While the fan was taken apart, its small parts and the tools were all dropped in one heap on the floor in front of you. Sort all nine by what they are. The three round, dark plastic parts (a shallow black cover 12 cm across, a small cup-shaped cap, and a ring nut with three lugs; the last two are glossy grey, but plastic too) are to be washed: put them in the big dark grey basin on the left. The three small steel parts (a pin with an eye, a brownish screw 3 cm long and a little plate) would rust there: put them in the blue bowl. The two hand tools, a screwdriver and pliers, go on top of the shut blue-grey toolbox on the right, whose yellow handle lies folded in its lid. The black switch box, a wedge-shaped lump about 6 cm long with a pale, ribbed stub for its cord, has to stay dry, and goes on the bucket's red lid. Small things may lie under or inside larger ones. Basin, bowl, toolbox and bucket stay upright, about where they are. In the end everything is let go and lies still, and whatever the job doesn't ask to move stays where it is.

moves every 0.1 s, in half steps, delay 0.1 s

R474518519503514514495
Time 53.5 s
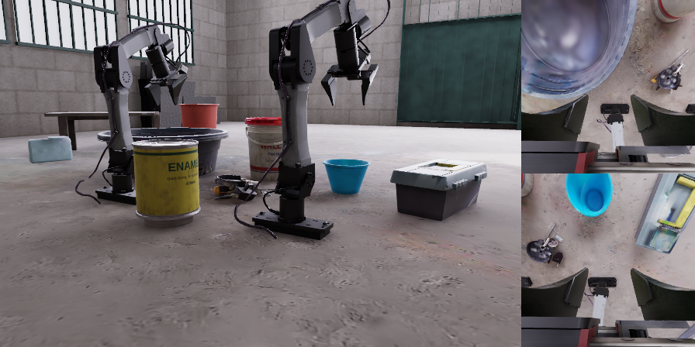C510 R561503543525588541585500448087 L405505634522588542588500453087

R446534535505528527495
R411558563503536539489
R391568580502540542492
R383574587497540538487
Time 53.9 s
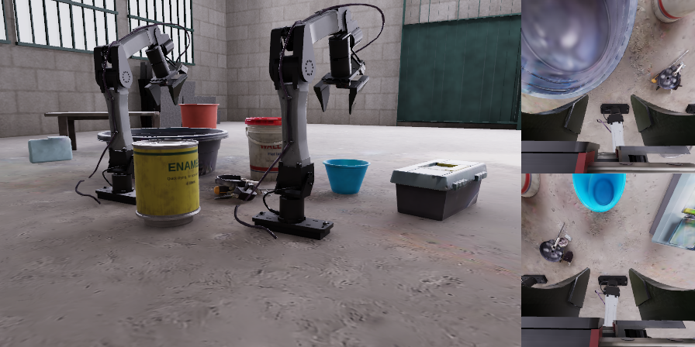C510 R549512551513592538580513441075 L405505634522588542588500453087

R385580586491540534491
R389584586486542530486
R391590585482546525491
R392592587479550520487
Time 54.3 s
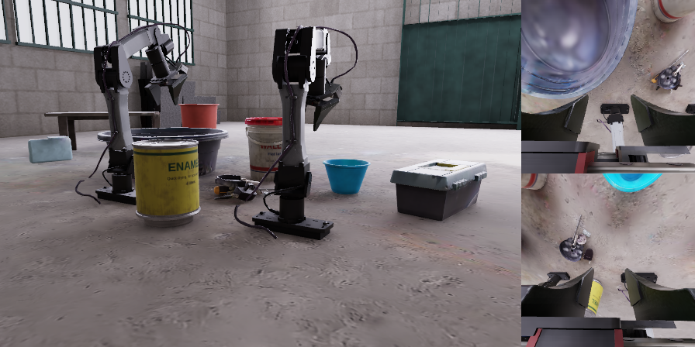C510 R531523562502595531571520433061 L405505634522588542588500453087

R392590587479552516492
R394592586479554511487
R395592583479554507491
R403584578482548500488
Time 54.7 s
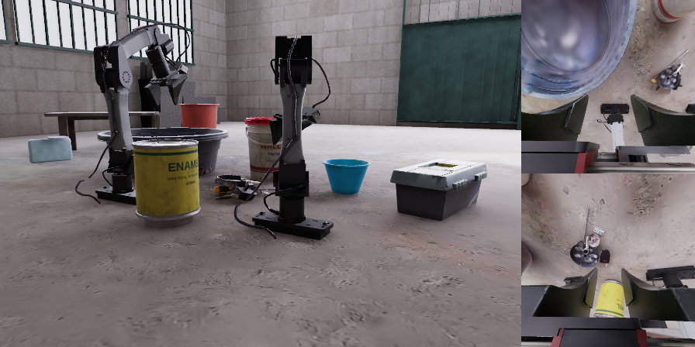C510 R512539575498599517557515419046 L405505634522588542588500453087

R411574576486542496493
R434556562492530493492
R450546547493522490495
R469534530494516492495
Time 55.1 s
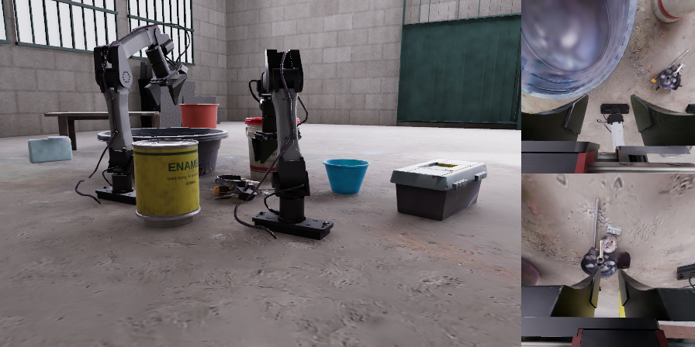C510 R497553586500600508545507411034 L405505634522588542588500453087

R476526524494512492500
R483518516494510494500
R488516511494510494500
R491512505494510494500
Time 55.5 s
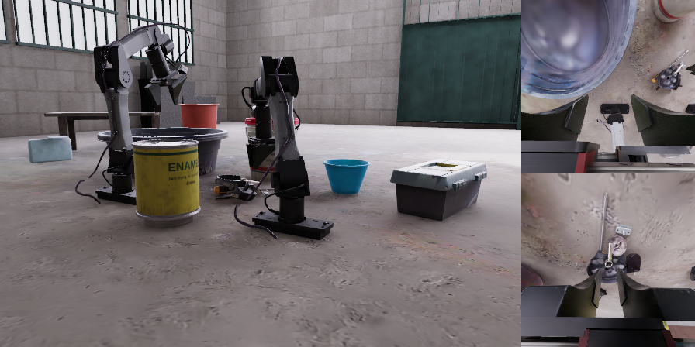C510 R493558590502600506542505409031 L405505634522588542588500453087

R493510504494510494500
R496506502494508494500
R500504500494506494500
R501502497494504494500
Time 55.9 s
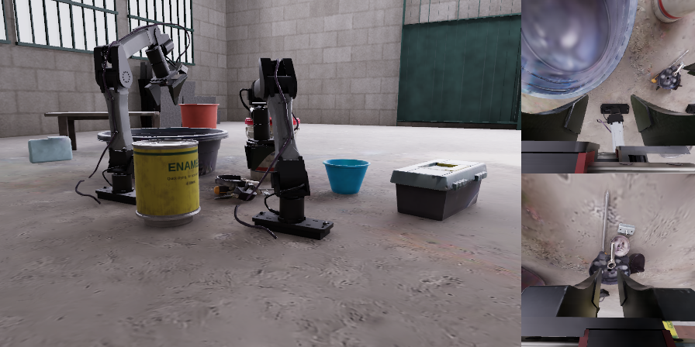C510 R492559591503600506539504408031 L405505634522588542588500453087

R502502495494504494500
R503502494494502494500
R502502492494502494500
R502502490494502497500
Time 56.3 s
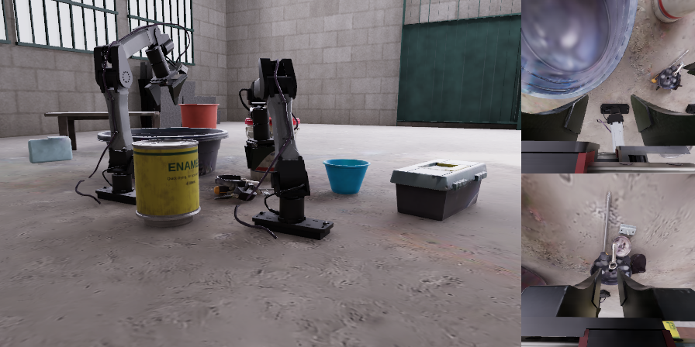C510 R492559592504600506538504408031 L405505634522588542588500453087

R503502489494502497500
R503502489
R502500492
R500500496
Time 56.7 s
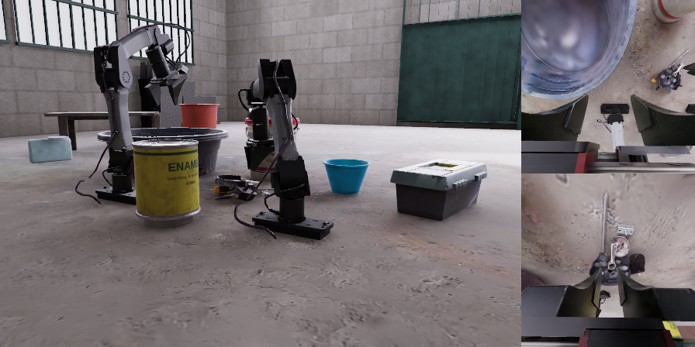C510 R492560591505600504537502407031 L405505634522588542588500453087

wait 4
R501506502
R502514499
R504524498
R505534497
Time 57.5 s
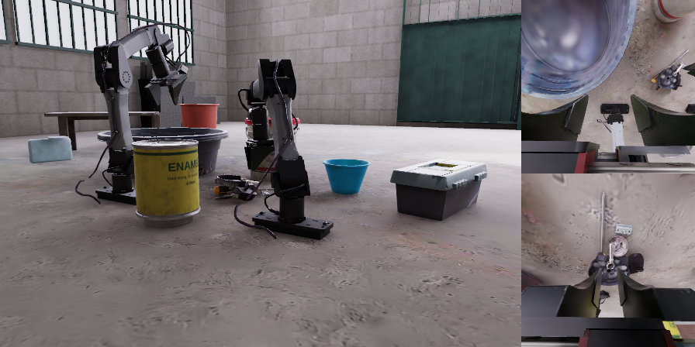C510 R492560591506600503537501407031 L405505634522588542588500453087

R506544499
R505544502
R506542506
R506540506
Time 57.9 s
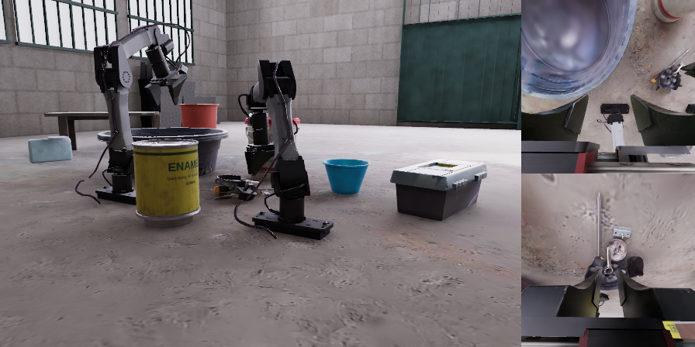C510 R492564589506600502537499407031 L405505634522588542588500453087

R506536506
R506534506
R505532504
R505530504
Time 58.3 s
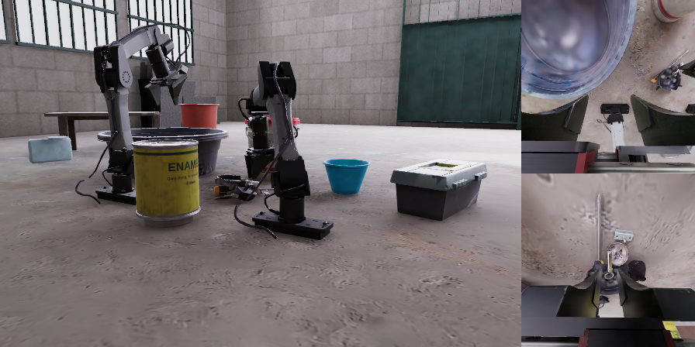C510 R492567590506600503537500407031 L405505634522588542588500453087

R505526502
R505524502
R507522501
R506522499
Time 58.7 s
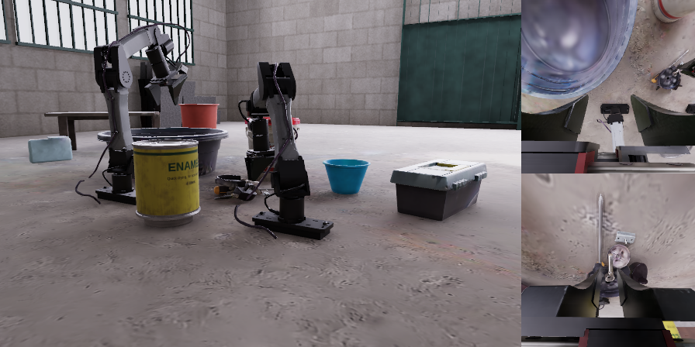C510 R492569590506600503537501407031 L405505634522588542588500453087

R506520499
R505520497
R506518499
R506518499
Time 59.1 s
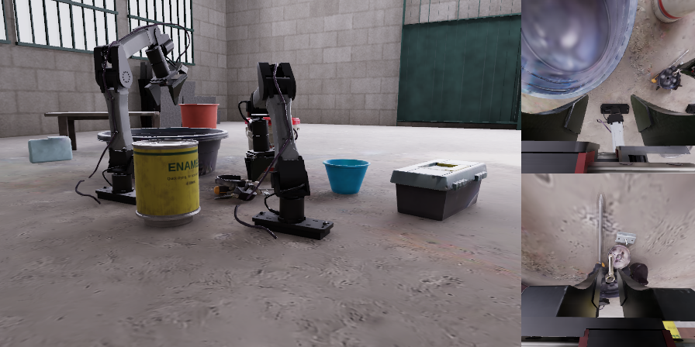C510 R492569590506600504537501407031 L405505634522588542588500453087

R504514500
R503508501
R501504502
hold
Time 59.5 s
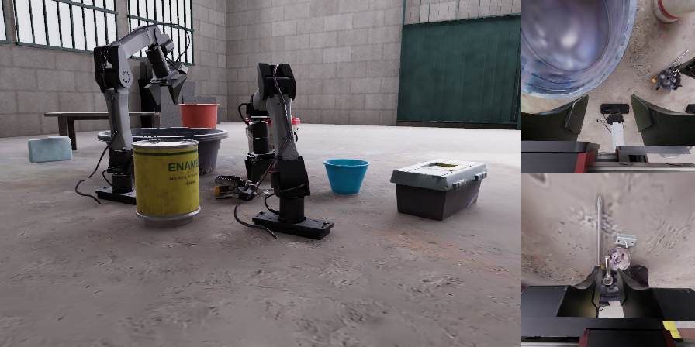C510 R492571590506600504537501407031 L405505634522588542588500453087

hold
hold
R502500499499498498470
R502500499499500498470
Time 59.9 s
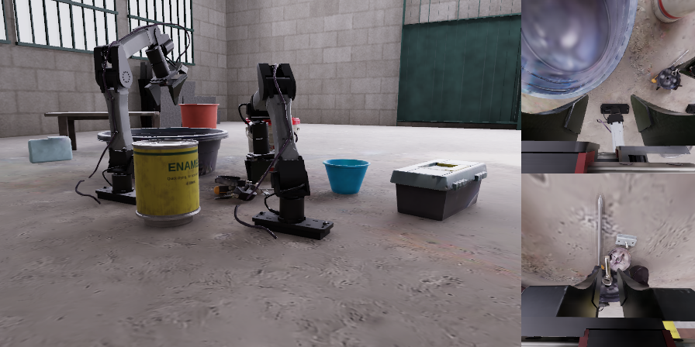C510 R492571590506600504538501407023 L405505634522588542588500453087

R502500499499500498485
R502498499499500498493
R502496499500500500493
R502496499500500500493
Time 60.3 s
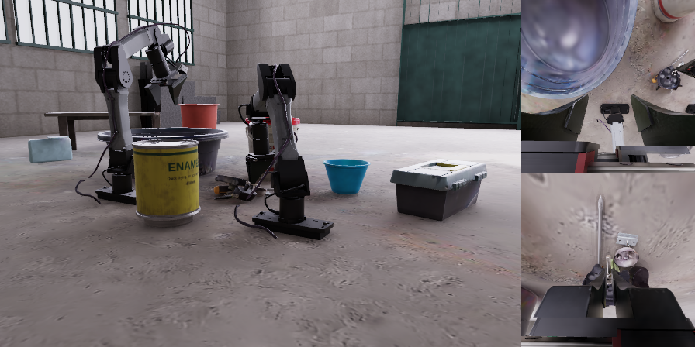C510 R492572590506600504538501408009 L405505634522588542588500453087

R502496499
R499496498
R502496499
R502496499
hold
hold
R500496500
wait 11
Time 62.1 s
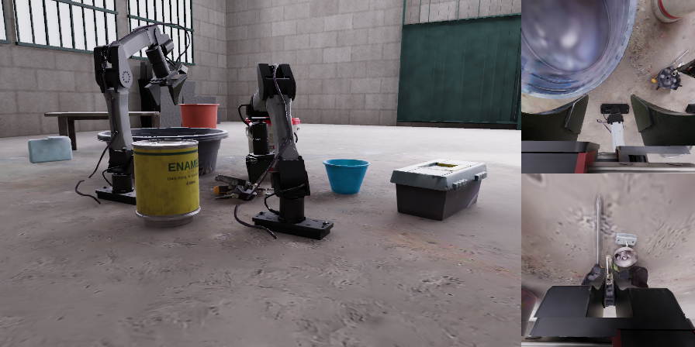C510 R492572590506600503538500408009 L405505634522588542588500453087

R499498503
R499498503
hold
hold
R499498503
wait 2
R505464475489500497493
R509428445477500494493
R516390458480500497493
R519368472490500498493
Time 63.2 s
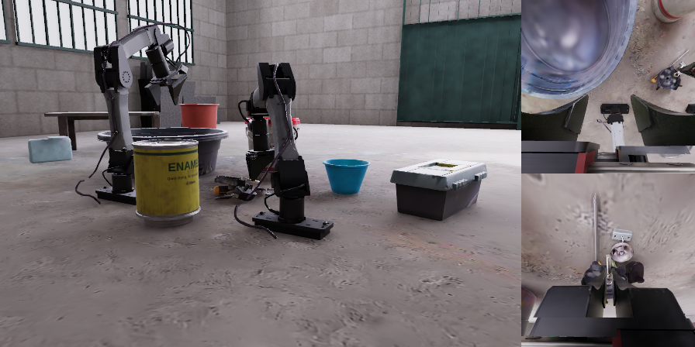C510 R492567588507600499538497408009 L405505634522588542588500453087

R527386499503500501493
R534412513510500502493
R537446505
R536462495
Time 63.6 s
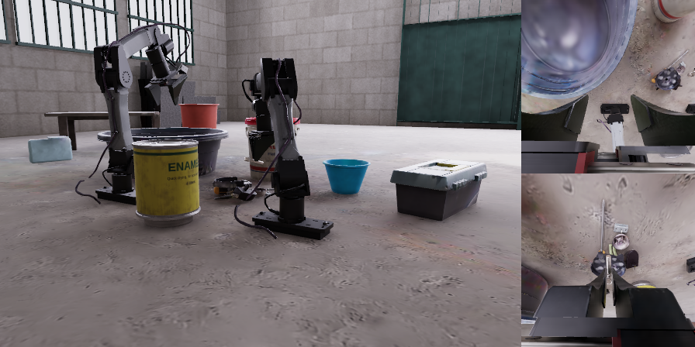C510 R496551592506600503537501407009 L405505634522588542588500453087

R528472489
R523476488
R516476492
R512480493
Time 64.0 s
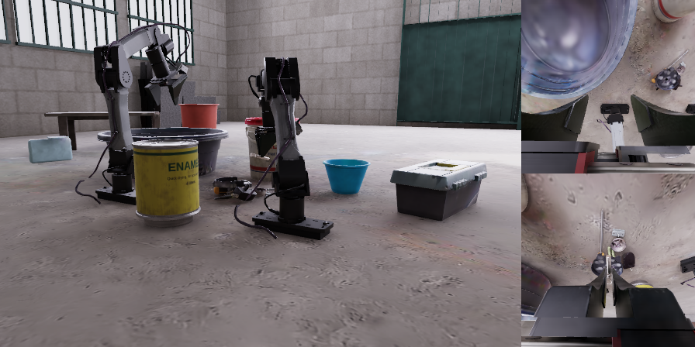C510 R501548592506600503537501407009 L405505634522588542588500453087

R508484494
R505486493
R502488492
R501488493
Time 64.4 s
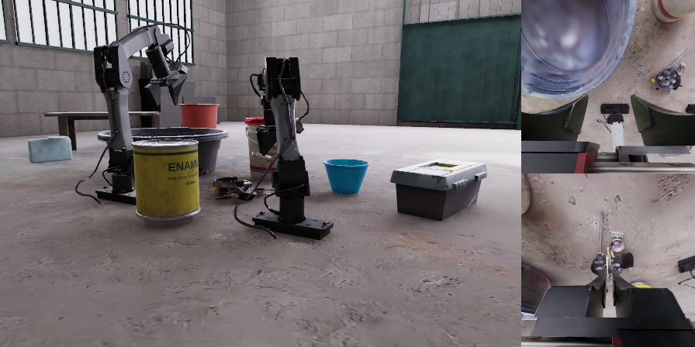C510 R502547592506600503538501407009 L405505634522588542588500453087

R502490495
R502488495
R502488495
R501490497
R501490497
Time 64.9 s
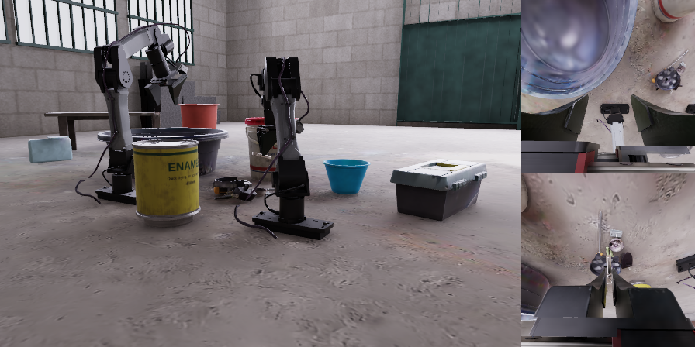C510 R502547591506600502538500408009 L405505634522588542588500453087

R500492500
R500492500
R500496500
hold
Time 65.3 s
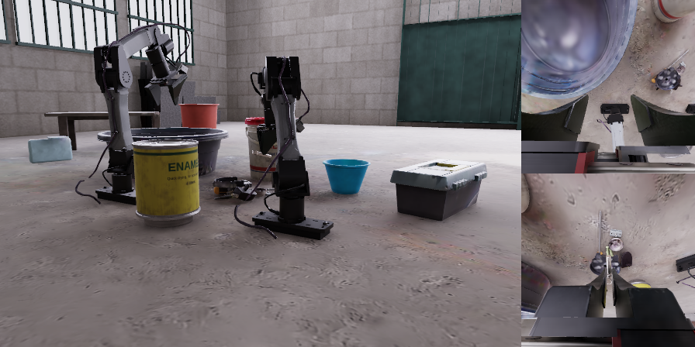C510 R502546591506600503538501408009 L405505634522588542588500453087

hold
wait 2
R527484499502474499493
R553464497506446499493
R602458525523432492493
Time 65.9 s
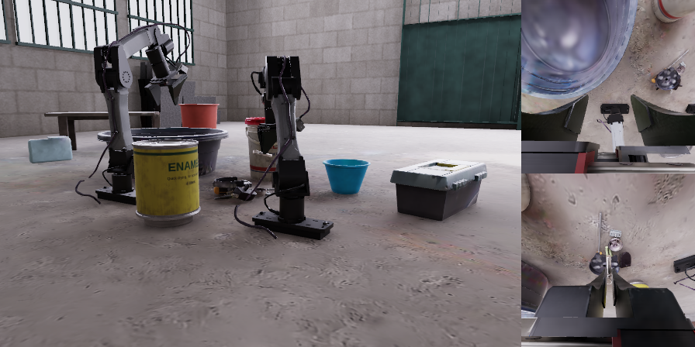C510 R504545591506600504543501410009 L405505634522588542588500453087

R636462552539428488493
R656488560543434484493
R661514564543440479493
R655536549532442474493
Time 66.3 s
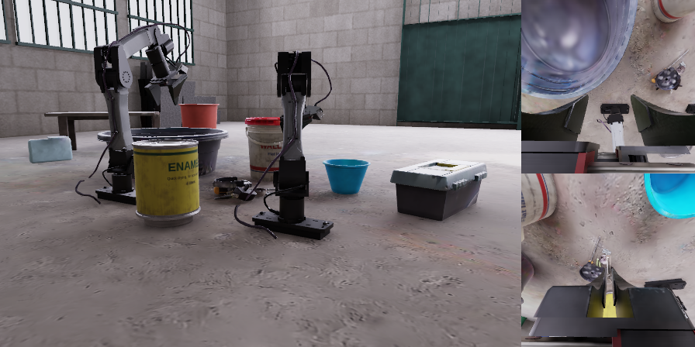C510 R527538594509598520566510425009 L405505634522588542588500453087

R651542542523444472493
R651530542523446470493
R654520543523450467493
R643522548523460467493
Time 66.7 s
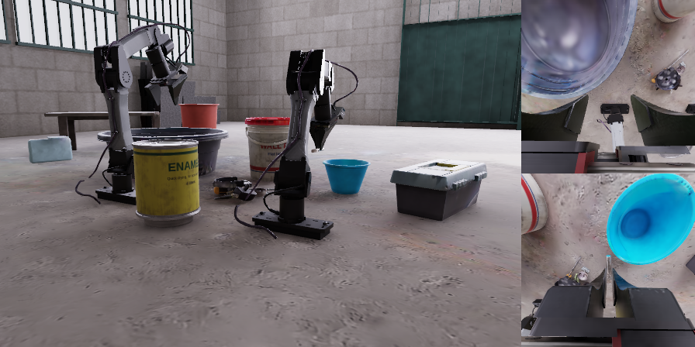C510 R552542595515594531581506442009 L405505634522588542588500453087

R631530555523470470493
R596556558519482481493
R568580556517490489493
R539610547509494495493
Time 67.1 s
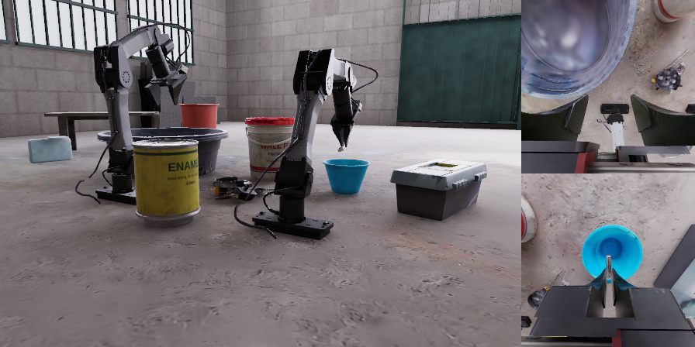C510 R572540597525587543587500450009 L405505634522588542588500453087

R522624541506494499493
R512624535504494500493
R508622532505494502493
R505616527504496503493
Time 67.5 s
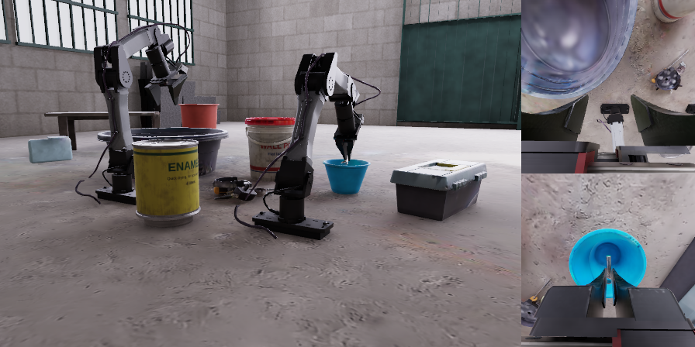C510 R574553598525587542588499452009 L405505634522588542588500453087

R502616521500496504493
R501604520
R499594516500498504493
R500580518
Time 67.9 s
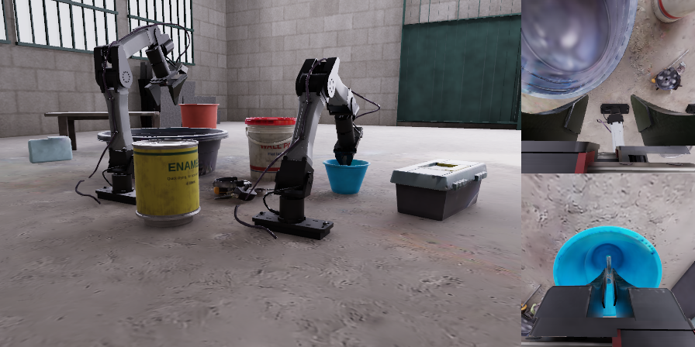C510 R574564597523588540588498452009 L405505634522588542588500453087

R501572520
R501566520
R499566516
R499564514
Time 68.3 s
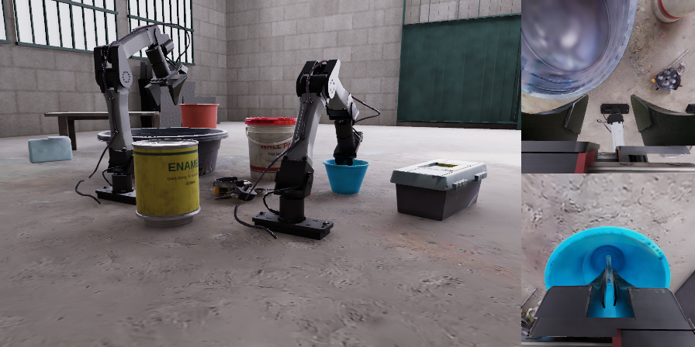C510 R574567598524588541588498452009 L405505634522588542588500453087

R499564514
R498560513
R498558513
R498556513
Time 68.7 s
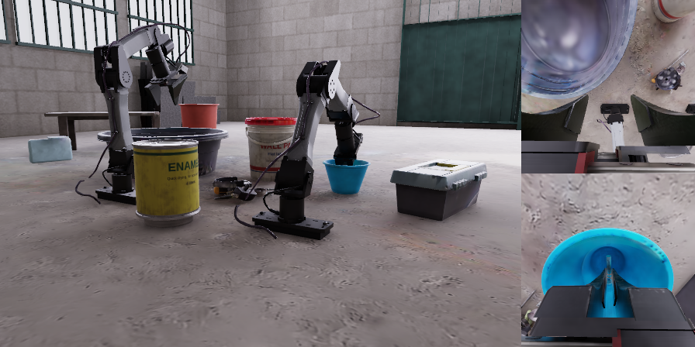C510 R574568598524588541588498452009 L405505634522588542588500453087

R498556513
R497556511
R496548509
R498528510
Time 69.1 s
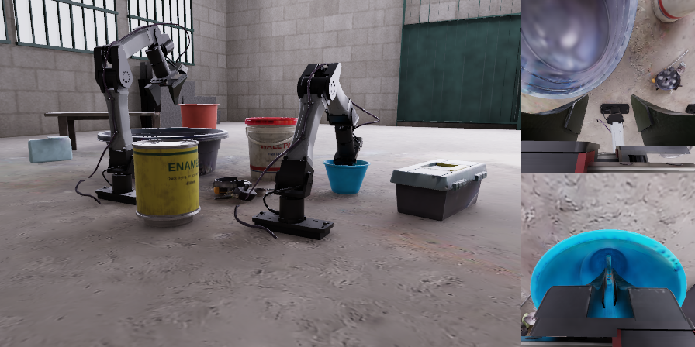C510 R574573598522589540588499453009 L405505634522588542588500453087

R502502512
R504492512505500497493
R502494508
hold
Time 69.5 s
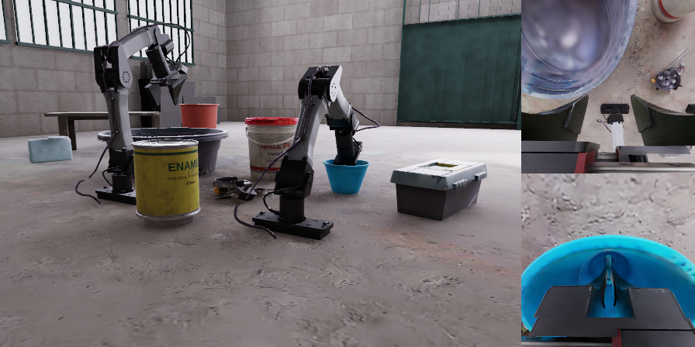C510 R574576599522588541588500453009 L405505634522588542588500453087

hold
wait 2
R499498498500500500514
R499498498500500500512
R499498498500500500510
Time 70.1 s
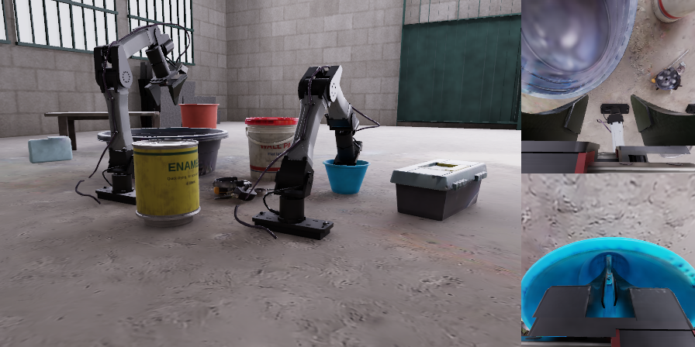C510 R574576599522588542588500453015 L405505634522588542588500453087

hold
hold
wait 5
R488478477489500506500 L527516495502510499495
R477458458481500510500 L555532489504520498495
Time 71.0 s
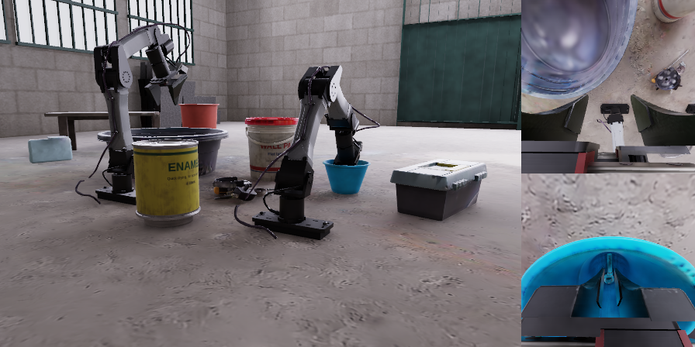C510 R574576599522588541588500453020 L405505634522588542588500453086

R475410457482500509500 L595558470503534496488
R484360470491500505500 L620562457506544494491
R493332488507500496500 L629566445507546492486
R497328495516500492500 L631568444505544493491
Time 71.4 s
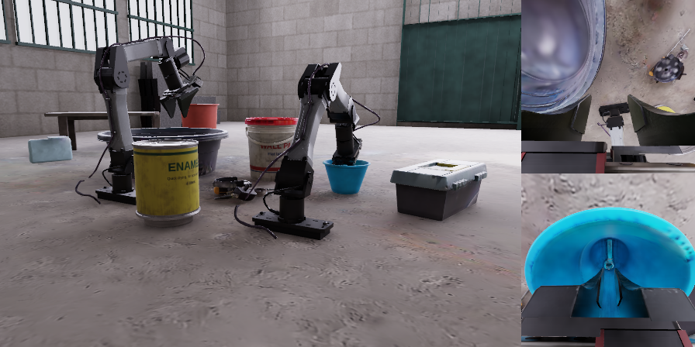C510 R572568595518592534588500453020 L420518628528591530576498435072

R492362489514500492500 L630574442503540494487
R492394484511500494500 L630576442502538495492
R490424481 L629584440497534499487
R489436479 L629594440495532503491
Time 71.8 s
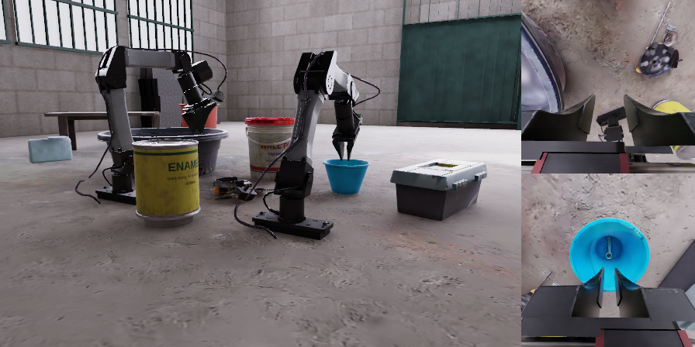C510 R571551594521589540588500453020 L440532617534592519555496417056

R491440482 L613596440493528508487
R492438486505500497500 L600594440494522510492
R494440489507500496500 L578576454496516509491
R496444493507500496500 L562564463497510506500
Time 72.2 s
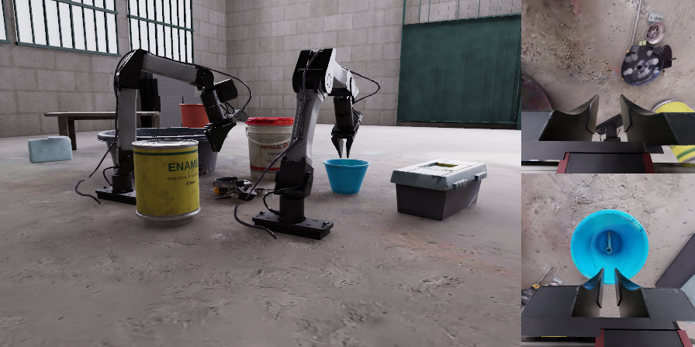C510 R570548592520590539588500453020 L458548606530595507538494408042

R497448495507500496500 L545544478500506504495
R499452498507500496500 L539532484
R500452500507500496500 L531522490503502501500
R500454500507500496500 L528516494
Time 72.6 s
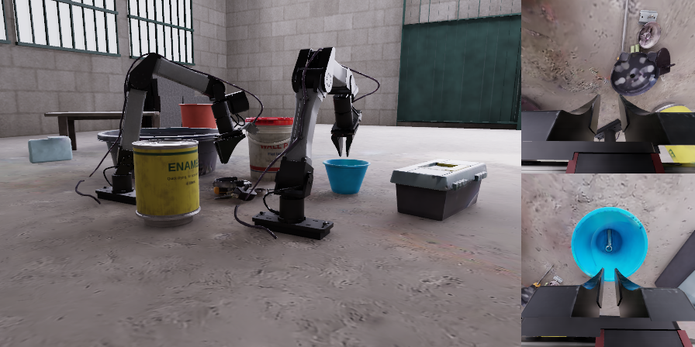C510 R569547591520590538588500453020 L465556601527596503533493406036

R501454502509500495500 L521510498
R500462500507500496500 L521506500
R500474500 L516500501
R500490500 L514498501
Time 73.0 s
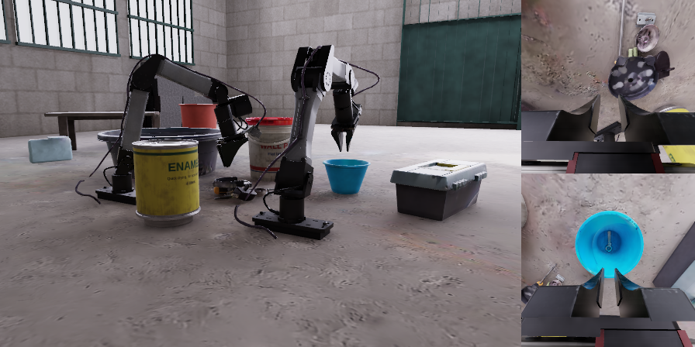C510 R570542591522588541588500453020 L467559600527596502533493406036

L513496502
R499508498 L511498503
R500508500 L511496503
R500506500 L511496503
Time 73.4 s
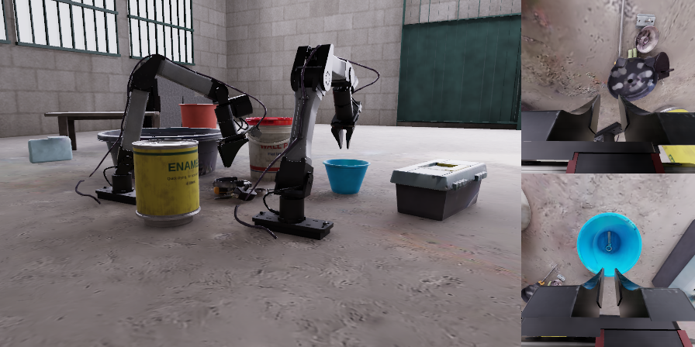C510 R570540591522588542588500453020 L467559600527596503533493406036

R500506500 L510496502
R500506500 L506496503
R500506500 L504496503
R500506500
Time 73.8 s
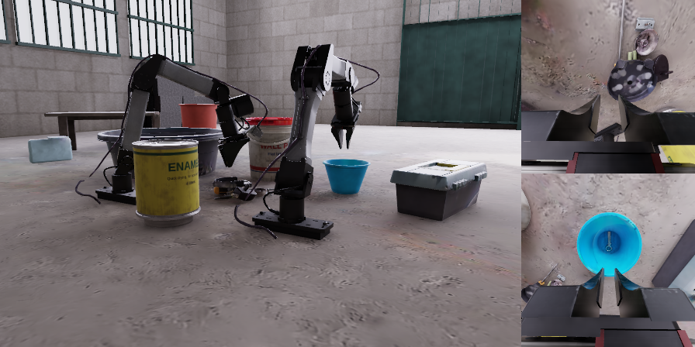C510 R570540591522588542588500453020 L468559600527596504534495406036

R500506500
R500506500
R500506500
R500506500
R500506500
R500506500
R500506500
R500506500
R500506500
R500506500
R500506500
R500504500
R500506500
R500504500
R500504500
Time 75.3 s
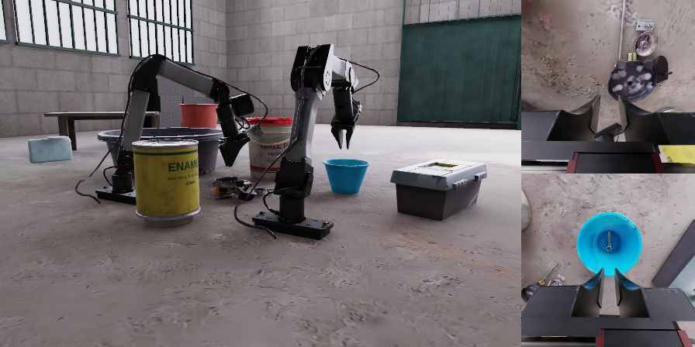C510 R569540591522588542588500453020 L469558600527596504534495406036

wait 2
L499506498
L499512498
L499522498
L498530496
L495538496
L493544495
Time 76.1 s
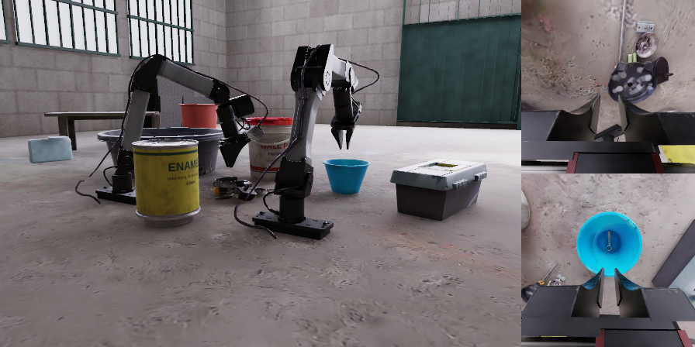C510 R569541591522588542588500453020 L469559601528596505534495406036

L495544496
L498542496
L500540496
L498538496
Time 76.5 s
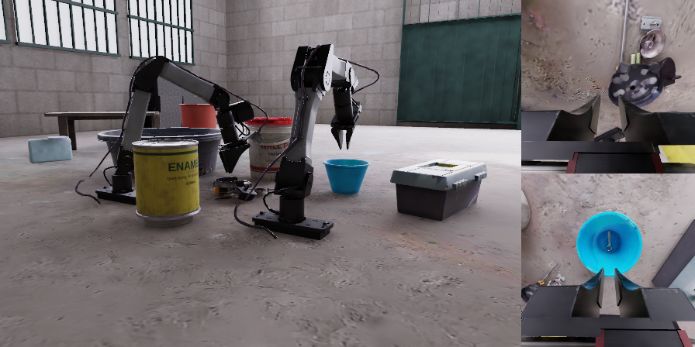C510 R569541591522588542588500453020 L468564600527596504534495406036

L498534496
L498530496
L497526495
L495524496
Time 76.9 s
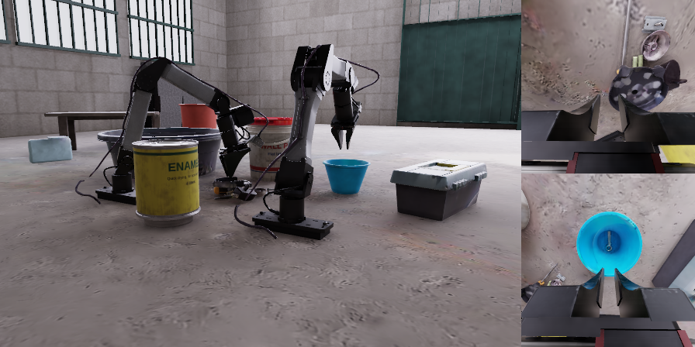C510 R569541591522588542588500453020 L469568601528596505534495406036

L493522495
L493520495
L493518495
L492518493
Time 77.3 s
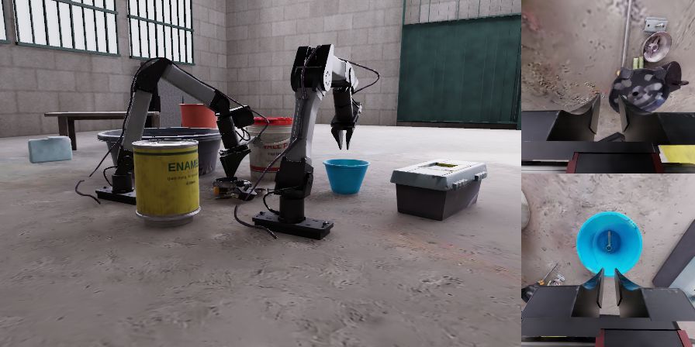C510 R569541591522588541588500453020 L469569601528596505534495406036

L492518493
L493516495
L498508496
hold
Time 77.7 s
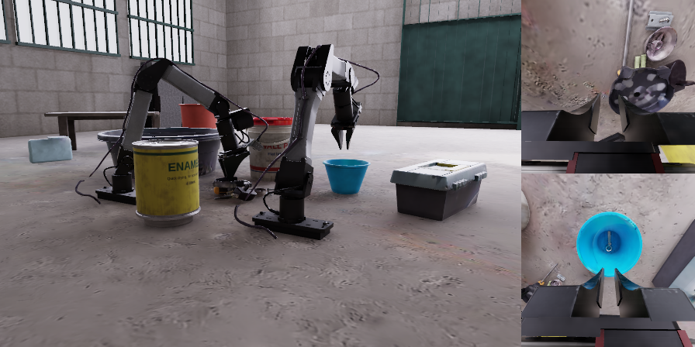C510 R569541591522588542588500453020 L468571600527596504534495406036

hold
hold
L497500499498502501464
L497500499498502501464
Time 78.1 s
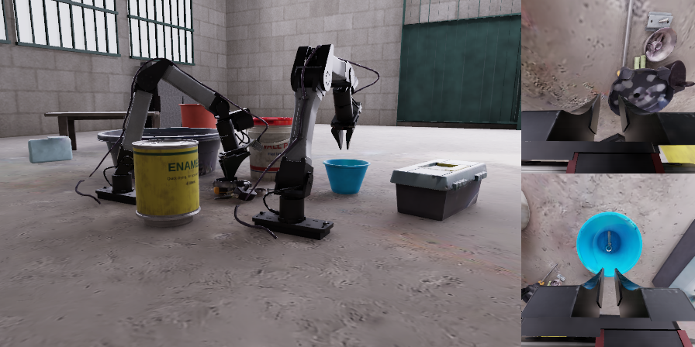C510 R569541591522588542588500453020 L468571600527596504534495406027

L497500499498502501482
hold
hold
hold
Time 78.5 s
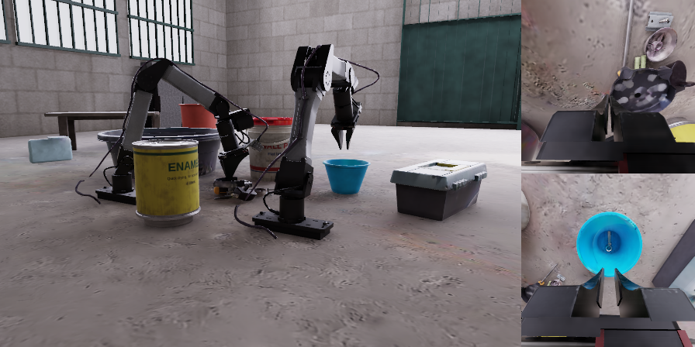C510 R569541591522588542588500453020 L468571600527596505534495406003

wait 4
L471468488496500514499
L445438477491500525498
L454394490492500520499
L476360506498500505499
L498368526503500489499
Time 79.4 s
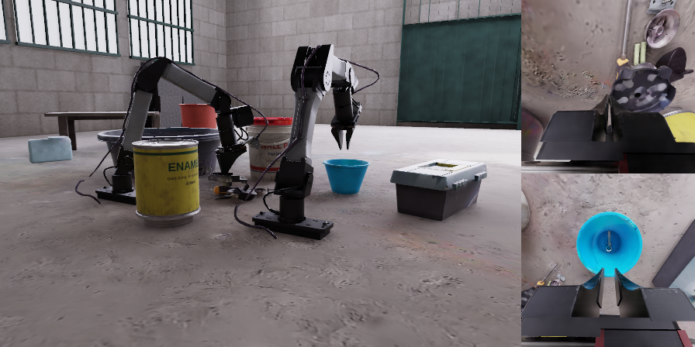C510 R569541591522588542588500453020 L465564599519598502533495406003

L503386539506500481499
L490414537505500484499
L483432532503500489499
L483442518502502490499
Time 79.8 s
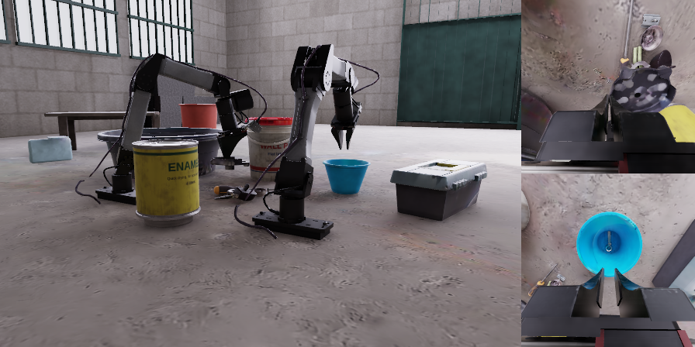C510 R569541591522588542588500453020 L466553605523597504534496406003

L485444515502502490499
L489444513502502487499
L492444511502500487499
L497446506502500487499
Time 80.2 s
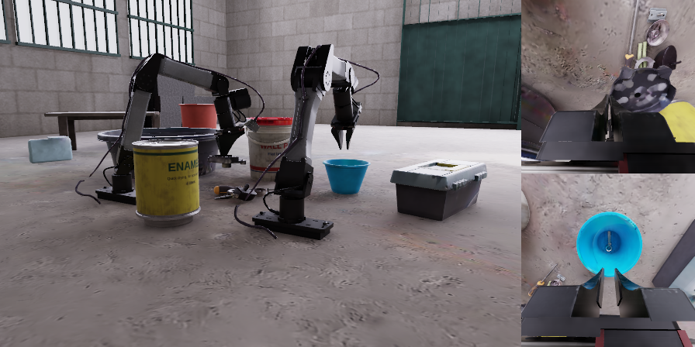C510 R569541591522588542588500453020 L463552607522598503533496406003

L499450503502500487499
L501452502502500487499
L501454502502500487499
L501454502502498487499
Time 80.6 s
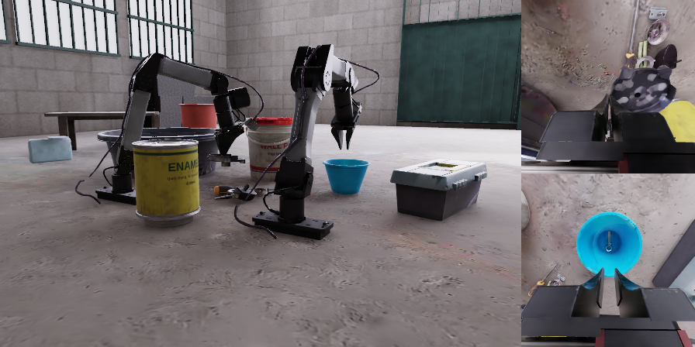C510 R569541591522588542588500453020 L463551607522598503533495406003

L501458502503498489499
L501472502502500492499
L500492500
L500504500
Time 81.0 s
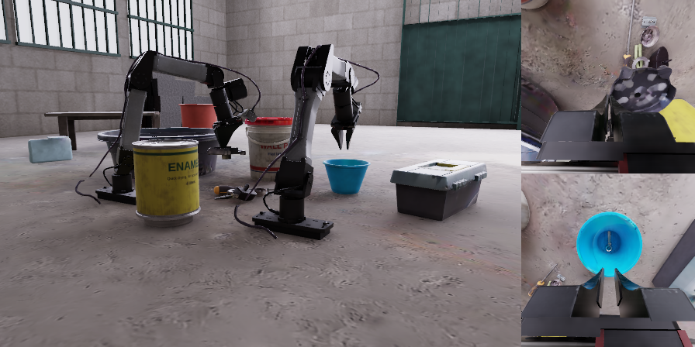C510 R569541591522588542588500453020 L463544608528596505533495406003

L500508500
L500508500
L500508500
L500508500
L500506500
L500506500
L500506500
L500506500
L500506500
L500506500
L497506499
L497506499
L497506499
L497506499
L497506499
L500506500
hold
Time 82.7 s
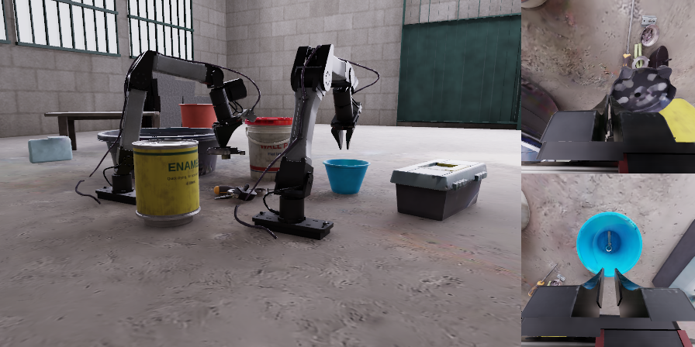C510 R569541591522588542588500453020 L462545608528596504533495406003

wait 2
L469484510498492508499
L437462518494484514499
L406428541494470514499
L392394557495462512499
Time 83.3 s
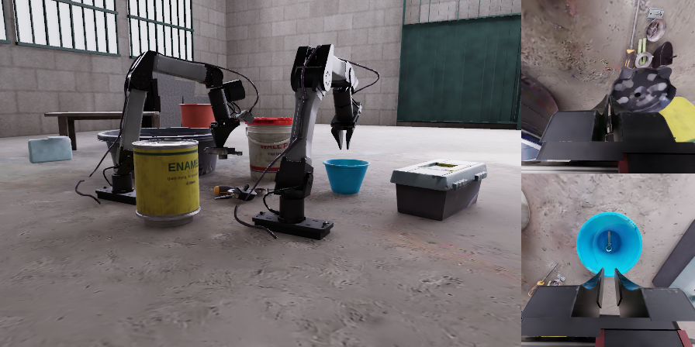C510 R569541591522588542588500453020 L458544610523597503537494407003

L395376576503456501499
L399372583507454496499
L399390595512450493499
L398406606516446492499
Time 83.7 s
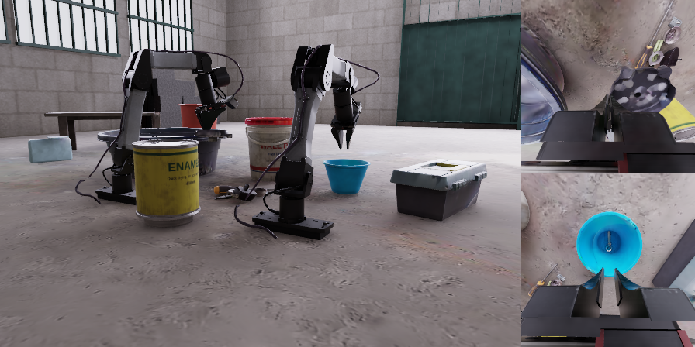C510 R569541591522588542588500453020 L443529625521597509559494419003

L388436609512442496499
L381456608509442500499
L380478607505442504499
L380490607505444504499
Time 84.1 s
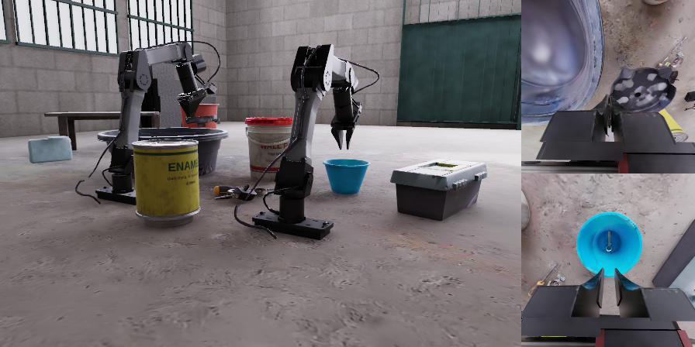C510 R569541591522588542588500453020 L425519643521595521581495441003

L381492608506446503499
L377488610511448503499
L378486615517450502499
L379486614522452502499
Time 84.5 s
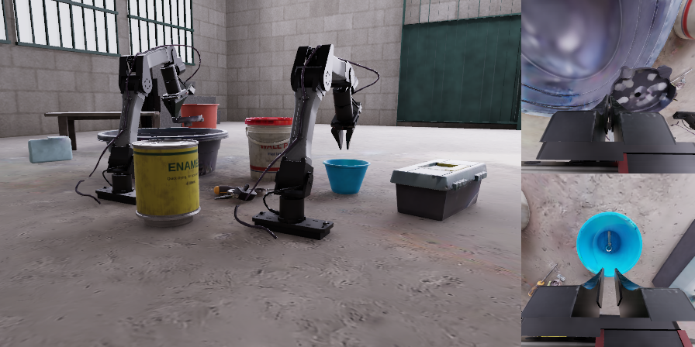C510 R569541591522588542588500453020 L405520660514595528594496467003

L379482626532456501499
L380476641542458503499
L380482650548460504499
L379490652550462505499
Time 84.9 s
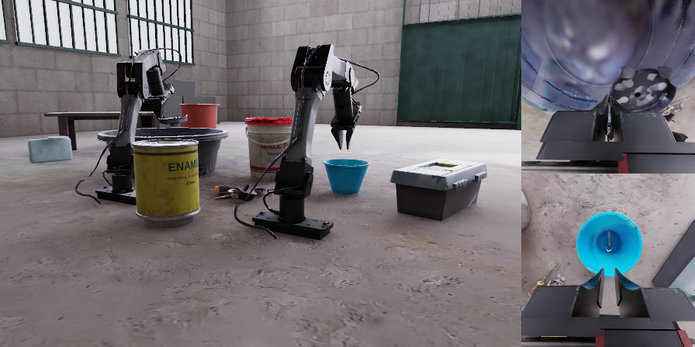C510 R569541591522588542588500453020 L385521677507592539599498488003

L389524632535466506499
L398550615523470506499
L421578594510476506499
L438596576503480505499
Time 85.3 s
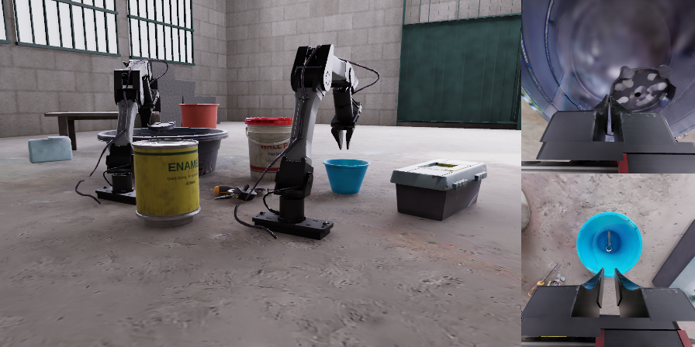C510 R569541591522588542588500453020 L368530692499588547600499504003

L456602562498484505499
L466610552497488504499
L473616539493488504499
L477618526491490505499
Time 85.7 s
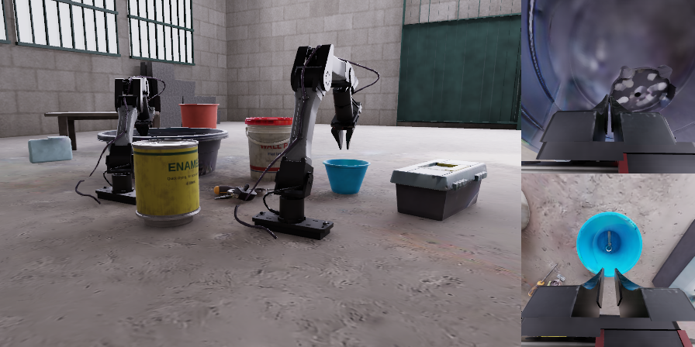C510 R569541591522588542588500453020 L363549697498592539600499508003

L479596525494490506499
L480574526496490505499
L479548529501490506499
L479532529503490505499
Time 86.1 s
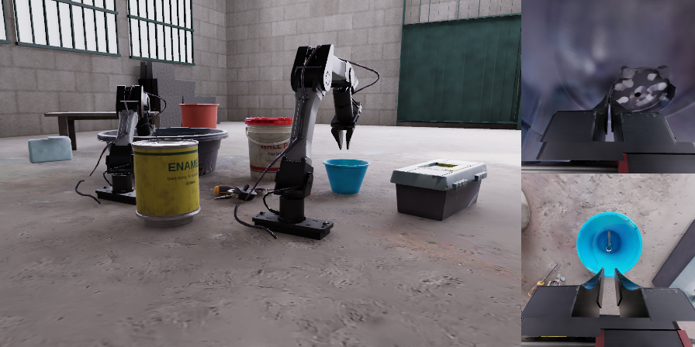C510 R569541591522588542588500453020 L363567697498596529600499509003

L480512526506492508499
L481502528508492507499
L483500523508492507499
L483500523508492507499
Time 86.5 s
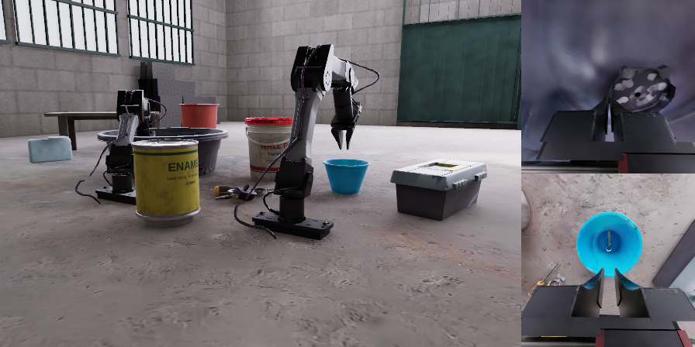C510 R569541591522588542588500453020 L362572697498596527600499510003

L484498522508492507499
L484498522508492507499
L483498520508492507499
L483496520508494507499
L483496520508494507499
L485498519507494505499
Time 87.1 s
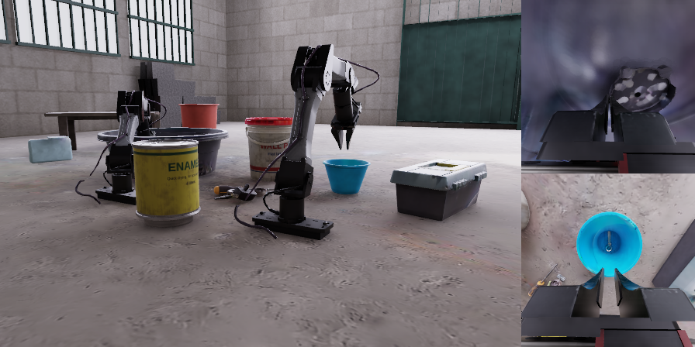C510 R569541591522588542588500453020 L362572698497596528599500510003

L486498516507494505499
L490496515506494503499
L494492510505496502499
L498494505
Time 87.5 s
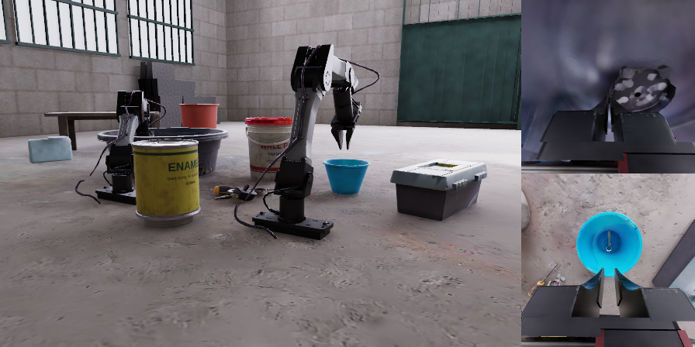C510 R569541591522588542588500453020 L360572700495595529599502513003

L500494504
L501494502
L501496502
hold
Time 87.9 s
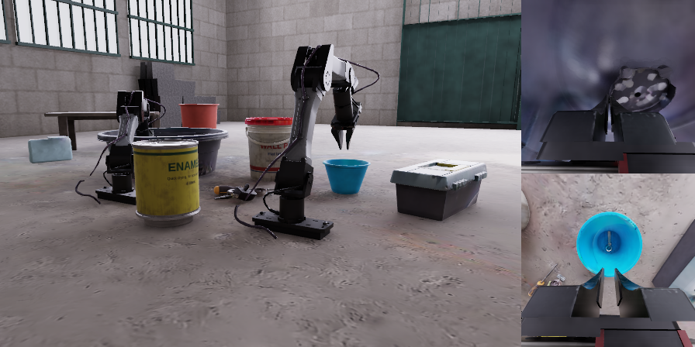C510 R569541591522588542588500453020 L360572700494595531599502514003

hold
L501500497498502501520
L501500497498502501520
L501500497498502501516
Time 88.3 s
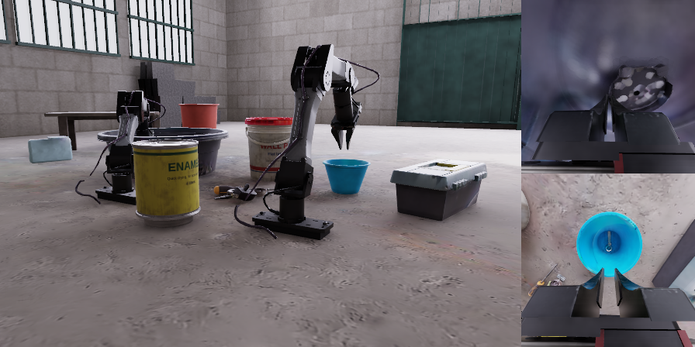C510 R569541591522588542588500453020 L360571701494595531599502514013

L502504495
L502506495
L502506495
L502504495
L502504495
L502502495
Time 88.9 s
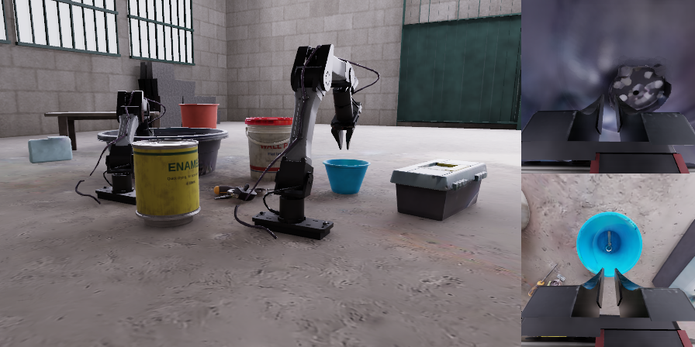C510 R569541591522588542588500453020 L360571701494595532599502514021

L502502495
L503502496
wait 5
L503470494504504500500
L507438487507508501500
L513388473508516502500
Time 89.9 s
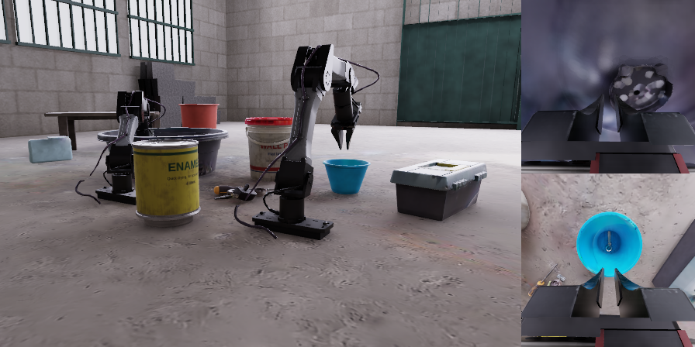C510 R569541591522588542588500453020 L360572700494595530599502513021

L519328463513522502500
L532284454520530503500
L545268449524536503500
L573290425519542501500
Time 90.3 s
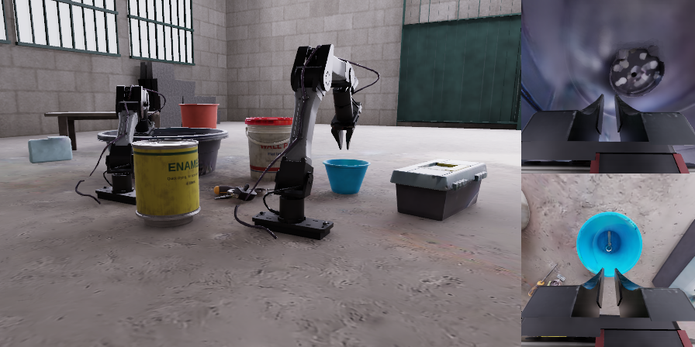C510 R569541591522588542588500453020 L360556696494595532600505504021

L593322407508548498500
L614366399501552497500
L621396400497554495500
L627428385493556495500
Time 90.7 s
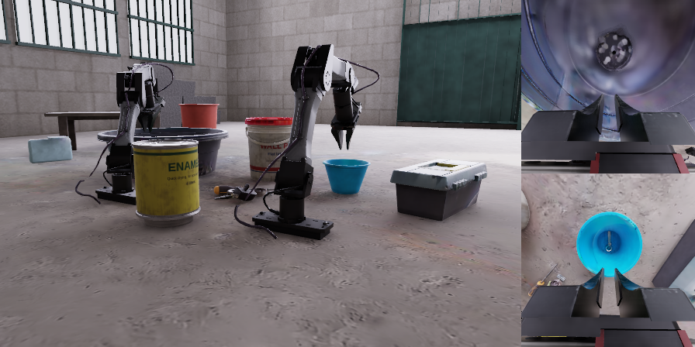C510 R569541591522588542588500453020 L372532686499593536598508482021

L627446369490556494500
L626458358490560494500
L625458361494562492500
L625462364498566492500
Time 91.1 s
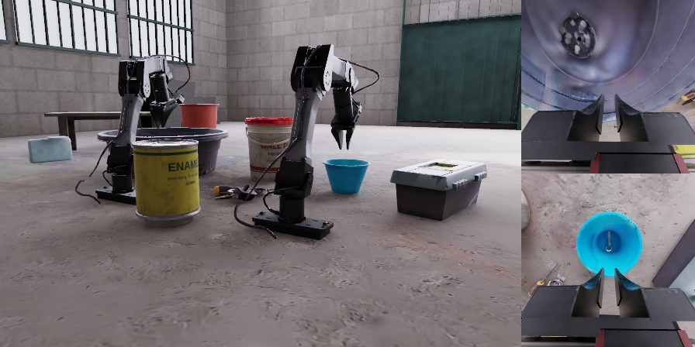C510 R569541591522588542588500453020 L392527669507596527588506453021

L623468365500568491500
L622480363502574490500
L620488364503576489500
L622502372507578487507
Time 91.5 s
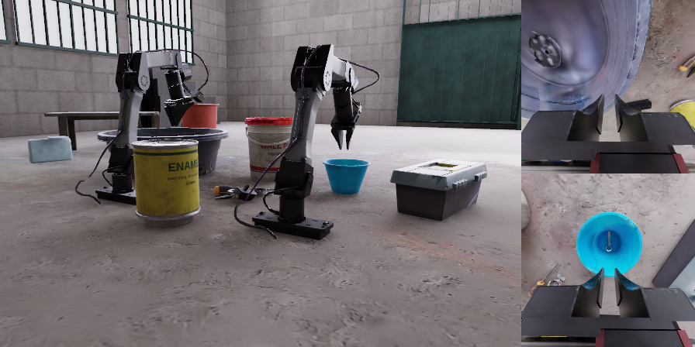C510 R569541591522588542588500453020 L411526649515597518565504424021

L626510383509580484507
L630524395512580480513
L633534400513580477510
L630544399510578476515
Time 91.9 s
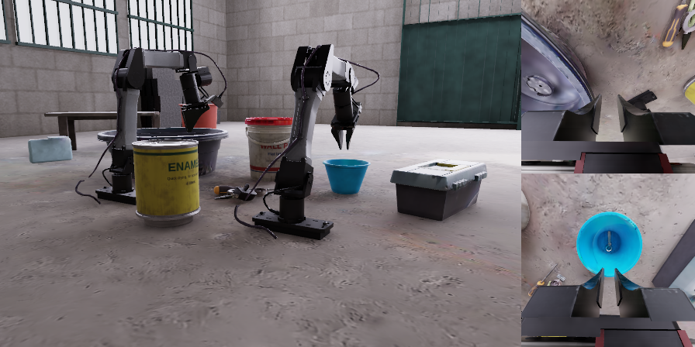C510 R569541591522588542588500453020 L431531630520598508526503404034

L629548398507578476509
L624550393505576475514
L624550389503574476509
L621556386499572478514
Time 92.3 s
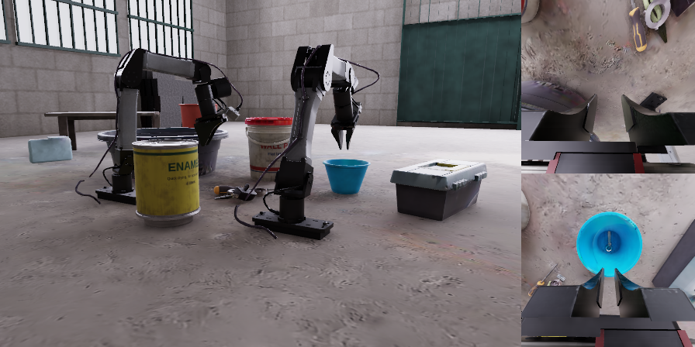C510 R569541591522588542588500453020 L450542613524597499484503401051

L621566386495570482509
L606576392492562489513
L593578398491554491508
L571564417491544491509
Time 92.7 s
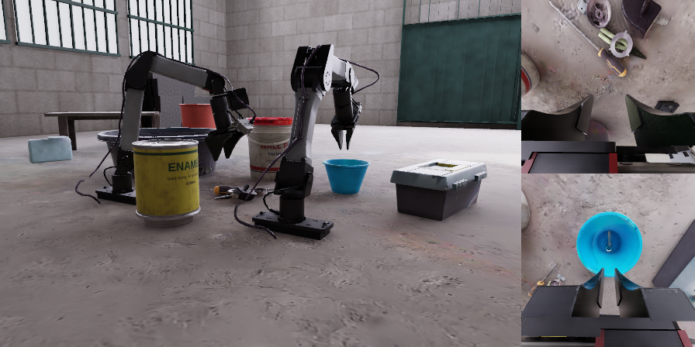C510 R569541591522588542588500453020 L467553595524597490450503414068

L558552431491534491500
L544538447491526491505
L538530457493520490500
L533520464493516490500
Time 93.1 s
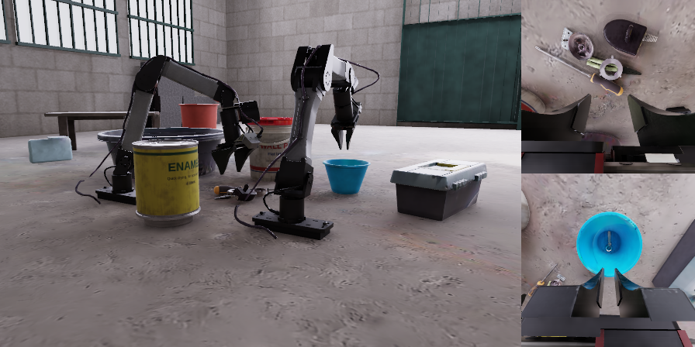C510 R569541591522588542588500453020 L475562587520597485435502424075

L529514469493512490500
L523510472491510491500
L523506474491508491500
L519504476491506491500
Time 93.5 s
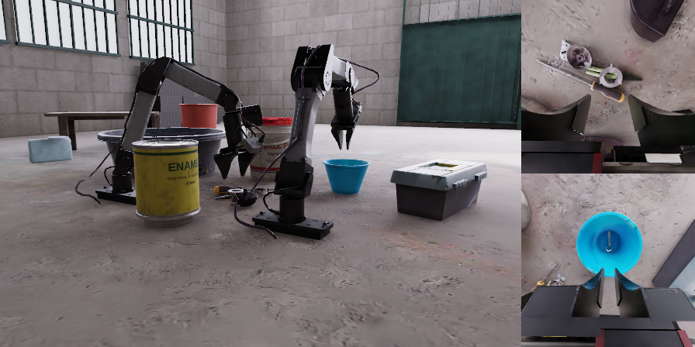C510 R569541591522588542588500453020 L478565584520597484432502427076

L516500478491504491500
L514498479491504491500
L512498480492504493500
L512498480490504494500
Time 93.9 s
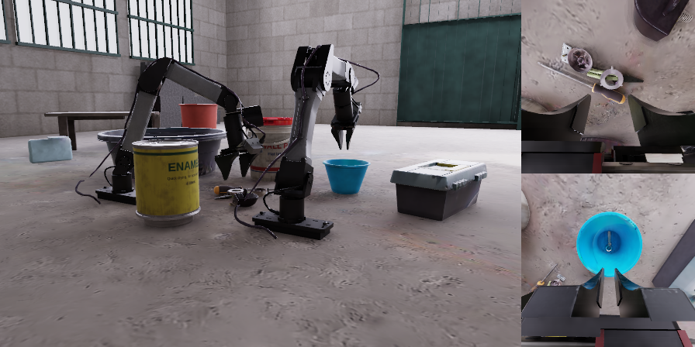C510 R569541591522588542588500453020 L478566584521597484431503428076

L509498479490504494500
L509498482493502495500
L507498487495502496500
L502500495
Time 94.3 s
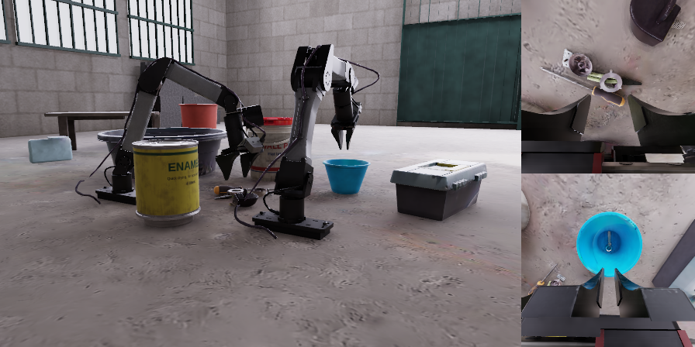C510 R569541591522588542588500453020 L480566582523596481430502429076

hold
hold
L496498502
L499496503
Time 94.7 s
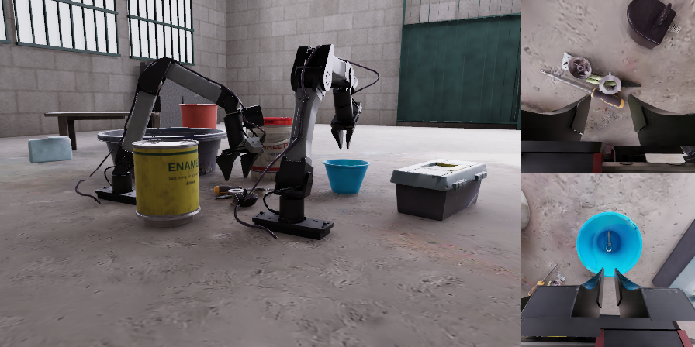C510 R569541591522588542588500453020 L480566581523595480430502429076

L499496503
L499496503
L499496503
L499496503
L499496503
L499496503
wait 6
L500504500
L502510499
L499520498
L504528500
L506532499
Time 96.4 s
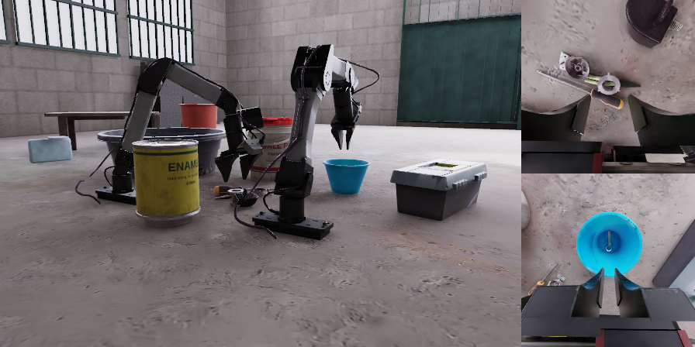C510 R569541591522588542588500453020 L479568581522595479430501429076

L509534500
L509538500
L509542500
L509540500
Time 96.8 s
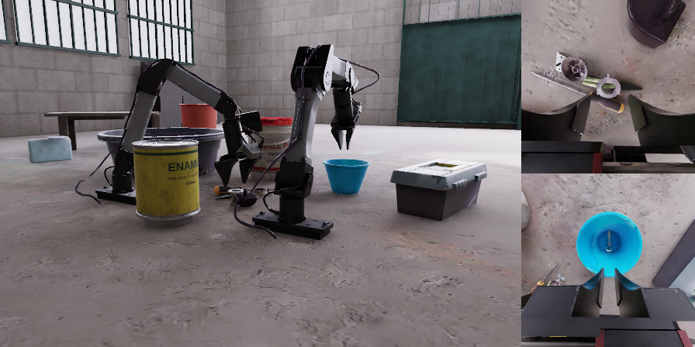C510 R569541591522588542588500453020 L479571581523595480430502429076

L507540501
L506540499
L504540500
L502538499
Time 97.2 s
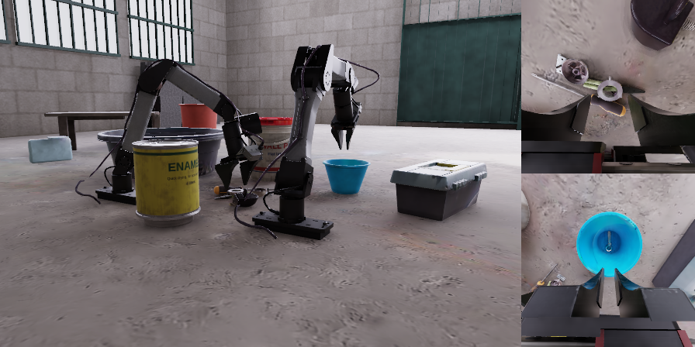C510 R569541591522588542588500453020 L480573581526595480430504429076

L499536498
L499536498498500505500
L499536498498500505500
L499534498498500505500
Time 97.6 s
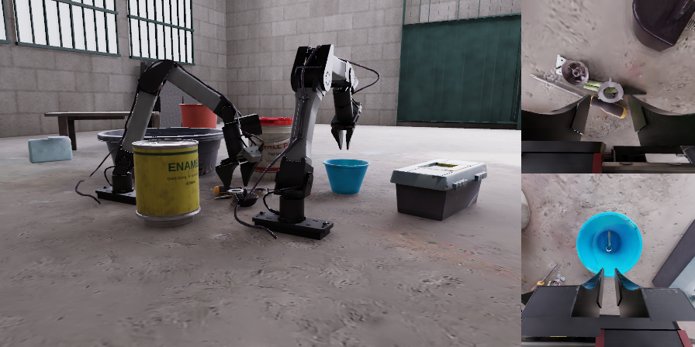C510 R569541591522588542588500453020 L480574581526594480430504429076

L499532498499500507500
L497530499499500507500
L497530499499500507500
L499524498
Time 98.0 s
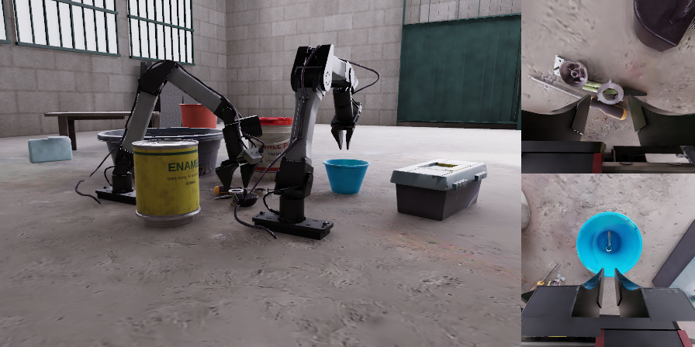C510 R569541591522588542588500453020 L480576581525595480430503429076

L502512499
hold
hold
hold
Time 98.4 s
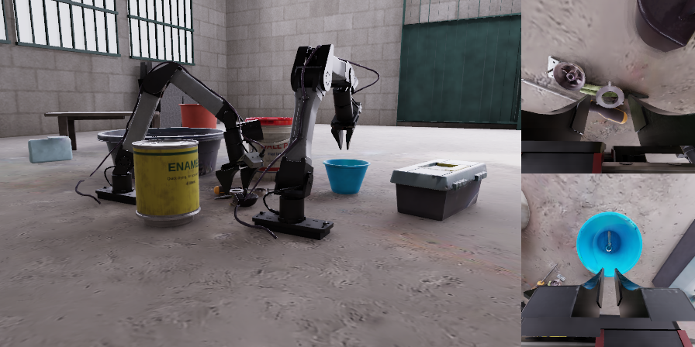C510 R569541591522588542588500453020 L480578581523595480430502429076

L500500500500500500460
L500500500500500500460
L500500500500500500460
L500500500500500500460
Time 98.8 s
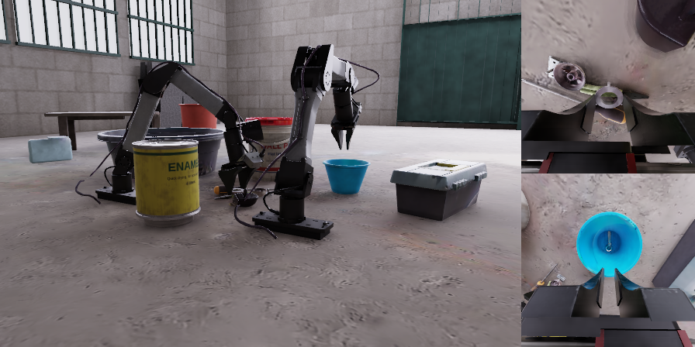C510 R569541591522588542588500453020 L480578581523595480430502429053

L500500500500500500460
L500500500500500500460
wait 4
L473468496498500513490
L443438492495500525490
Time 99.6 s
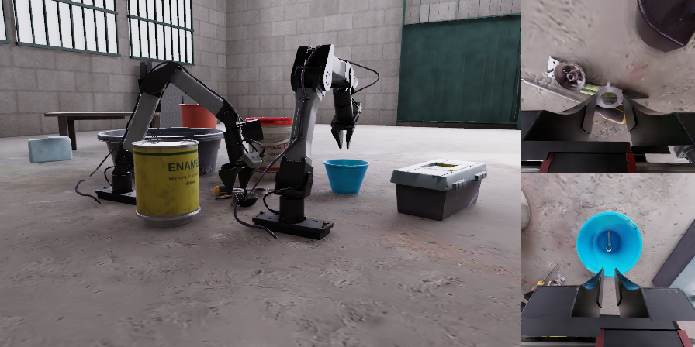C510 R569541591522588542588500453020 L480578581523595480430502429053

L453394500497500520490
L468360508498500508490
L489362522501500493490
L499376532502500483490
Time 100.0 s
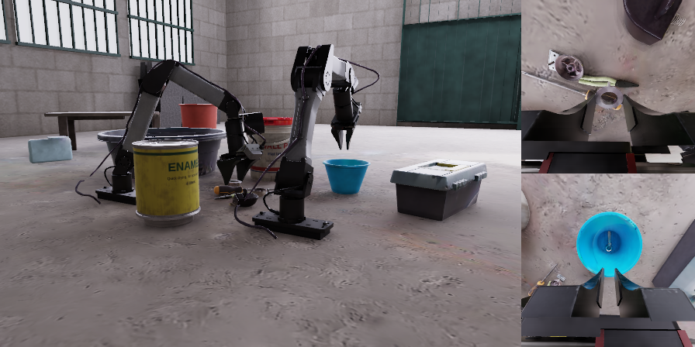C510 R569541591522588542588500453020 L478568581517596479430497429053

L486412537501500488490
L475438534499500494490
L470450525
L474450519
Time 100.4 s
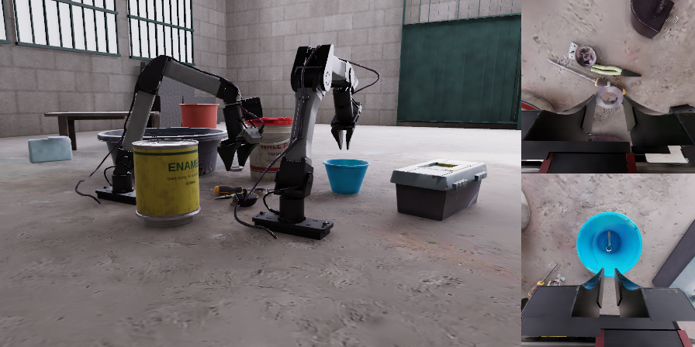C510 R569541591522588542588500453020 L478559586522596480430501428053

L477450512497504495490
L481452510497502495490
L483454507499502494490
L486456503498502492490
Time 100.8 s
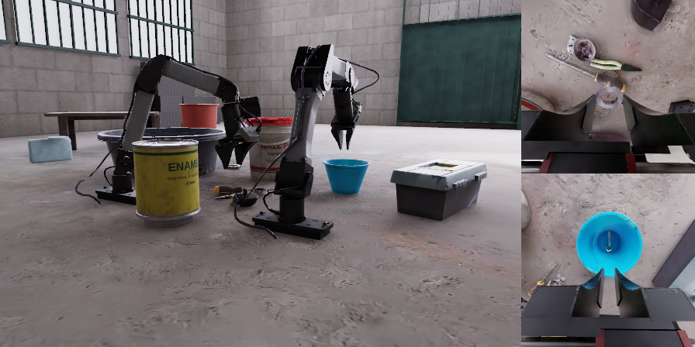C510 R569541591522588542588500453020 L476558588521596480430500429053

L489456501498502492490
L489458501499500494490
L489462501497500495490
L488462502
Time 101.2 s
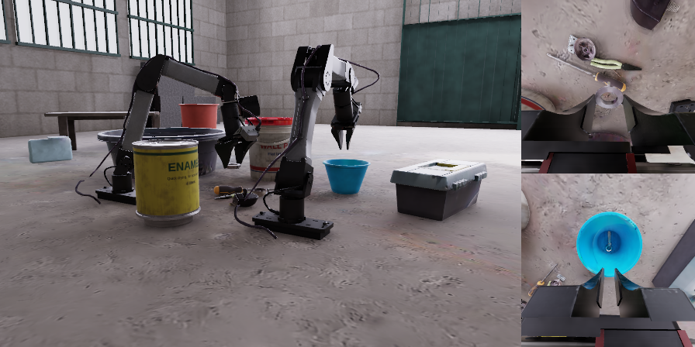C510 R569541591522588542588500453020 L476557588521596480429501429053

L492464502497500495490
L496474500
L499488498
hold
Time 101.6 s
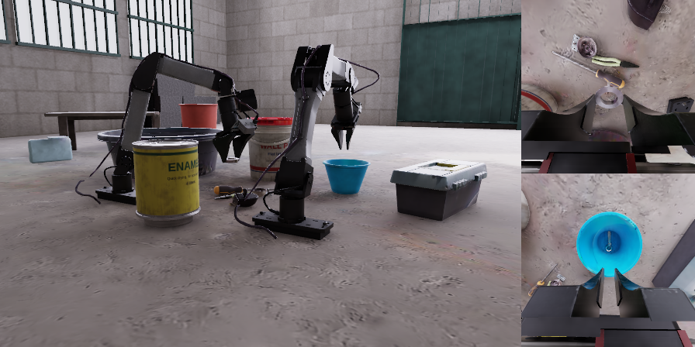C510 R569541591522588542588500453020 L475552589524595479429503429053

L500504500
L503504501
L503504501
L503504501
L503504501
L503504501
L503504501
L503504501
L503504501
L503504501
L503504501
L501504502
L501504502
L501504502
L501504502
L477484517500492504490
L452466532499484507490
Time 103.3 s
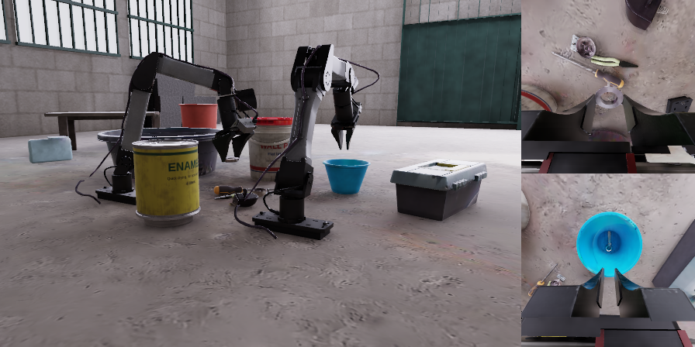C510 R569541591522588542588500453020 L475552589524595479429502429053

L423440564499468507490
L402418584500458504490
L391406597502448499490
L386408601502442499490
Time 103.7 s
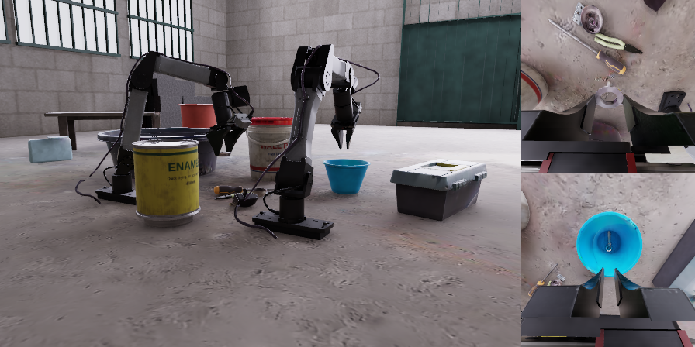C510 R569541591522588542588500453020 L465546601525595482442500418053

L383422599501438502490
L382432597500436504490
L382438597499436503490
L383438600501434502490
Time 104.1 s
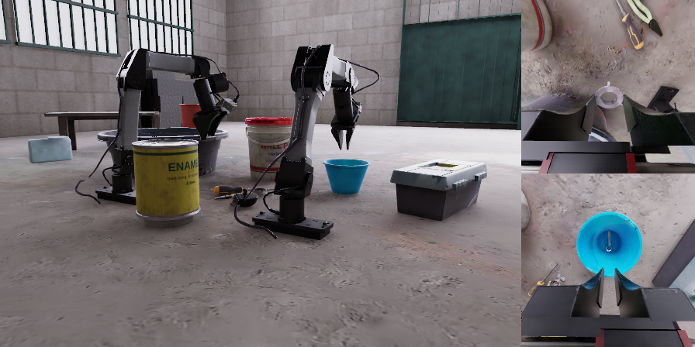C510 R569541591522588542588500453020 L448535622531595493474501404053

L382444601501434502490
L383454599500436504490
L384476598495438507490
L385494599491438509490
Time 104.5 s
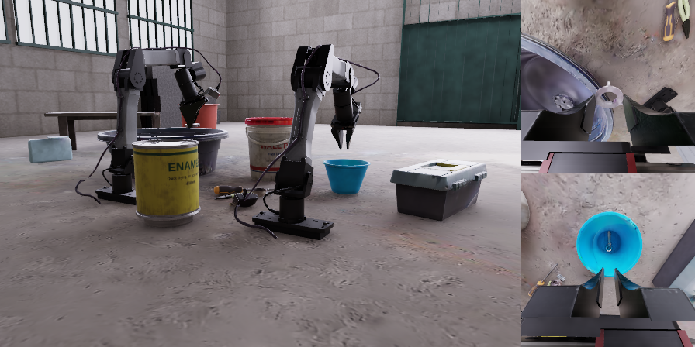C510 R569541591522588542588500453020 L428525642535593509510505401053

L383506600490440507490
L383506603492442506490
L386518606495446507490
L390530608497450506490
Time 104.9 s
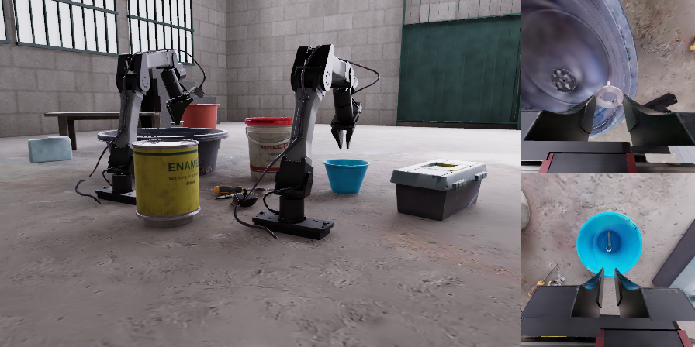C510 R569541591522588542588500453020 L409524661531593518542504409053

L404558617505456504490
L416574631515460503490
L437596620522468502490
L453610611526474502490
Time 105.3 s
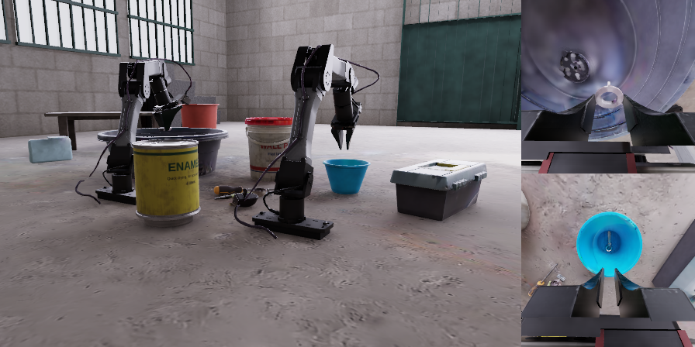C510 R569541591522588542588500453020 L392533678526593525561504421053

L469634573515480503490
L476640553512482505490
L482636525505484504490
L483632507498486505490
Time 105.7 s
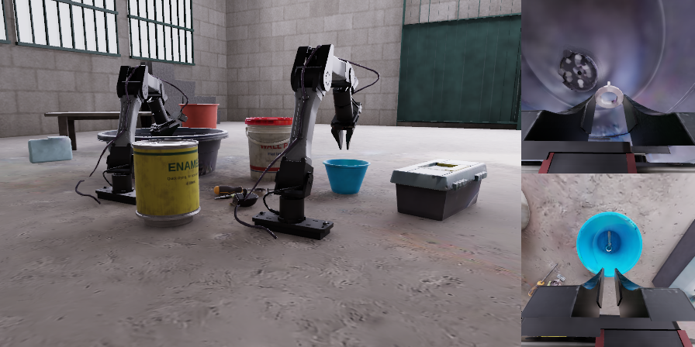C510 R569541591522588542588500453020 L388553684524593529568505426053

L482612496494488506490
L483596489489488506490
L485574492492490506490
L487560493494492506490
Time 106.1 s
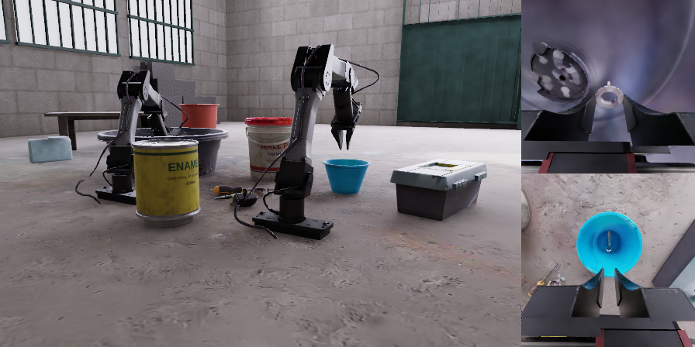C510 R569541591522588542588500453020 L387569682523594524570501429053

L489548497498492505490
L488542499498492505490
L487538498498494505490
L487534498498494505490
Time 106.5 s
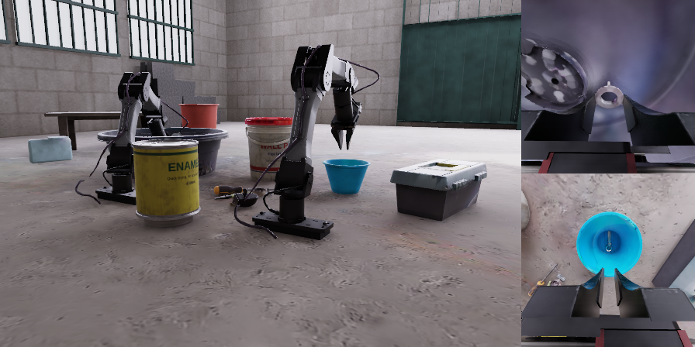C510 R569541591522588542588500453020 L387574682523594524571501430053

L488530495498494505490
L490528494497494506490
L492526493497494506490
L491524491497494506490
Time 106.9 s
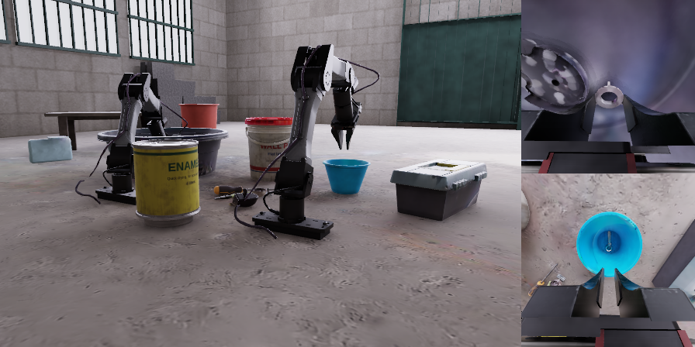C510 R569541591522588542588500453020 L386575682523594525571501430053

L491524491497496506490
L491524491497496506490
L492518493496496505490
L495512496
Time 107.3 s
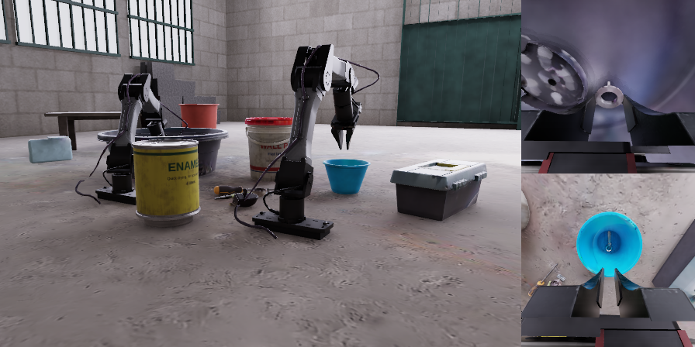C510 R569541591522588542588500453020 L385577682521595524572501431053

L497506499
hold
hold
hold
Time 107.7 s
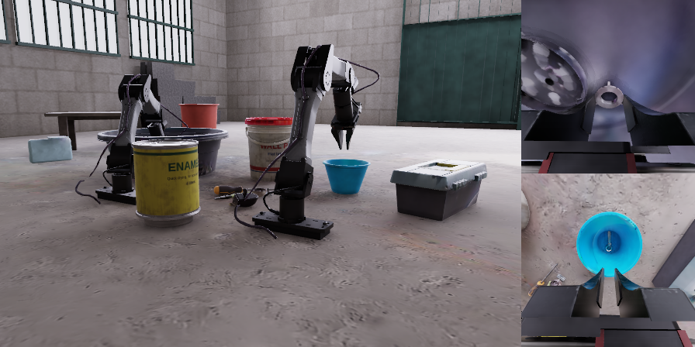C510 R569541591522588542588500453020 L385578681520595524573502432053

hold
L502500499500500500520
L502500499500500500520
L502500499500500500518
hold
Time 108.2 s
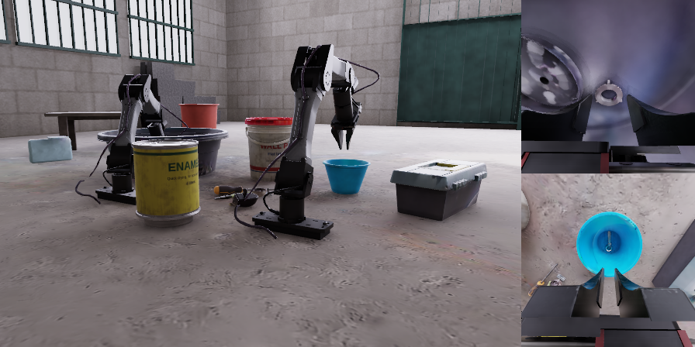C510 R569541591522588542588500453020 L385578681520595524573502432072

hold
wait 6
R463506504503520514500 L502470470488502499500
R426512505503542528500 L504444439475502500500
R377522502500556538507 L507392424470504500500
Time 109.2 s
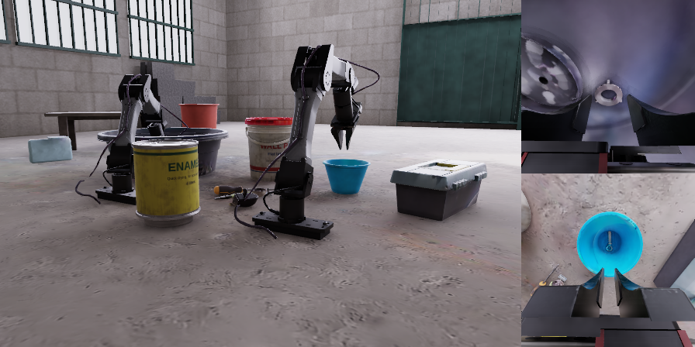C510 R568541591522589541586503449020 L385578680520596522573500432072

R335524501497560545507 L510340425473504501500
R319520492492556540510 L515304438484506499500
R324510485489556535505 L522288439491508500500
R330504479487554527508 L537296437500512500500
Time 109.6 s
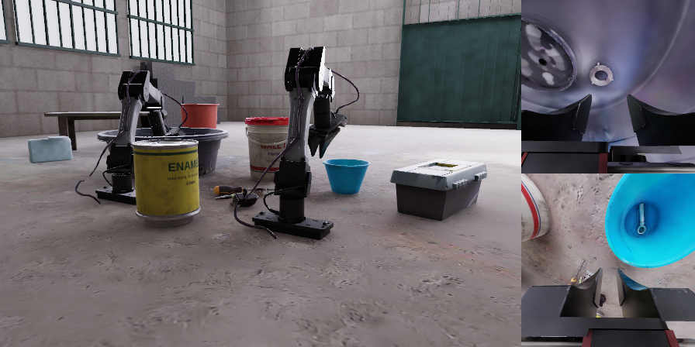C510 R544549594511593534571517432030 L386561675520597512573494432072

R336504476483554523505 L548310434504516500500
R338510473479554516508 L568336428511522499500
R341516469475554513505 L581354427519528497500
R345526473474554507508 L585386409514530497500
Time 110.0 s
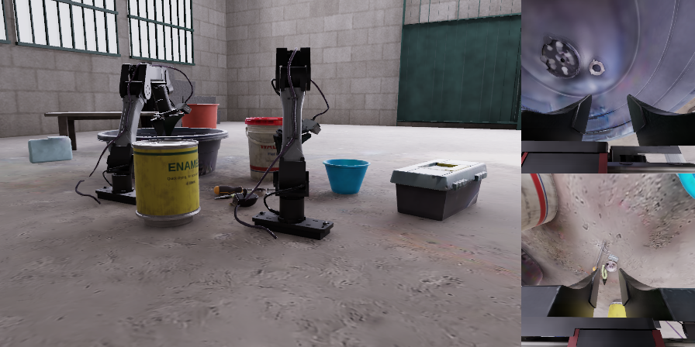C510 R515550594505596527555520419039 L395537672521596517566498425072

R349534480474552502506 L581406401510532497500
R364544486477546494508 L564434403505528497500
R378546483479538491505 L547458409500524500500
R410546480482528487505 L532472429498518501500
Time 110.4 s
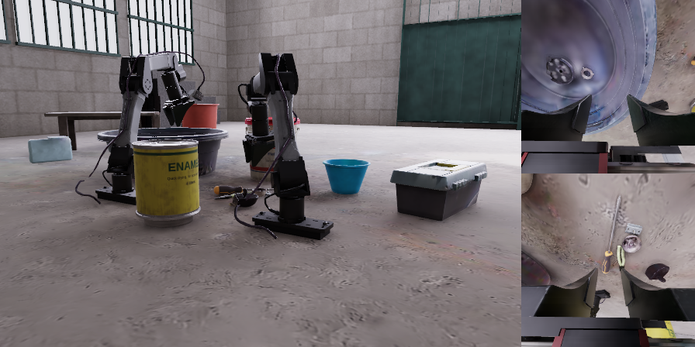C510 R488556593505599516540513409048 L409526662525595519554503416072

R437542479484518486500 L524472442500516500500
R465536480485512485500 L515472451502512499500
R479530482488508486500 L510470454502510499500
R489524483489508488500 L506468460504508498500
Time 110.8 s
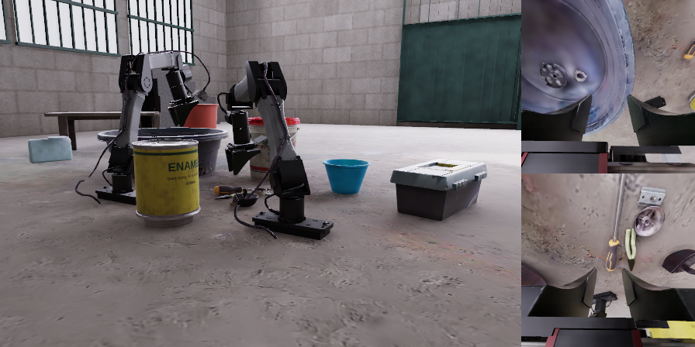C510 R475563592508599510535507407052 L414526656526595515548501412072

R493520483491508487500 L506468465504508498500
R497514486492508489500 L501470468504506498500
R501512484492508489500 L498472471502506499500
R502508483492506489500 L497472472
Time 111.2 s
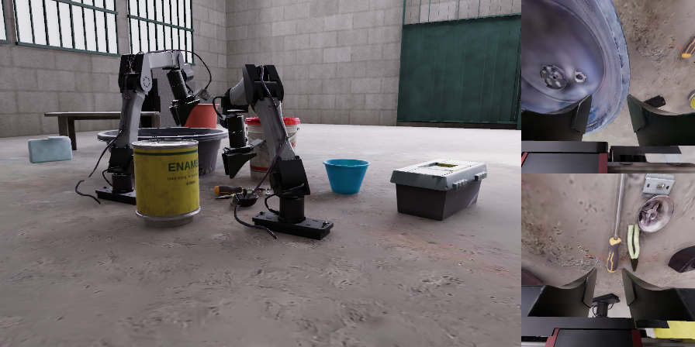C510 R472566592509599509532505406052 L415526655526595515546502411072

R507506483492504489500 L495472473
R509506482492504489500 L495470473
R509506484493502490500 L495470473
R511504483493502490500 L497474477
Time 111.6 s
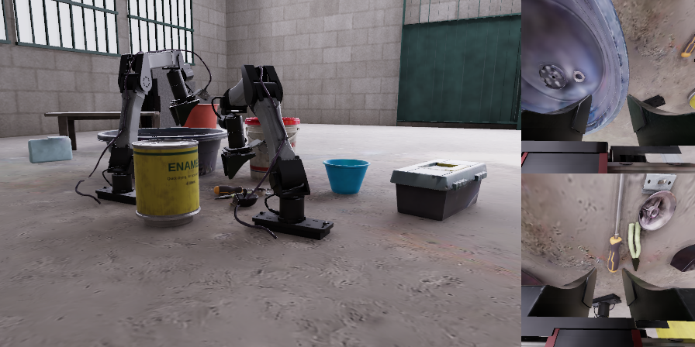C510 R472566592510599509531505405052 L415525654526595515546501411072

R510506481493502490500 L499480485
R509504484493502490500 L501488493
R505504488494500494500 L503496501
R503502494 L503498505
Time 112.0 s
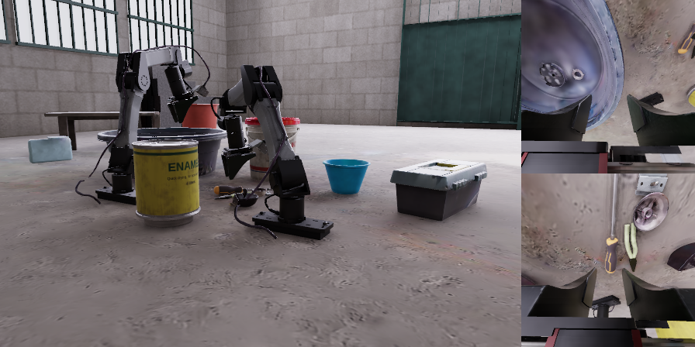C510 R472567591513599506530502405052 L414522651526595515545502411072

R503500496 L503498505
L503500505
L502504504
L502504504
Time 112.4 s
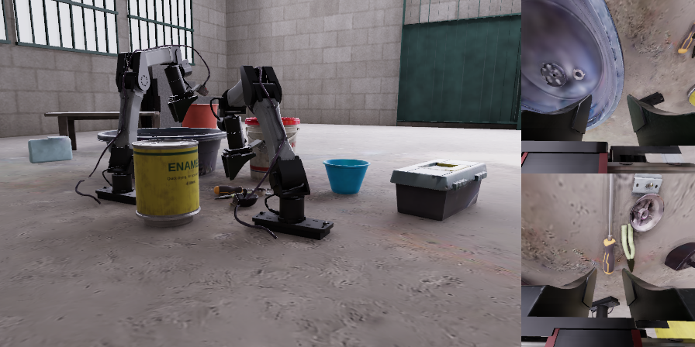C510 R473567590514599505530500405052 L414521651527595516544502410072

L502504504
L502504504
L504504503
L504504503
L502504504
L502504504
L504502503
L503504501
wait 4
R500504500
R500510500
R498520501
R498528501
R499538498
R499542498
R500544500
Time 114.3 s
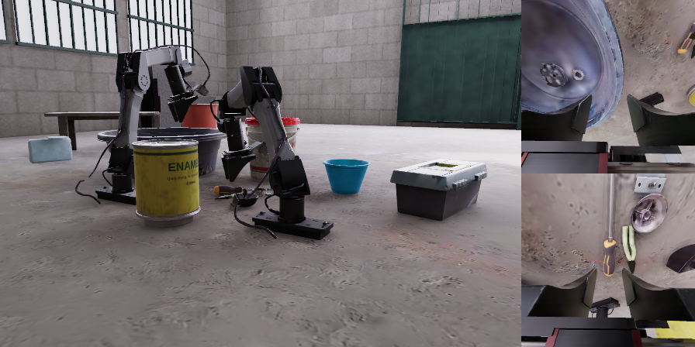C510 R473569590514599505530501405052 L415521651527595516544502410072

R498544501
R498544501
R499546498
R499542498
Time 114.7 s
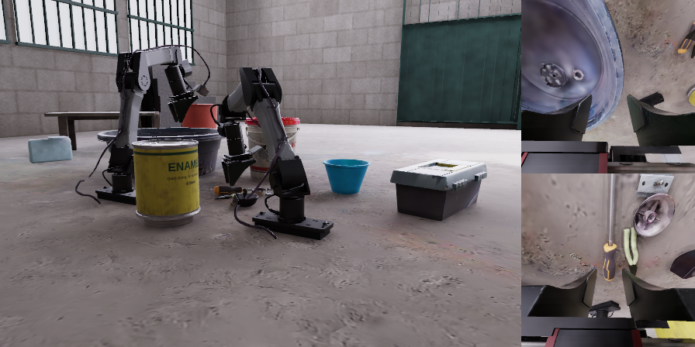C510 R473573590514599506530502405052 L415522651527595515544502410072

R499540498
R499534498
R501532497
R500530496
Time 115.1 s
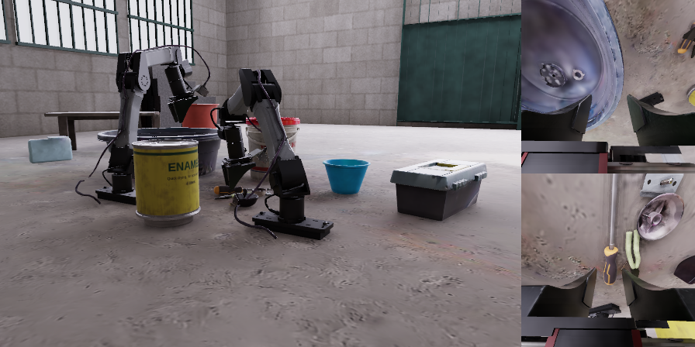C510 R473575591514599507530502405052 L415522651527595515544502410072

R502528495
R501528493
R502528492
R501526493
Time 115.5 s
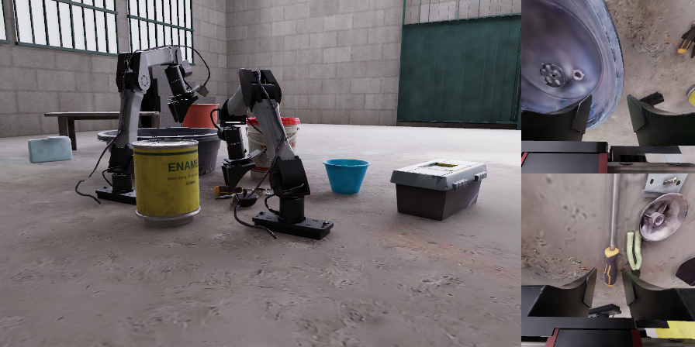C510 R472576591513599507530503405052 L415522651527595515544502410072

R501526493
R501524493
R502524495
R502520495
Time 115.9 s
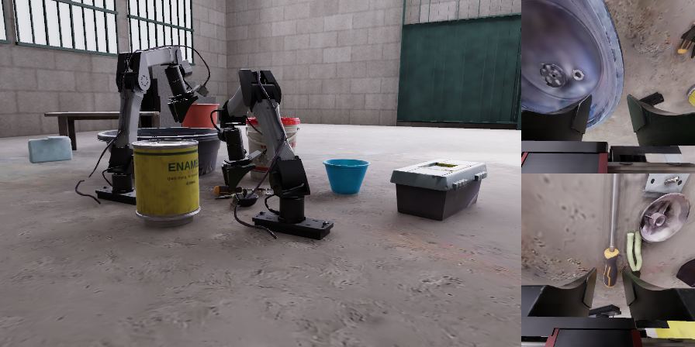C510 R473577590514599507530502405052 L415522651527595515544502410072

R500512496
R499504498
hold
hold
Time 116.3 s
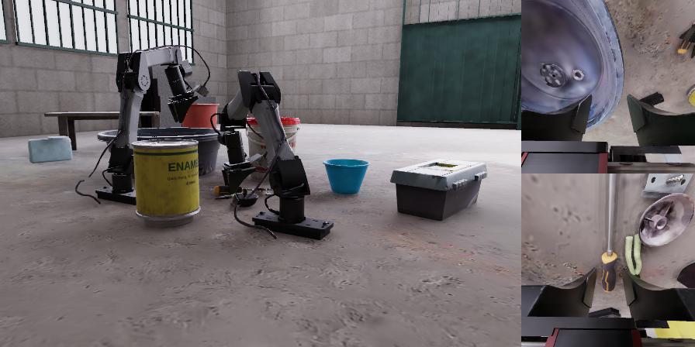C510 R473580590514599505530501405052 L415522651527595515544502410072

hold
hold
R500498500500500500460
R499498498500500500460
R499498498500500500464
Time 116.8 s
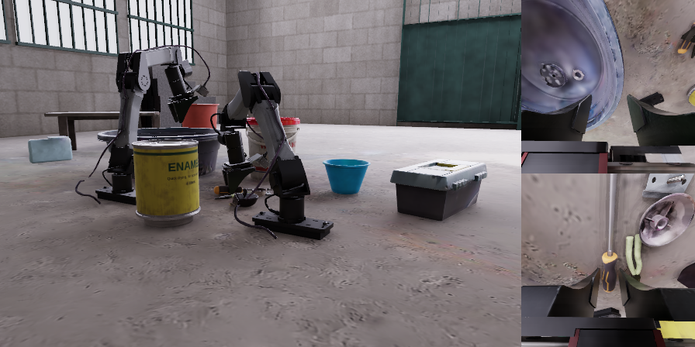C510 R473580590514599505530501405033 L415522651527595515544502410072

R500498500500500500472
R500498500500500500472
R500498500500500500472
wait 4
R510464476490500494490
R519430454479500491490
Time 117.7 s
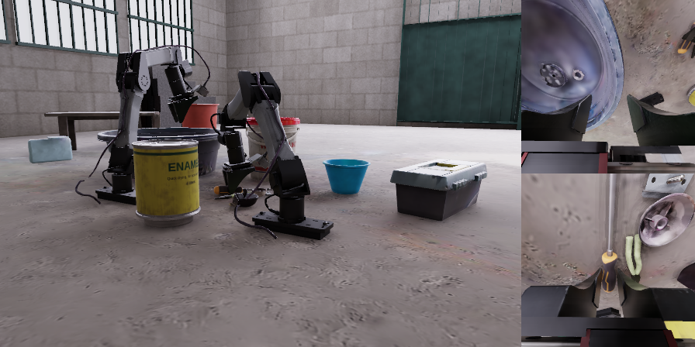C510 R473580590514599505530500405029 L415522651527595515544502410072

R521388464485500492490
R518356488497500499490
R524368503508500502490
R532382508514500504490
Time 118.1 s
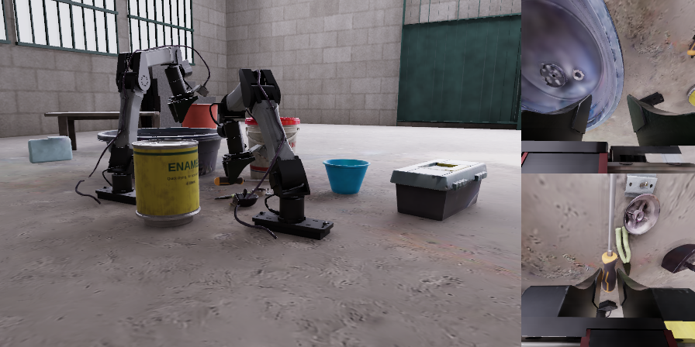C510 R473568588516599500531495405029 L415522651527595515544502410072

R538404500511500503490
R545420499509500504490
R542432498508500502490
R537440494508498502490
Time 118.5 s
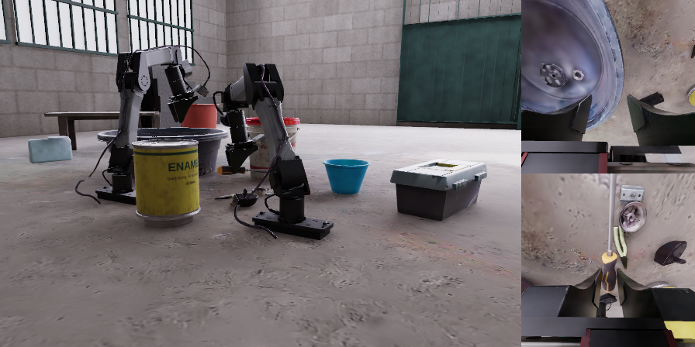C510 R477561588515599502530497405029 L415522651527595515544502410072

R531446490505498502490
R528452489
R525458491
R520462491
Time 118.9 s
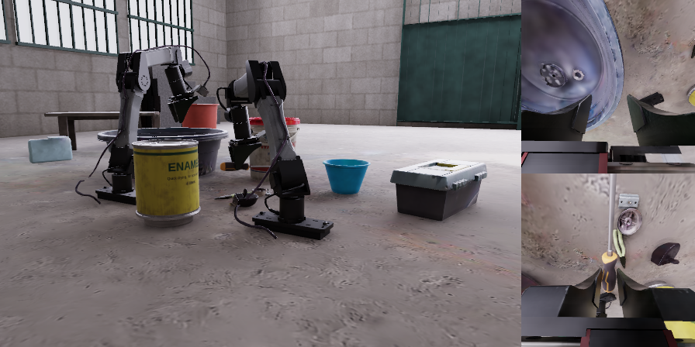C510 R479559588515599503530499405029 L415522651527595515544502410072

R519462492
R519462492
R515466494
R511478494
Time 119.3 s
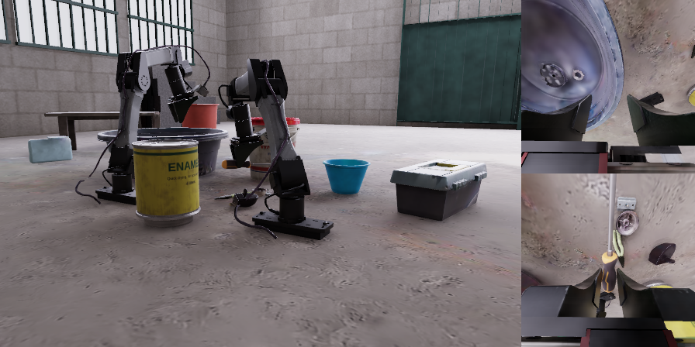C510 R480556588514599505530500405029 L415522651527595515544502410072

R504494495
R501504497
R500506500
R498506501
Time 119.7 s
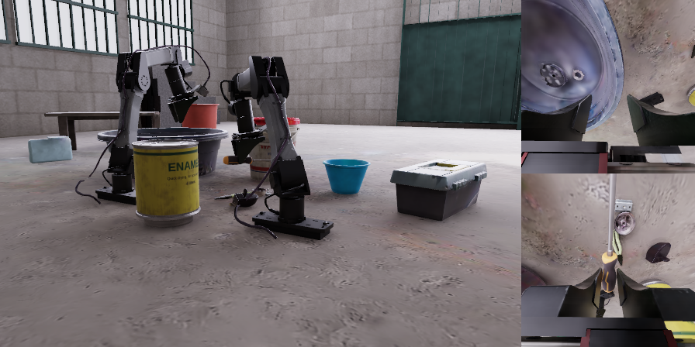C510 R481553587514599505531501405029 L415522651527595515544502410072

R499504503
R499504503
R498504501
R499504503
R499504503
R499504503
R499504503
R498504501
hold
R499504503
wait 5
R525482487497480499490
R549462474496460500490
R596446451494450501490
R632430432493448504490
R649426419498456508490
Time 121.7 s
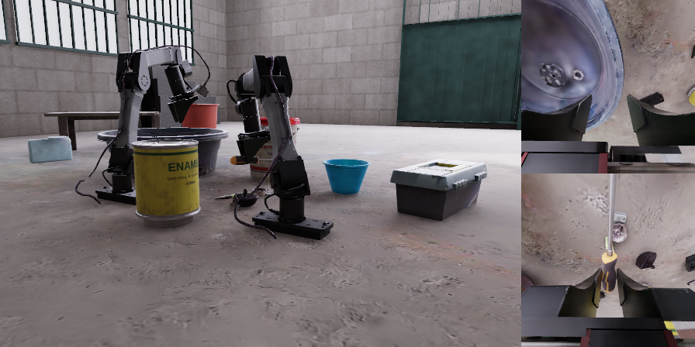C510 R490552585515599503544496410029 L415522651527595515544502410072

R649434419503462510490
R643454415503468510490
R638468422503472510490
R635474431506476508490
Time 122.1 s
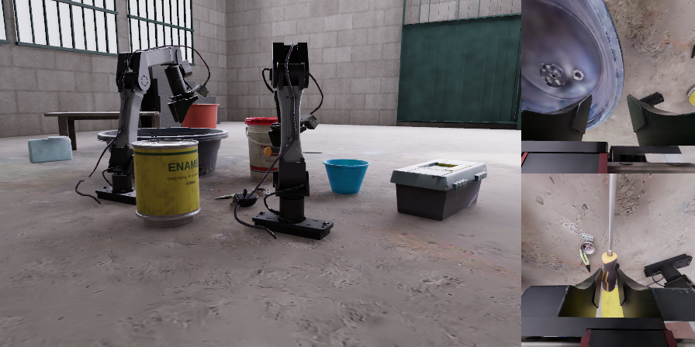C510 R518544572512599501553495415029 L415522651527595515544502410072

R635474435511480508490
R636472437514482506490
R638470440515484503490
R638472440516482501490
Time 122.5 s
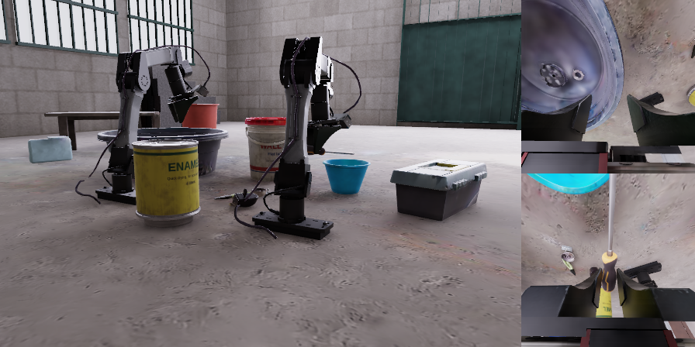C510 R543542560509600500553496415029 L415522651527595515544502410072

R637472443515482499490
R640468448519480497490
R646466454520478494490
R648474455515474494490
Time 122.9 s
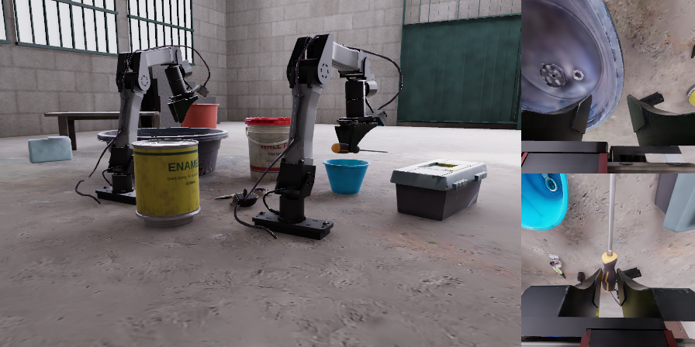C510 R567538548509599504553499415030 L415522651527595515544502410072

R648482451509472495490
R642480447507468496490
R635478442506466494490
R630476442508466494490
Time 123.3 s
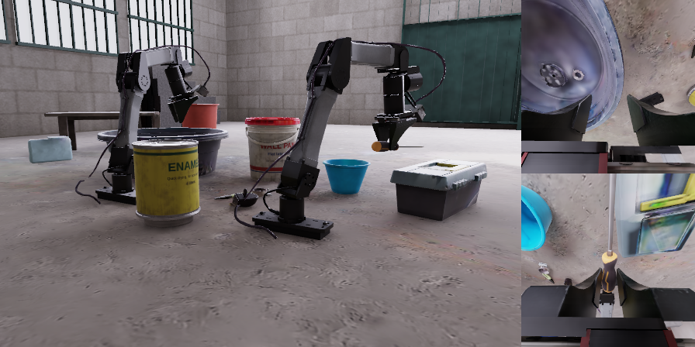C510 R594536538512599508558499418030 L415522651527595515544502410072

R628476446509466491490
R617490460509474491490
R604504470509482491490
R569526484507488496490
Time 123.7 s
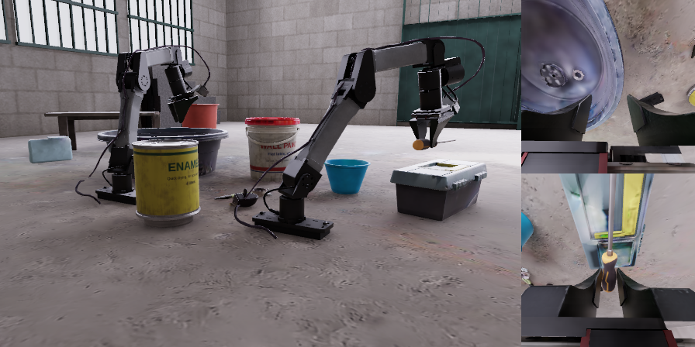C510 R617533528518598511565496424030 L415522651527595515544502410072

R545540494509490500490
R518542504506492503490
R512542510506492503490
R514534513509494500490
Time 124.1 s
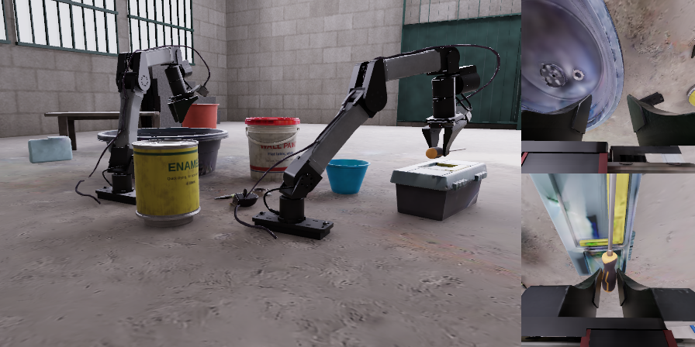C510 R622540525515598510567498425030 L415522651527595515544502410072

R516526514509496495490
R519514515510496493490
R519504515510496490490
R518496513510496490490
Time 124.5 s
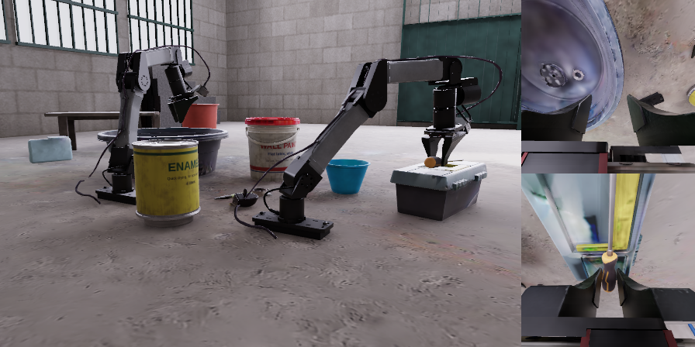C510 R621546525511599509567500426030 L415522651527595515544502410072

R514498513510498490490
R514490513510498490490
R513486511510498490490
R514478513512498489490
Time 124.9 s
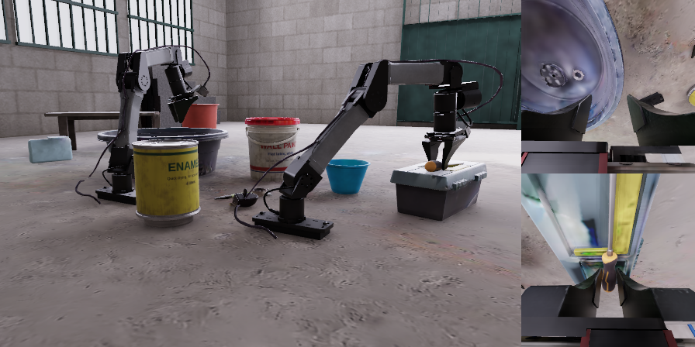C510 R622548525510599509567500426030 L415522651527595515544502410072

R514478513510498490490
R513478511510498490490
R512478510510498488490
R512478510508498489490
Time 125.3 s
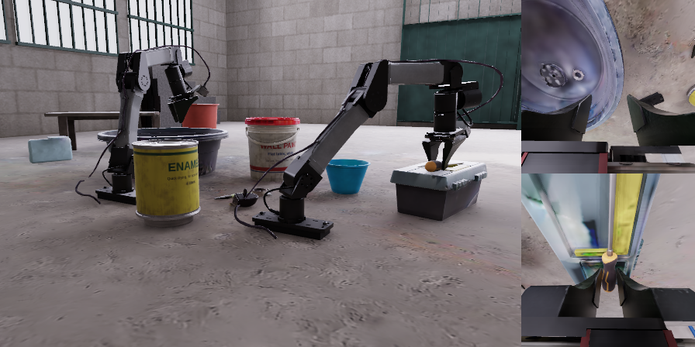C510 R622548525511599511568501426030 L415522651527595515544502410072

R508480507507498492490
R501486502
R499492498
R499496498
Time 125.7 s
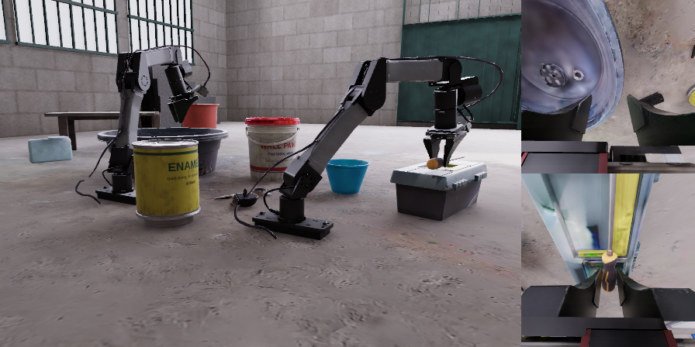C510 R623546527514598515568501427030 L415522651527595515544502410072

hold
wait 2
R499500498498500501520
R499500498498500501520
R499500498498500501518
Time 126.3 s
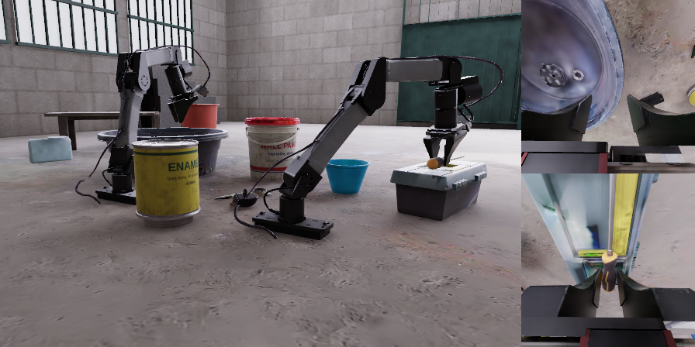C510 R624546527515598515568501427039 L415522651527595515544502410072

hold
hold
hold
hold
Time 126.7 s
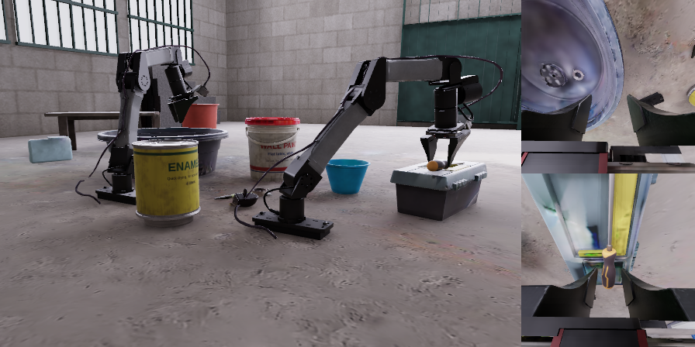C510 R624545527515598515568501427048 L415522651527595515544502410072

hold
R499504498
R497504499
R496504497
R496506497
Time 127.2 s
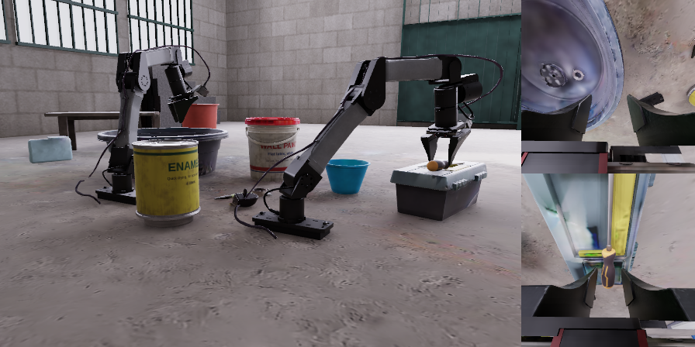C510 R624545527516598515568500427048 L415522651527595515544502410072

R496506497
R496506497
R497506499
R497506499
R497506499
R497506499
R497506499
R498504501
R498506501
R497504499
R498504501
R498504501
R498504501
R498504501
R500504500
R500504500
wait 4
R492476498 L528508489504500498500
R482448496 L556518477504500495500
R472426511502496495500 L594532448504502495500
R463420524502490492500 L614528428510504493500
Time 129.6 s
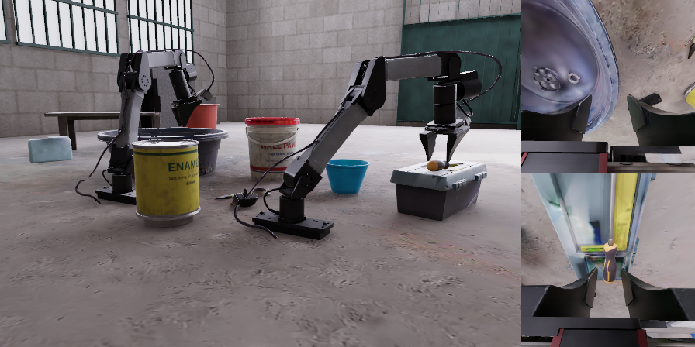C510 R623541526515598515568501427048 L420527648526596510542498409072

R435452539502484495500 L618522415512506493500
R414458559503478489500 L617522413513508495500
R402464554503476489500 L613526418513506495500
R417464549507478487500 L613534418512506496500
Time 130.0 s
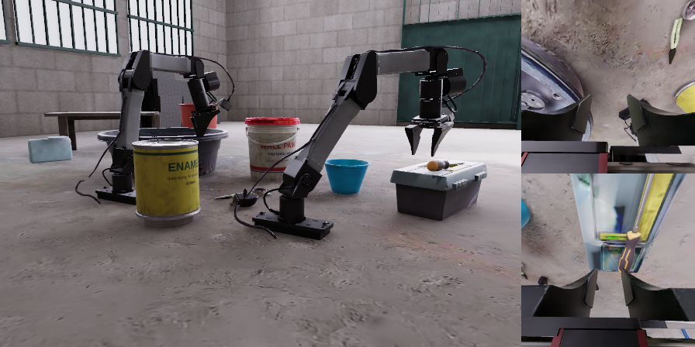C510 R610538531508599514574503433048 L441536631527596505531496405072

R452472537509484486500 L611536419510504497500
R469484530505488488500 L613538419510502497500
R482486525505492488500 L614548421507500501500
R485484524507492487500 L612562420506498503500
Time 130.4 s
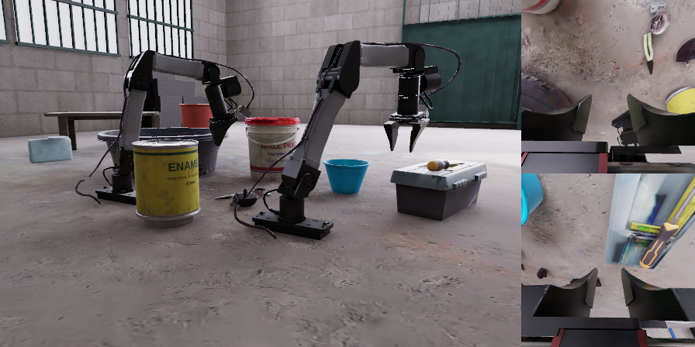C510 R598537535506599514580503440048 L460543613527596503521497402072

R492478520509494486500 L614564424506496503500
R495474516509496486500 L620554427508494498500
R501474515509498486500 L622546440511494492500
R502476512507498487500 L617544447512494489500
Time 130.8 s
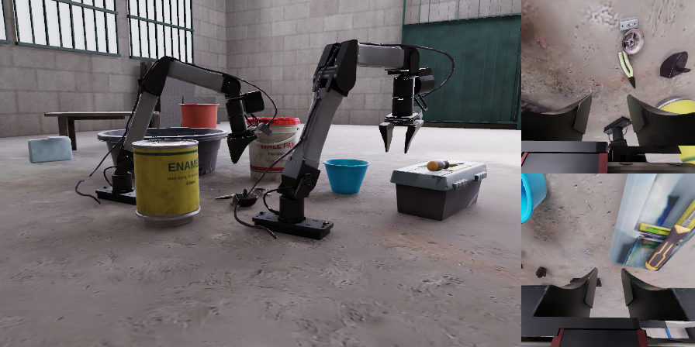C510 R596538537506599514582503442048 L476556596521598500516496401072

R504478512508498489500 L597540465512492489500
R506476511508498489500 L581536477511492492500
R506478511508498489500 L562526492511490492500
R505476509507498487500 L552518500510490490500
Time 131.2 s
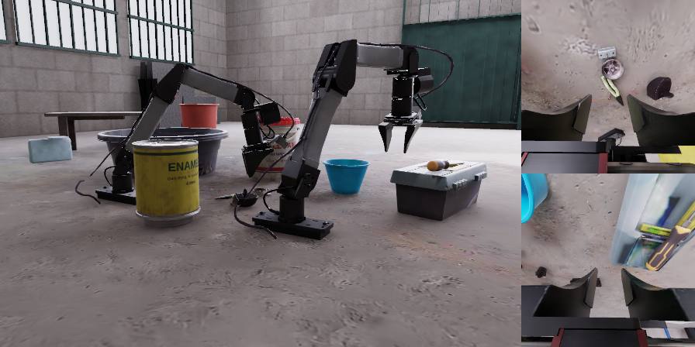C510 R596537537506599514582503443048 L489565587521598501515498401072

R505478509506498490500 L540510503509490491500
R504484507505500493500 L539506504509492491500
R503494505 L535504506509494491500
R504500503 L531502506508494494500
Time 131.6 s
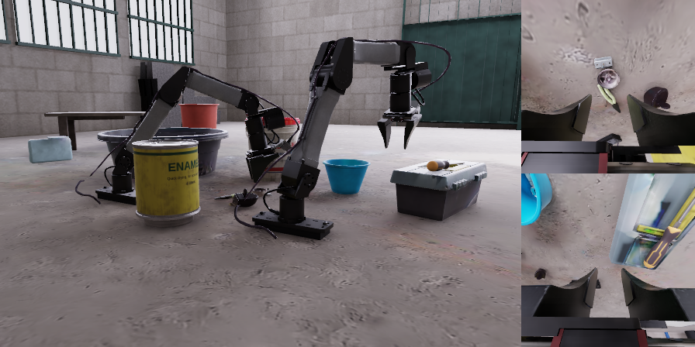C510 R596535538511598517582501443048 L492568585522597503517499402072

L525498509508496494500
L523494513508496494500
L520492512508496494500
L519492515508496494500
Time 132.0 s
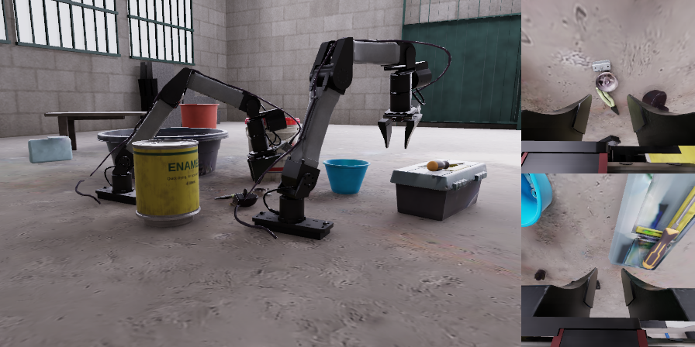C510 R596534538512598517582500443048 L493569584522597503518499402072

L519492515508496494500
L517492511506498494500
L511496508505498497500
L505500504
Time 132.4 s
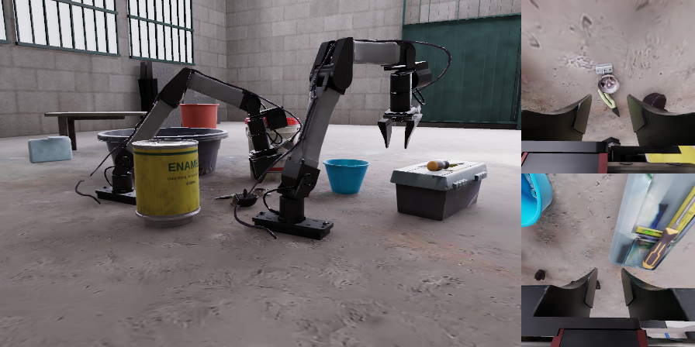C510 R596534538512598517582500443048 L495568585525597506519501402072

hold
hold
hold
hold
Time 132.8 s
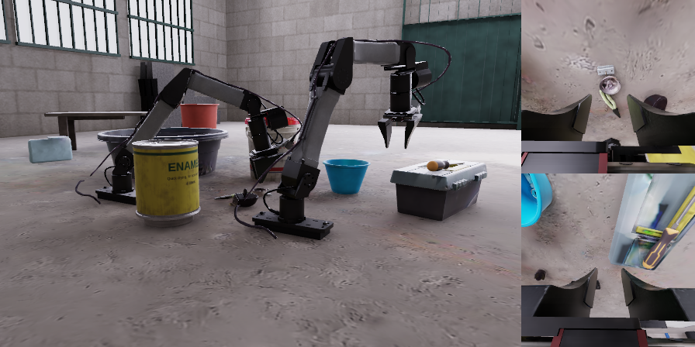C510 R596534538512598517582500443048 L496568586525597507520502402072

L499506498
L499510498
L499520498
L496530497
L492538498
L487544498
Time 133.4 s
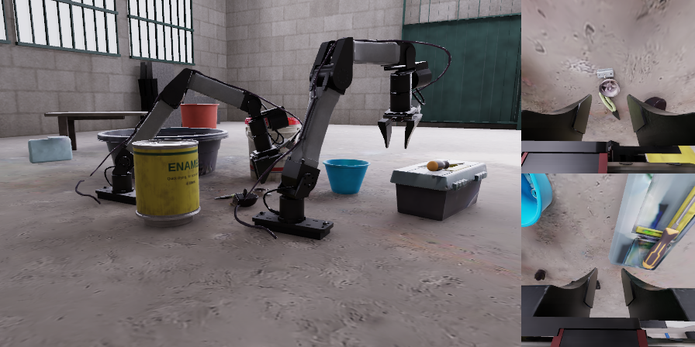C510 R596534538512598517582500443048 L497569586527596507520502402072

L487544498
L490542498
L490540498
L490538498
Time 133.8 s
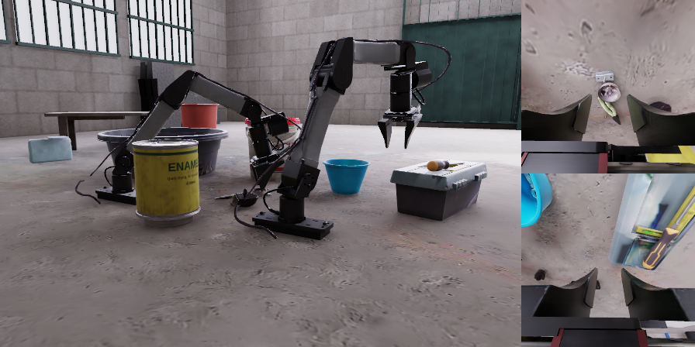C510 R596534538512598517582500443048 L497574586526596507520502402072

L487534498
L487532498
L486528499
L486524499
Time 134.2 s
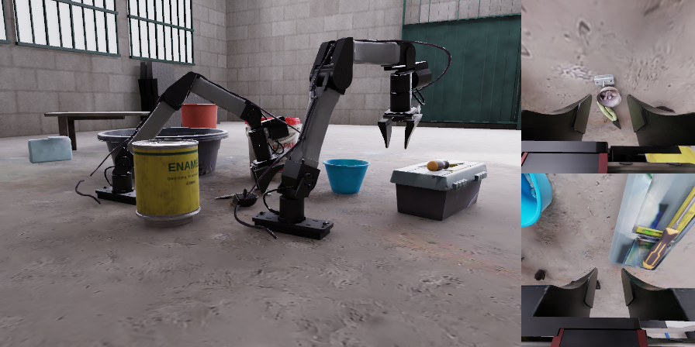C510 R596535538511598517582500443048 L497577586527596507520502402072

L486522499
L486520499
L483520498
L483520498
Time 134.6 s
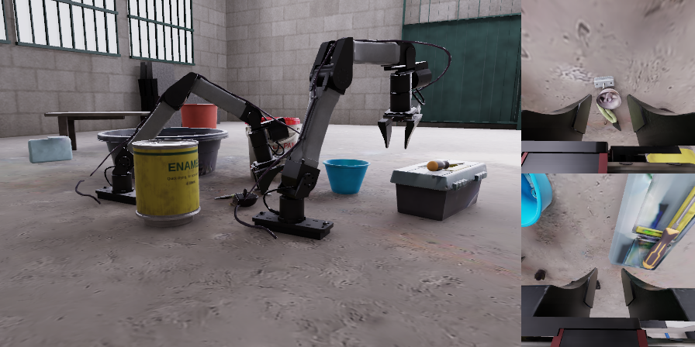C510 R596535538511598517582500443048 L498578586527596507520502402072

L481520499
L483518498
L483518498
L483516498
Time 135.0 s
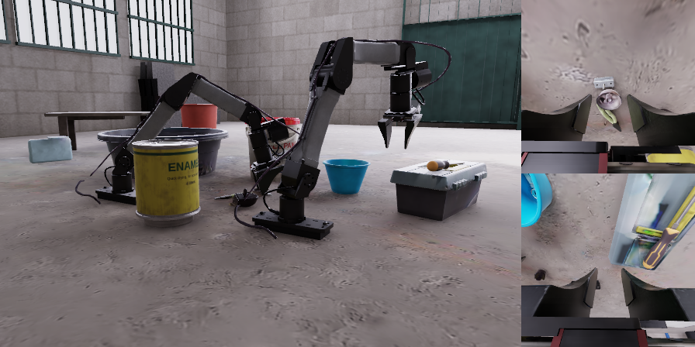C510 R596535538511598517582500443048 L498579586527596507520502402072

L483516498
L486514499
L490508498
L495504498
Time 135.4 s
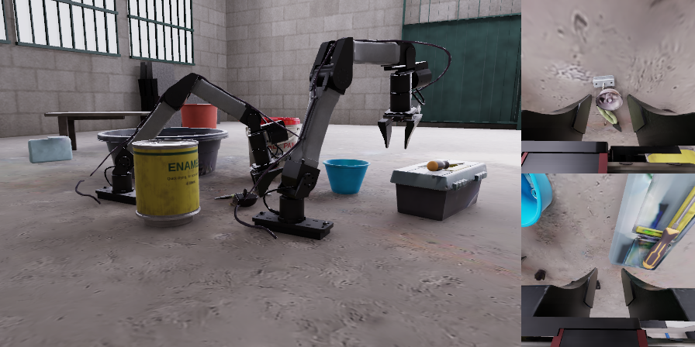C510 R596535538511598517582500443048 L496580586525596507519502402072

hold
hold
hold
hold
L500498500500500500460
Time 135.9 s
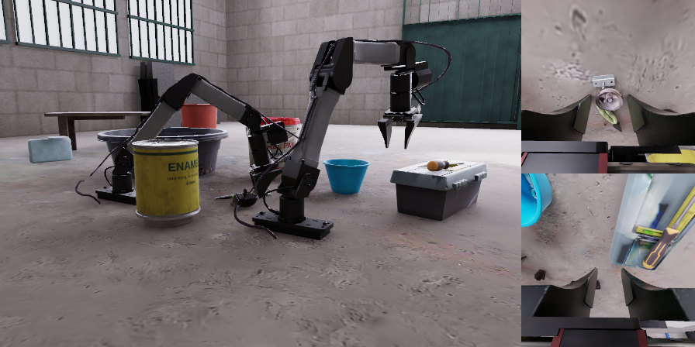C510 R596535538511598517582500443048 L495581586525597507520502402072

L500498500500500500460
L500498500500500500460
L500498500500500500460
L500498500500500500460
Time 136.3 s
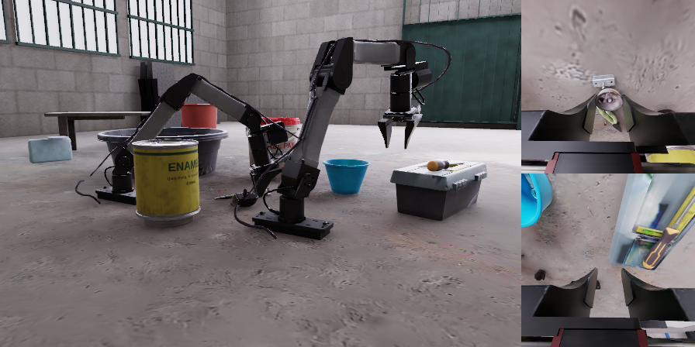C510 R596535538511598517582500443048 L495581586525597507520502402050

L500498500500500500460
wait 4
L476468497498500510490
L452436494498500522490
L460392501499500514490
L475356509500500504490
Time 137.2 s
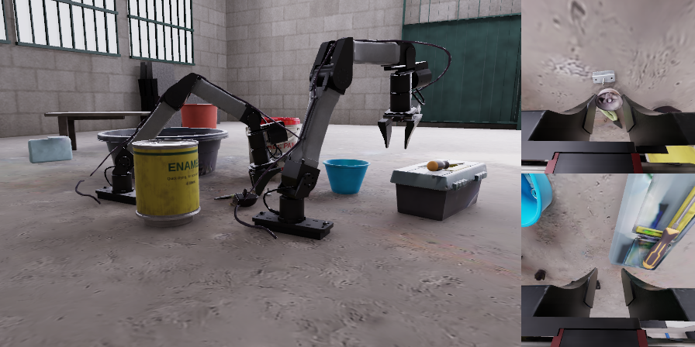C510 R596535538511598517582500443048 L493579585520598507519503402050

L492360523500500491490
L499368532502500483490
L487398534501502486490
L477422537500502491490
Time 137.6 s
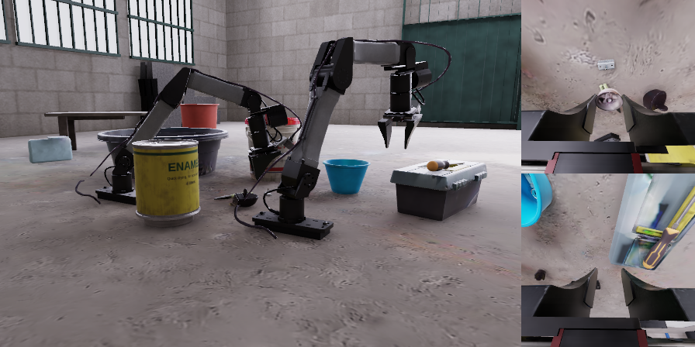C510 R596535538511598517582500443048 L494565586522597507520503402050

L476438531499502494490
L475446525
L478450518500504496490
L479454516
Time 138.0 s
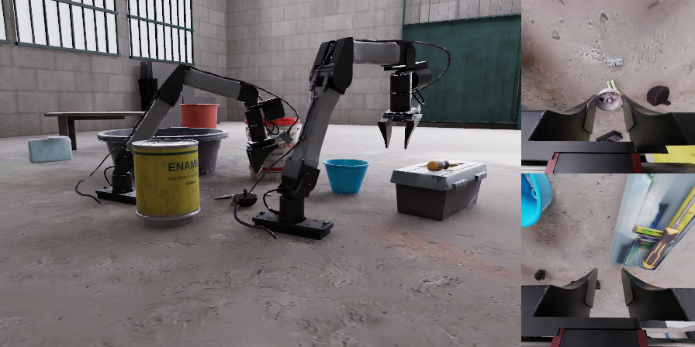C510 R596535538511598517582500443048 L492561591524597508521503402050

L479458511
L481460510
L482460509
L483462507
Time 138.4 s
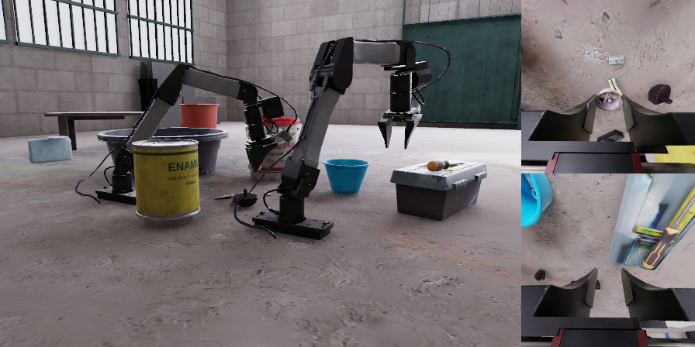C510 R596535538511598517582500443048 L492560592523597508520503402050

L483462507
L483462507
L488466507
L494478501
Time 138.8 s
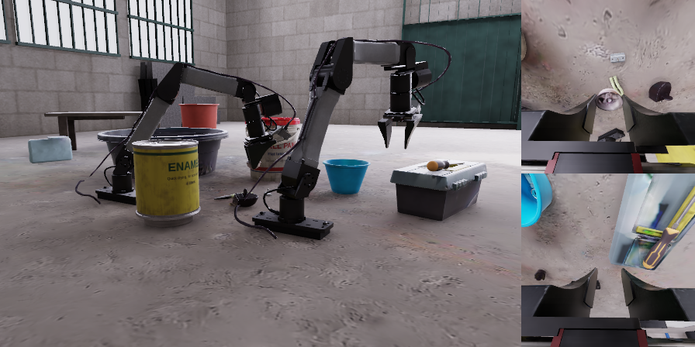C510 R596535538511598517582500443048 L490557593525597509520504402050

L496496497
L500506496
L503506496
L504506498
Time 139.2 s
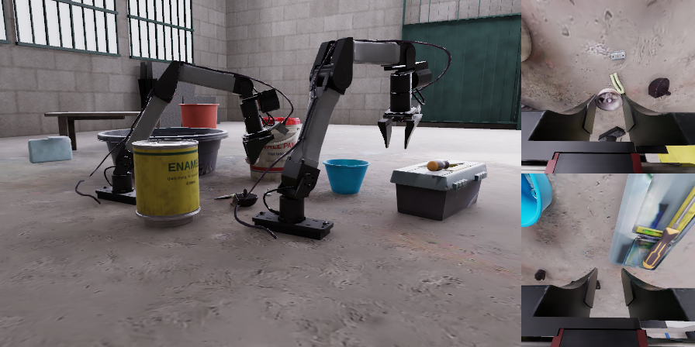C510 R596535538511598517582500443048 L489554593526596508519503402050

L504506498
L502506499
L502506499
L503506501
L503506501
L502504499
L502504499
L502504499
L502504499
L502504499
L502504499
L502504499
L500504500
L481484519499494503490
L459464538498488505490
L432438572499476503490
L410414600500466500490
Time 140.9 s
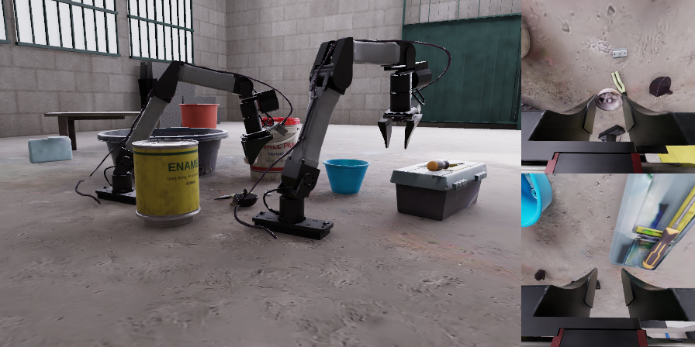C510 R596535538511598517582500443048 L487554595523597507522502402050

L396396616502460495490
L388392618502458492490
L382404610503456496490
L379418605500456500490
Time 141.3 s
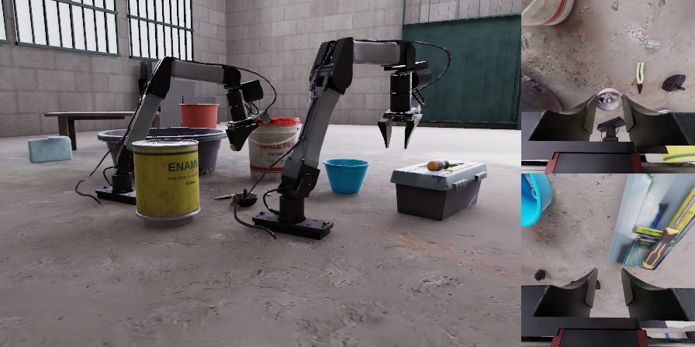C510 R596535538511598517582500443048 L472544615521597513543502410050

L381422604500456500490
L384418605501454497490
L386416610504454495490
L392422612506454494490
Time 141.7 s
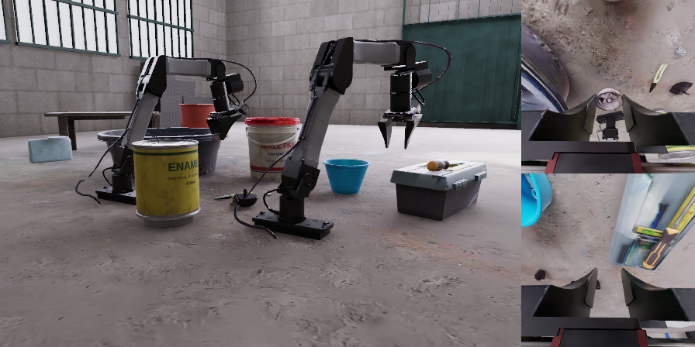C510 R596535538511598517582500443048 L453536634515597517566502425050

L393442614506454494490
L392466616504454498490
L390490617500456500490
L390496617502456499490
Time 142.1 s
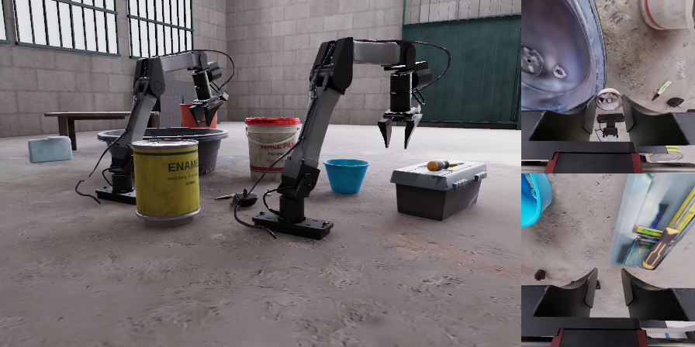C510 R596535538511598517582500443048 L435526654514595526584502446050

L391504614505460497490
L393512614507462496490
L407536619512468496490
L421558628515472494490
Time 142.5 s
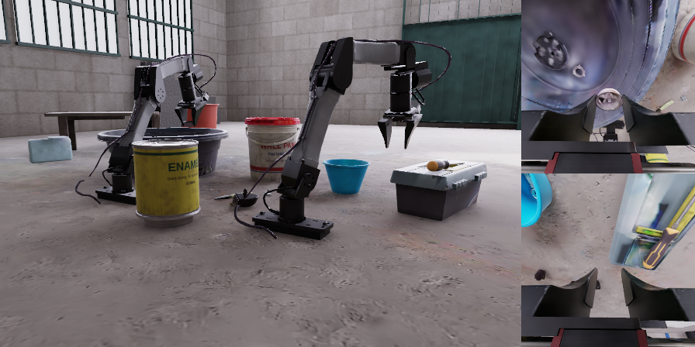C510 R596535538511598517582500443048 L417528673509594532595502467050

L446586619516480496490
L465602618518484495490
L482622589514490497490
L490632571512494496490
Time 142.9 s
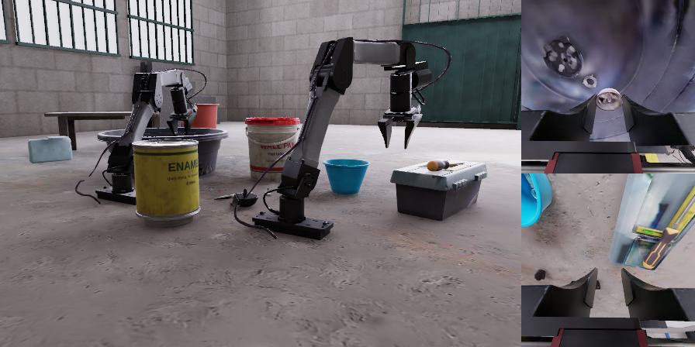C510 R596535538511598517582500443048 L406543687505594533598502479050

L490632541504496500490
L489616531504496498490
L487596518502496499490
L485586506497496499490
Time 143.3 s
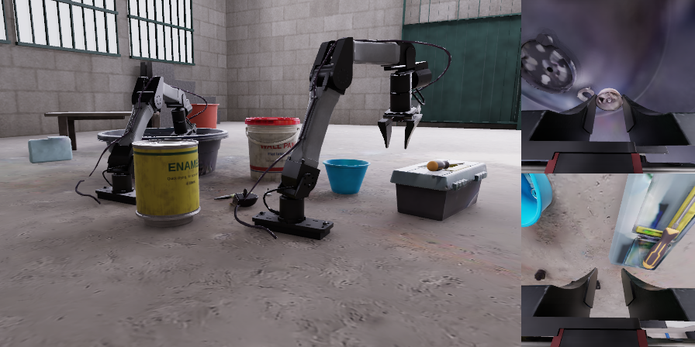C510 R596535538512598517582500443048 L405564688503596527598502480050

L489564508498498501490
L492550511
L494538514
L493532513
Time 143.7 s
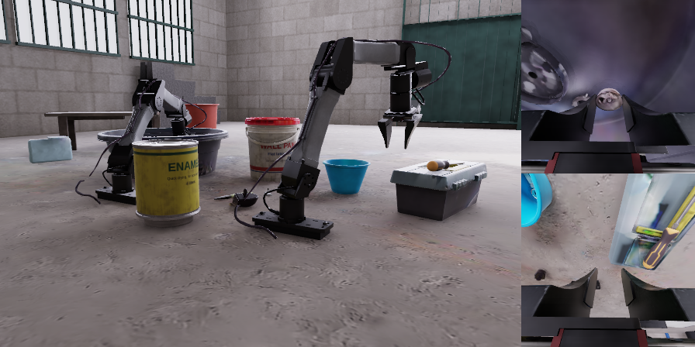C510 R596535538512598517582500443048 L404574687502597524598502481050

L495524516
L494522514
L495520512
L493518508
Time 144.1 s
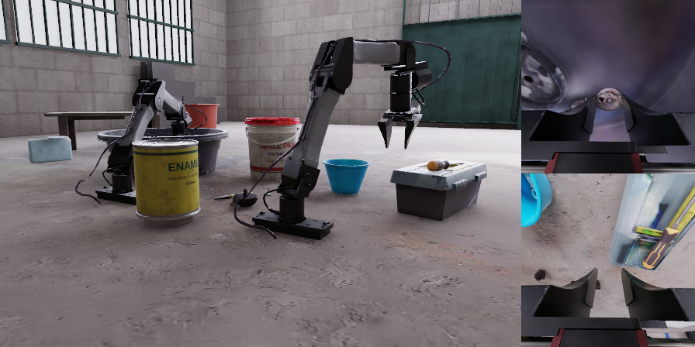C510 R596535538512598517582500443048 L404576687502597525598502481050

L493514508
L493514508
L492514506
L492514506
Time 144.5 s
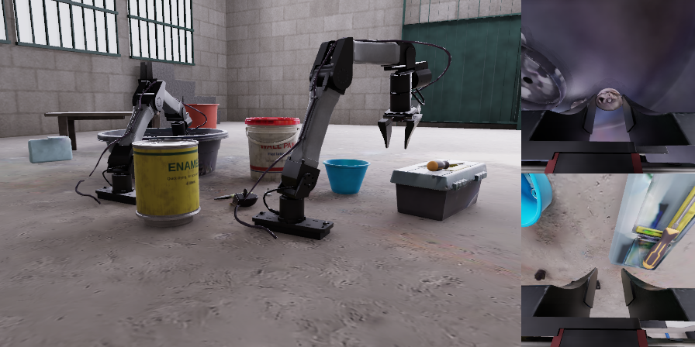C510 R596535538512598517582500443048 L404576688503597526598502481050

L494512506
L496508505
L499502503
hold
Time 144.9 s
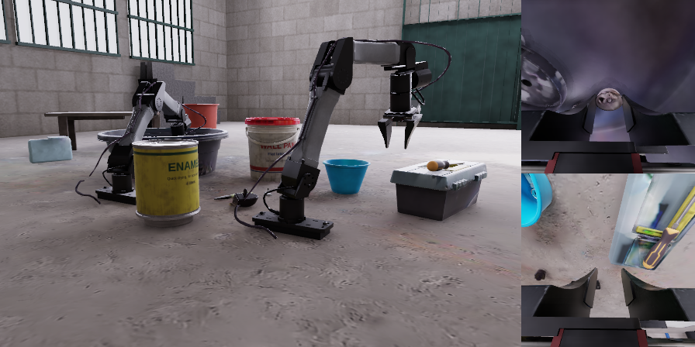C510 R596535538512598517582500443048 L403578688502597526598502482050

hold
hold
L500498500500500500520
L500498500500500500520
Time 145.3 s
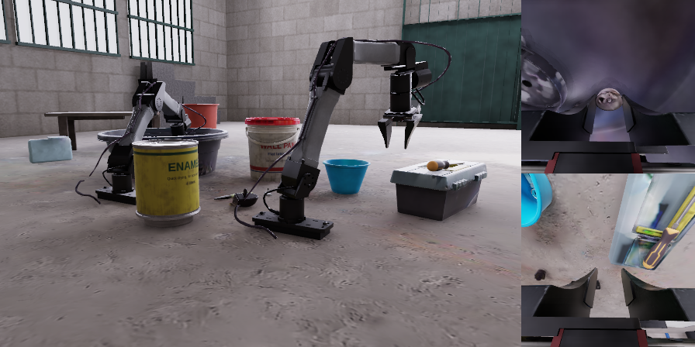C510 R596535538512598517582500443048 L403578688502596526598502482050

L500498500500500500518
hold
hold
hold
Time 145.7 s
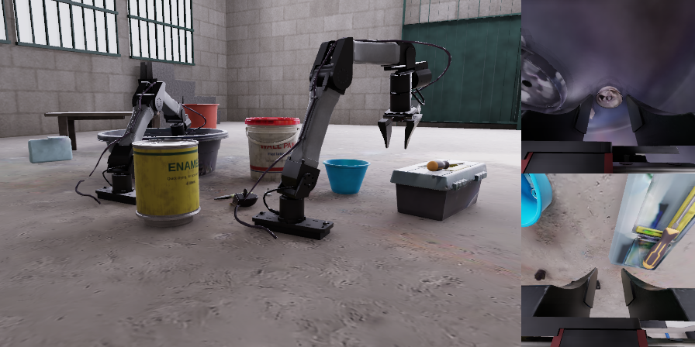C510 R596535538512598517582500443048 L403578688502596526598502482068

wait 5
R467508515500518504500 L497472472488500502500
R434514528501536506500 L495444444477500503500
R387520547500544509500 L495396430475502504500
R364514559502546504500 L497354427477502503500
R355512563501540497500 L506324435488504502500
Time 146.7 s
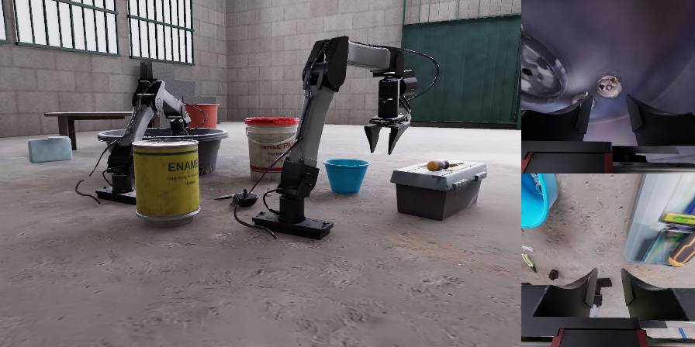C510 R583539542506599513575504434048 L402573684501598519598502482068

R357516563502536495500 L513304443497506499500
R361522562501530493500 L526304443508508498500
R363526561501528493500 L540308438514512497500
R364528563502526492500 L562326424518518495500
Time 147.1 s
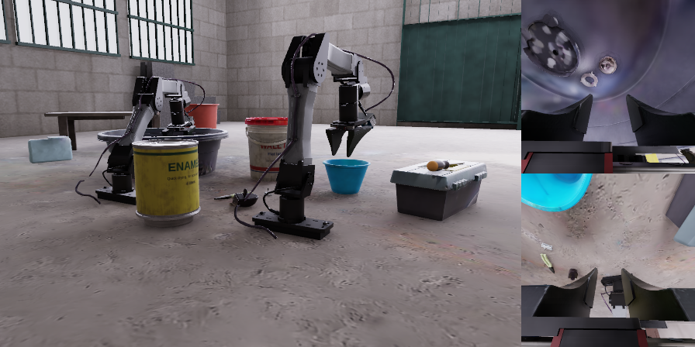C510 R556543551507599509569502427048 L404549682502598521598502480068

R363528561504524491500 L573342420520522494500
R363526561506522490500 L572378401512524496500
R361526562508522489500 L565404393505524497500
R362528564510524488500 L548434398500520500500
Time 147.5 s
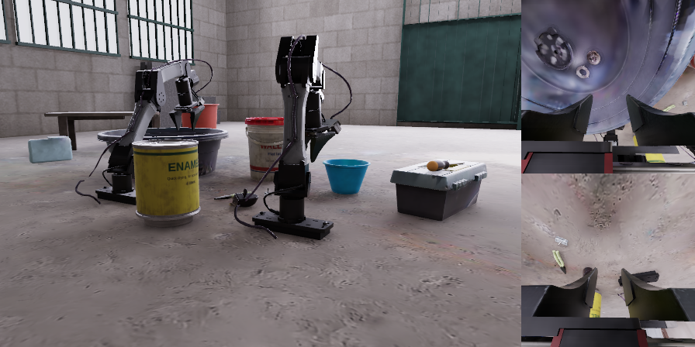C510 R531548561510599509567500426048 L415530674507595529595502469068

R362534564509528491500 L535454409496518502500
R362544564508530489500 L523468429495514503500
R363546570509530491500 L518472441495510503500
R372544575514526488500 L512472450496508502500
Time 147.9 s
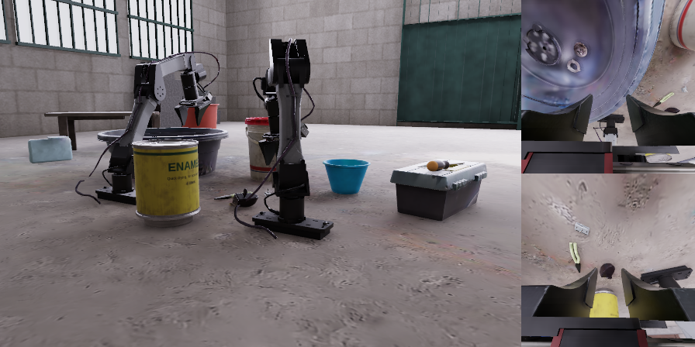C510 R506553567514598510564498423048 L422526664509596526591502460068

R383544574517524489500 L509472452498508501500
R409546559515518490500 L505470459
R431546550510512490500 L503468460
R455538540510510493500 L500466466
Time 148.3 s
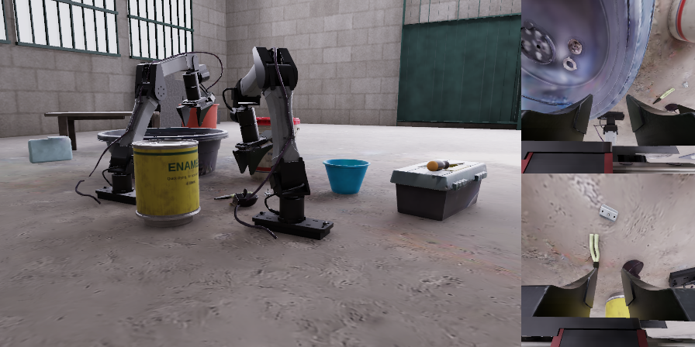C510 R486561574519597512560499420048 L425526661509597524590502457068

R468532537510508493500 L499468469
R477524530508506494500 L496468471
R480522526508506494500 L497470472
R484518525506506494500 L497470472
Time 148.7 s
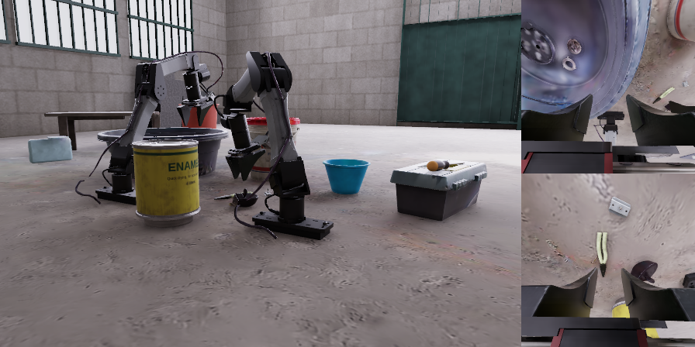C510 R481565577521597514558499418048 L425526661509597524590502456068

R485516524506506494500 L497470472
R491514521504504495500 L497472477
R494510519504504495500 L498482483
R496508518504502495500 L499496494
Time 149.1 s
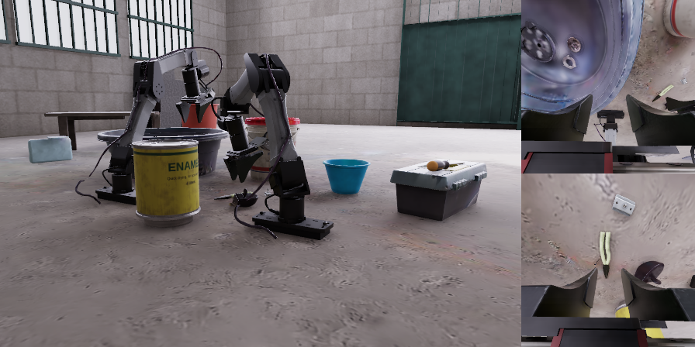C510 R480566578522596515556500417048 L425522658510596525589502455068

R497508515 L500504500
R497508515 L501506502
R496508514 L502506504
R497506511 L502506504
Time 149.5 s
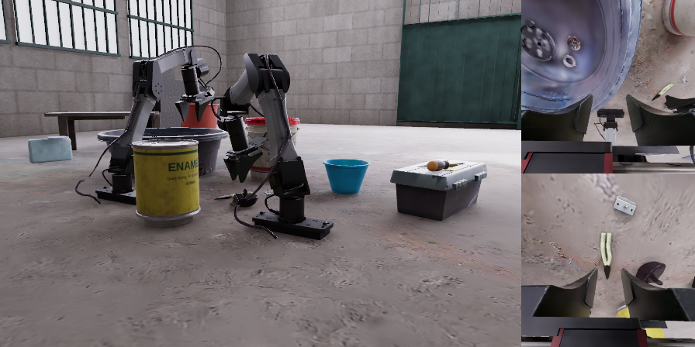C510 R480567579523596516556501417048 L424521657510596525589502455068

R498504508 L502506504
R500500504 L502506504
L502506504
L502506504
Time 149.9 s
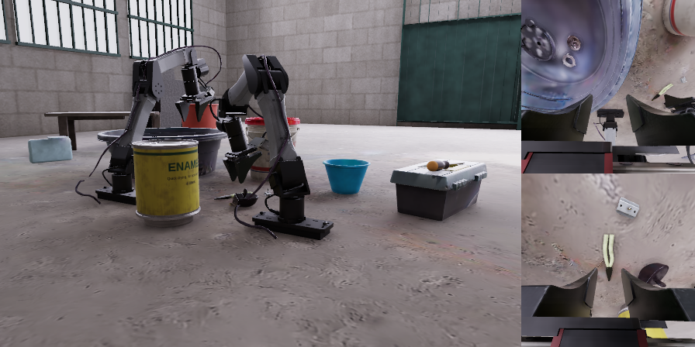C510 R479567580524596517555501417048 L424521657510596525590502455068

L502504504
L501504502
L501504502
L501504502
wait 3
R500508500
R500514500
R501524502
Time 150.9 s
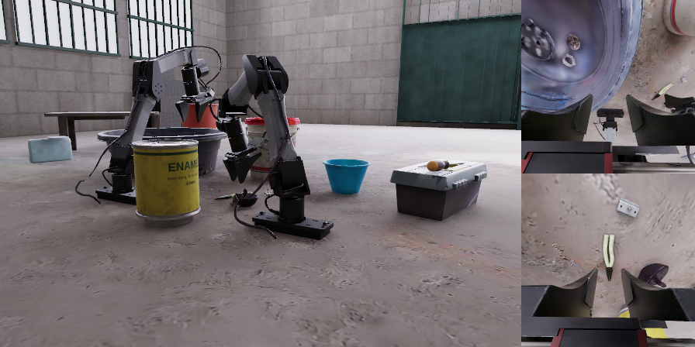C510 R479568580524596517555501417048 L424522657510596524590502456068

R503532501
R504540498
R507546492
R508548489
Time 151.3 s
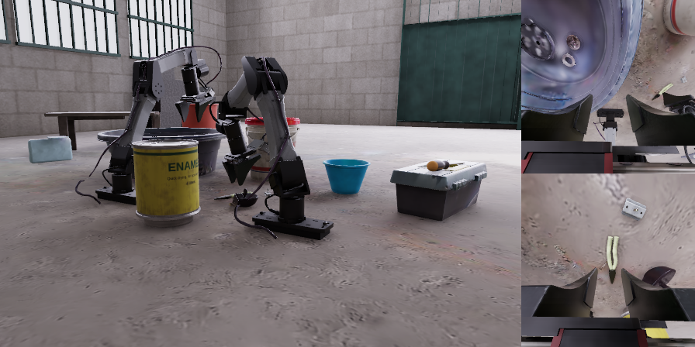C510 R479570582523595518555502417048 L424522657510597524590502456068

R508548489
R509542491
R509538491
R508532489
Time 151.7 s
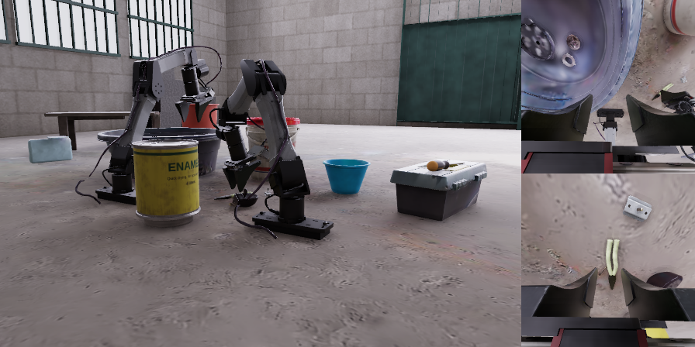C510 R479575582524595518555502417048 L424522657510597524590502456068

R508528489
R509524486
R510522485
R512522484
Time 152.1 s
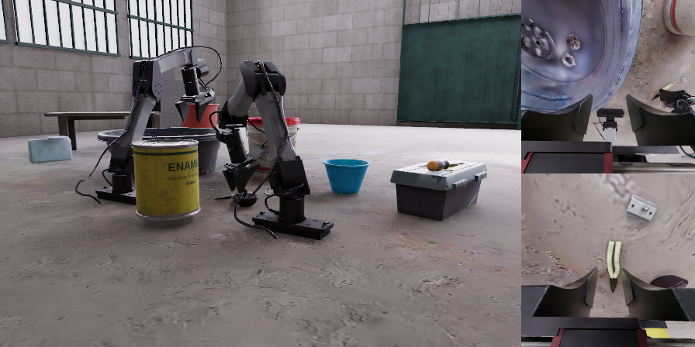C510 R478577582523595519555503417048 L424522657510597524590502456068

R511522483495500498500
R511520483495500498500
R511520483495500498500
R512518484494500497500
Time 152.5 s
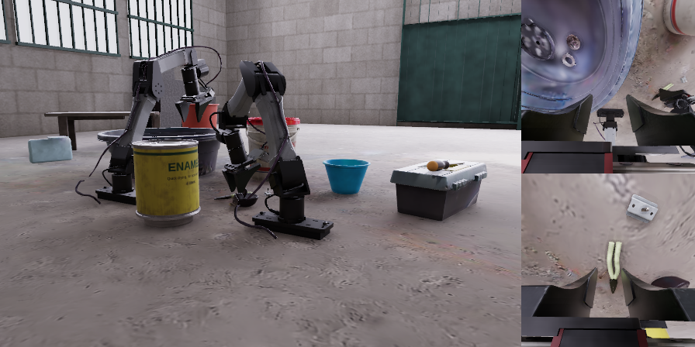C510 R478578582523595519555503417048 L424522657510597524590502456068

R512518484494500497500
R509514486495500498500
R506508490
R503502496
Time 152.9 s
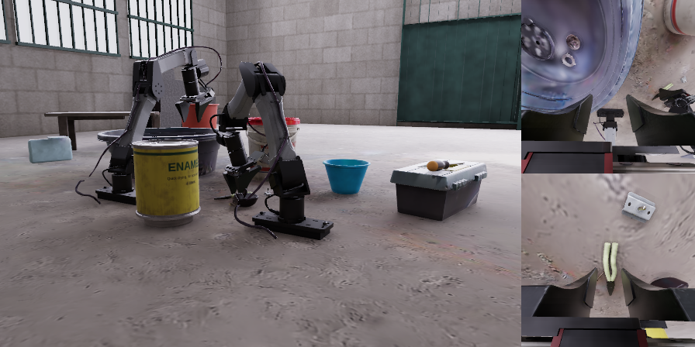C510 R479580580524596517555501417048 L424522657510597524590502456068

R500498500
hold
hold
R498498501500498500460
R498498501500498500460
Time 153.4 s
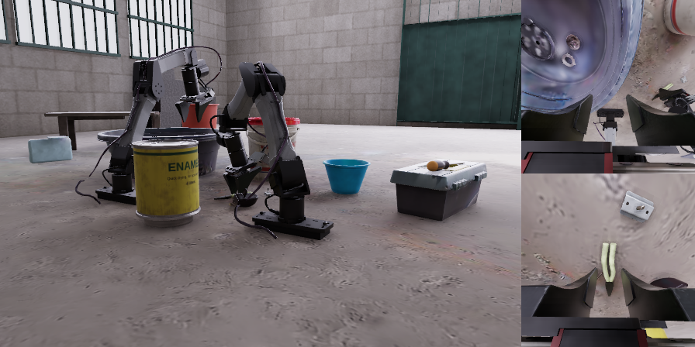C510 R479580580524596517555500417040 L424522657510597524590502456068

R500498500500500500468
R501500497498500501476
R501500497498500501476
R499500498498498501476
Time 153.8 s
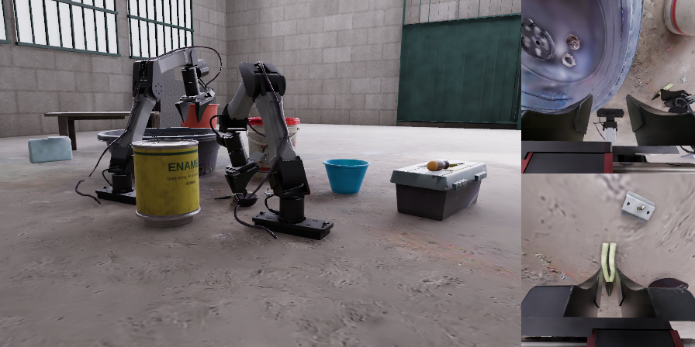C510 R479580580524596517556501417025 L424522657510597524590502456068

hold
hold
hold
hold
R509466475489500497490
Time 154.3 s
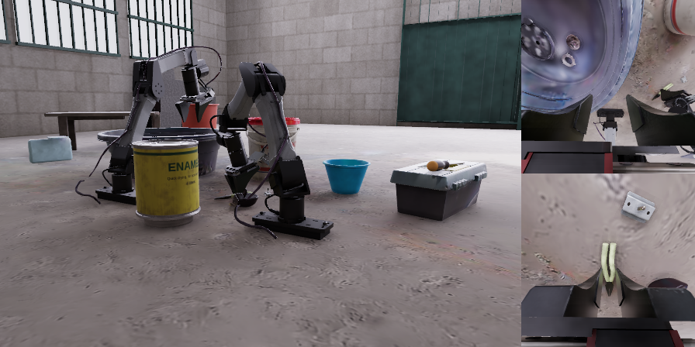C510 R479580580524596517556501417025 L424522657510597524590502456068

R520432453479502491490
R522390465486500494490
R516352492500500500490
R518358513513500507490
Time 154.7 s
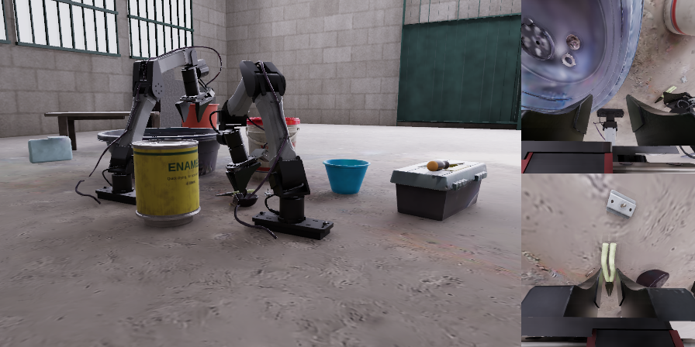C510 R481575576528596509556491418026 L424522657510597524590502456068

R525370521518502509490
R532404510514502506490
R533428498509500504490
R528442494506500503490
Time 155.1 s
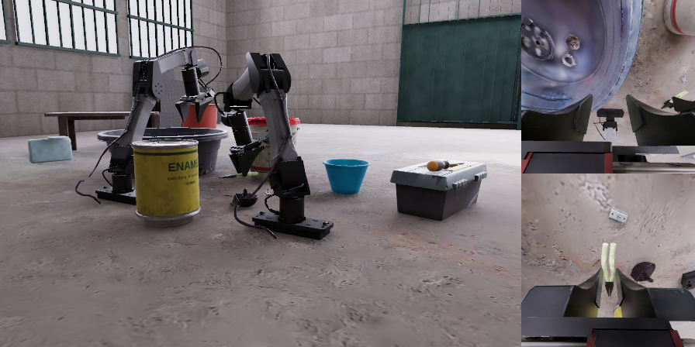C510 R484562579525596514556497417026 L424522657510597524590502456068

R524446494506500503490
R521450493506500503490
R517452493508500502490
R512456493509500504490
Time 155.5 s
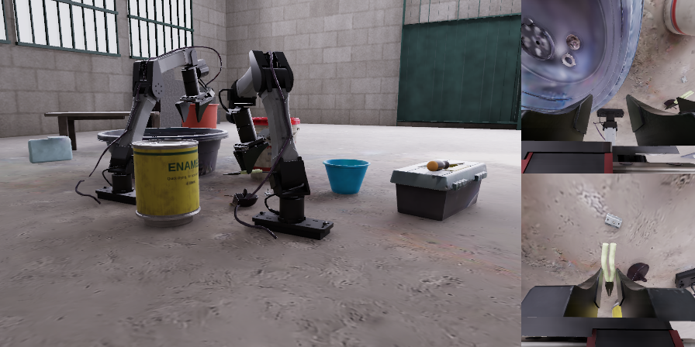C510 R487560579526596513556497417026 L424522657510597524590502456068

R508458494509500504490
R508462494506502503490
R506466494506502503490
R506466494506502503490
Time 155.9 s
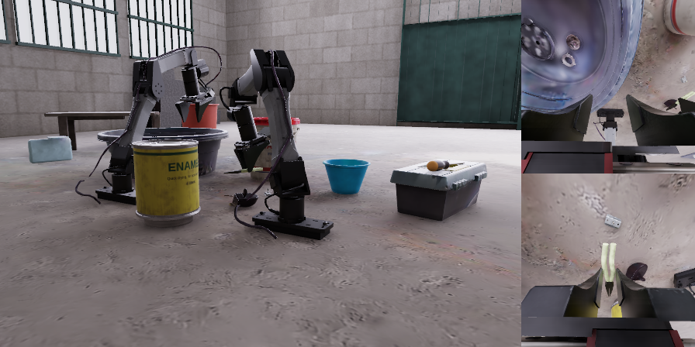C510 R488558579525596514556497417026 L424522657510597524590502456068

R505470497506502503490
R505478497
R501494497
R499504498
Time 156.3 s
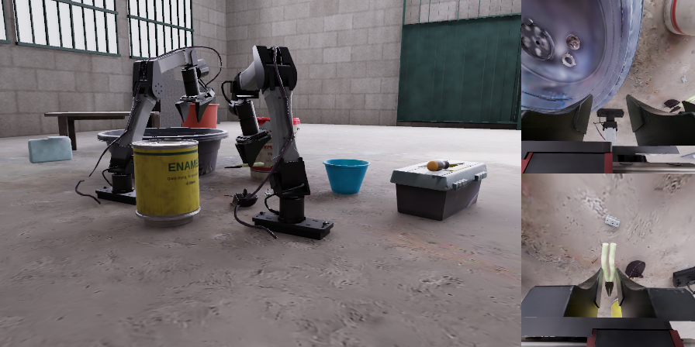C510 R489554578524596517556501417026 L424522657510597524590502456068

R498504501
R498506501
R498504501
R498504501
R498504501
R498504501
R498504501
R498504501
R498504501
R500504500
R498504501
hold
R500504500
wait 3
R525484491495486498490
R550464483492472498490
R594446468490466498490
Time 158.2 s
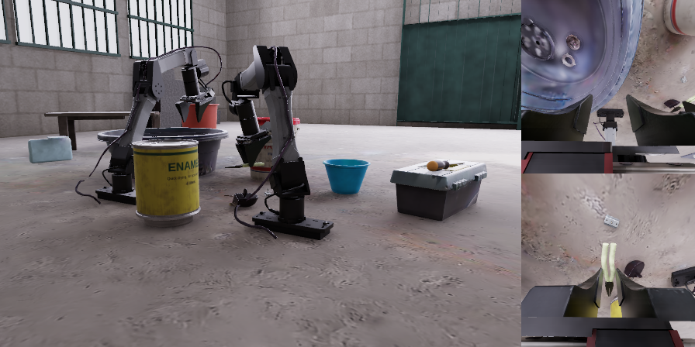C510 R490554578523596516558500418025 L424522657510597524590502456068

R628426455489466501490
R649426444495474503490
R654436436496480505490
R650458432495484503490
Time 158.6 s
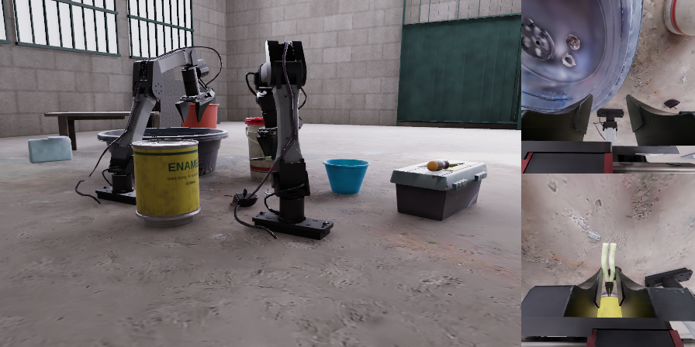C510 R510547574521597514564497424025 L424522657510597524590502456068

R645468437496486505490
R642470443498488505490
R643466445502490504490
R641464446504490503490
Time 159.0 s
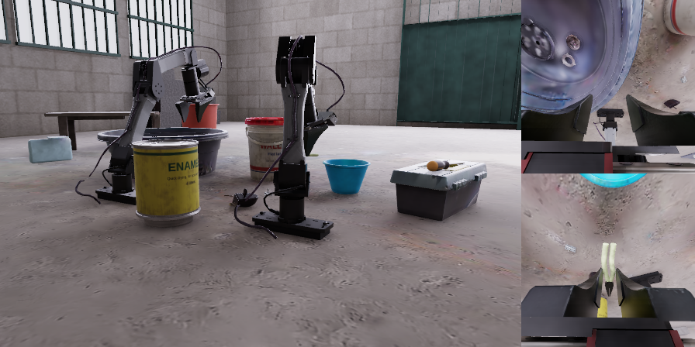C510 R537544564519598510563496422025 L424522657510597524590502456068

R640460448507488501490
R641456455509486500490
R648452462512484496490
R650458468511482494490
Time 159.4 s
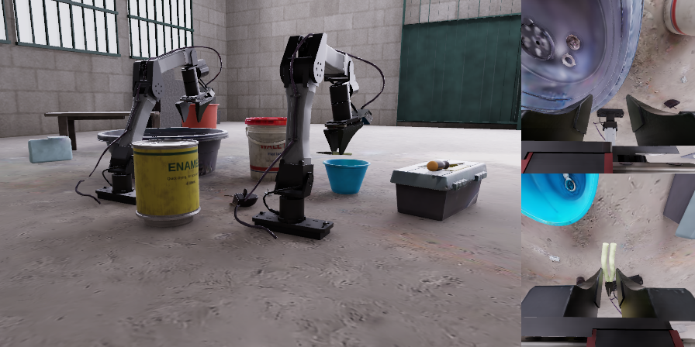C510 R561540554518598510560497420025 L424522657510597524590502456068

R649470466507480496490
R649474464504476495490
R651472465506474494490
R645470466507476492490
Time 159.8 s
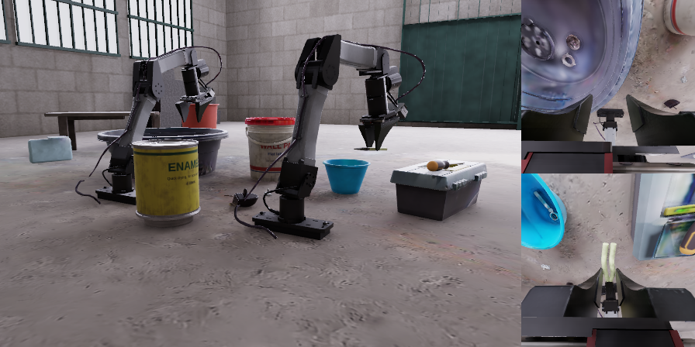C510 R587537547519597513562498422025 L424522657510597524590502456068

R637472468509478491490
R613490474510484493490
R593506483509490495490
R564524493509492495490
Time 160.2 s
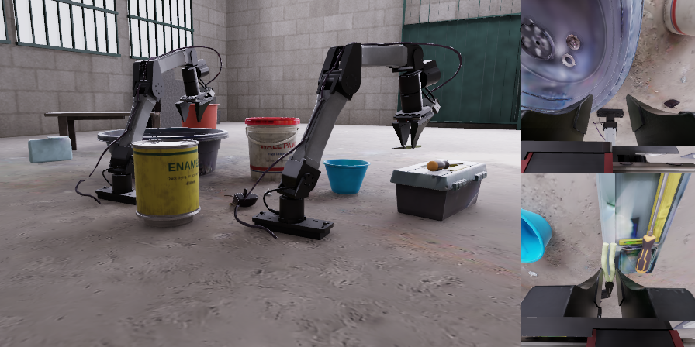C510 R608535541522596517566498425025 L424522657510597524590502456068

R550532505508492494490
R529530507508492494490
R521534509507494496490
R520528508507496496490
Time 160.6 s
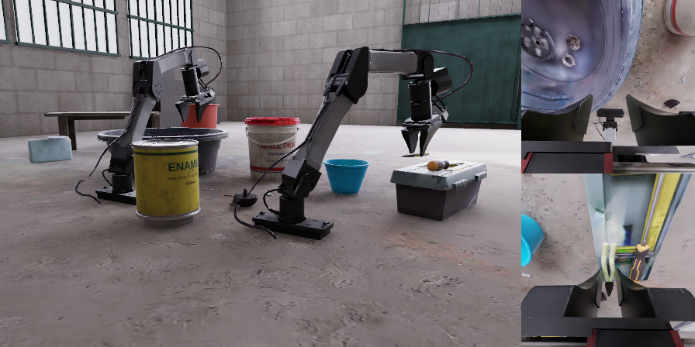C510 R612542539519597517567500426025 L424522657510597524590502456068

R523514508507498492490
R525506509508498489490
R523504508508498489490
R522498507508498489490
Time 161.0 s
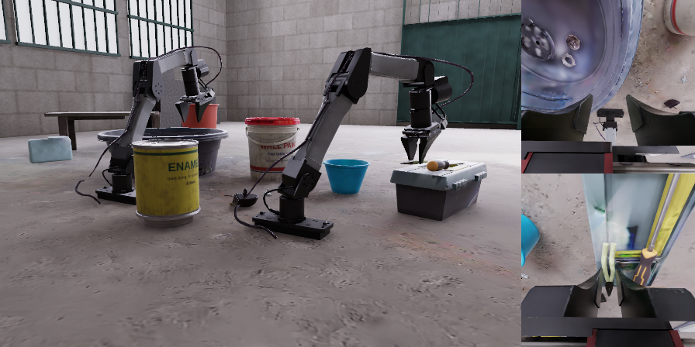C510 R612546539517597517568501426025 L424522657510597524590502456068

R522494507508498489490
R522488507508498489490
R522484507508498489490
R519484506508498489490
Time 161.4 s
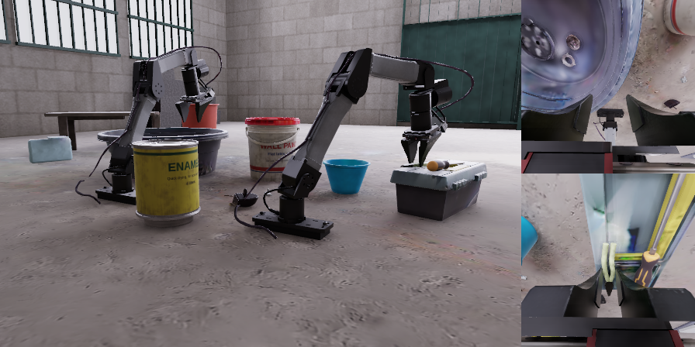C510 R612548539517597517568500427025 L424522657510597524590502456068

R519484506509498491490
R519484506509498491490
R516484505507500492490
R512486505505500493490
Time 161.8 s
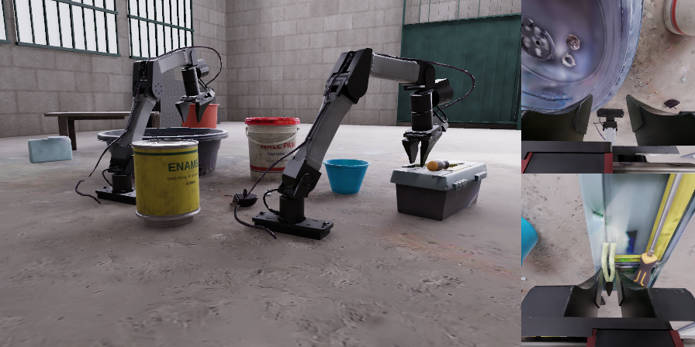C510 R614548539519597518568501427025 L424522657510597524590502456068

R507486505503500494490
R504486503
R501488502
R498488501
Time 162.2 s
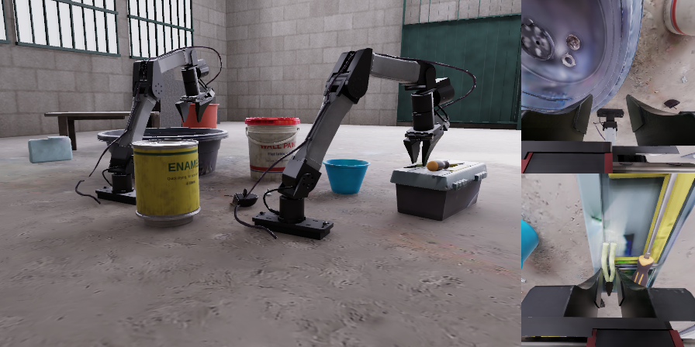C510 R615548540520596519568500427025 L424522657510597524590502456068

R498488501
R498490501
R498496501
hold
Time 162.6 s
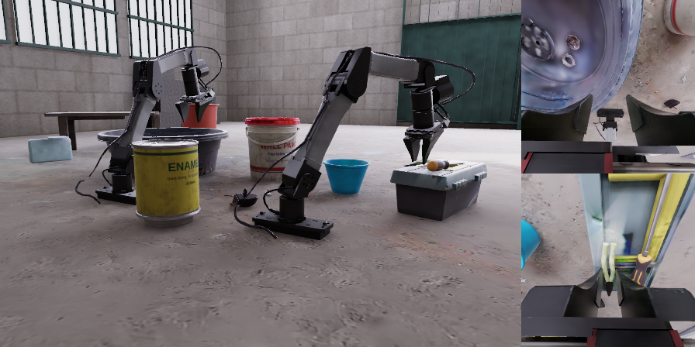C510 R615546540522596520568500427025 L424522657510597524590502456068

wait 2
R500502500500500500520
R500502500500500500520
R500502500500500500518
R500504500
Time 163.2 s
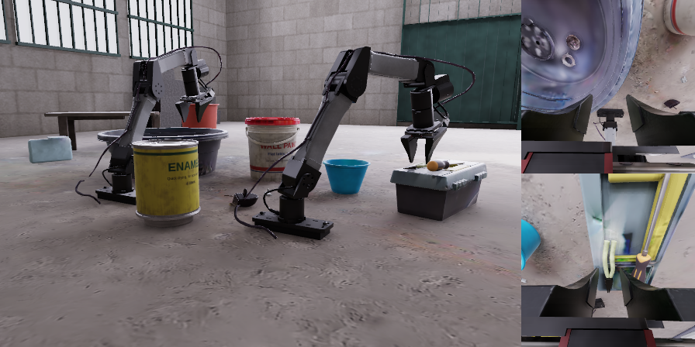C510 R615545540522595520568500427044 L424522657510597524590502456068

R498506501
R497508499
R497508499
R497508499
R497504499
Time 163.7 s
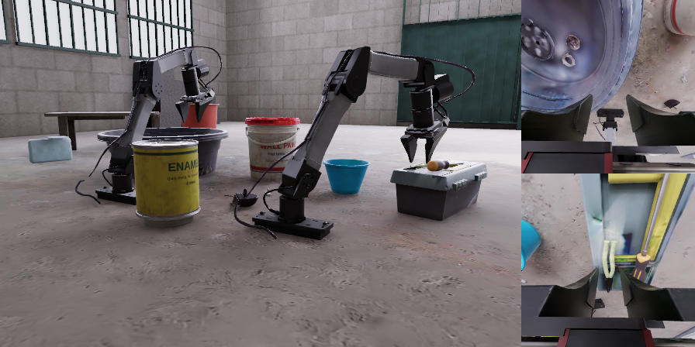C510 R615546540522595520568500427044 L424522657510597524590502456068

R500502500
hold
R486476494498500508500 L526502493513504495500
R471450488493500513500 L552506486526506493500
R462426497497496506500 L572512435530510493500
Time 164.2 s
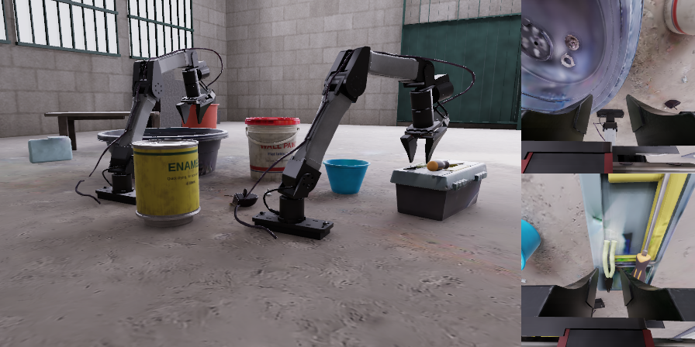C510 R615544540522595520568500427044 L426526656509597523589502454068

R453428505499492503500 L579494401539510493500
R416466504497488504500 L575488377539514493500
R385478509499482503500 L570494372536514495500
R377488507499480503500 L568508376533516494500
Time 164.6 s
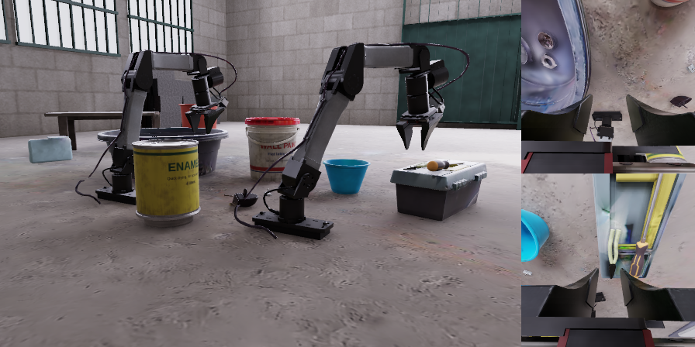C510 R607536540521596521570500429044 L439532635511595529581508442068

R401492510501482497500 L566518377530518493500
R437502509503486496500 L567518378530520489500
R453510509500488500500 L572512380530520484500
R471508509500492500500 L575510381530520480500
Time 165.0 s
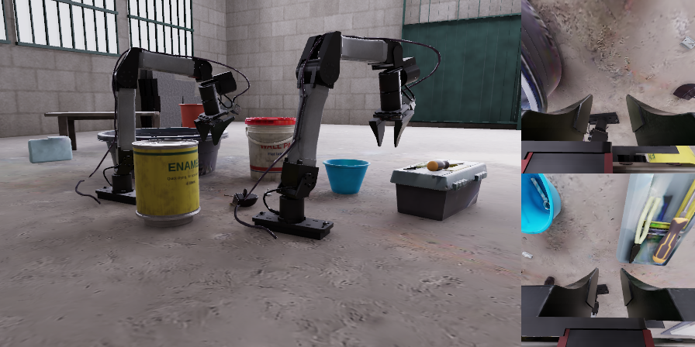C510 R590534540518596522577500436044 L450539610515593535567516428068

R478504509502492499500 L579512381528522476500
R481502508502494499500 L579514381525520475500
R485500506502494499500 L581512380523518472500
R490500507 L585520378522516473500
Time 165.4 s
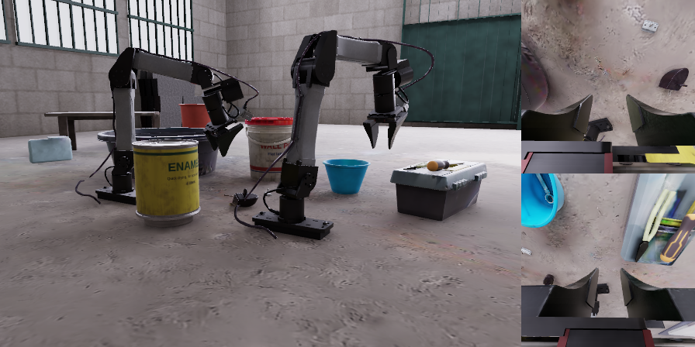C510 R586535540518596523578500438044 L462544586529588539552520417068

R495500507 L585536378519514476500
R497502506 L578546386516510478500
R497500506 L573546394513508477500
R497500506 L560534421513502477500
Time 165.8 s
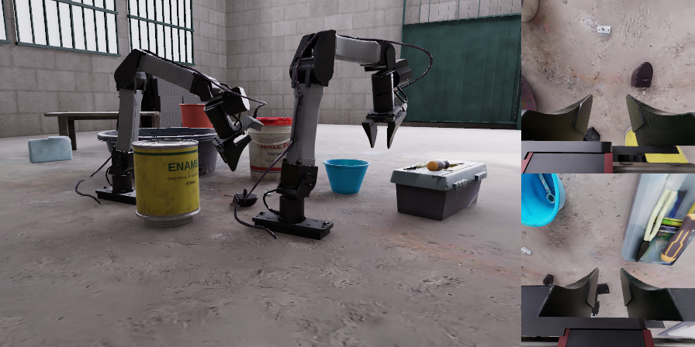C510 R585534540518596523579500438044 L474555560541583539538524411068

R496502505 L553524442511498478500
L547510466508494477500
L546502476507492478500
L541494483505492479500
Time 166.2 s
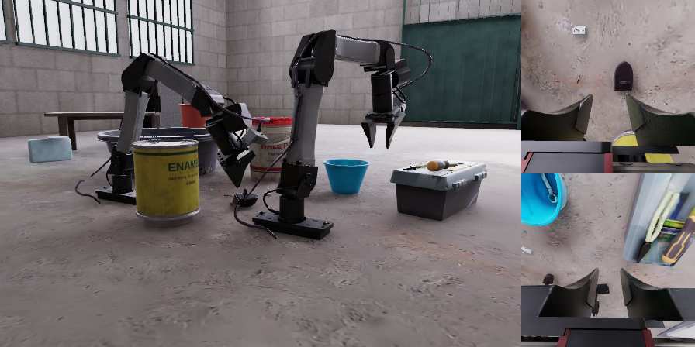C510 R585535541518596524579500439044 L477562552544580541536526410068

L538492487504494482500
L534488491505494484500
L530486493503494485500
L526484498504494486500
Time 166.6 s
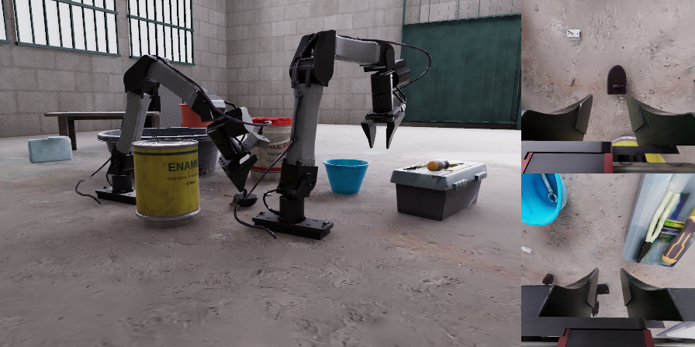C510 R585535541517596524580500439044 L479564549546578541537525411068

L523482501504494486500
L522480504504494486500
L520482503503494489500
L518482504503494489500
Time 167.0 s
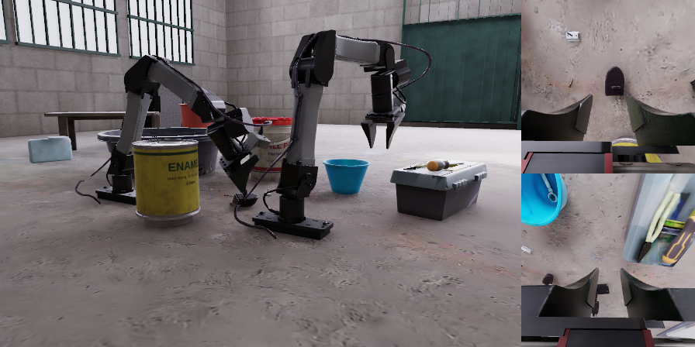C510 R585535541517596524580501439044 L480565549548577542538525411068

L518482504504494491500
L515484503502496492500
L512488501502498495500
L504494503
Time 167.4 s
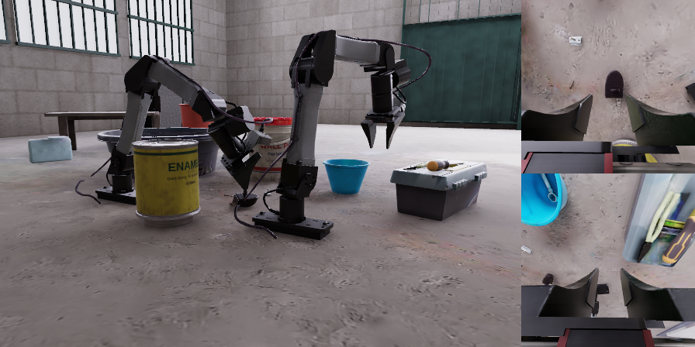C510 R585535541517596524580500439044 L482563549549575543540524412068

hold
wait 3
L500506500
L500514500
L500524500
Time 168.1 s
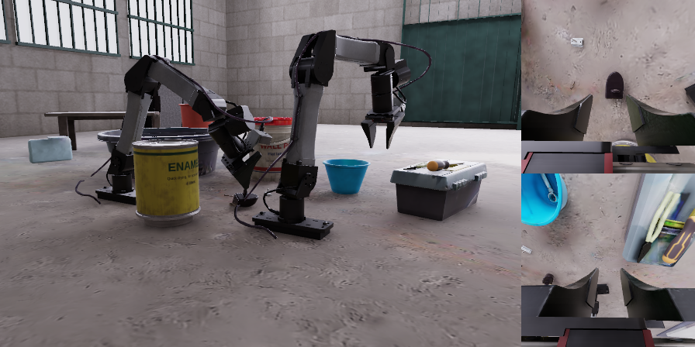C510 R585535541517596524580500439044 L482562549550575544541524412068

L497534499
L494544501
L488550504
L487554505
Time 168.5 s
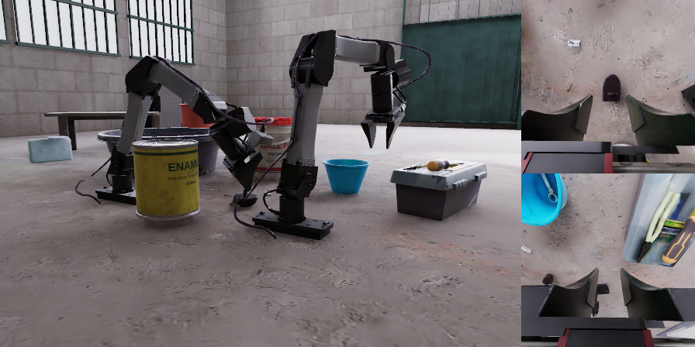C510 R585535541517596524580500439044 L484564548551574543541523412068

L487552505
L488550504
L488550504
L488546504
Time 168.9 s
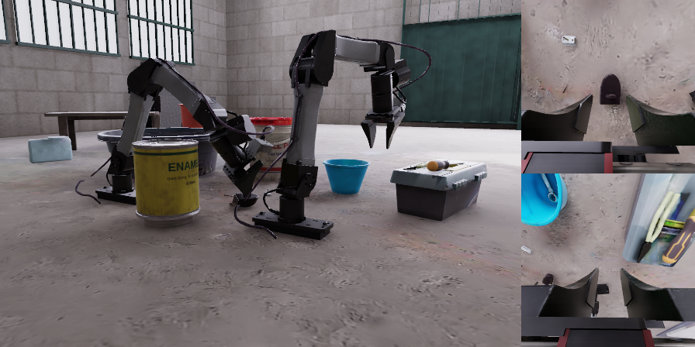C510 R585535541517596524580500439044 L484570548551574543541523412068

L487544505
L487538505
L487534505
L485530506
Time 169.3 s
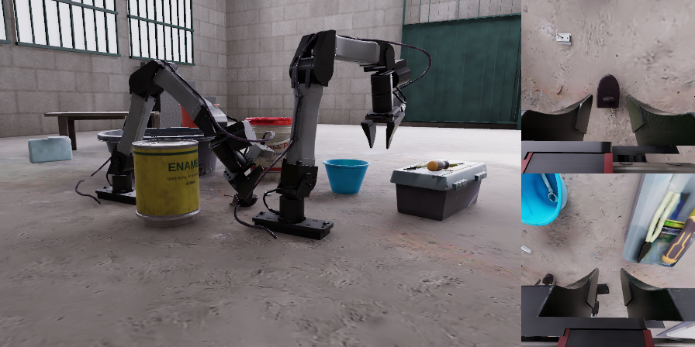C510 R585535541517596524580500439044 L484573548551574543541523412068

L483528507
L483526507503500505500
L483526507503500505500
L481526508503500505500
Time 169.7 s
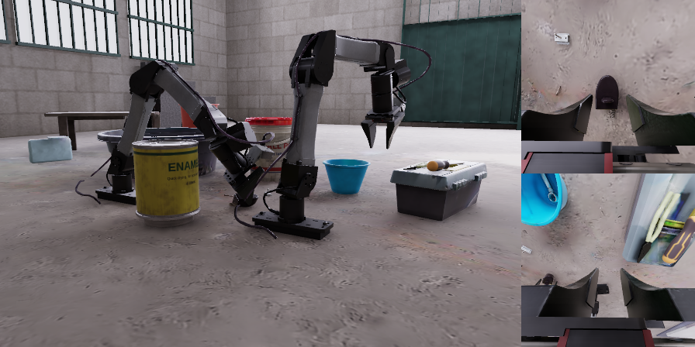C510 R585535541517596524580500439044 L484574548552574543541522412068

L481526508504500507500
L485520506503500505500
L492510502
L495504503
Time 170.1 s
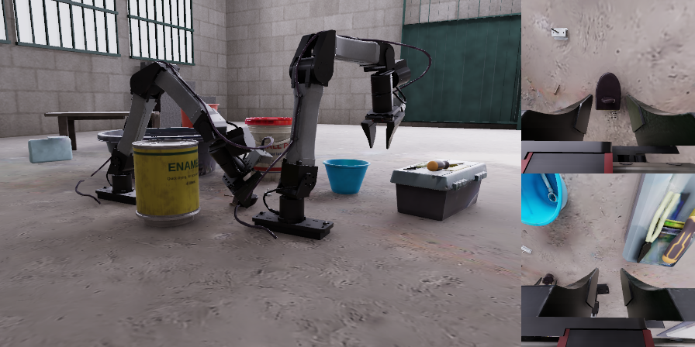C510 R585535541517596524580500439044 L483577549550575544541524412068

hold
hold
hold
L500498500500500500460
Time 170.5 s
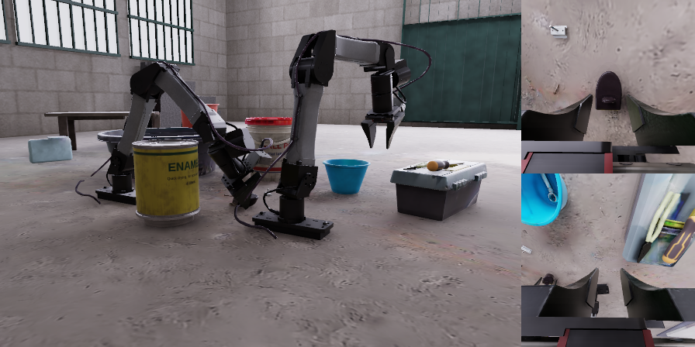C510 R585535541517596524580500439044 L482577549550575544541525412068

L500498500500500500460
L500498500500500500460
L500498500500500500460
L500498500500500500460
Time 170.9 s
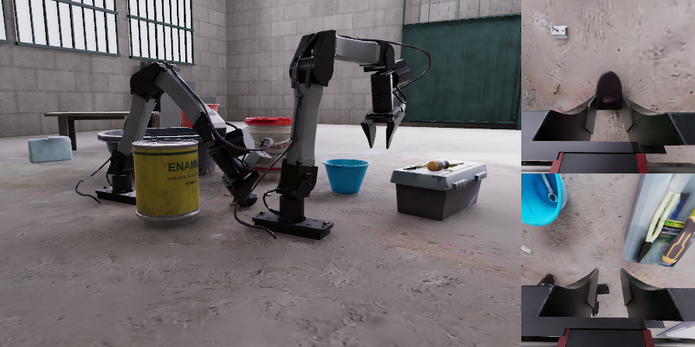C510 R585535541517596524580500439044 L482577549550574544541525412047

L500498500500500500460
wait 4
L481470510506500511490
L460440519510500519490
L475396520507500512490
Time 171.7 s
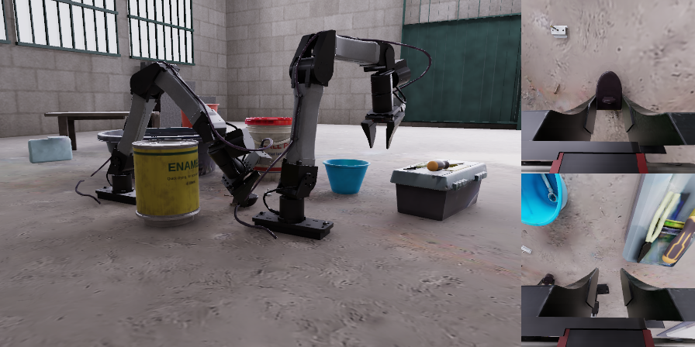C510 R585535541517596524580500439044 L481577549548575545540527412047

L503352514500500500490
L525348518493500488490
L531370524492502484490
L516416539496500493490
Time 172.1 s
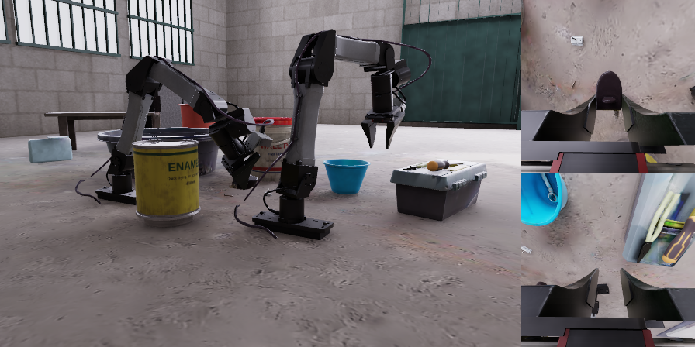C510 R585535541517596524580500439044 L483561550549575545541526412047

L506448542
L503460532
L505458522497506499490
L507456517496506497490
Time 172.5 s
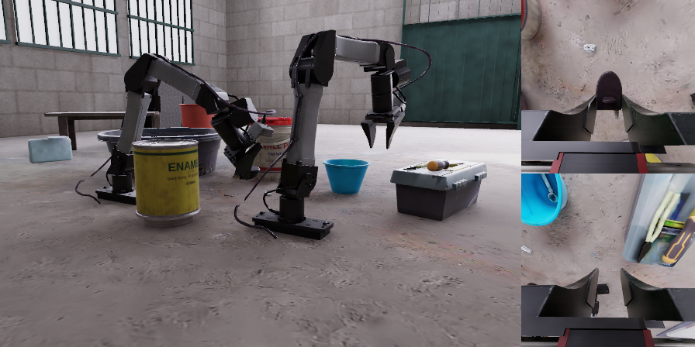C510 R585535541517596524580500439044 L483557556548574547542527414047

L508454511494506497490
L506456508493506495490
L506458503493504495490
L507460501493504495490
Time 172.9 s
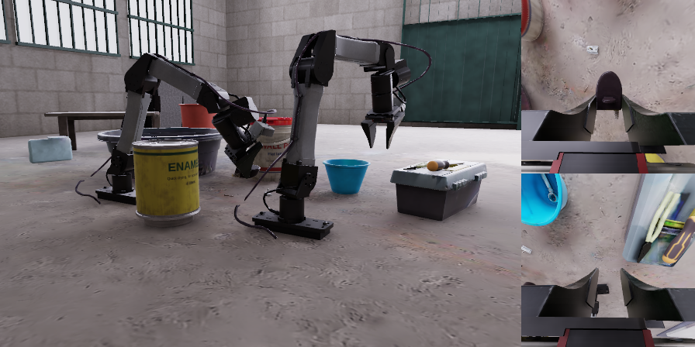C510 R585535541517596524580500439044 L483556558548574547542528414047

L506462499493504495490
L506462499493504495490
L506462499493504495490
L506464499494504494490
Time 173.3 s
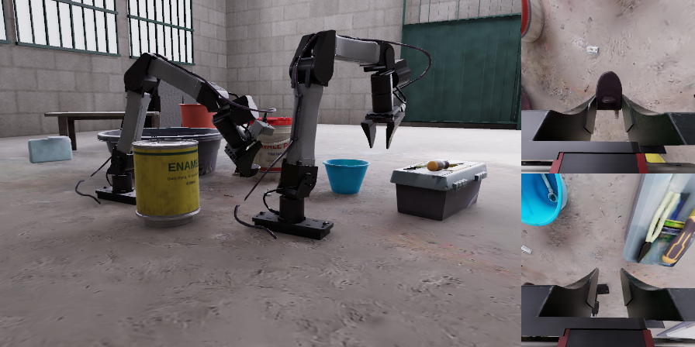C510 R585535541517596524580500439044 L484555558548575546541527413047

L504476500
L500492500
hold
L500506500
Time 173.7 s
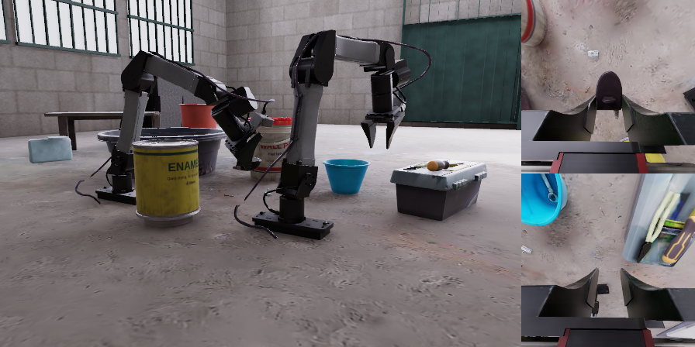C510 R585535541517596524580500439044 L484551558551574544541524412047

L500504500
L500504500
L500504500
L500504500
L500504500
L500504500
L500504500
L500504500
L500504500
hold
L500504500
hold
L500504500
hold
L504482525502498499490
L507460551500496496490
L515426592502492490490
L519394617501490486490
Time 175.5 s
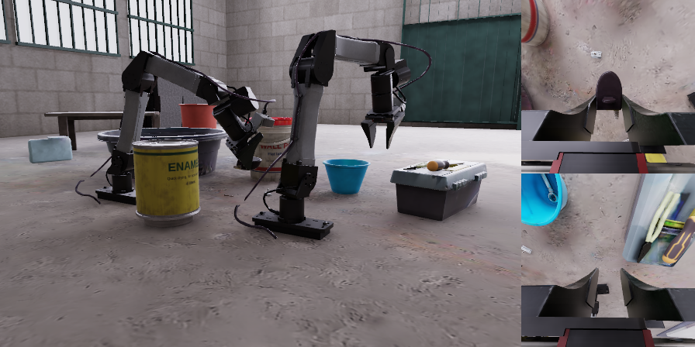C510 R585535541517596524580500439044 L485550562549574545542525413047

L522368627502492478490
L522360627500494475490
L516368625504496478490
L517376622505496479490
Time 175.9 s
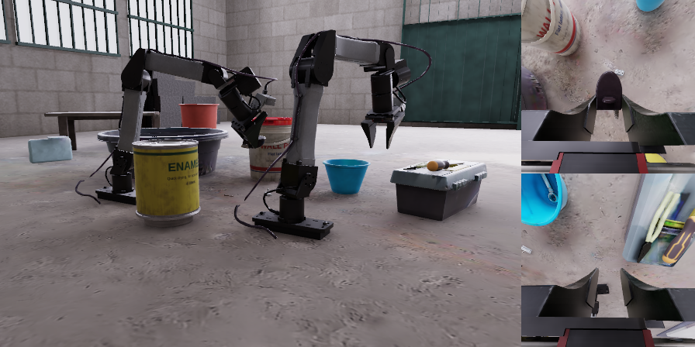C510 R585535541517596524580500439044 L489534585551569551553521418047

L518380619508498480490
L520378619509500479490
L524390621508500480490
L529404623507502483490
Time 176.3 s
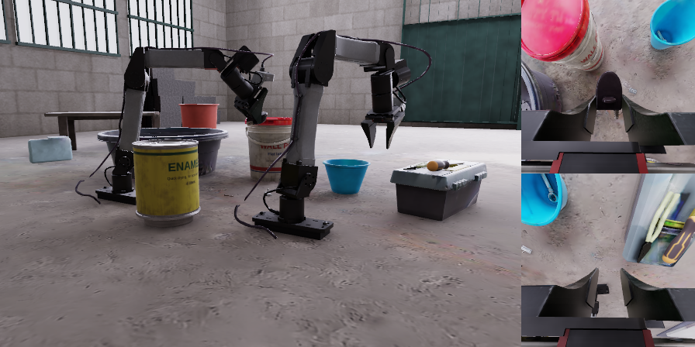C510 R585535541517596524580500439044 L491515607555560558562518423047

L536438619505504488490
L539464613503508494490
L541484607502512495490
L543484606501512493490
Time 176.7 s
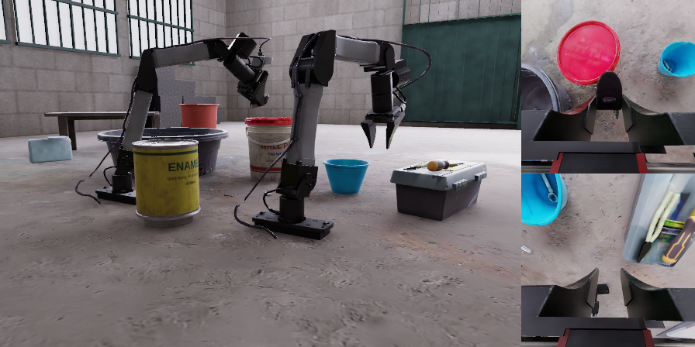C510 R585535541517596524580500439044 L494503629556553563567515427047

L539486613502512492490
L540488617504512491490
L535510604504512495490
L532528590504512498490
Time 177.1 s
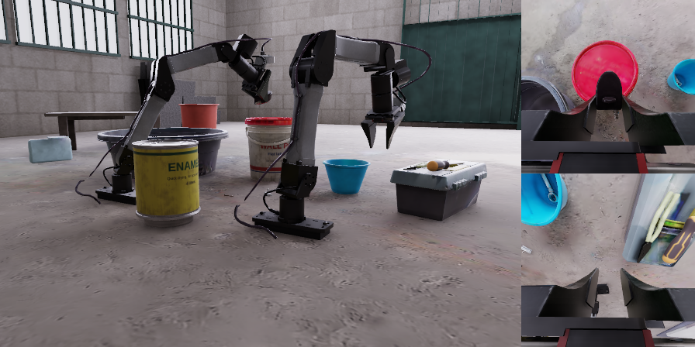C510 R585535541517596524580500439044 L497500650558550565569514429047

L528548557499512503490
L529554534497512504490
L527546517498512501490
L527538508499512498490
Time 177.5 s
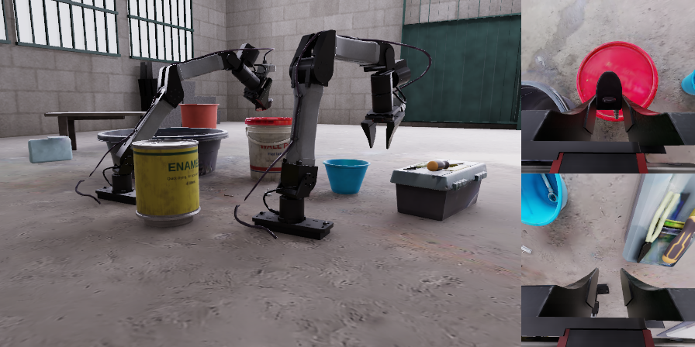C510 R585535541517596524580500439044 L497508660556553564567516428047

L524534507500510496490
L523520508501508493490
L524498510505506488490
L523484508506506486490
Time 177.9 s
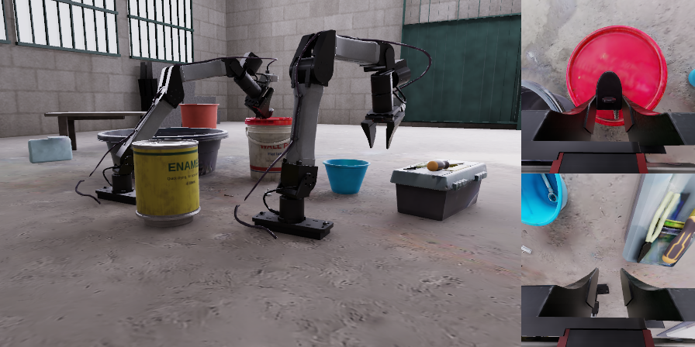C510 R585535541517596524580500439044 L498516660554558561565517426047

L520488508505506488490
L517490507505506488490
L516490505503506489490
L515490503503506489490
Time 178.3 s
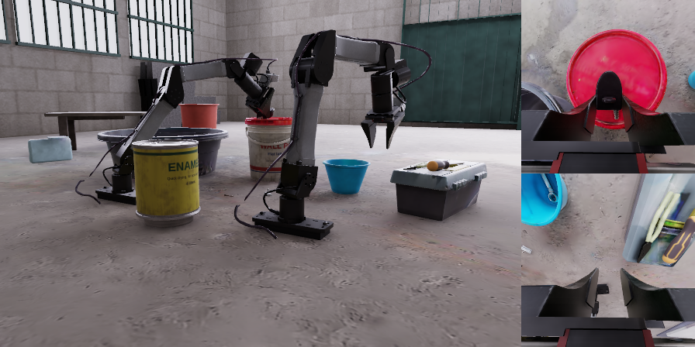C510 R585535541517596524580500439044 L499516661555556562565517426047

L513490502502506490490
L514490501502506490490
L512490501502506492490
L512490501501504493490
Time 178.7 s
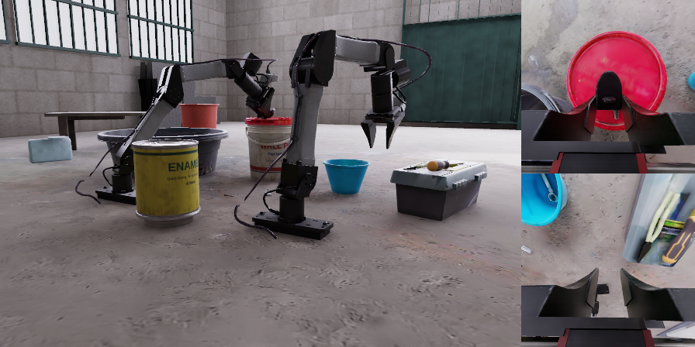C510 R585535541517596524580500439044 L499516661556555562565516426047

L509492500502504495490
L506492499
L506492499
L502494499
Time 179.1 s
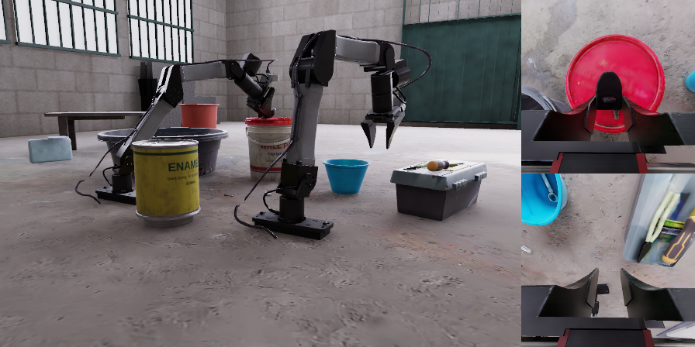C510 R585535541517596524580500439044 L500516662558554561564515425047

L501494497
L499494498
L499494498
L499494498
L499494498
L499494498
L499494498
L499494498
L499494498
L499494498
L499494498
L497496499
L497494499
L498496501
L498496501
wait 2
L499496498499500498530
L499498498500500500530
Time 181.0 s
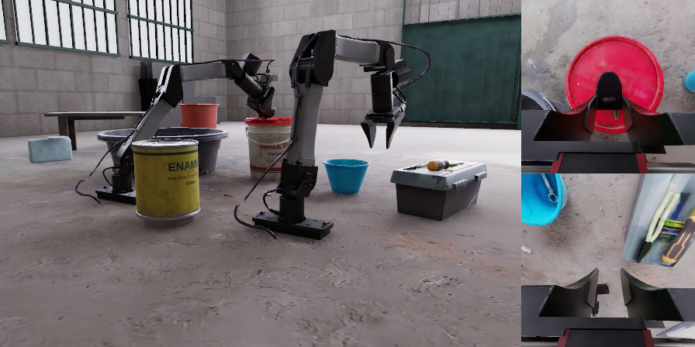C510 R585535541517596524580500439044 L501516662559554561564515425047

L499498498500500500527
hold
L501510502
L503510501
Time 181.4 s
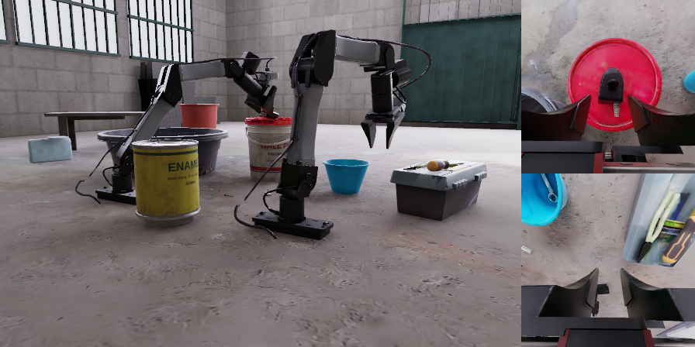C510 R585535541518596524580500439044 L500514661559553561564515425075

L503510501
L503510501
L501510502
L501508502
L503508501
L503508501
L503508501
L501508502
L501508502
L501508502
L503508501
L503508501
L503508501
L501508502
L501510502
L500510500
L500508500
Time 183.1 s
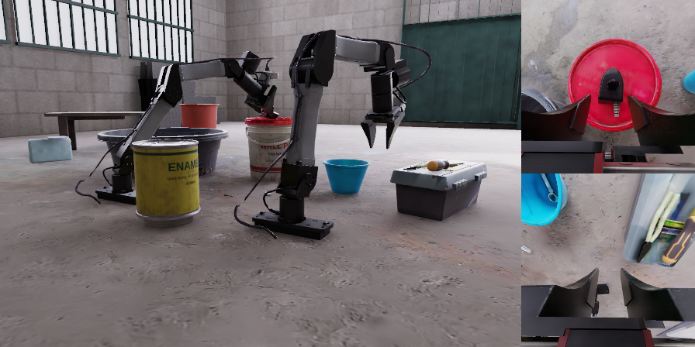C510 R585535541518596524580500439044 L501514662559552561564515425075

L500506500
L500504500
hold
hold
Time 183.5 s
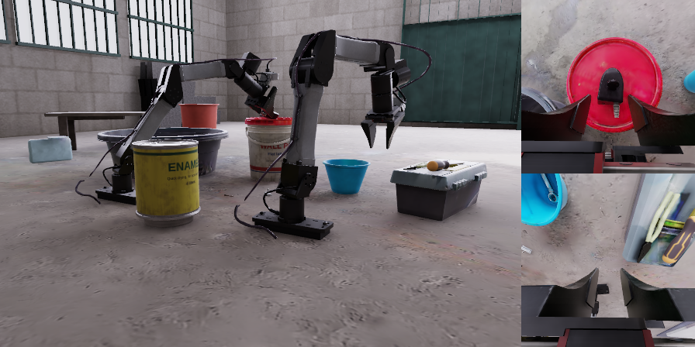C510 R585535541518596524580500439044 L501515662559553561564515425075

hold
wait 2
R470506511497486499500 L482476483
R439512521496470500500 L463454465
R393522537492444498500 L423436453499496498500
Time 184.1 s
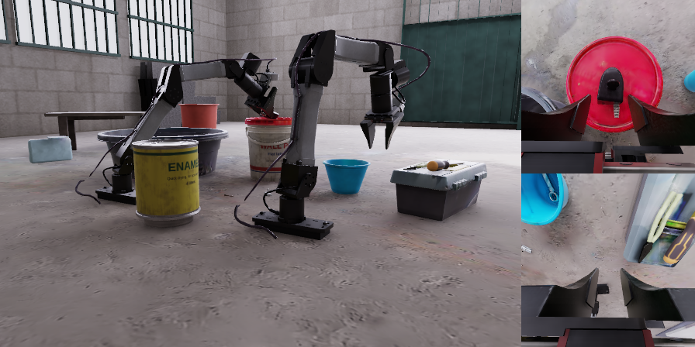C510 R583535542516596524581501442044 L500515661559554561564515425075

R368524545491428496500 L383412442501492497500
R357526551493416495495 L352412456503486494500
R359530550493414495495 L344424479508480489500
R365532549492412493495 L359460503507476492500
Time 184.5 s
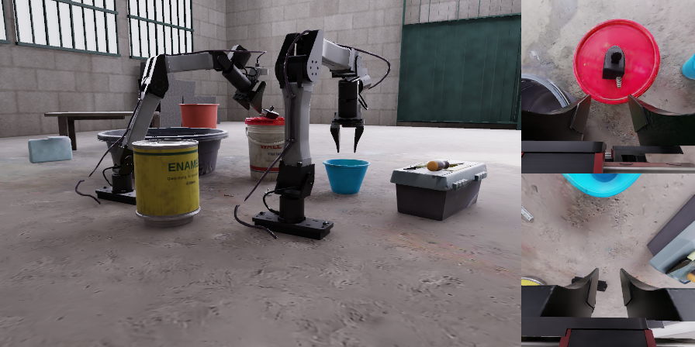C510 R558539550506597524597500478041 L485509653556557560564515425075

R365534549494412492500 L387482517505476493500
R368532550494412492500 L425486517507482492500
R370532549496412493500 L441484513507484492500
R367532552495412491495 L453472509510486488500
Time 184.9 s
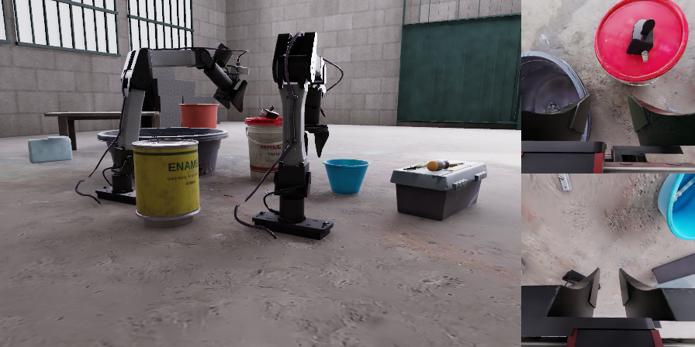C510 R533544557496598521596498527038 L468510654550559564571516431075

R365542553492412493495 L458462506511488487500
R361550558488414490495 L464460505511488487500
R362546564491416491500 L467464506510490488500
R358538573498420492500 L474468507510490488500
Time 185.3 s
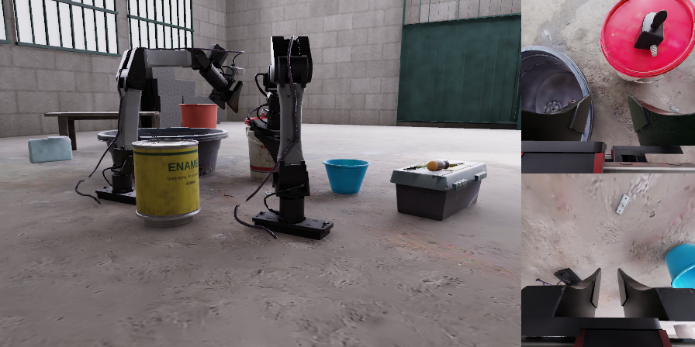C510 R508550563489599513572499570033 L464510654548558565572515433075

R358536573499424494500 L478470505509492491500
R367546566498434492500 L481470503509492491500
R377556558495442491500 L483468502509492491500
R406560545495456491495 L483468502509492491500
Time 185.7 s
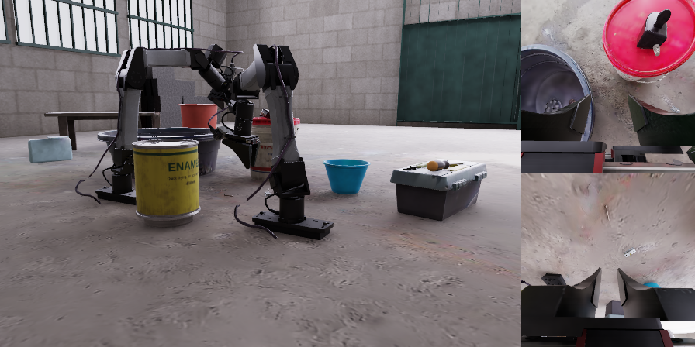C510 R484556573487599508539498592032 L463510654548558566573515433075

R429560538496466493495 L483468502509492491500
R456552528496476493500 L486470503509494491500
R468544526497480495500 L488478504507496492500
R475538522498484496500 L496492505503496496500
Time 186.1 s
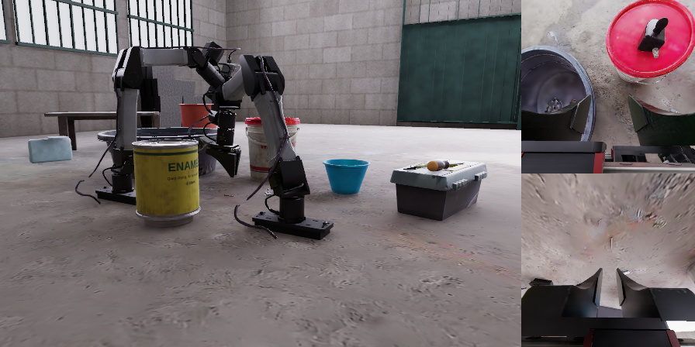C510 R472563577488599503522499598028 L461506654548554569575515436075

R481534519498488496500 L500504504
R485530515498490496500 L504508503
R487528514498492496500 L503508501
R492524511497494495500 L503508501
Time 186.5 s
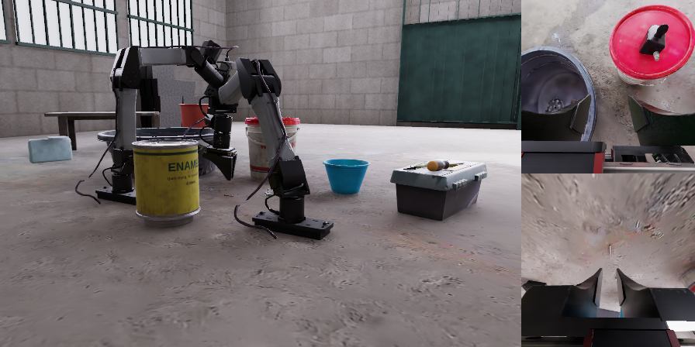C510 R469566578488599503517499599028 L461505655548552570576514437075

R494522510497496495500 L504508500
R497520511497496495500 L504508500
R499520507497496495500 L504506500
R499520507497496495500 L503506501
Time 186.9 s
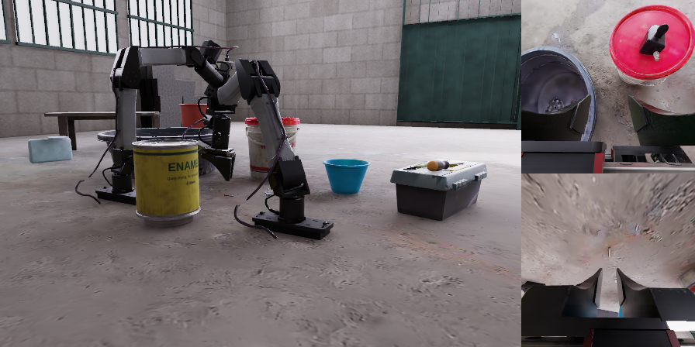C510 R468566579487599503515499599028 L461505655548552570576514437075

R501520506497498495500 L503506501
R502518504 L503506501
R504510503 L503506501
hold
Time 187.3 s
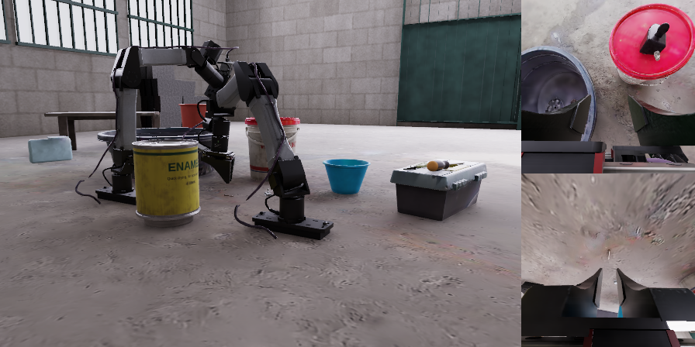C510 R468569579489599501514500599028 L461506655548553570576514437075

hold
hold
hold
hold
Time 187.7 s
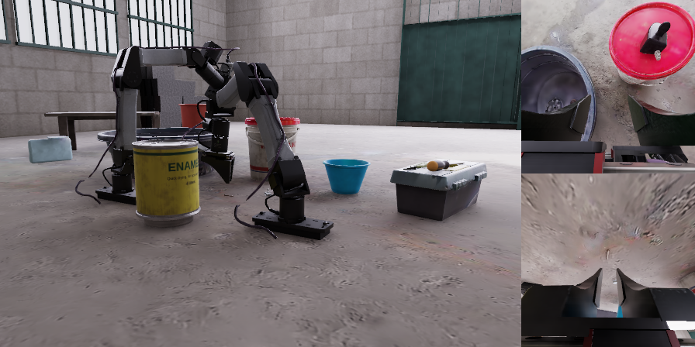C510 R468569580489599502514500599028 L461506655548553570576515437075

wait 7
R501506497
R501512497
R500522496
R502530495
R502540495
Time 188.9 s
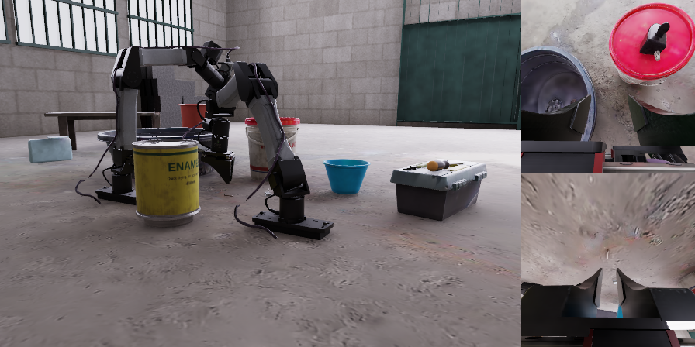C510 R468569580489599502514499599028 L461506655548553570576515437075

R502546495
R500546496
R499544498
R499540498
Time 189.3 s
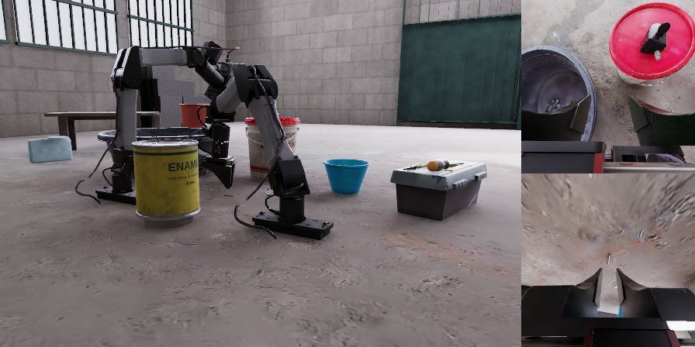C510 R468574579490599501514500599028 L461506655548553570576515437075

R497538499
R499534498
R499532498
R499528498
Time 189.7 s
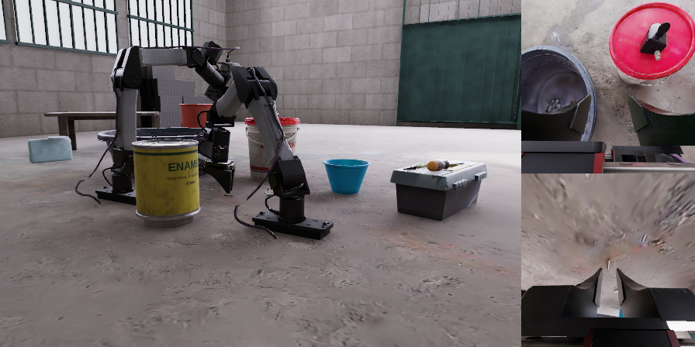C510 R468577579489599502514500599028 L461506655548553570576515437075

R500524496
R502522495
R501520493
R502520495
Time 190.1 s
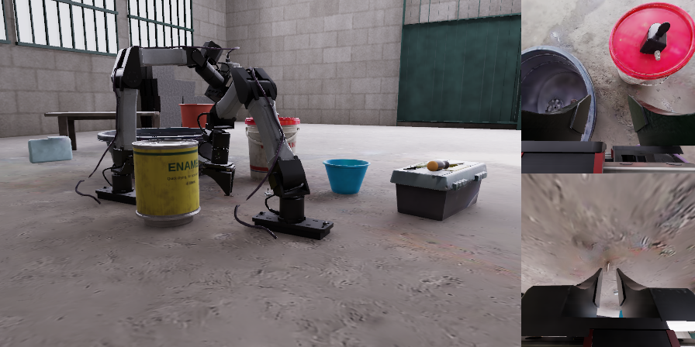C510 R468579580489599502514500599028 L461506655548553570576515437075

R502520495
R501518493
R502518492
R502516492
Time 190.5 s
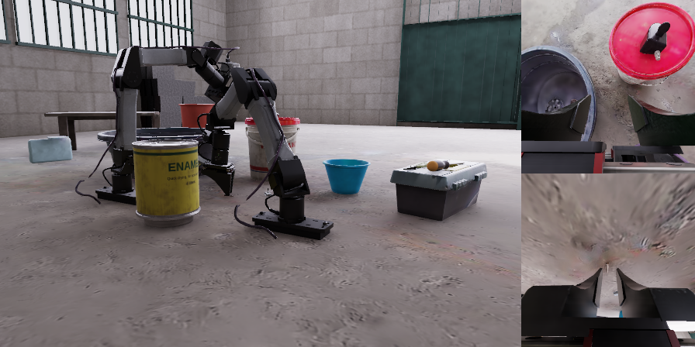C510 R468579580489599502514499599028 L461506655548553570576515437075

R502516492
R502512495
R499508498
R499504498
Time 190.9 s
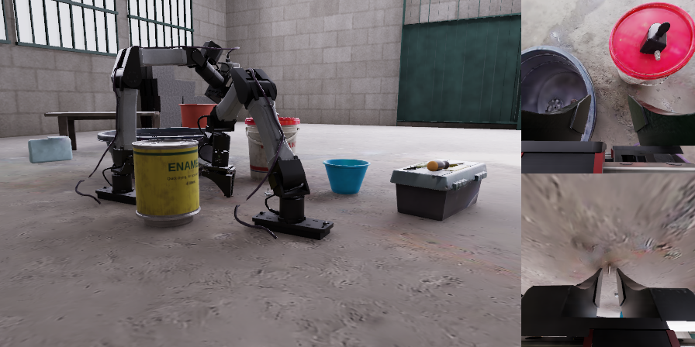C510 R468581579489599502514500599028 L461506655548553570576515437075

R499504498
R501504497
R501504497
R501504497
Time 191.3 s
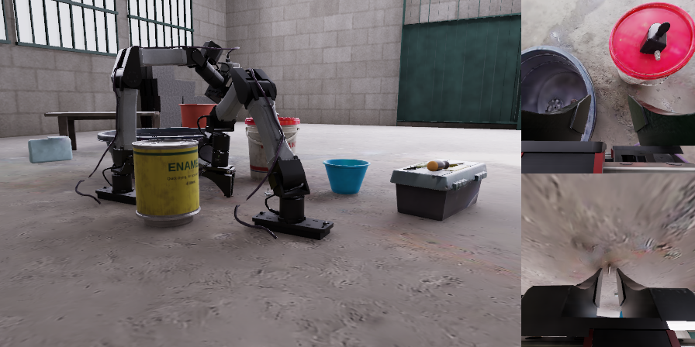C510 R468581579490599502514500599028 L461506655548553570576515437075

R501504497499500498473
R501504497499500498473
R501504497498500501487
R501504493
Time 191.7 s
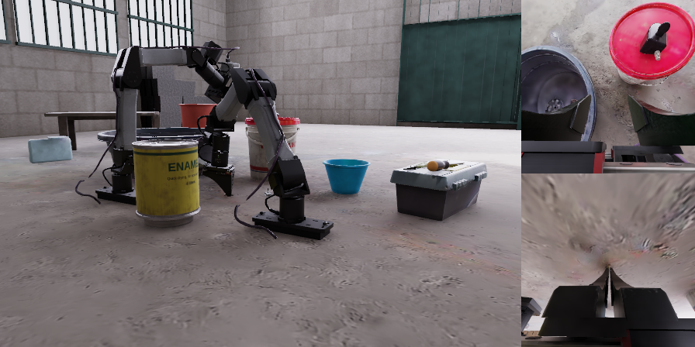C510 R468581580490599504514498599003 L461506655548553570576515437075

R501504493
R501504493
R501504493
R501504493
R501504493
R501504493
R501504493
R501504493
R501504493
R501504493
R514468470486500494499
R527434449476500490499
R529392457479500491499
R520352487493500499499
R515354519508500507499
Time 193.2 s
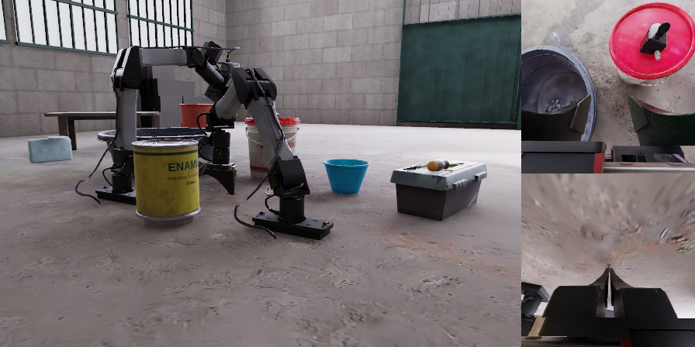C510 R471576576495600495514506599003 L461506655548553570576515437075

R519370531516498512499
R532394522513498511499
R538410516511500508499
R531420511509498509499
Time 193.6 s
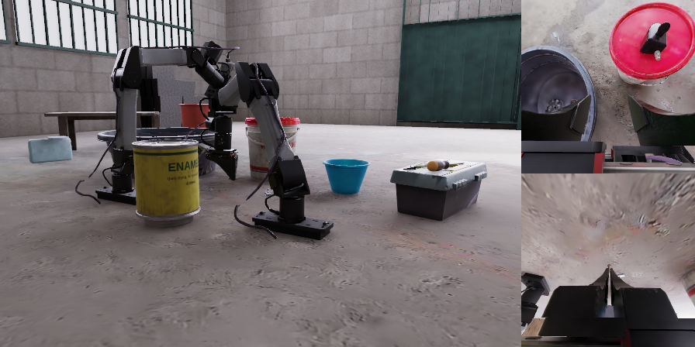C510 R473566579493600498514503599003 L461506655548553570576515437075

R523424508509498509499
R518424509509498509499
R515426508511498508499
R511426508512498510499
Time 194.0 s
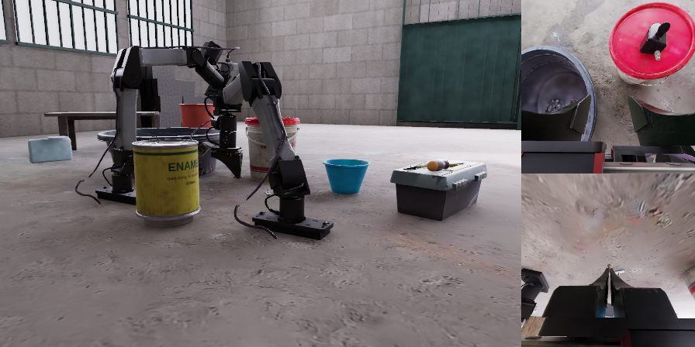C510 R476565580494600497514504599003 L461506655548553570576515437075

R506428506512498510499
R506432506511498508499
R505434504509500509499
R505436504509500509499
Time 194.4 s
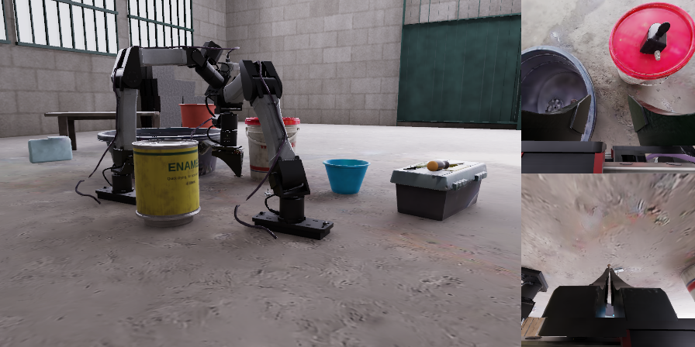C510 R477564580494600497513504599003 L461506655548553570576515437075

R503440505509500509499
R500458504508500507499
R498482501
hold
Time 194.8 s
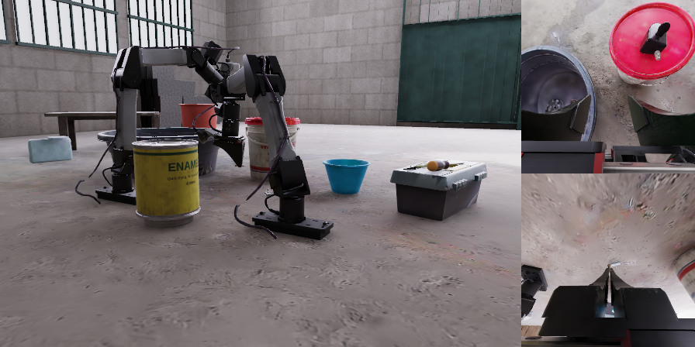C510 R477555581490599503513499599003 L461506655548553570576515437075

R500510500
R500510500
R500510500
R500510500
R500510500
R500508500
R500508500
R500508500
R500508500
R500508500
R501508502
R501508502
R500508500
R500508500
R500508500
R499504503
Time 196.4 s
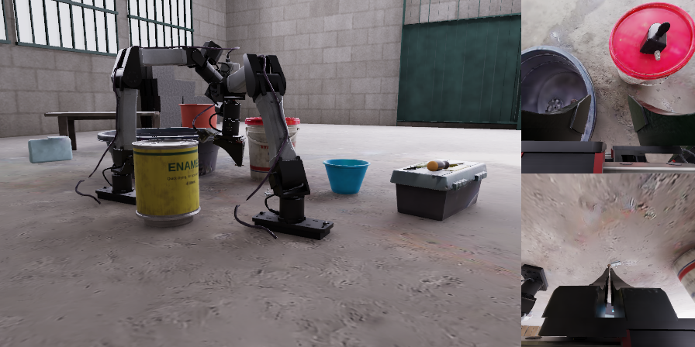C510 R477555580489599502513499599003 L461506655548553570576515437075

R499504503
hold
hold
hold
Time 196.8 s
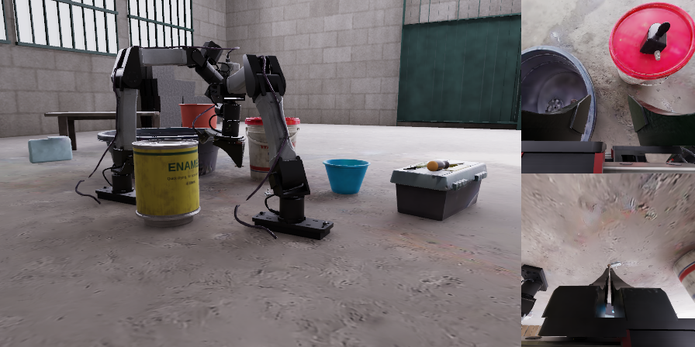C510 R477556580490599502513500599003 L461506655548553570576515437075

hold
R522478504503522501499
R544460506504546503499
R584444512509572504499
R611430518513590507499
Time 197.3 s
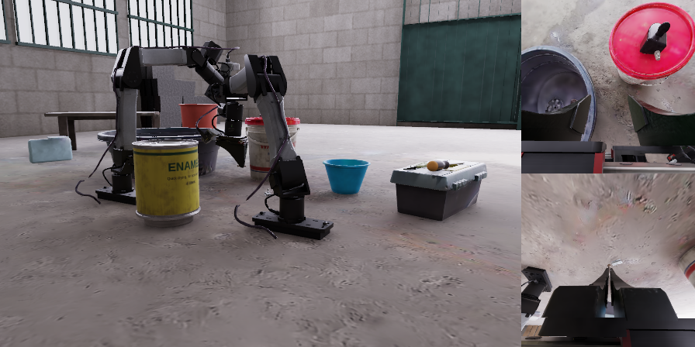C510 R481556581490599502524500597003 L461506655548553570576515437075

R628428523520594508499
R634432526526594507499
R636446525528594506499
R634460526527592504499
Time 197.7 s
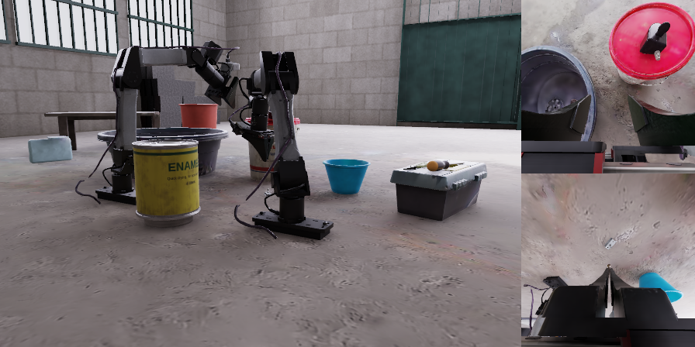C510 R502551586489599512565498576003 L461506655548553570576515437075

R637466527527594504499
R639464531529594503499
R642460533530594502499
R644458537532594501499
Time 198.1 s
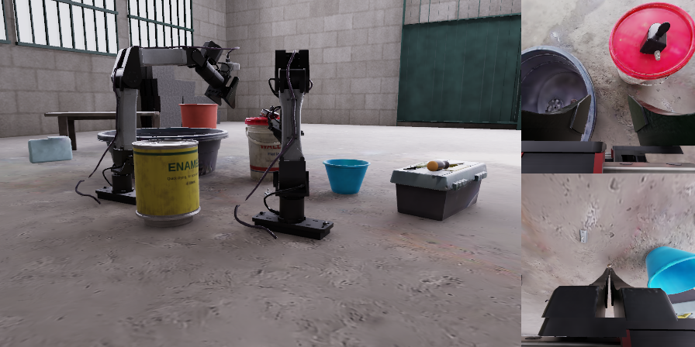C510 R524551589495598521593497537003 L461506655548553570576515437075

R648458539533592503499
R653458545535592502499
R659462556538586498499
R663474563538580495499
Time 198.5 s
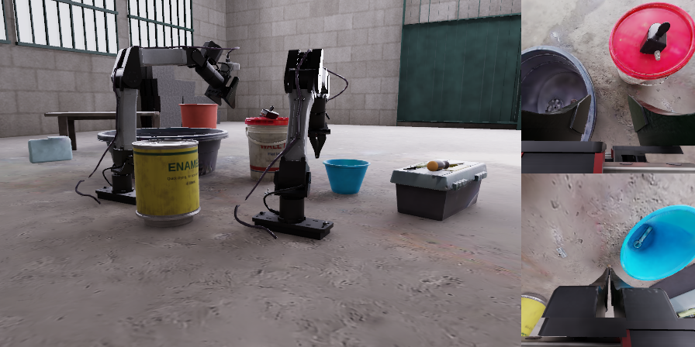C510 R549548593505595532599498490003 L461506655548553570576515437075

R641494561535562493499
R624504559533546489499
R589518552529532487499
R564526548525522487499
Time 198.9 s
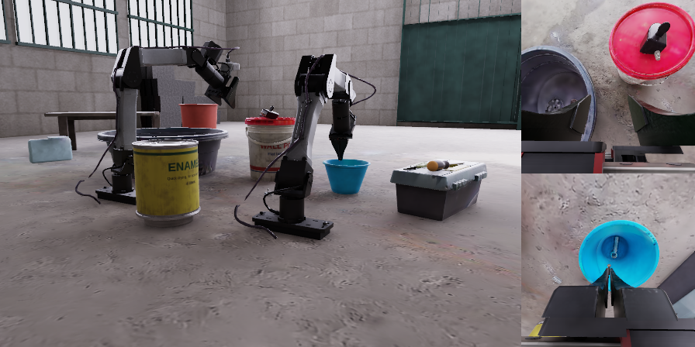C510 R569552598516591539592501461003 L461506655548553570576515437075

R538544534518516491499
R523562522510512493499
R516568509504510495499
R514566504502508495499
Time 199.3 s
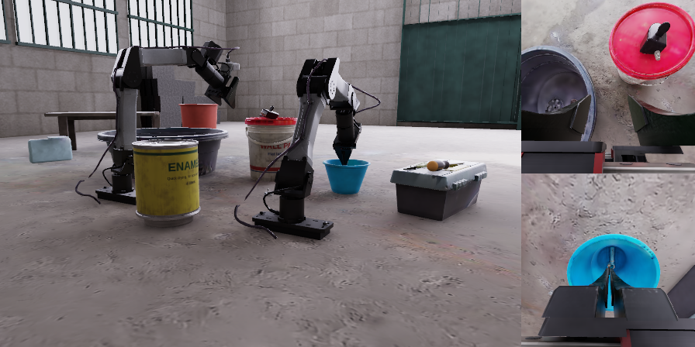C510 R573561600519589542590502456003 L461506655548553570576515437075

R514550506503506494499
R514538506505506493499
R517524511507506492499
R518516513507506492499
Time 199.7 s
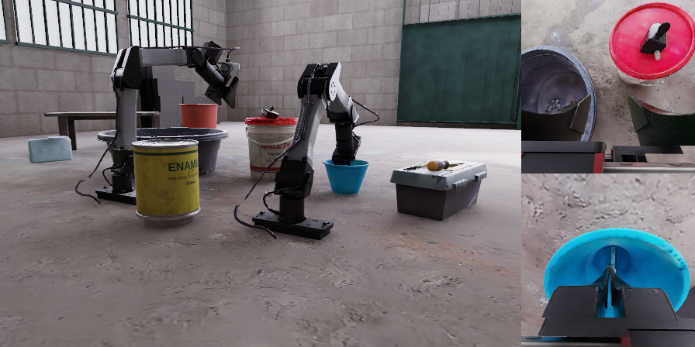C510 R572571598517590540589502455003 L461506655548553570576515437075

R519508515507506492499
R517508511505506493499
R515506508503506494499
R515508508503506494499
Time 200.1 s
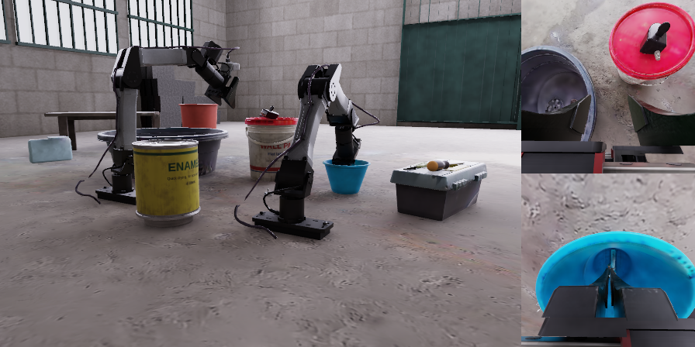C510 R572573599518590541589502455003 L461506655548553570576515437075

R514504506503506494499
R514502506503506494499
R514500506503506494499
R514498506503506494499
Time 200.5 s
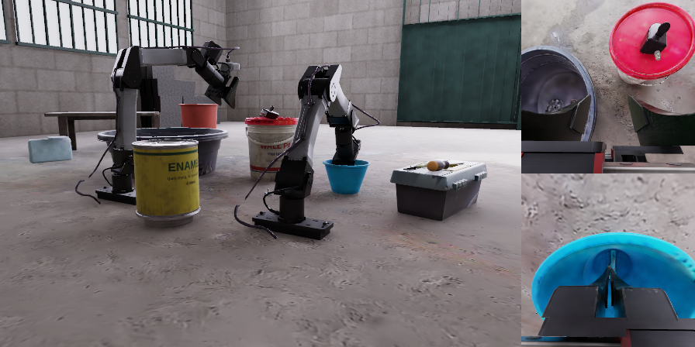C510 R572574599518590541589502455003 L461506655548553570576515437075

R514498506503506494499
R514500504502506495499
R510500502
R505500502
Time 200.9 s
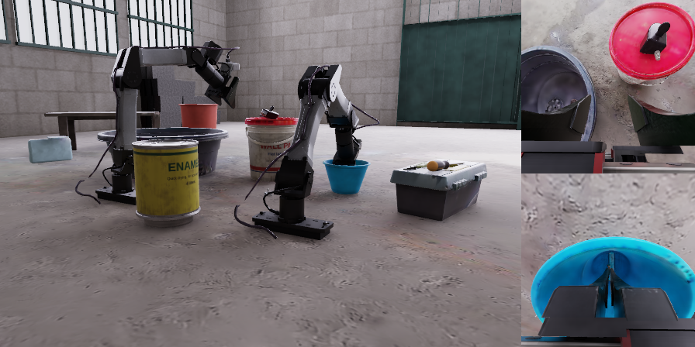C510 R573574600521589541589501454003 L461506655548553570576515437075

hold
hold
hold
hold
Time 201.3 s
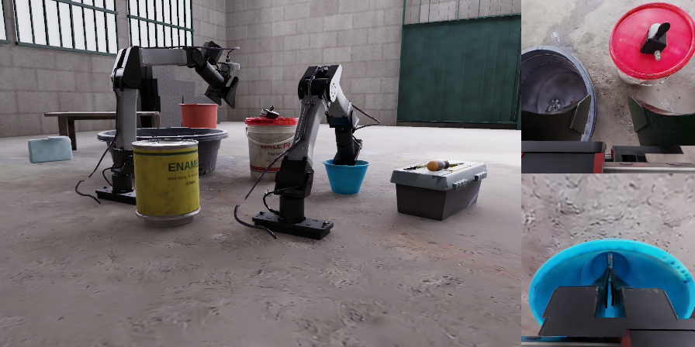C510 R574574600522589541588500453003 L461506655548553570576515437075

R500498500500498500514
R500498500501500502512
R500498500501498502509
hold
hold
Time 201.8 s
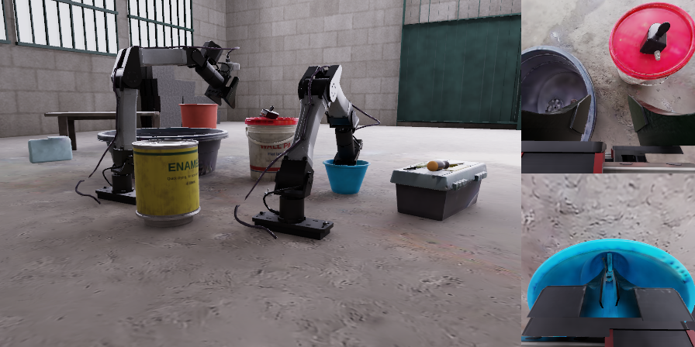C510 R574574600522589541588500452014 L461506655548553570576515437075

R496498502
R496498502
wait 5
R484476474489500506500
R471454450477500512500
R458404446477496512500
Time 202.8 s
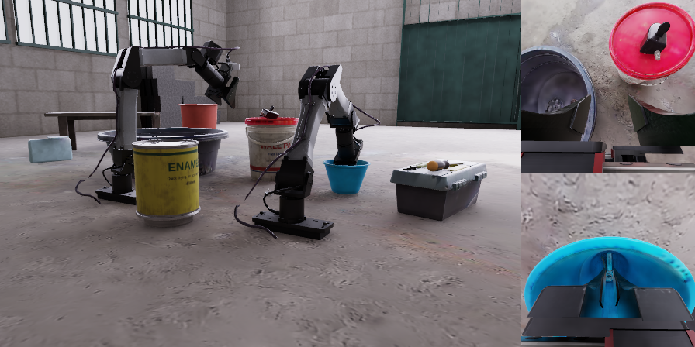C510 R573574598521590539588500452014 L461506655548553570576515437075

R451356454482494509500
R423338478494482501500
R397332494504472495500
R357368499506458494500
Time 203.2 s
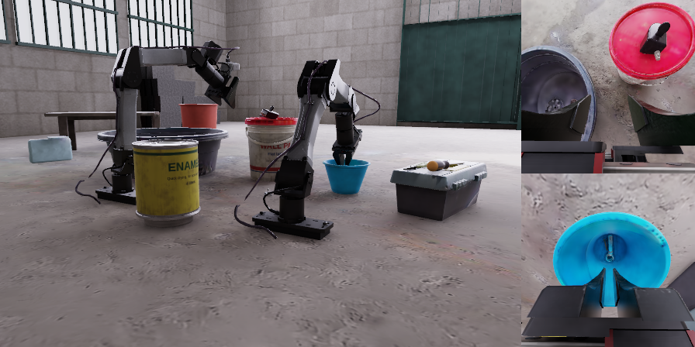C510 R569560595516593532589500454014 L461506655548553570576515437075

R338406498504452495500
R334462482497450499512
R334506461489452501512
R340536454485450501515
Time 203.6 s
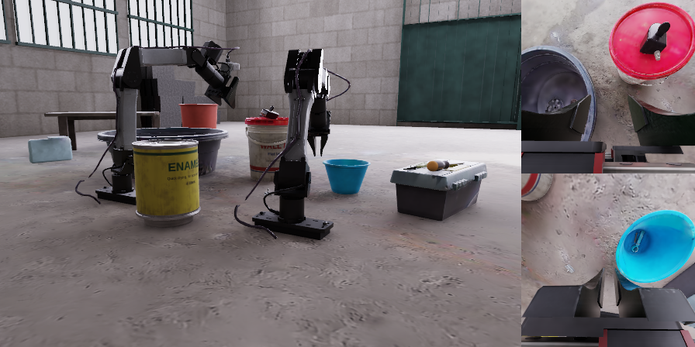C510 R544549597509592537597499478022 L461506655548553570576515437075

R343542461489450501508
R359538473496452500511
R374534481500456500507
R403524488504464500508
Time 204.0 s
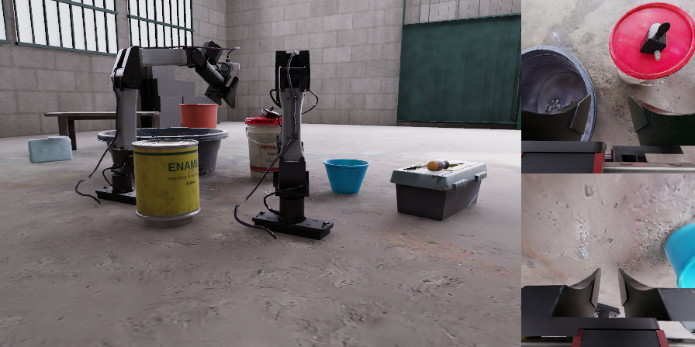C510 R519561589499597526600500504037 L461506655548553570576515437075

R424520493504472500500
R445516495504478500500
R458516497504482500500
R468516495502486499500
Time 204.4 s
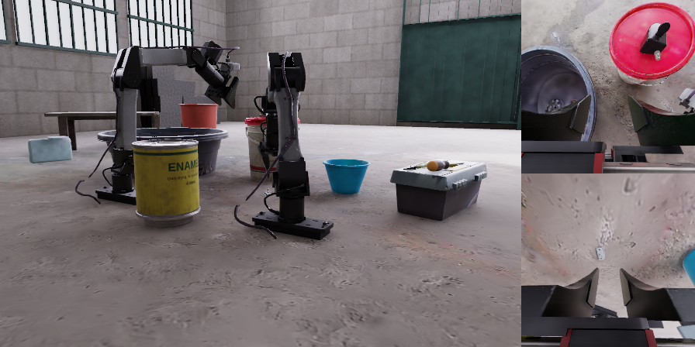C510 R508565588495597525598500518042 L461506655548553570576515437075

R473516492500488500500
R478514493500490500500
R479516491497492499500
R484514491497494499500
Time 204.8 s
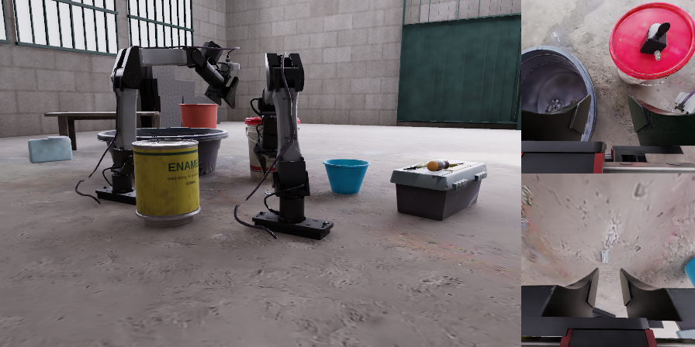C510 R505567588494596526598500521042 L461506655548553570576515437075

R485512490497494499500
R490510490
R490510490
R490510490
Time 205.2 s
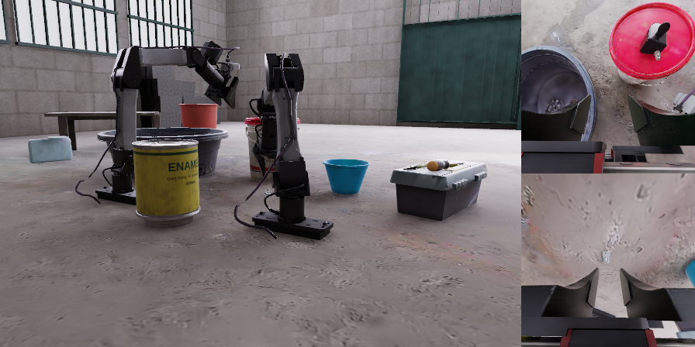C510 R504567588494596527598500522042 L461506655548553570576515437075

R490510490497496499500
R493508490
R494504494
hold
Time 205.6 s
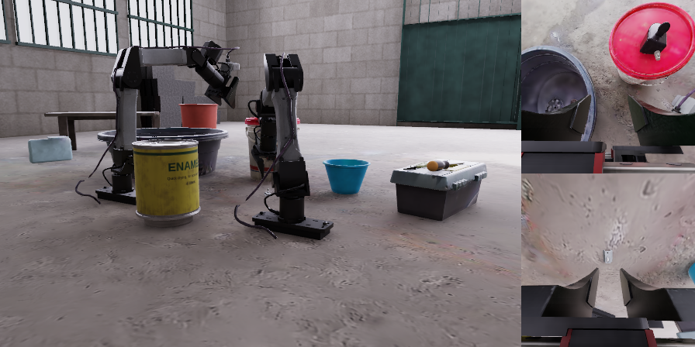C510 R503568587494597525597500524042 L461506655548553570576515437075

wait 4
R500504500
R500512500
R498522501
R497528504
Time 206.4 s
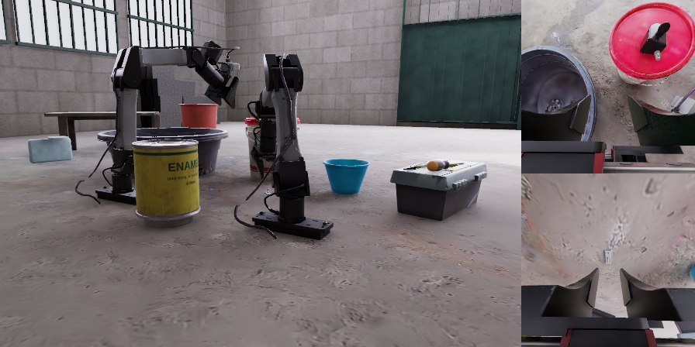C510 R503569587494597525597500524042 L461506655548553570576515437075

R496532505
R497536506500498500500
R498534505
R499532507
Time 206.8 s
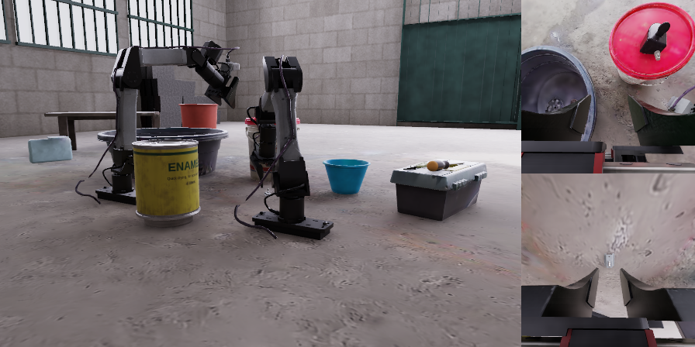C510 R502574586494597525597500525042 L461506655548553570576515437075

R498526505
R498524505
R500520504
R499516503
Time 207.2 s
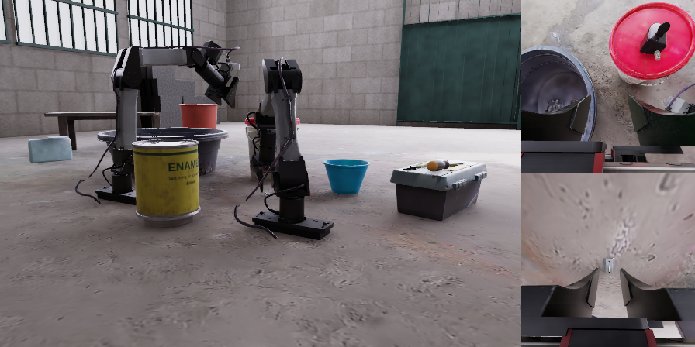C510 R502578587494597525597500525042 L461506655548553570576515437075

R499512503
R499510503
R501510502
R500510500
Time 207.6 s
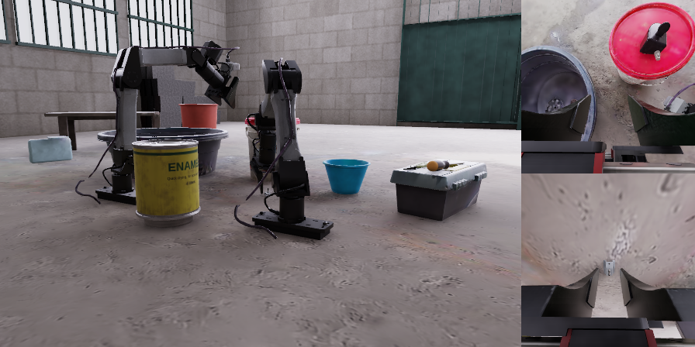C510 R502579587494596526597500525042 L461506655548553570576515437075

R500510500
R500508500
R500508500
R501506497
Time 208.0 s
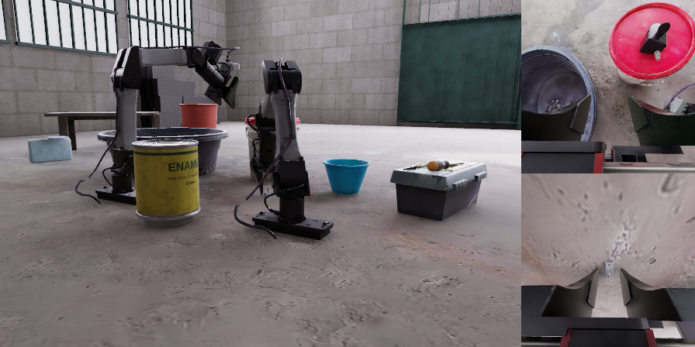C510 R502579587494596526597500525042 L461506655548553570576515437075

R499506498
R501506497
R500504500
hold
hold
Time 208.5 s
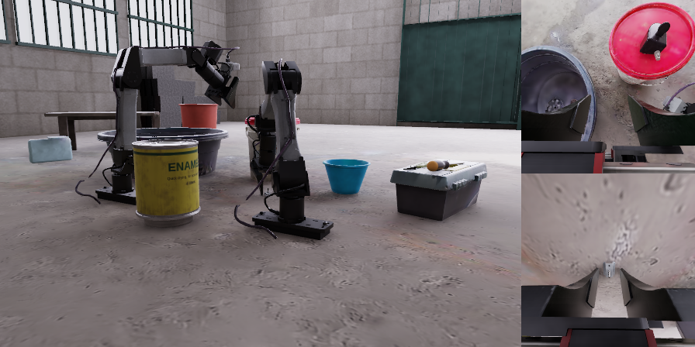C510 R502580587494597525597500525042 L461506655548553570576515437075

hold
hold
R500498500501500502460
R500498500501500502460
R500498500501500502476
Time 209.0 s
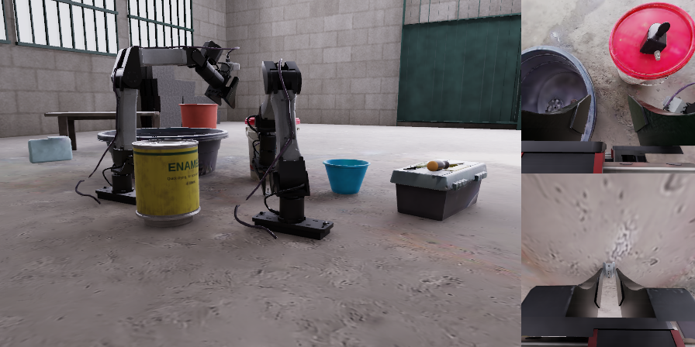C510 R502580587494597525597500525024 L461506655548553570576515437075

R500498500500500500479
R502498499500502500479
R502498499500502500479
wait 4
R504468473488500499490
R509438445476500497490
R514394458483500498490
R517352484495500498490
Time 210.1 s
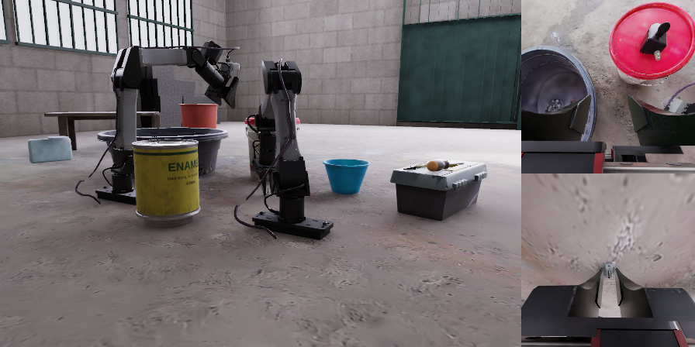C510 R503579583494598519597501525023 L461506655548553570576515437075

R524350524514500501490
R533368541522500502490
R543410525514500501490
R540438508507500501490
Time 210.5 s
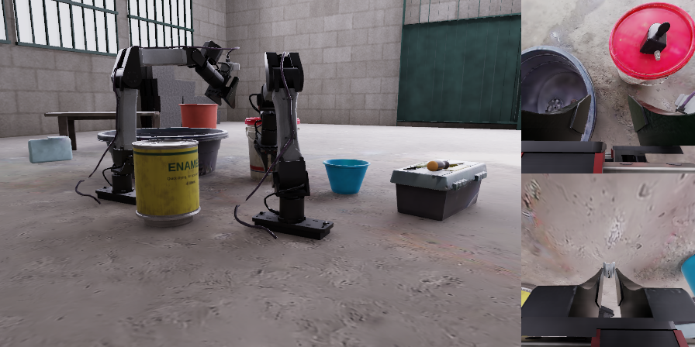C510 R505562588493597524597501525023 L461506655548553570576515437075

R532452497
R526454498
R522452502506498499490
R519450506507498501490
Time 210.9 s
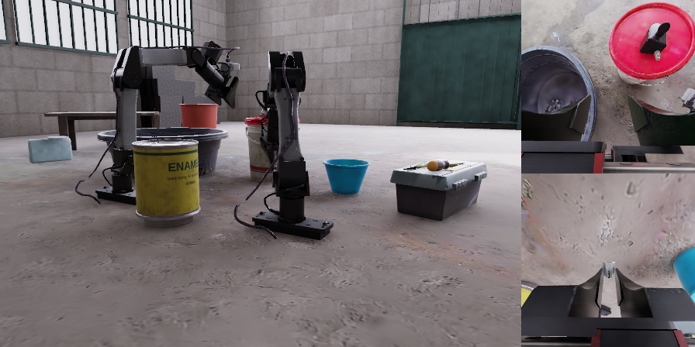C510 R509561588493597523597501525023 L461506655548553570576515437075

R514452506507498501490
R510456506507500501490
R509460504506500499490
R506462503506500499490
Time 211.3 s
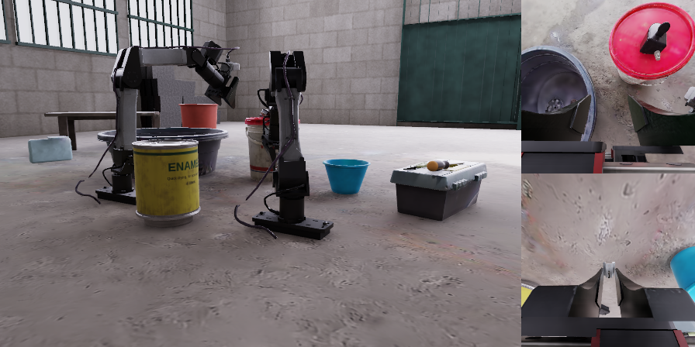C510 R511559588493597523597501525023 L461506655548553570576515437075

R506462503506500499490
R507462505506500499490
R506466503507500501490
R505474502
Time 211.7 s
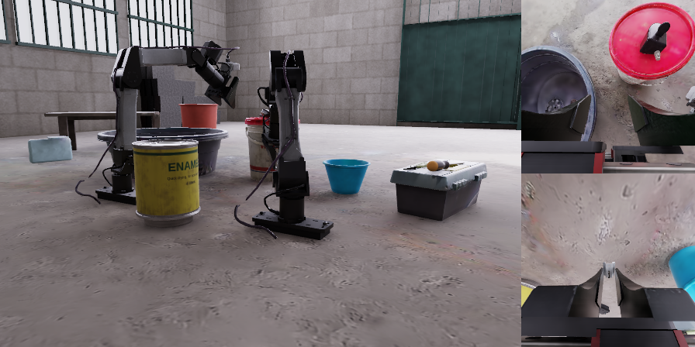C510 R511557589493597524597501526023 L461506655548553570576515437075

R504482498
R500492500
hold
hold
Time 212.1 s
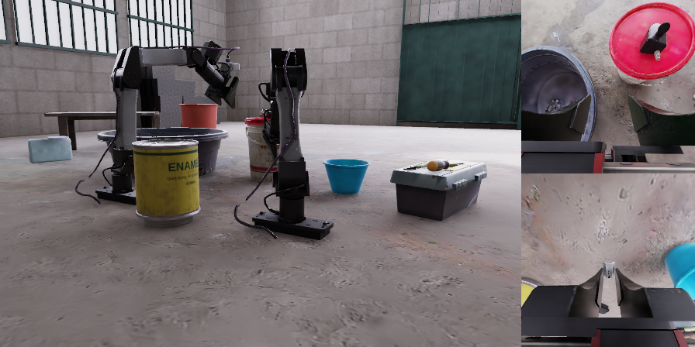C510 R512554589493596526597500525023 L461506655548553570576515437075

hold
R523482506503510501490
R546464510506520499490
R593448517511538499490
R623444518513550500490
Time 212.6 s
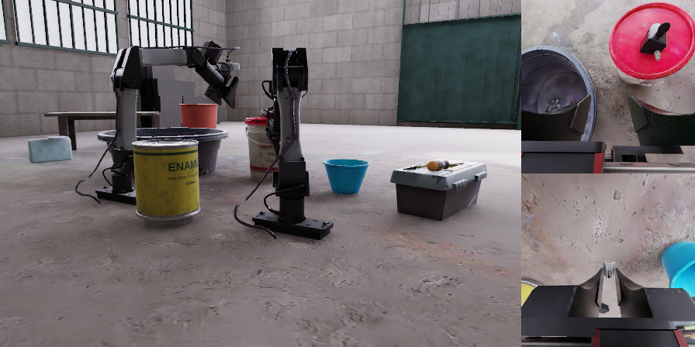C510 R516552590494596528598500521023 L461506655548553570576515437075

R646460520515560499490
R653478520514562497490
R654498522514562497490
R654506529514560497490
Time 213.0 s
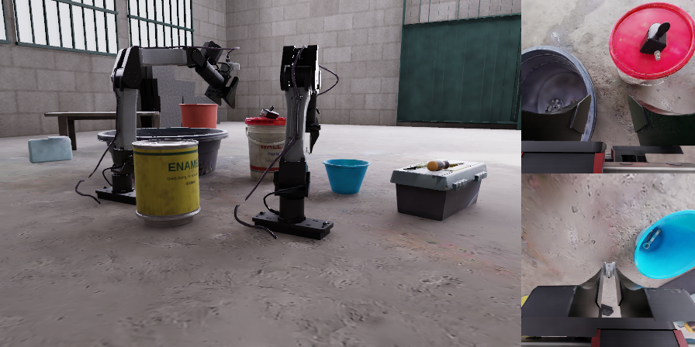C510 R539544592502593536600501493023 L461506655548553570576515437075

R653520541515558494490
R652534551515554494490
R627554552514544492490
R608564554516536492490
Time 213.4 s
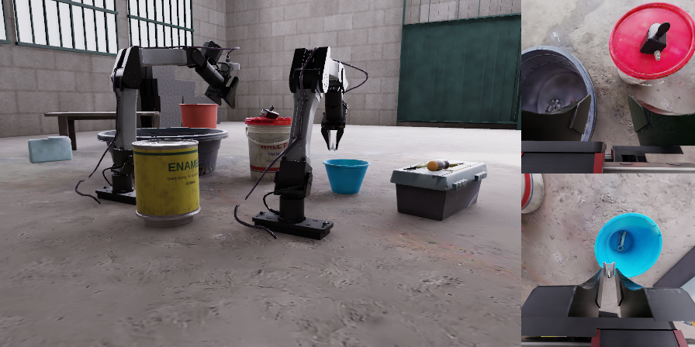C510 R562542595514590542594502466023 L461506655548553570576515437075

R577578547513526491490
R555590543511520492490
R534610525504514495490
R522624516497512499490
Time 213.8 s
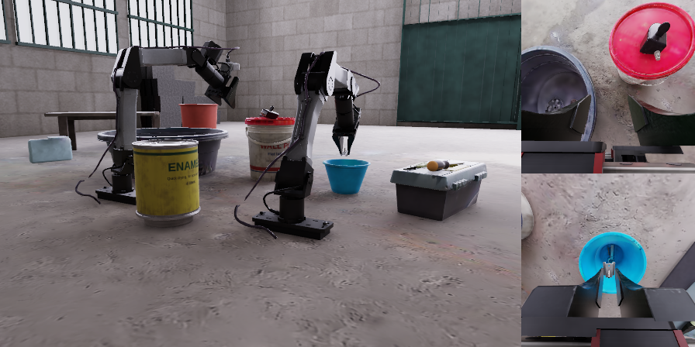C510 R572548600520586547590502457023 L461506655548553570576515437075

R516624505494510501490
R513618502494510501490
R511606499493510499490
R511594499495510498490
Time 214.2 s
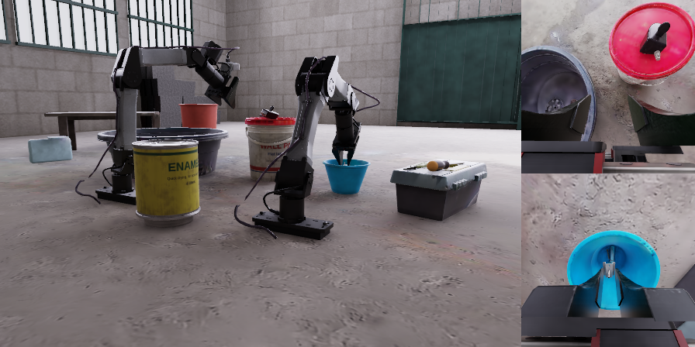C510 R572560599519587544590502457023 L461506655548553570576515437075

R513580502496510497490
R513574502496508497490
R513568502495508498490
R512566501495508498490
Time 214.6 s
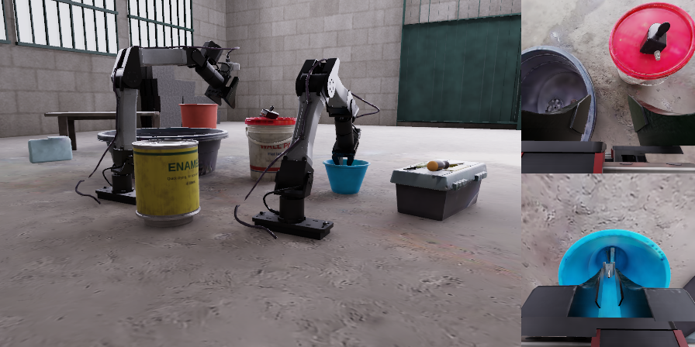C510 R572564599520587545590502456023 L461506655548553570576515437075

R510566497493508499490
R510564497493508499490
R509562495493508499490
R509562495493508499490
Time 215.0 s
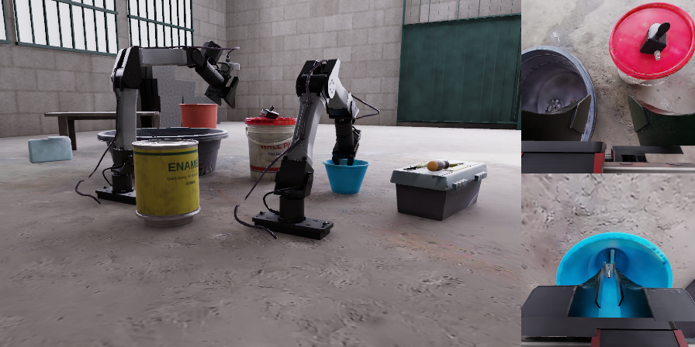C510 R573566600520587545590502456023 L461506655548553570576515437075

R508560494493508499490
R508558494493508499490
R508558494493508499490
R506550494494508501490
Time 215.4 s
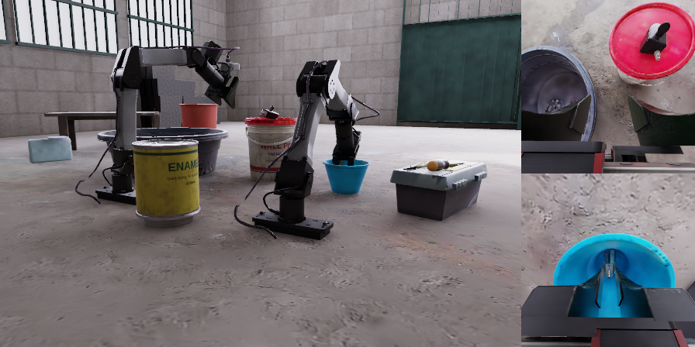C510 R573568600520587544590501456023 L461506655548553570576515437075

R505530497497506499490
R504506503
R505494504
R502492504
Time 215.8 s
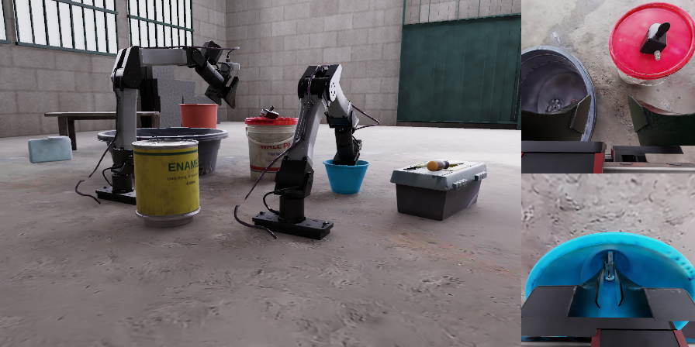C510 R573574599522589541588500453023 L461506655548553570576515437075

R500494500
R497496499
R497496499
R497496499
R497496499
R497496499
R497496499
R497496499
R497496499
R499496498
R499496498
R497496499
R500494500
R500494500
R500494500
R498494501500500500514
R498494501500500500512
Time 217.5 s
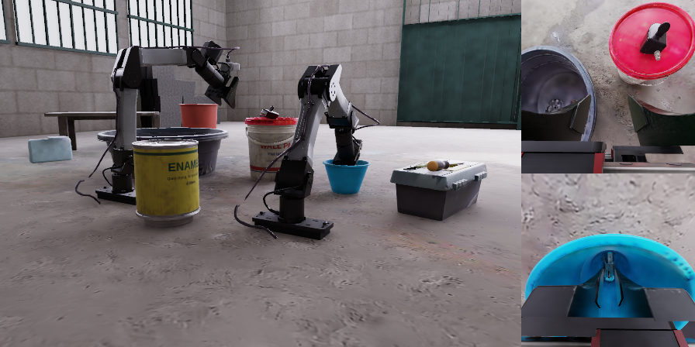C510 R574574599522588541588500453023 L461506655548553570576515437075

R500494500500500500510
R500494500
R500496500
R500494500
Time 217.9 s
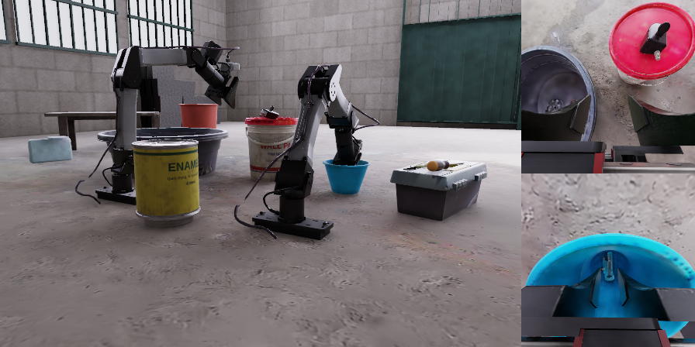C510 R573574599522589541588500453034 L461506655548553570576515437075

R501494502
R501494502
R502494504
R502494504
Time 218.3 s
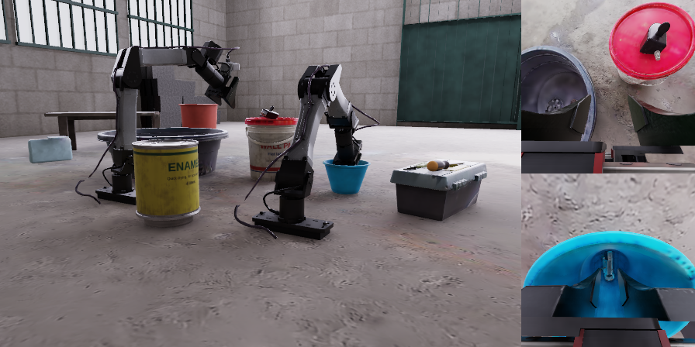C510 R573574599522589541588500453034 L461506655548553570576515437075

R502494504
R502494504
R502494504
R502496504
R502496504
R502496504
R502498504
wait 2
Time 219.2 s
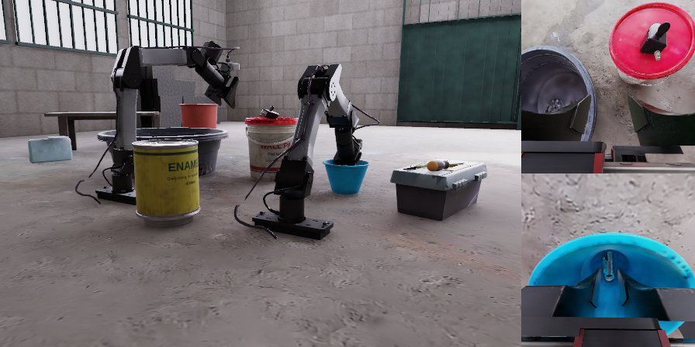C510 R574574599522588541588500453034 L461506655548553570576515437075

hold
R490478481493500504500
R478456459484500508500
R476410454488500507500
R477376456493500504500
R482368466502500499500
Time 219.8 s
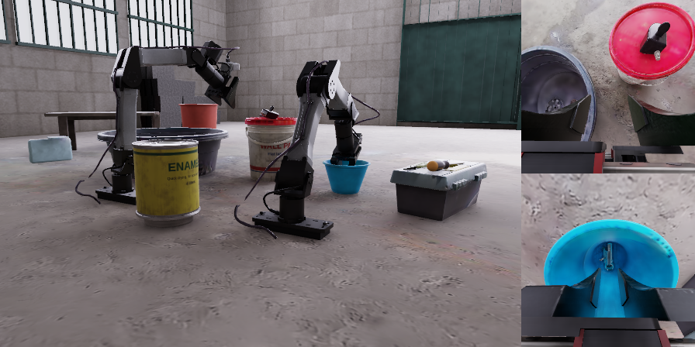C510 R572565596520590538588500453034 L461506655548553570576515437075

R486378474507498496500
R488414477505498497500
R489444479502498499500
R490468481
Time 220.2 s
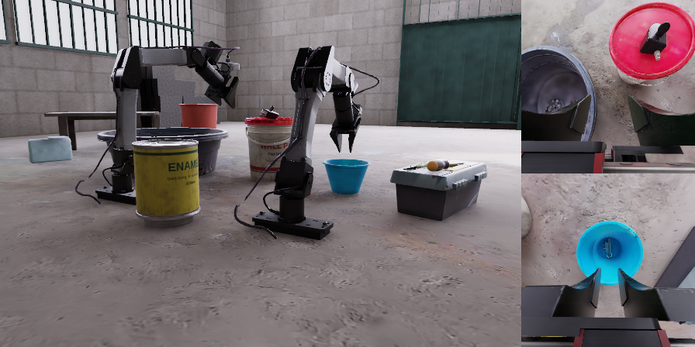C510 R571542594524586546588500453034 L461506655548553570576515437075

R491480482
R492484484
R493486488498498501500
R494488489
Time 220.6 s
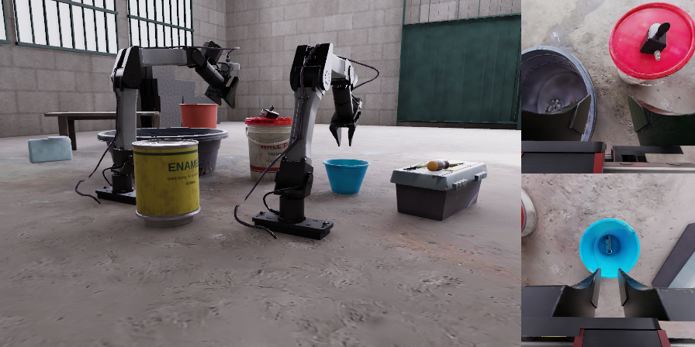C510 R570538592524586545588500453034 L461506655548553570576515437075

R495490491
R497496495
hold
hold
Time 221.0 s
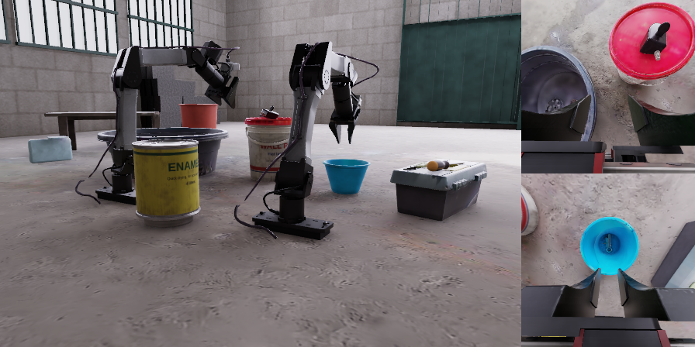C510 R569536591524586546588500453034 L461506655548553570576515437075

hold
hold
hold
hold
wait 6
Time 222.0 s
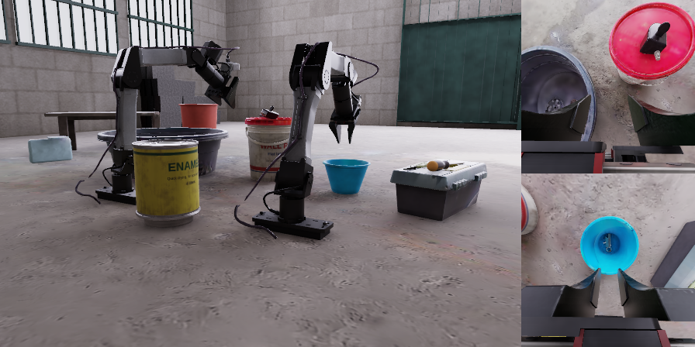C510 R569535591524586545588500453034 L461506655548553570576515437075

hold
hold
hold
hold
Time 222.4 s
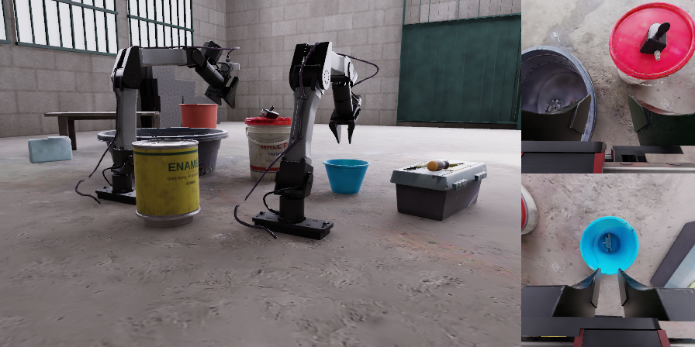C510 R569535591524586545588500453034 L461506655548553570576515437075

done
